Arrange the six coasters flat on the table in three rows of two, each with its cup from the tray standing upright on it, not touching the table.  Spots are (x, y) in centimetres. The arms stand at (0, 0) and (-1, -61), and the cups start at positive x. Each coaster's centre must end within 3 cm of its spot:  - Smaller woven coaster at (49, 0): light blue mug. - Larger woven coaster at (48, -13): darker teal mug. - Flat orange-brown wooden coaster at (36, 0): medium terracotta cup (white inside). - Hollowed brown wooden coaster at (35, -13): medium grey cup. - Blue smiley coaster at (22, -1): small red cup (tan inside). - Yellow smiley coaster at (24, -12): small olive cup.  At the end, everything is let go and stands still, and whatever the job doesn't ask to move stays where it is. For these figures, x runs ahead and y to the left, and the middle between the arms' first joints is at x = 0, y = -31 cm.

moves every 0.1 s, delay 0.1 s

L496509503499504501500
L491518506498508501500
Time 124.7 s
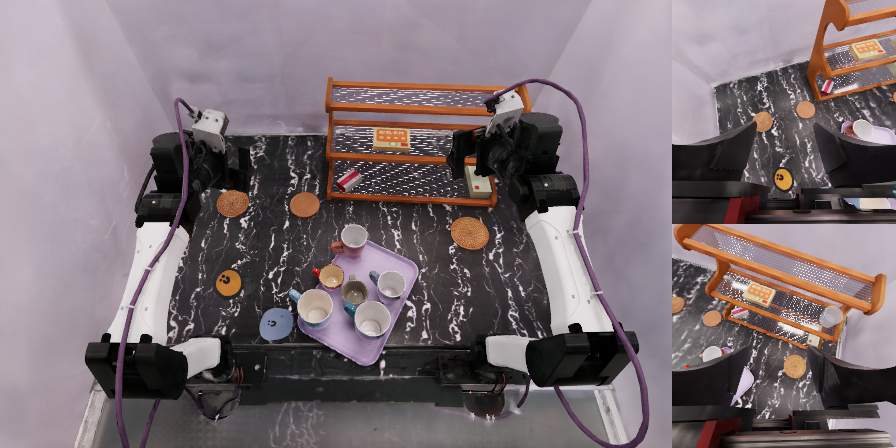C559 R568659391475540588596497528090 L440663388528539588595503469090

L485537513496516502500
L479550519495523503500
L478559523496531504500
L480562524498537505500
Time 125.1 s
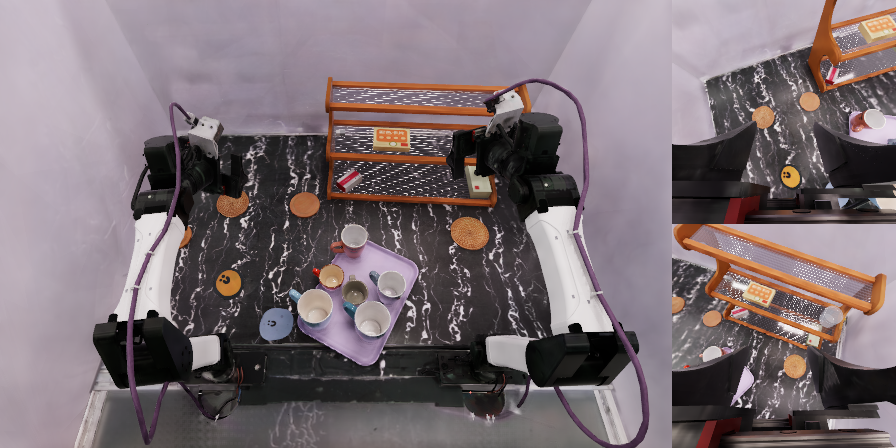C559 R568659391475540588596497528090 L433676392535547581592500461090

L484557522500540504500
L485550521502540504500
L487537519504538503500
L487530518505536503500
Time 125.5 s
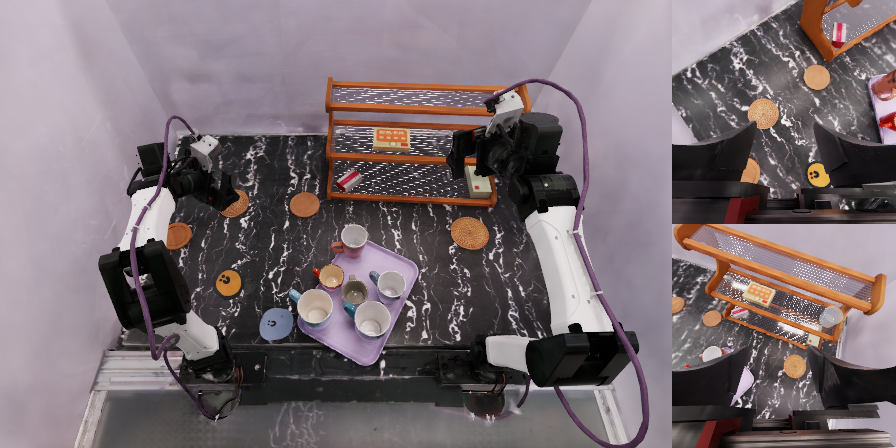C559 R568659391475540588596497528090 L424700400555556562577496436090

L488530513504533502500
L488533510502530500500
L489533506500526499500
L489530504499523498500
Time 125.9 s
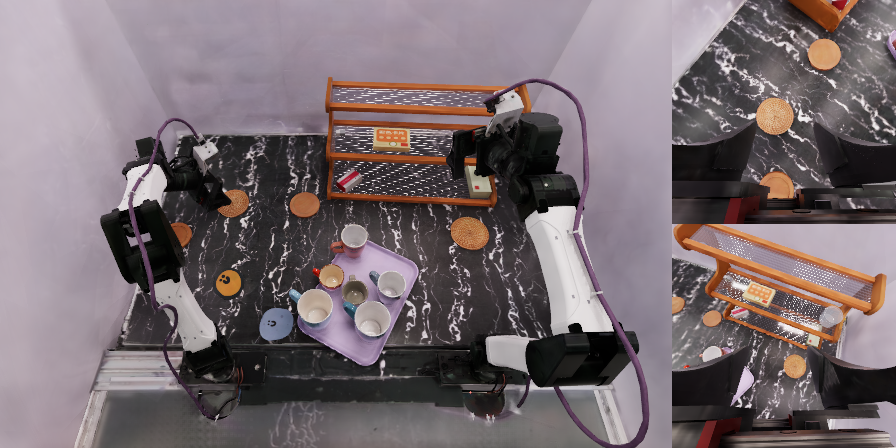C559 R568659391475540588596497528090 L416716408568560542554499416090

L491523503500518497500
L493518502501514496500
L494513501501509495500
L494509502501506495500
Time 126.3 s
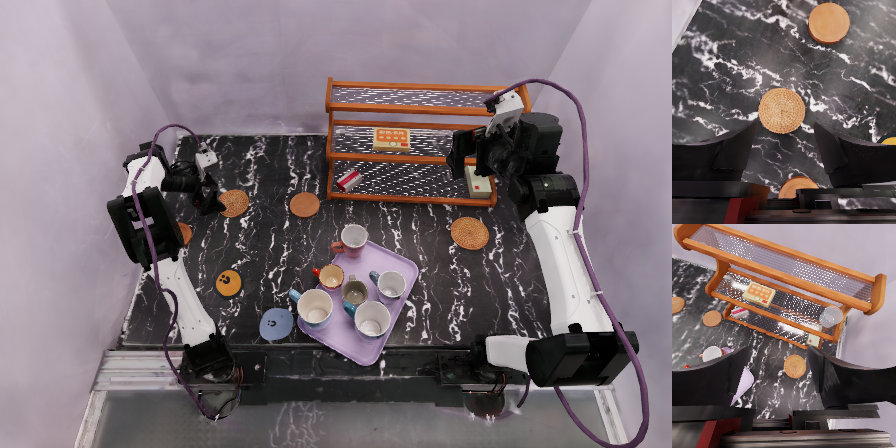C559 R568659391475540588596497528090 L412726410572562532542498409090

L496504503501503494500
L497500503502502494500
L500495500501501494500
L502492500502501494500
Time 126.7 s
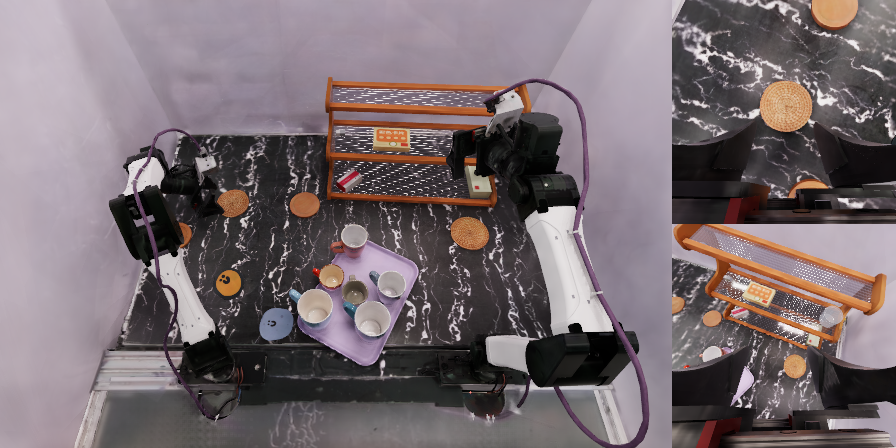C559 R568659391475540588596497528090 L410731412572562530539498408090

L502490500502501494500
L503490500501501494500
L503490500501500494500
L503490500501500494500
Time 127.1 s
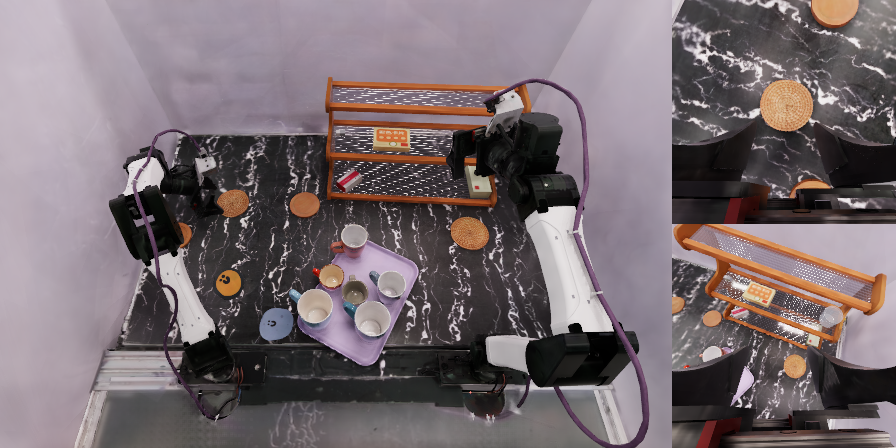C559 R568659391475540588596497528090 L410731412573562530538499408090

L503492499501500495500
L502493499501500496500
L502496500
L502498500
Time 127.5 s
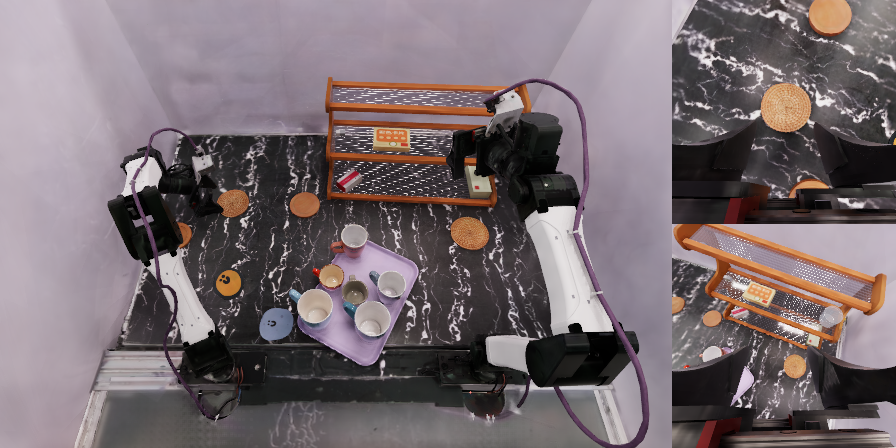C559 R568659391475540588596497528090 L410729412575559530539498408090

hold
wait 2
L497509499
L495516497
L494521496
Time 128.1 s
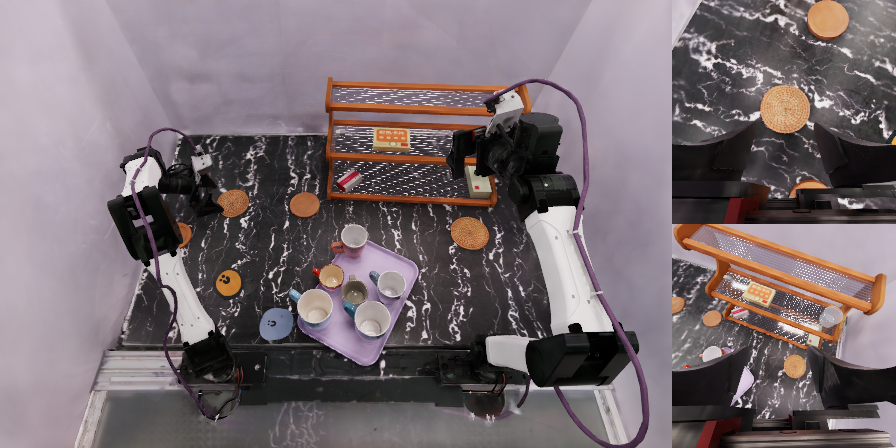C559 R568659391475540588596497528090 L410728412576558530538498408090

L495526494
L497528494
L499527495
L499524497
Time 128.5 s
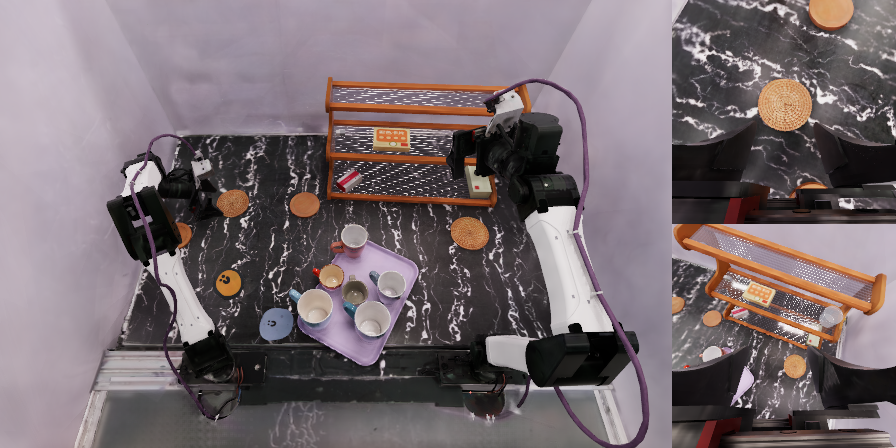C559 R568659391475540588596497528090 L409733411576558530538498408090

L499521497
L499517497
L499514496
L499511496
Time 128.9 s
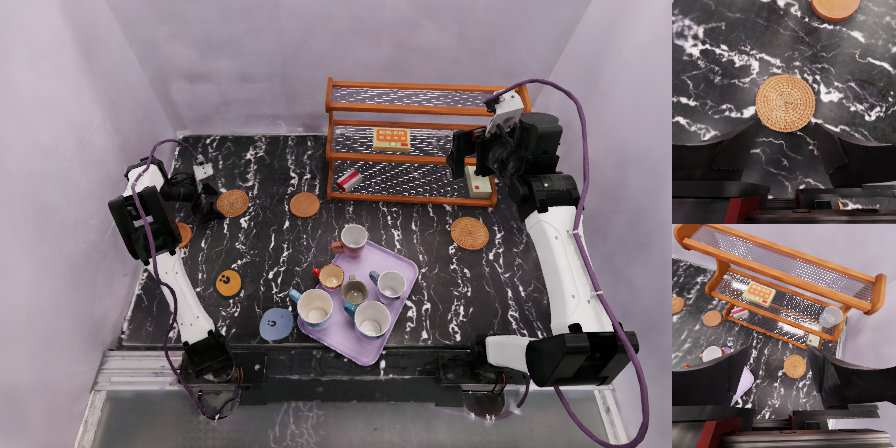C559 R568659391475540588596497528090 L409736411576558530538498408090

L500510496
L500510495
L500510495
L500509495
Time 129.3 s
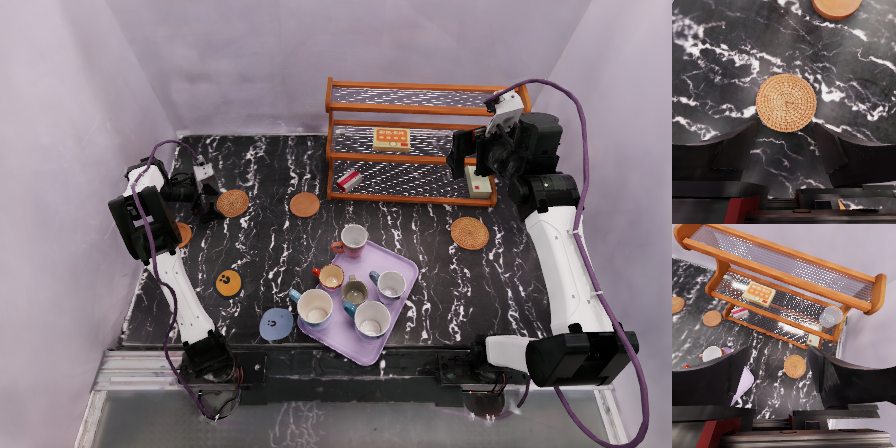C559 R568659391475540588596497528090 L409737411576558530538499408090

L499506497
L499503499
L499503499
L499503499
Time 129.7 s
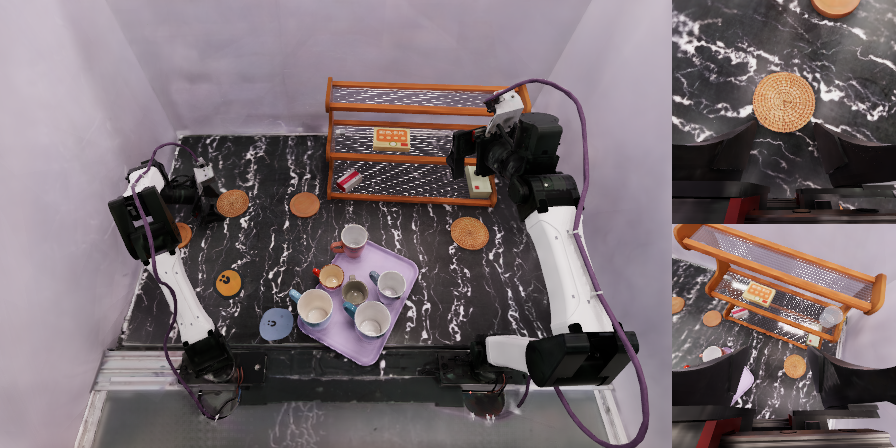C559 R568659391475540588596497528090 L409738410576557530538498408090

L499503499
L499503499
L499503499
L499503499
L499503499
L499503499
L499503499
L504502501
L509500502
L513500504
L516499505
L523499507
L531499509
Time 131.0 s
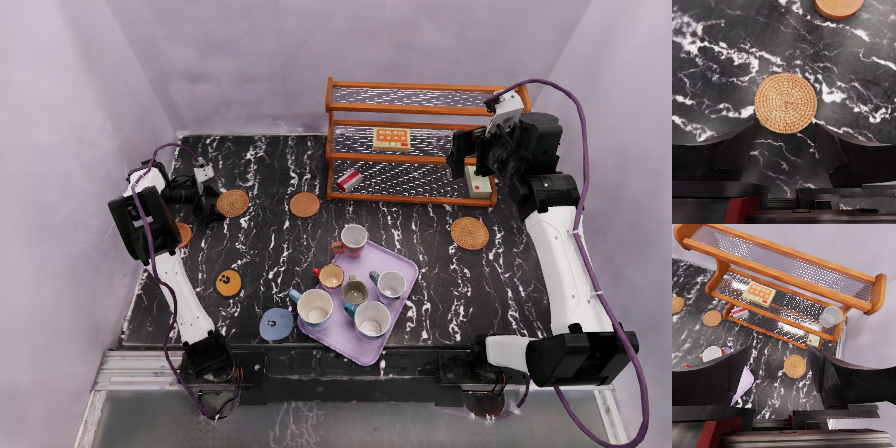C559 R568659391475540588596497528090 L410738411576556532540499408090

L536499509
L536499509498501501500
L530499507
L523499505
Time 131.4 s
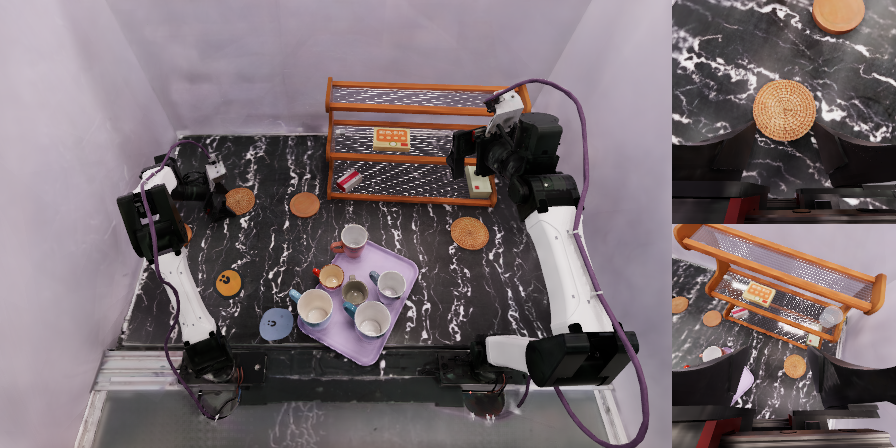C559 R568659391475540588596497528090 L417738414576557532539499408090

L516499503
L512499501
L511499499
L510499498
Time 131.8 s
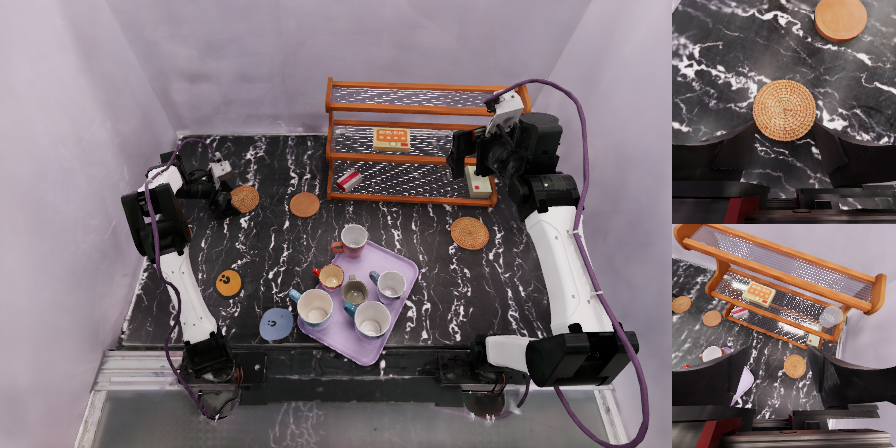C559 R568659391475540588596497528090 L420738415576557532540499408090

L510499498
L509499498
L508499497
L505499497
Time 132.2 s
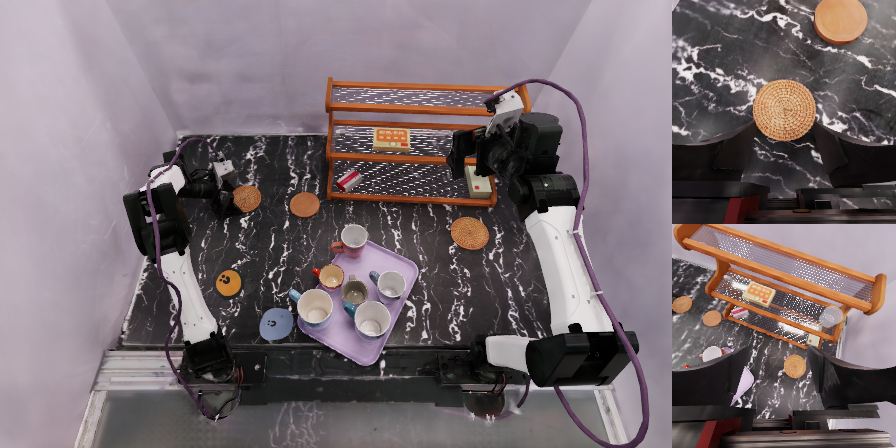C559 R568659391475540588596497528090 L421738415575558532540499408090

L502499497
L501499497
L501499497
L501499497
L501499498
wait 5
L493495496
L487491494
L484479493
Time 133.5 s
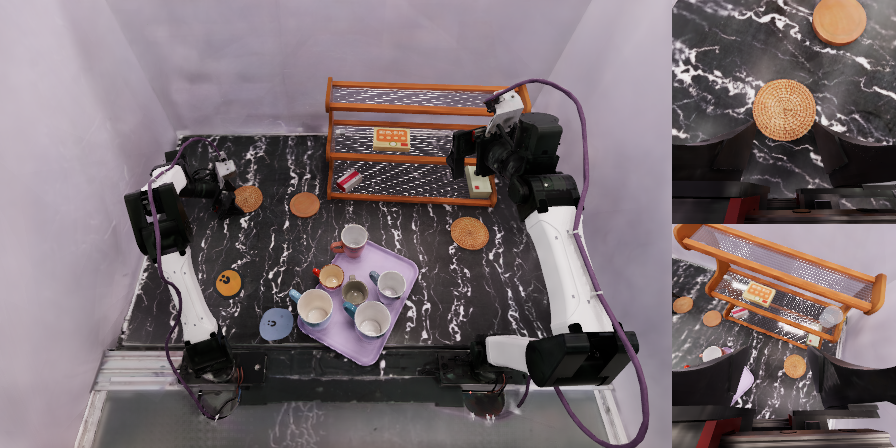C559 R568659391475540588596497528090 L422738415575558531539499408090

L483467493
L488452496500497500500
L492439502503494502500
L508442508506487504500
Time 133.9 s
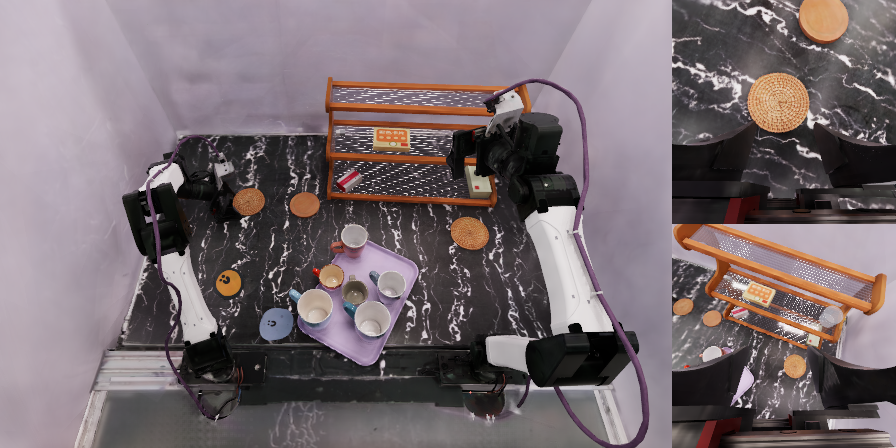C559 R568659391475540588596497528090 L422736409576560524538489408090

L523448512507480506500
L541463512505473507500
L552474520505468508500
L555480529505461509500
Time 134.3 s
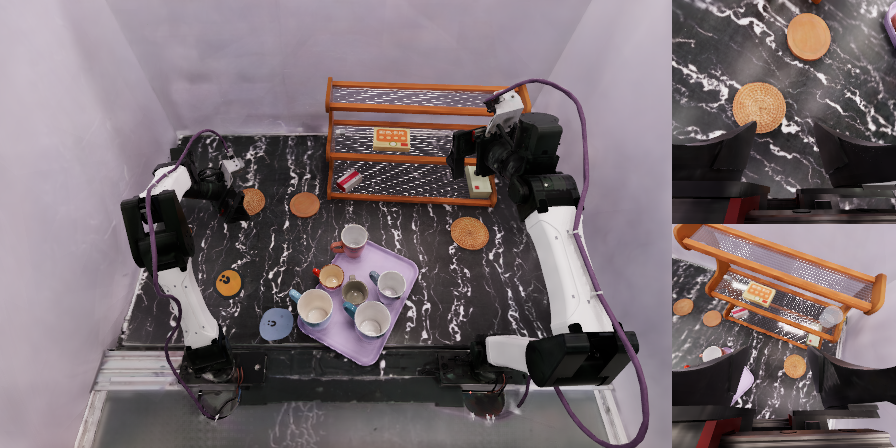C559 R568659391475540588596497528090 L432728402567568529551486415090

L555479533506455510500
L553476536508453510500
L552474536509453508500
L541479535511459505500
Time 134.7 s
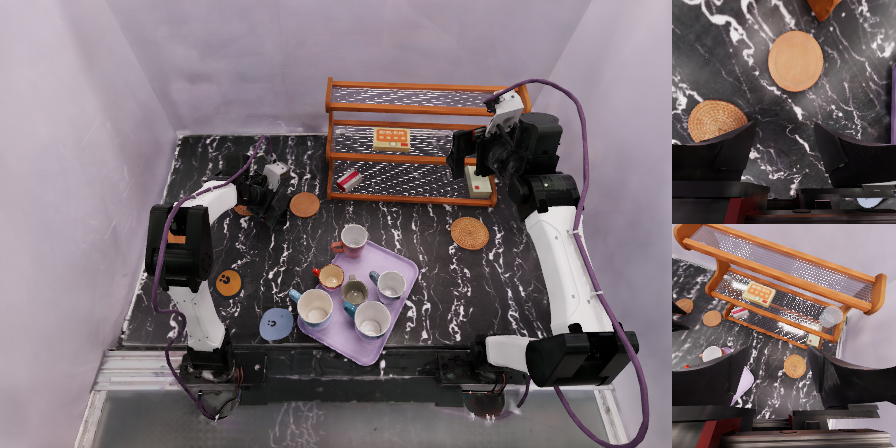C559 R568659391475540588596497528090 L455732399544581539575491434090

L531485532511465502500
L518490532512474499500
L510495532512481497500
L507498531512488496500
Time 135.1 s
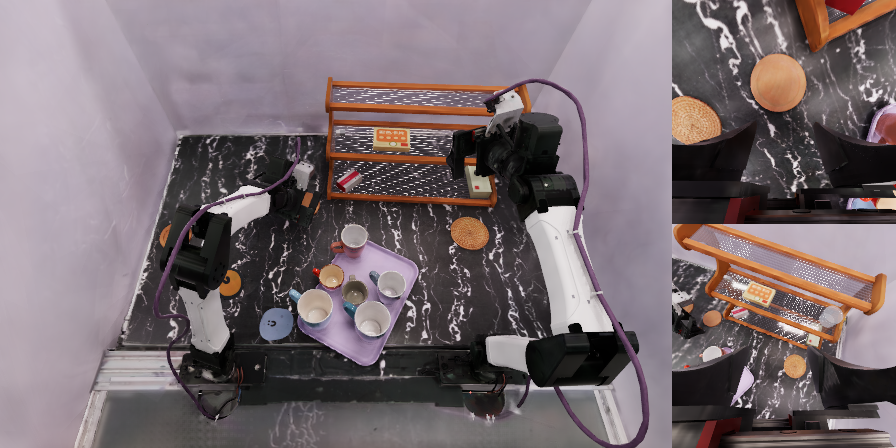C559 R568659391475540588596497528090 L468733399526583549589498455090

L507498528511492496500
L506492528511495496500
L508486528511497495500
L506484528511498495500
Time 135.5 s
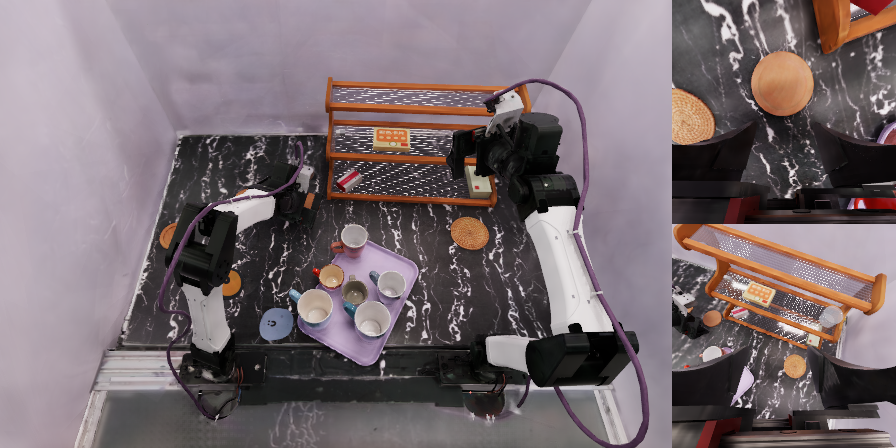C559 R568659391475540588596497528090 L468737399521584550592500461090

L505484528511498495500
L505484528511498495500
L505484528511498495500
L505485526510498495500
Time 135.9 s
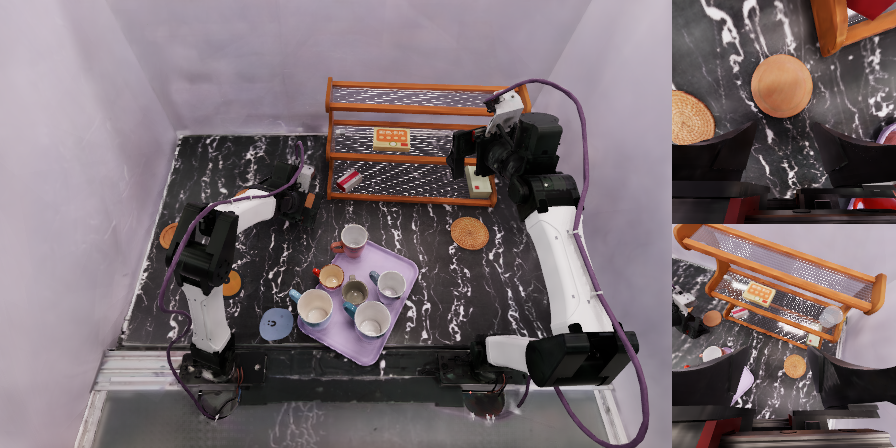C559 R568659391475540588596497528090 L469736401522582552592500462090

L505485522509499496500
L505485519508499497500
L503487515506500498500
L502491509504500499500
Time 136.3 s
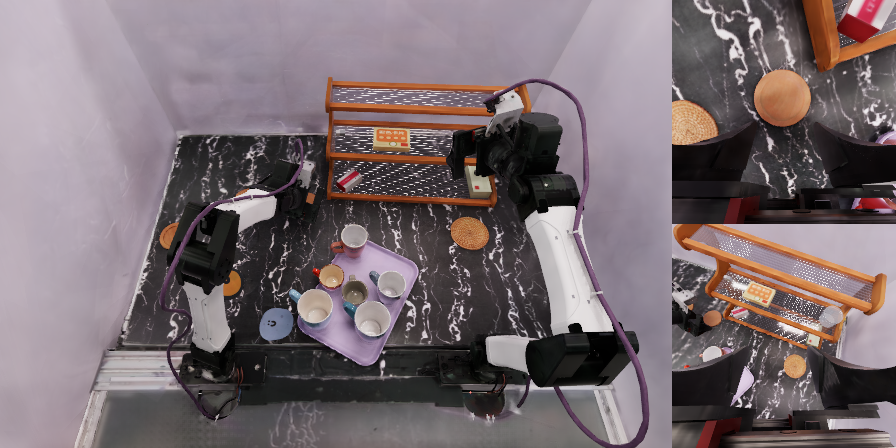C559 R568659391475540588596497528090 L470734405524578558593499462090

L499496503
L498501499
L498502498
L498502498
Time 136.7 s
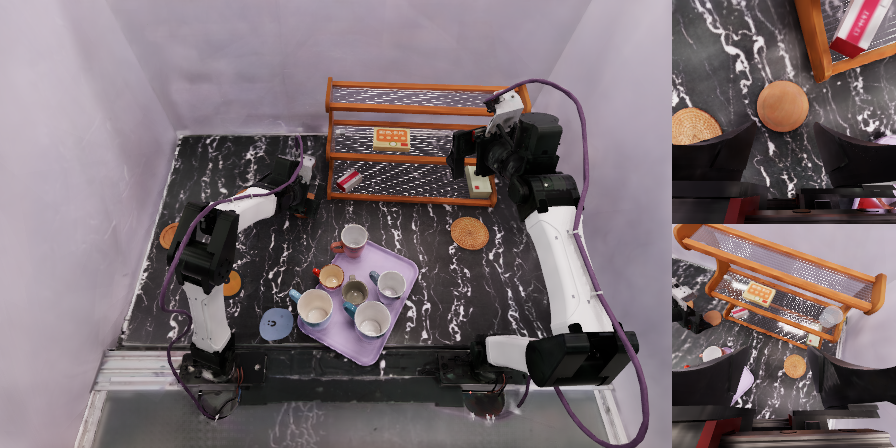C559 R568659391475540588596497528090 L471733407525577559593499463090

L498502498
L498502498
L498502498
L499501498
L499501497
L499501497
L499501498
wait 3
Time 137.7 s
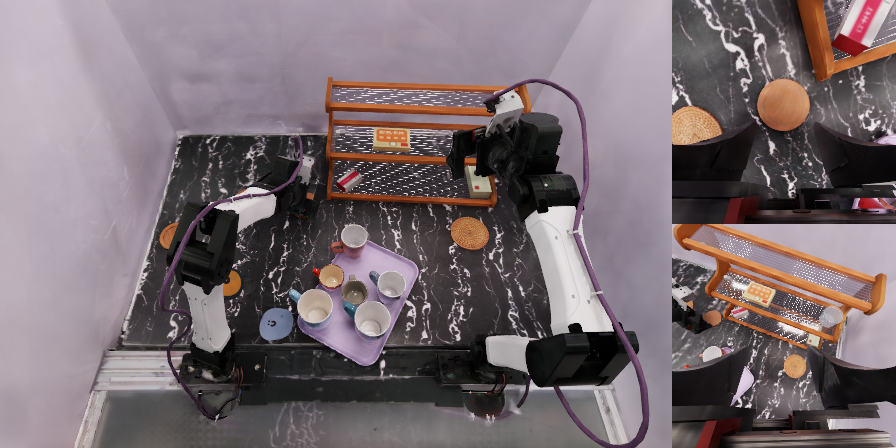C559 R568659391475540588596497528090 L470733406524577559593499463090

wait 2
L499504502
L498508505
L498512505
L499516505
L501514504
L502511504
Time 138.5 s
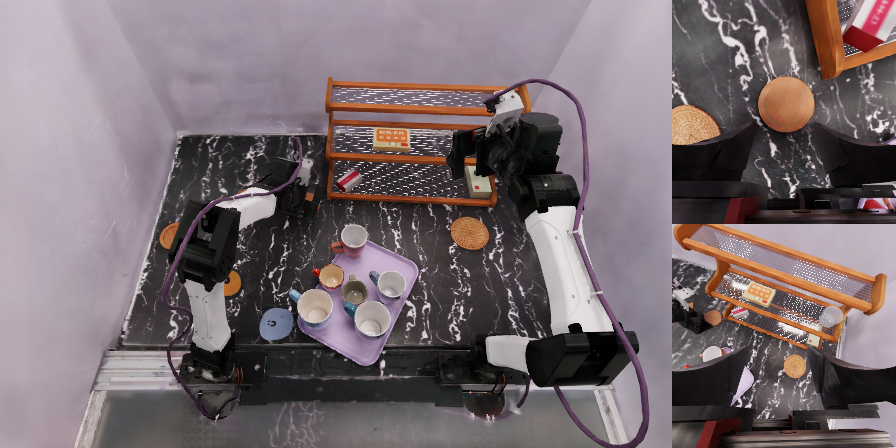C559 R568659391475540588596497528090 L469736407523578558593499463090

L502508502
L502507501
L501507499
L501508498
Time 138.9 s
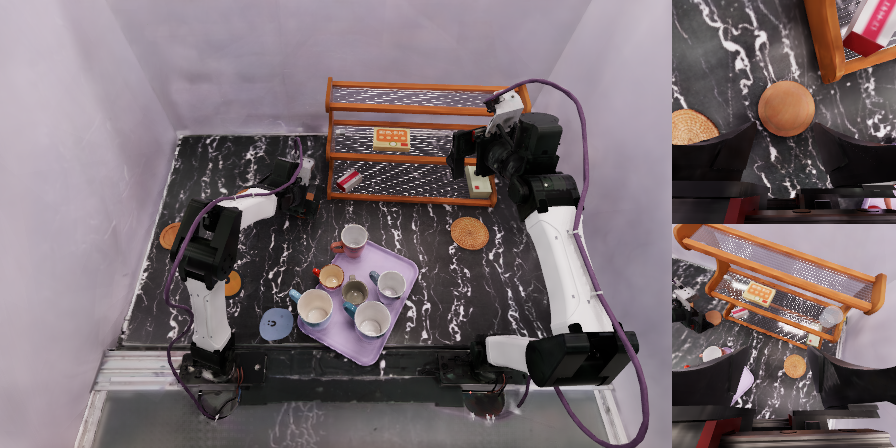C559 R568659391475540588596497528090 L470736408524577559593499463090

L501508498
L501508498
L500508497
L500506497
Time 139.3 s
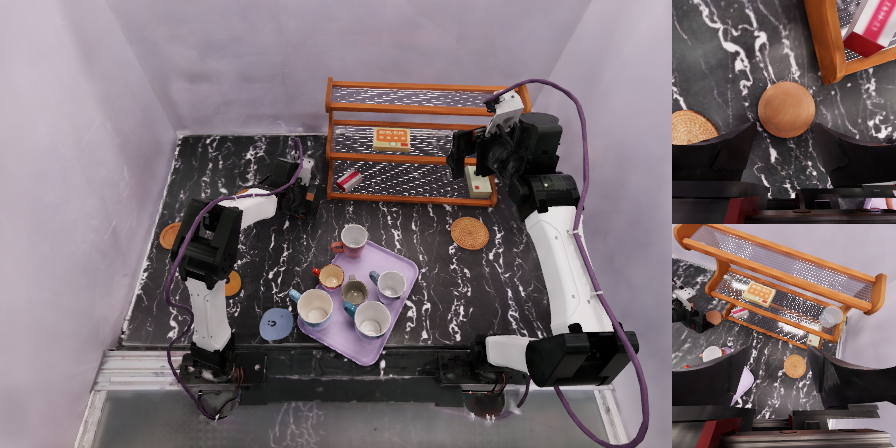C559 R568659391475540588596497528090 L470737408524577559593499463090

L501503498
hold
hold
hold
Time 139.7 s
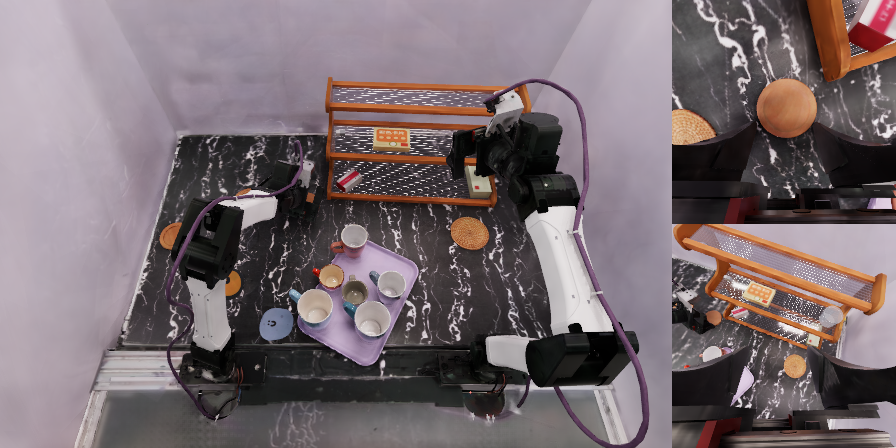C559 R568659391475540588596497528090 L470738407524577559593500463090

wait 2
L504500503
L507500506500500499500
L508501509
L508500512
L506500511
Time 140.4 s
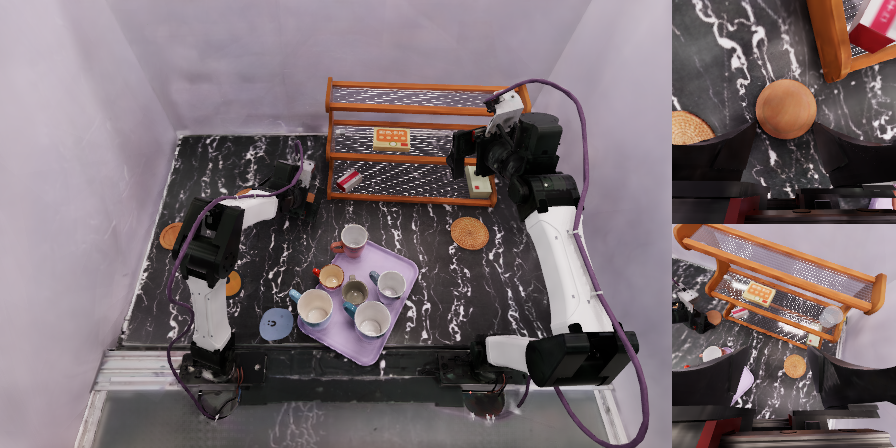C559 R568659391475540588596497528090 L470739408524577559593499463090

L504501507
L503501504
L503501503
L503501503500499500460
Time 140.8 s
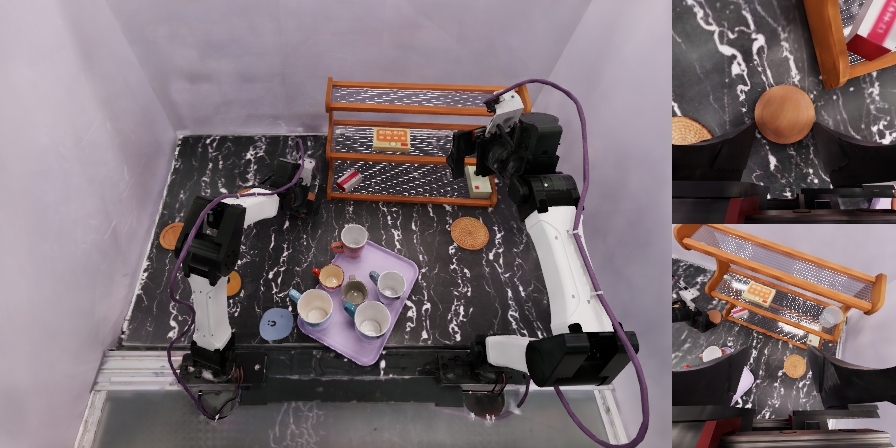C559 R568659391475540588596497528090 L471739410525577559593499463090

L503501503500499500460
L502501502500499500463
L501501501500499500463
L501500500500499500463
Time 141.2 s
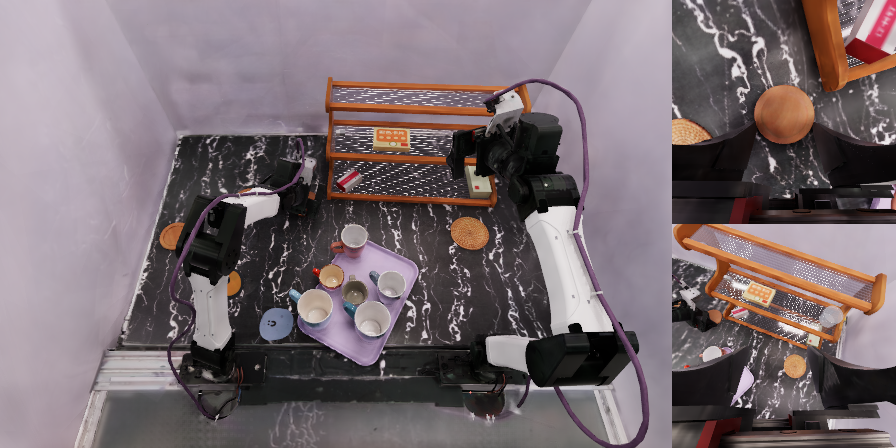C559 R568659391475540588596497528090 L471739411525576560593499463088

hold
hold
hold
hold
hold
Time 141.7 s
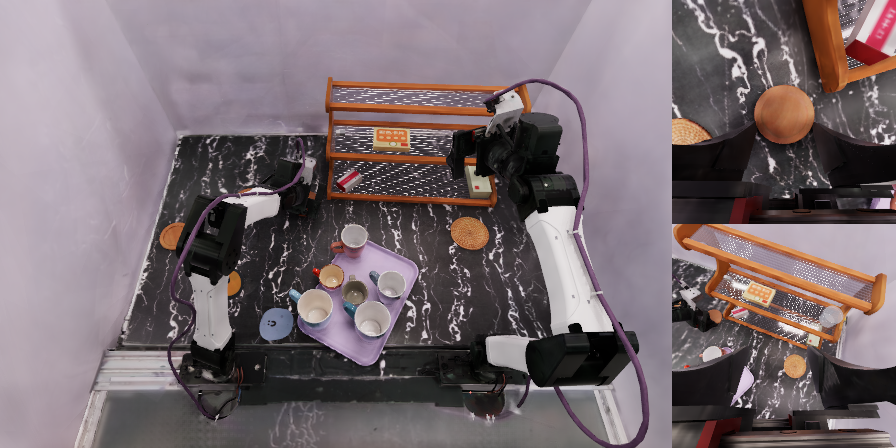C559 R568659391475540588596497528090 L471739411524576560593499463088

L498491500
L497481500
L494466499
L491451497500499500490
L473453486502495499490
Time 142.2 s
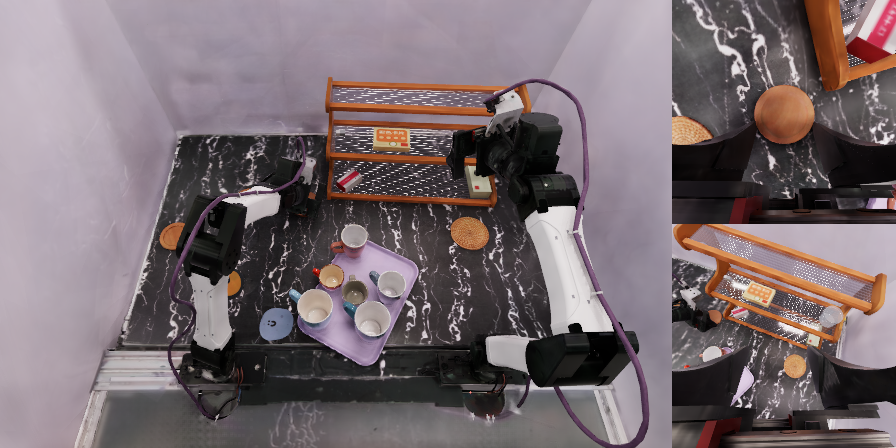C559 R568659391475540588596497528090 L471738410523578558593499464088

L457455475504491499490
L439465463506486498490
L426479456504482499490
L426489456504481499490
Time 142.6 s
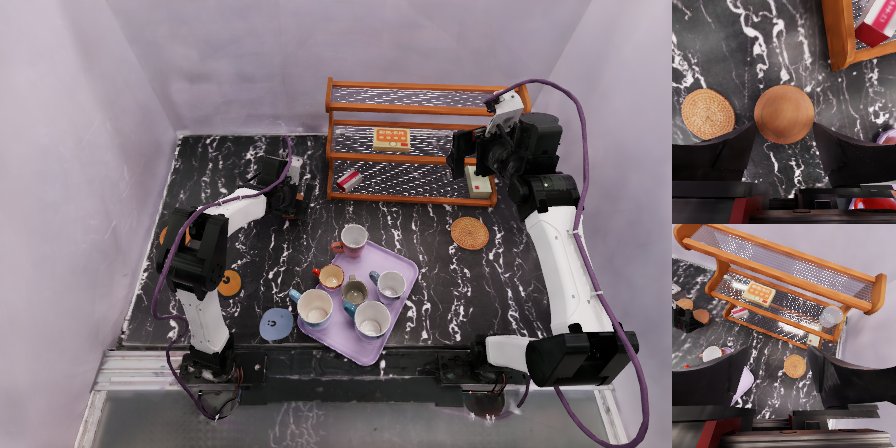C559 R568659391475540588596497528090 L460731401519579558596499471088

L431490460505482499490
L442488468507485498490
L449487473508487498490
L460489481508490499490
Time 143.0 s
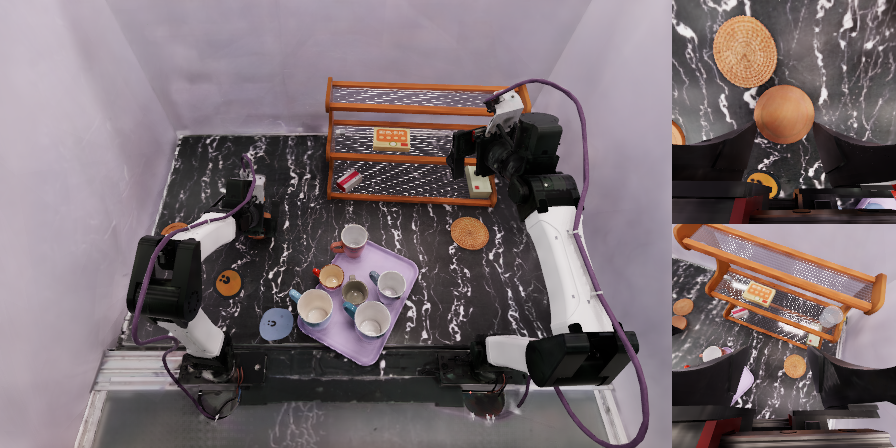C559 R568659391475540588596497528090 L439732387507581559599500489088

L468494484507492499490
L479501490506496499490
L487506495506498499490
L493505500507500499490
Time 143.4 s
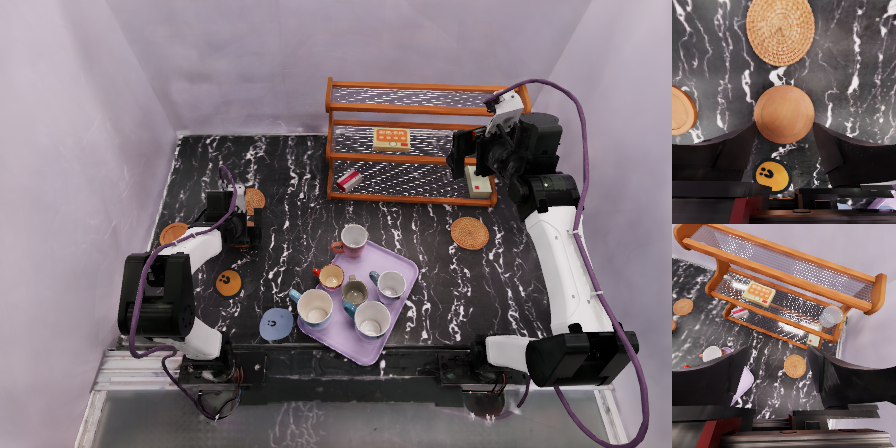C559 R568659391475540588596497528090 L429734381501580560600500499088

L496504503507501500490
L497503505506501500490
L497505504505501500490
L497505503504501500490
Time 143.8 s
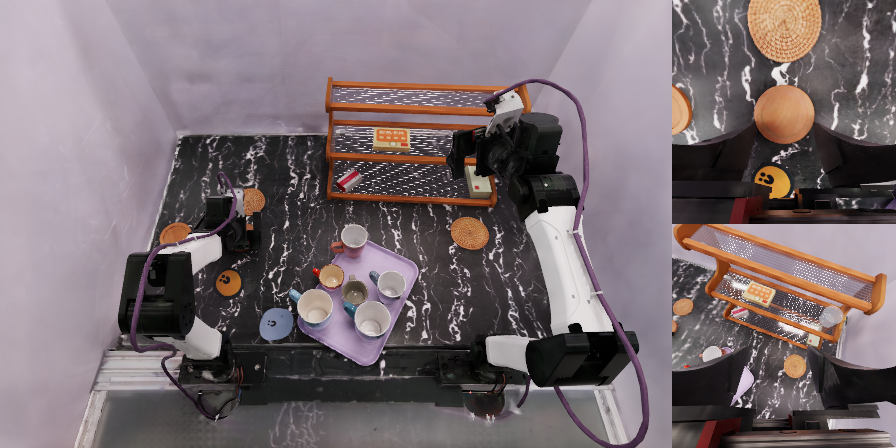C559 R568659391475540588596497528090 L429737381501578562600500499088

L497505502504501500490
L497502502504501500490
L497501500503501500490
L497500498502501499514
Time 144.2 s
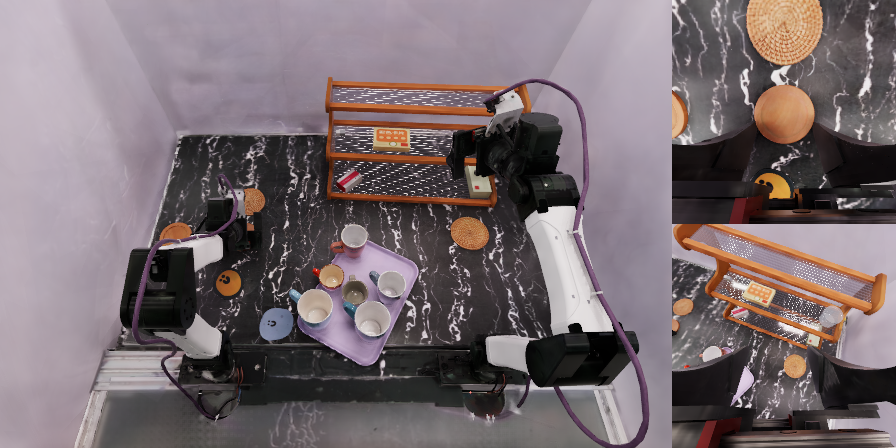C559 R568659391475540588596497528090 L429739383501577564600500499088

L498500497
L497500496
L497500496
L497500496
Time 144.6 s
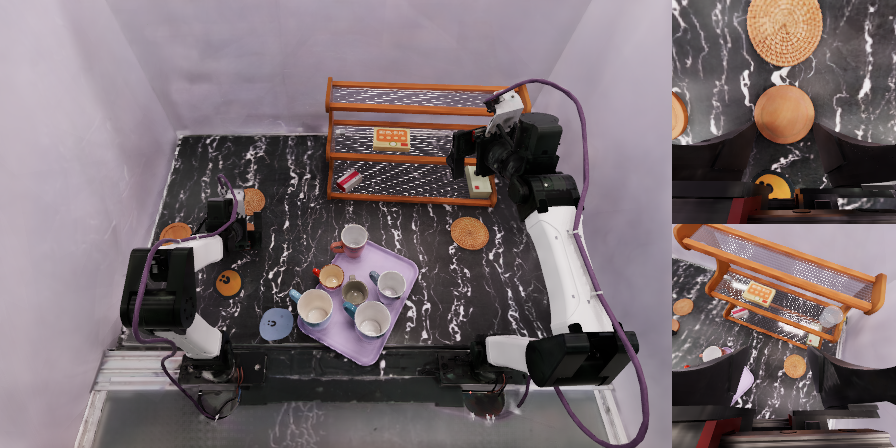C559 R568659391475540588596497528090 L429739383501577564600499500089

L498500496
L499500495
L499500496
L500500496
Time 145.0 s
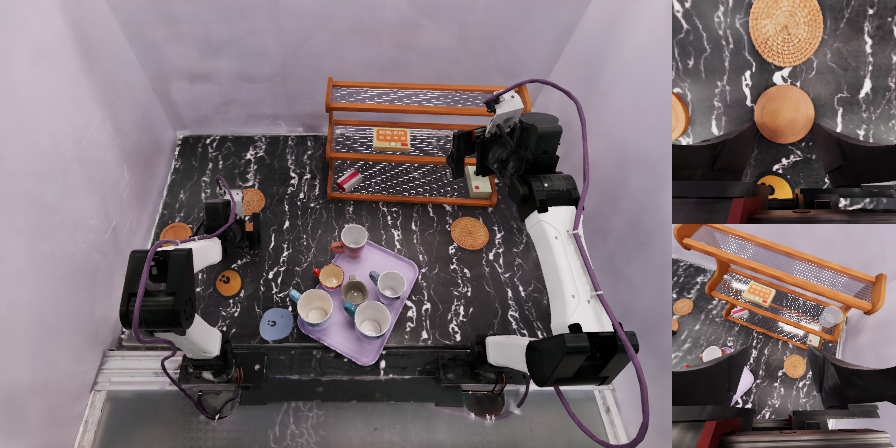C559 R568659391475540588596497528090 L428739383501576566600499499089

L500500497
L500500498
hold
hold
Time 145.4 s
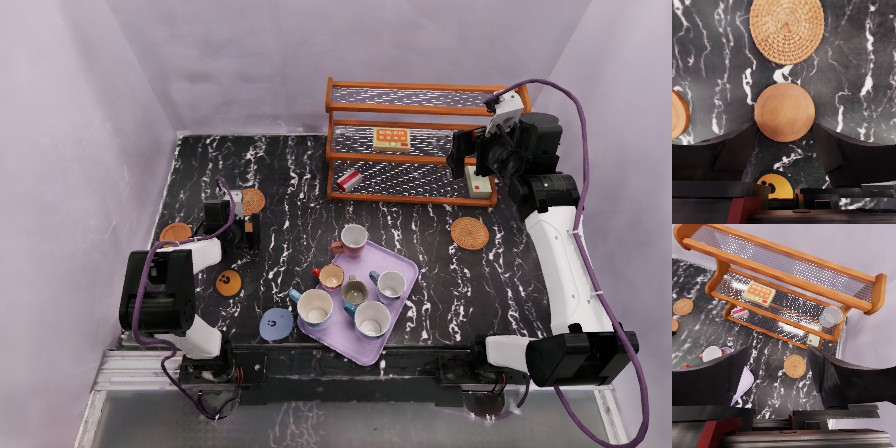C559 R568659391475540588596497528090 L428739382501576565600499499089

hold
hold
L501496496
L501492492
L501480490
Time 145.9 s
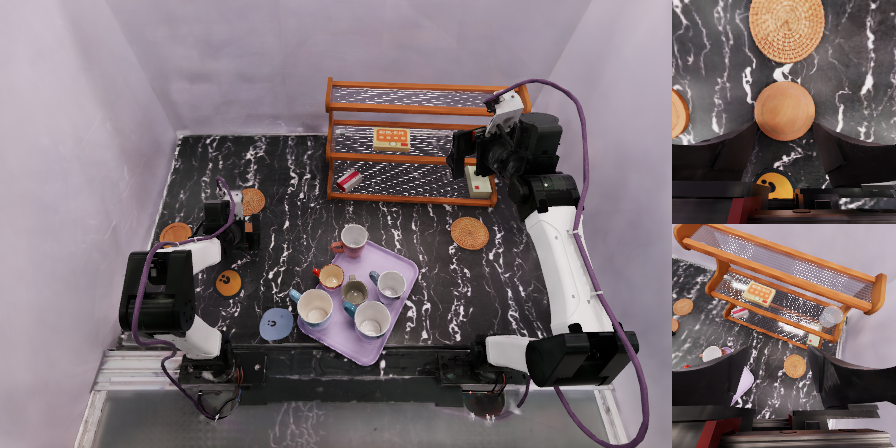C559 R568659391475540588596497528090 L428739381501577564600499499089

L501468492
L494456497503498501500
L488448501504496501500
L463457510507487501500
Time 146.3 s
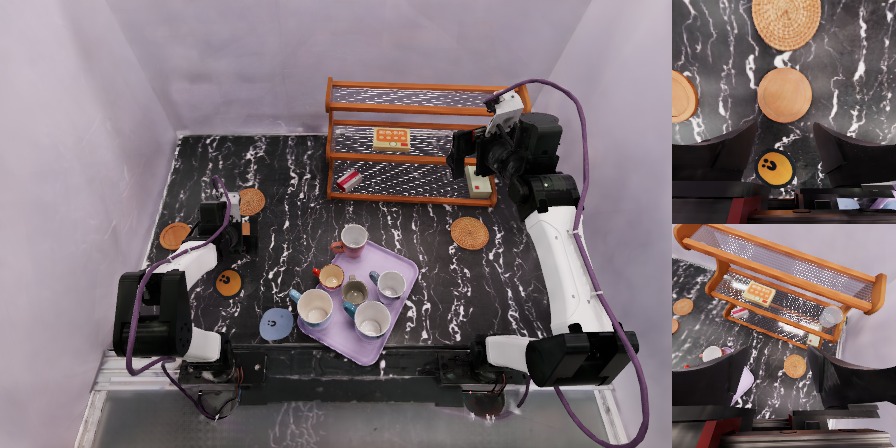C559 R568659391475540588596497528090 L427732376501578563600499499089

L442470515509479502500
L425487516509474502500
L421493519510472503500
L425495524512474504500
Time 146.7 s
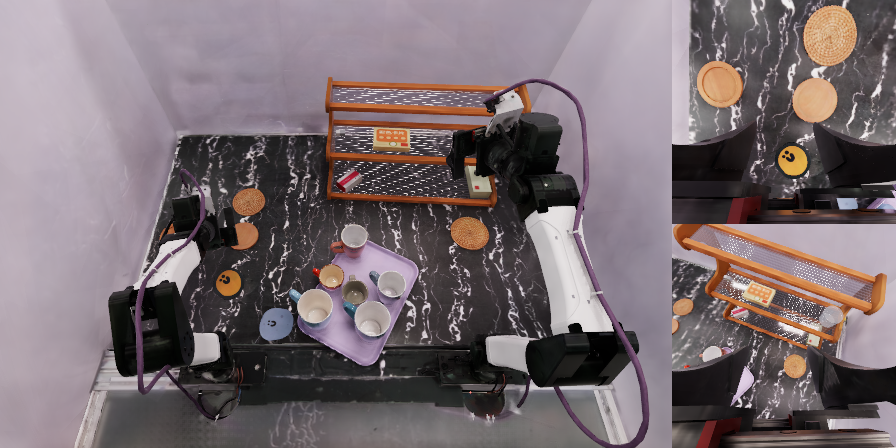C559 R568659391475540588596497528090 L408727376486576563597500522089

L429492529514476505500
L440492530515482505500
L448493530515486505500
L461495528514491504500
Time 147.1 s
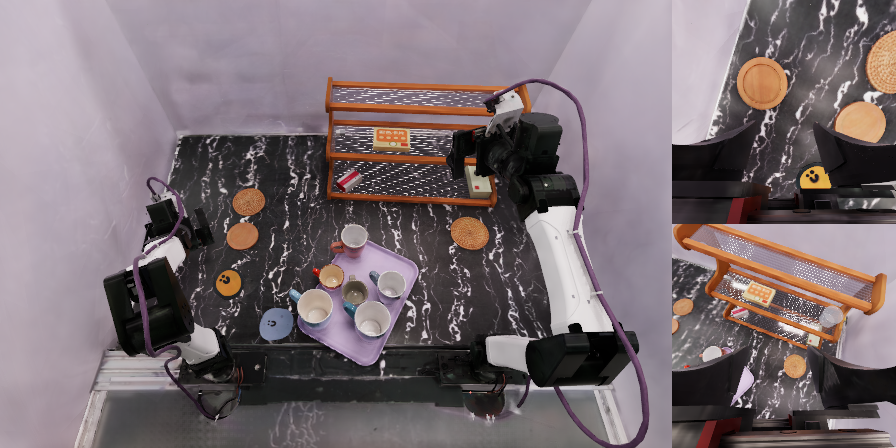C559 R568659391475540588596497528090 L391732377472575560591501541089

L470496527513495504500
L478495525511497504500
L482494523510499504500
L487492520509499503500
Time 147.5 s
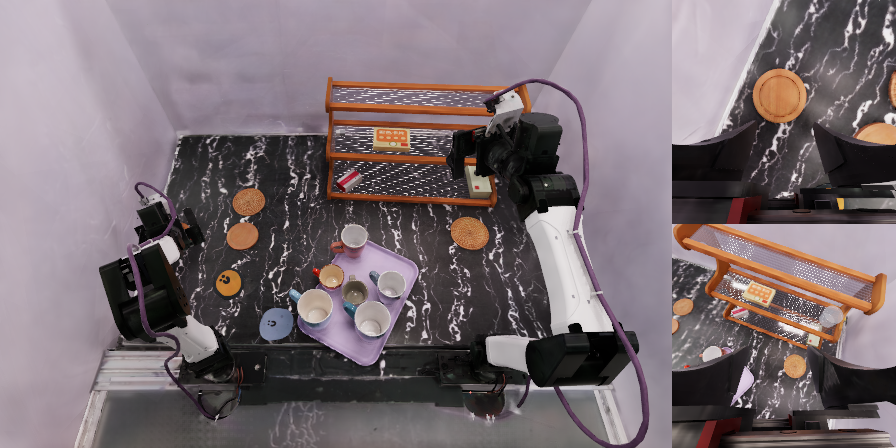C559 R568659391475540588596497528090 L385734379468572561589501545089

L490490518508500503500
L492490517508500502500
L494490516507501502500
L494491516507500502500
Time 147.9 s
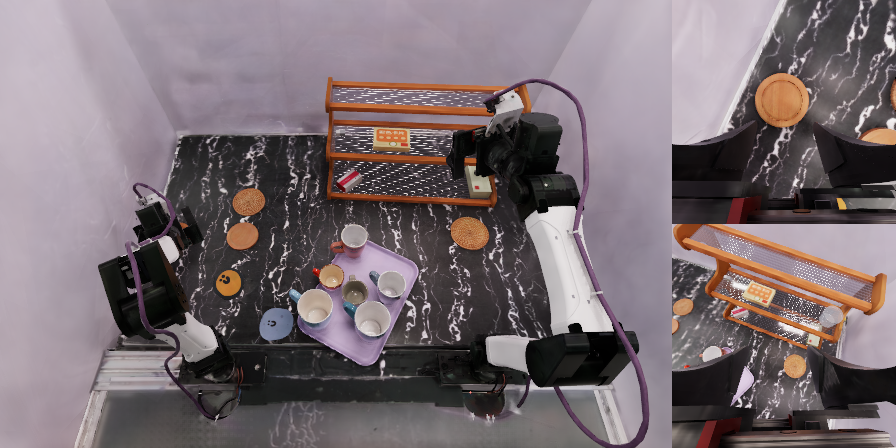C559 R568659391475540588596497528090 L384734380467571562589501546089

L494491515506500502500
L494491514506500502500
L496492512505500502500
L496491510504500501500
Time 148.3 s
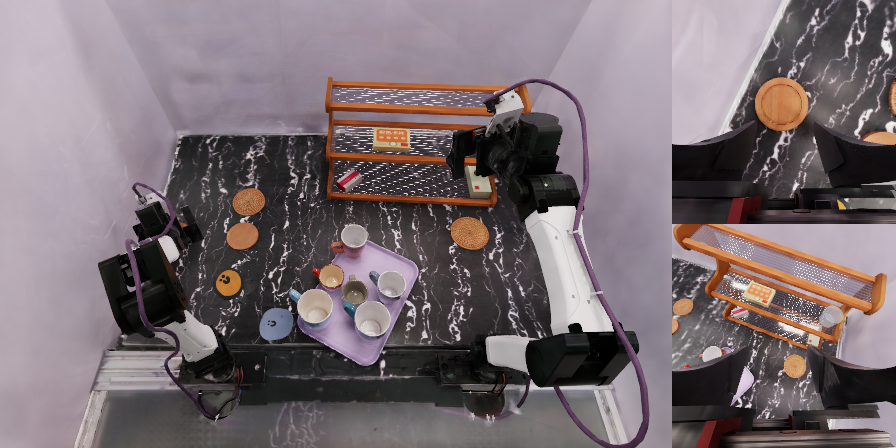C559 R568659391475540588596497528090 L383734382467569565589500546089

L497492508503500501500
L499495505
hold
L502503498
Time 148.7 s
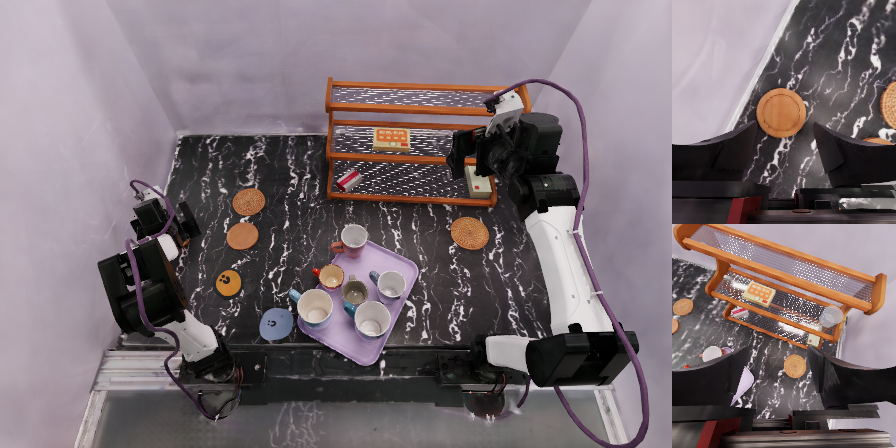C559 R568659391475540588596497528090 L382731384466566567589500545089

L502503498
L502503498
L502503498
L502503498
L501503498
L501502498
L501502498
L501502498
L501502498
L499506495
L498510493
L498515493
L498518493
L498517494
L498513497
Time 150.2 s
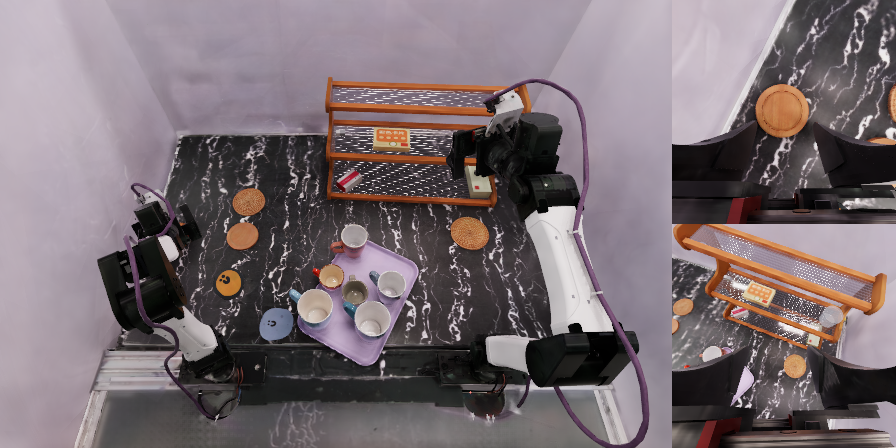C559 R568659391475540588596497528090 L382736383467568565589499546089

L498507498
L497503498
L498502497
L498502497
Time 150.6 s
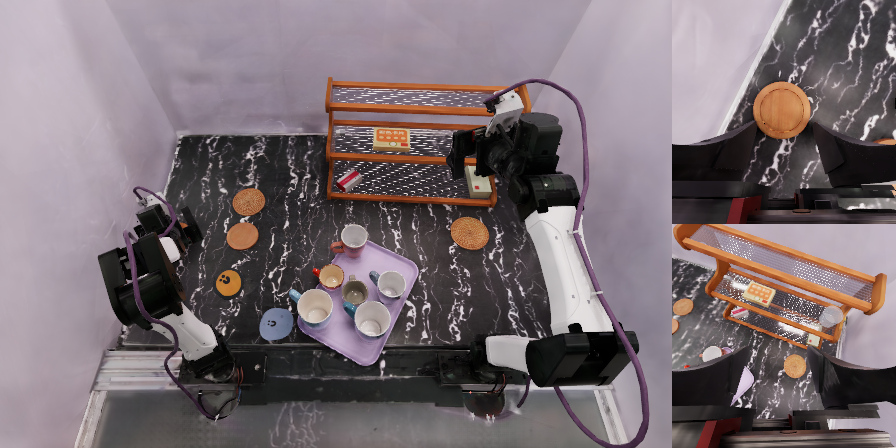C559 R568659391475540588596497528090 L382737383467567566589499546089

L498502497
L499503496
L499503497
L499502498
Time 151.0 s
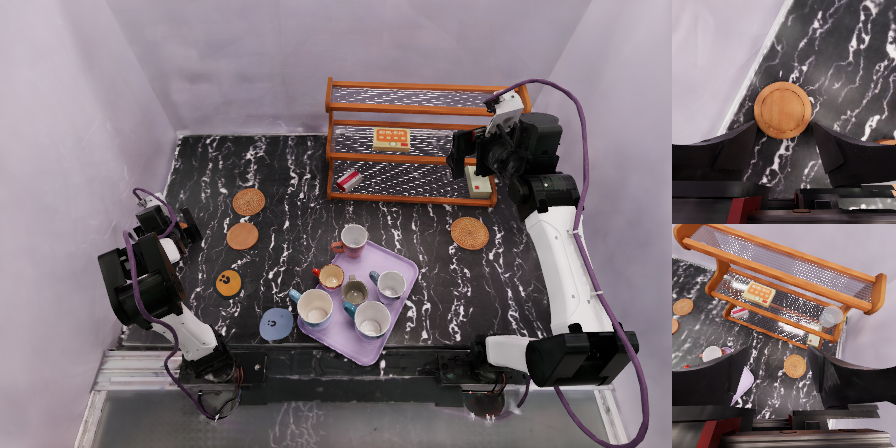C559 R568659391475540588596497528090 L382738382466567566589499546089

hold
hold
hold
hold
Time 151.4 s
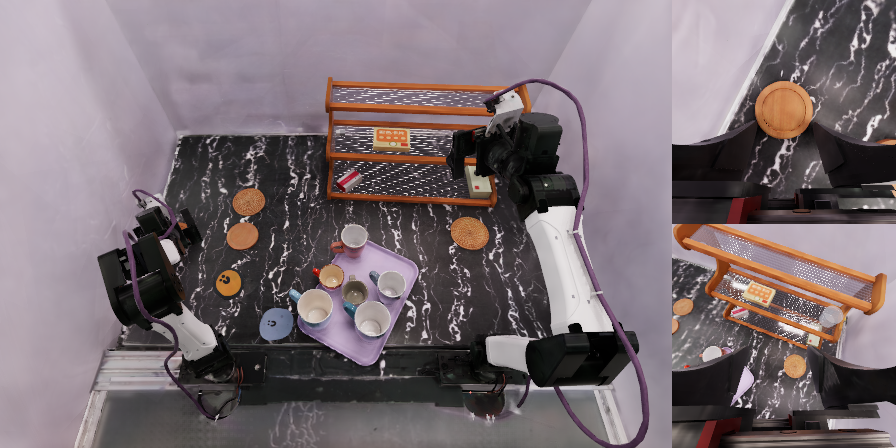C559 R568659391475540588596497528090 L381738382466566567589499546089

hold
L499501502
L498501504
L496501507
L495499509
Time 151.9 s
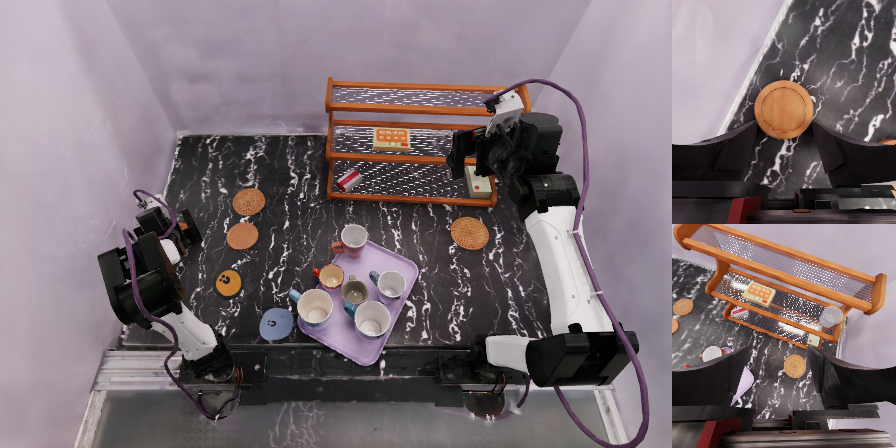C559 R568659391475540588596497528090 L381738382466567567589500545089

L495500509
L495501508
L496501506
L497501504
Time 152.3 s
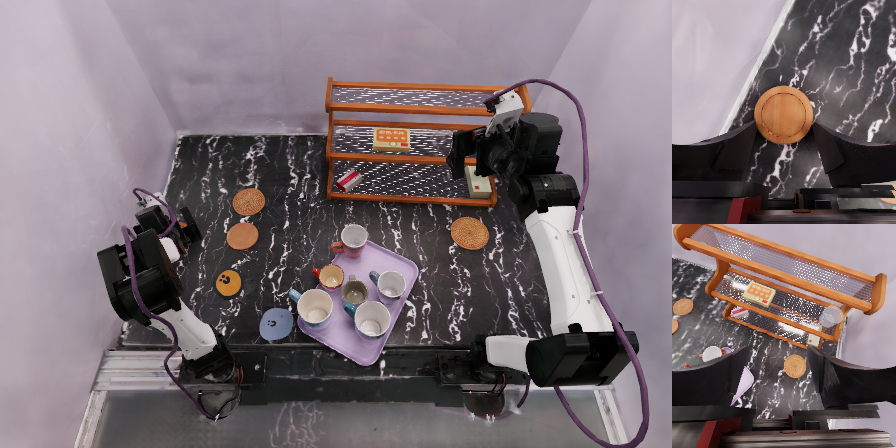C559 R568659391475540588596497528090 L381738384467566568589499545089

L497501502
L498501501
L498501501498499499461
L498501501498499499461
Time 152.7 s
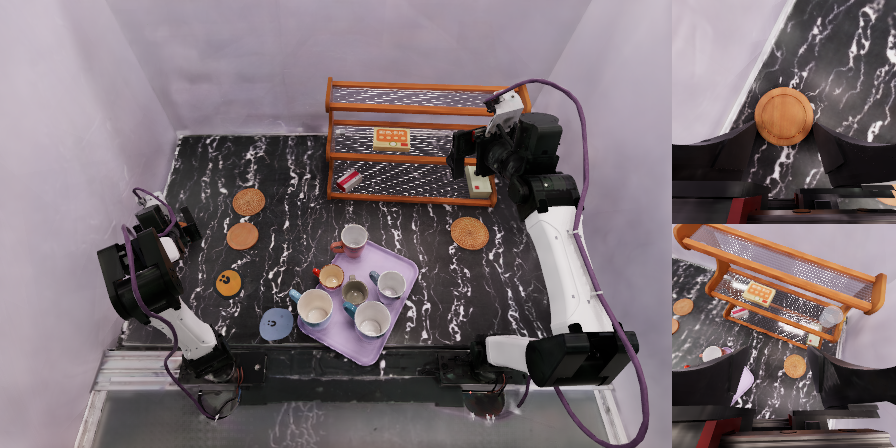C559 R568659391475540588596497528090 L380738385467565568589499545088

L498501501498499500463
L499501499498499500463
L500501498499499500463
L501501498
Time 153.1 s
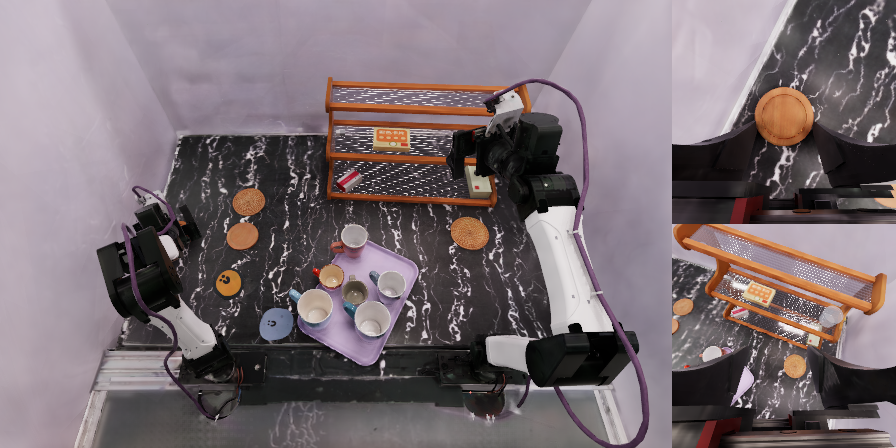C559 R568659391475540588596497528090 L380738386467566568589499545088

L501501498
L501501498
L500501498
L500501498
L500501498
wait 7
L501491499
L501481499
L505466499499501500490
L509451503501503500490
L530453507504510500490
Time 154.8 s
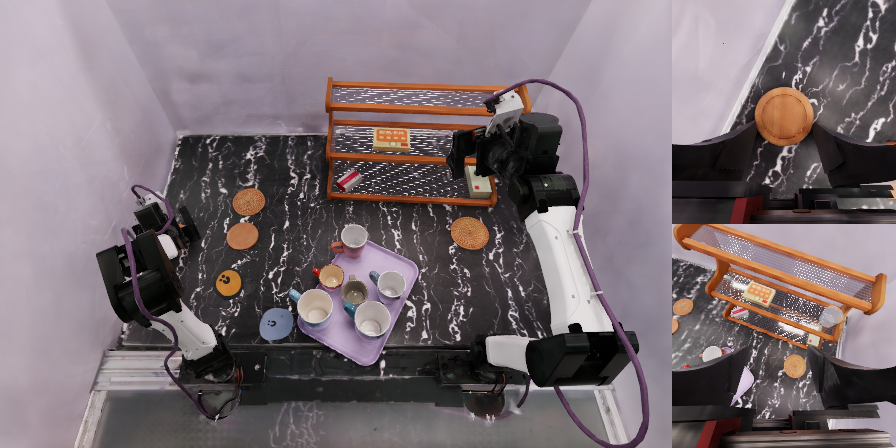C559 R568659391475540588596497528090 L381737382467570563589501546087

L551459511507517501490
L572475510507524501490
L584490504505527499490
L587498500504528499490
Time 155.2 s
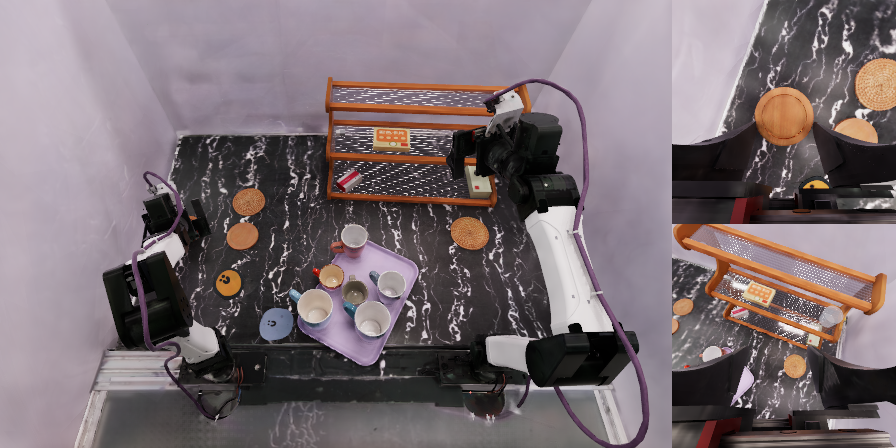C559 R568659391475540588596497528090 L398728382477569568595501531087

L586496501505529499490
L586492504507529499490
L586490505507529498490
L585491505507528498490
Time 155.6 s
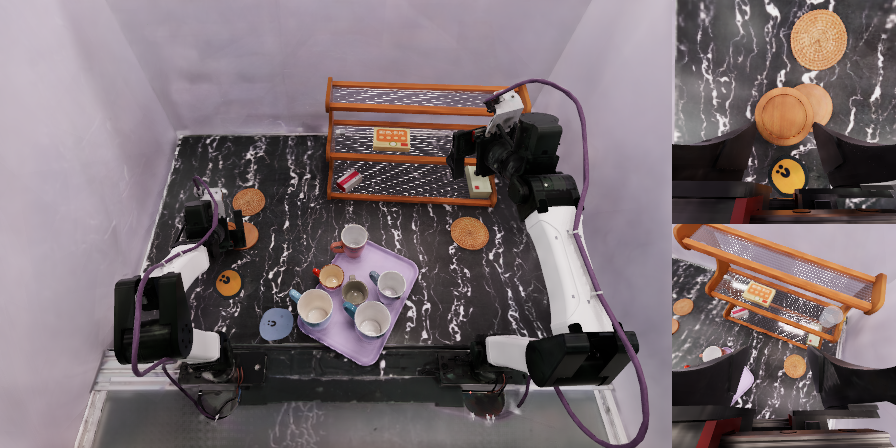C559 R568659391475540588596497528090 L424730379497571570600501503087

L583491504507527497490
L574492503507523496490
L566492504507520496490
L553495506507516495490
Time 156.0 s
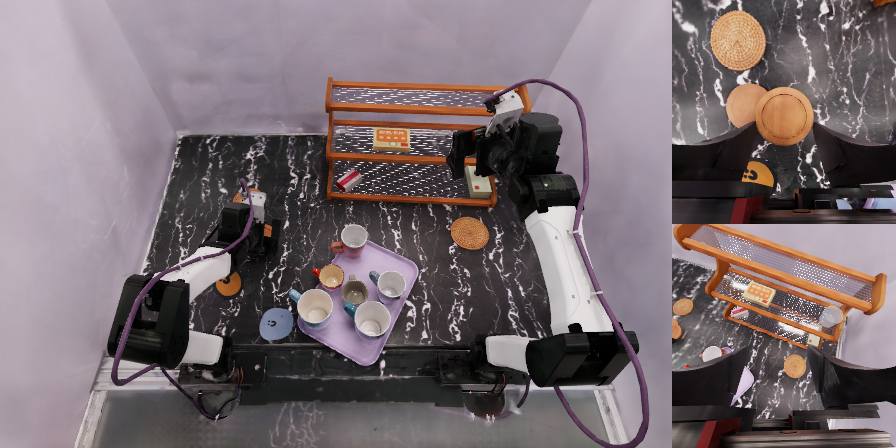C559 R568659391475540588596497528090 L447731376516571568597502476087

L544498509507513495490
L531502512507508495490
L524505513507505494490
L517505513508503494490
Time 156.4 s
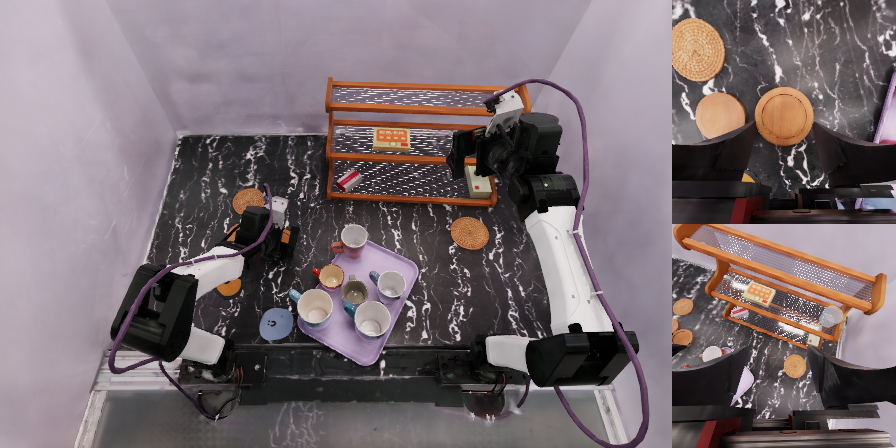C559 R568659391475540588596497528090 L455734375522572565594502467087

L513504512508502494490
L511500512508502494490
L511499512508502494490
L510501510507502495490
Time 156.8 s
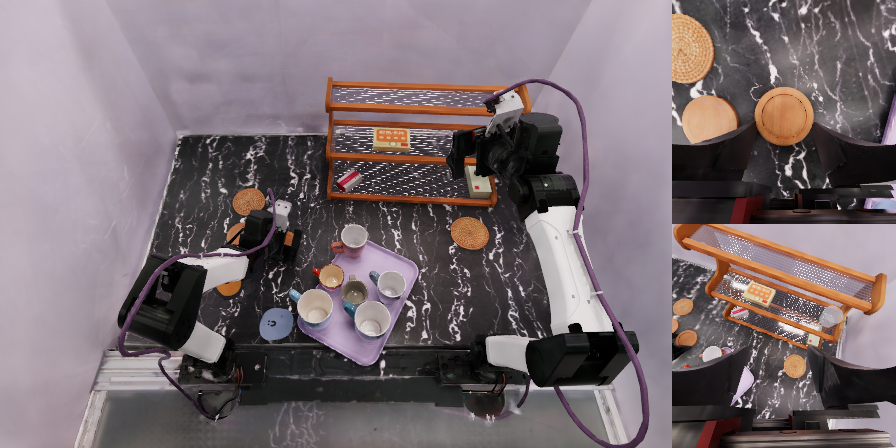C559 R568659391475540588596497528090 L457738376523571567594501466087

L510502508505502495490
L509502506504502496490
L508501503503502496490
L507501502502502497514
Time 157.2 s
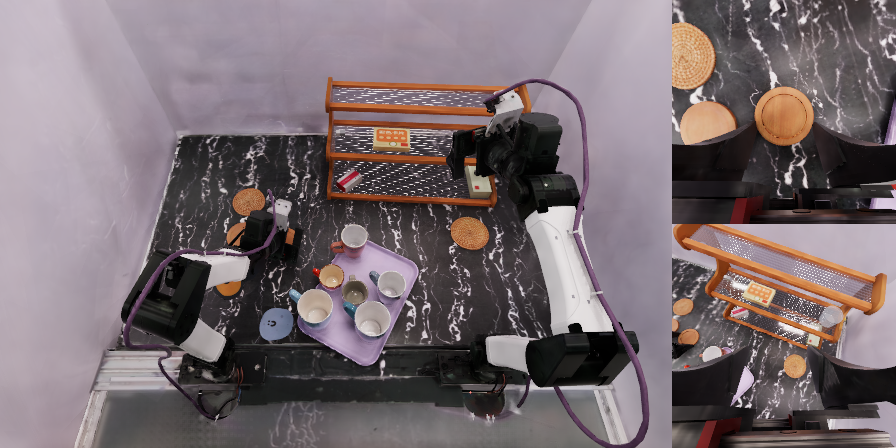C559 R568659391475540588596497528090 L458738378524568569594501466087

L507501501502502497500
L507501500502502497500
L507501500502502497500
L506501500501502497500
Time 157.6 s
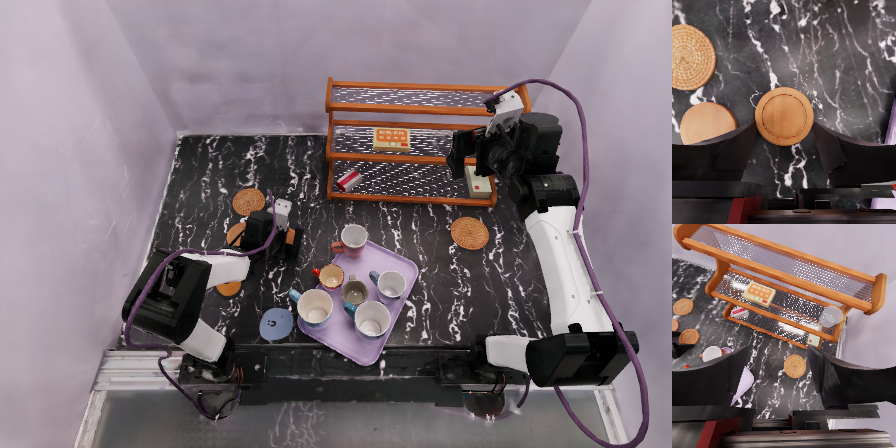C559 R568659391475540588596497528090 L458738378524567570594501466089

L505501500500502498500
L504501499
L503501499
L502501498
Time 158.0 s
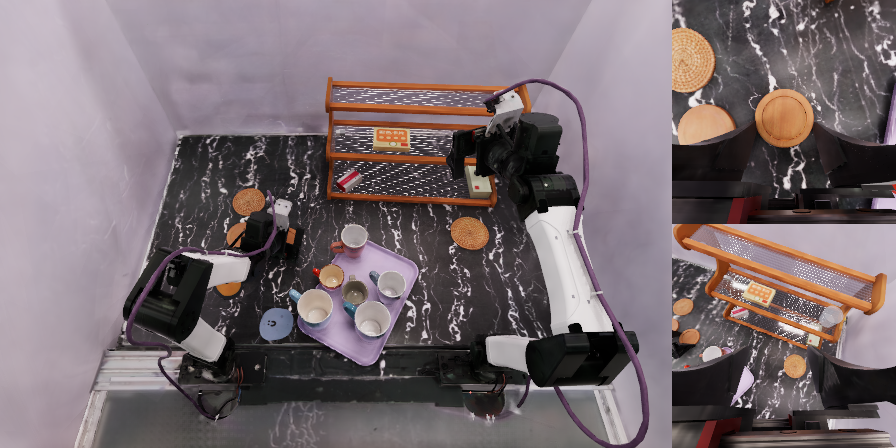C559 R568659391475540588596497528090 L458738379525566571594500466089

L502501498
L501501498
L501501498
L501501498
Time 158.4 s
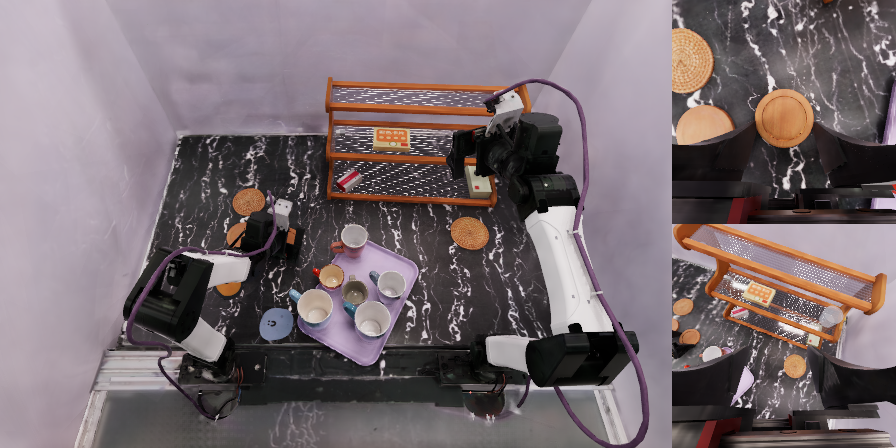C559 R568659391475540588596497528090 L459738378526566570594500466089

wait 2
L499497495
L497493491
L496481489
L495469488
L491454491499497500500
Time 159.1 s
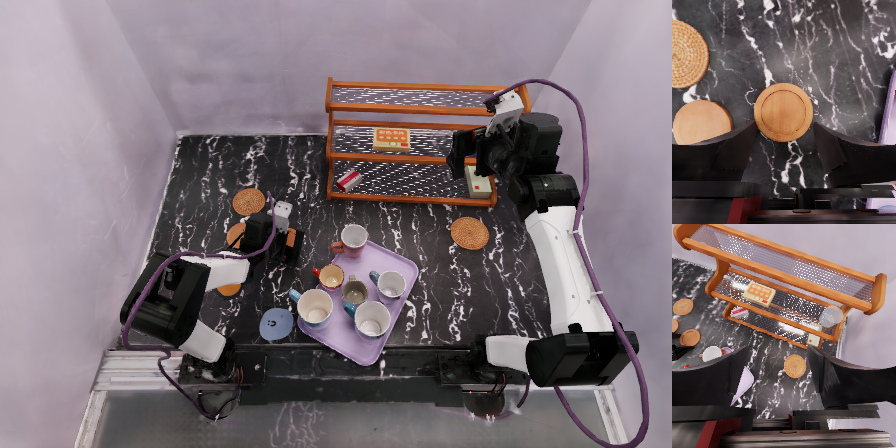C559 R568659391475540588596497528090 L458738375527569568593499465089

L488444494499493499500
L479453494493484498500
L471466490486476498500
L462484484480470498500
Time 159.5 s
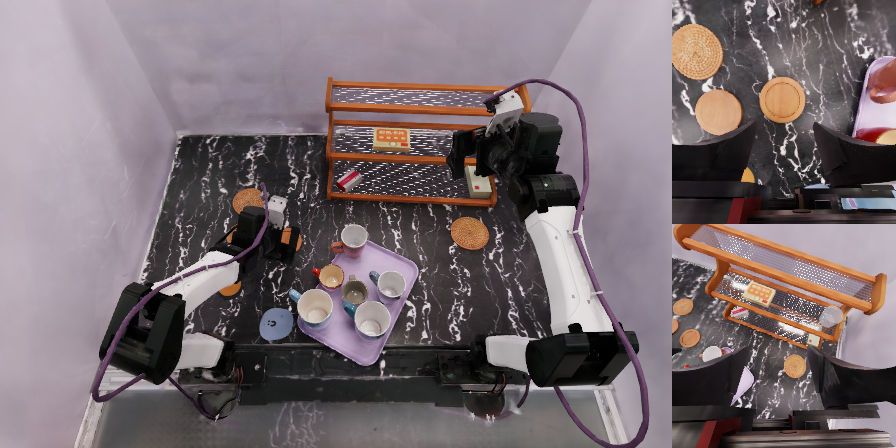C559 R568659391475540588596497528090 L456725371525573564595495469089

L456494479476466499500
L455495479476464500500
L456495479476464500500
L456496479476464500500
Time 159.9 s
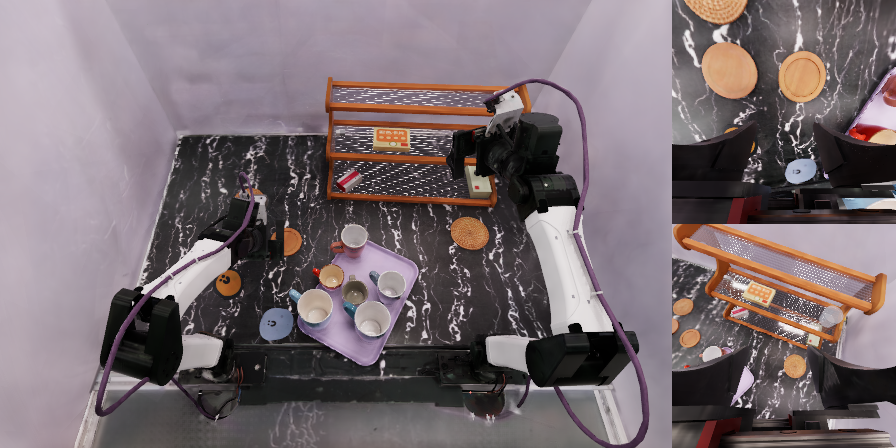C559 R568659391475540588596497528090 L447726365511586549599490496089

L455497478477464501500
L457498478479467501500
L459499479480469502500
L463503482485475502500
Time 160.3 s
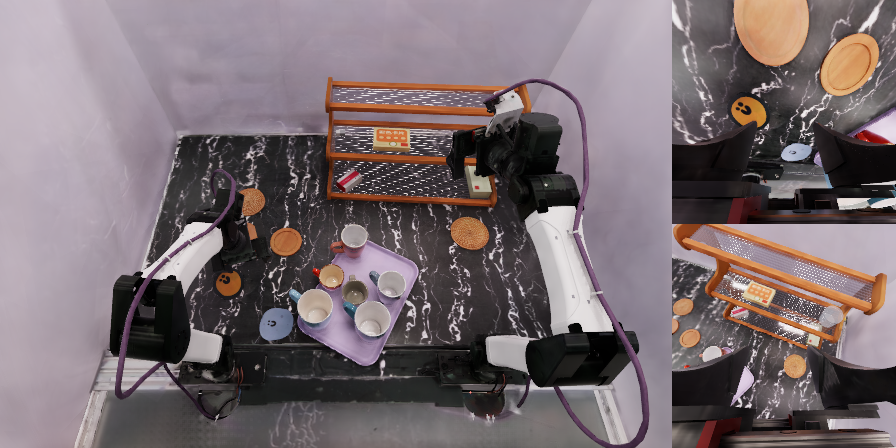C559 R568659391475540588596497528090 L436728358500597526595493529089

L466506485489480503500
L472507490495487503500
L476509494499492504500
L481510494500495504500
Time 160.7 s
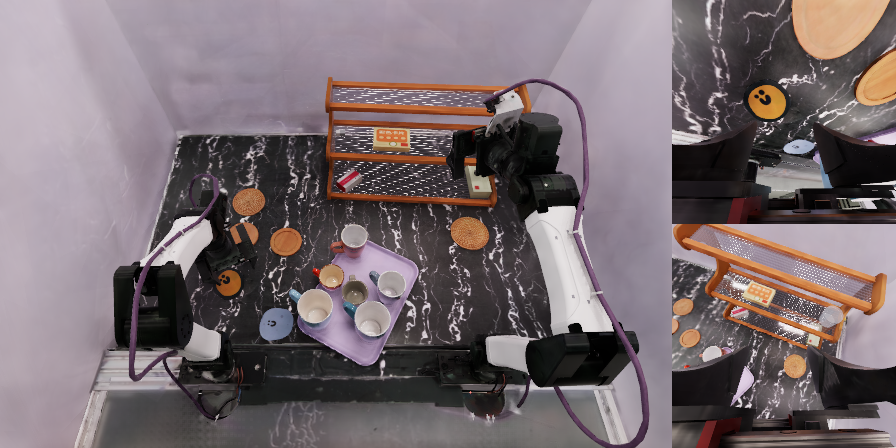C559 R568659391475540588596497528090 L428731352497599512588498547089

L484509498501497504500
L486503504503498504500
L487500507504499504500
L488499507504500504500
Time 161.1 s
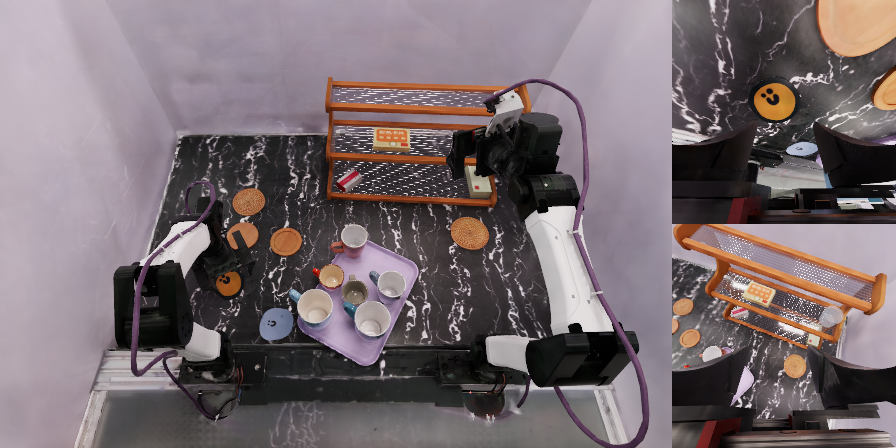C559 R568659391475540588596497528090 L426734350496599510587498549089

L489499506503500504500
L489498505503499504500
L490498505503499504500
L490498505502499504500
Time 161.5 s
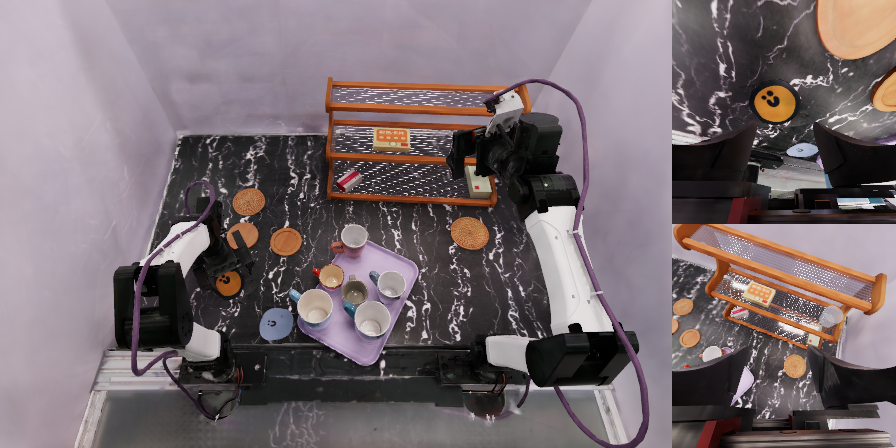C559 R568659391475540588596497528090 L426734351496599511587498549089

L493498504502500503500
L495498502
L497498502
L499498501
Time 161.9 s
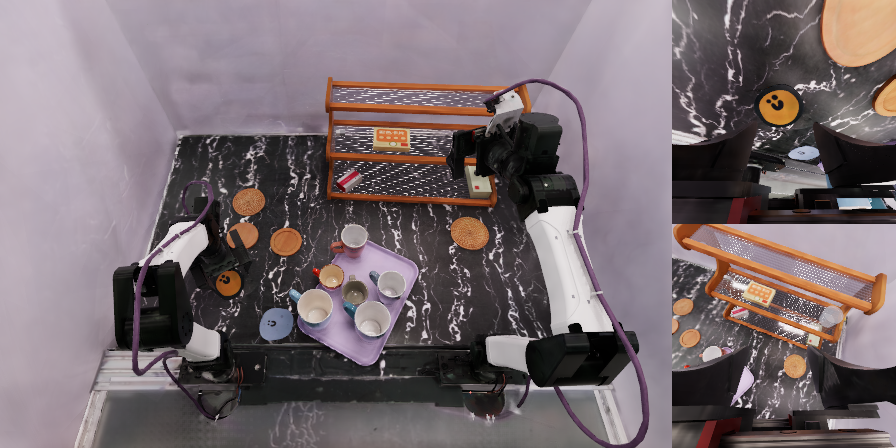C559 R568659391475540588596497528090 L424734351494599512587500549089

L500498501
L501498501
L501498501
L501498501
L501498501
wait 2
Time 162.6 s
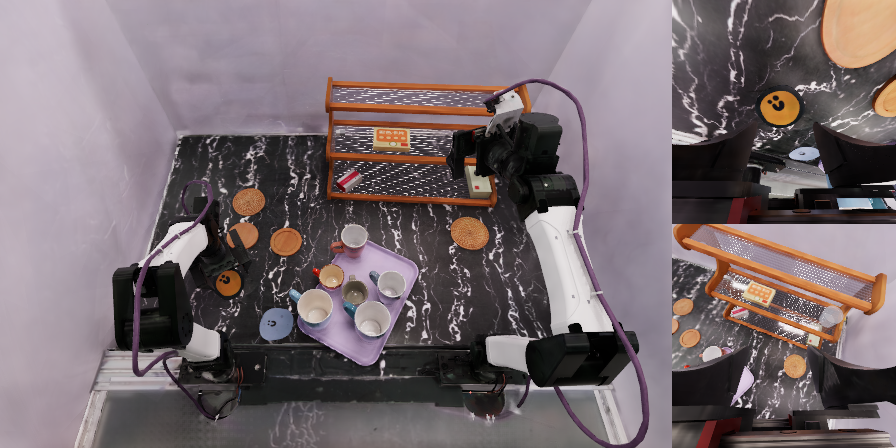C559 R568659391475540588596497528090 L423734351493599513587500549089

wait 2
L496503503500499500500
L492507505
L490511506500498500500
L489515507
L493517505
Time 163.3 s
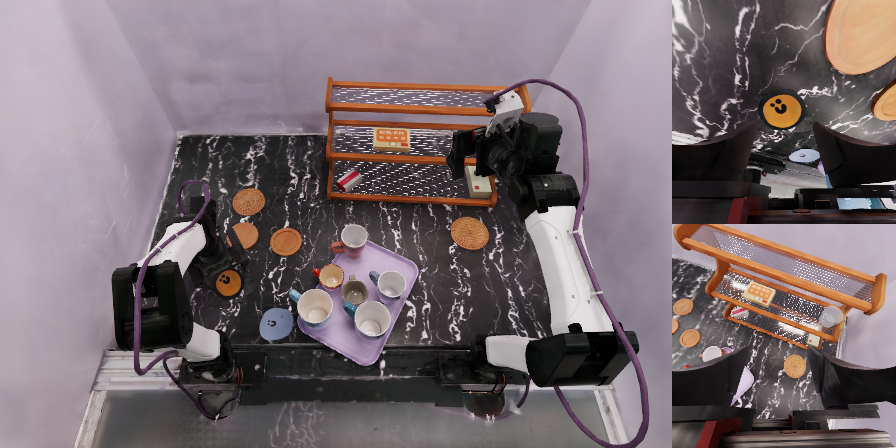C559 R568659391475540588596497528090 L422734353493599514586499551089

L496517502
L499513500
L500511497
L500510496
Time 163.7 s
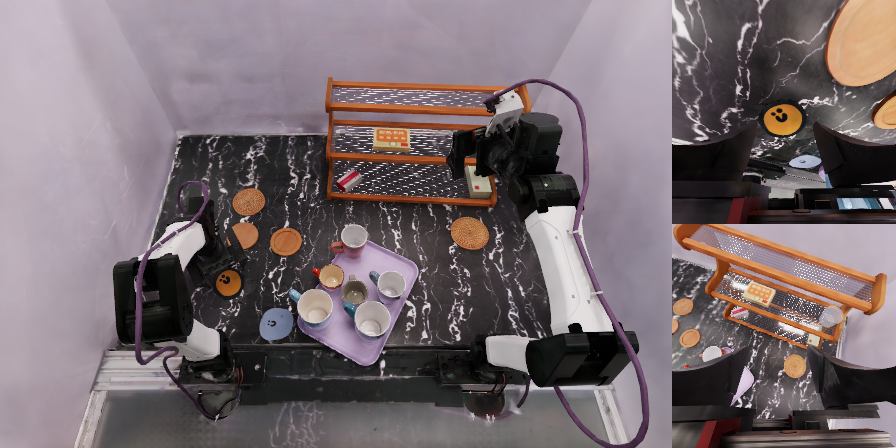C559 R568659391475540588596497528090 L420737355492599515586499551089

L500510496
L500510495497500499500
L501510494497500499500
L501508494497500499500
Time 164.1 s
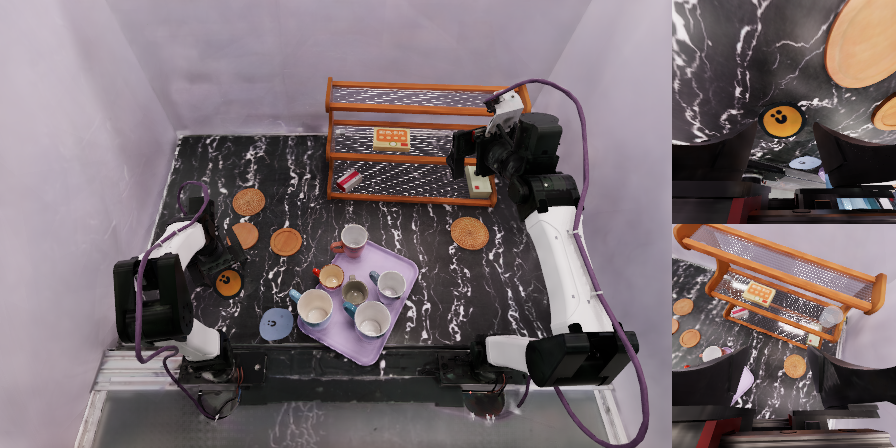C559 R568659391475540588596497528090 L420738354492599514586499551089

L501504497
hold
hold
hold
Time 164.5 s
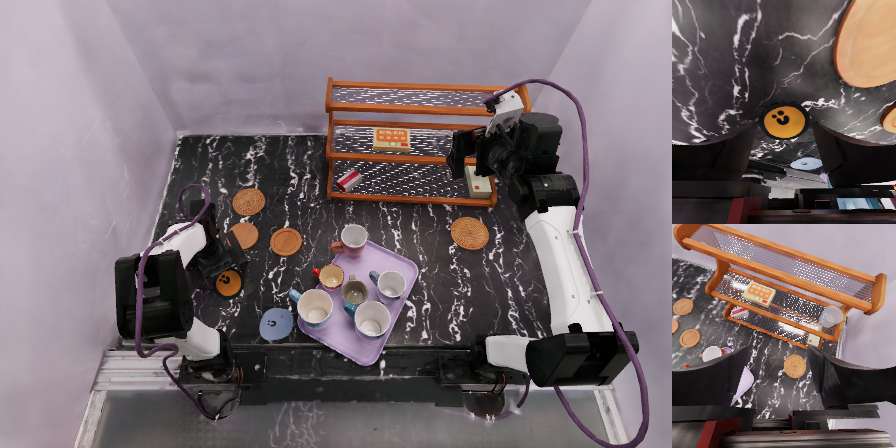C559 R568659391475540588596497528090 L420739353492599513586500551089

hold
L500502501
L500504501
L500506501
L500507501
L500506499
L500504499
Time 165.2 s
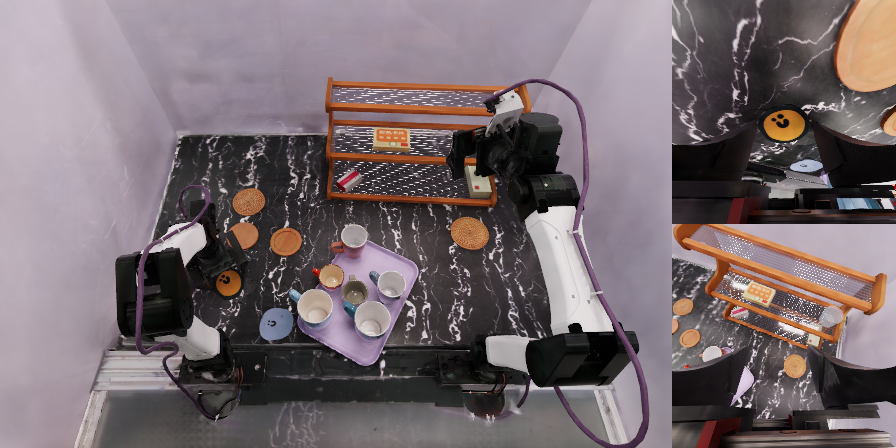C559 R568659391475540588596497528090 L420740354493599513586500551089

L501503499
L501503499
L501503499
L501503499
L501503499
L501503499
L501503499
L501503499
L501503499
L501503499
L501503499
L501503499500500500461
L501503499500500500461
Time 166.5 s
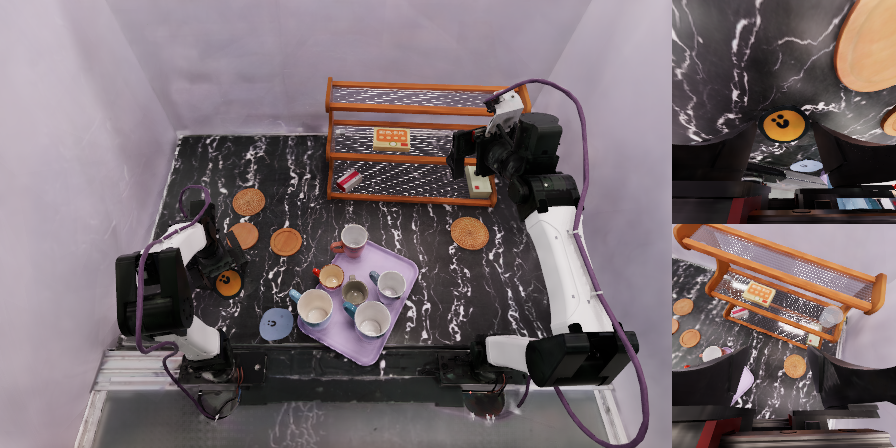C559 R568659391475540588596497528090 L420740354493599513586500551086

L501503499499500500467
L501503499499500500467
L501503499499500500467
L501503499
L501503499
L501503499
L501503499
L501503499
L501503499
L501503499
L501503499
L501503499
L501503499
L501503499
L501503499
L501503499
L501492499
L501481499
L506465499499501500490
L511449500500503500490
L536452508502512500490
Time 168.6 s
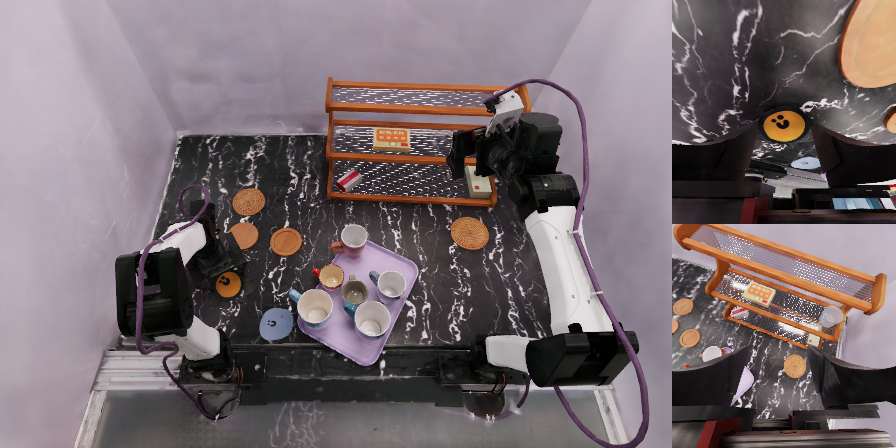C559 R568659391475540588596497528090 L420738353493599511586501551083

L560465510503521500490
L576484507500526500490
L577494505498525500490
L564496509499519500490
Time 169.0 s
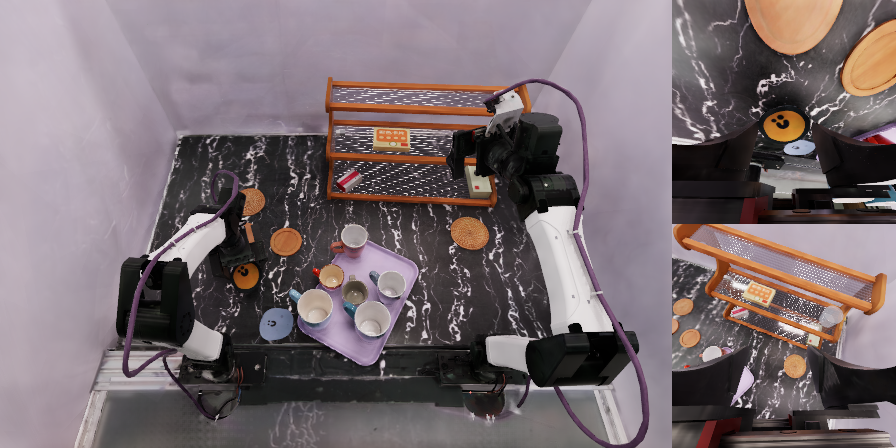C559 R568659391475540588596497528090 L438731355496599514596500527083

L554496512501516500490
L540498512503510500490
L532502513504507499490
L520505512504503499490
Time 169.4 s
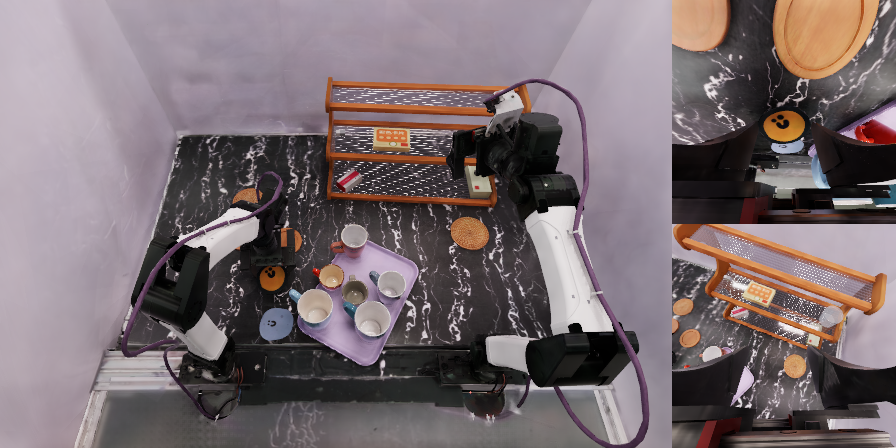C559 R568659391475540588596497528090 L454734355498599511600501507083

L513506512504500499490
L507505510504499499490
L505505507503498499490
L503506503
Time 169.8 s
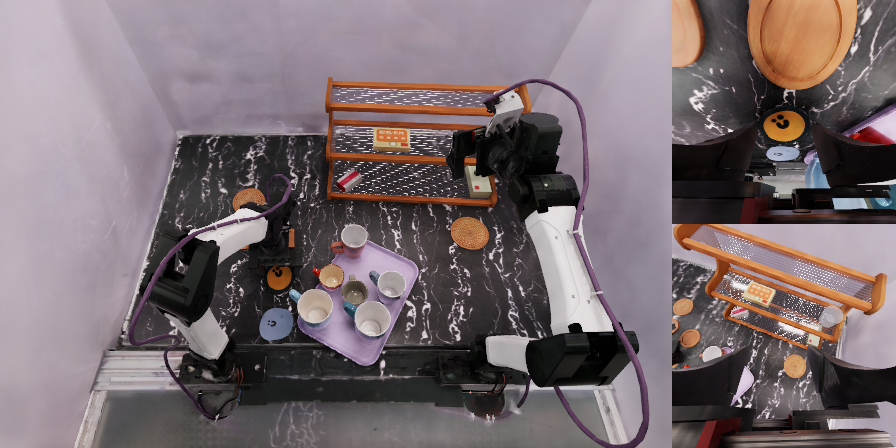C559 R568659391475540588596497528090 L457738357500599513600500504083

L502507502
L502503501
L502500501
L503498501501499500514
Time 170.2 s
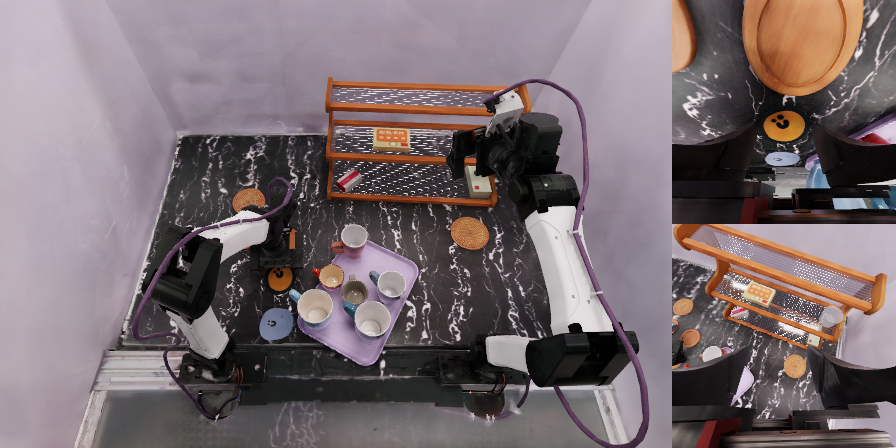C559 R568659391475540588596497528090 L457740357500599513600500504083

L502498501501499500507
L502498501501499500507
L502498501
L502498501
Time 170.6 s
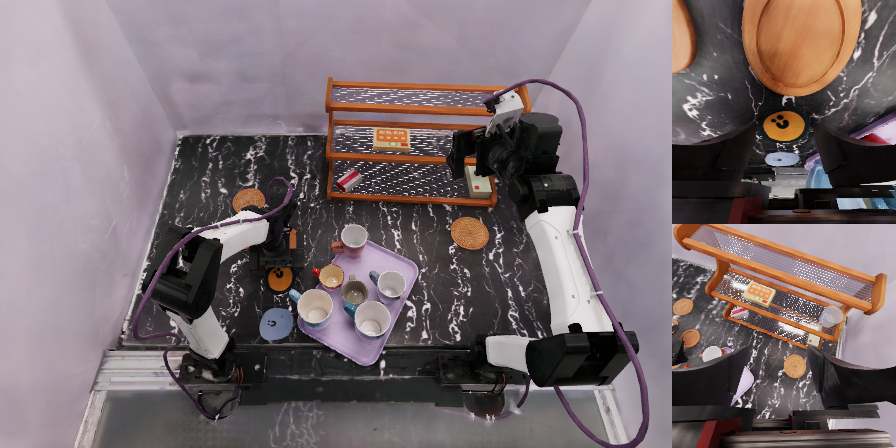C559 R568659391475540588596497528090 L457740358500599514600499504089

L502498501
L502498501
L502498501
L502498501
L502498501
L502498501
L502498500
L502498501
L502498501
L501498501
L501498501
L501498501
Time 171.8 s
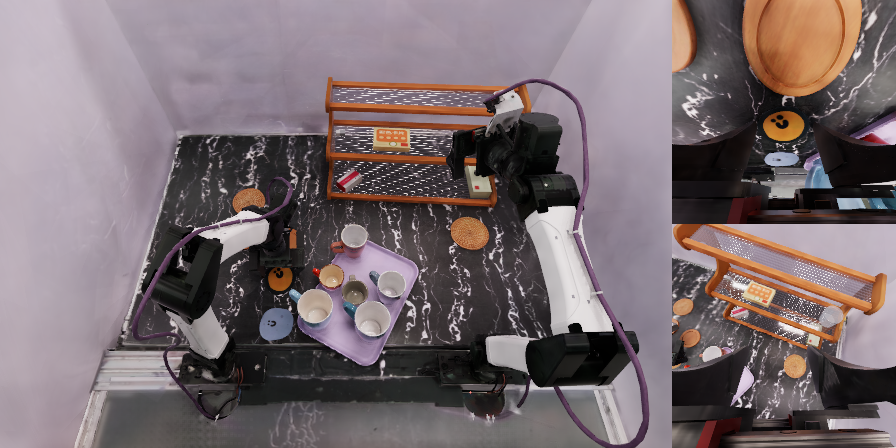C559 R568659391475540588596497528090 L457740358500599514600500505089

L500498501
L500498501
L500498501
L500491501
L500483501
L500467501
L500452502
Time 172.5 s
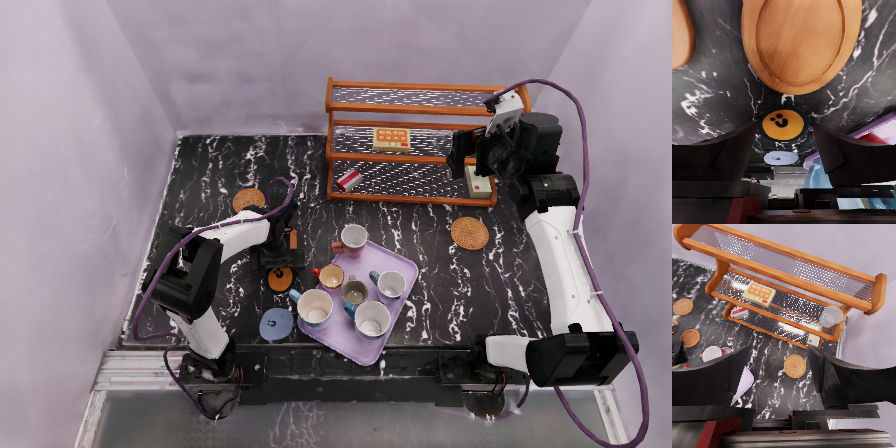C559 R568659391475540588596497528090 L458740357499599513600500505089

L506440495504500500500
L511435485506500500500
L520437465509501501500
L526441453512500502500
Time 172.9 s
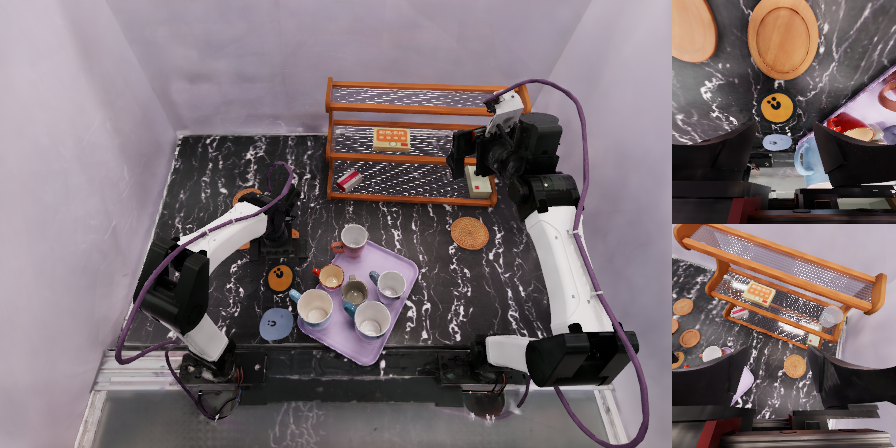C559 R568659391475540588596497528090 L462725357501598518600498504089

L530448446514499503500
L532453447516496503500
L527463455516494503500
L522471462515492503500
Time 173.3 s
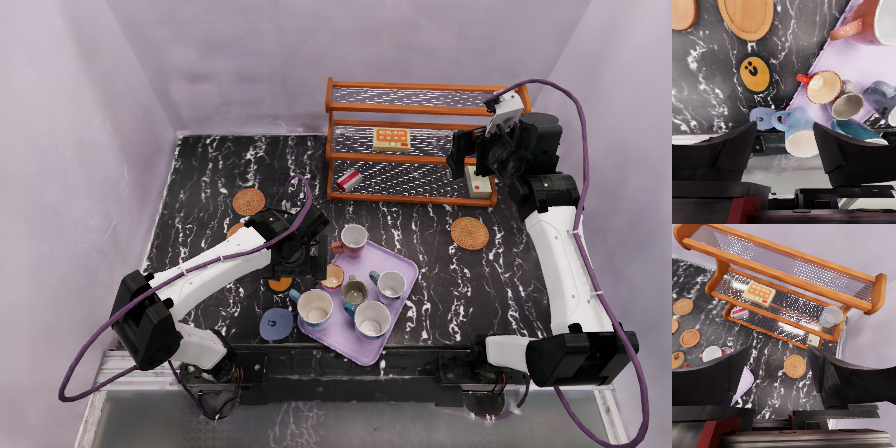C559 R568659391475540588596497528090 L477709337503594533600499495089

L514482471513490502500
L511489478512490502500
L506498488509491501500
L504504493506492501500
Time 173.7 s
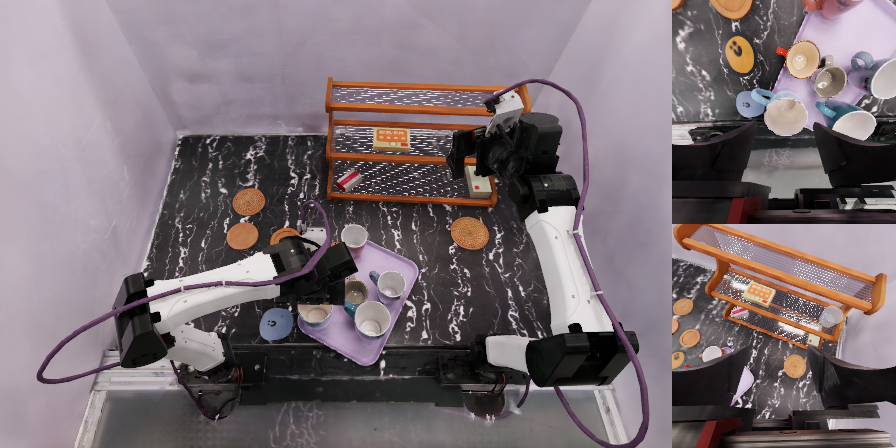C559 R568659391475540588596497528090 L483706327502591541600500497089

L501506499505494501500
L499507500504495502500
L497506502503497503500
L495505503502498503500
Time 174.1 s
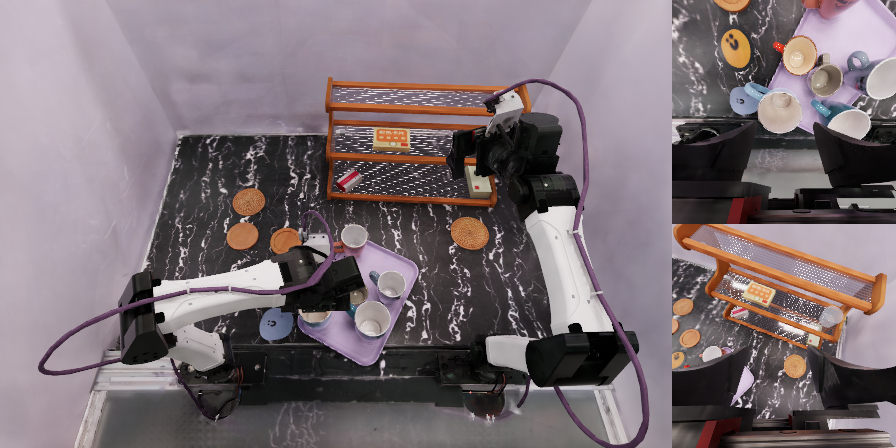C559 R568659391475540588596497528090 L485707324501590543600498502089

L494504504502499503500
L494503504502499503500
L494503504502499503500
L493503504502499503500
L494503504502499503500
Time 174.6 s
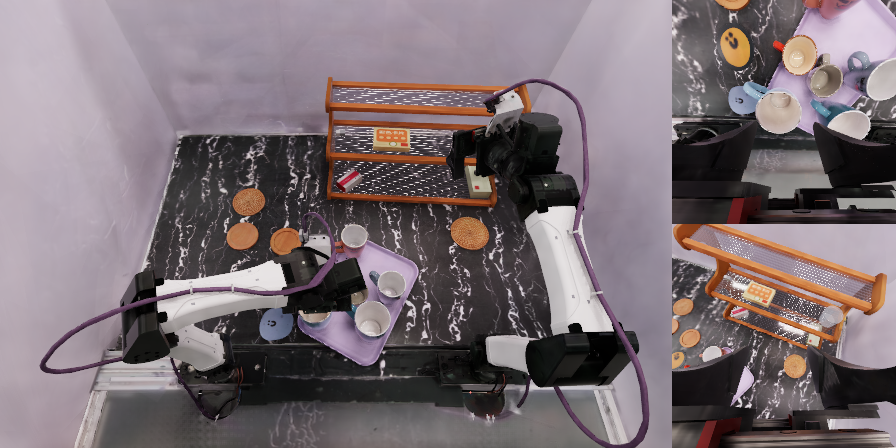C559 R568659391475540588596497528090 L485707324500590544600499503089

L495503503
L497501502
L498501501
hold
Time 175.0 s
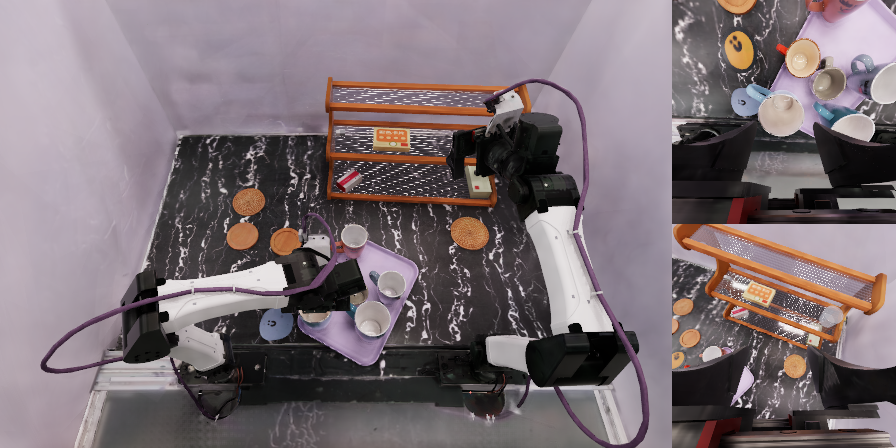C559 R568659391475540588596497528090 L484708325498589545600501503089

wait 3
L498502501
L496503502
L495504503
L497503504
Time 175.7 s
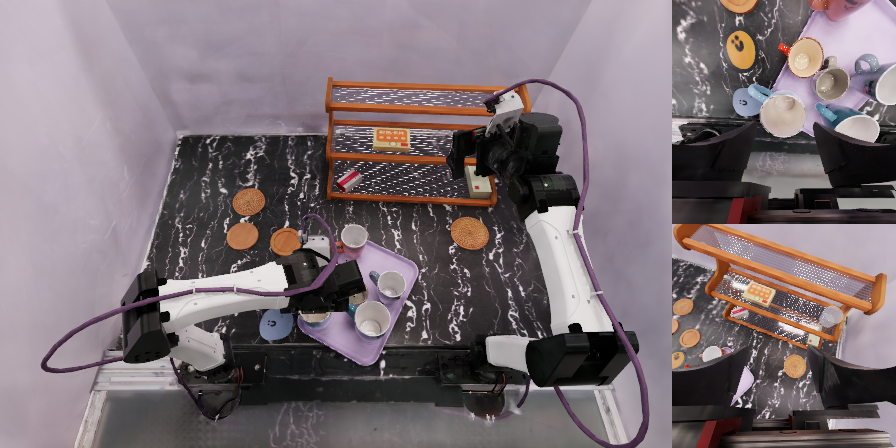C559 R568659391475540588596497528090 L483709325496589545600502503089

L500500504
L502498504501502497500
L502497503501502497500
L502497503501502497500
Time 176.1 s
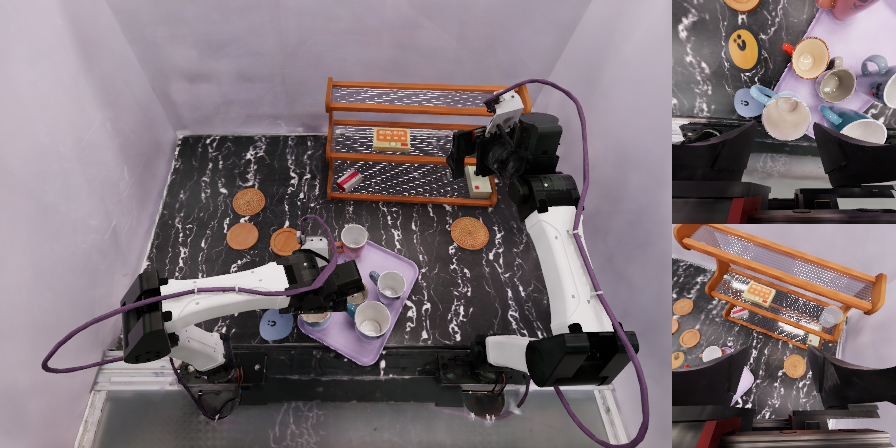C559 R568659391475540588596497528090 L482711325495589545600503504089

L502495503501502497500
L502494503501501497500
L502495502
L501496501
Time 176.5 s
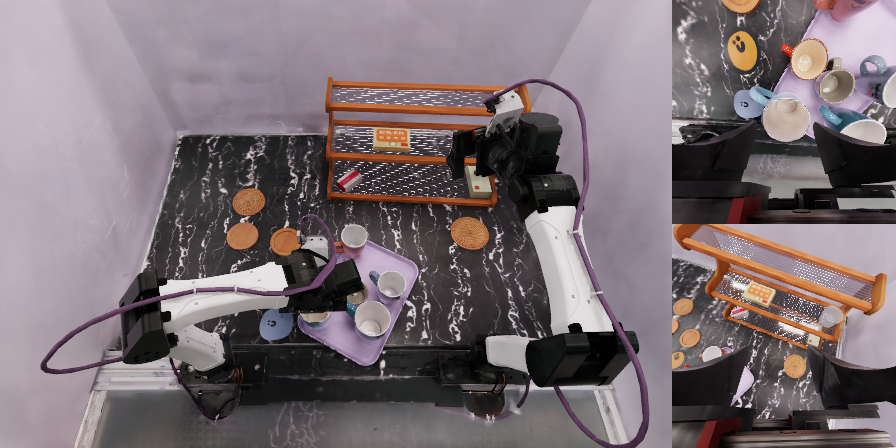C559 R568659391475540588596497528090 L482710326496589545600502503089

L502498500
hold
hold
hold
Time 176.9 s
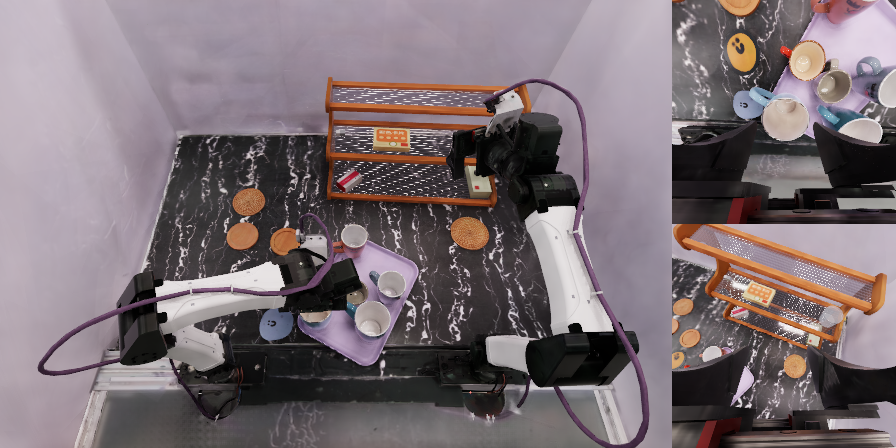C559 R568659391475540588596497528090 L483710326498589546600501503089

L501504500
L501509501
L501514502
L500518502
L500518502
L501518502
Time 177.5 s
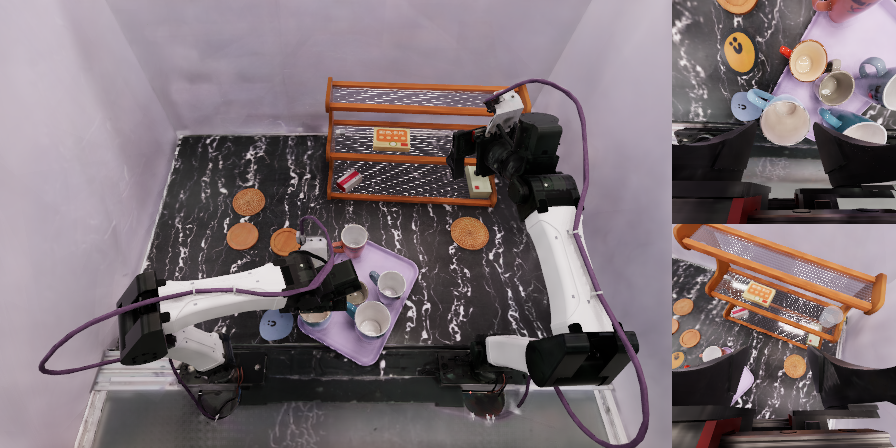C559 R568659391475540588596497528090 L482713326498589546600501503089

L501517501
L501515501
L502511501
L501508500
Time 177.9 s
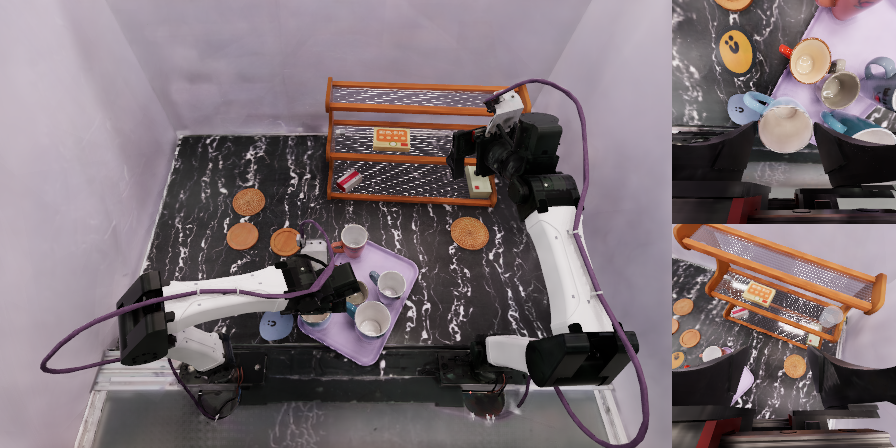C559 R568659391475540588596497528090 L483716327499589546600500503089

L500507500
L499507499
L498507499
L498506499
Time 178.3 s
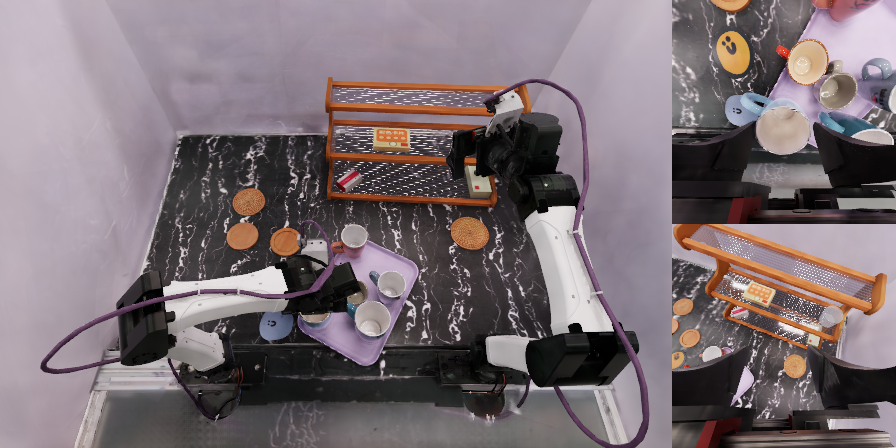C559 R568659391475540588596497528090 L483716327500589546600499503089

L498506499
L499504499
L499503499
hold
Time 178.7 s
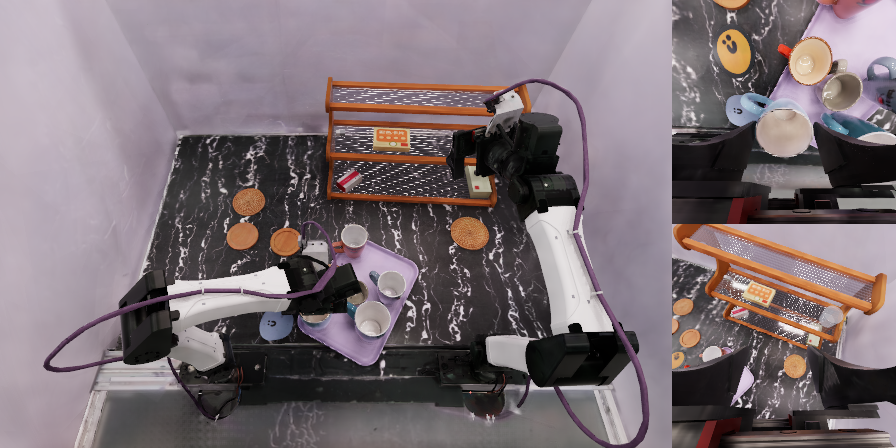C559 R568659391475540588596497528090 L483718327498589546600501503089

hold
hold
hold
L501499500500500500468
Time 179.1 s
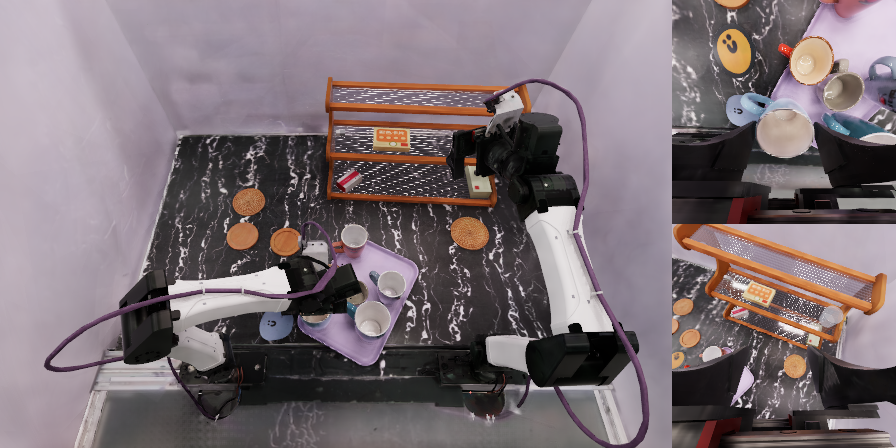C559 R568659391475540588596497528090 L483718327498589546600501503089

L501499500500500500468
L501499500500500500476
L500499499500500500476
L500499499500500500476
L500491500
L500483500
L499464502
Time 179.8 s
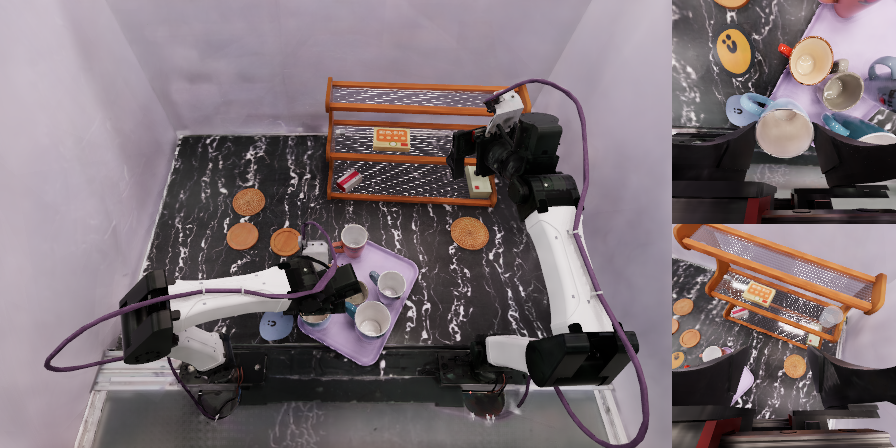C559 R568659391475540588596497528090 L483718327498589546600501503082

L499446505
L491437523
L479438539
L460459555500502500490
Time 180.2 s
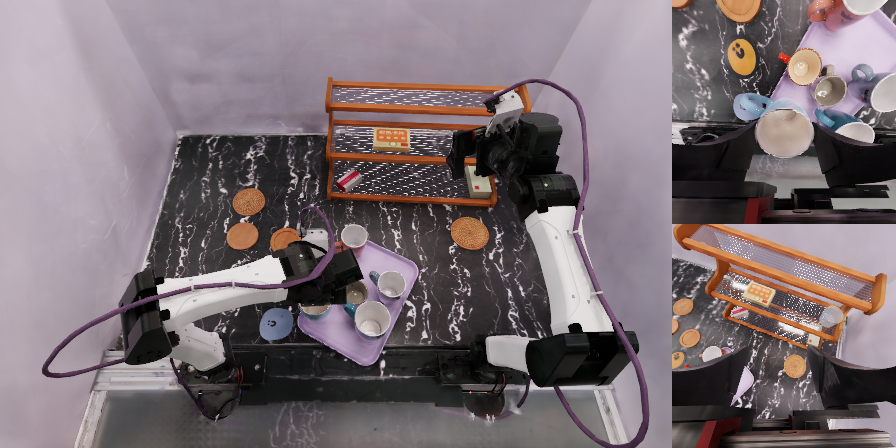C559 R568659391475540588596497528090 L482705333497589545600500506082

L452474563501505501490
L453485566501508500490
L461489570503511498490
L467492574505512496490
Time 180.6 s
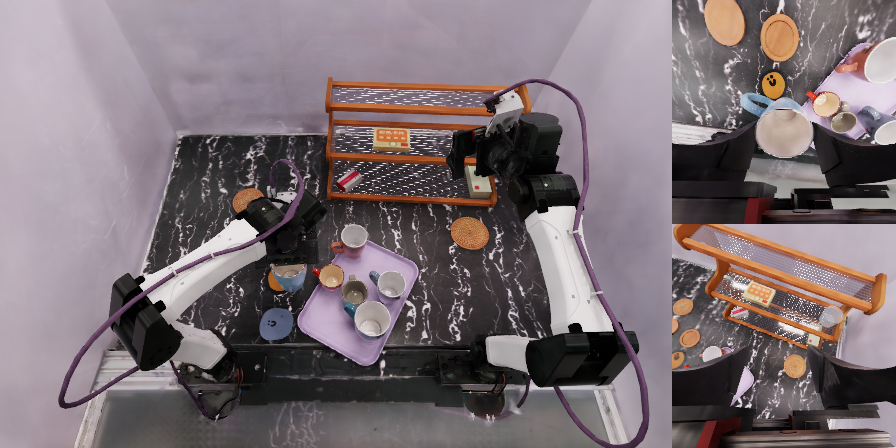C559 R568659391475540588596497528090 L466702350491591540599505511082

L470494579505512496490
L472492584507512495490
L473487588509512494490
L472485590511511495490
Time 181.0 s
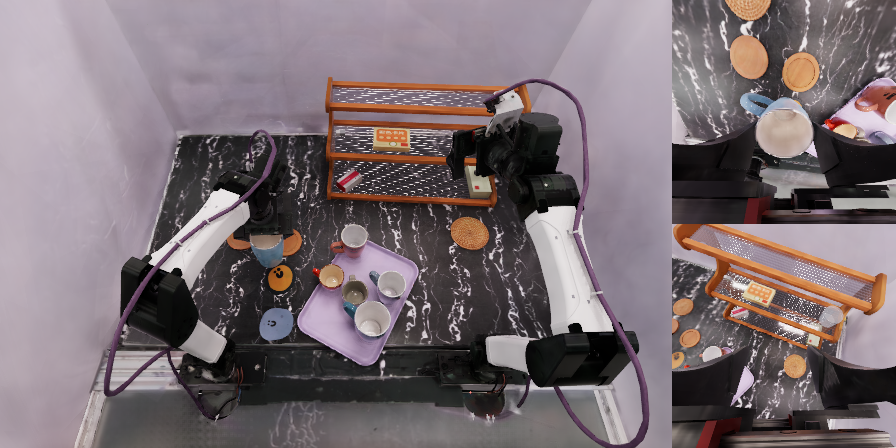C559 R568659391475540588596497528090 L451706370492593535599505509082

L471484590511510495490
L469485589511509496490
L467485588511509497490
L470484580511508497490
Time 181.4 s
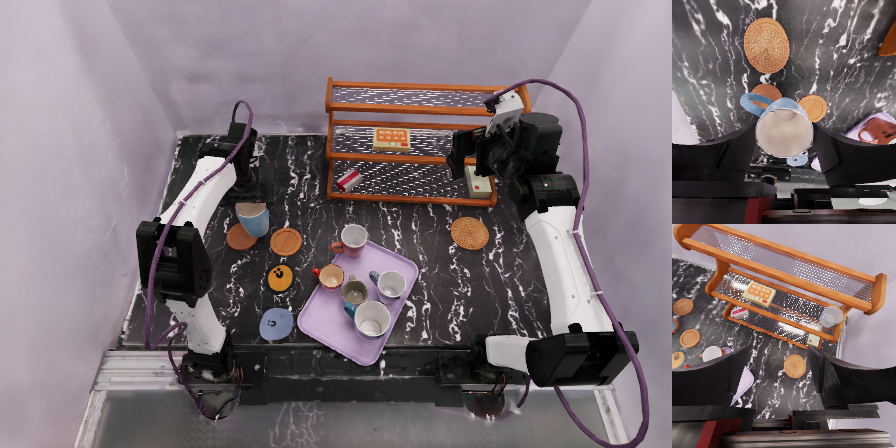C559 R568659391475540588596497528090 L439709394496593536600502506082

L473484572510508498490
L480488557509507498490
L486492544508506498490
L494497528507505498490
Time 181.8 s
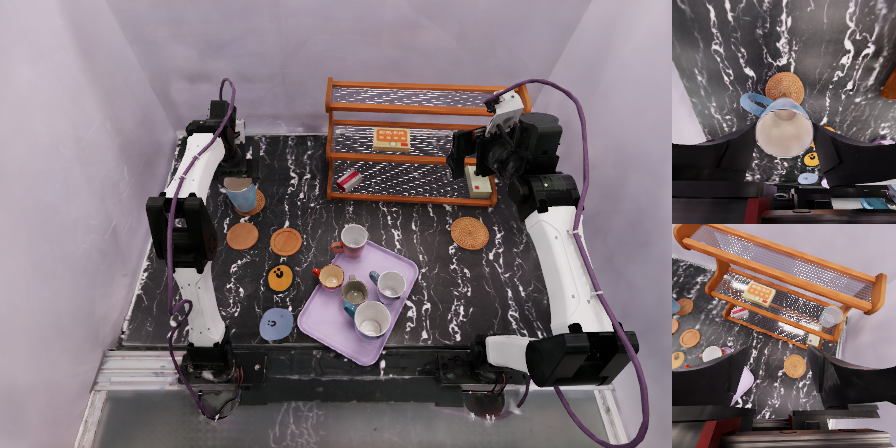C559 R568659391475540588596497528090 L429711414497592539600502503082

L500500518506504498490
L504495515508503498490
L505493515509503498490
L504492514509502498490
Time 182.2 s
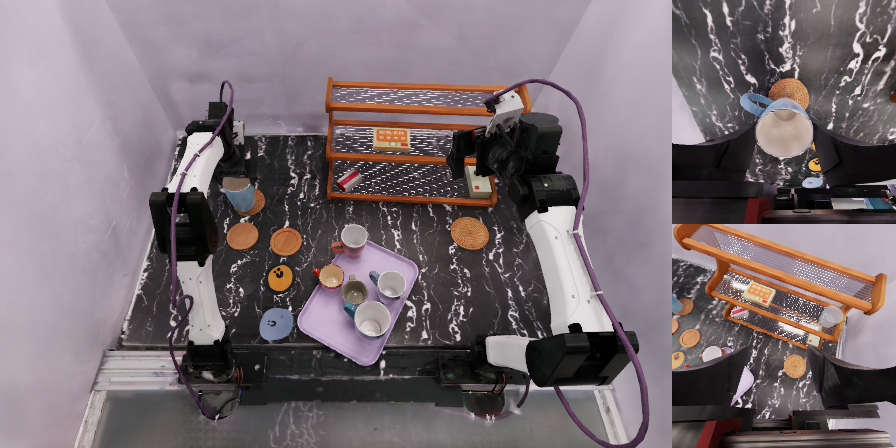C559 R568659391475540588596497528090 L427716416498593537600501501082

L504488514509502498490
L504485514509502498490
L504485514509502498490
L504485513509502498490
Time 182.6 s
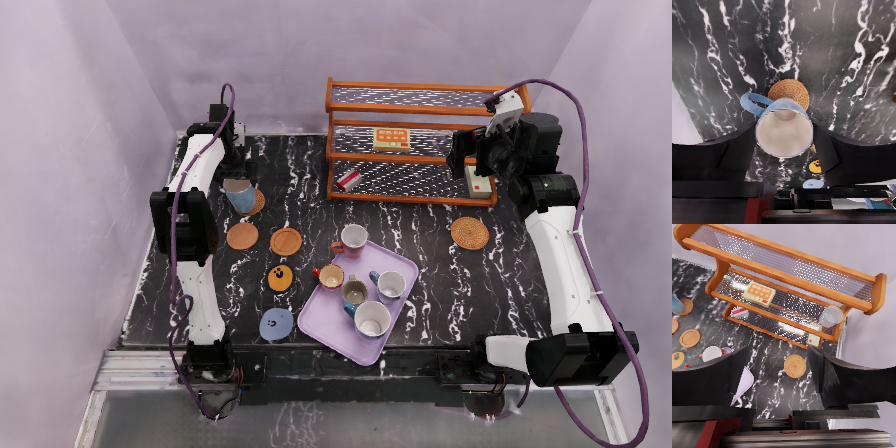C559 R568659391475540588596497528090 L427717416498593537600501501082

L504485513509502498490
L504486512508501498490
L503486509507501498490
L502486506505501499490
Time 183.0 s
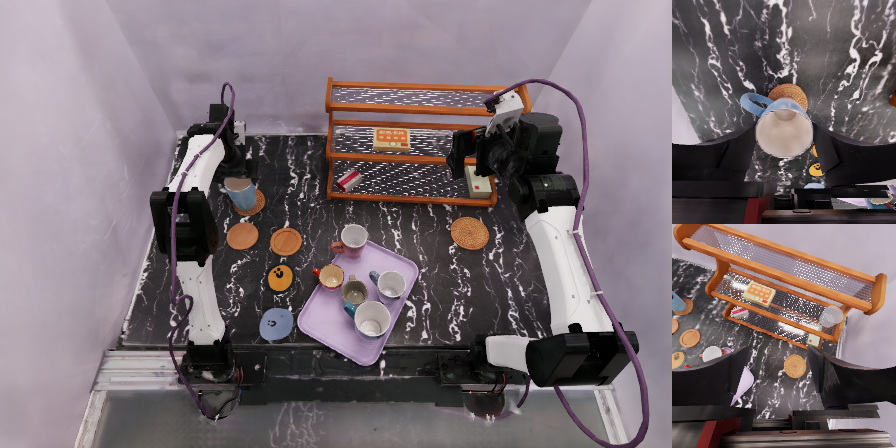C559 R568659391475540588596497528090 L428717419500591541600500500082

L501487502503500500490
L500488500
L499489500
L499490500
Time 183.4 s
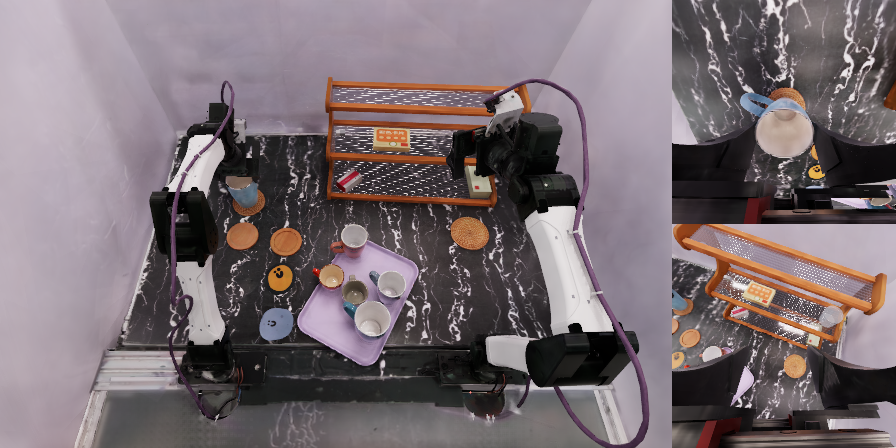C559 R568659391475540588596497528090 L429716420501590543600499499082

L499492500
L499496499
L499497500
L499497501
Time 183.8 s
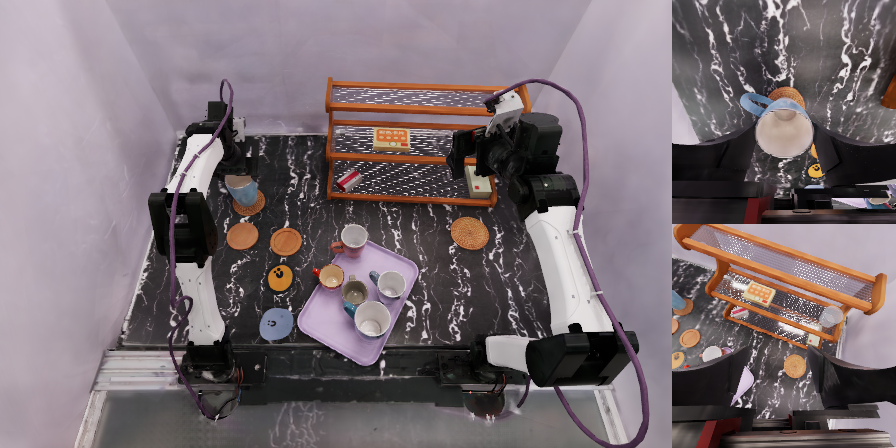C559 R568659391475540588596497528090 L429715419501590543600499499082

L500497502
hold
hold
L500503499
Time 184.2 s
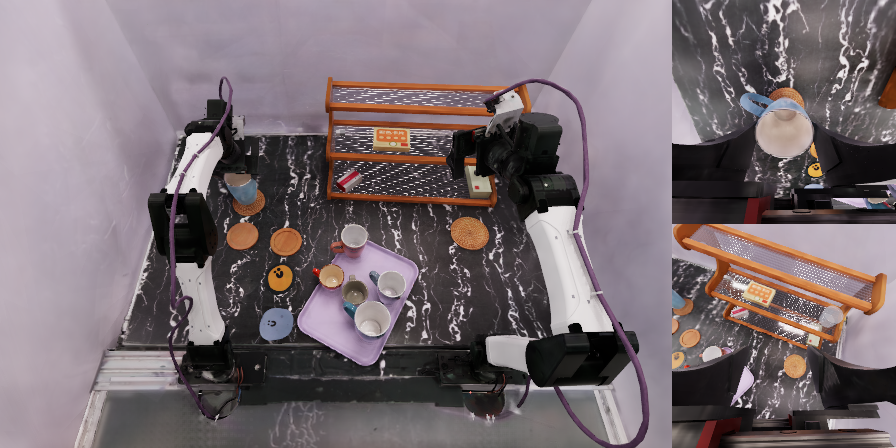C559 R568659391475540588596497528090 L429713420501590544600499499082

L500503499
L500503500
L500503500
L500503500
L500506500
L500510500
L500513500
L500516500
L500518499
L500517499
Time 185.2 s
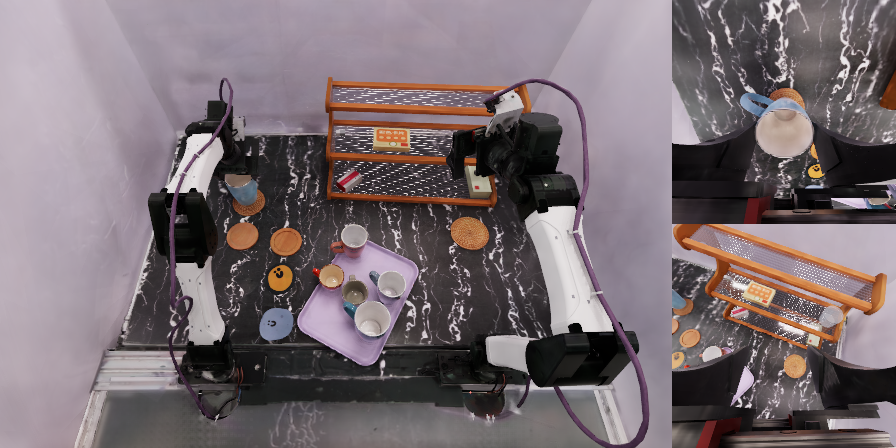C559 R568659391475540588596497528090 L429715420501590544600499499082

L500513500
L500510500
L500508500
L500508499
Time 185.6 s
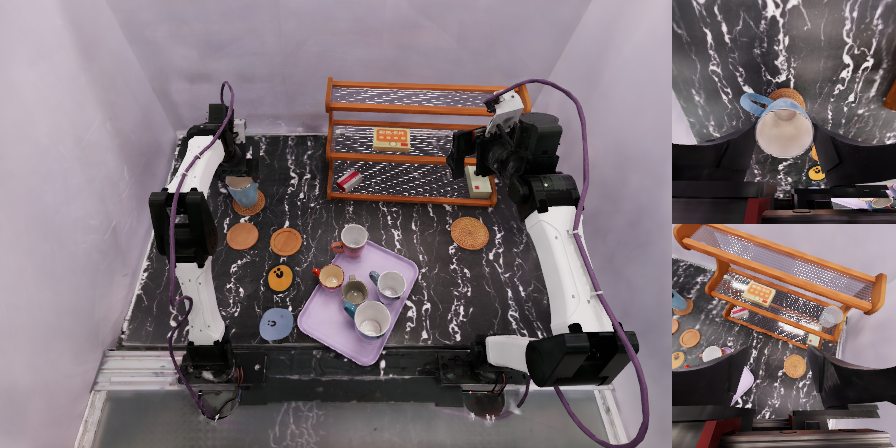C559 R568659391475540588596497528090 L429716420501590544600499499082

L500508499500500500514
L500507499500500500509
L500506499500500500508
L500505498
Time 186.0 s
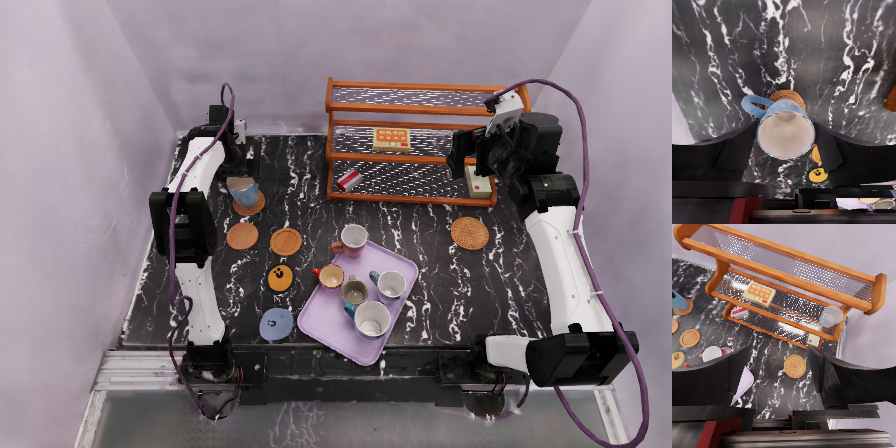C559 R568659391475540588596497528090 L429717420501589545600499499089

L500508495
L500511494496500500500
L500509494496500500500
L500507496497500500500
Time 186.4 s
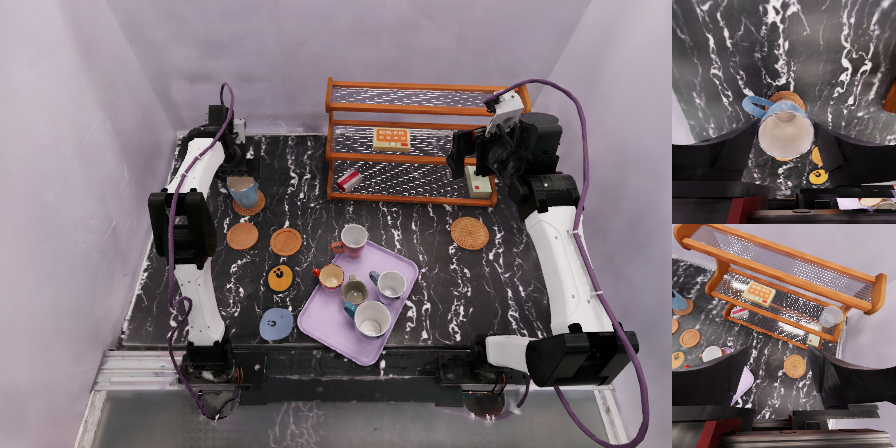C559 R568659391475540588596497528090 L429717420501589546600499499089

L500506497
L500506496
L500506497
L500506497
L500505498
L500505499
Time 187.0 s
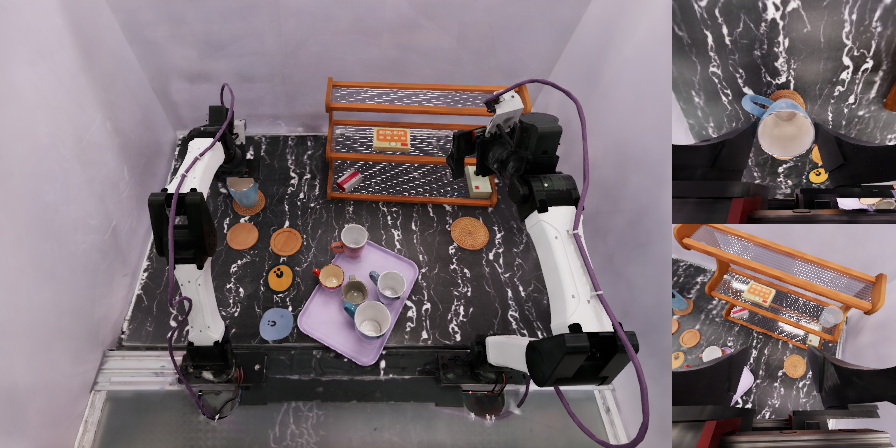C559 R568659391475540588596497528090 L429717420501589545600499499089

L500504500
L500504500
L500504501
L500503501
L500503501
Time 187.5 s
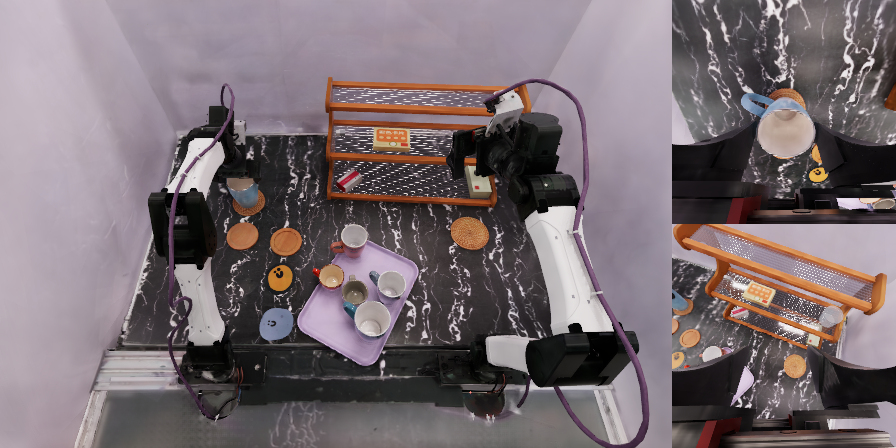C559 R568659391475540588596497528090 L429718419501590544600499499089

hold
hold
L500498501
L500498501
L500498501
L500498501
L500498501
L500498501
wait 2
L500488501
L500477502
L500463503
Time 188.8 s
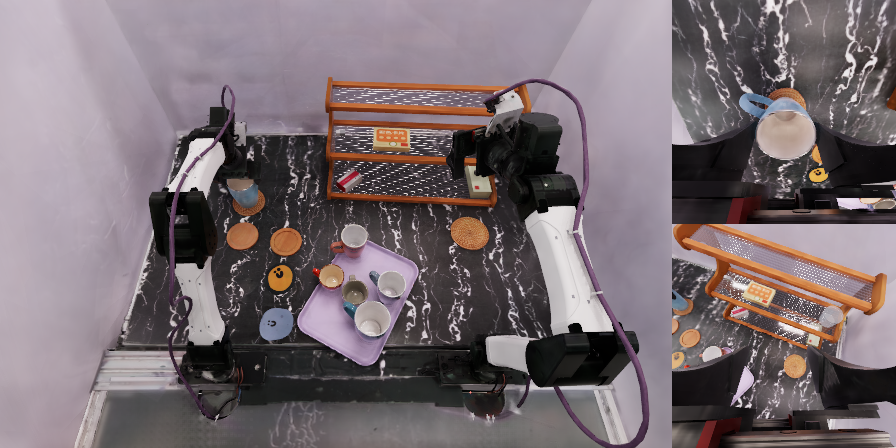C559 R568659391475540588596497528090 L429718419501590543600499499089

L500453504
L504456498
L509463491496502500500
L528482476494508500500
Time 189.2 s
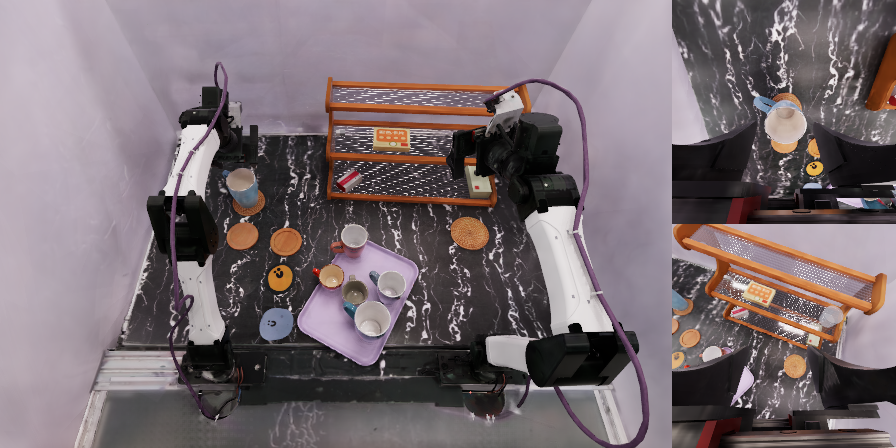C559 R568659391475540588596497528090 L429703423501587549600499499089

L545497465494513500500
L566509453494520500500
L578501449498524500500
L580487457506526498500
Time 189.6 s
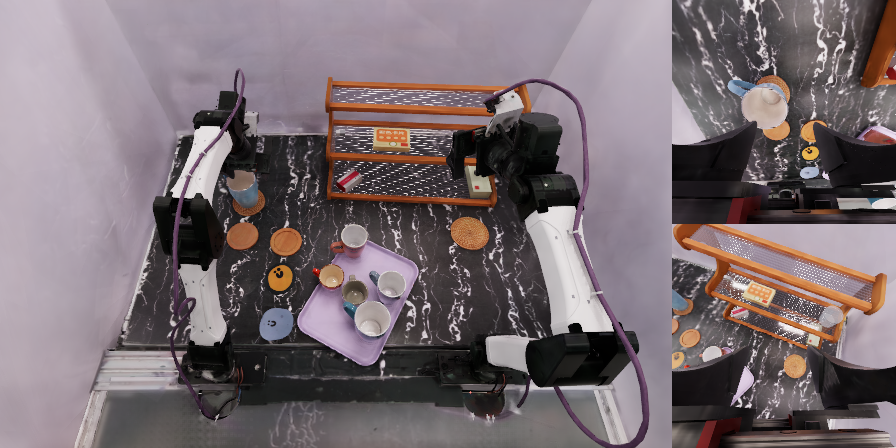C559 R568659391475540588596497528090 L441706412505593538599499488089

L579483462509526497500
L578487462508526497500
L578493462506526496500
L579497460504526496500
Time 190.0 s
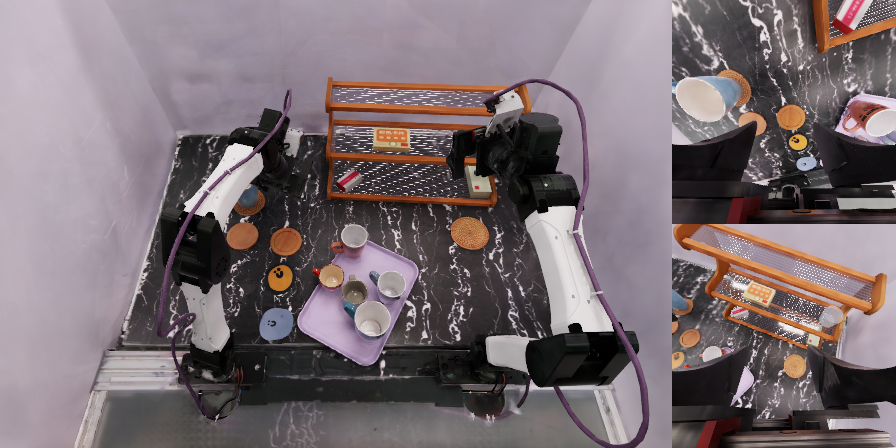C559 R568659391475540588596497528090 L468705396516591537591501459089

L579498458503525496500
L575497459503524496500
L572497460503523496500
L559500466503518496500
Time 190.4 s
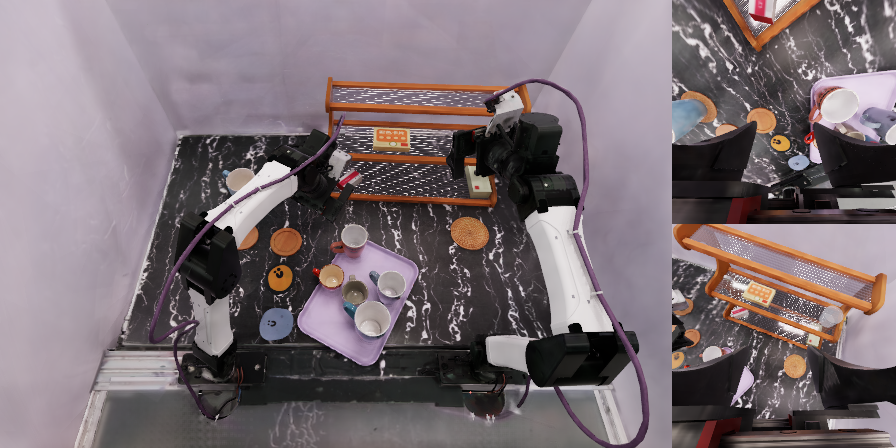C559 R568659391475540588596497528090 L489707384524591533580500440089

L548505472502514496500
L534510480501508497500
L525514486501504497500
L517514492
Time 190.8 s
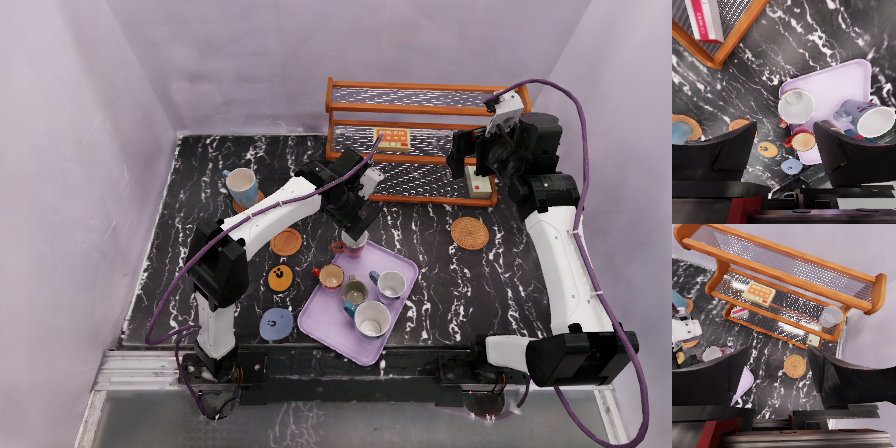C559 R568659391475540588596497528090 L504708374531590530569500428089

L513515494
L509509498
L507506498
L505506499
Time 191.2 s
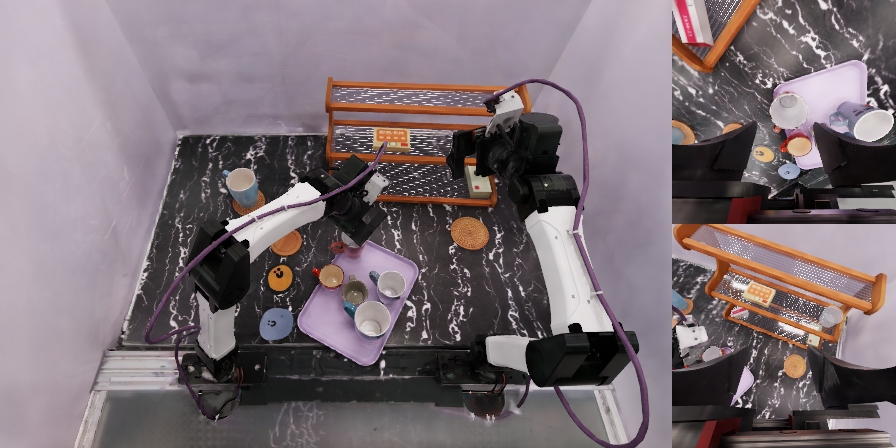C559 R568659391475540588596497528090 L506711373532590530569500428089

L503506499
L502506498
L502506498
L502506498
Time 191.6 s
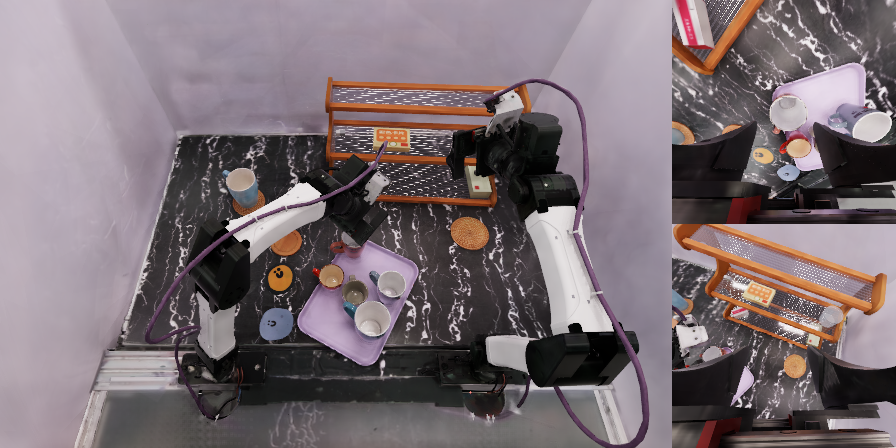C559 R568659391475540588596497528090 L507711373533589531569499428089

L502504498
L501502499
hold
hold
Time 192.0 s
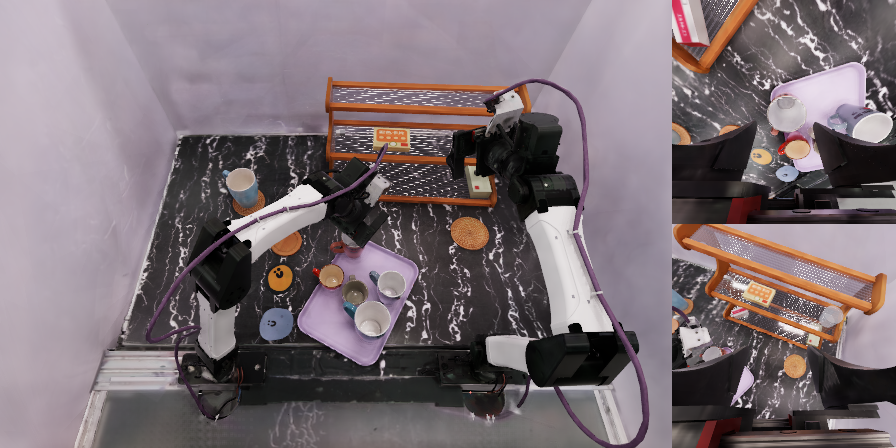C559 R568659391475540588596497528090 L507712372533589530570499428089

hold
L503505500
L507511500
L508517501
L507522502
L505521503
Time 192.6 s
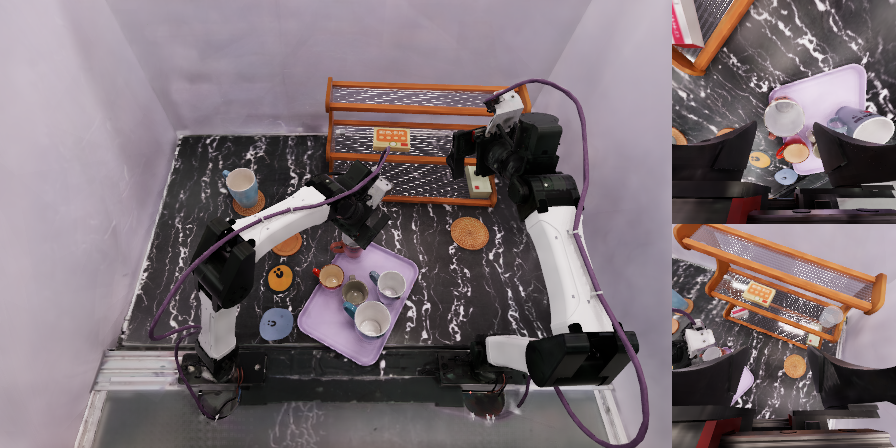C559 R568659391475540588596497528090 L509716372533590530569498428089

L504517505
L504511506
L504508506
L503504504
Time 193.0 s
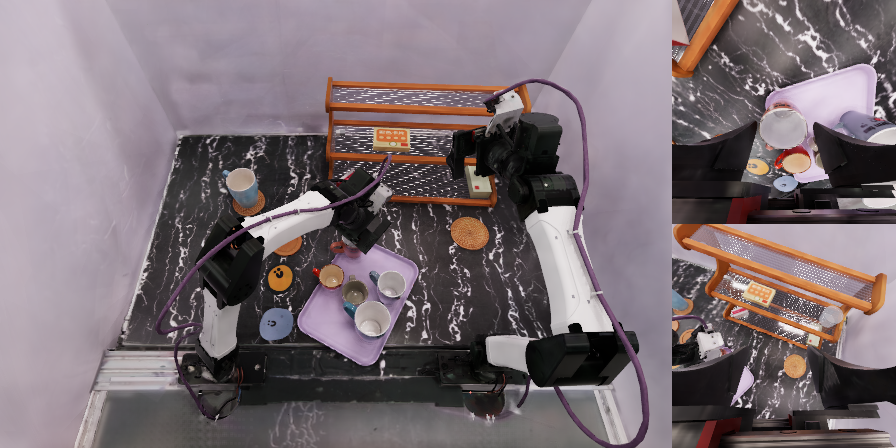C559 R568659391475540588596497528090 L510722372533590529569498428089

L501502503
hold
hold
hold
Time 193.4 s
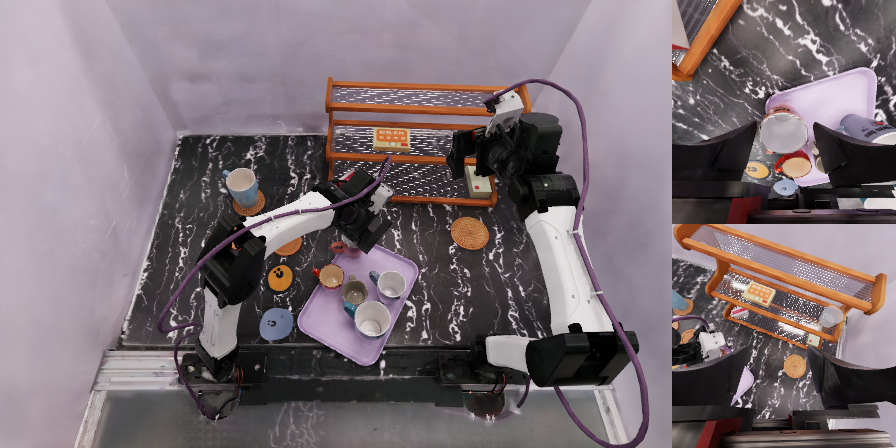C559 R568659391475540588596497528090 L510722373533589530569498428089

hold
L499501500500500501460
L499501500500500501460
L499501500500500501465
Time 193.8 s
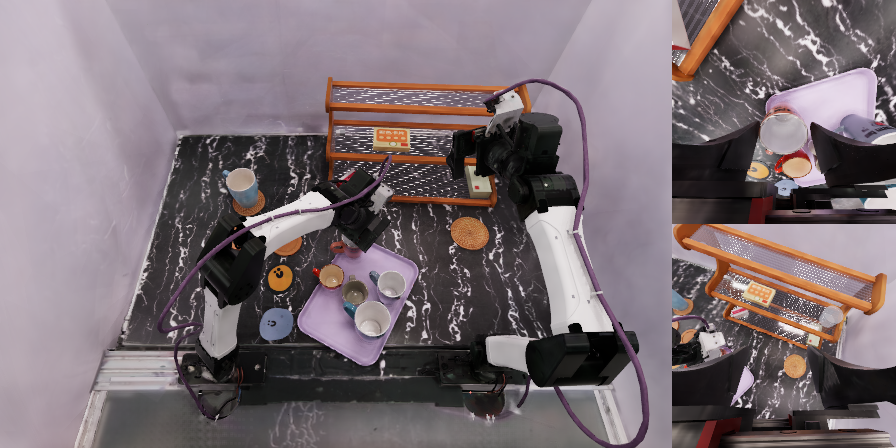C559 R568659391475540588596497528090 L510722373533589530570498428074

L499500500500500501477
L499500500500500501477
L499500500500500501476
L499493500
L499485500
L497468501
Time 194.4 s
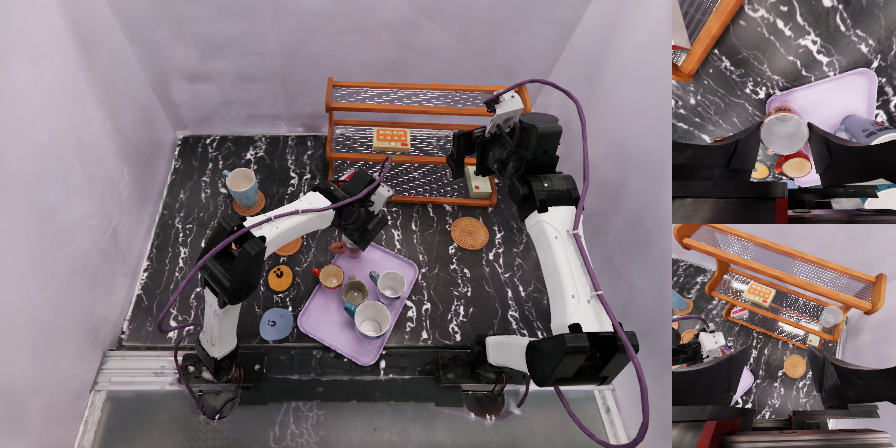C559 R568659391475540588596497528090 L510722373533590530570499428068

L496452502
L487432506501496498490
L477420508502493497490
L452436509502487498490
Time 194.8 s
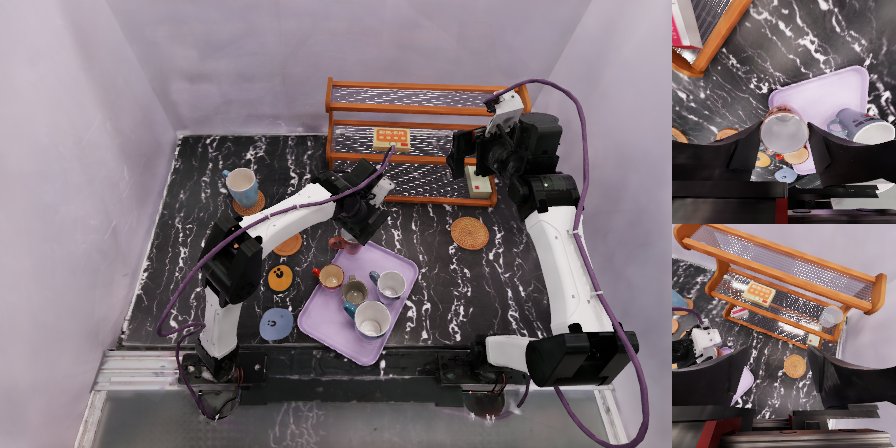C559 R568659391475540588596497528090 L509714374530591529570499429068

L427452510501481498490
L412470510502477498490
L408481509503475498490
L413489510504476498490
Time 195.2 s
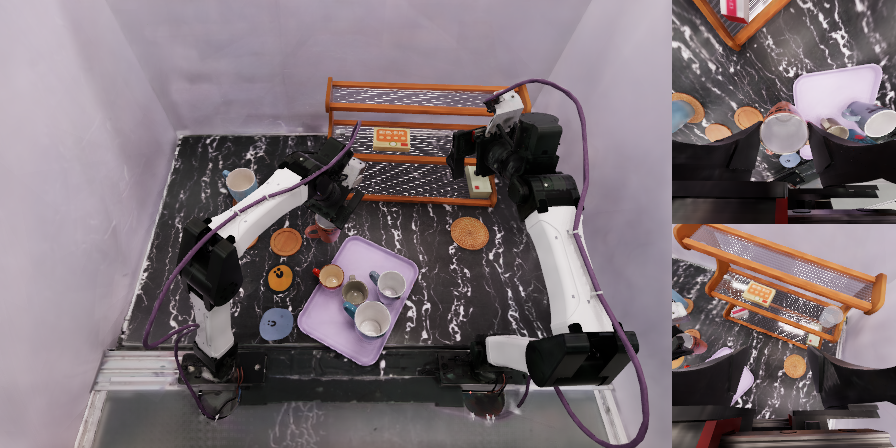C559 R568659391475540588596497528090 L490705378524592532582499442068

L420492513505477497490
L423491518507477496490
L423490520509477496490
L423490520509478496490
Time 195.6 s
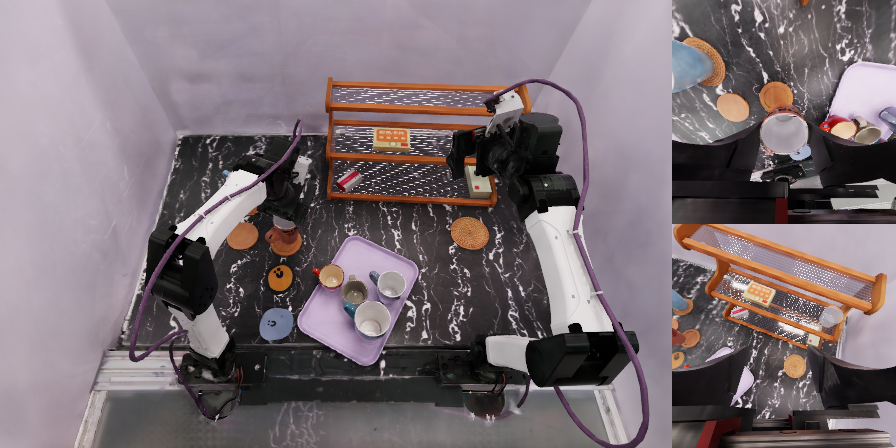C559 R568659391475540588596497528090 L463709381513593534594500465068

L425490519510479497490
L433490518509482498490
L441491516509485498490
L455494514509490499490
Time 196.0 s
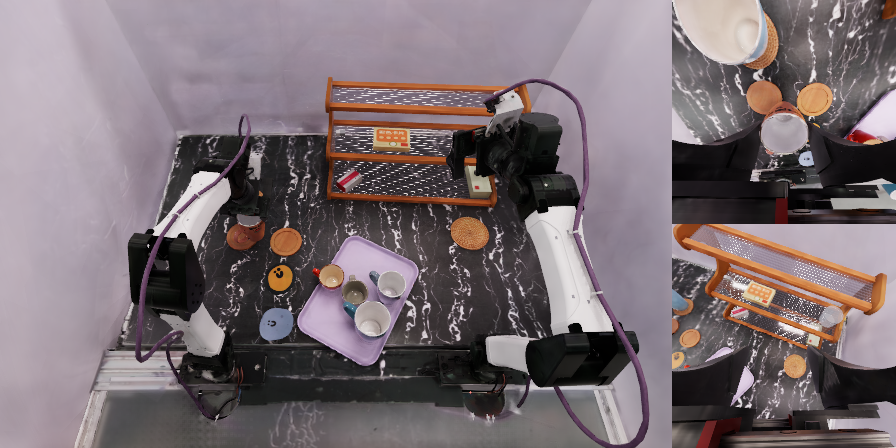C559 R568659391475540588596497528090 L439712385504593537600500491068

L465500513508493499490
L480505510507497499490
L490507509507500499490
L497506509507501499490
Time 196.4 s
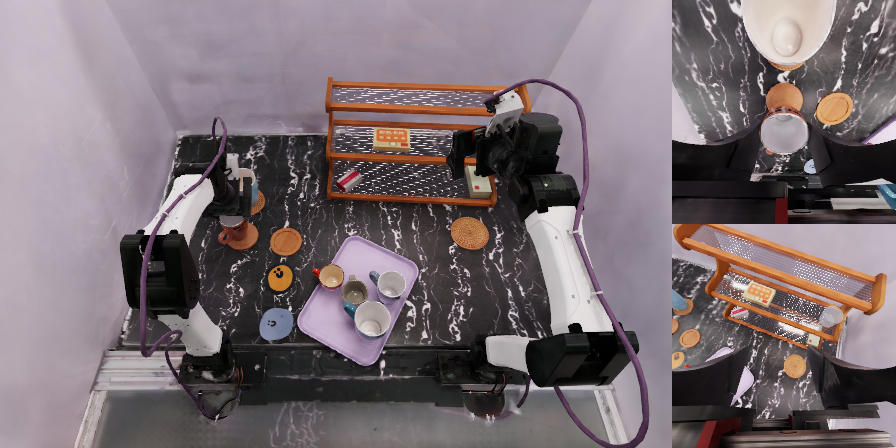C559 R568659391475540588596497528090 L428716387499592539600500501068

L499504509507502499490
L498497510507502499490
L499493511507502499490
L498490510506502499490
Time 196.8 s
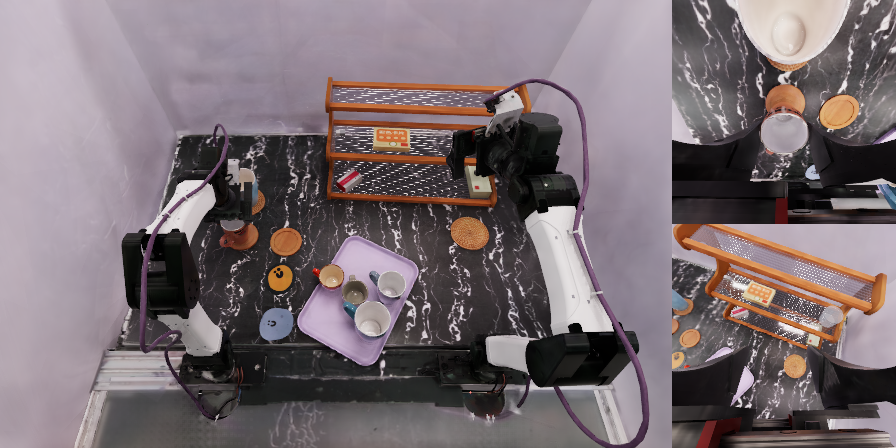C559 R568659391475540588596497528090 L428719387499592540600500501068

L498491508505502499490
L498491507505502499490
L499491507504502499490
L499491506504501499490
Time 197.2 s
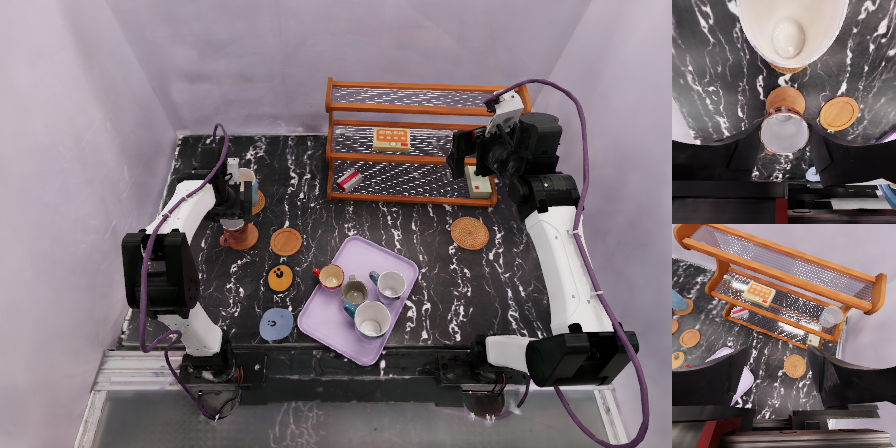C559 R568659391475540588596497528090 L427719388500591541600500501068

L500492505504501499490
L501492504503501499490
L501493504503501500490
L501493502
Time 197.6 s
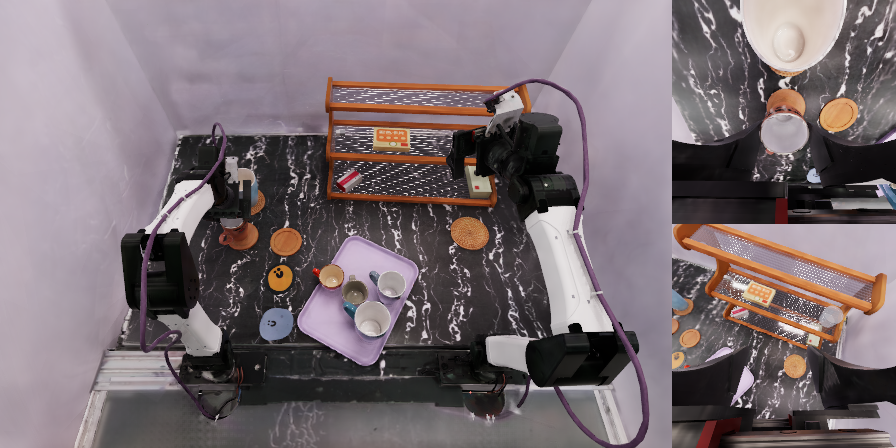C559 R568659391475540588596497528090 L427719389501591542600499500068

L501494502
L500494501
L500494501
L500495501
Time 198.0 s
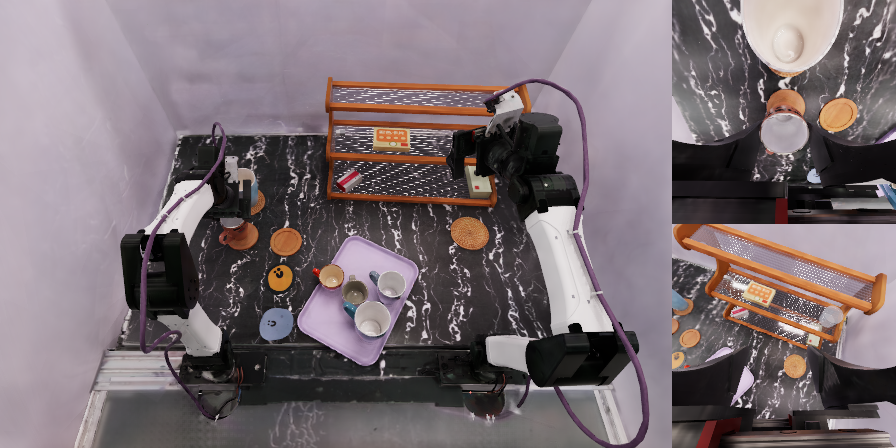C559 R568659391475540588596497528090 L427718389501590543600499500068

L501497501
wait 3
L500503501
L500506501
L499510501
L499513500
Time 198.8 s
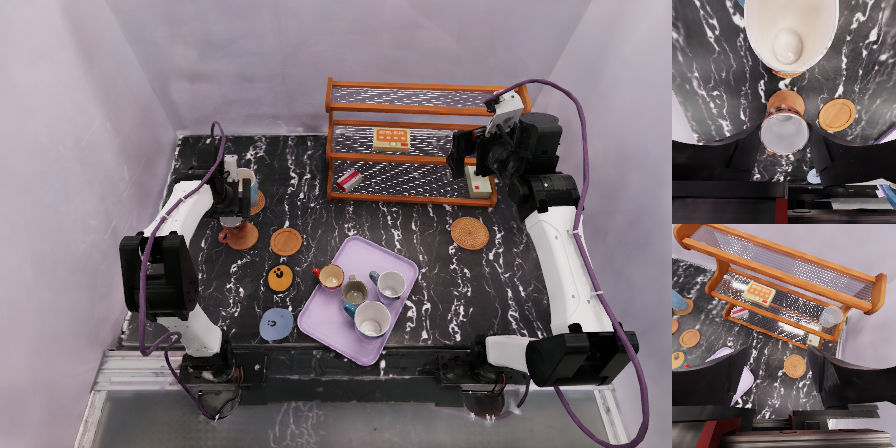C559 R568659391475540588596497528090 L427717389501589545600499500068

L500516498
L500519496
L500520493496499500490
L500518493496499500490
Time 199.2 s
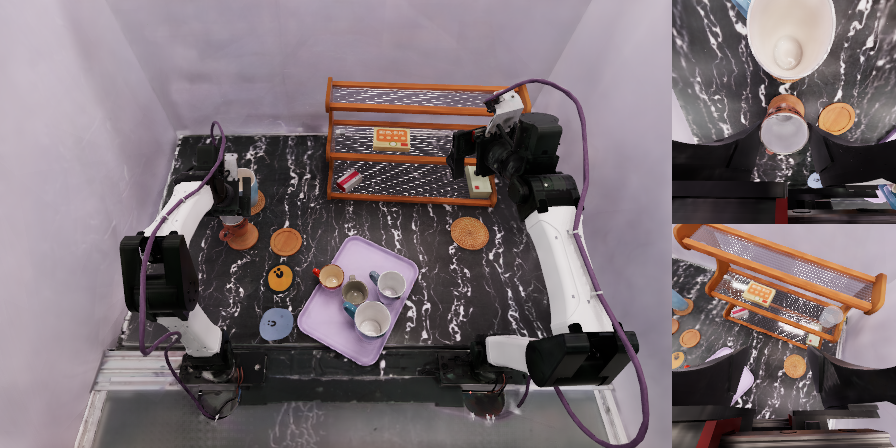C559 R568659391475540588596497528090 L427717391501588547600499499068

L500516494496499500490
L500516493496499500490
L500516493496499500522
L500516492496499500522
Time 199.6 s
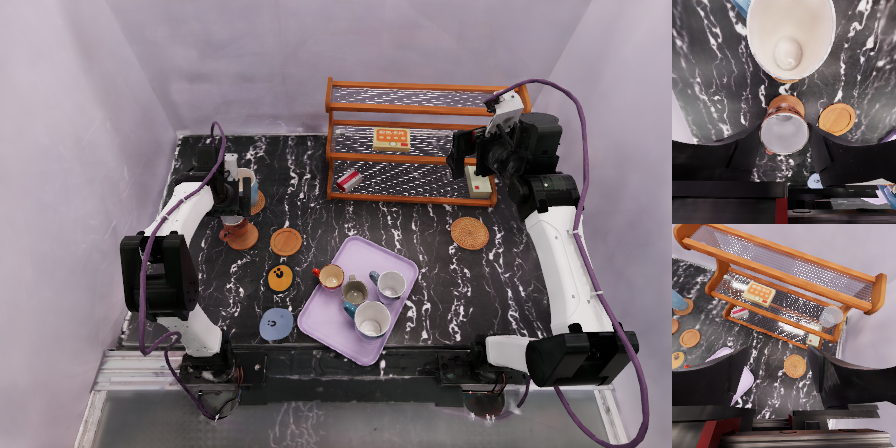C559 R568659391475540588596497528090 L427718391501588547600499499068

L500515493496499500521
L500513493496499499500
L500510494496500499500
L500507496497500499500
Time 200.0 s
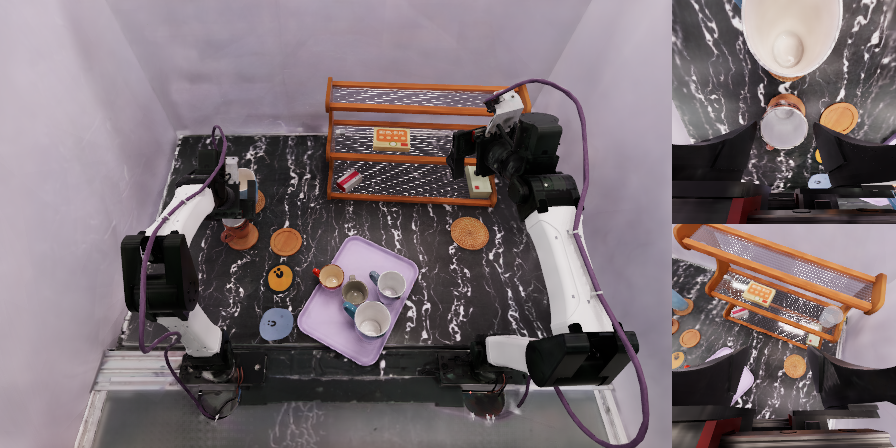C559 R568659391475540588596497528090 L427720390501588547600499500089

L501506497
L500505497
L500503498
L500502498
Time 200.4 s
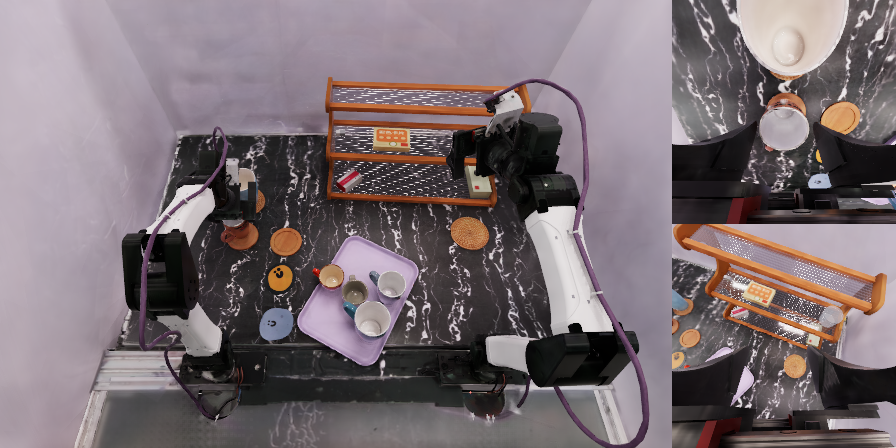C559 R568659391475540588596497528090 L427721389501589545600499500089

hold
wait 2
L500491497
L500482495
L500466494
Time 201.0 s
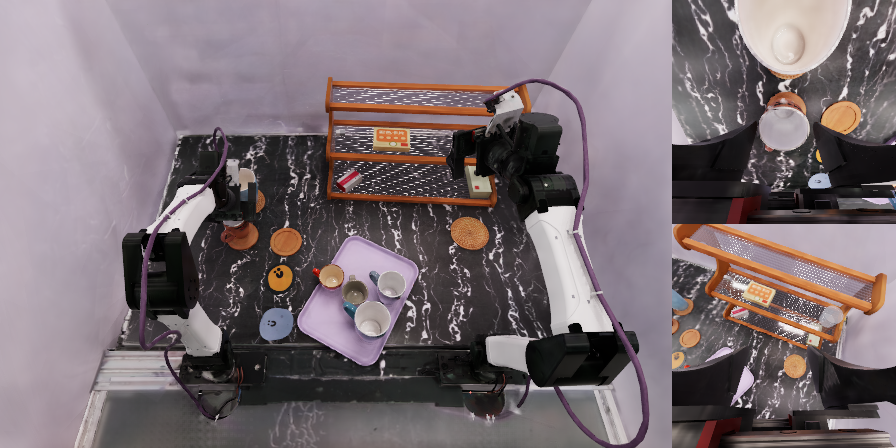C559 R568659391475540588596497528090 L427722389501590544600499500089

L500449498
L506440493503506501500
L512441483502513501500
L520465462498524501500
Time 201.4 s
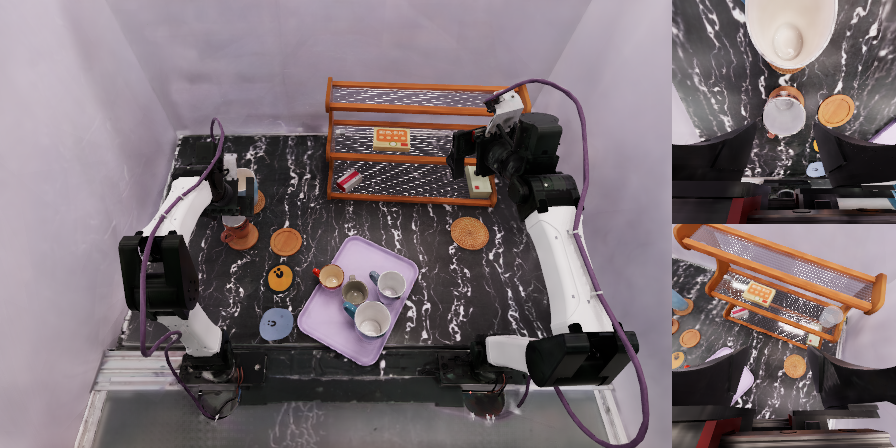C559 R568659391475540588596497528090 L427712387501591542600500498089

L526487449495533502500
L531504442493540502500
L532515436491543503500
L531517438492544503500
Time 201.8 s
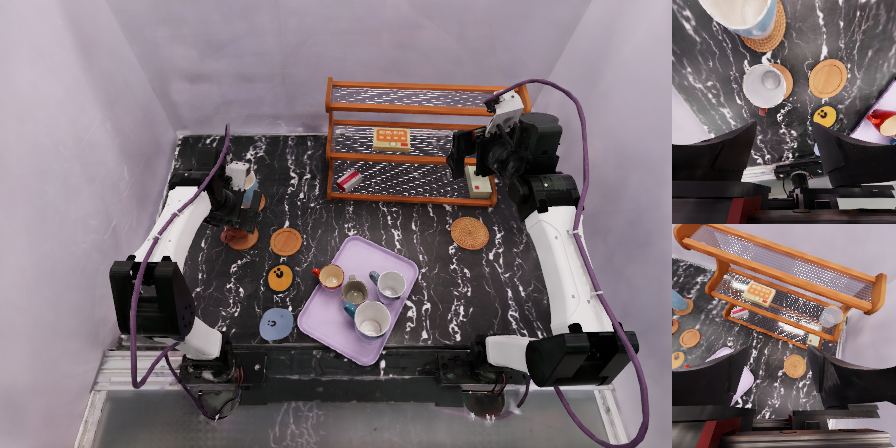C559 R568659391475540588596497528090 L433710374510593535596500473089

L530515441494544504500
L530514442495544504500
L529515443495544504500
L528516443495544505500
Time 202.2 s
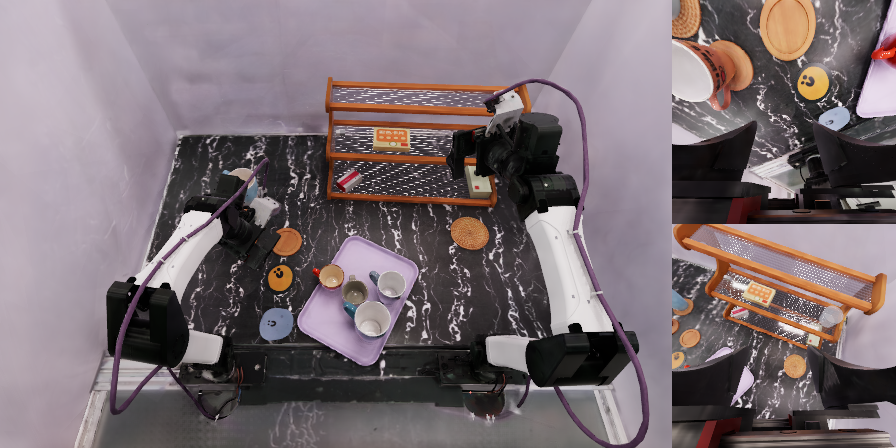C559 R568659391475540588596497528090 L442717355517596521577500436089

L526518442495543506500
L525519444496540505500
L523519446496536505500
L517521455498527504500
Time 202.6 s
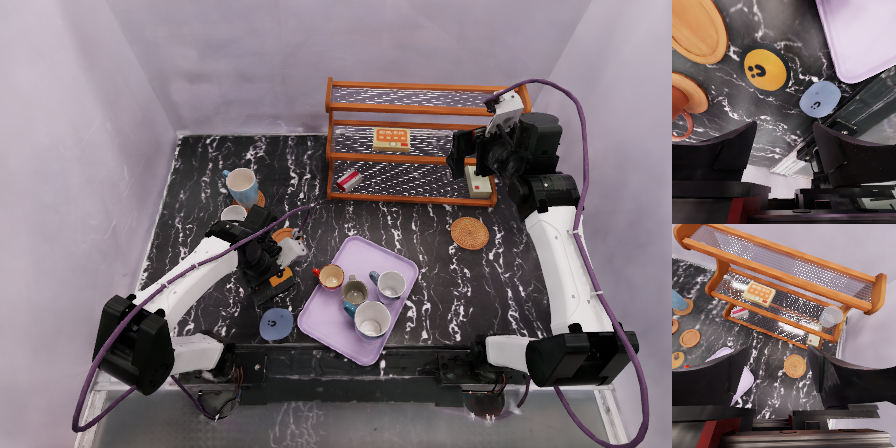C559 R568659391475540588596497528090 L451724337518598507544498410089

L514522464499520504500
L509520477501511502500
L508517487502504501500
L507511495503499499500
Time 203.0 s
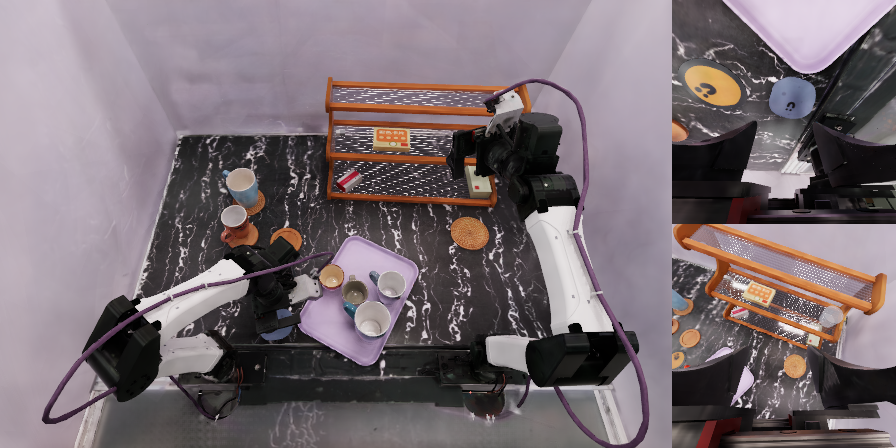C559 R568659391475540588596497528090 L455732323514599498521495402089

L506508498504498499500
L504504500503498498500
L503501501503498499500
L502499502503499499500
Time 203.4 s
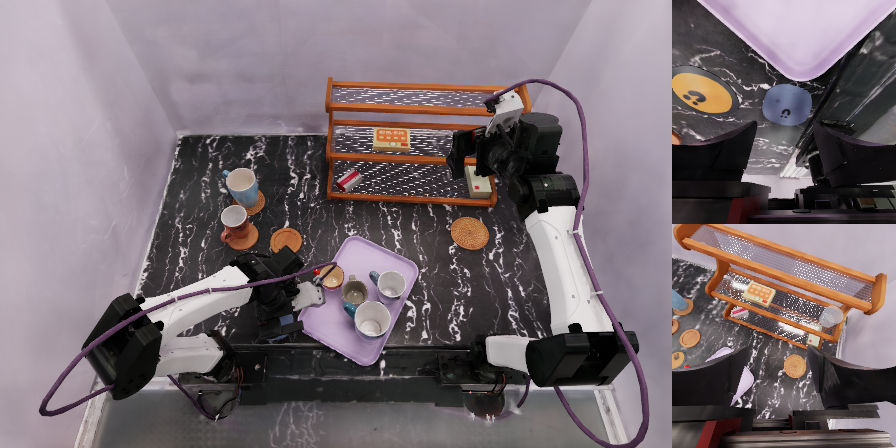C559 R568659391475540588596497528090 L456734322514599499521496402089

L501498503
L501498502
L500498502
L500498501
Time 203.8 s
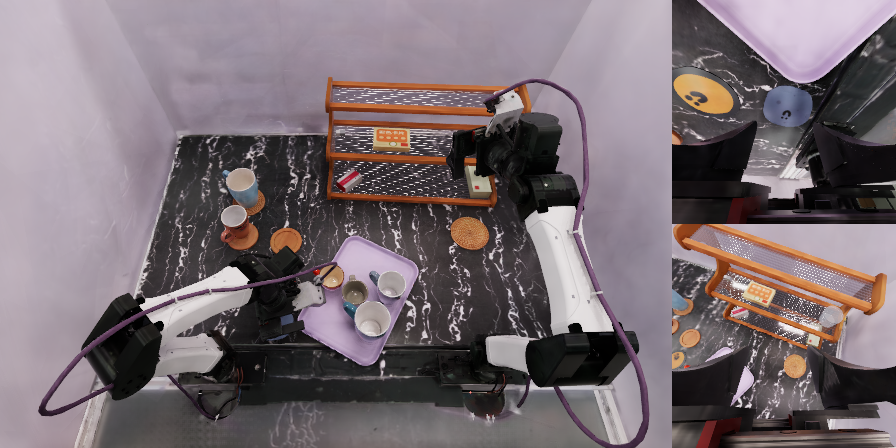C559 R568659391475540588596497528090 L457734323515599501522498402089

hold
hold
hold
hold
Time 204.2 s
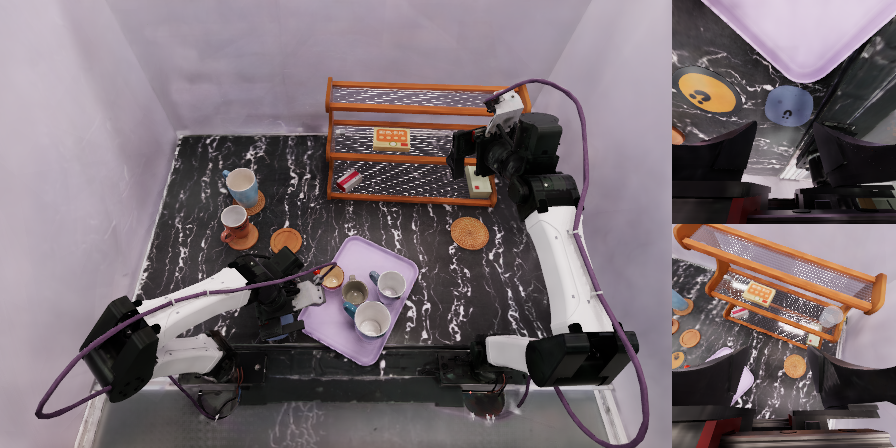C559 R568659391475540588596497528090 L457734323515599502522499403089

hold
L502504498499497500500
L505508496499495500500
L506512496499494500500
L506514497500494500500
L504513499500495500500
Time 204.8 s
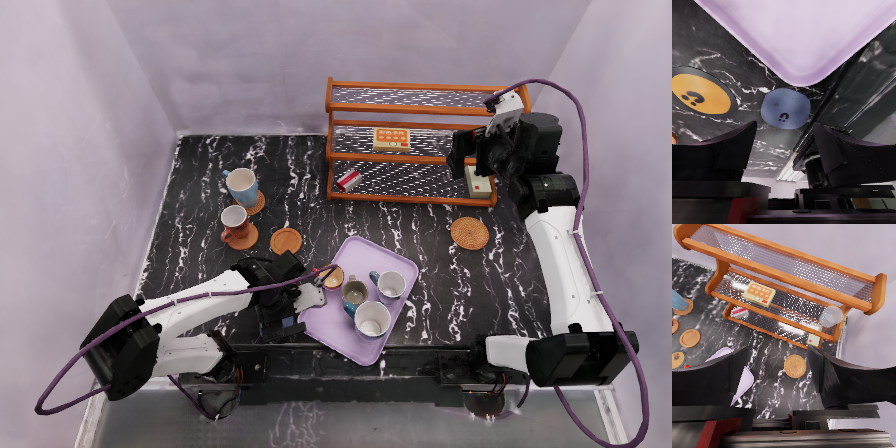C559 R568659391475540588596497528090 L457736321515599502525498403089

L504511501500496500500
L503507502
L503505503
L502503502
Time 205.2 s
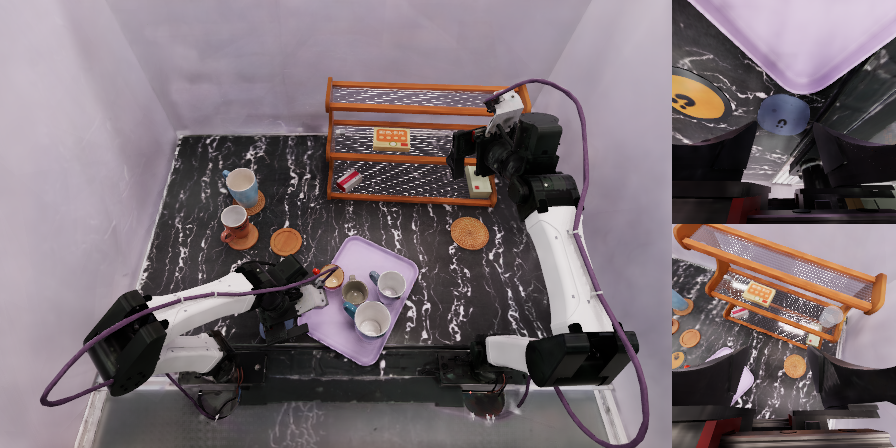C559 R568659391475540588596497528090 L458739321515599503528498404089

L501502501
hold
hold
hold
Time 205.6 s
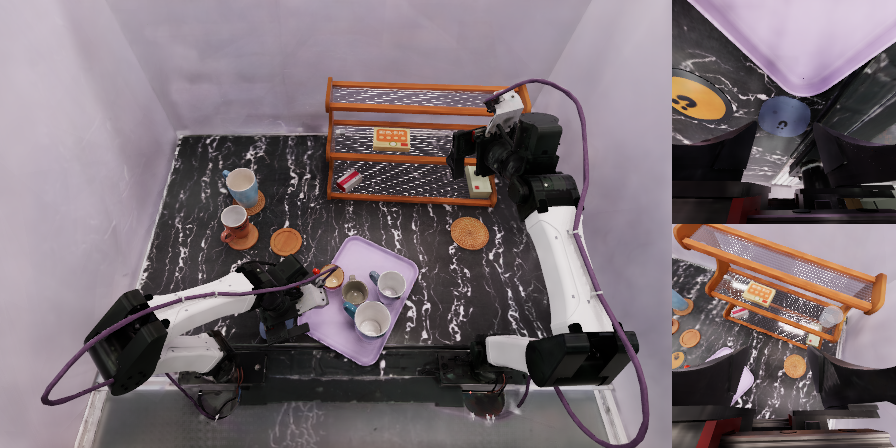C559 R568659391475540588596497528090 L458739321515599503529499404089

hold
hold
hold
hold
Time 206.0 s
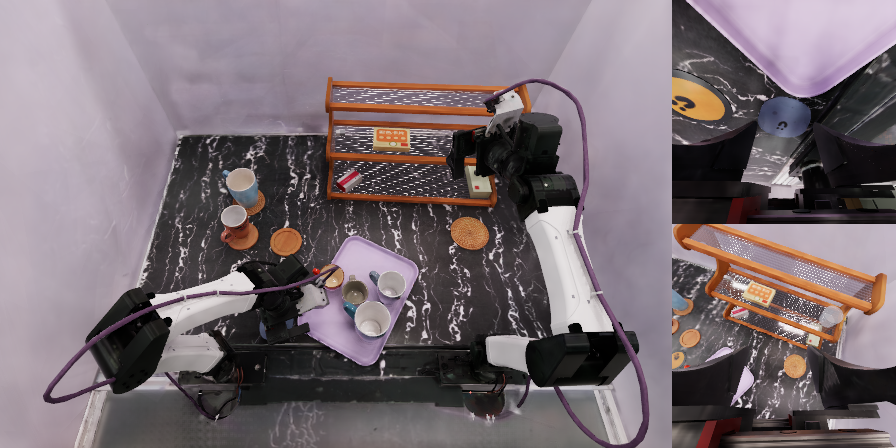C559 R568659391475540588596497528090 L458739321515599503529498404089

L500503501
L499505501
L499507501
L500507501
L500505501
L500505501
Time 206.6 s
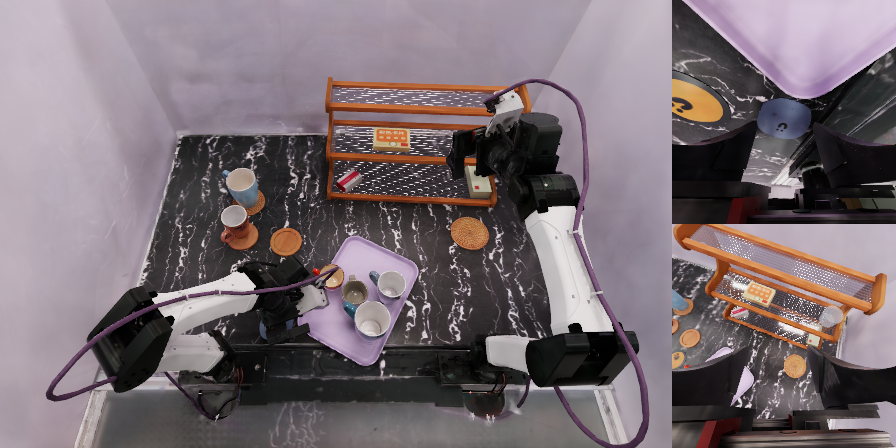C559 R568659391475540588596497528090 L458740321514599502529498404089

L500505501
L500505501
L500505501
L500505501
L500505501
L500505501
L500505501
L500505501
L500505501
L500505501
L500505501
L500505501501501499461
L500505501501501499461
L501505499499501499469
L501504499499501499468
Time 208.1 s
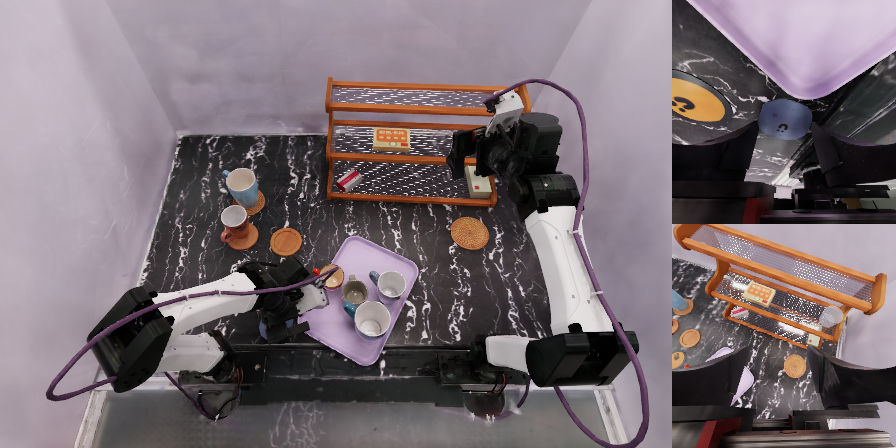C559 R568659391475540588596497528090 L458740322514599504529499404082

L501504499499501499468
L501504499
L501504499
L501504499
L501505499
L501504499
L501504499
L501504499
L501504499
L501504499
L501504499
L501504499
L501504499
L501504499
L501494499
L501484499
L499468500
L498451502499500499490
L488453517501493498490
L474465528500486498490
L455485536498480500490
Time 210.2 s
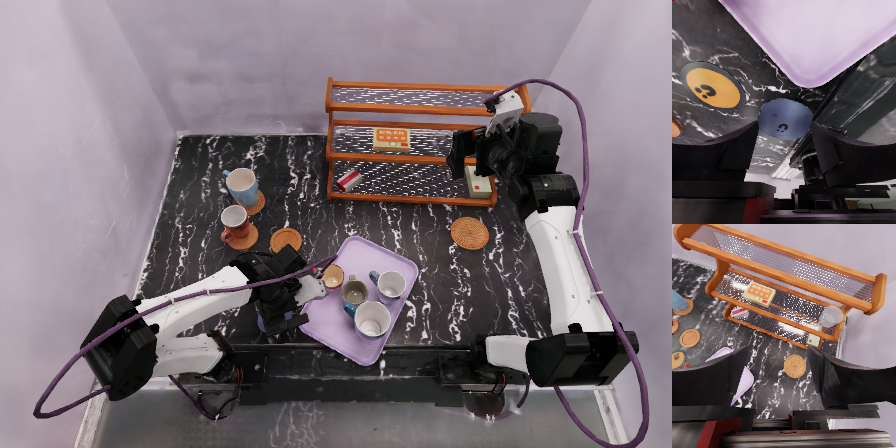C559 R568659391475540588596497528090 L457731325515599506534500406082

L449495540497478501490
L453496545499480499490
L458495549501482498490
L467495547503486497490
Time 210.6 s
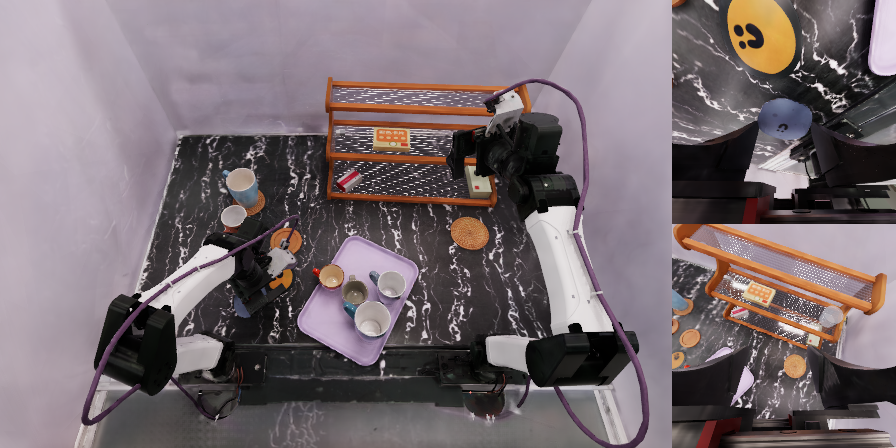C559 R568659391475540588596497528090 L439732337510599504564497423082

L474496545505489497490
L483501536505493497490
L488505529505495497490
L495507522505499497490
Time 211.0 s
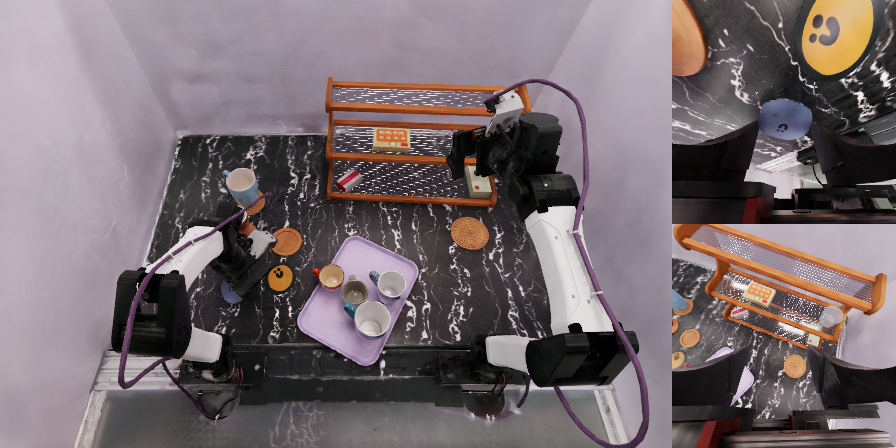C559 R568659391475540588596497528090 L431734346509599505573497432082

L499507517505501497490
L502506513505502497490
L502507508503502497490
L502508504502501497490
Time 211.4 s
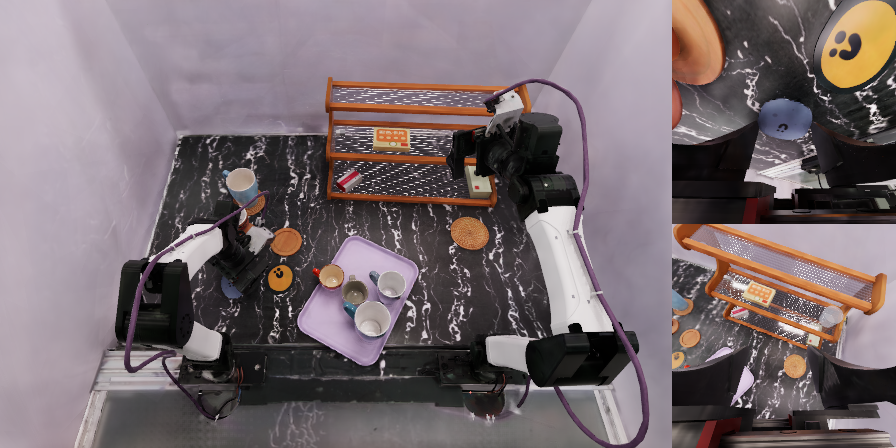C559 R568659391475540588596497528090 L430737350509599509574499433082

L501508503501501498490
L501504503501501498490
L501501503
L501499503501501498514
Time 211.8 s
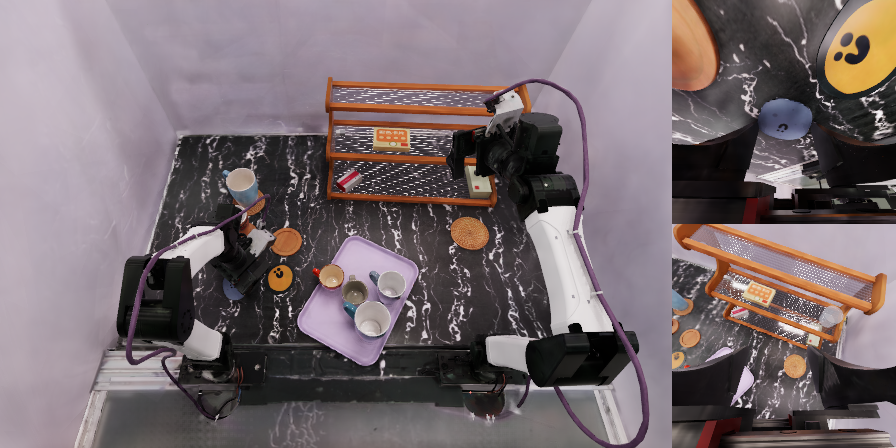C559 R568659391475540588596497528090 L430740350509599509574499433082

L501498502501501498508
L501498501500501498508
L501498500
L501498500
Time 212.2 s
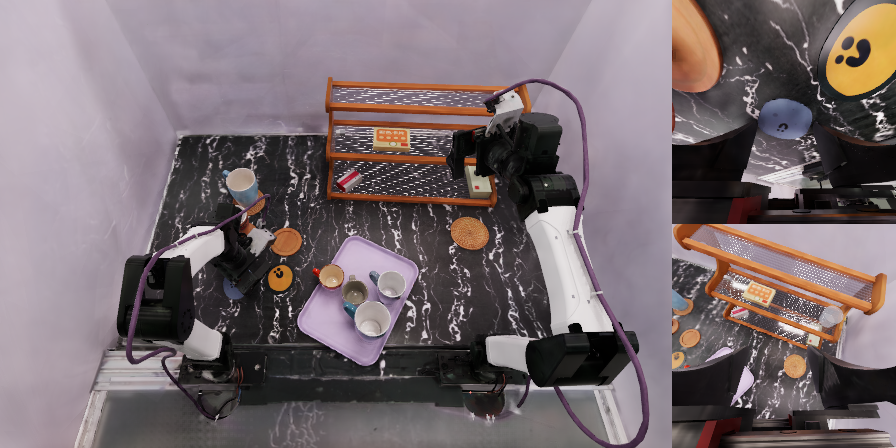C559 R568659391475540588596497528090 L430740351510599510574499433089

L501498500
L501498500
L501498500
L501498500
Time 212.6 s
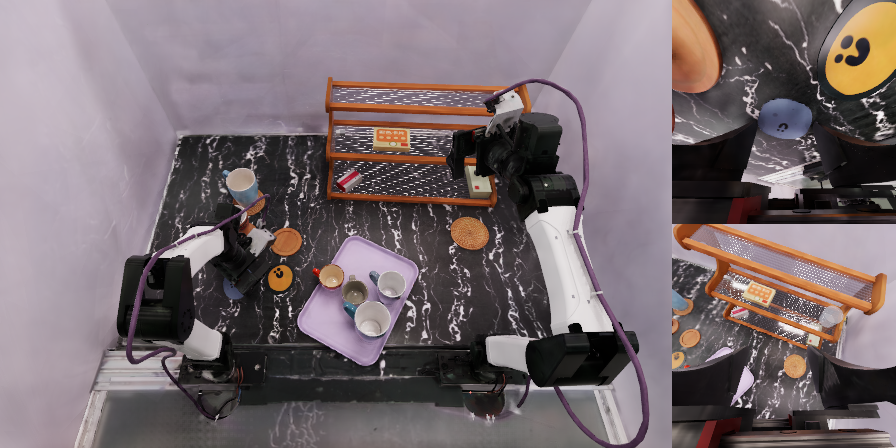C559 R568659391475540588596497528090 L430740351510599510574499432089

L501498500
L501498500
L501498500
L501498500
L501498500
L501498500
L501498500
L501498500
L501498500
L501498500
L501498500
L501490500
L501481500
L503463500
L504445503501501499500
L526442505504509497500
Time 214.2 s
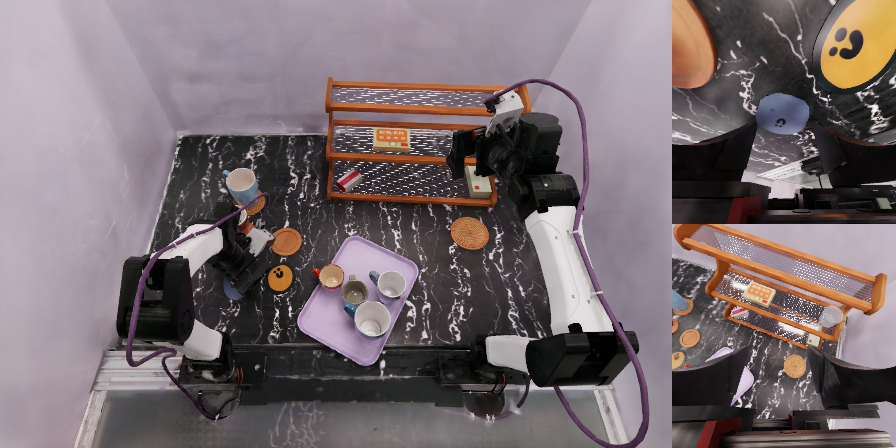C559 R568659391475540588596497528090 L430735350511599508574497432089

L547449500504517496500
L571465491502527494500
L584474488500531493500
L587475492502531492495
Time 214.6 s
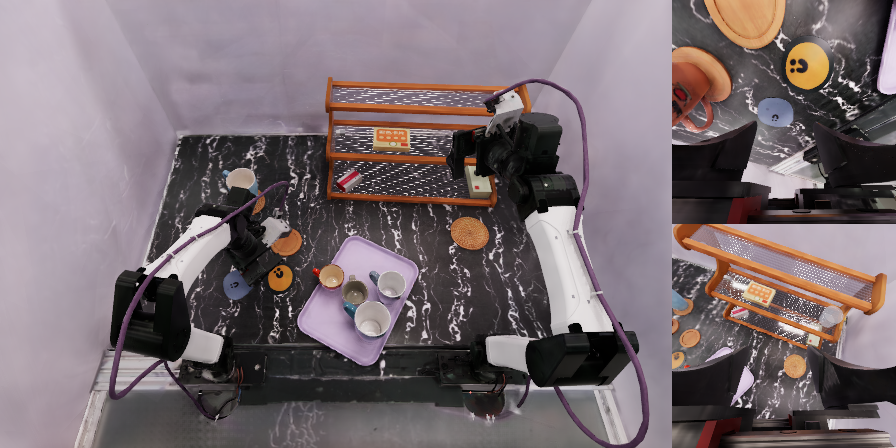C559 R568659391475540588596497528090 L447723350517598508553498416089

L589475496503530491495
L586480498503528491493
L582483498502526492500
L571489499502521493500
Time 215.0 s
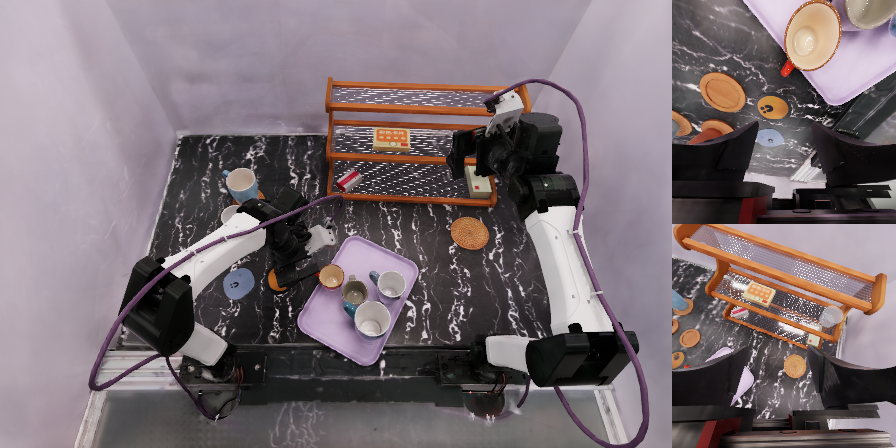C559 R568659391475540588596497528090 L470719348525597503526497403083

L562493501503517493500
L547500502503510494500
L536504504503506495500
L528504506503502496500
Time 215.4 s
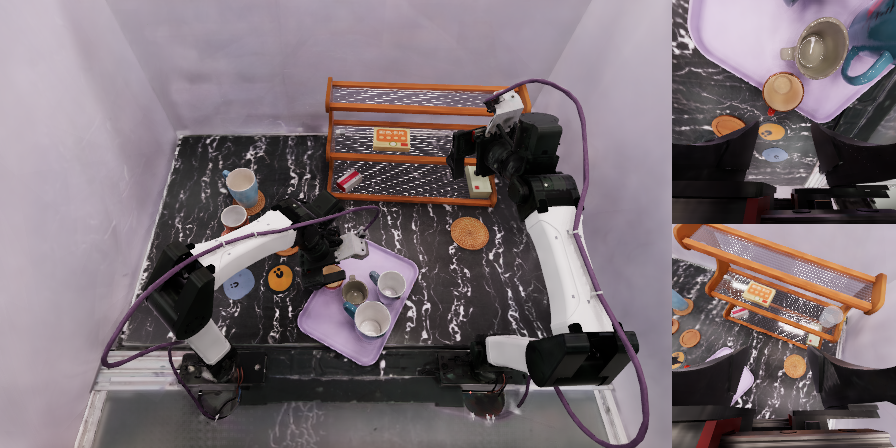C559 R568659391475540588596497528090 L486721346529596498508495400082

L524501506504501496500
L519497506504500496500
L516493506504499496500
L512493506503498497500
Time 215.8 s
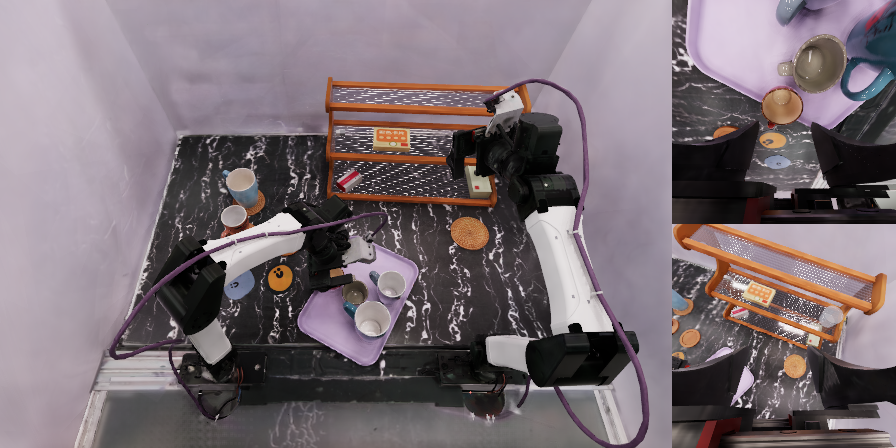C559 R568659391475540588596497528090 L489723346529596498506496400082

L511493505502498497500
L510493504502498497500
L510493504502499497500
L510493504502499497500
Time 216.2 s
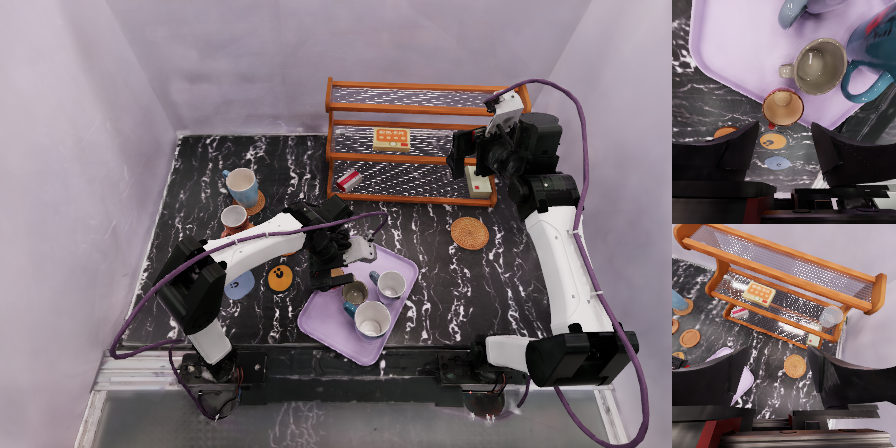C559 R568659391475540588596497528090 L490723346530595498506496400082

L508494503
L504497502
hold
hold
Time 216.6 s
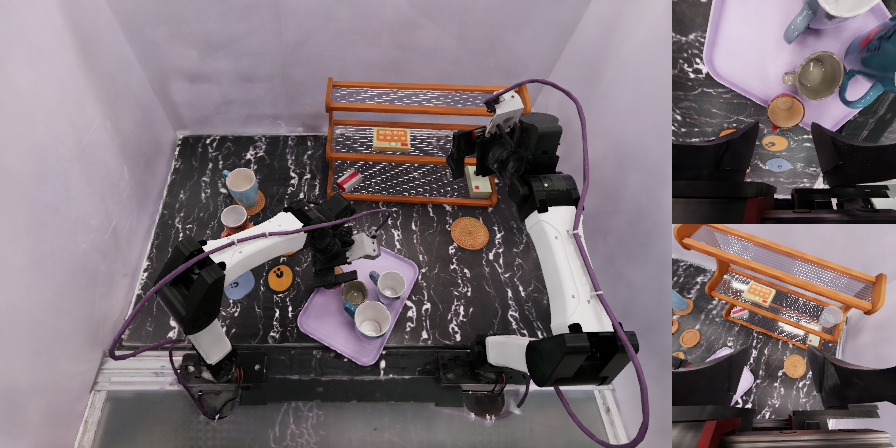C559 R568659391475540588596497528090 L492721347533595500507498400082

hold
L502507498
L505512497
L506518498
L504524497
L500526497
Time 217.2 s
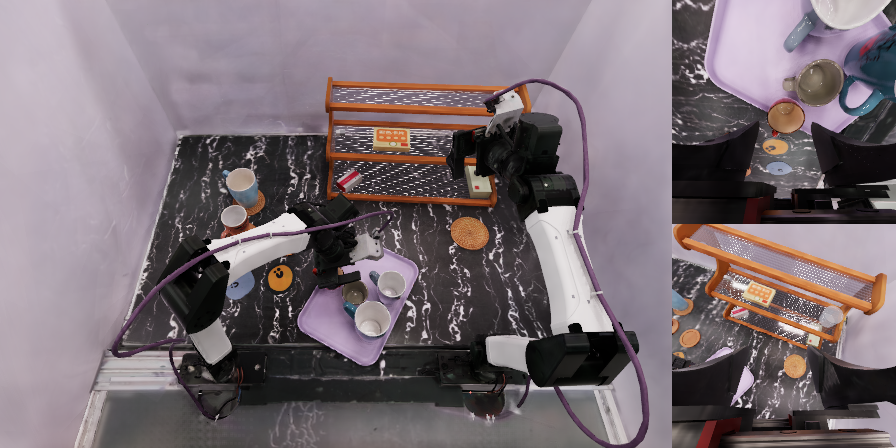C559 R568659391475540588596497528090 L495722348534594501507498400082

L498527496
L498523496
L498519496
L496514496
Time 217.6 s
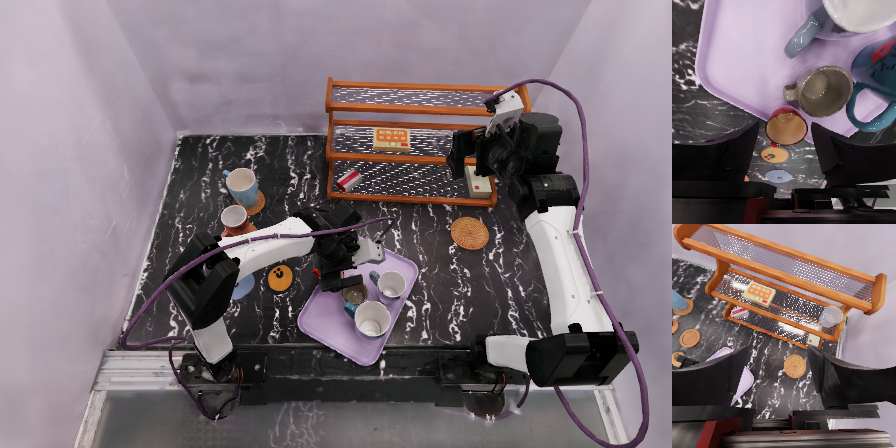C559 R568659391475540588596497528090 L496728348534594500507498400082

L494511496
L493509496
L492509495499500503500
L492509494499500503500
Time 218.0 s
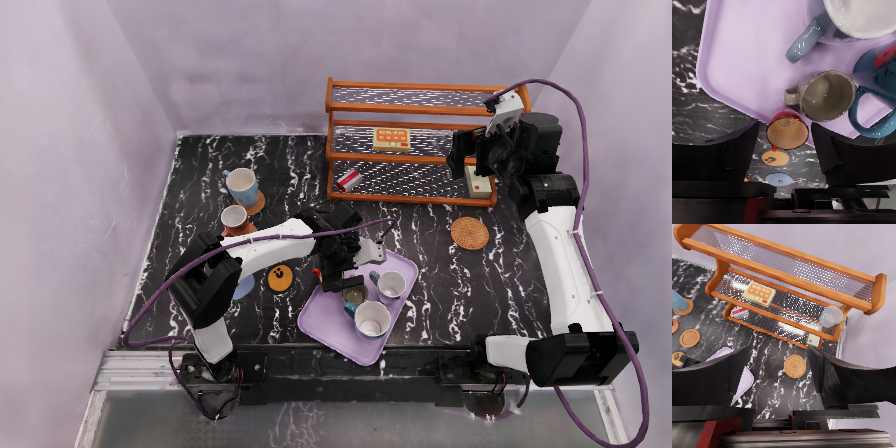C559 R568659391475540588596497528090 L497729348535594501507499400082

L492509494499500503500
L492508495499500503500
L495504498
L498501500
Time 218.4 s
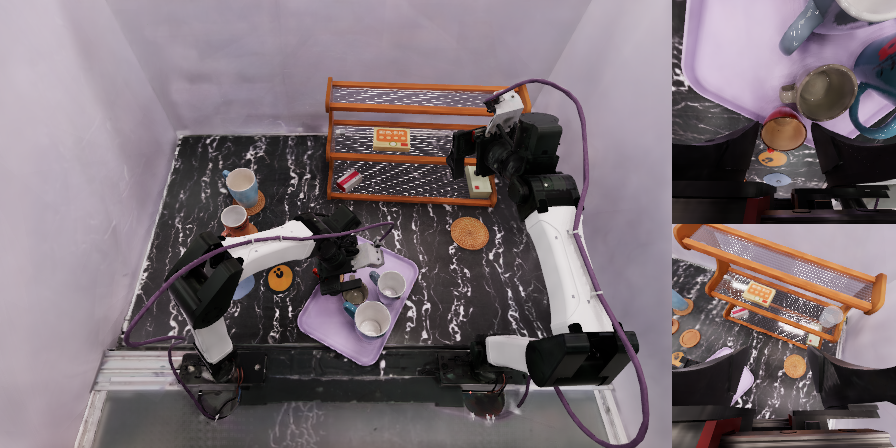C559 R568659391475540588596497528090 L495731346533594499507497400082

hold
hold
hold
hold
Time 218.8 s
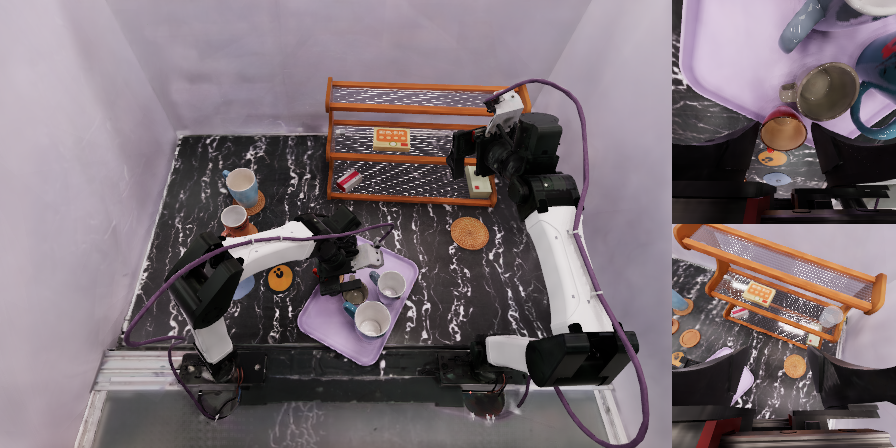C559 R568659391475540588596497528090 L495731346532595500507498400082

hold
L500499500500500500460
L500499500500500500460
L500499500500500500468
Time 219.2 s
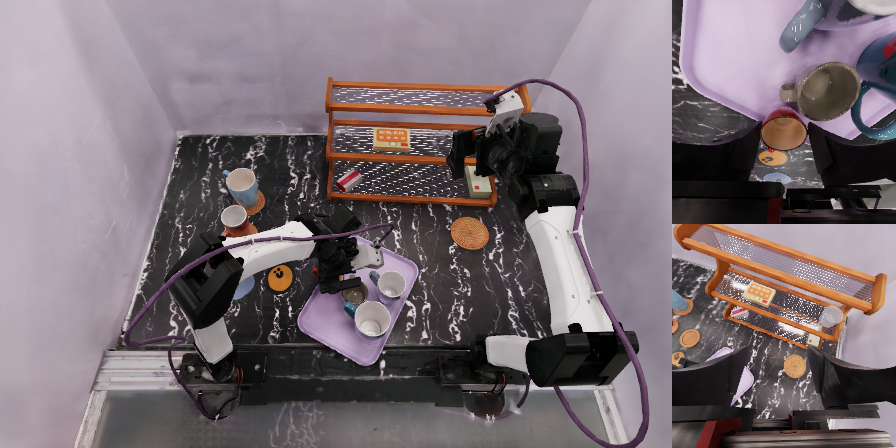C559 R568659391475540588596497528090 L495731347532595500507498400068

L500499500500500500475
L500499500500500500475
L500499500500500500475
L500491500
L500483500
L498466501
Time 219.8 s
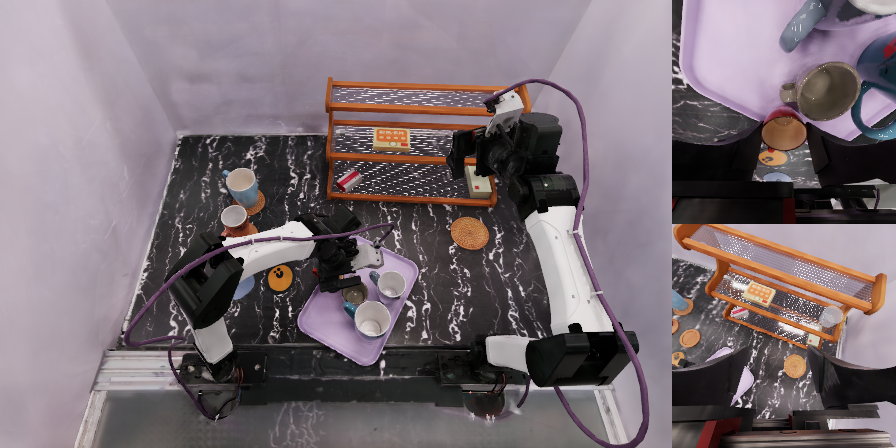C559 R568659391475540588596497528090 L495731346532595500507498400065

L497448502500499499490
L481437506502493498490
L463434506503487497490
L436454504501478498490
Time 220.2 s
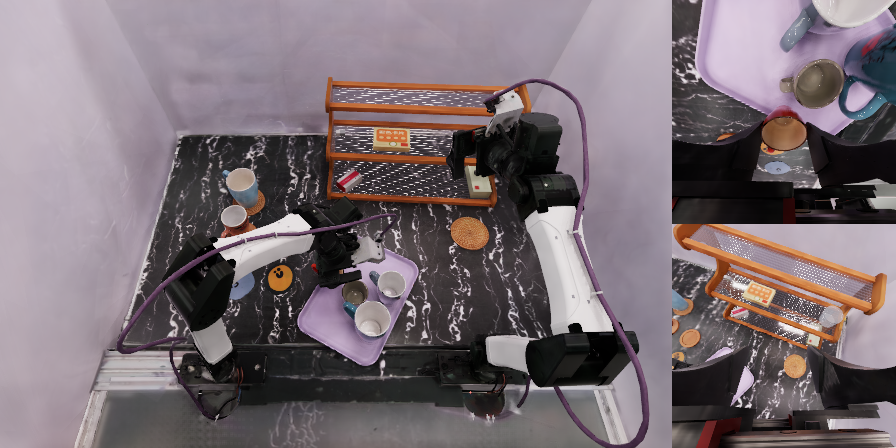C559 R568659391475540588596497528090 L493722347531595500508497400065

L419475504500473500490
L411497501499470501490
L409511497497470502490
L414512499498471501490
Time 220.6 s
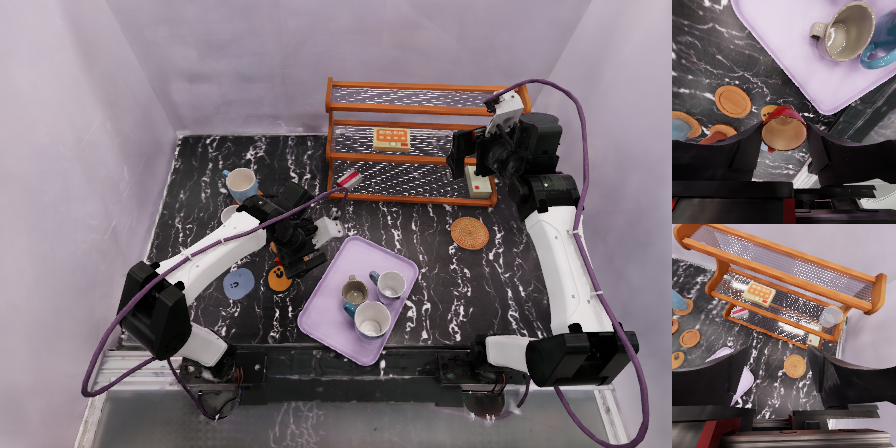C559 R568659391475540588596497528090 L470714349531594510535498406065

L418509503500472500490
L427508504501477500490
L435508503501481500490
L451512502502488499490
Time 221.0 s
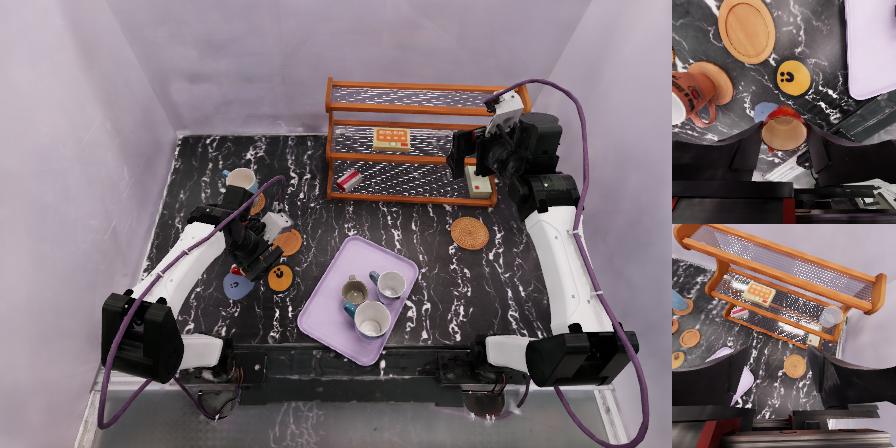C559 R568659391475540588596497528090 L444718350525595518565497424065

L462515502502491499490
L480517502503497498490
L492517505504501498490
L500514507505503498490
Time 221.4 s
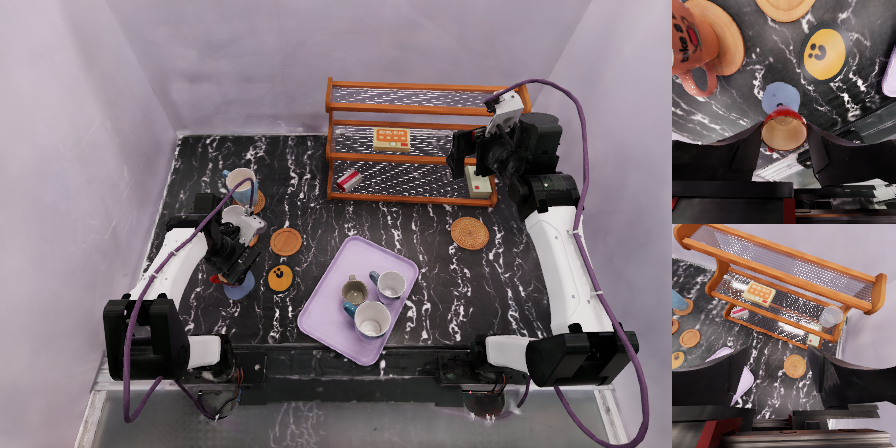C559 R568659391475540588596497528090 L431724349520596519575497434065

L502511508504503497490
L502506508504503497490
L502502507503503497490
L502501505502502498490
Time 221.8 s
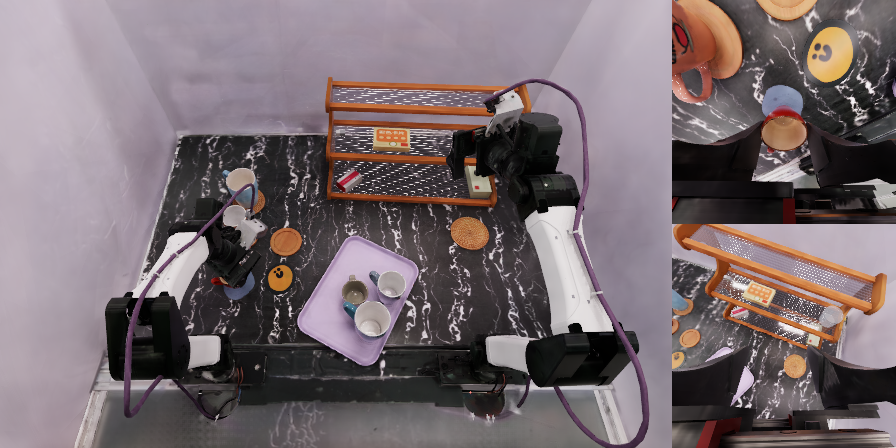C559 R568659391475540588596497528090 L431727350521596521574498433065

L501501504502502498490
L501501503501502498490
L501501502501502498490
L501500502
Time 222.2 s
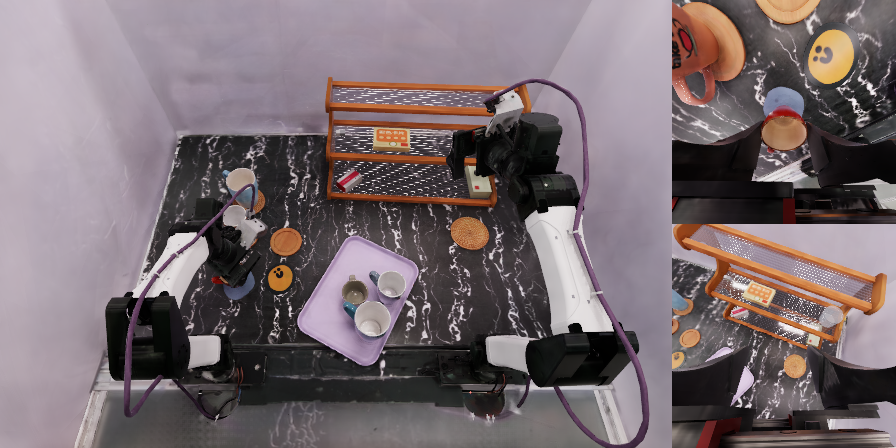C559 R568659391475540588596497528090 L431727351521595522574499432065

L501500502
hold
hold
hold
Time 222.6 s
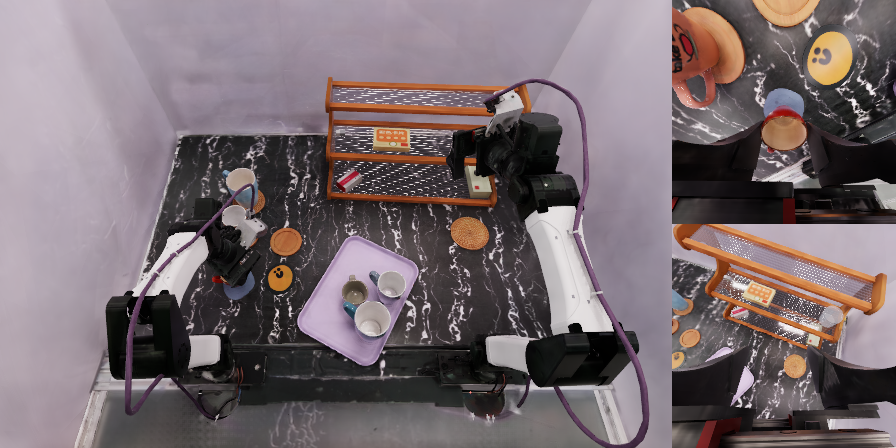C559 R568659391475540588596497528090 L432727351523595522573498431065

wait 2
L500503500
L500506500
L500509500
L500512499
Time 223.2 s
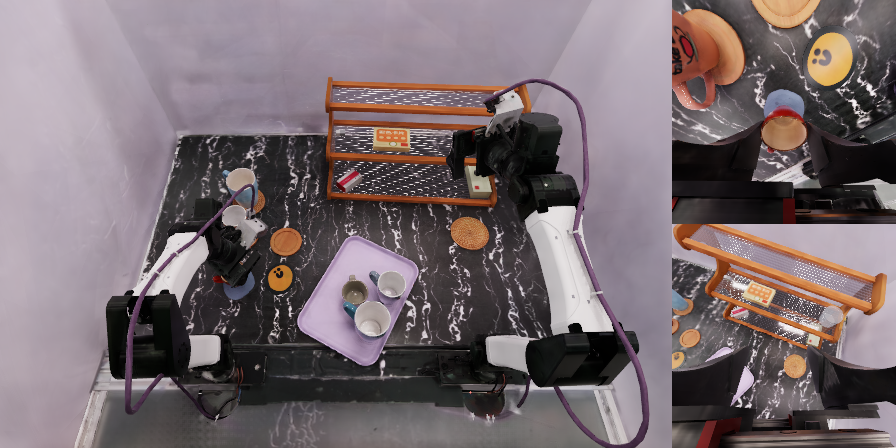C559 R568659391475540588596497528090 L432728351523595522573498431065

L500511500
L500510500
L500506501
L500503501
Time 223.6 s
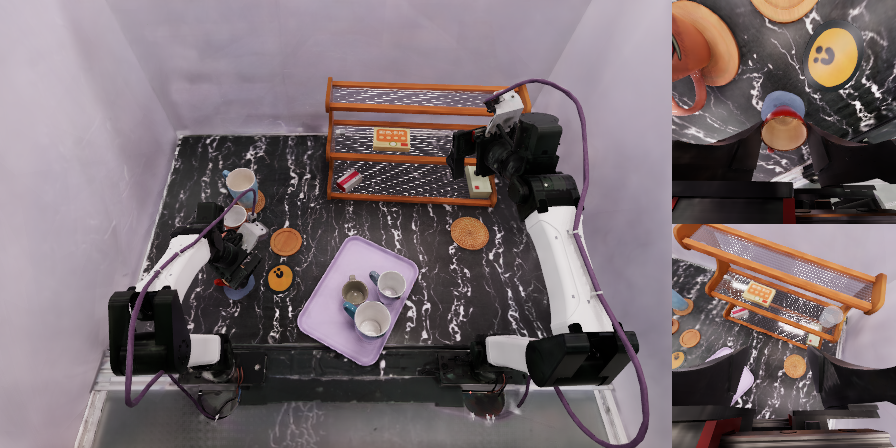C559 R568659391475540588596497528090 L432731351523595522573498431065

hold
hold
L500501500500499500517
L500501500500499500517
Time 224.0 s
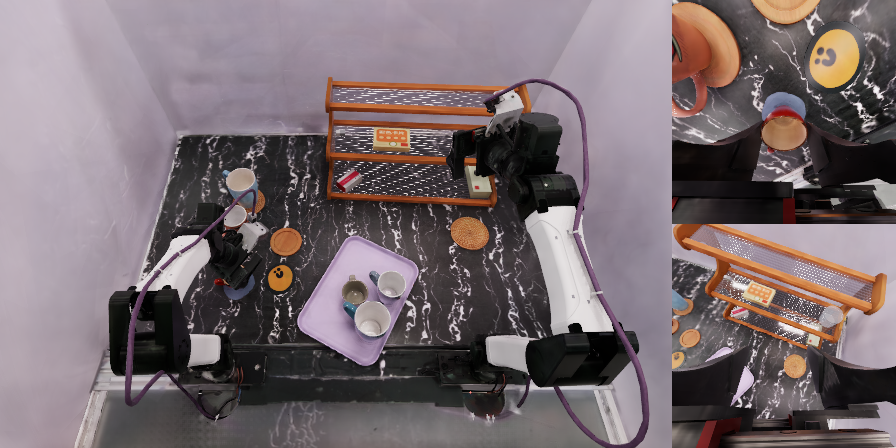C559 R568659391475540588596497528090 L432731351523595522573498431065

L500501499500499500516
hold
L500501498
hold
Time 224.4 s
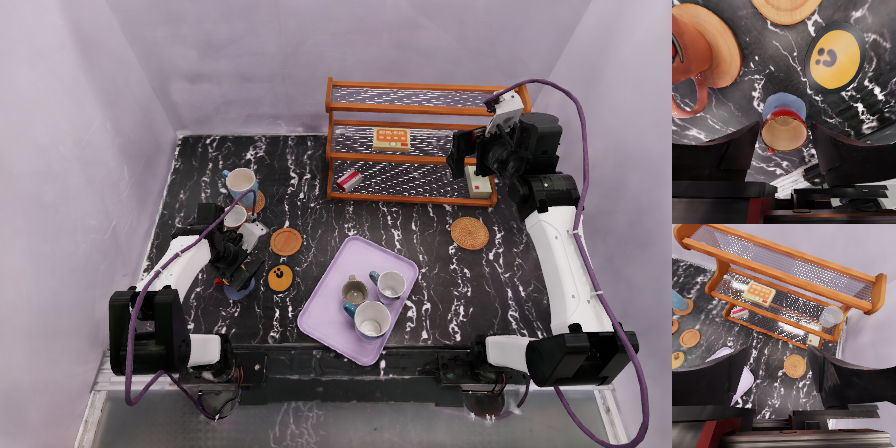C559 R568659391475540588596497528090 L432732351523595523573498431081

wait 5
R505510499499498500500 L499491499
R510519497498495499500 L498482498
R518540493496489498494 L498466498
R525555490496485497494 L498450501
R528566487496479497490 L504436501503501499500
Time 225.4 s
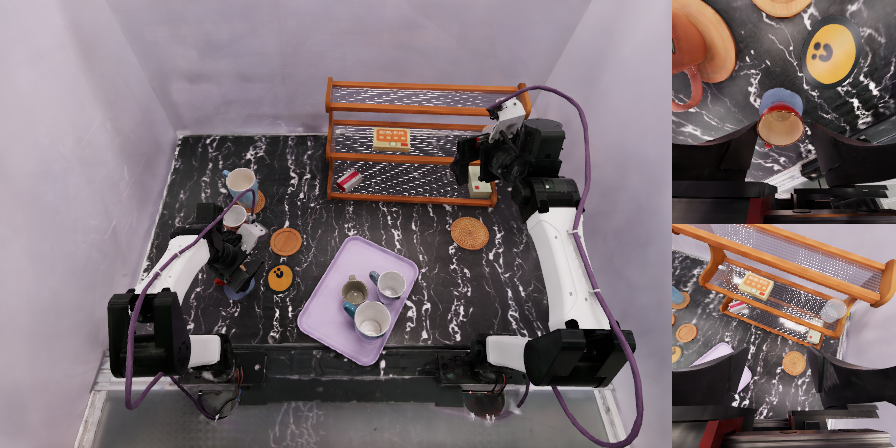C559 R572667390473544586595499531087 L431729350523595521573497432081

R526569486497475497494 L511431494503502498500
R525568487499471496491 L524436481503503495500
R524572488499469496494 L535441473504503492500
R523576487498468497491 L539451471504504491500
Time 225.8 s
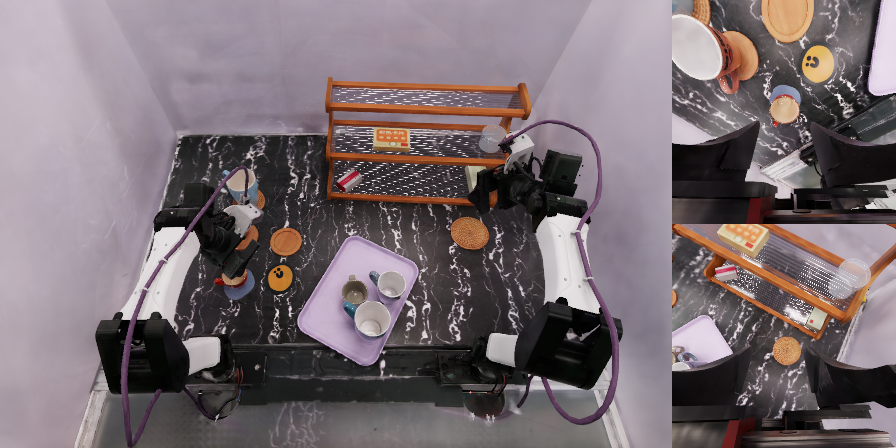C559 R586692385460553575588500547075 L435708350526592528572501431081

R523577484498468497494 L535458474503502491500
R520574481497470499492 L526466482502501493509
R517571478497473500500 L521473487502500494509
R513556481499478501500 L515478491502500496507
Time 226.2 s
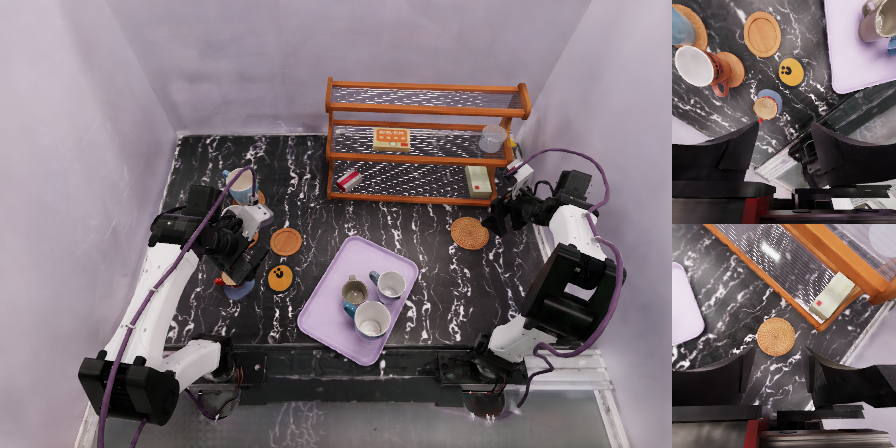C559 R596718381446560560575502566066 L444698343532590530570499429089

R511541485502482501500 L512481493503500496500
R508524491505488501500 L508483497503500497500
R505516494505492502500 L506486499503500498500
R502509496504495503500 L505488501
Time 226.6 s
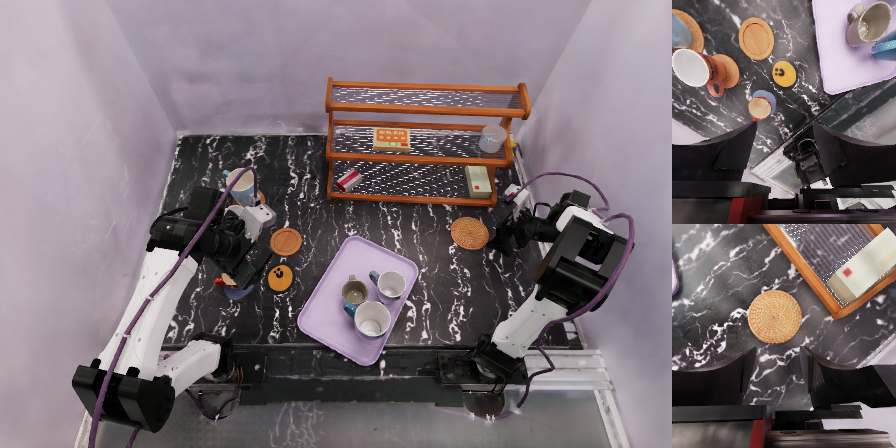C559 R601731378441562552567501574065 L446696341534589531570498429089

R499508495503496505500 L504489501
R496504496502497506500 L503489502503501499500
R495501496501498506500 L503489502503501499500
R493498497501498506500 L503490502503501499500
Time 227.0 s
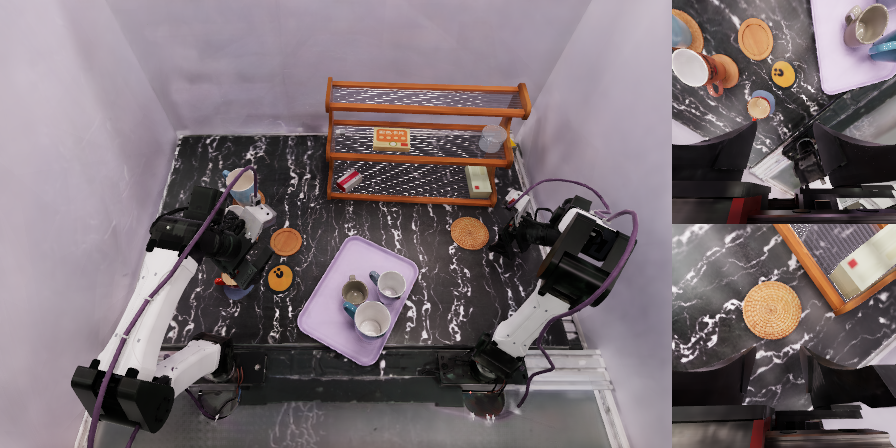C559 R603734377441562552565499576065 L446695341534589531571498429089

R493497497501499506500 L502494501
R493497497500499506500 L501498500
R493497497500499506500
R493498497500499506500
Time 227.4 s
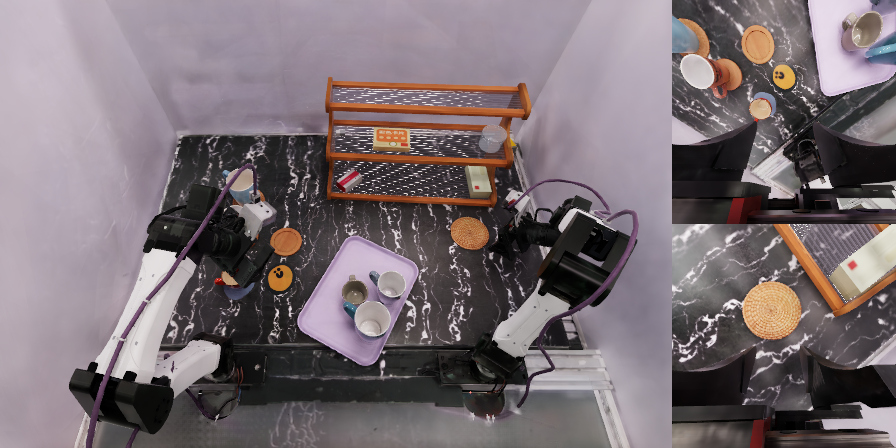C559 R603734377440561552564498576065 L447693342535588533570499429089

R495498497500500505500
R496498497499500503500
R498498498
R499499498
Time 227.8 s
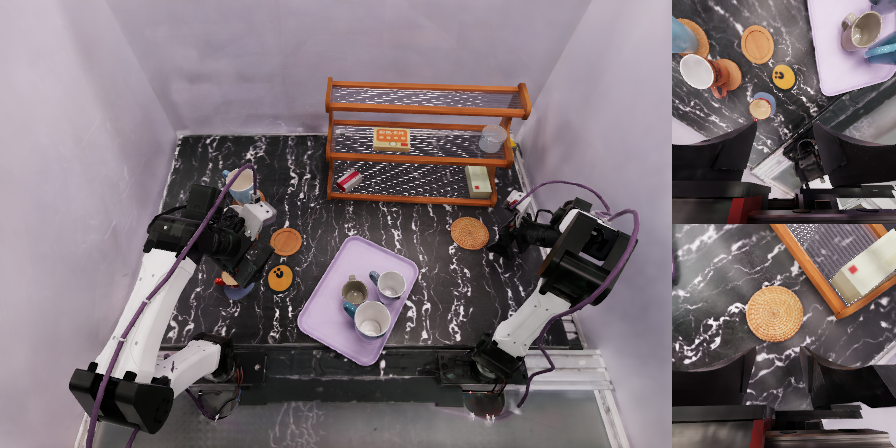C559 R601734377437558552564500577065 L447693342535588533570498429089

hold
hold
hold
R501499501
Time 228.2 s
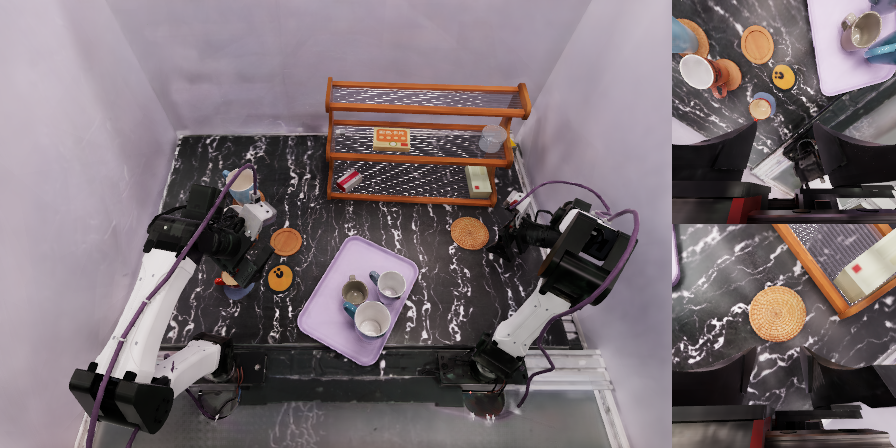C559 R601733377437558552564501577065 L447693342535588533570498429089

R501499502
R501499501
R501499502
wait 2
R501505500
R500511498
R500515497
R499520496
R498524494
R497527493
R497525493
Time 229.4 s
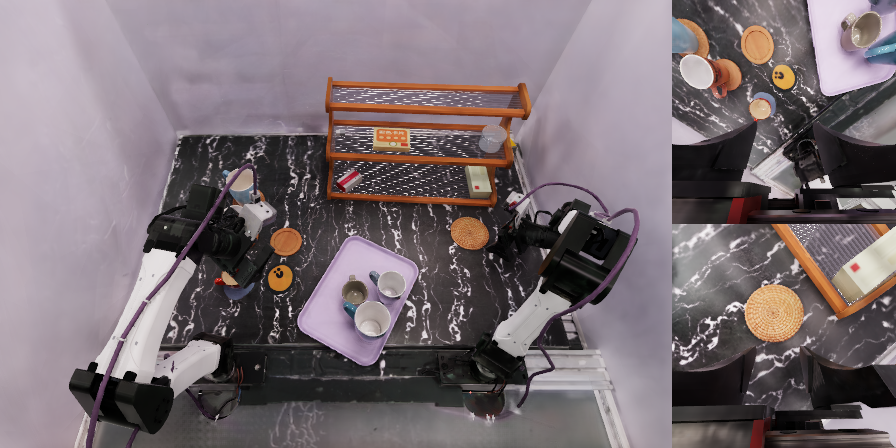C559 R601736377437558552564500577065 L447693342535588533570498429089

R497522494
R497518494
R497515494
R497513493
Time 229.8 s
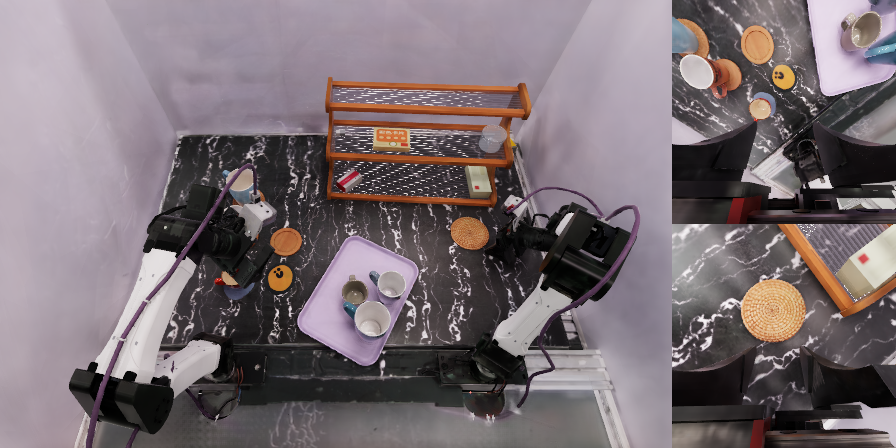C559 R602739377438558553564499577065 L447693342535588533570498429089

R496513492
R496513492
R496513492
R496511493
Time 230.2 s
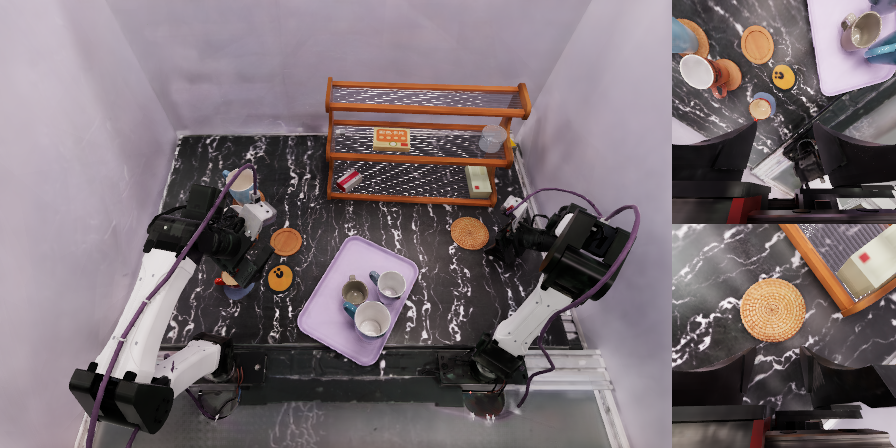C559 R601740377438558553564499577065 L447693342535588533570498429089

R498507495
R499507495
R499506495
R499506495
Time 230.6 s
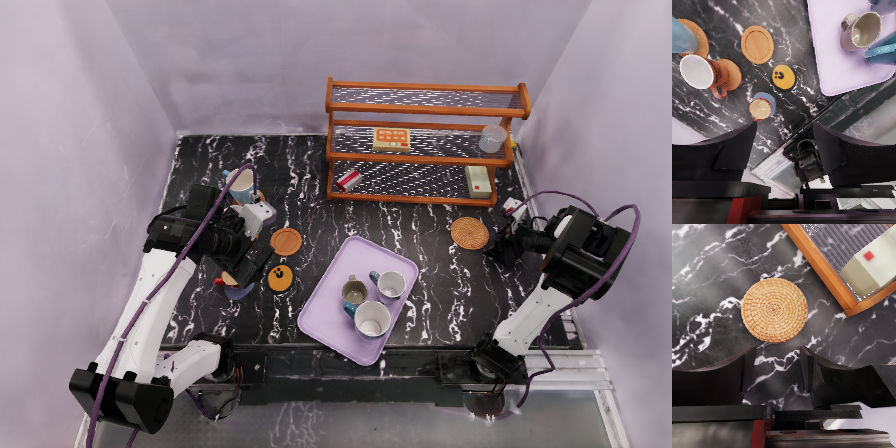C559 R601740377437557553564499577065 L447693342535588533570498429089

R499506495
R499506495
R499506496
R499506496
R499506496
R499506495
R496504498
R492502501
R489501503
R487499505497500499500
R479499507497496499500
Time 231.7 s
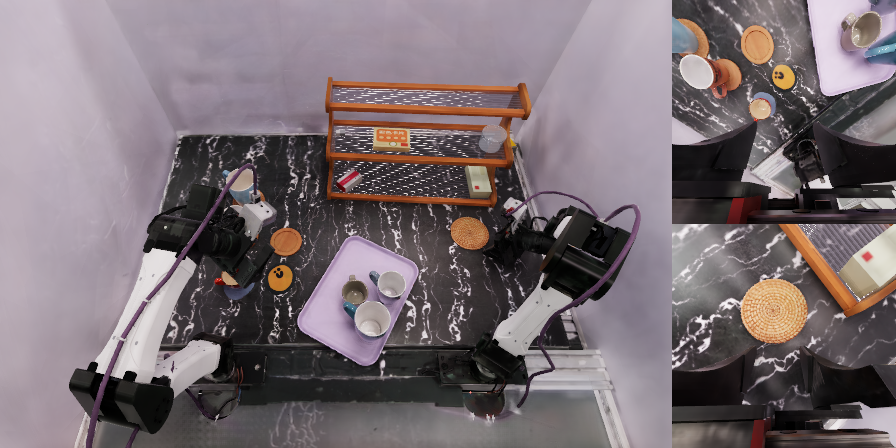C559 R601740378437556554565499576065 L447693342535588533570498429089

R475499509497494499500
R472499510497492499500
R472499511498492499500
R472499512498492499500
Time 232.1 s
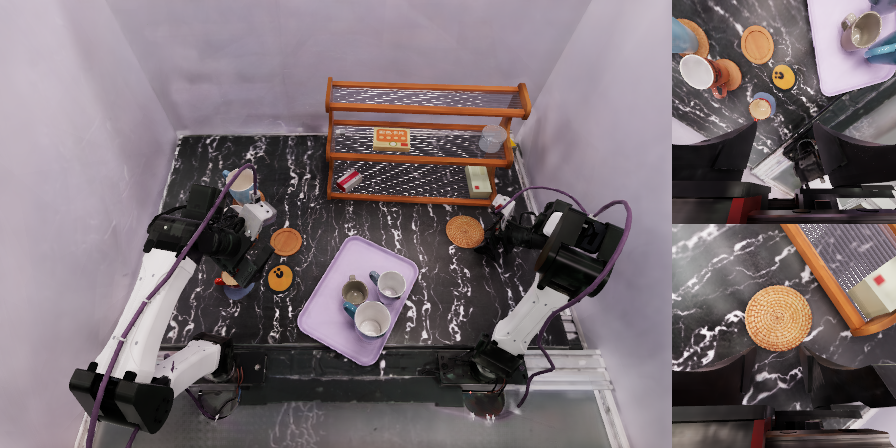C559 R594740380434556550560499580065 L447693342535588533570498429089

R473499513498492499500
R473499513498492499500
R473499514498492499500
R500500500500500500500
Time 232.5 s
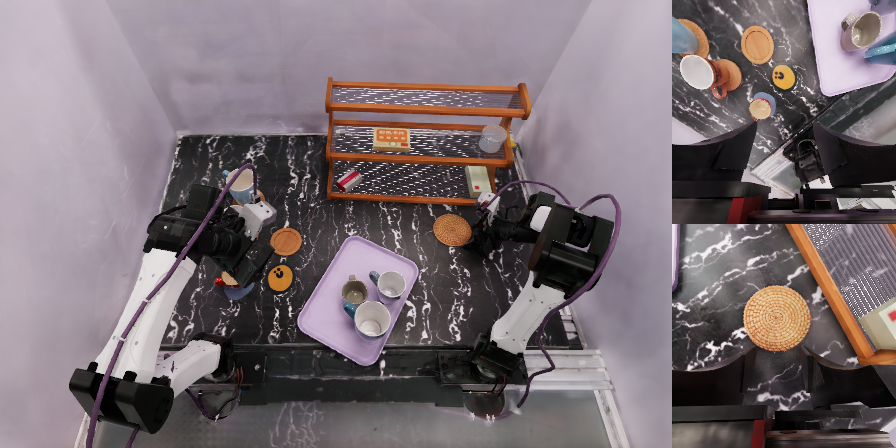C559 R586740382430556544553499585065 L447693342535588533570498429089

R500500500
R506500497
R504500498
R504500498
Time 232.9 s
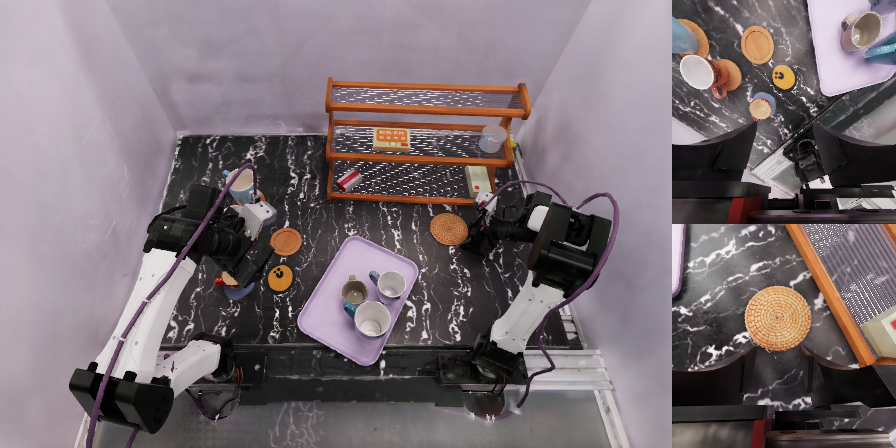C559 R584740383429555544552499586065 L447693342535588533570498429089

R504500498
R506500498499501500500
R508499498500500502500
R508499497500500504500
R507498498501499505500
R507497499500499505500
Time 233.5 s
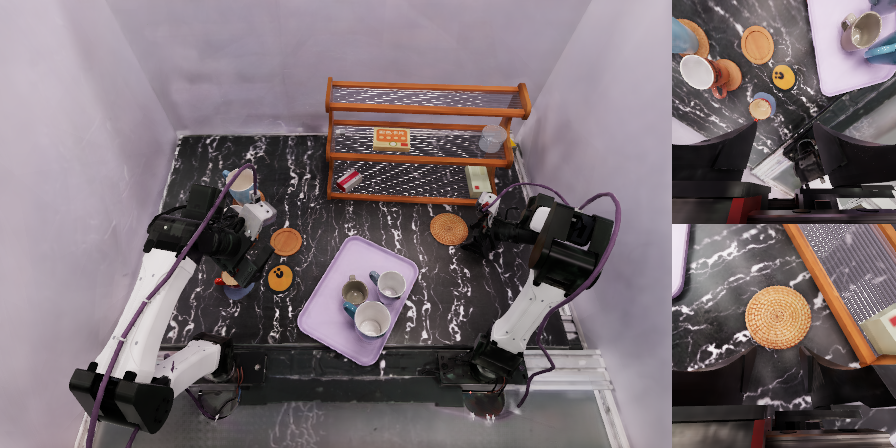C559 R585740382427551545551499586065 L447693342535588533570498429089

R506497499499499504500
R506497499
R506498499
R506498500
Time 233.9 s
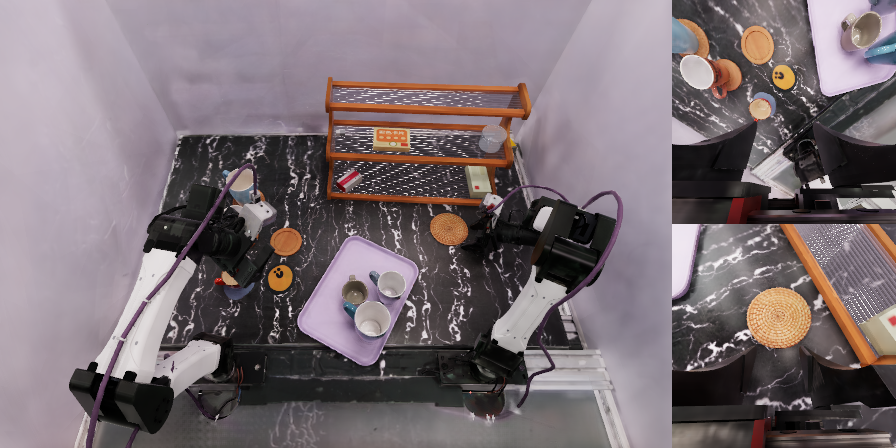C559 R585740382424547544550499587065 L447693342535588533570498429089

R506498500497501499500
R505498500497501499500
R505498500
R504499501
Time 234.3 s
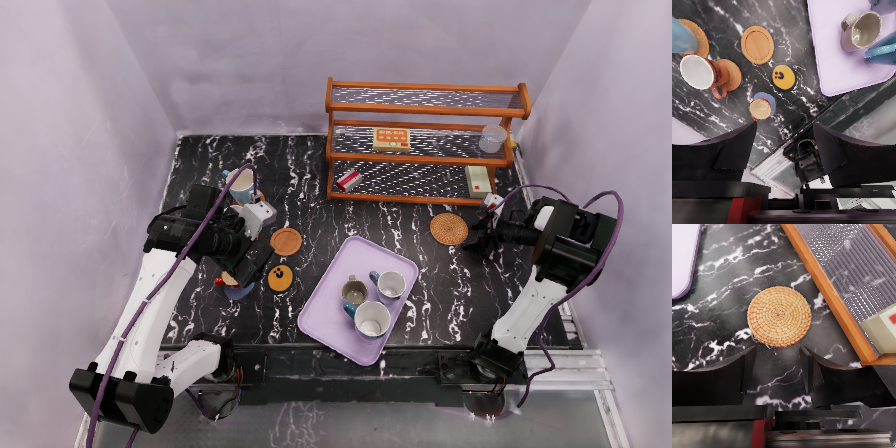C559 R586740382424548544550501587065 L447693342535588533570498429089

R503499501
R501499502
R501499502
R501499502
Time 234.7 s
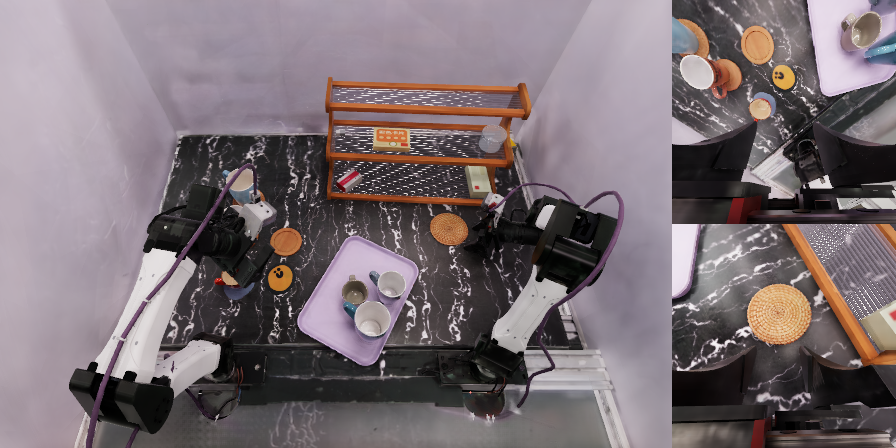C559 R587740382424549543550502586065 L447693342535588533570498429089

R501499502
R501499502
R501499502
R501499502
R501499502
R501499502
R495499504502499500500
R489499506
R483499508502497500500
R479498509502496501500
R474498508502495502500
R472497507502495503500
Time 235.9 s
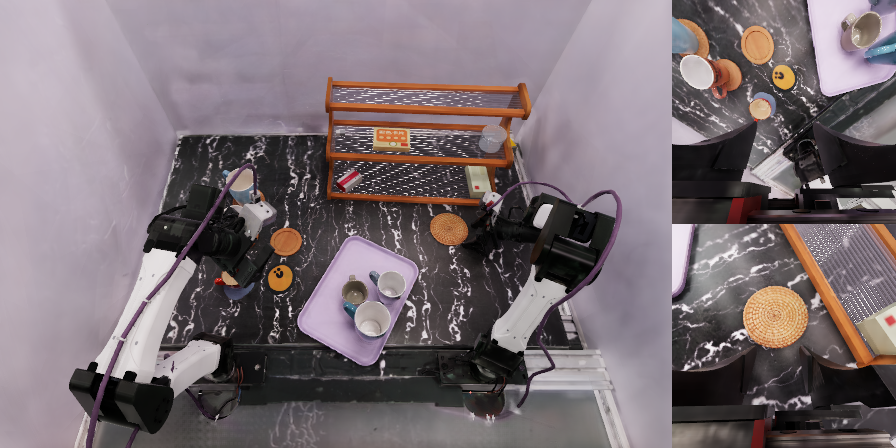C559 R585740384425550543549499587065 L447693342535588533570498429089

R471497506501495503500
R470497505501495504500
R470497505500494504500
R470497504500494504500
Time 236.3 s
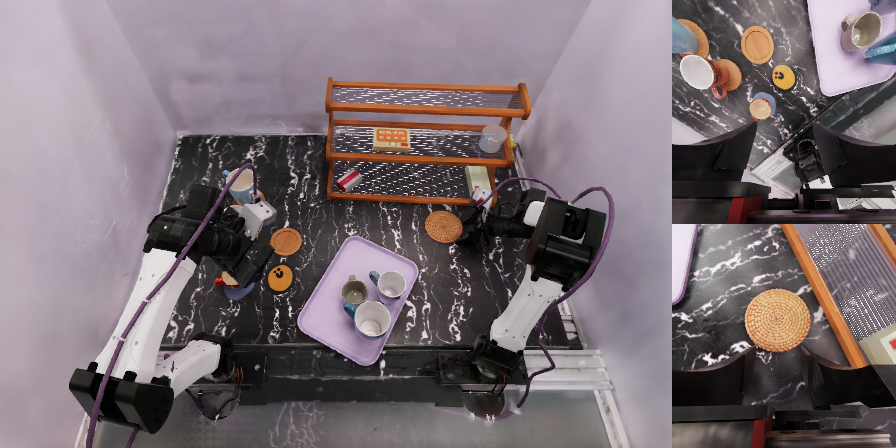C559 R580740386424550540546499589065 L447693342535588533570498429089

R470497504500494504500
R470497505500495504500
R470497505500495504500
R470497505500495504500
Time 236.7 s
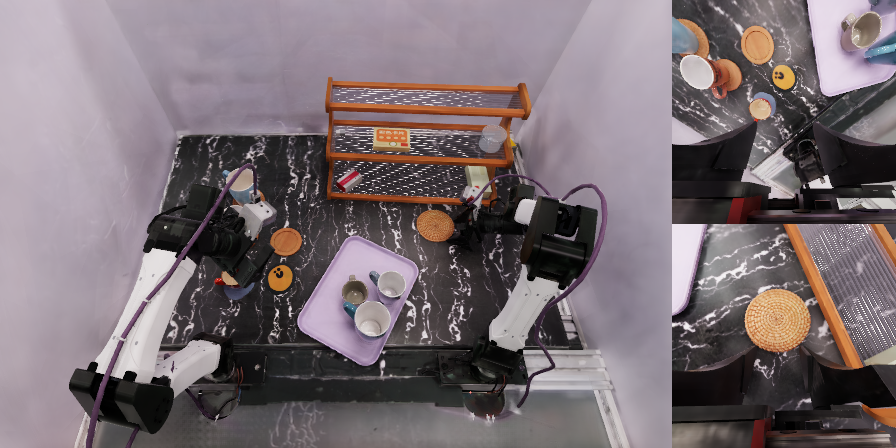C559 R575740388422550537542499591065 L447693342535588533570498429089

R470497505500495504500
R471497505500495504500
R470497505500495504500
R470497505500495504500
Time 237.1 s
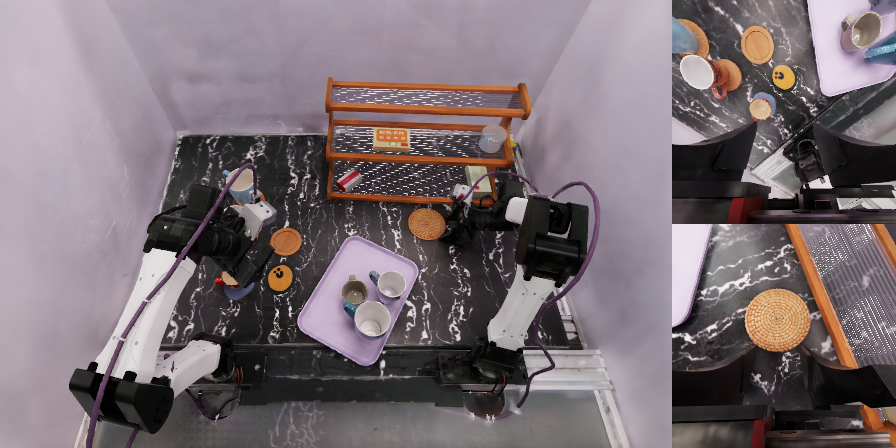C559 R569740389421551534539499592065 L447693342535588533570498429089

R470497505500495504500
R470497505500495504500
R470497504500495504500
R470497504500495504500
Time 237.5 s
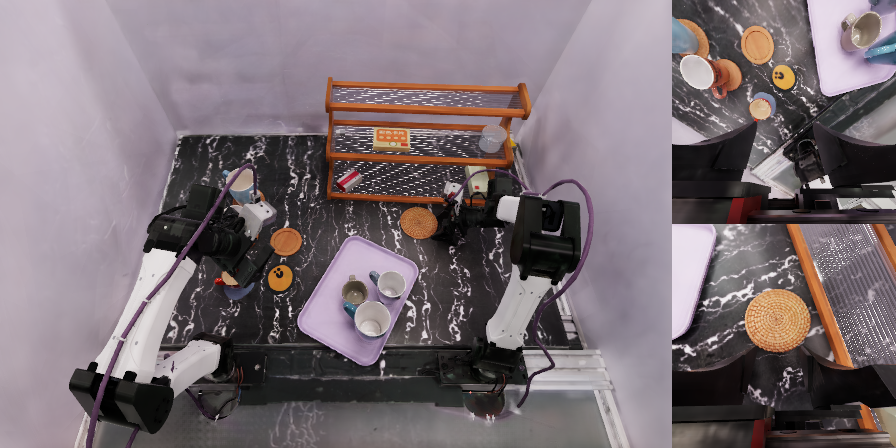C559 R562740391419550531536499593065 L447693342535588533570498429089

R470497504500495504500
R470497504500495504500
R470497504500495504500
R470497504500495504500
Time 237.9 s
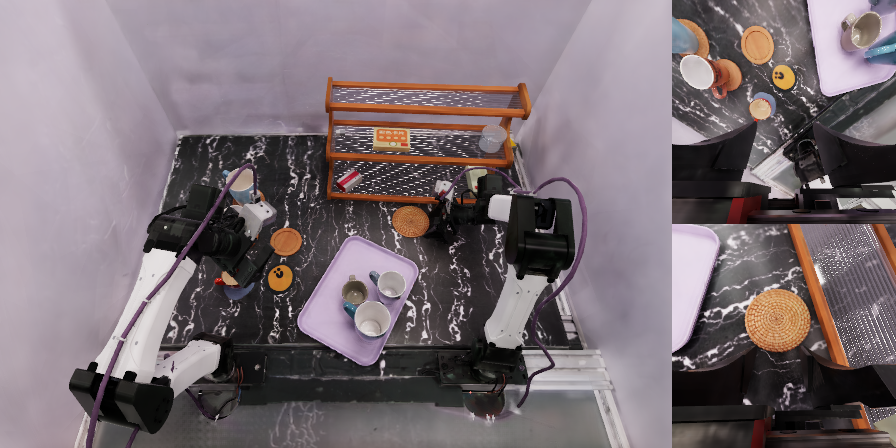C559 R557740392418550529533499594065 L447693342535588533570498429089

R470497503500495504500
R470497503500495503500
R469497502500495503500
R469497502500495503500
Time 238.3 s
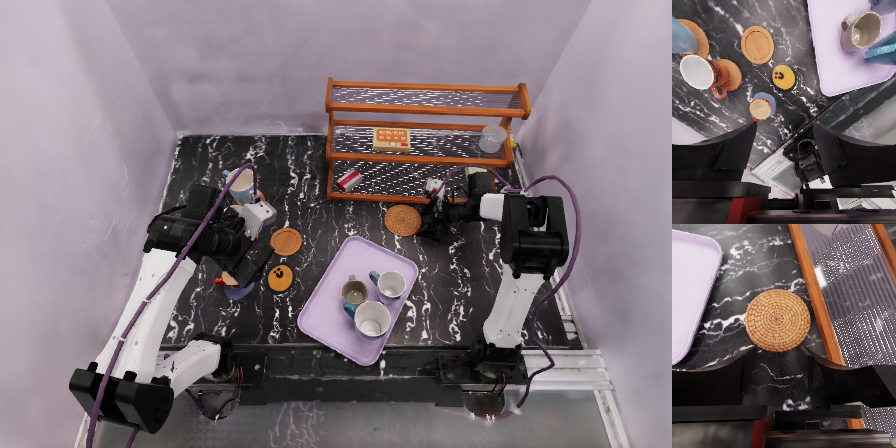C559 R551740394418550527530499595065 L447693342535588533570498429089

R469497502500496504500
R470497502500496504500
R470497502500496503500
R469497502499496503500
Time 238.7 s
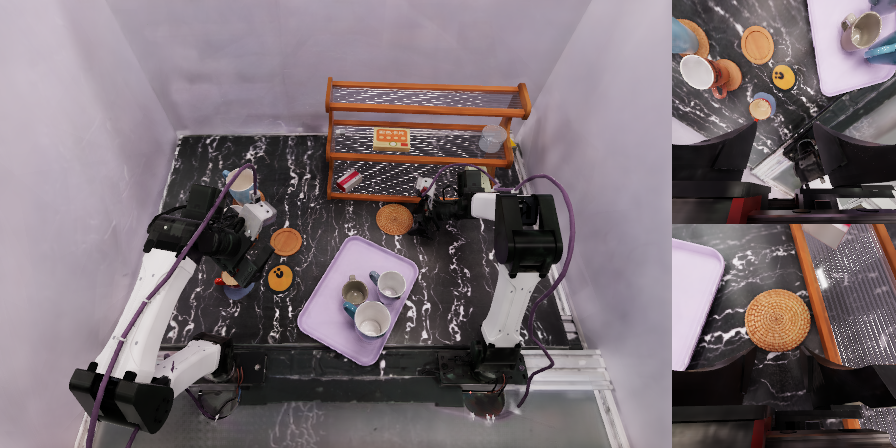C559 R546740395417550525528499596065 L447693342535588533570498429089

R469497502499496503500
R469497501500496503500
R472497500500497503500
R475497499500497504500
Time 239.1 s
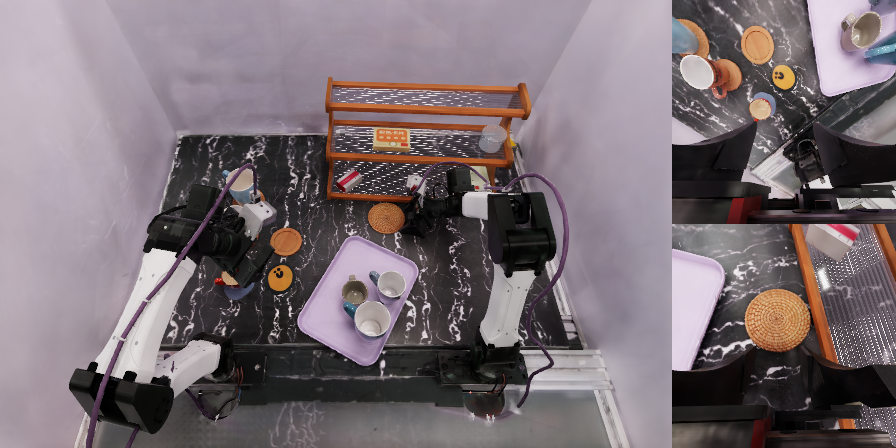C559 R540740396417550524527499596065 L447693342535588533570498429089

R480497499500497504500
R484497499500497504500
R486497498499497503500
R486497497499497503500
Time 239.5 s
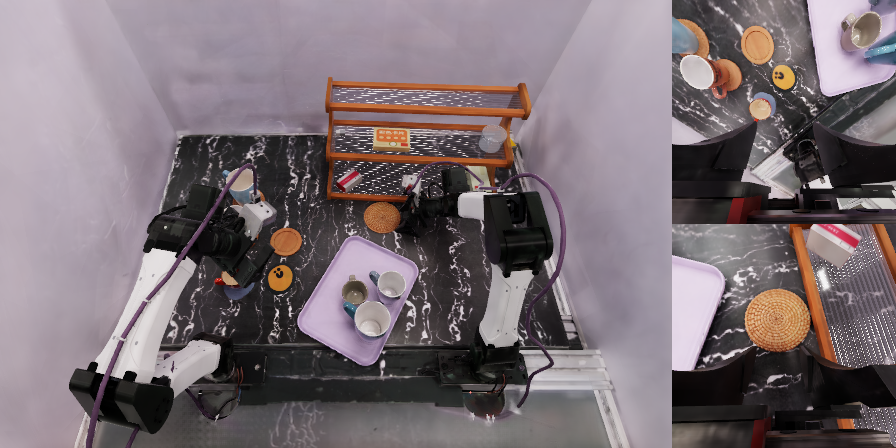C559 R538740397417550524527499596065 L447693342535588533570498429089

R487497497500497503500
R487497496500497503500
R488498496500497503500
R491498496500497503500
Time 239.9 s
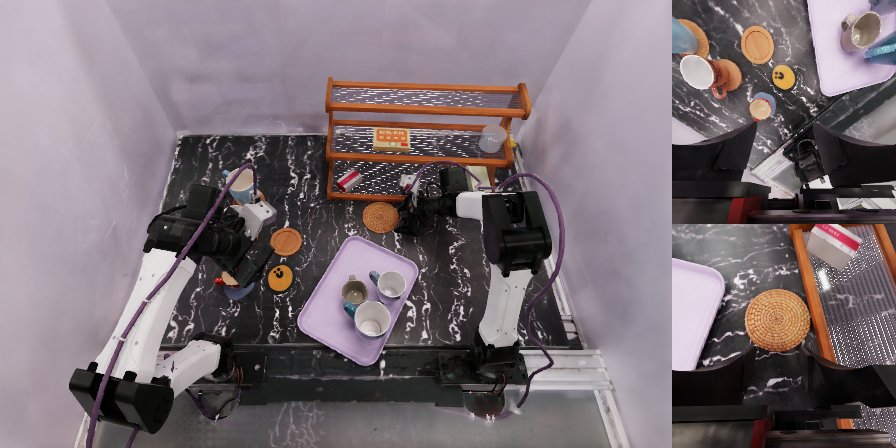C559 R536740397417550523526499597065 L447693342535588533570498429089

R496498498500498503500
R498498498
R499498498
R499498498
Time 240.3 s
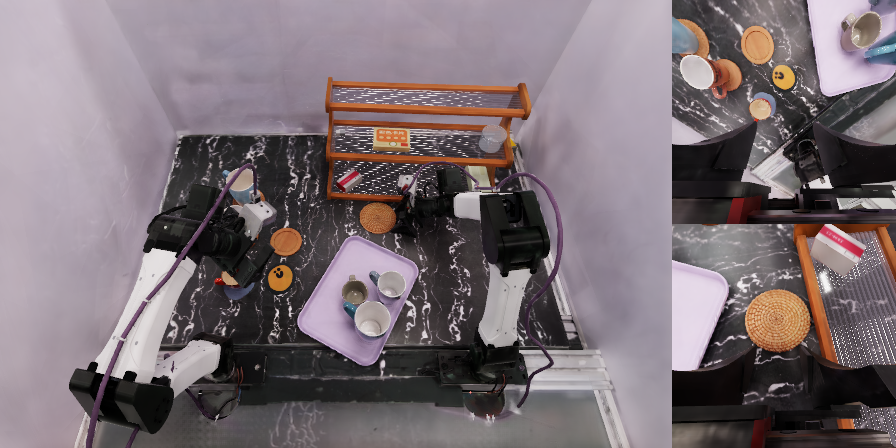C559 R535740396415549522525500597065 L447693342535588533570498429089

R500498499
hold
hold
hold
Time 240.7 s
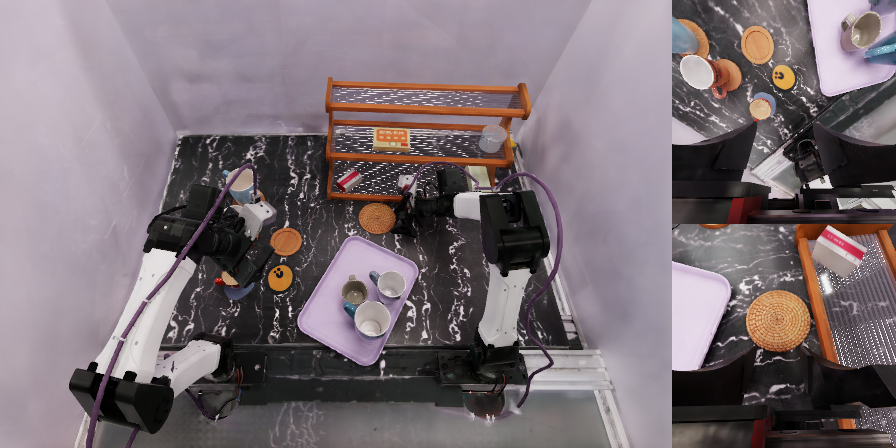C559 R534739396415548521524500597065 L447693342535588533570498429089

hold
R495500500
R490500500
R485500500500500499500
R481500500
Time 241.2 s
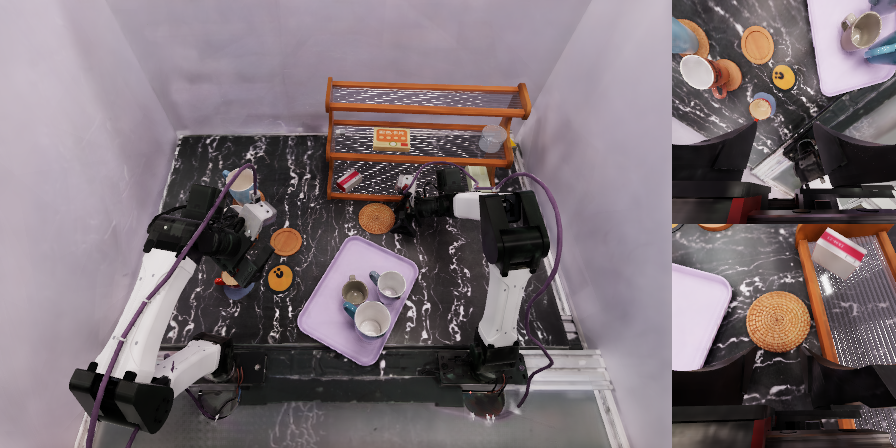C559 R533739396414547521524501597065 L447693342535588533570498429089

R480501501500499498500
R482502503
R483503506500501497500
R483502509501502497500
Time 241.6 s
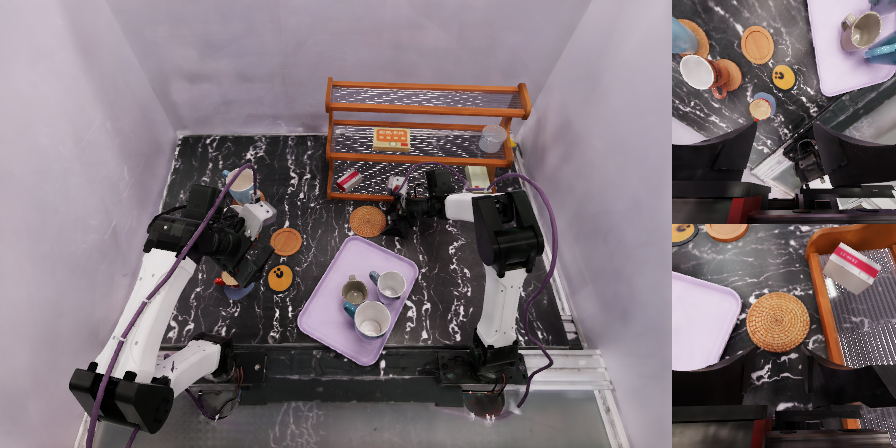C559 R527739394413547517520503598065 L447693342535588533570498429089

R483500512502502497500
R482500512502502496500
R482500512503502496500
R482500512503502496500
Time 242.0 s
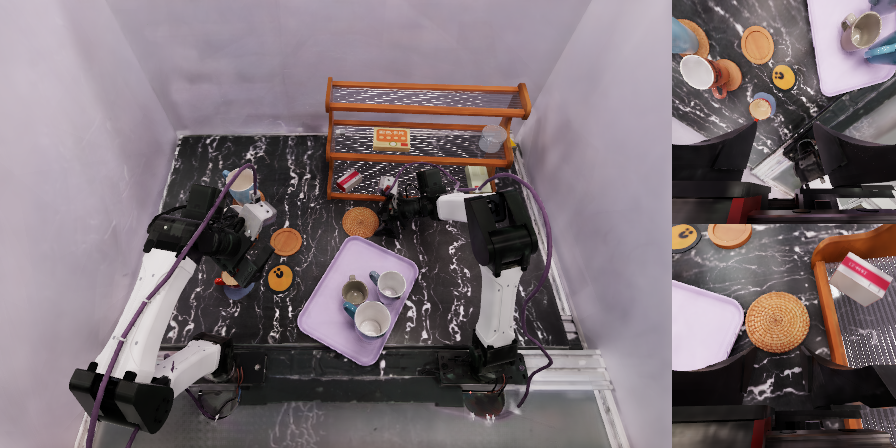C559 R521739394413547515519504598065 L447693342535588533570498429089

R482500512503502496500
R483500513502503496500
R483500513503503496500
R482500512503503496500
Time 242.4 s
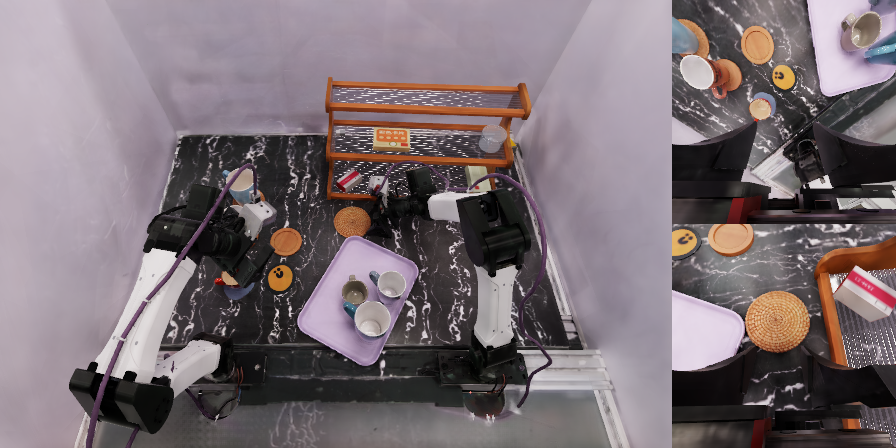C559 R515739394413548514517503598065 L447693342535588533570498429089

R482500512503502496500
R481500512503502496500
R482500512502502496500
R482501511502503496500
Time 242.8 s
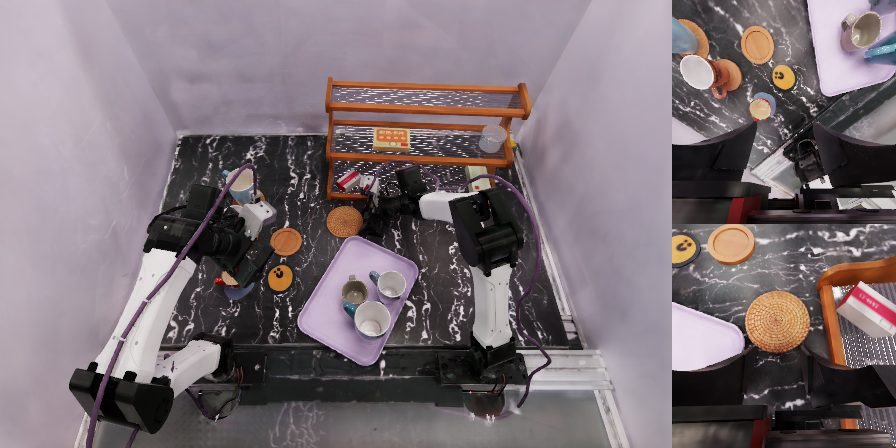C559 R509739395414549512516503599065 L447693342535588533570498429089

R482500510502504496500
R482501509502504495500
R482500510502505496500
R482500511502506496500
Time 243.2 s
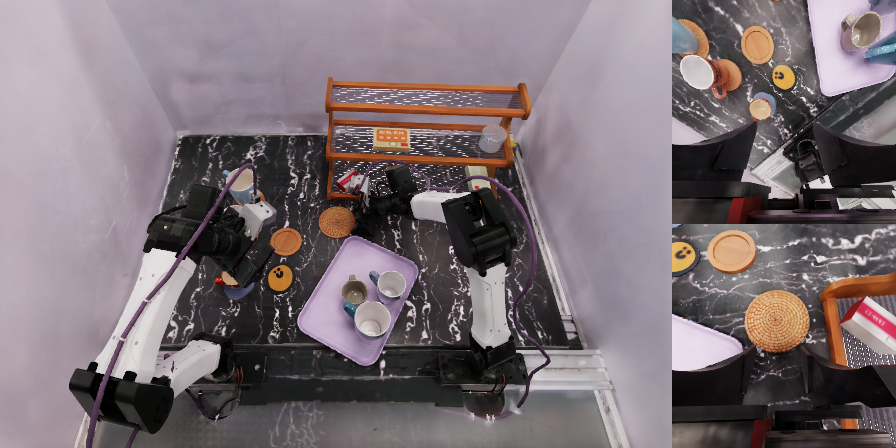C559 R504739395414550512516503599065 L447693342535588533570498429089

R482501511502507496500
R482500511502508496500
R481501511503509496500
R481501511503510496500
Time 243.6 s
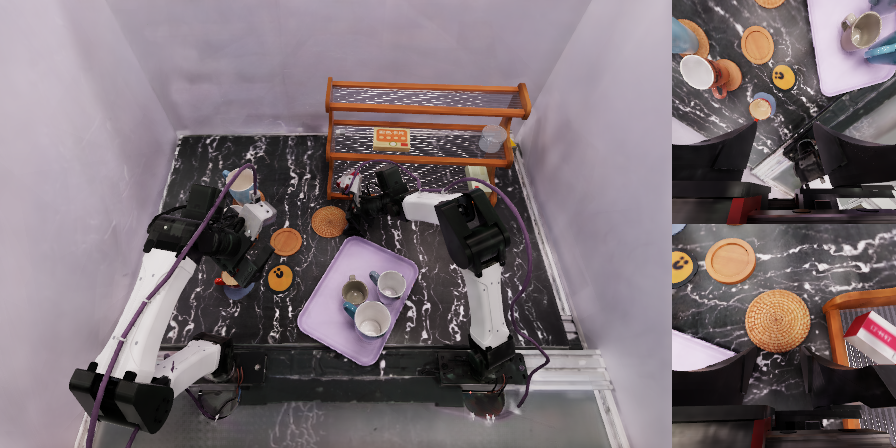C559 R498739395416552513518504598065 L447693342535588533570498429089

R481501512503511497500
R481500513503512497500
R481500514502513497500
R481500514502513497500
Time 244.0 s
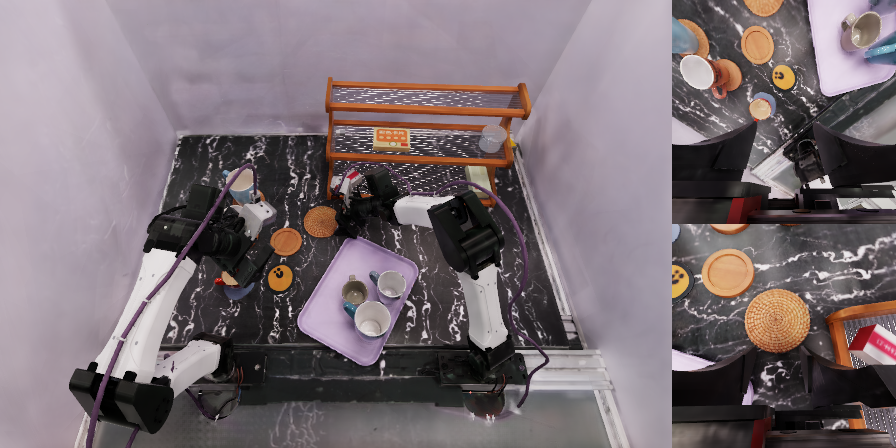C559 R493739395417553518523503597065 L447693342535588533570498429089

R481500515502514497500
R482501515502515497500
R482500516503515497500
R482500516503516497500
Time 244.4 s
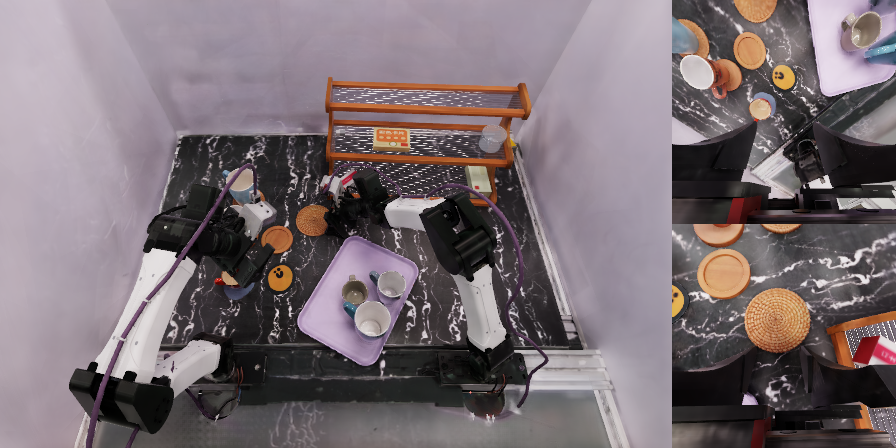C559 R487739396420555524531503595065 L447693342535588533570498429089

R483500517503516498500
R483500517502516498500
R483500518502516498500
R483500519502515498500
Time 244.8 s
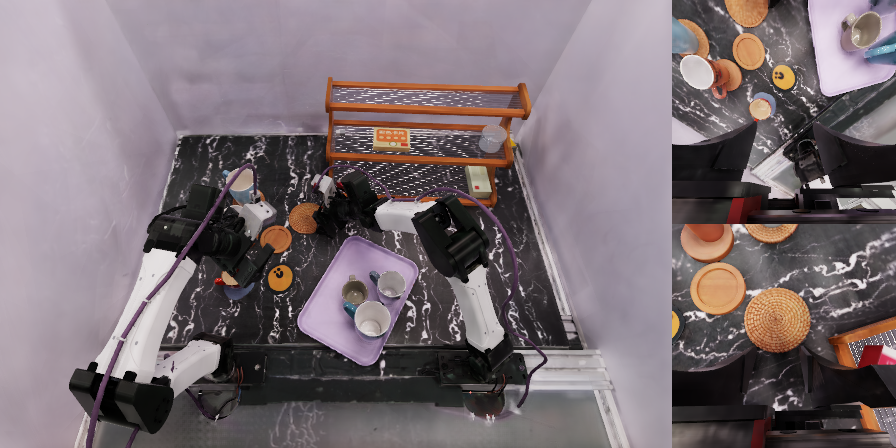C559 R481739397423555532541503591065 L447693342535588533570498429089

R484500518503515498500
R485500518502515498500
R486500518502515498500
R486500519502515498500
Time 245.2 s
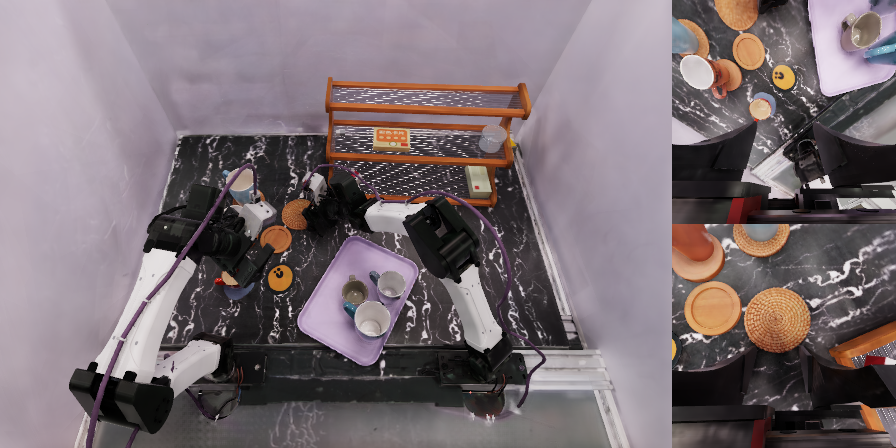C559 R475739400426555538547502588065 L447693342535588533570498429089

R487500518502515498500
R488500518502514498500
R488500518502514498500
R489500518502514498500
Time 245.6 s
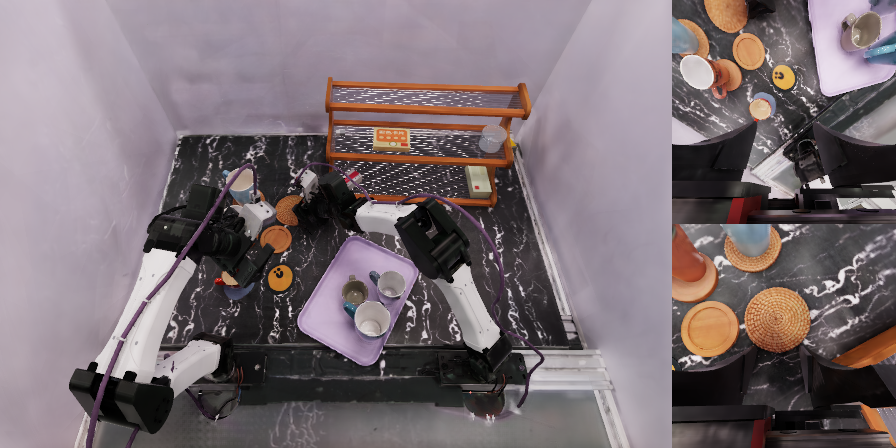C559 R470739403429555544554502584065 L447693342535588533570498429089

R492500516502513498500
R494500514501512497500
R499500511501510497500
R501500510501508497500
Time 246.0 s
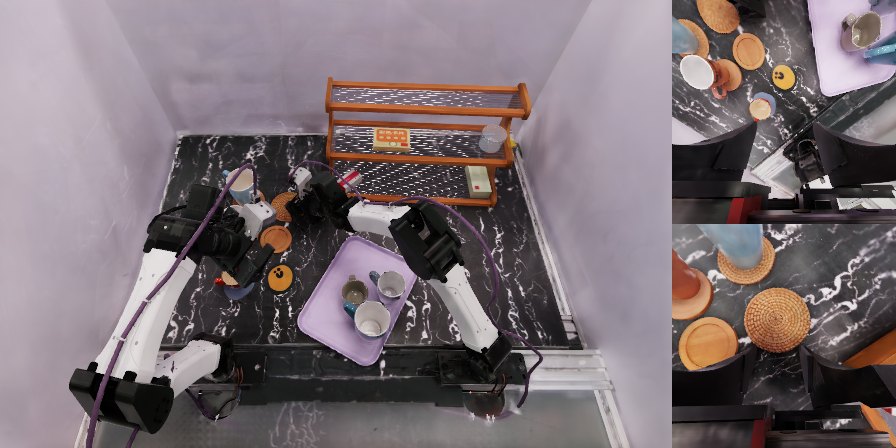C559 R467739405432555549559502580065 L447693342535588533570498429089

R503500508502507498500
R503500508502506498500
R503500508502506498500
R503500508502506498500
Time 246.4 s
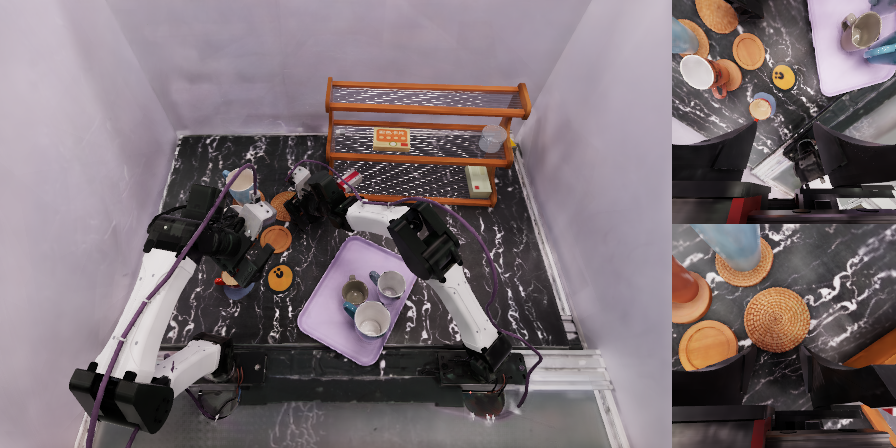C559 R466739406433555549561503579065 L447693342535588533570498429089

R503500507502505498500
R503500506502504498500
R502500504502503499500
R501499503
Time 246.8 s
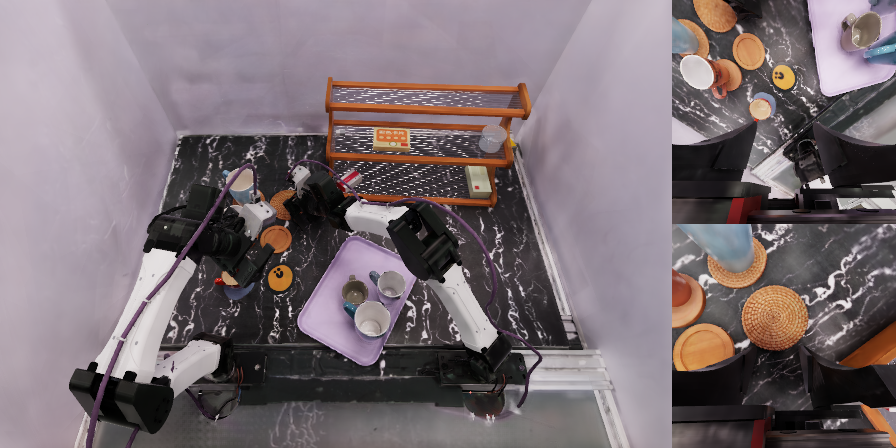C559 R467740407436556553564501577065 L447693342535588533570498429089

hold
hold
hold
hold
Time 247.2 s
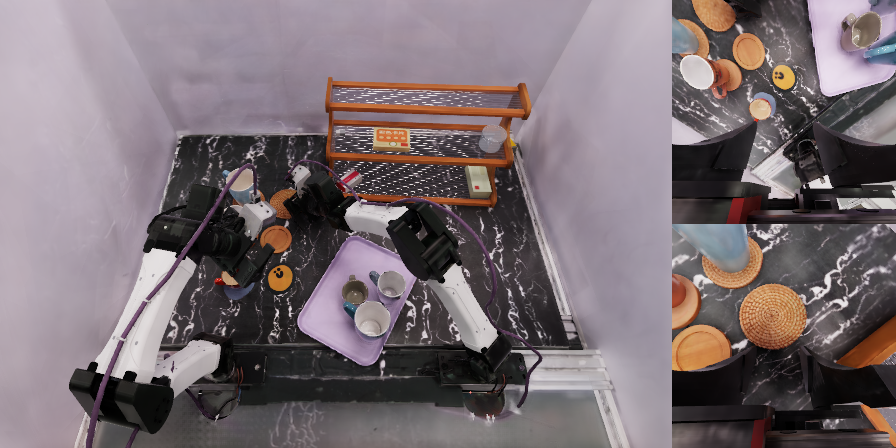C559 R467740408437556554565500576065 L447693342535588533570498429089

R505496497
R511492494
R513479492
R515467490
R519450486499500500500 L499503506499502501500
R522434486501502501500 L499505513498504502500
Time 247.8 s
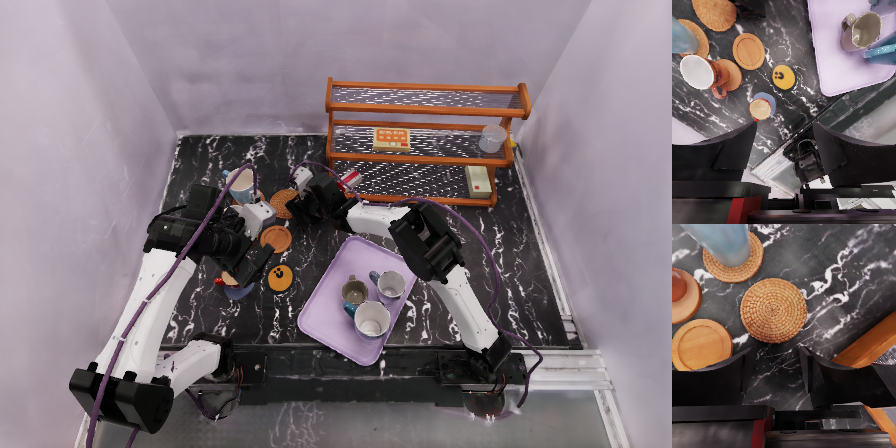C559 R469739405438557554565500576065 L447693342535588533570498429089

R543432480502509502500 L500510526497509505500
R562438477503516503500 L501512538497514507500
R579451472502522502500 L500516549496519509500
R586457476503525503500 L499518554497522510500
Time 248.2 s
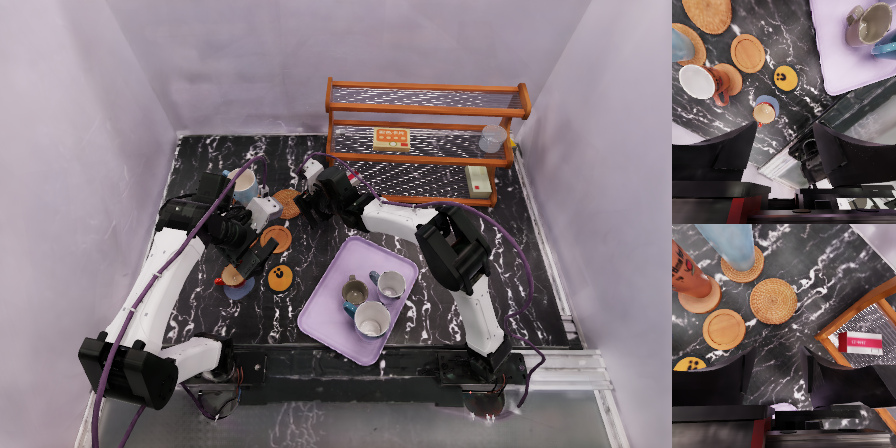C559 R480724398442558558570499571065 L448697348533591524564496424089

R586457479504527503510 L498519555498525511496
R586457479505528504510 L496519554498527513500
R586457478505528504511 L492522552498530515495
R588462475504528503500 L490526549496532518500
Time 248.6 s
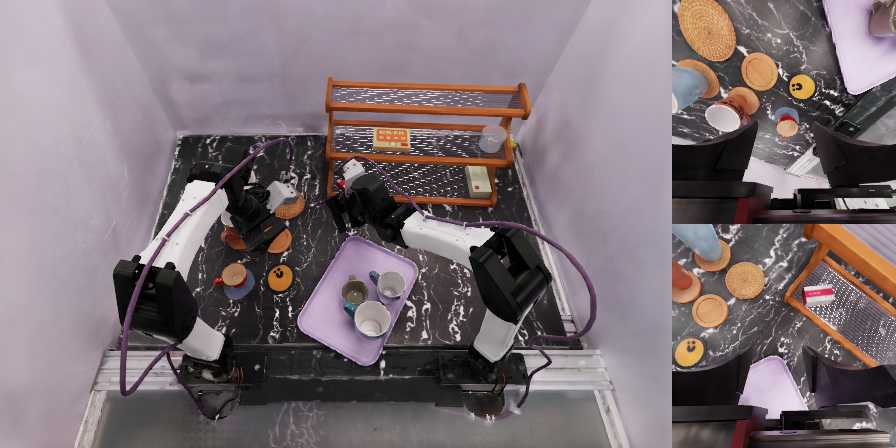C559 R504712389457555571585499553075 L449704366529595511547497412086

R590468472502528501505 L485530537495534520500
R591473470501528500500 L482532528495536522500
R592477468499528499500 L481538517495534522500
R593481466498528499500 L481541512496532520500
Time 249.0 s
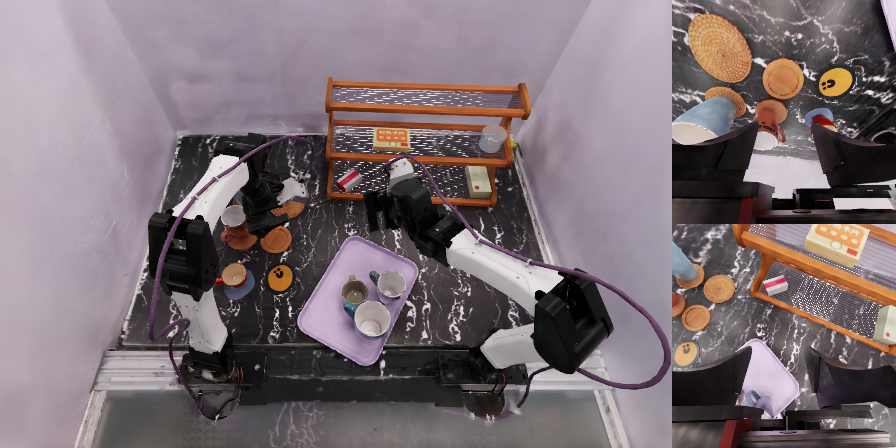C559 R532697380477549584596500527080 L447716381513599501515499401084

R593483464498528498505 L484541507497523516500
R592487462497528497505 L487541504498516511500
R591489461496528497505 L490537498498510508500
R591490461495527497500 L492532496498507506500
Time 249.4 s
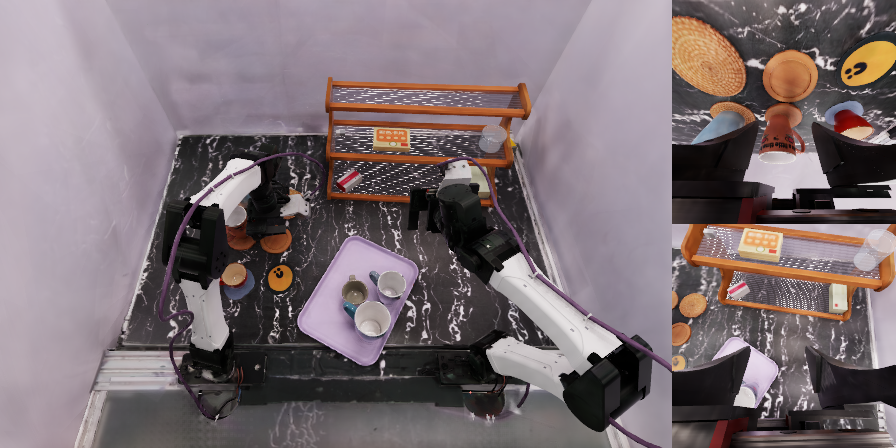C559 R554687373496546589600502503084 L445726384503600499499499400084

R589490460495527497500 L494524496498505505500
R587485460495525498500 L495520495498504504500
R581478461497523498500 L495515493497503504500
R576474463498521499500 L495512491497503503500
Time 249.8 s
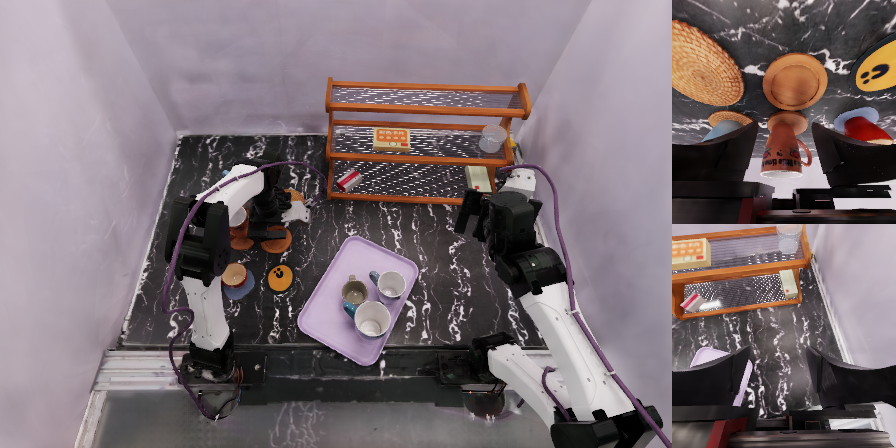C559 R583681362524547585596501472086 L444732385502600500496500400084

R563477467498515499500 L495509490496503504500
R553483471497511499500 L495508489496502504500
R538486477497505499500 L495507488495502504500
R529487483498502499500 L495507487495502503500
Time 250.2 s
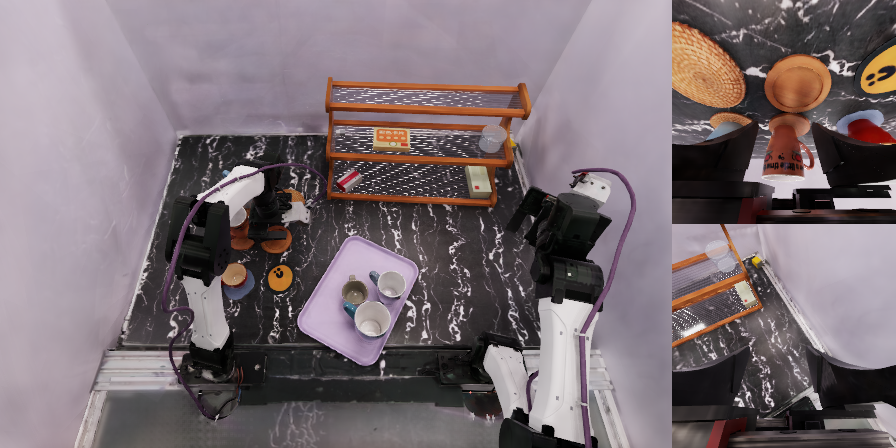C559 R607673351547547575584502446086 L444733386502600501495501400084

R518490490499499499500 L495506488495502503500
R514492493499498499500 L496505490496501502500
R508494496499497499500 L497502494497501502500
R506493497500497498500 L499500497
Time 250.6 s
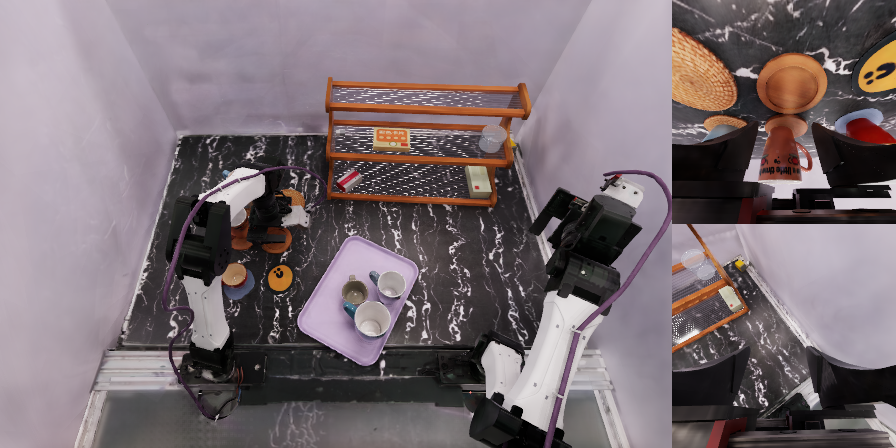C559 R616671346552548571580502440086 L444734384500600499493499400084

R502494499501496498500 L499500497
R499495499501496498500
R498495500501496498500
R498495500501497498500
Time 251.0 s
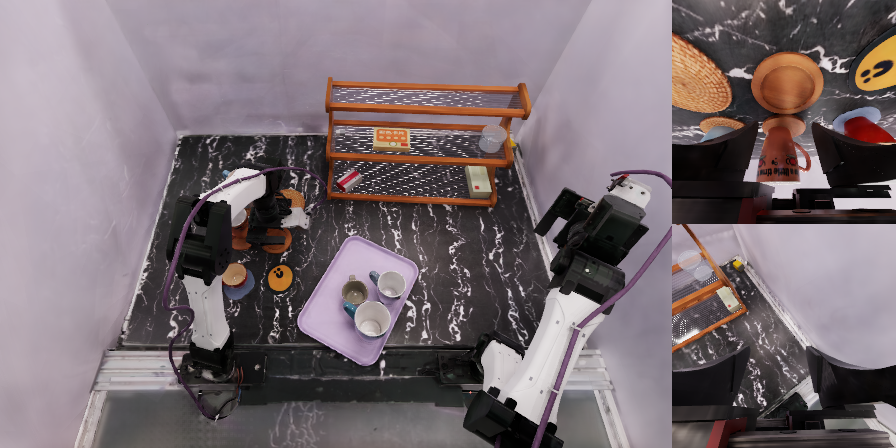C559 R617670346552548571580502440086 L443735383498600497493497400084

R498495500501497498500 L500498501
R498495499501497498500 L500499502
R499495499501497498500 L501499502
R499496499 L501499502
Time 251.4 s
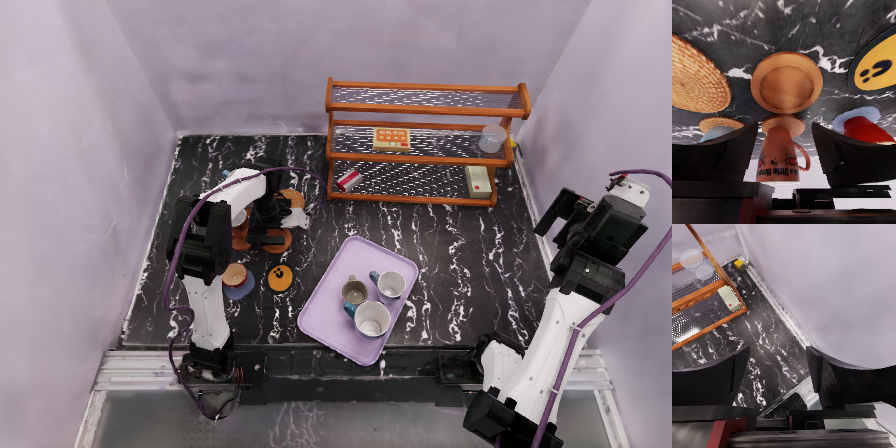C559 R617670346551548571581501442086 L443735383498600497493497400084

R499497499 L501499502
R499498500 L501499502
L501499502
L501499502
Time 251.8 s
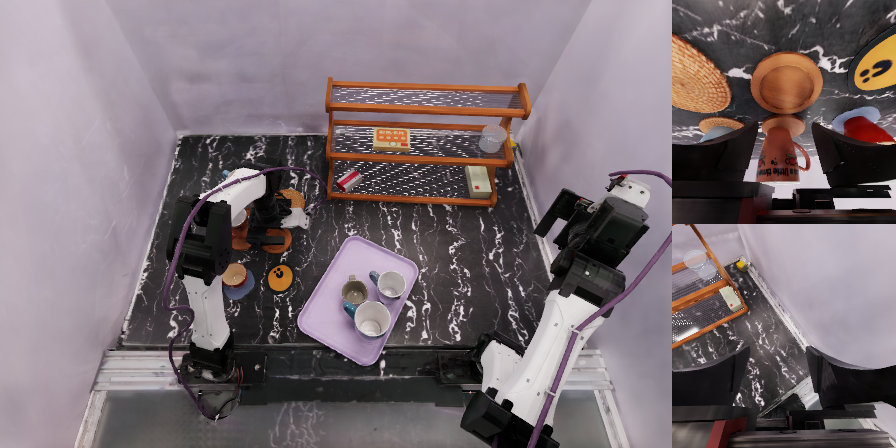C559 R616669346550547573582500443086 L443735383498600497493497400084

L501499502
L504503499
L507508497
L507512496
L506517494
L503517495
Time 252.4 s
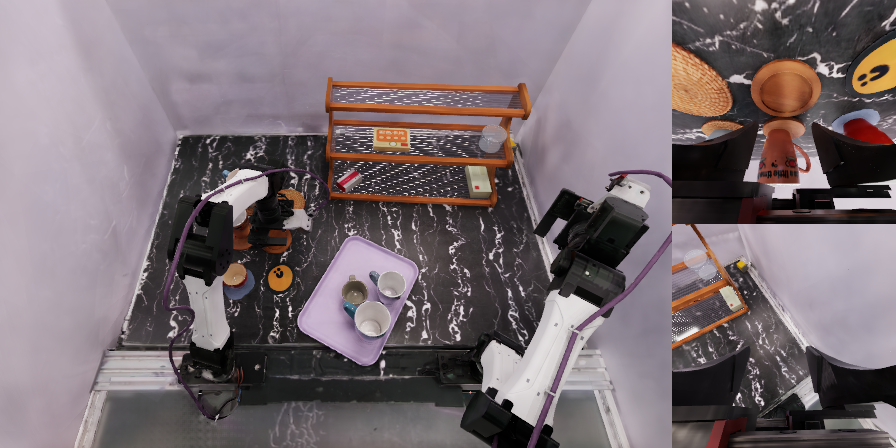C559 R616669346550547573582500443086 L445736382498600497491497400084

L501516497
L500513498
L500510497
L500508496
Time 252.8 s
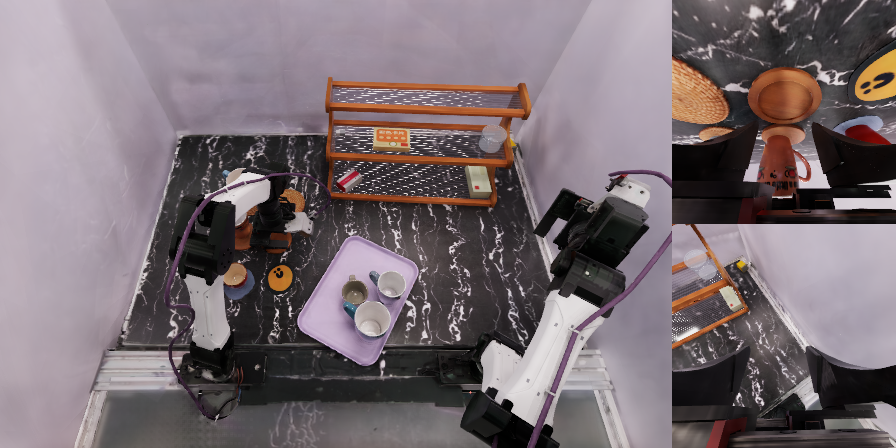C559 R616669346550547573582500443086 L445739382498600497491497400084

L500507496
L499507495
L500505496
L500503498
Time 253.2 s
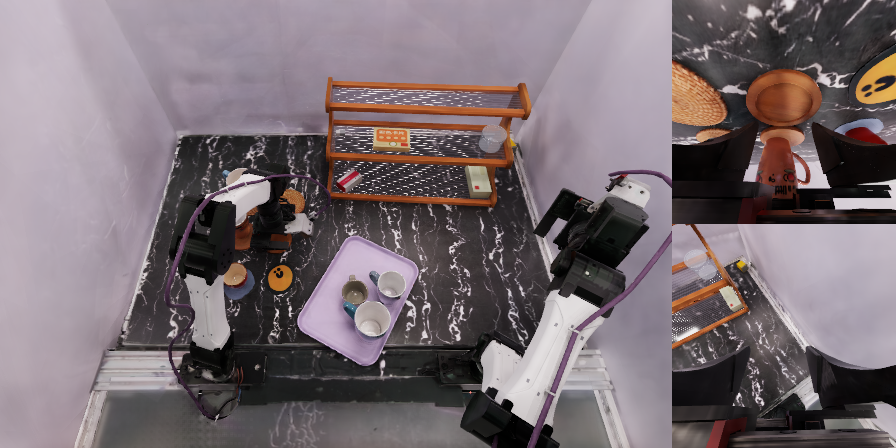C559 R616669346550547573582500443086 L445740381498600497492497400084

hold
hold
hold
hold
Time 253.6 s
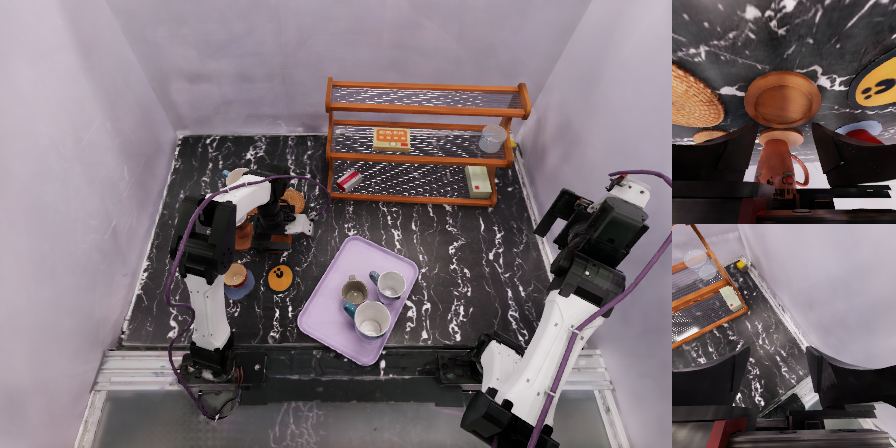C559 R616669346550547573582500443086 L445740381498600497493497400084

L504500499
L508500499
L511500499
L513500500
L514499502
L518499503
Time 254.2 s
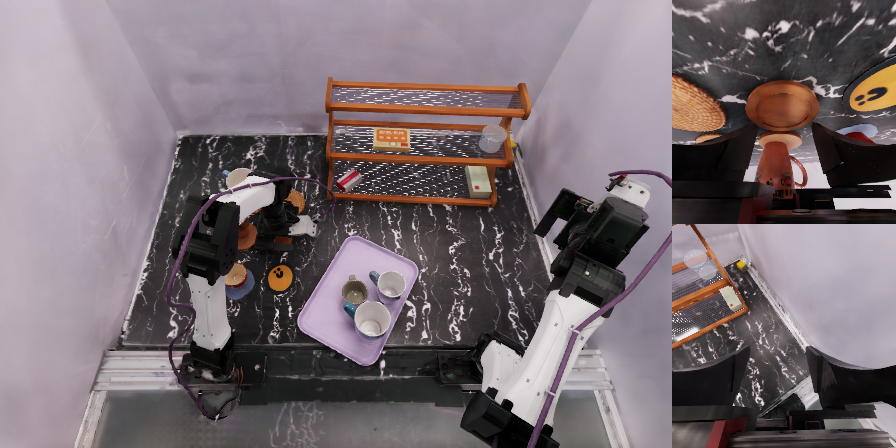C559 R616669346550547573582500443086 L448741380497600497493497400084

L521498505
L523498505
L520498505
L517499504500499497500
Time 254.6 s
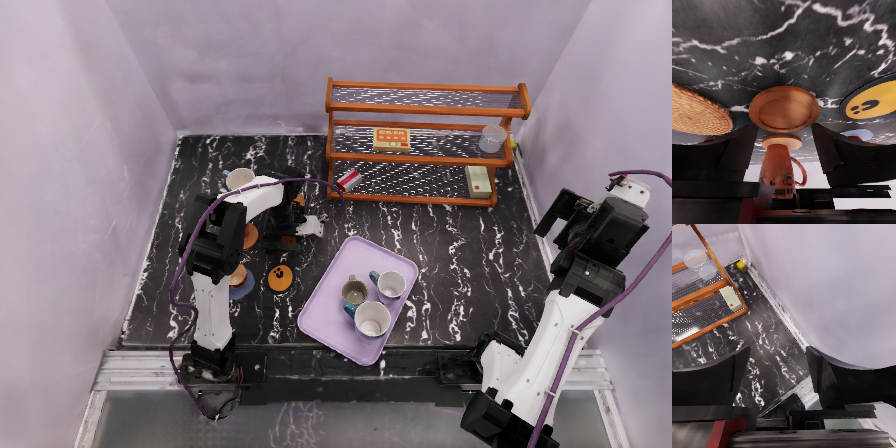C559 R616669346550547573582500443086 L452741381496600498492497400084

L513498504500499497500
L510498503500499496500
L508498503500500496500
L508498503500500497500
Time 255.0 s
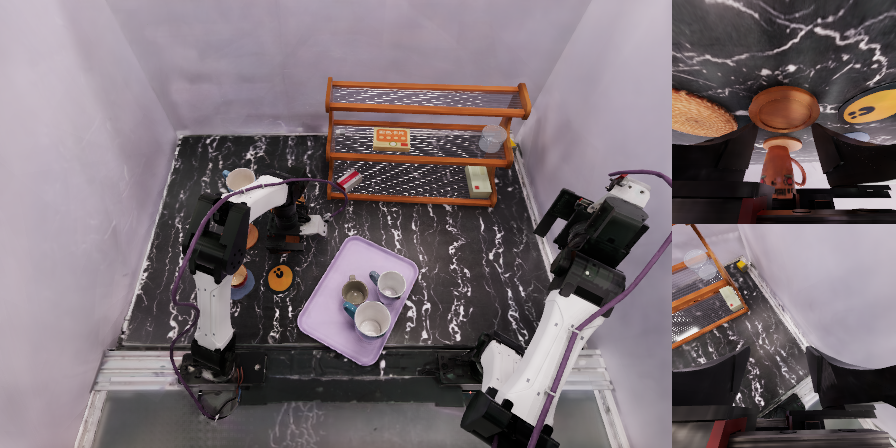C559 R616669346550547573582500443086 L454741381496600498493498400084

L507498503500500497500
L507498502499500497500
L507498503499501497500
L506498502
L503499501
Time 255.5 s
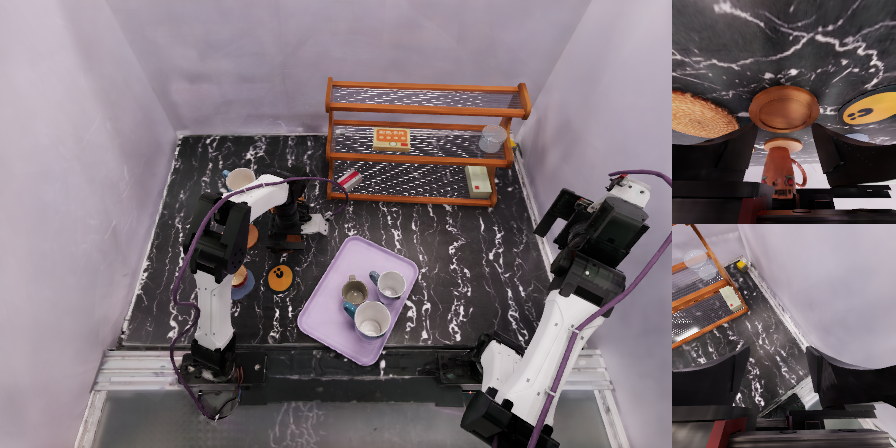C559 R616669346550547573582500443086 L455741382497600498494497400084

hold
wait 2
L493495502
L486491502
L483478502
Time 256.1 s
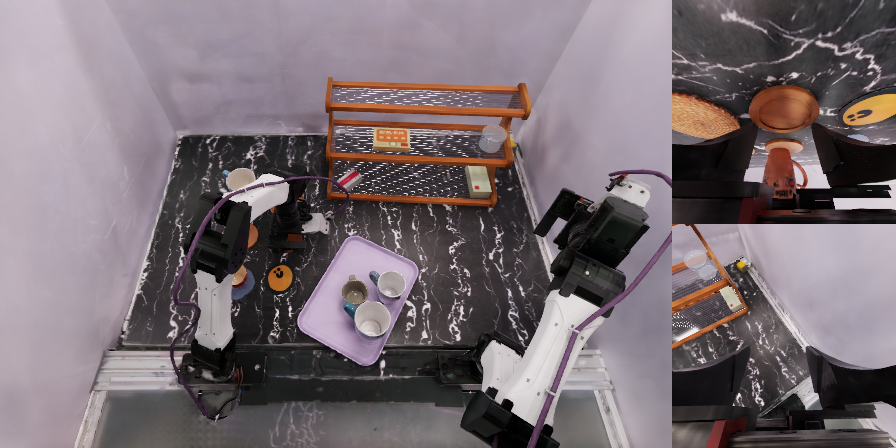C559 R616669346550547573582500443086 L456741382498600497493497400084

L483466502
L488449496502499499500
L497436491504498498500
L519438471504496494500
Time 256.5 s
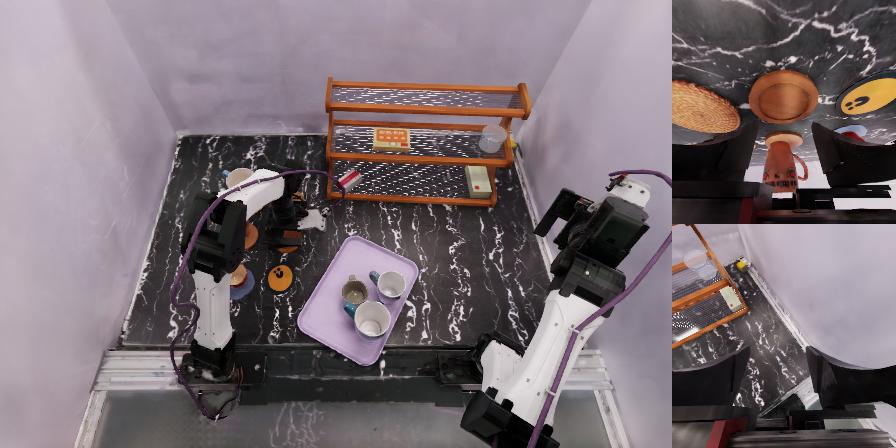C559 R616669346550547573582500443086 L454734382500600495493496400084

L537447455504493491500
L552460440502491488500
L558471430500489487500
L556476430498486487500
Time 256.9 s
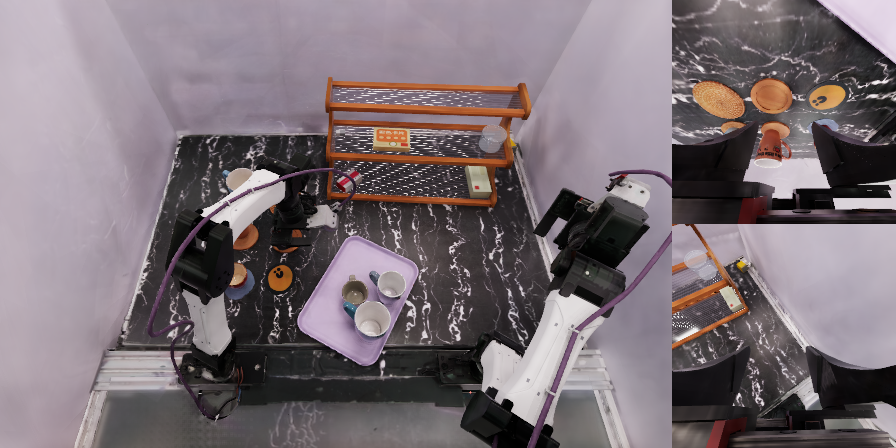C559 R616669346550547573582500443086 L466720371510600500493501400084

L554476434499484487500
L556476438500482486500
L557476440501482485500
L558475441502481484504
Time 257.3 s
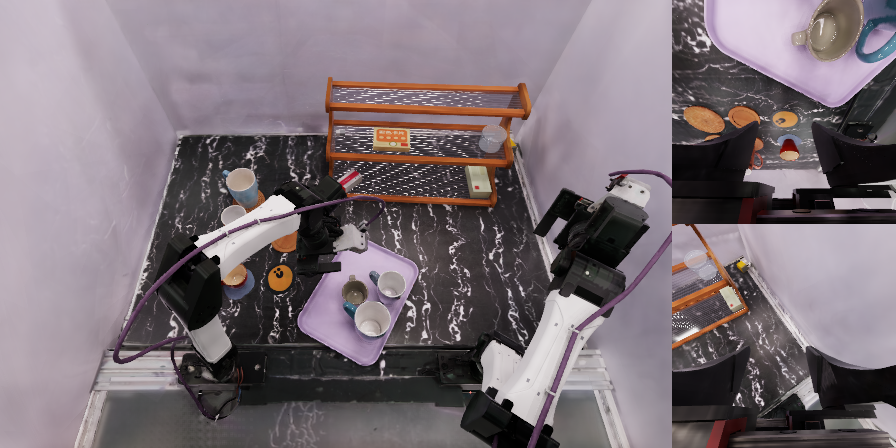C559 R616669346550547573582500443086 L486712347522597499501499400084

L559475443502481483500
L557477448502481484505
L554479453502481484500
L546487465503481487500
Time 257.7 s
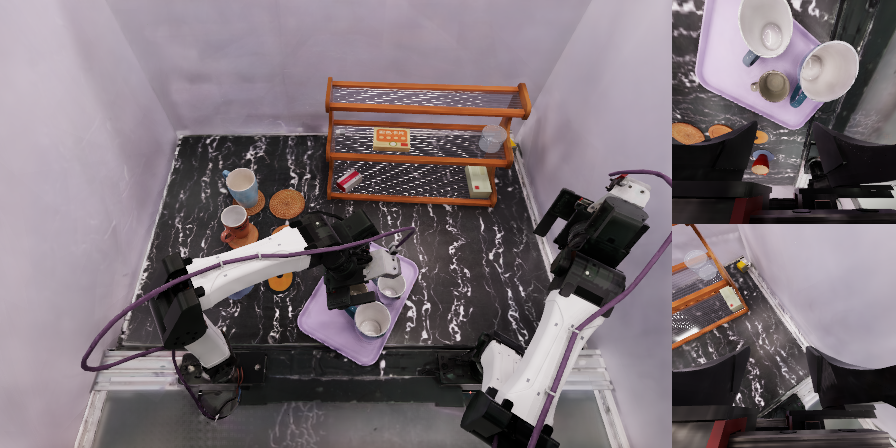C559 R616669346550547573582500443086 L504707325534594499508496400089

L541490475505482488500
L532496488506485490500
L526503496506487492500
L519507504505489494500
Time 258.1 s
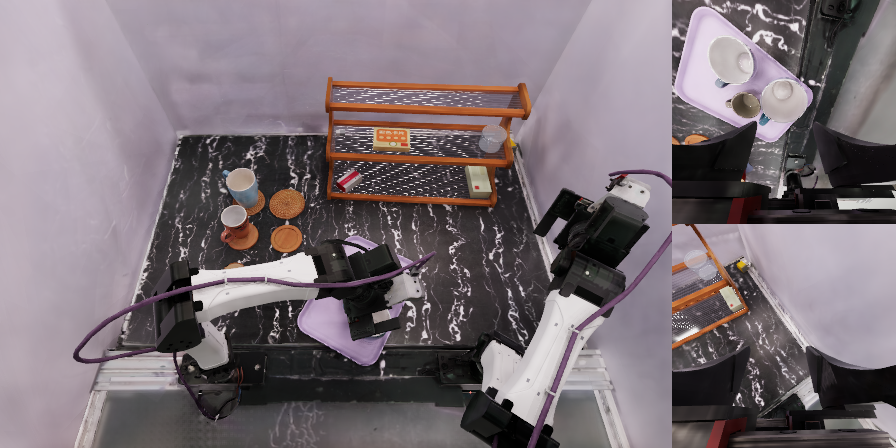C559 R616669346550547573582500443086 L513705314540591501514495401089

L514510507505491496500
L508510510505492498500
L505507511505493498500
L503504510505495498500
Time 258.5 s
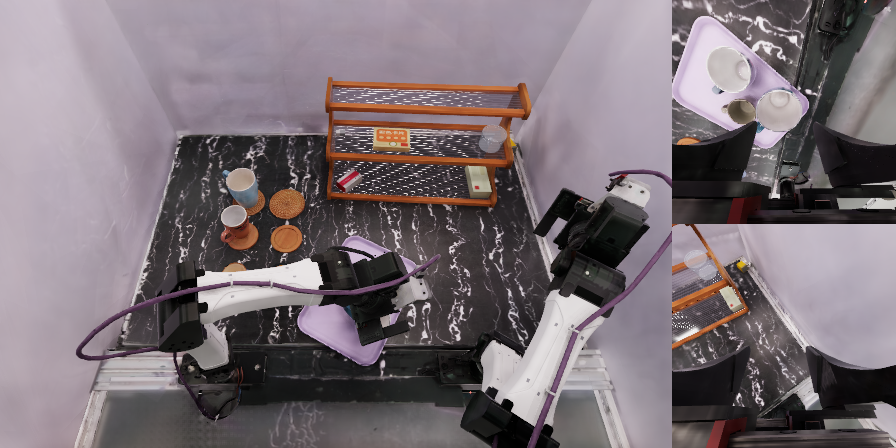C559 R616669346550547573582500443086 L516707313543590503518495402089

L502504510505495498500
L501504510505495499500
L501504510505495499500
L501502509504496499500
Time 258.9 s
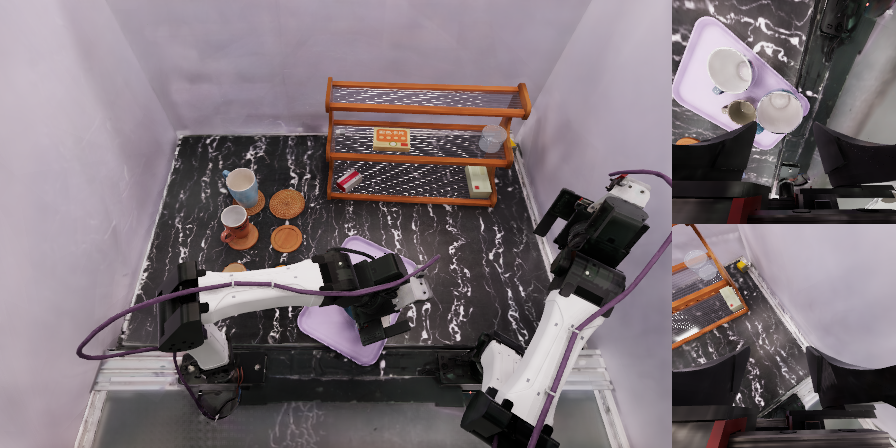C559 R616669346550547573582500443086 L516708314543590506520496402089

L502500506503497499500
L502499504
L501499502
hold
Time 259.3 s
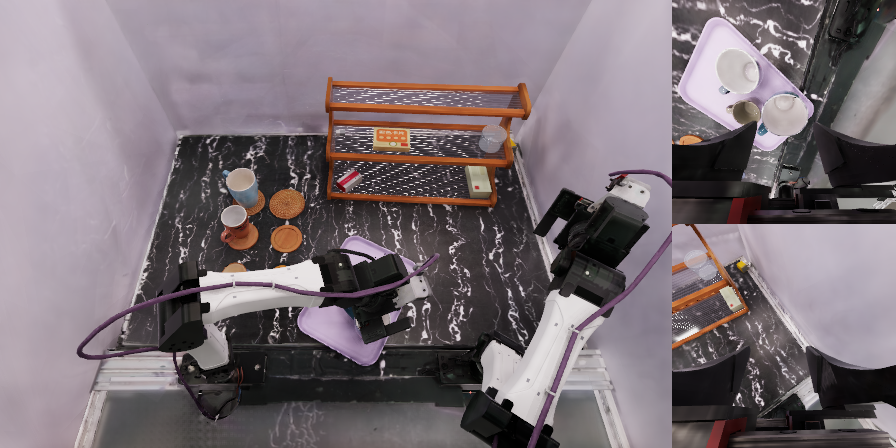C559 R616669346550547573582500443086 L517708316543590509523499403089

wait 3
L500506499
L501511498
L502516499
L504519499
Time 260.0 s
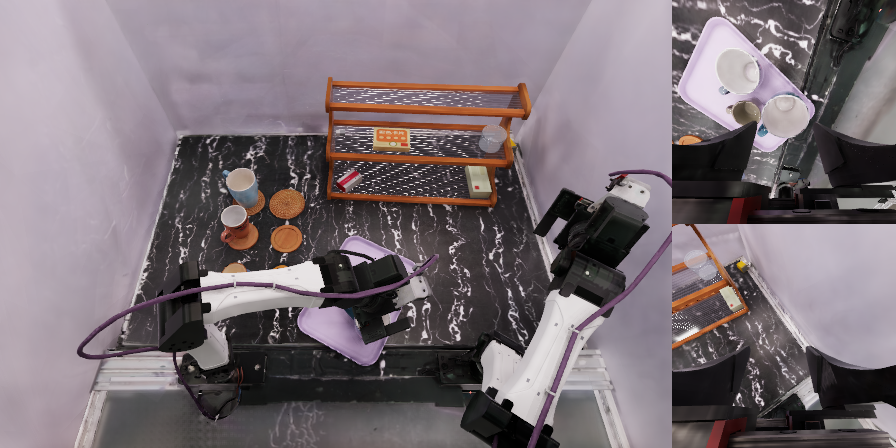C559 R616669346550547573582500443086 L517710316543590509523499403089

L507519500
L508520500
L507518501
L507515501
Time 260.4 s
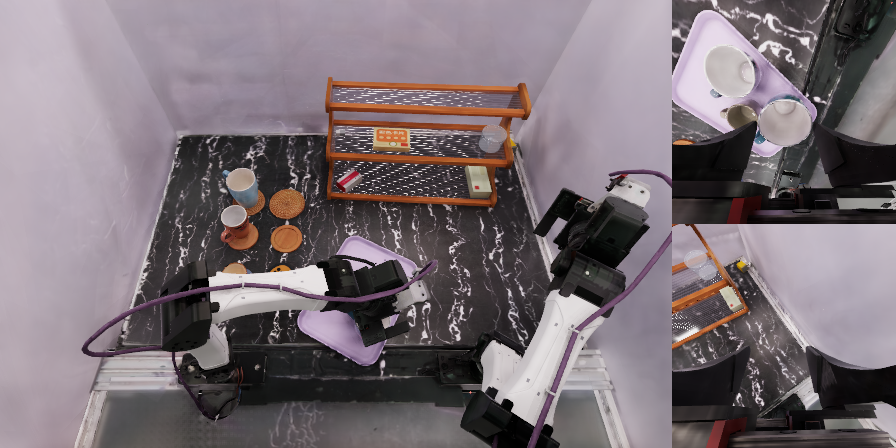C559 R616669346550547573582500443086 L517715316543590509523499403089

L506509500
L505505500
L503503500
L502503500
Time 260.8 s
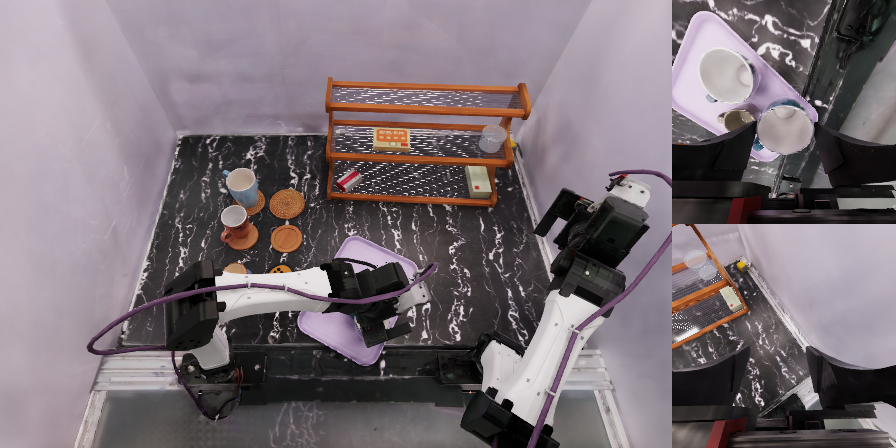C559 R616669346550547573582500443086 L518717316543590509523499403089

L501504499
L501504499
L500503499
L500503499
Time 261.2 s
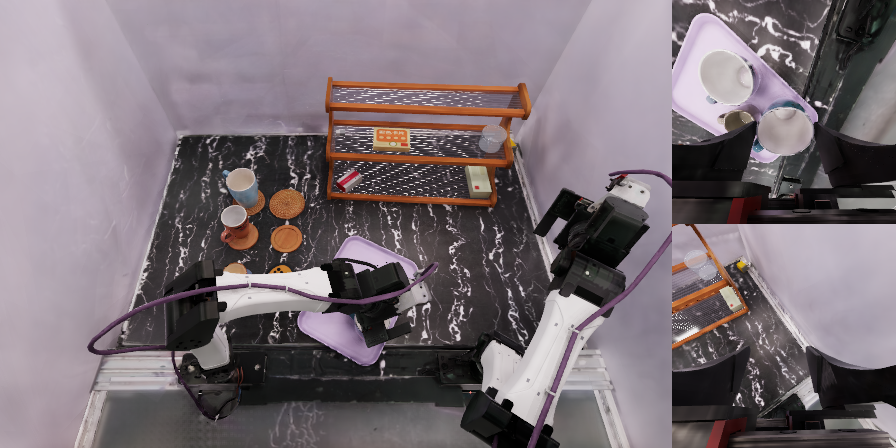C559 R616669346550547573582500443086 L519717316544589509523499403089

hold
hold
hold
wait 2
L500500500500501499468
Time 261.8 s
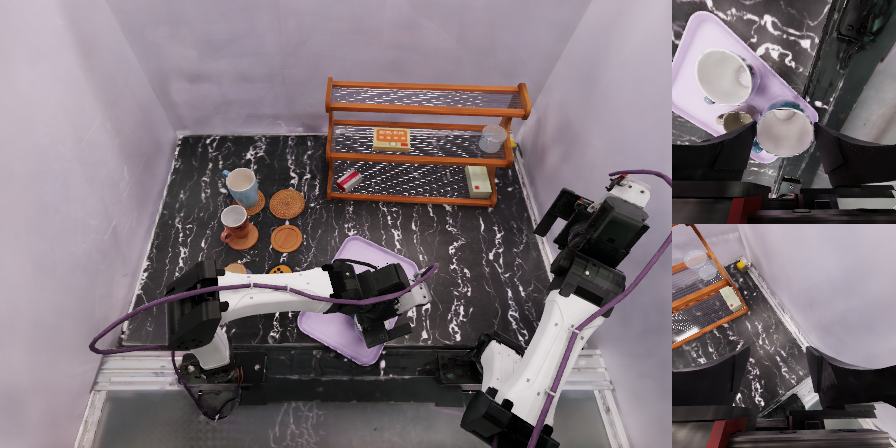C559 R616669346550547573582500443086 L519718316543590509523499403089

L500500500500501499468
L500499500500500500476
L500499500500500500476
L500499501500500500476
L500491500
L500482500
L499464501
L500445501
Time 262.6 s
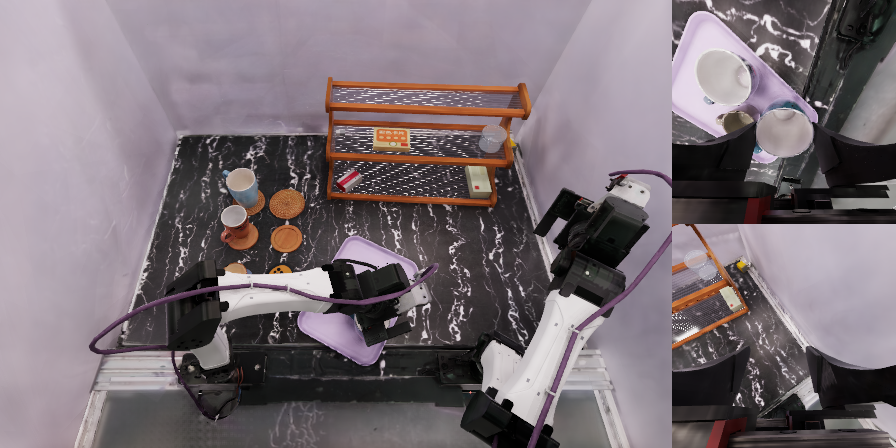C559 R616669346550547573582500443086 L518718316542590509523499403082

L500423508501499498490
L499410515502497496490
L481428536501490497490
L461451555500483500490
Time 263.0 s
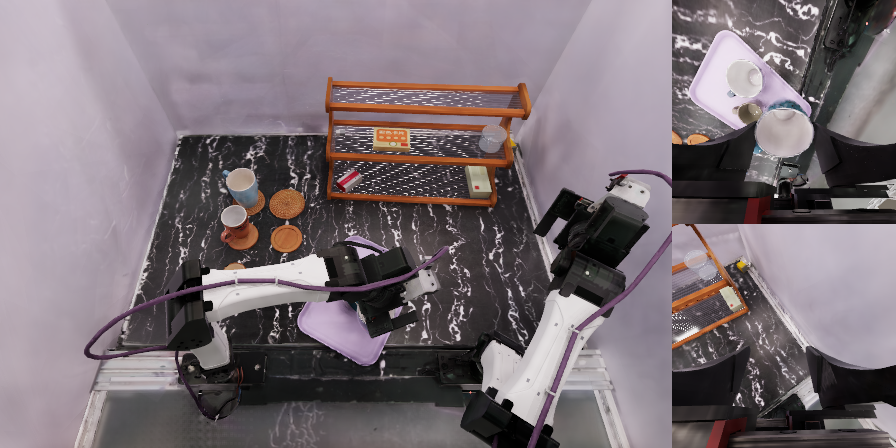C559 R616669346550547573582500443086 L520699317544589510524499403082

L445481571499478503490
L440491574500477503490
L446492572502479499490
L449494570504480497490
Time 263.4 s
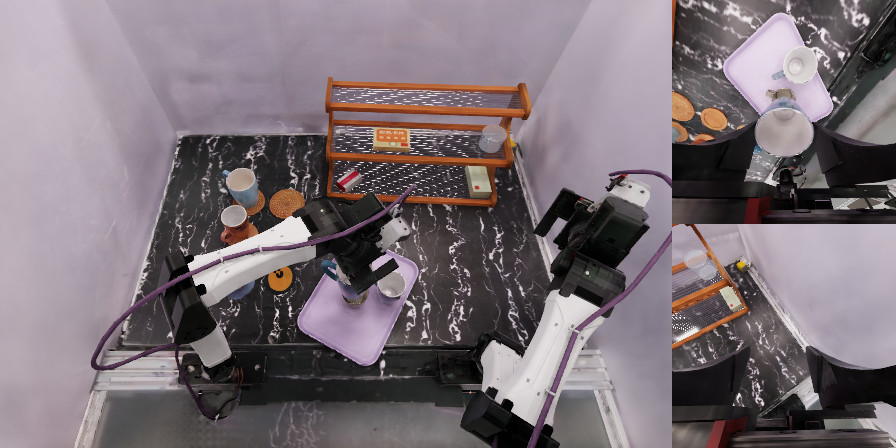C559 R616669346550547573582500443086 L507697340536592518548498412082

L452493571504481496490
L456492573505481495490
L459493576506481495490
L461497578505481496490
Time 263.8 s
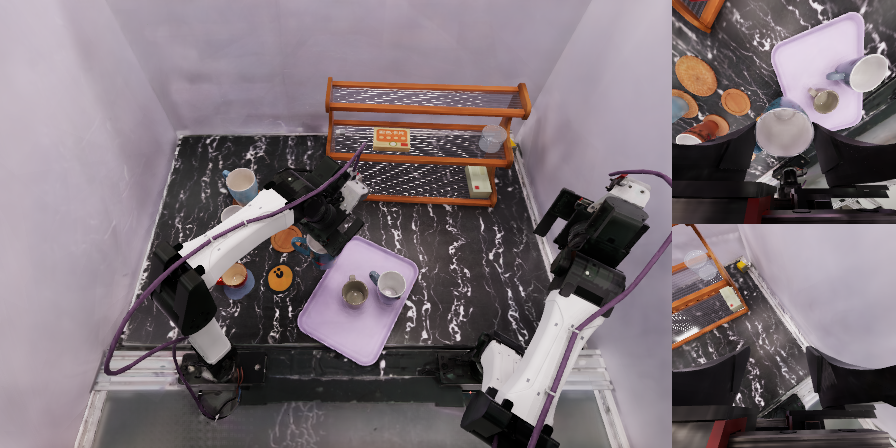C559 R616669346550547573582500443086 L489700361529592526569499428082

L463497581506481496490
L463491584508480495490
L463488585509480495490
L461487585509479496490
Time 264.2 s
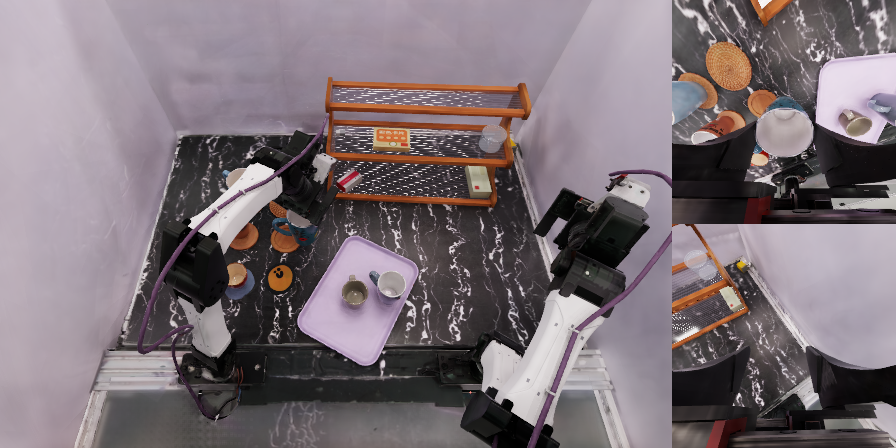C559 R616669346550547573582500443086 L476706383521593530584499446082

L463488580508480497490
L465489572507481498490
L471493556506484498490
L475496543505486499490
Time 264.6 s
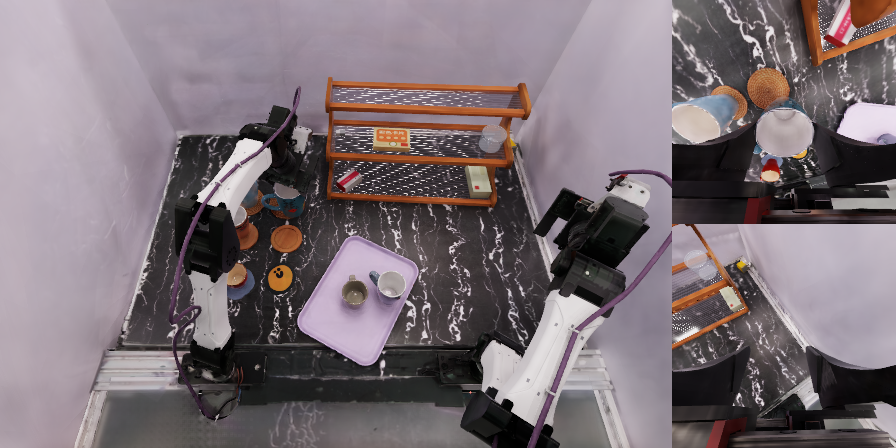C559 R616669346550547573582500443086 L465709407516592537593498463082

L483499525505490499490
L490500517505493499490
L494497512506496499490
L496496511506497499490
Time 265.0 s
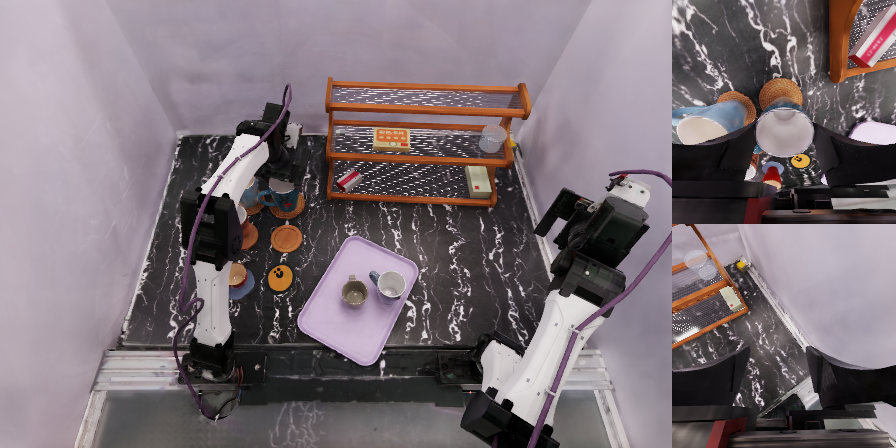C559 R616669346550547573582500443086 L461715413513592537596498471082

L496493510506498499490
L496487510506498499490
L496485510507498499490
L496485509506498499490
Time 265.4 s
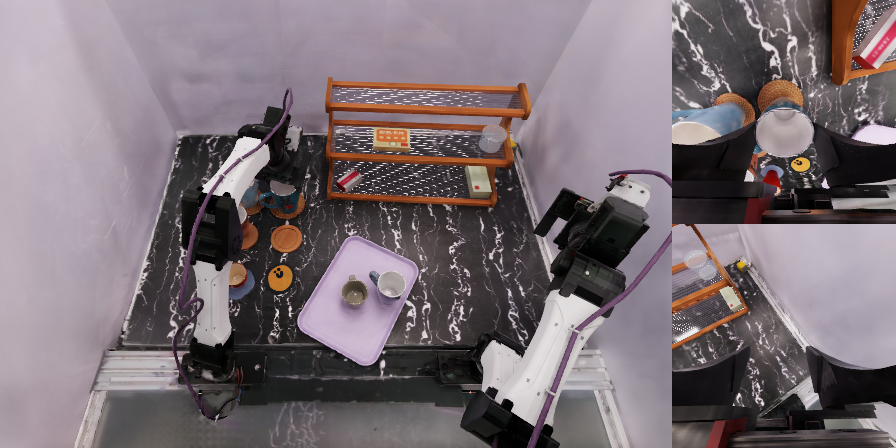C559 R616669346550547573582500443086 L461717414513592537596498471082

L496485508506498499490
L495484507505498499490
L495485506505498499490
L496485505504498500490
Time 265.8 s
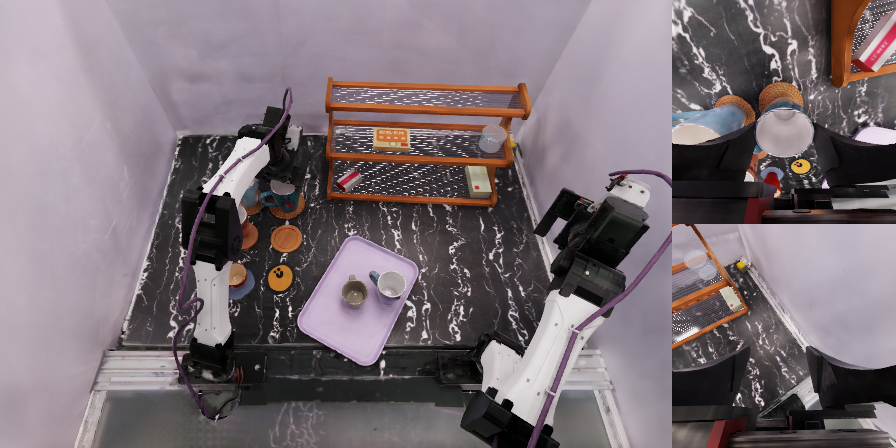C559 R616669346550547573582500443086 L461717415513591539596498472082

L498486504504499500490
L500486503504499500490
L501486502503500499490
L502487502503500499490
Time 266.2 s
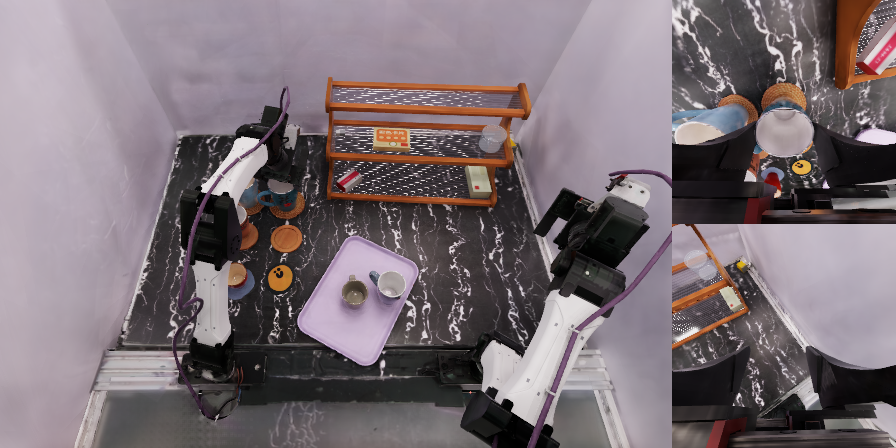C559 R616669346550547573582500443086 L460716415512591540596499474082

L502490502
L502493502
L502497502
L501498502
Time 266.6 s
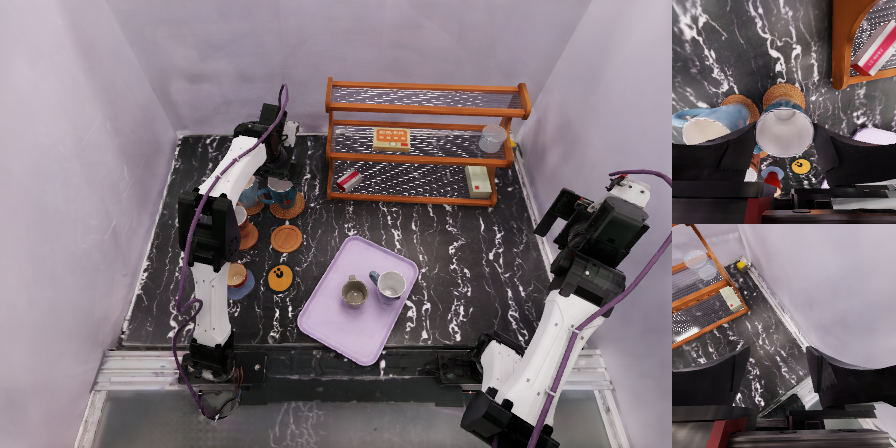C559 R616669346550547573582500443086 L460714416512590542596499474082

hold
hold
L501503499
L501503498
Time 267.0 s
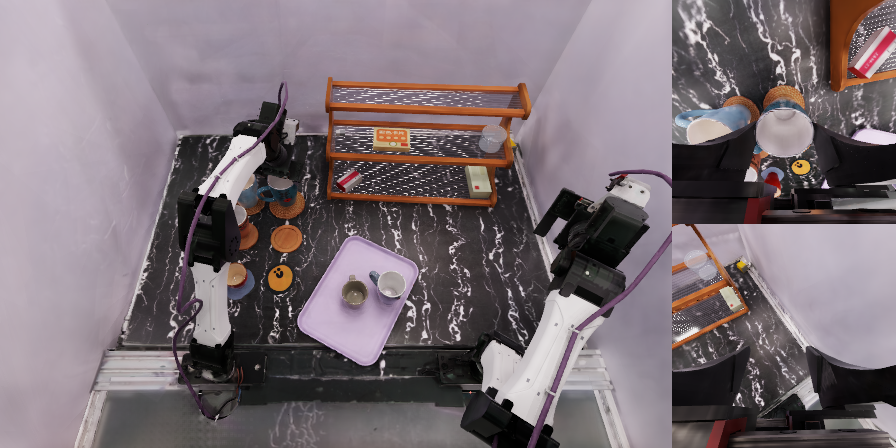C559 R616669346550547573582500443086 L460713416513590543596499474082

L500503498
L501503498
L501503499
L500503499
L501503499
L501502500
L501502500
L500506500
L500509500
L500512500
L500516500
L500518500
L500520499
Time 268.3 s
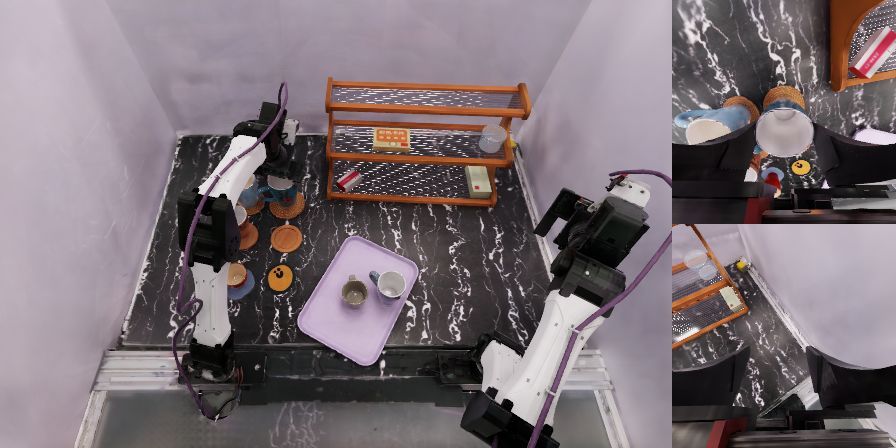C559 R616669346550547573582500443086 L460714416513590543596499474082

L500516499
L500513499
L500511499
L500511498
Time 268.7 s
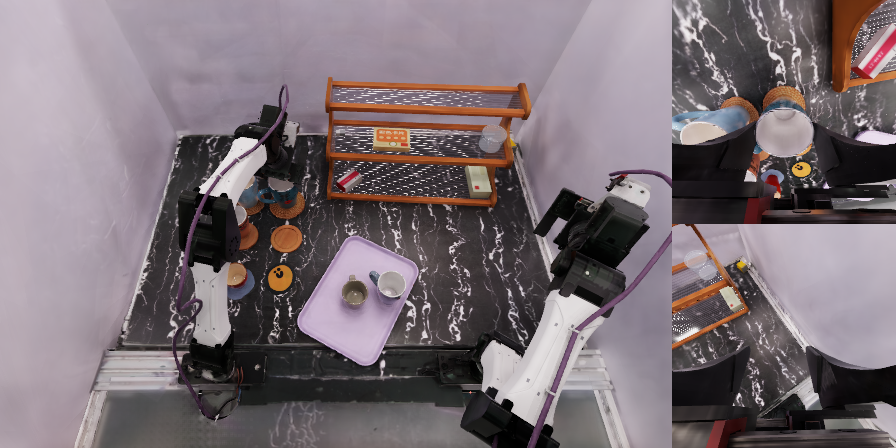C559 R616669346550547573582500443086 L460715416513590543596499474082

L500511498499500500514
L500511498499500500509
L499509498499500500508
L499507497
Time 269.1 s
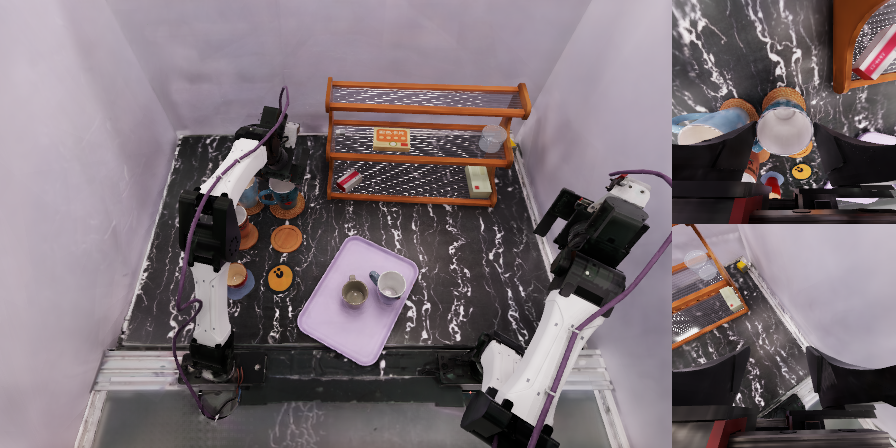C559 R616669346550547573582500443086 L460717417513589544596499474088

L499506495
L499504495
L499502496
L499501497
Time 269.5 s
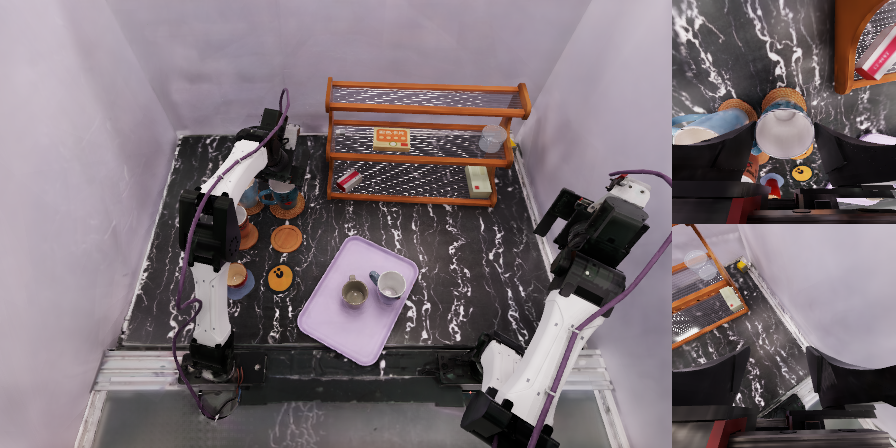C559 R616669346550547573582500443086 L460718417513589543596499474089

L499500497
L499500498
L499499498
L499500498
L499500498
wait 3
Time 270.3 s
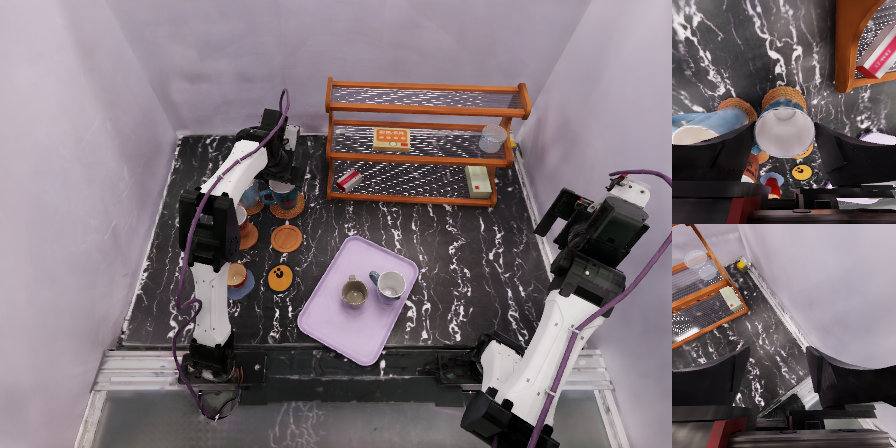C559 R616669346550547573582500443086 L460718416513590542596499474089

hold
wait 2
L500489501
L500479501
L501464503
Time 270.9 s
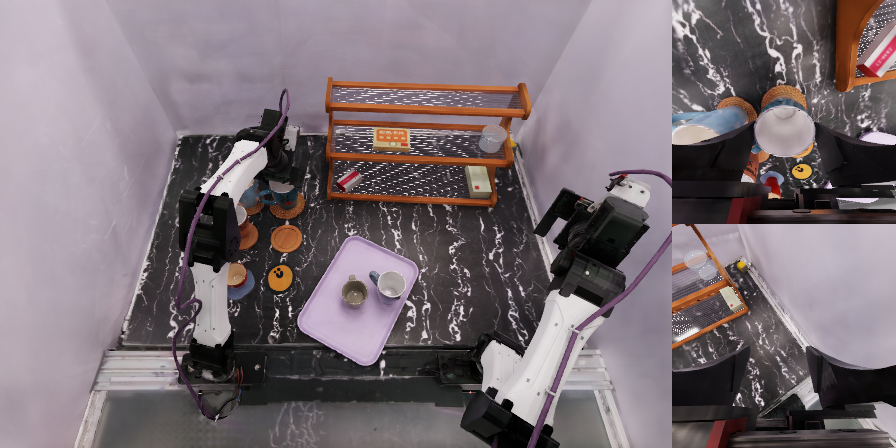C559 R616669346550547573582500443086 L460718415512590541596499474089

L502451506
L504453503501501500500
L507464496498502501500
L520491476494509502500
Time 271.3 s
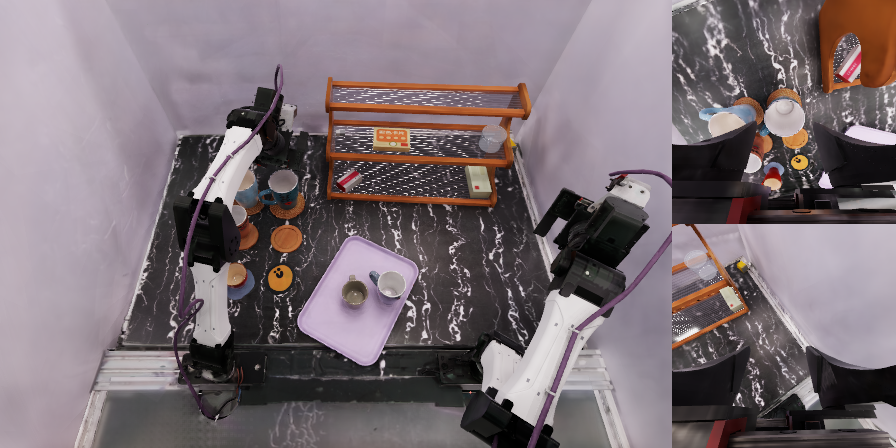C559 R616669346550547573582500443086 L460699418514586548596499474089

L532512462492515503500
L549526445491522503500
L561517437496528502500
L567502441502531498500
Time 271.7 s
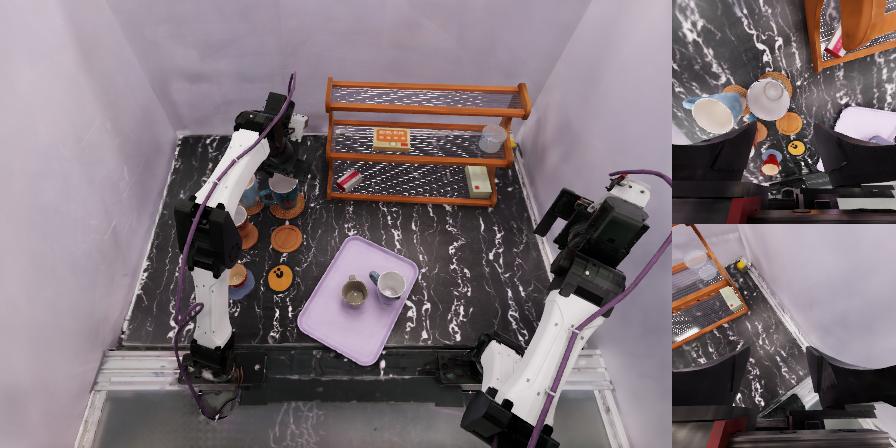C559 R616669346550547573582500443086 L467702404515592537593500463089

L569496445506532496500
L568499448505532496500
L567506446504532497500
L567511444502532498500
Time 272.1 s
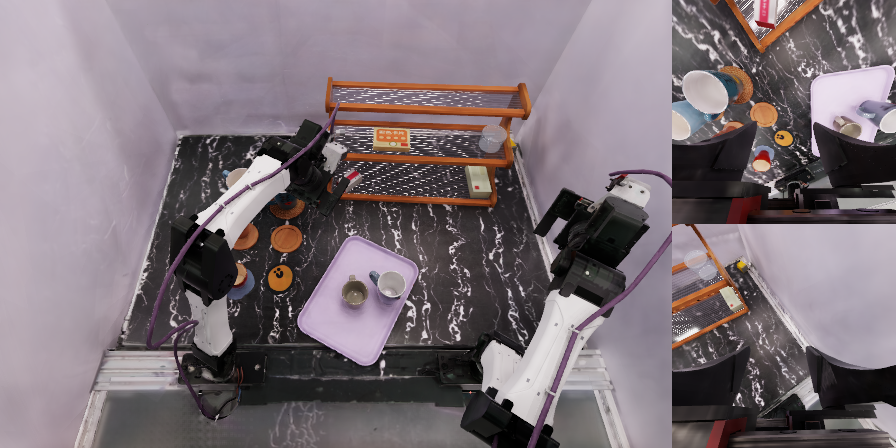C559 R616669346550547573582500443086 L489701381528591531575499434089

L567512442501532498500
L567509442501531497500
L567508441501531497500
L563509443501529497500
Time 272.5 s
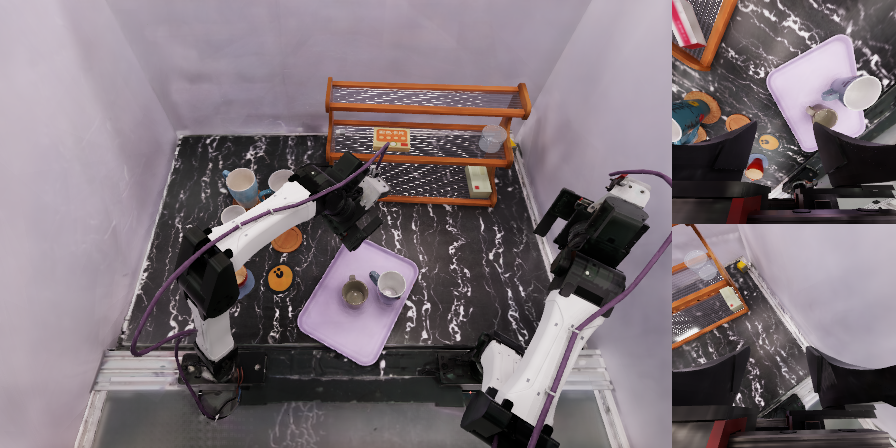C559 R616669346550547573582500443086 L505703363536591522554499416089

L560510444501528497500
L551515454500523498500
L545520462500518499500
L535526475499511500500
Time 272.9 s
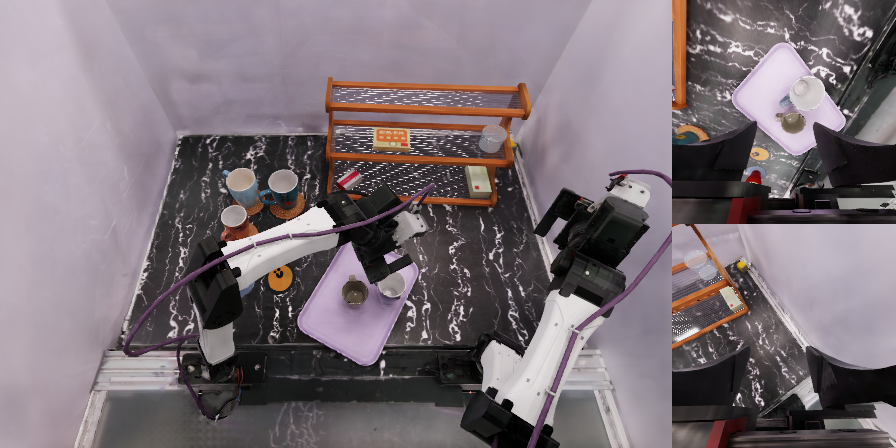C559 R616669346550547573582500443086 L522703342544589512527500404089

L529531484499507501500
L521530492499503501500
L517528495
L512525498
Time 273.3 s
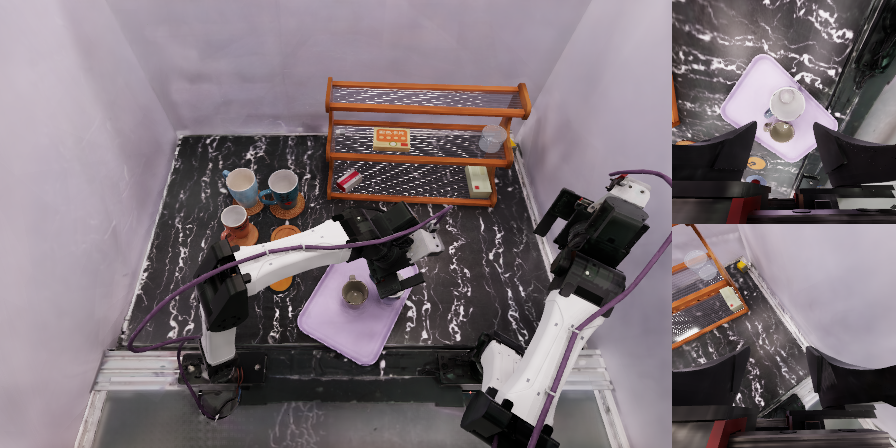C559 R616669346550547573582500443086 L526706338545589510522500403089

L511521499
L509520500
L507520501
L507520501
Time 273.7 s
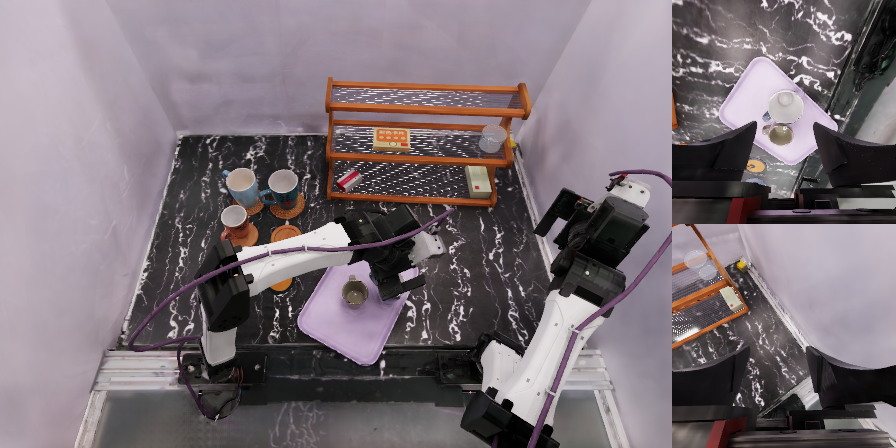C559 R616669346550547573582500443086 L528707338546588510522500402089

L507520501
L505518500
L503511499
L502503500
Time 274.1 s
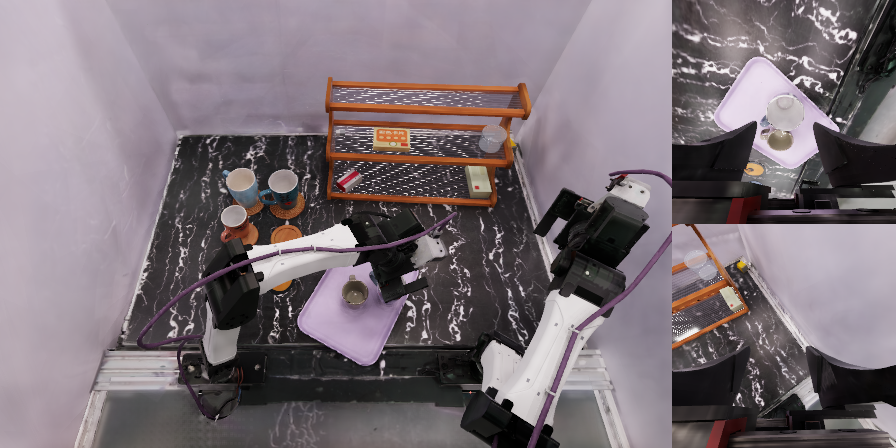C559 R616669346550547573582500443086 L529712338543590509522499402089

L501497501
L501497501
L500497500
L500497500
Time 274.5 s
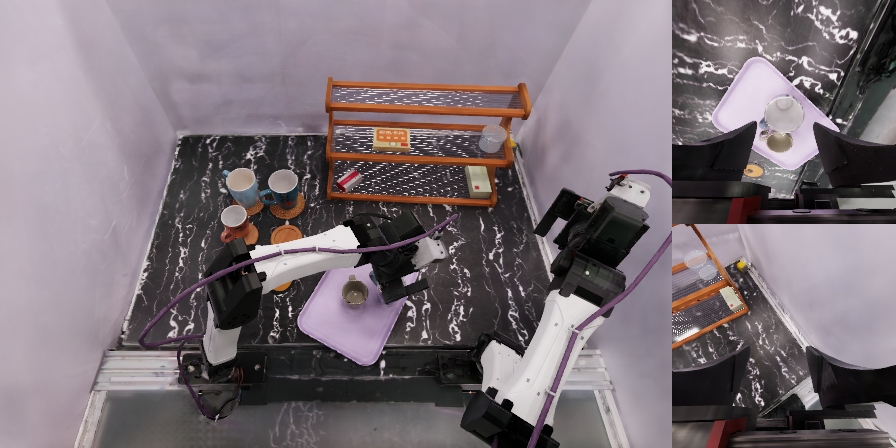C559 R616669346550547573582500443086 L529713337543590508522499402089

L500497500
L500497500
L500497500
L500498500
L500498500
L502504501
L504509501
L505516501
L506523501
L505528500
L505529500
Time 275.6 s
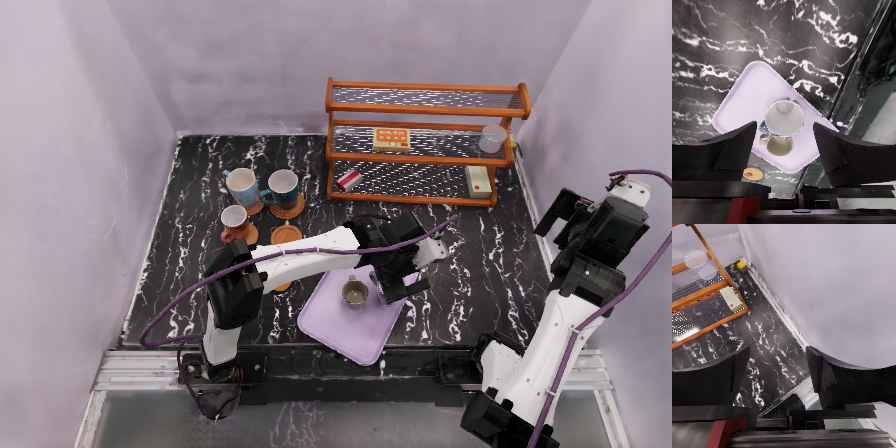C559 R616669346550547573582500443086 L531714338545589509522499402089

L504524501
L504520501
L502515501
L501512500
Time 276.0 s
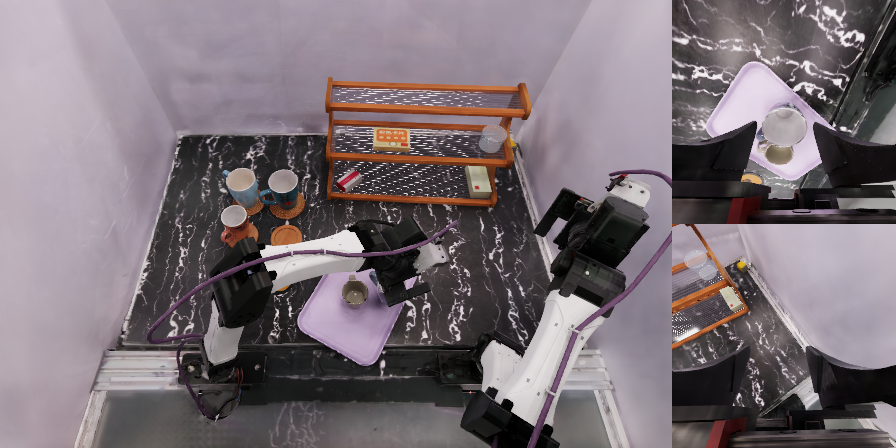C559 R616669346550547573582500443086 L532719338545589509522499402089

L500511499
L499511499
L499511499
L499511499
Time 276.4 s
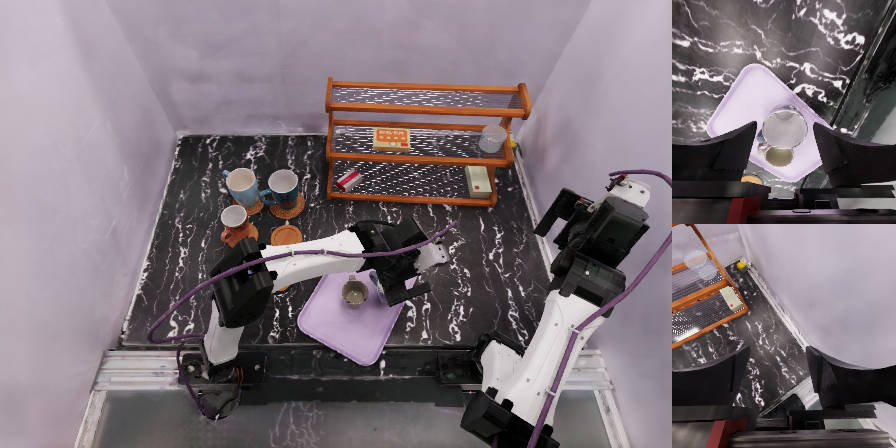C559 R616669346550547573582500443086 L532719338545589509522499402089

L498511499
L498508499
L499503499
hold
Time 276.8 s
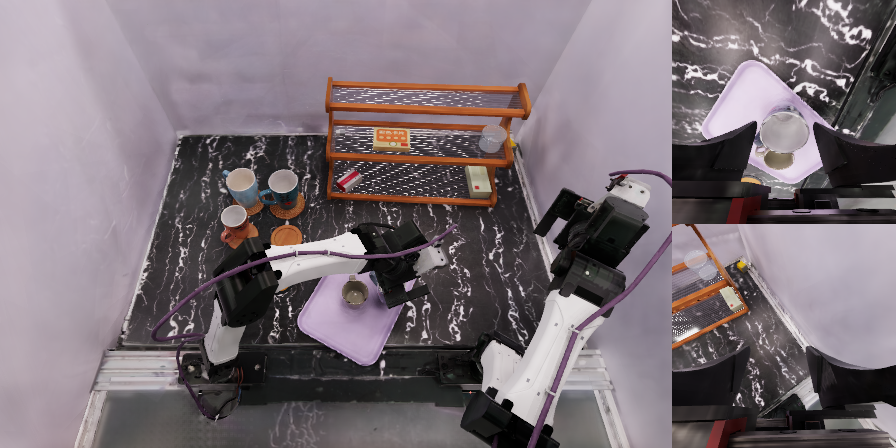C559 R616669346550547573582500443086 L532722338543590508522498402089

L501498500
L501498500
hold
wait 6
L500498501500500499460
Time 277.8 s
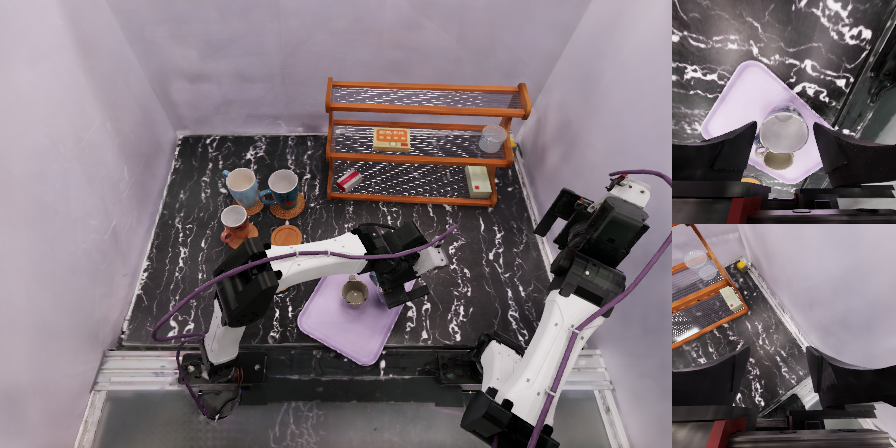C559 R616669346550547573582500443086 L532723338543590508522499402089

L500498501500500500460
L500498500500500500465
L500499501500500500477
L500498501500500500477
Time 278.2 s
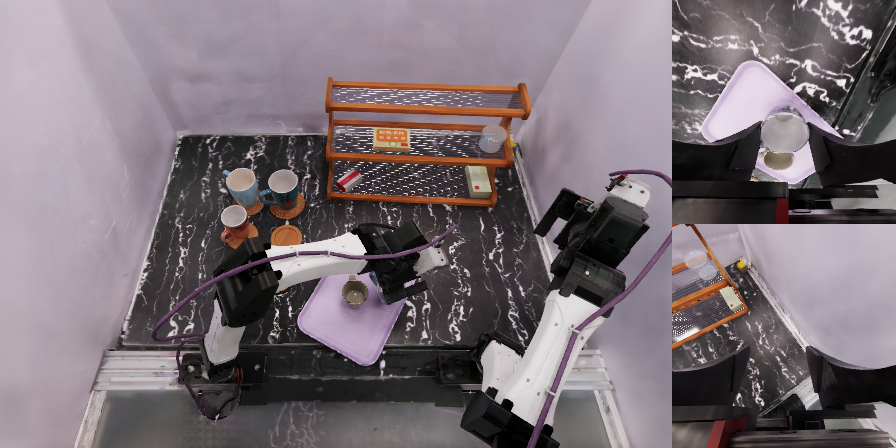C559 R616669346550547573582500443086 L532723338543590509522499402068

L500498500500500500477
L500490501
L500482501
L500465501
L503448502
L498440515501497498490
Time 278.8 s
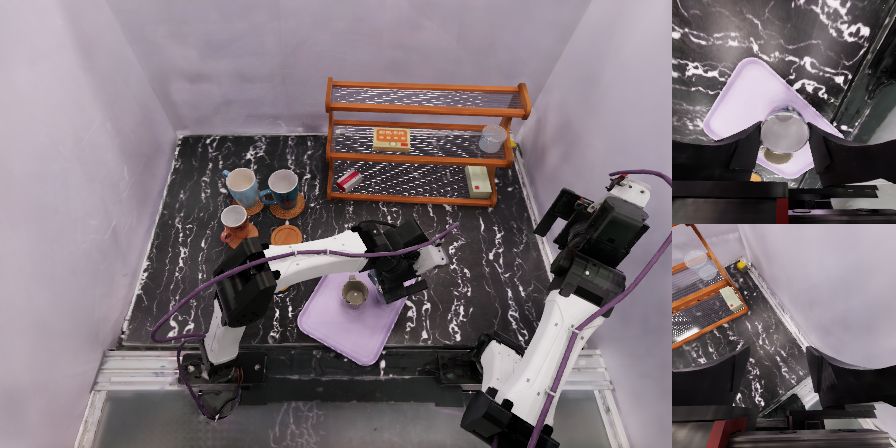C559 R616669346550547573582500443086 L531719338542590508522498402068

L490440528501493498490
L470462545500485500490
L453484562498478502490
L440503568497473503490
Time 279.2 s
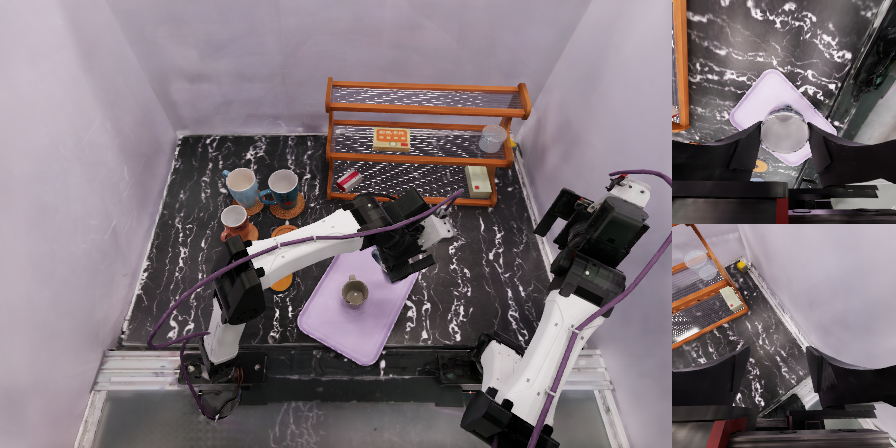C559 R616669346550547573582500443086 L531702346545588513529499404068

L437507566498472502490
L434508557499472501490
L432505549501472499490
L428498542503471497490
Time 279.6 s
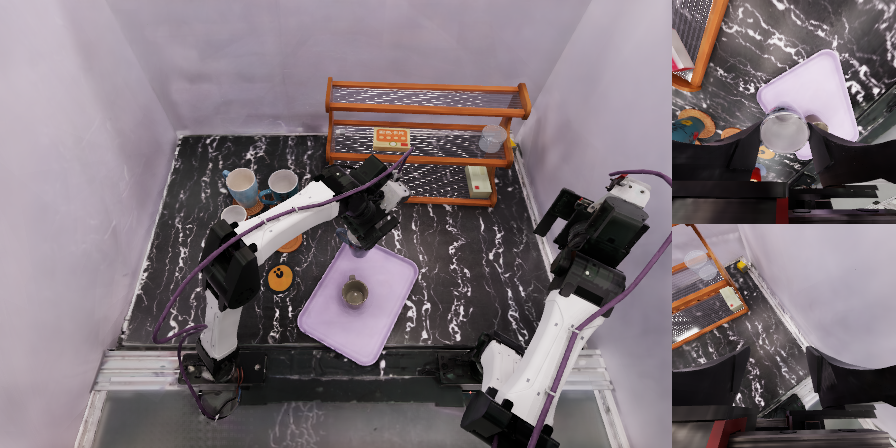C559 R616669346550547573582500443086 L508709369532592520559497419068

L425490537506471496490
L423486531508471495490
L422488526508472496490
L428492521507474496490
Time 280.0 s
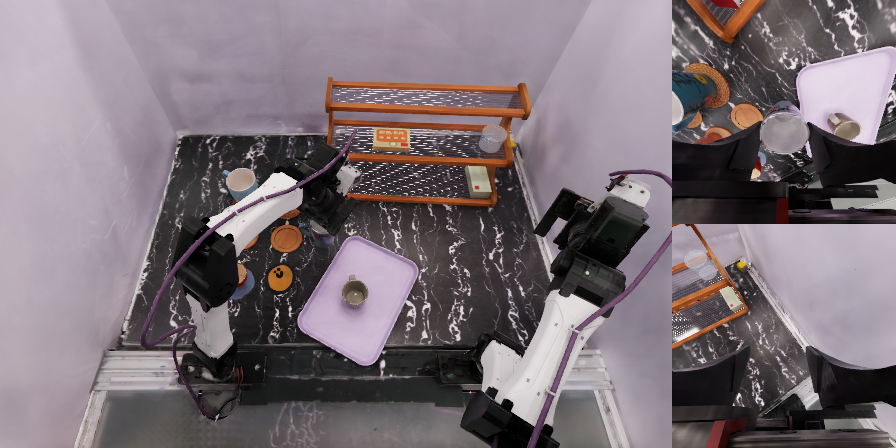C559 R616669346550547573582500443086 L484710378525592530580498440068

L434495519506477497490
L449501516506481498490
L459505513506485498490
L476509509506491498490
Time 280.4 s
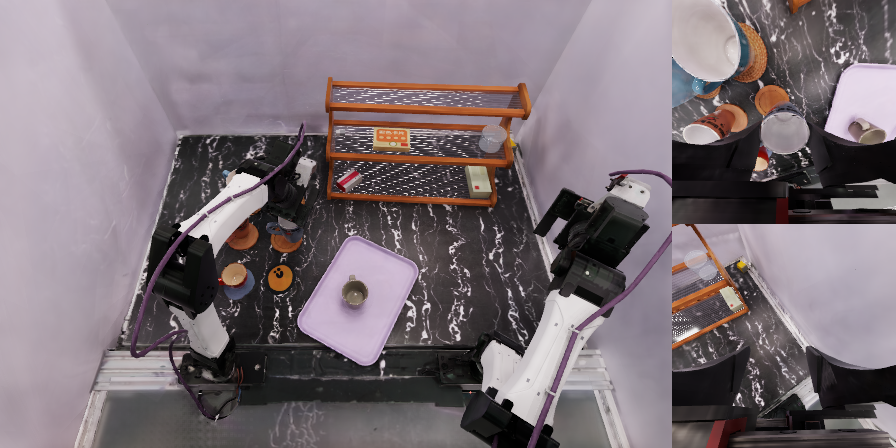C559 R616669346550547573582500443086 L467712382518592535590498457068

L488511507506495498490
L496506508507498498490
L499503508507499498490
L500497509507499498490
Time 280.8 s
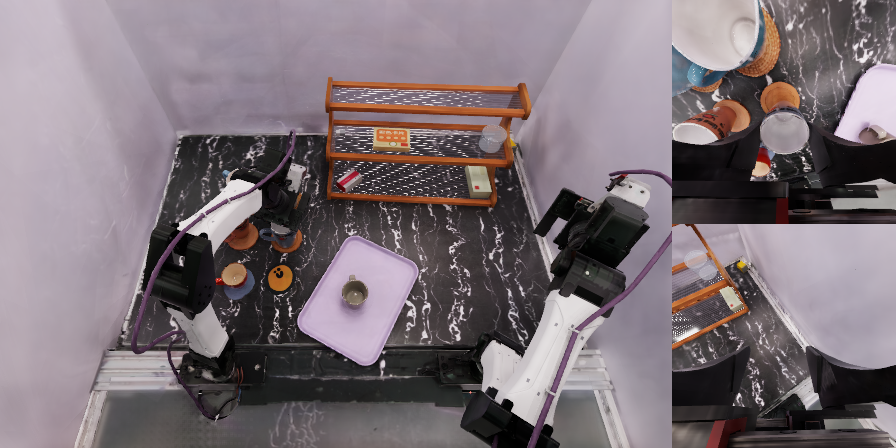C559 R616669346550547573582500443086 L462719382516592535593498462068

L499494508507499498490
L499493506506499498490
L498493505505499498490
L498492504505499499490
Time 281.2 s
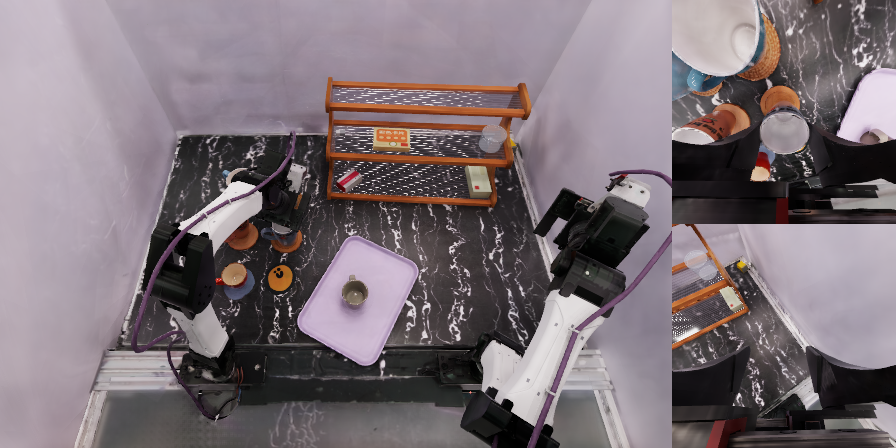C559 R616669346550547573582500443086 L463720383517591537593498462068

L498492504504499499490
L498492504504499499490
L498493503503499499490
L498496502
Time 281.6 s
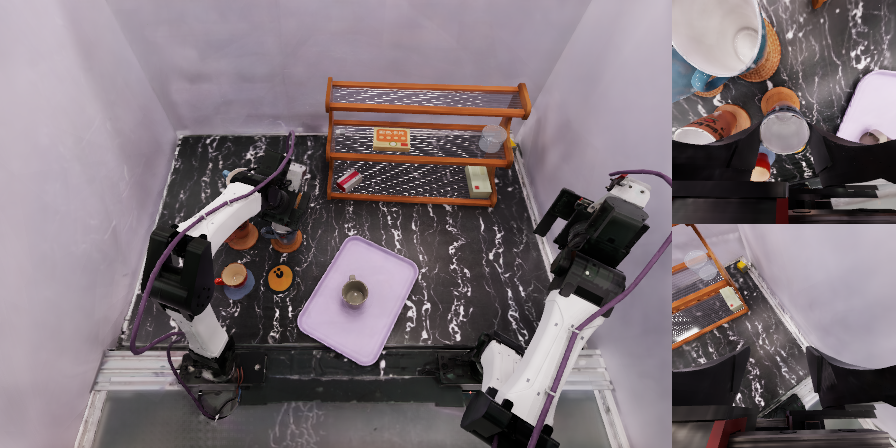C559 R616669346550547573582500443086 L463718384517590539593499462068

hold
hold
L500502499
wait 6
L498501502
L497501504
L497505504
L498508504
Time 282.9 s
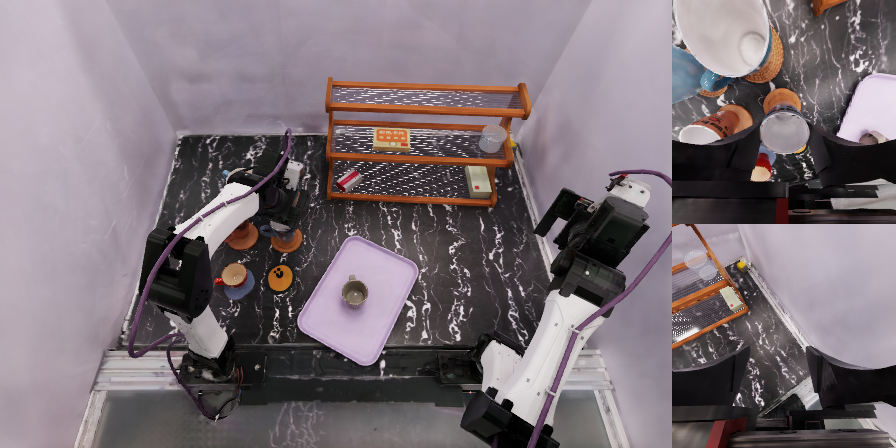C559 R616669346550547573582500443086 L461717385517590541593499464068

L500511503
L501514503
L501516502
L501515502
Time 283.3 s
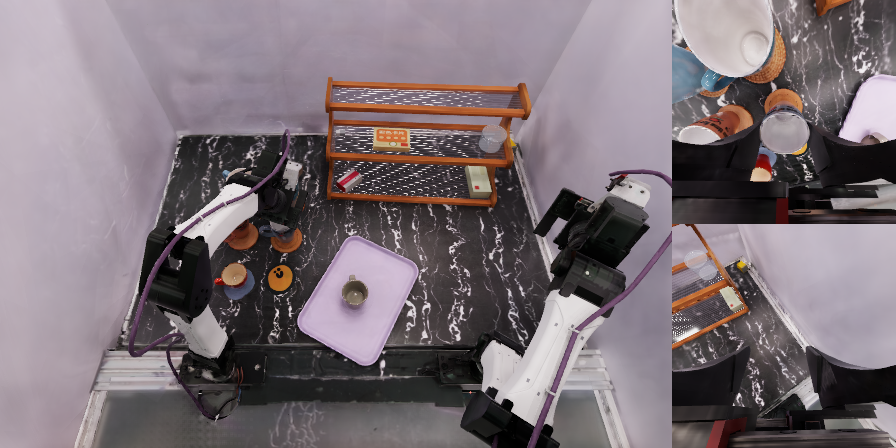C559 R616669346550547573582500443086 L461718385517589541593499464068

L501513503
L501511503
L501509503
L501508502
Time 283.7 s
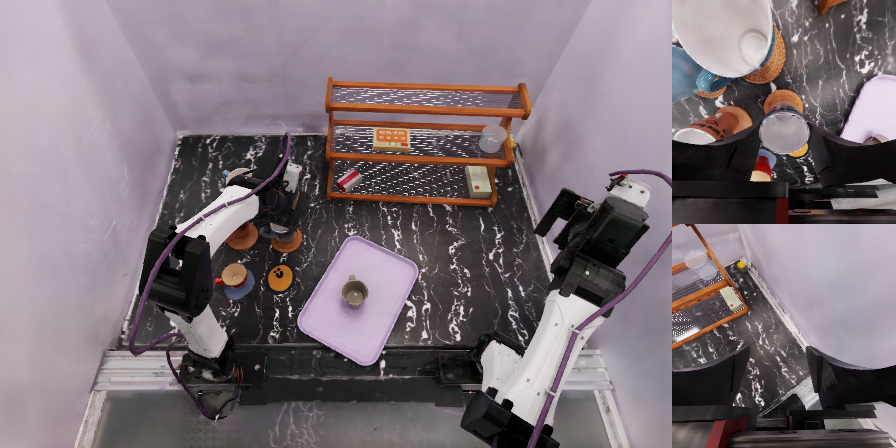C559 R616669346550547573582500443086 L461720385517589542593499464068

L501508502499501501523
L500509501499501501523
L500508501499501501521
L500508499
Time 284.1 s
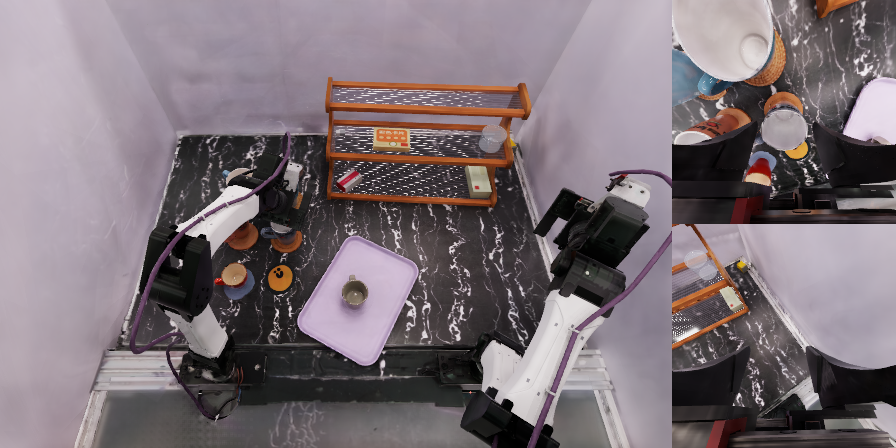C559 R616669346550547573582500443086 L462720386518589543593499464088

L499507497
L499505496
L499502497
L499500497
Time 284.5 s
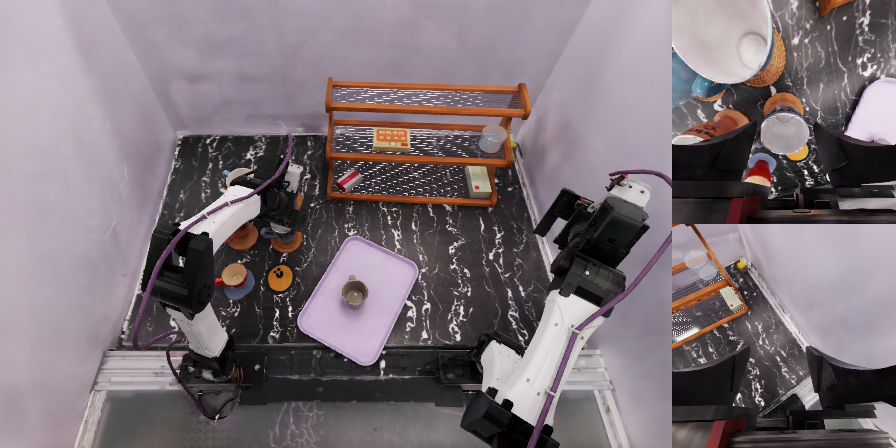C559 R616669346550547573582500443086 L462722386517589542593499464089

L499500498
L499500498
hold
hold
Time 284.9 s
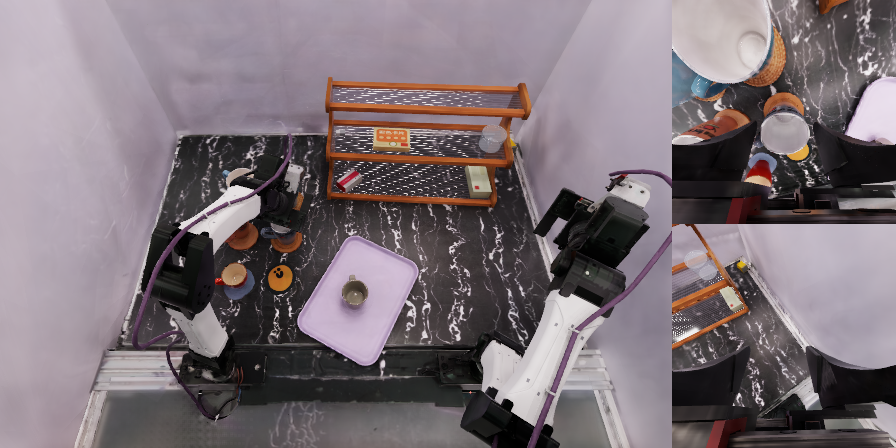C559 R616669346550547573582500443086 L462722386517589542593499463089

hold
hold
hold
hold
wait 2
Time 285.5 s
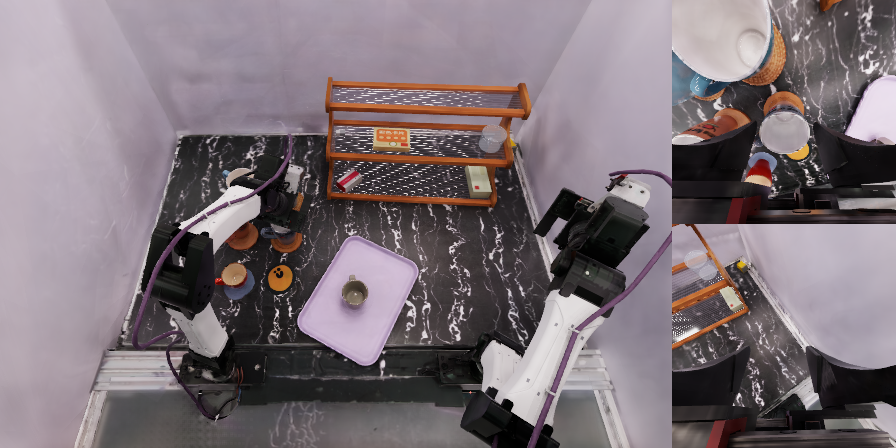C559 R616669346550547573582500443086 L461722385517590541593499463089

hold
L500490498
L499481496
L499465496
L500447499
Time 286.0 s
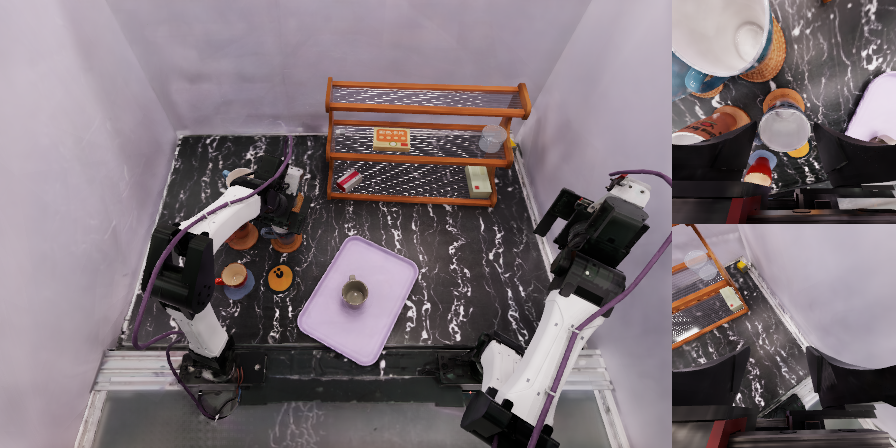C559 R616669346550547573582500443086 L461723383516591538593499463089

L513438494504502498500
L524439485505504498500
L541464463503507498500
L555486448501509498500
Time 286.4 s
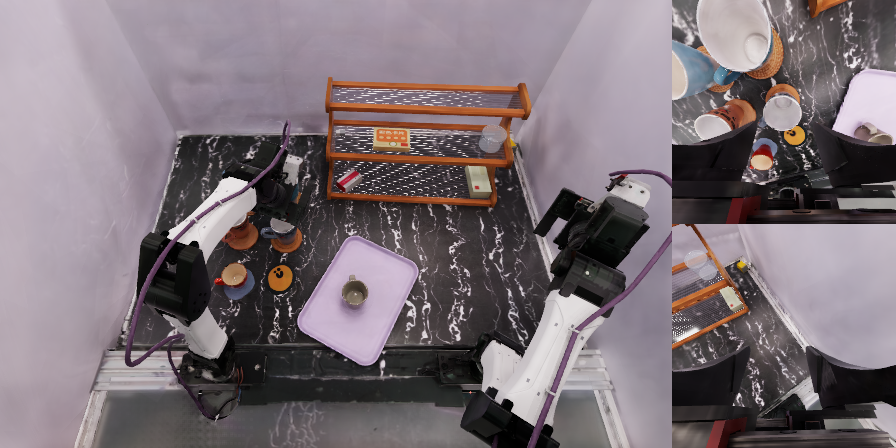C559 R616669346550547573582500443086 L463709382517590540592500461089

L562501442500509498500
L560510440499508498500
L559511445501506498494
L560509449502505497494
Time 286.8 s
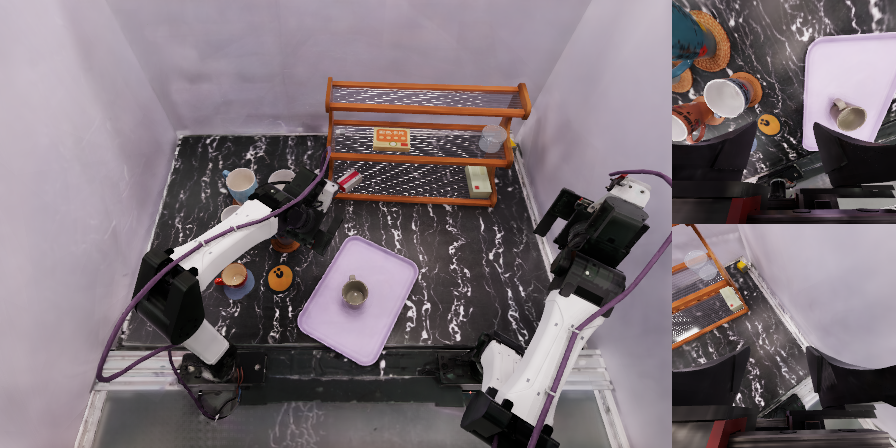C559 R616669346550547573582500443086 L481710362522591535584500446089

L559506454504503496494
L557506459504502495500
L547510468503499495500
L538517475502498496500
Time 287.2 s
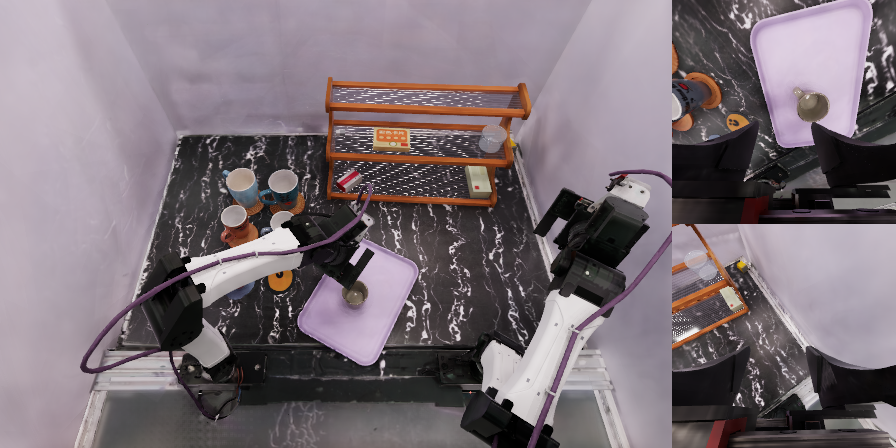C559 R616669346550547573582500443086 L498713344526591533577501436083

L528520484501496497500
L522519490501495498500
L518514496502495497500
L515510498502495497500
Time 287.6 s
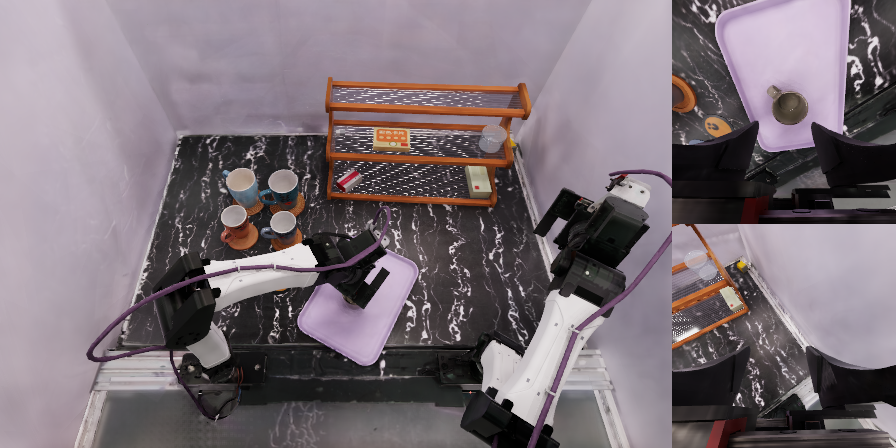C559 R616669346550547573582500443086 L505718337527591532576501435083

L512506499502496497500
L510504501501496497500
L508503502501497497500
L507503502501497498500
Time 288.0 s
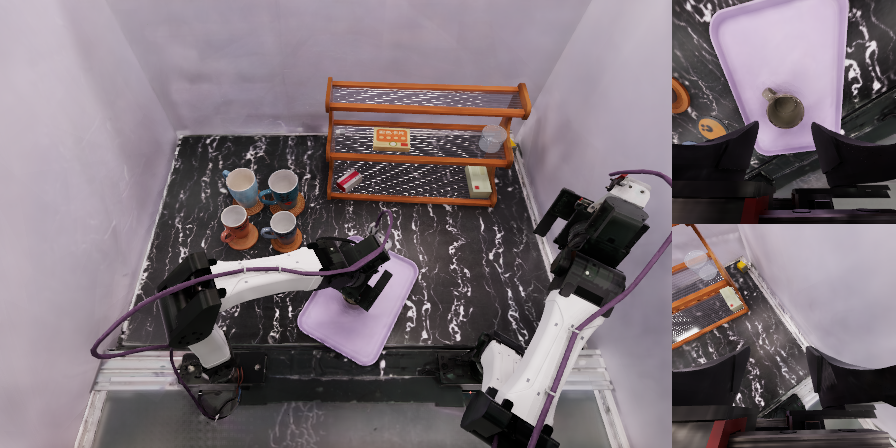C559 R616669346550547573582500443086 L507720336527590534577500437083

L506503502501497498500
L506502502501497499500
L505502502
L504501501
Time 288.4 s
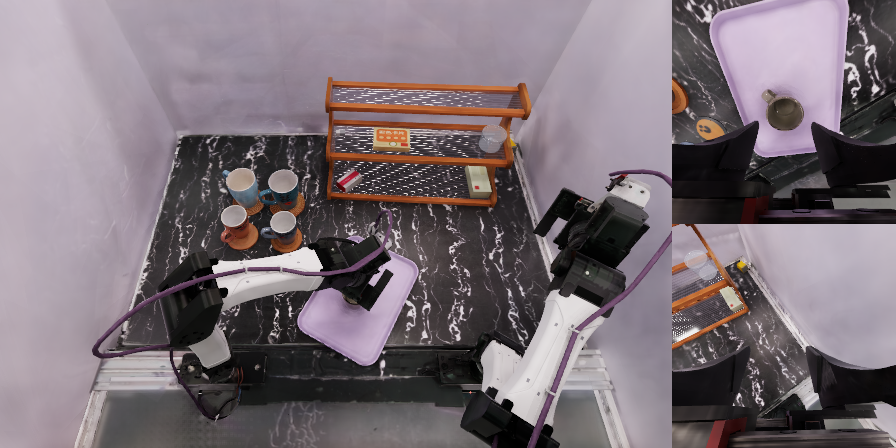C559 R616669346550547573582500443086 L507721336527590534578500438083

L503498501
L503497501
L502497501
L502497501
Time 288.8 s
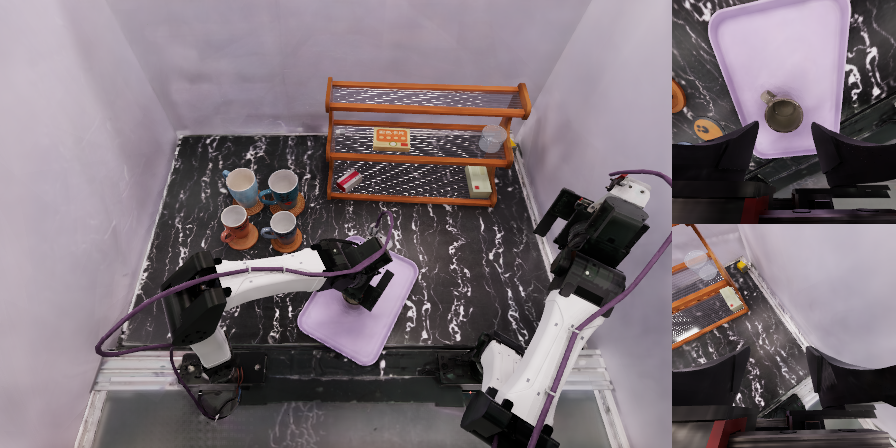C559 R616669346550547573582500443086 L508721336526590535579500439083

L502497501
L502497501
L502497500
L502497501
L502497501
L501498501
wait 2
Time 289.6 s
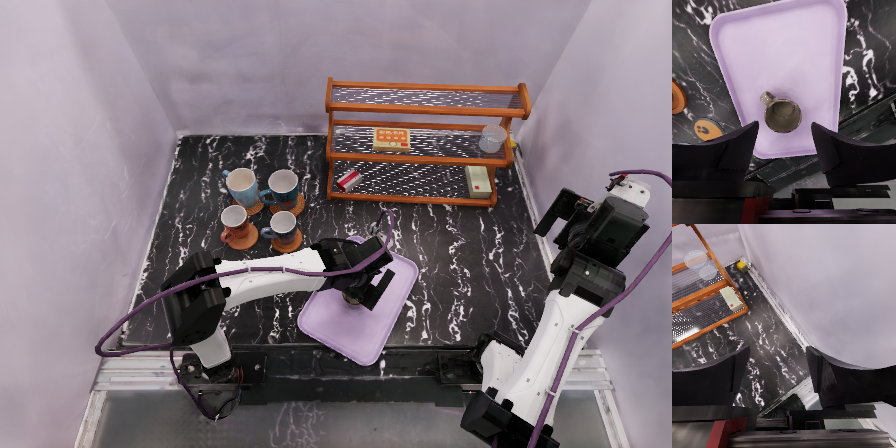C559 R616669346550547573582500443086 L508721337527589535579500439083

hold
L498506501
L497513503
L499519505
L499526504
L497530503
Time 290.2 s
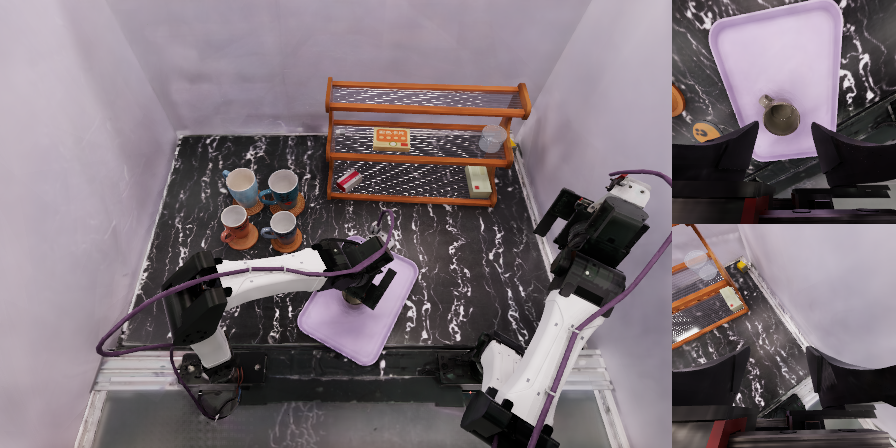C559 R616669346550547573582500443086 L510722337529589536579499439083

L495529503
L496523503
L496519503
L495515502
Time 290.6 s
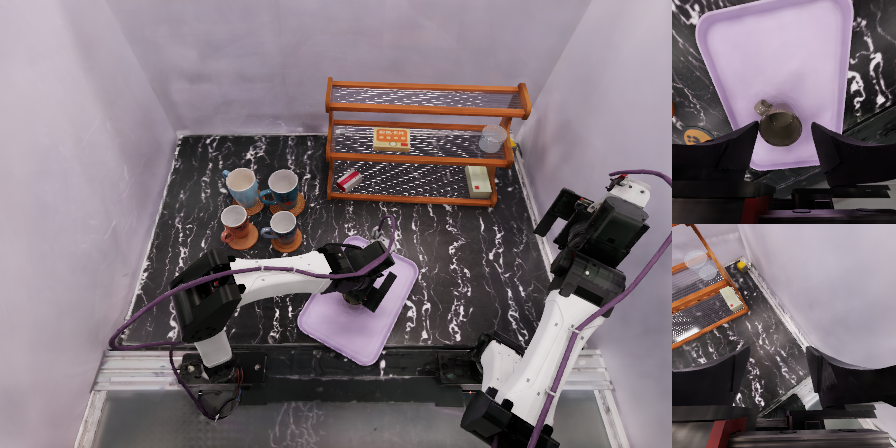C559 R616669346550547573582500443086 L511728338528589536579499439083

L493513501
L492511500
L491511499
L492510499
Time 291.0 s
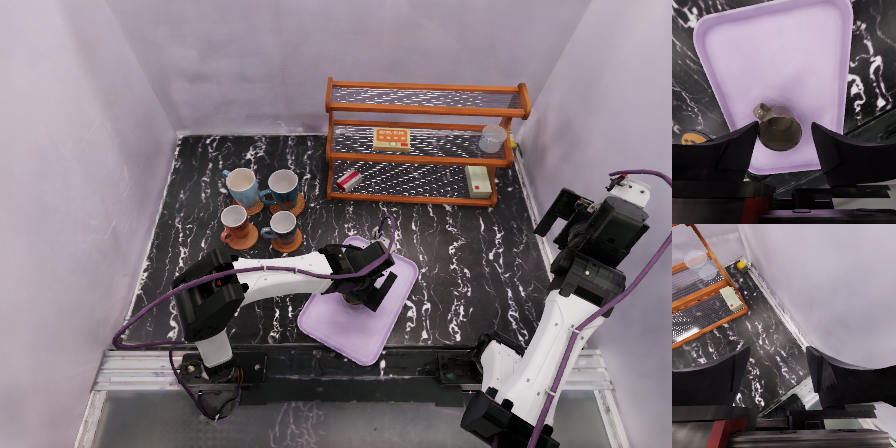C559 R616669346550547573582500443086 L510729339528589536579500439083

L495506499
L499502499
hold
hold
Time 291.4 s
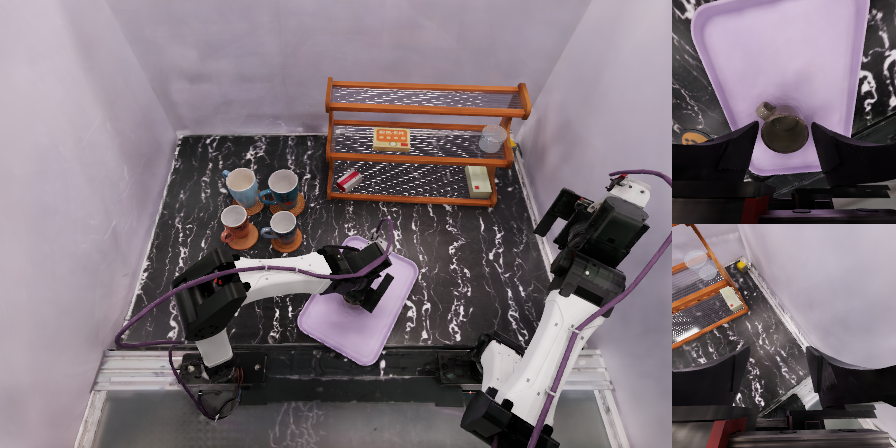C559 R616669346550547573582500443086 L509731339527589536579501439083

hold
hold
hold
hold
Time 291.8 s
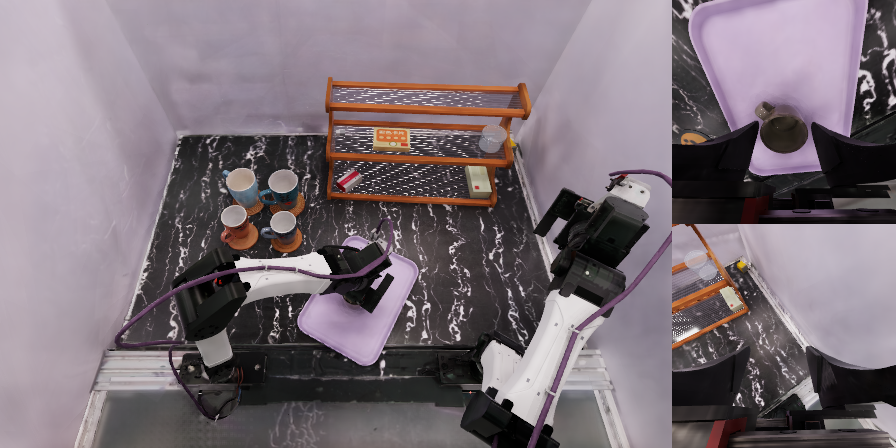C559 R616669346550547573582500443086 L509731339527590535579500438083

hold
L500500500500500500460
L500499500500500500460
L500499500500500500468
L500500500500500500474
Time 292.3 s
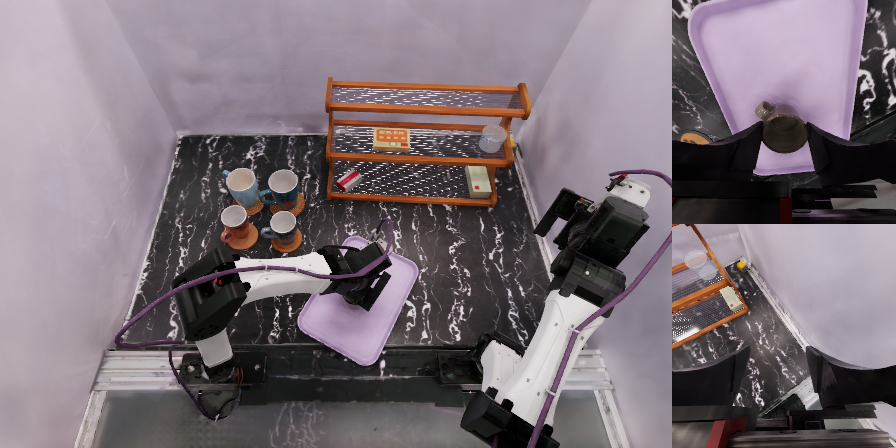C559 R616669346550547573582500443086 L509731338527590535579500438066

L500500500500500500474
L500500500500500500474
L500492500
L500484500
L498467500
L496450501
L476446510501497498490
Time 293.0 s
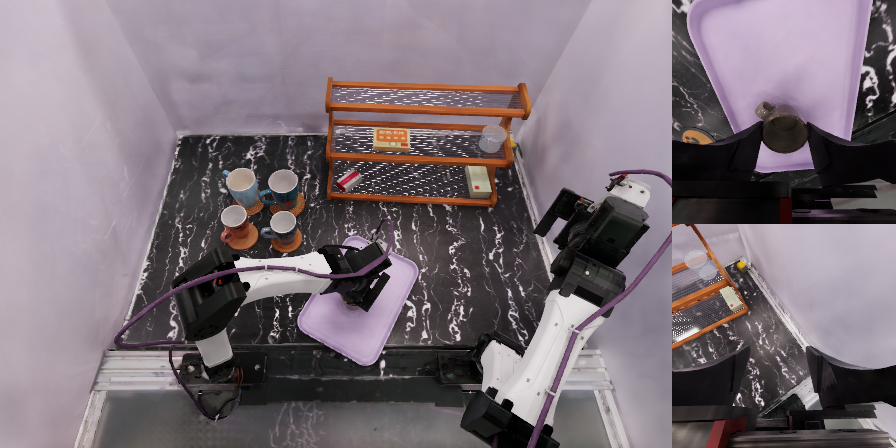C559 R616669346550547573582500443086 L508730338525591534579501438066

L456447519502495495490
L432464524502493496490
L419483524501493499490
L418498519500495501490
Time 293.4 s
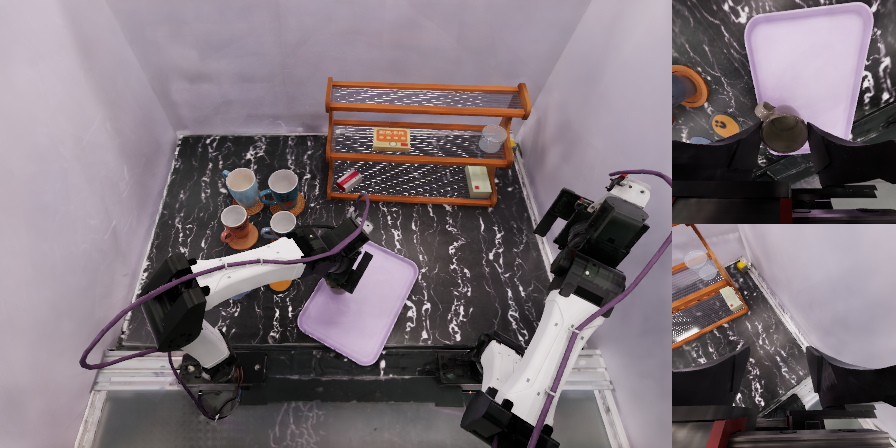C559 R616669346550547573582500443086 L495717345526589537584498445066

L423503518500496501490
L435501517501498500490
L444499518502500499490
L460502515503502498490
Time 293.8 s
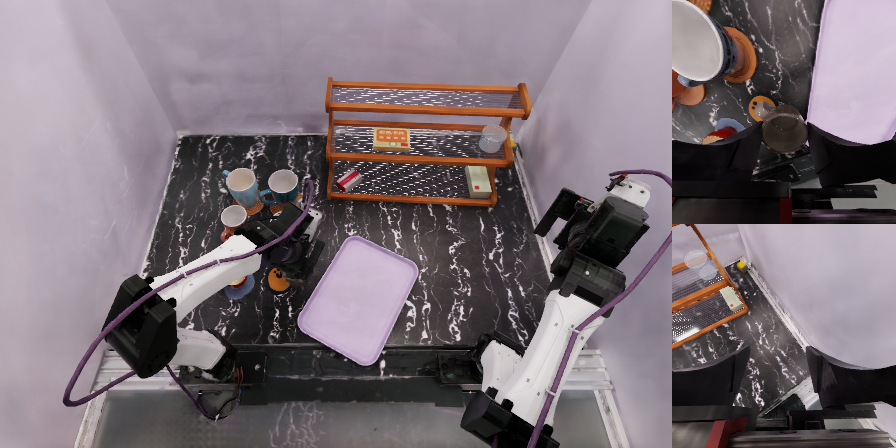C559 R616669346550547573582500443086 L466720352518591538590500456066

L470508512503503498490
L486512508504504498490
L498512508504505497490
L505508509505504496490
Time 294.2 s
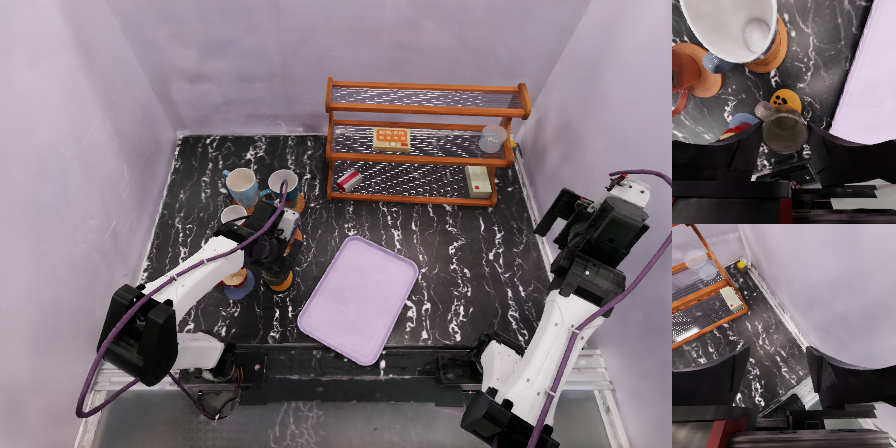C559 R616669346550547573582500443086 L457725353517592536590500457066

L507504510506503496490
L506501510505502497490
L506498508504502497490
L506496508504501497490
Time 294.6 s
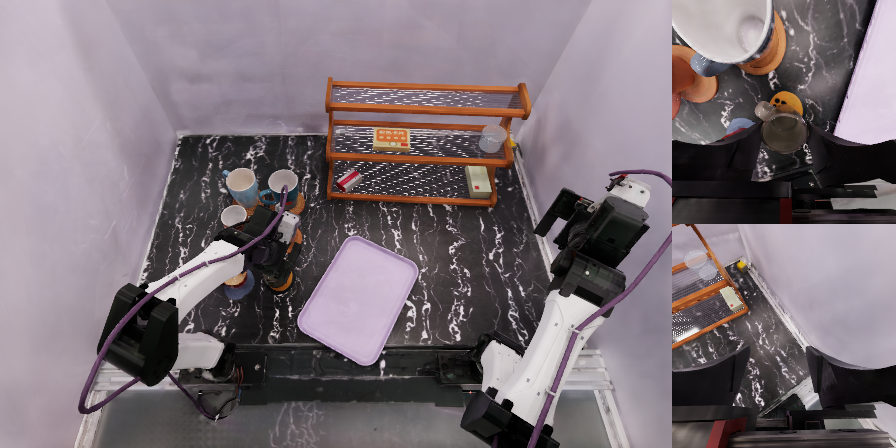C559 R616669346550547573582500443086 L457728354519591537589500455066

L505496507503501498490
L504497506503501498490
L504497505502501498490
L504497505
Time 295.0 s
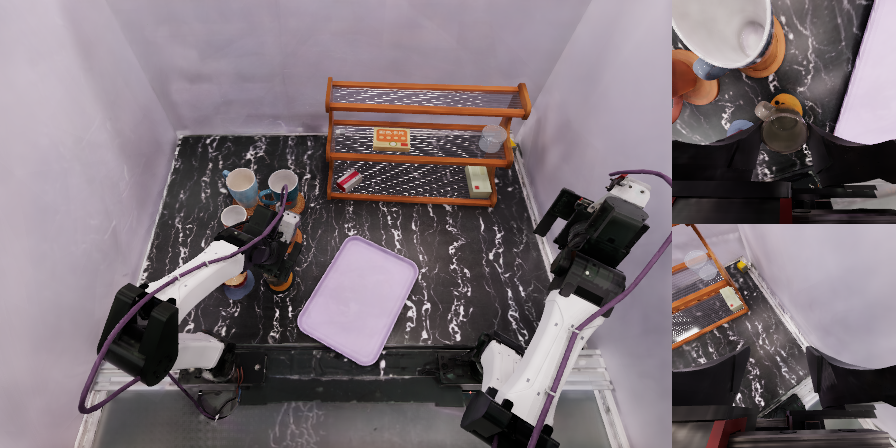C559 R616669346550547573582500443086 L458728355520590538589500454066

L503498503
L502498503
L501498502
L500499501
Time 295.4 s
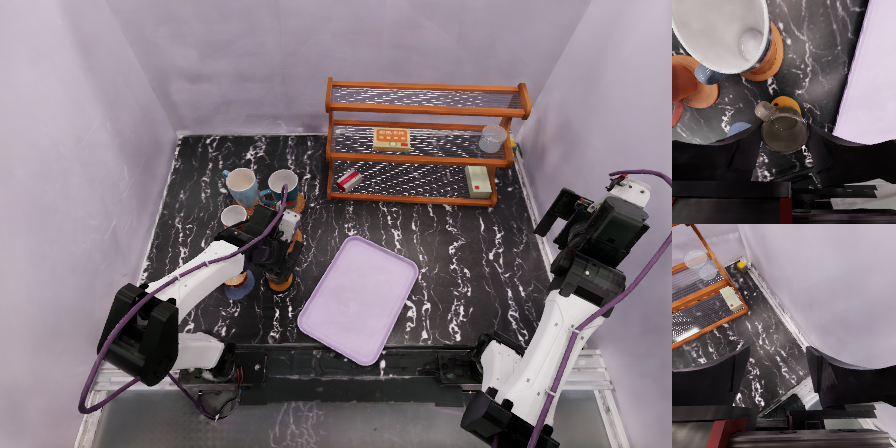C559 R616669346550547573582500443086 L459727355521590539589499454066

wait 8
L501502501
L500505501
L500509501
L500511500
L500513499
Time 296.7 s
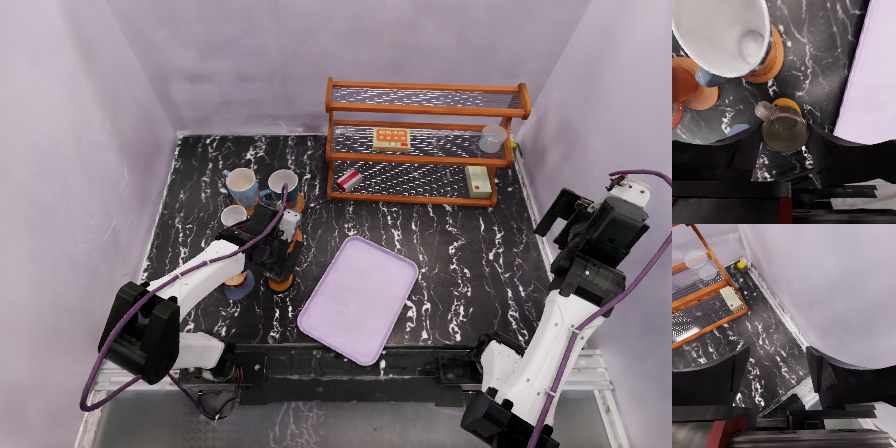C559 R616669346550547573582500443086 L459728356522589540589499454066

L499514496
L499512496
L499508496
L499506497
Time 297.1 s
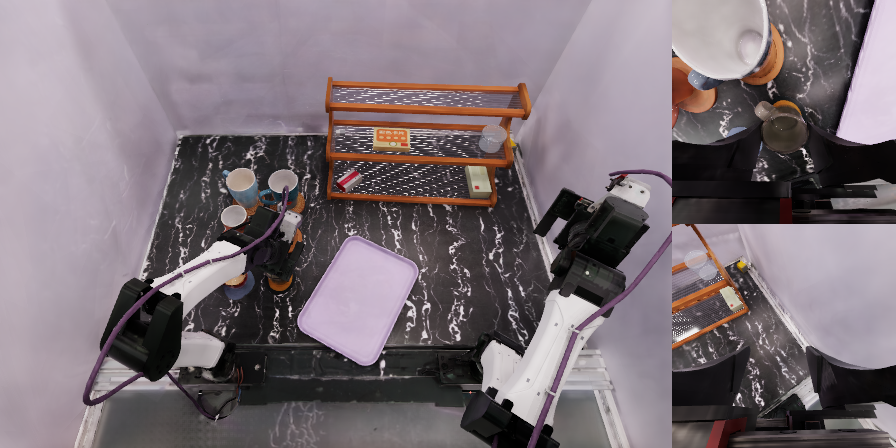C559 R616669346550547573582500443086 L459730356522589540589499454066

L499506496
L498506496499500501516
L498506495499500501516
L498506495499500501515
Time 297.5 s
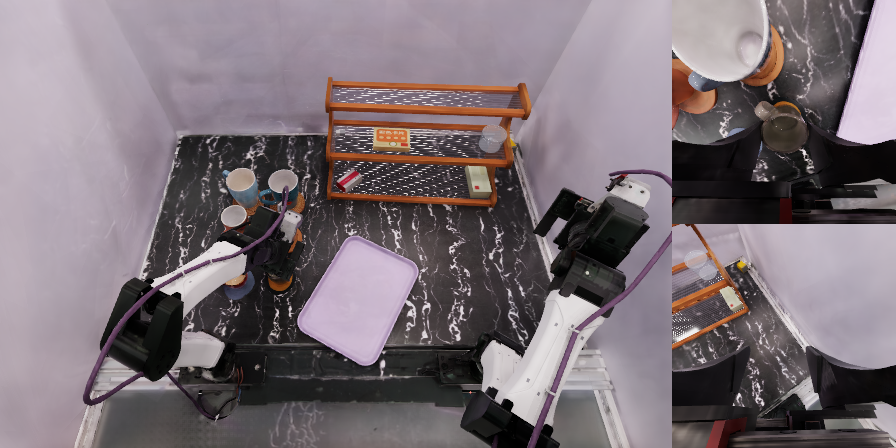C559 R616669346550547573582500443086 L459730357522589540589499454079

L498505495
L499503496
L499501498
hold
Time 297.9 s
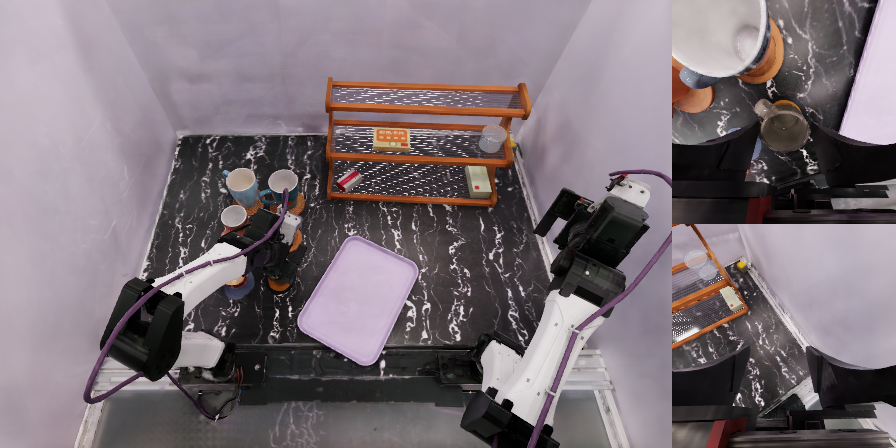C559 R616669346550547573582500443086 L459731356522589539589499454081

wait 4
L499491497
L498482495
L498465495
L499448498
L500431500505500497500
L498424495507500496500
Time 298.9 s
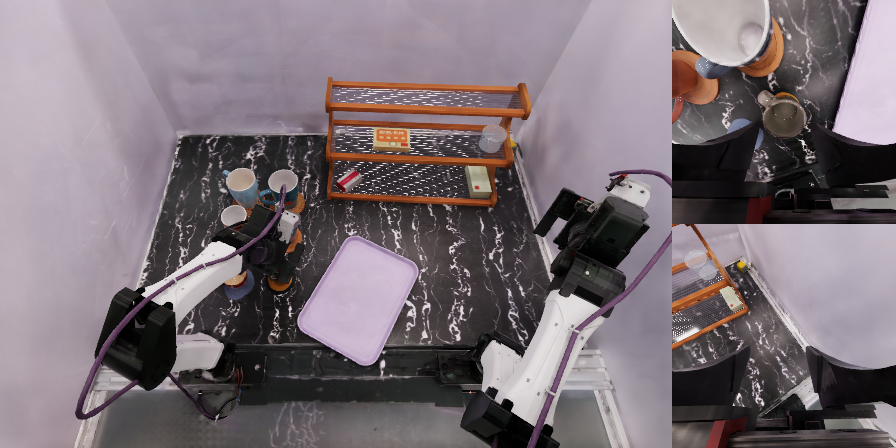C559 R616669346550547573582500443086 L458724355521590539589499454081

L493424485510500495500
L490425479512500494500
L490434479513500494500
L491443481512500494500
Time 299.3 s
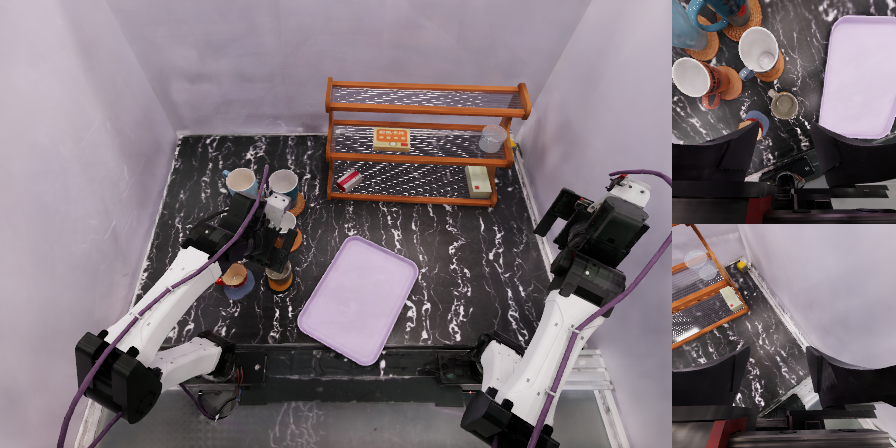C559 R616669346550547573582500443086 L457701352527582551589500454081

L493456486509500495508
L495465490506500496508
L496473494504500497507
L498476497504500497500
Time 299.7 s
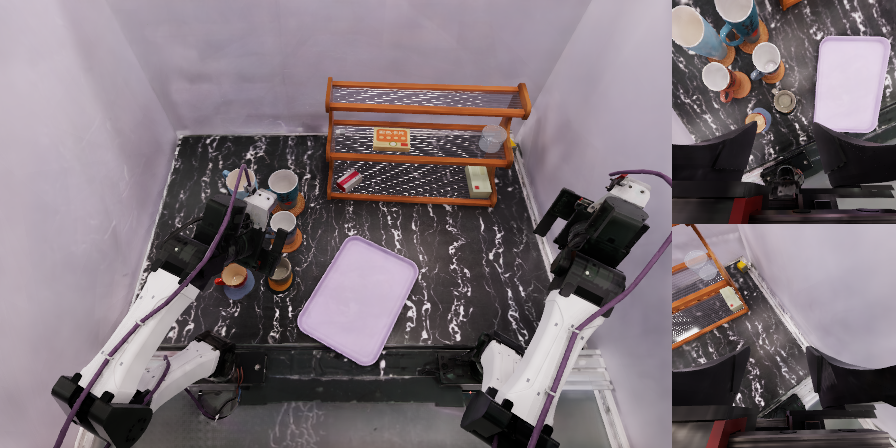C559 R616669346550547573582500443086 L455690348530575558589500454088

L499482498503500497500
L500485499503501498500
L501486501503501498500
L501486502503501498500
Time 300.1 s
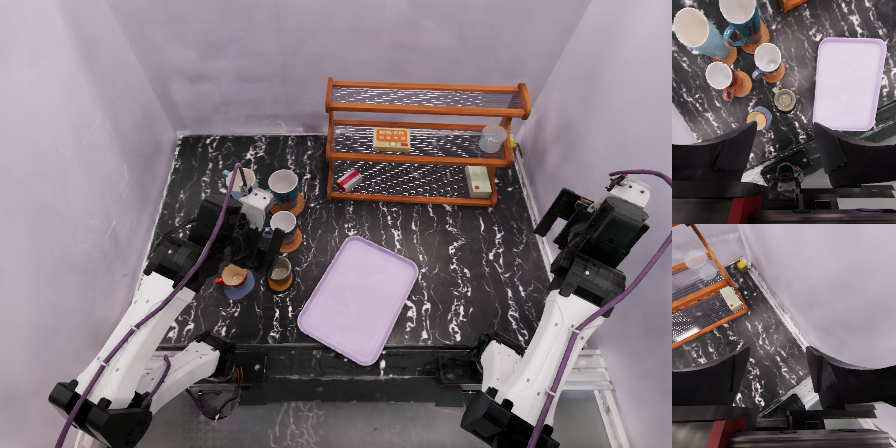C559 R616669346550547573582500443086 L454688347531575559589500454089

L501486502503501498500
L502486502503501498500
L502488502503500498500
L501493501
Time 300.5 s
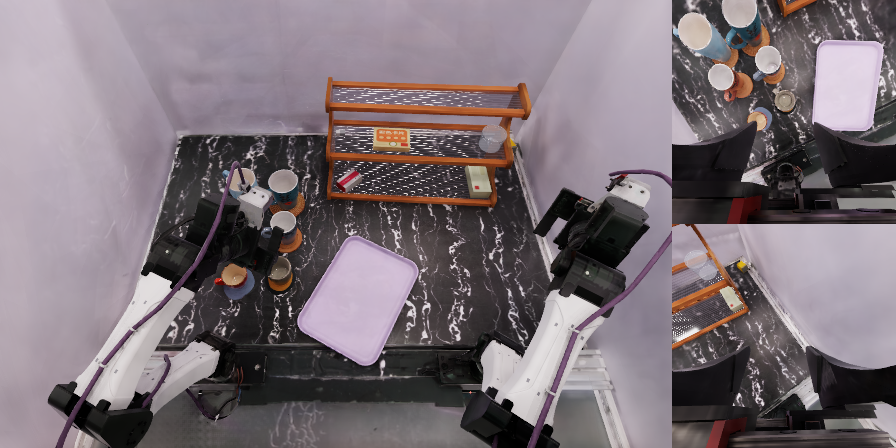C559 R616669346550547573582500443086 L454685347532573560589500454089

hold
hold
hold
hold
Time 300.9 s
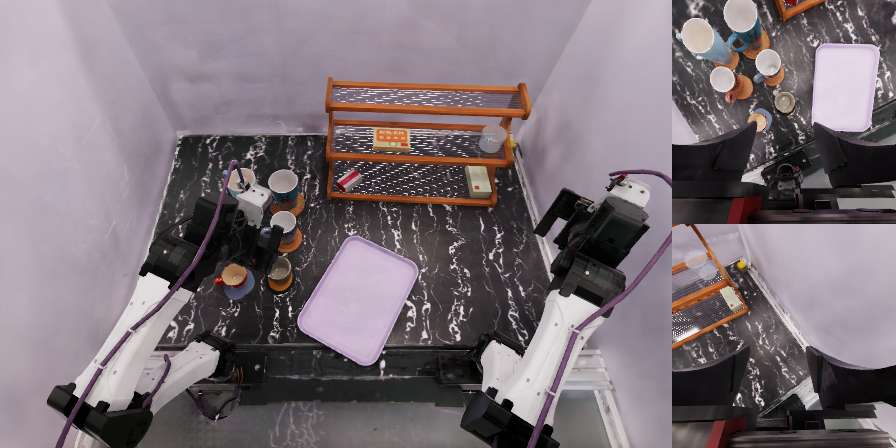C559 R616669346550547573582500443086 L454684347532573561589499454089

hold
hold
hold
hold
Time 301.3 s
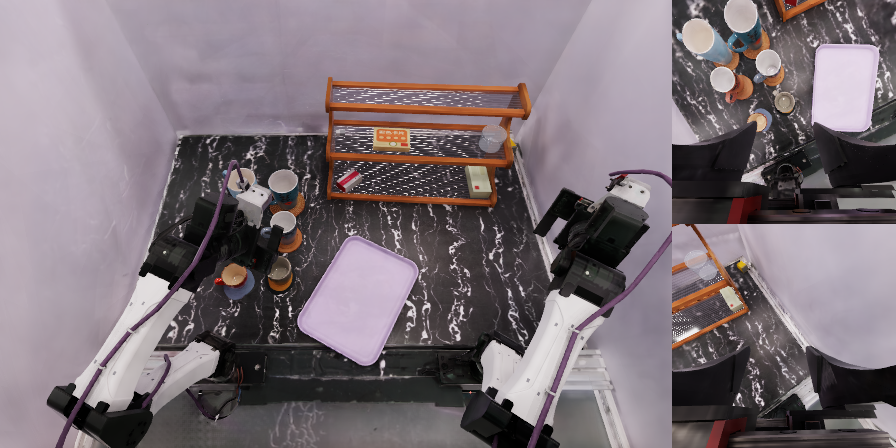C559 R616669346550547573582500443086 L454684347532573561589499454089

hold
hold
hold
hold
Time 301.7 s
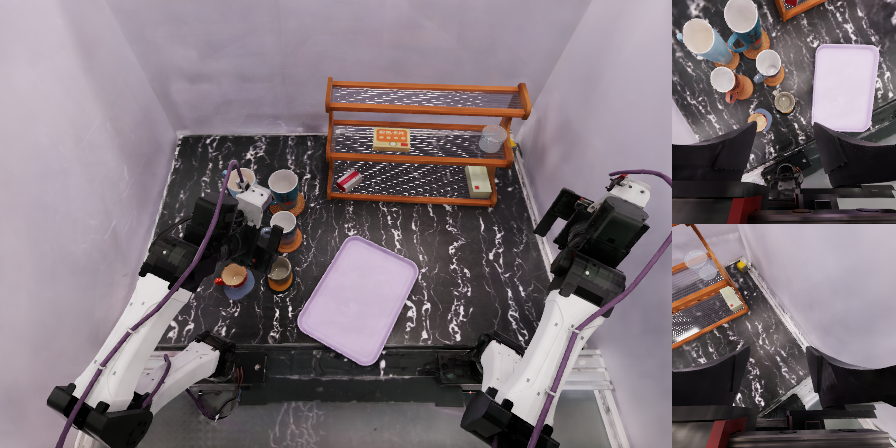C559 R616669346550547573582500443086 L454684347532573561589499454089

hold
hold
hold
hold
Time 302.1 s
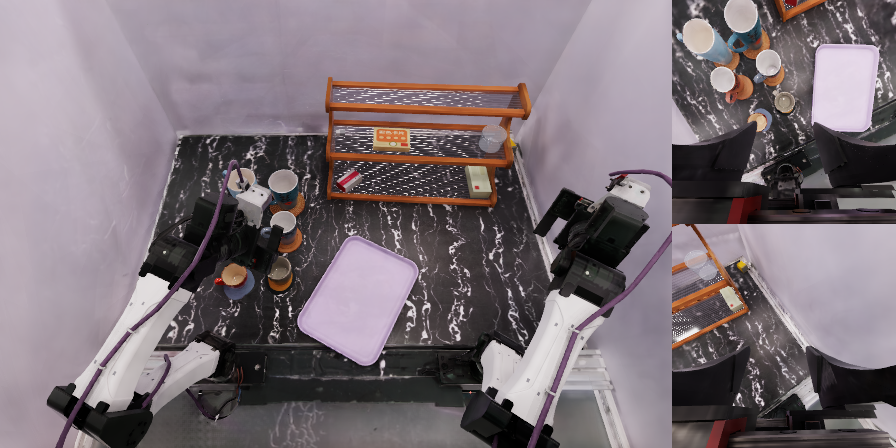C559 R616669346550547573582500443086 L454684347532573561589499454089

done
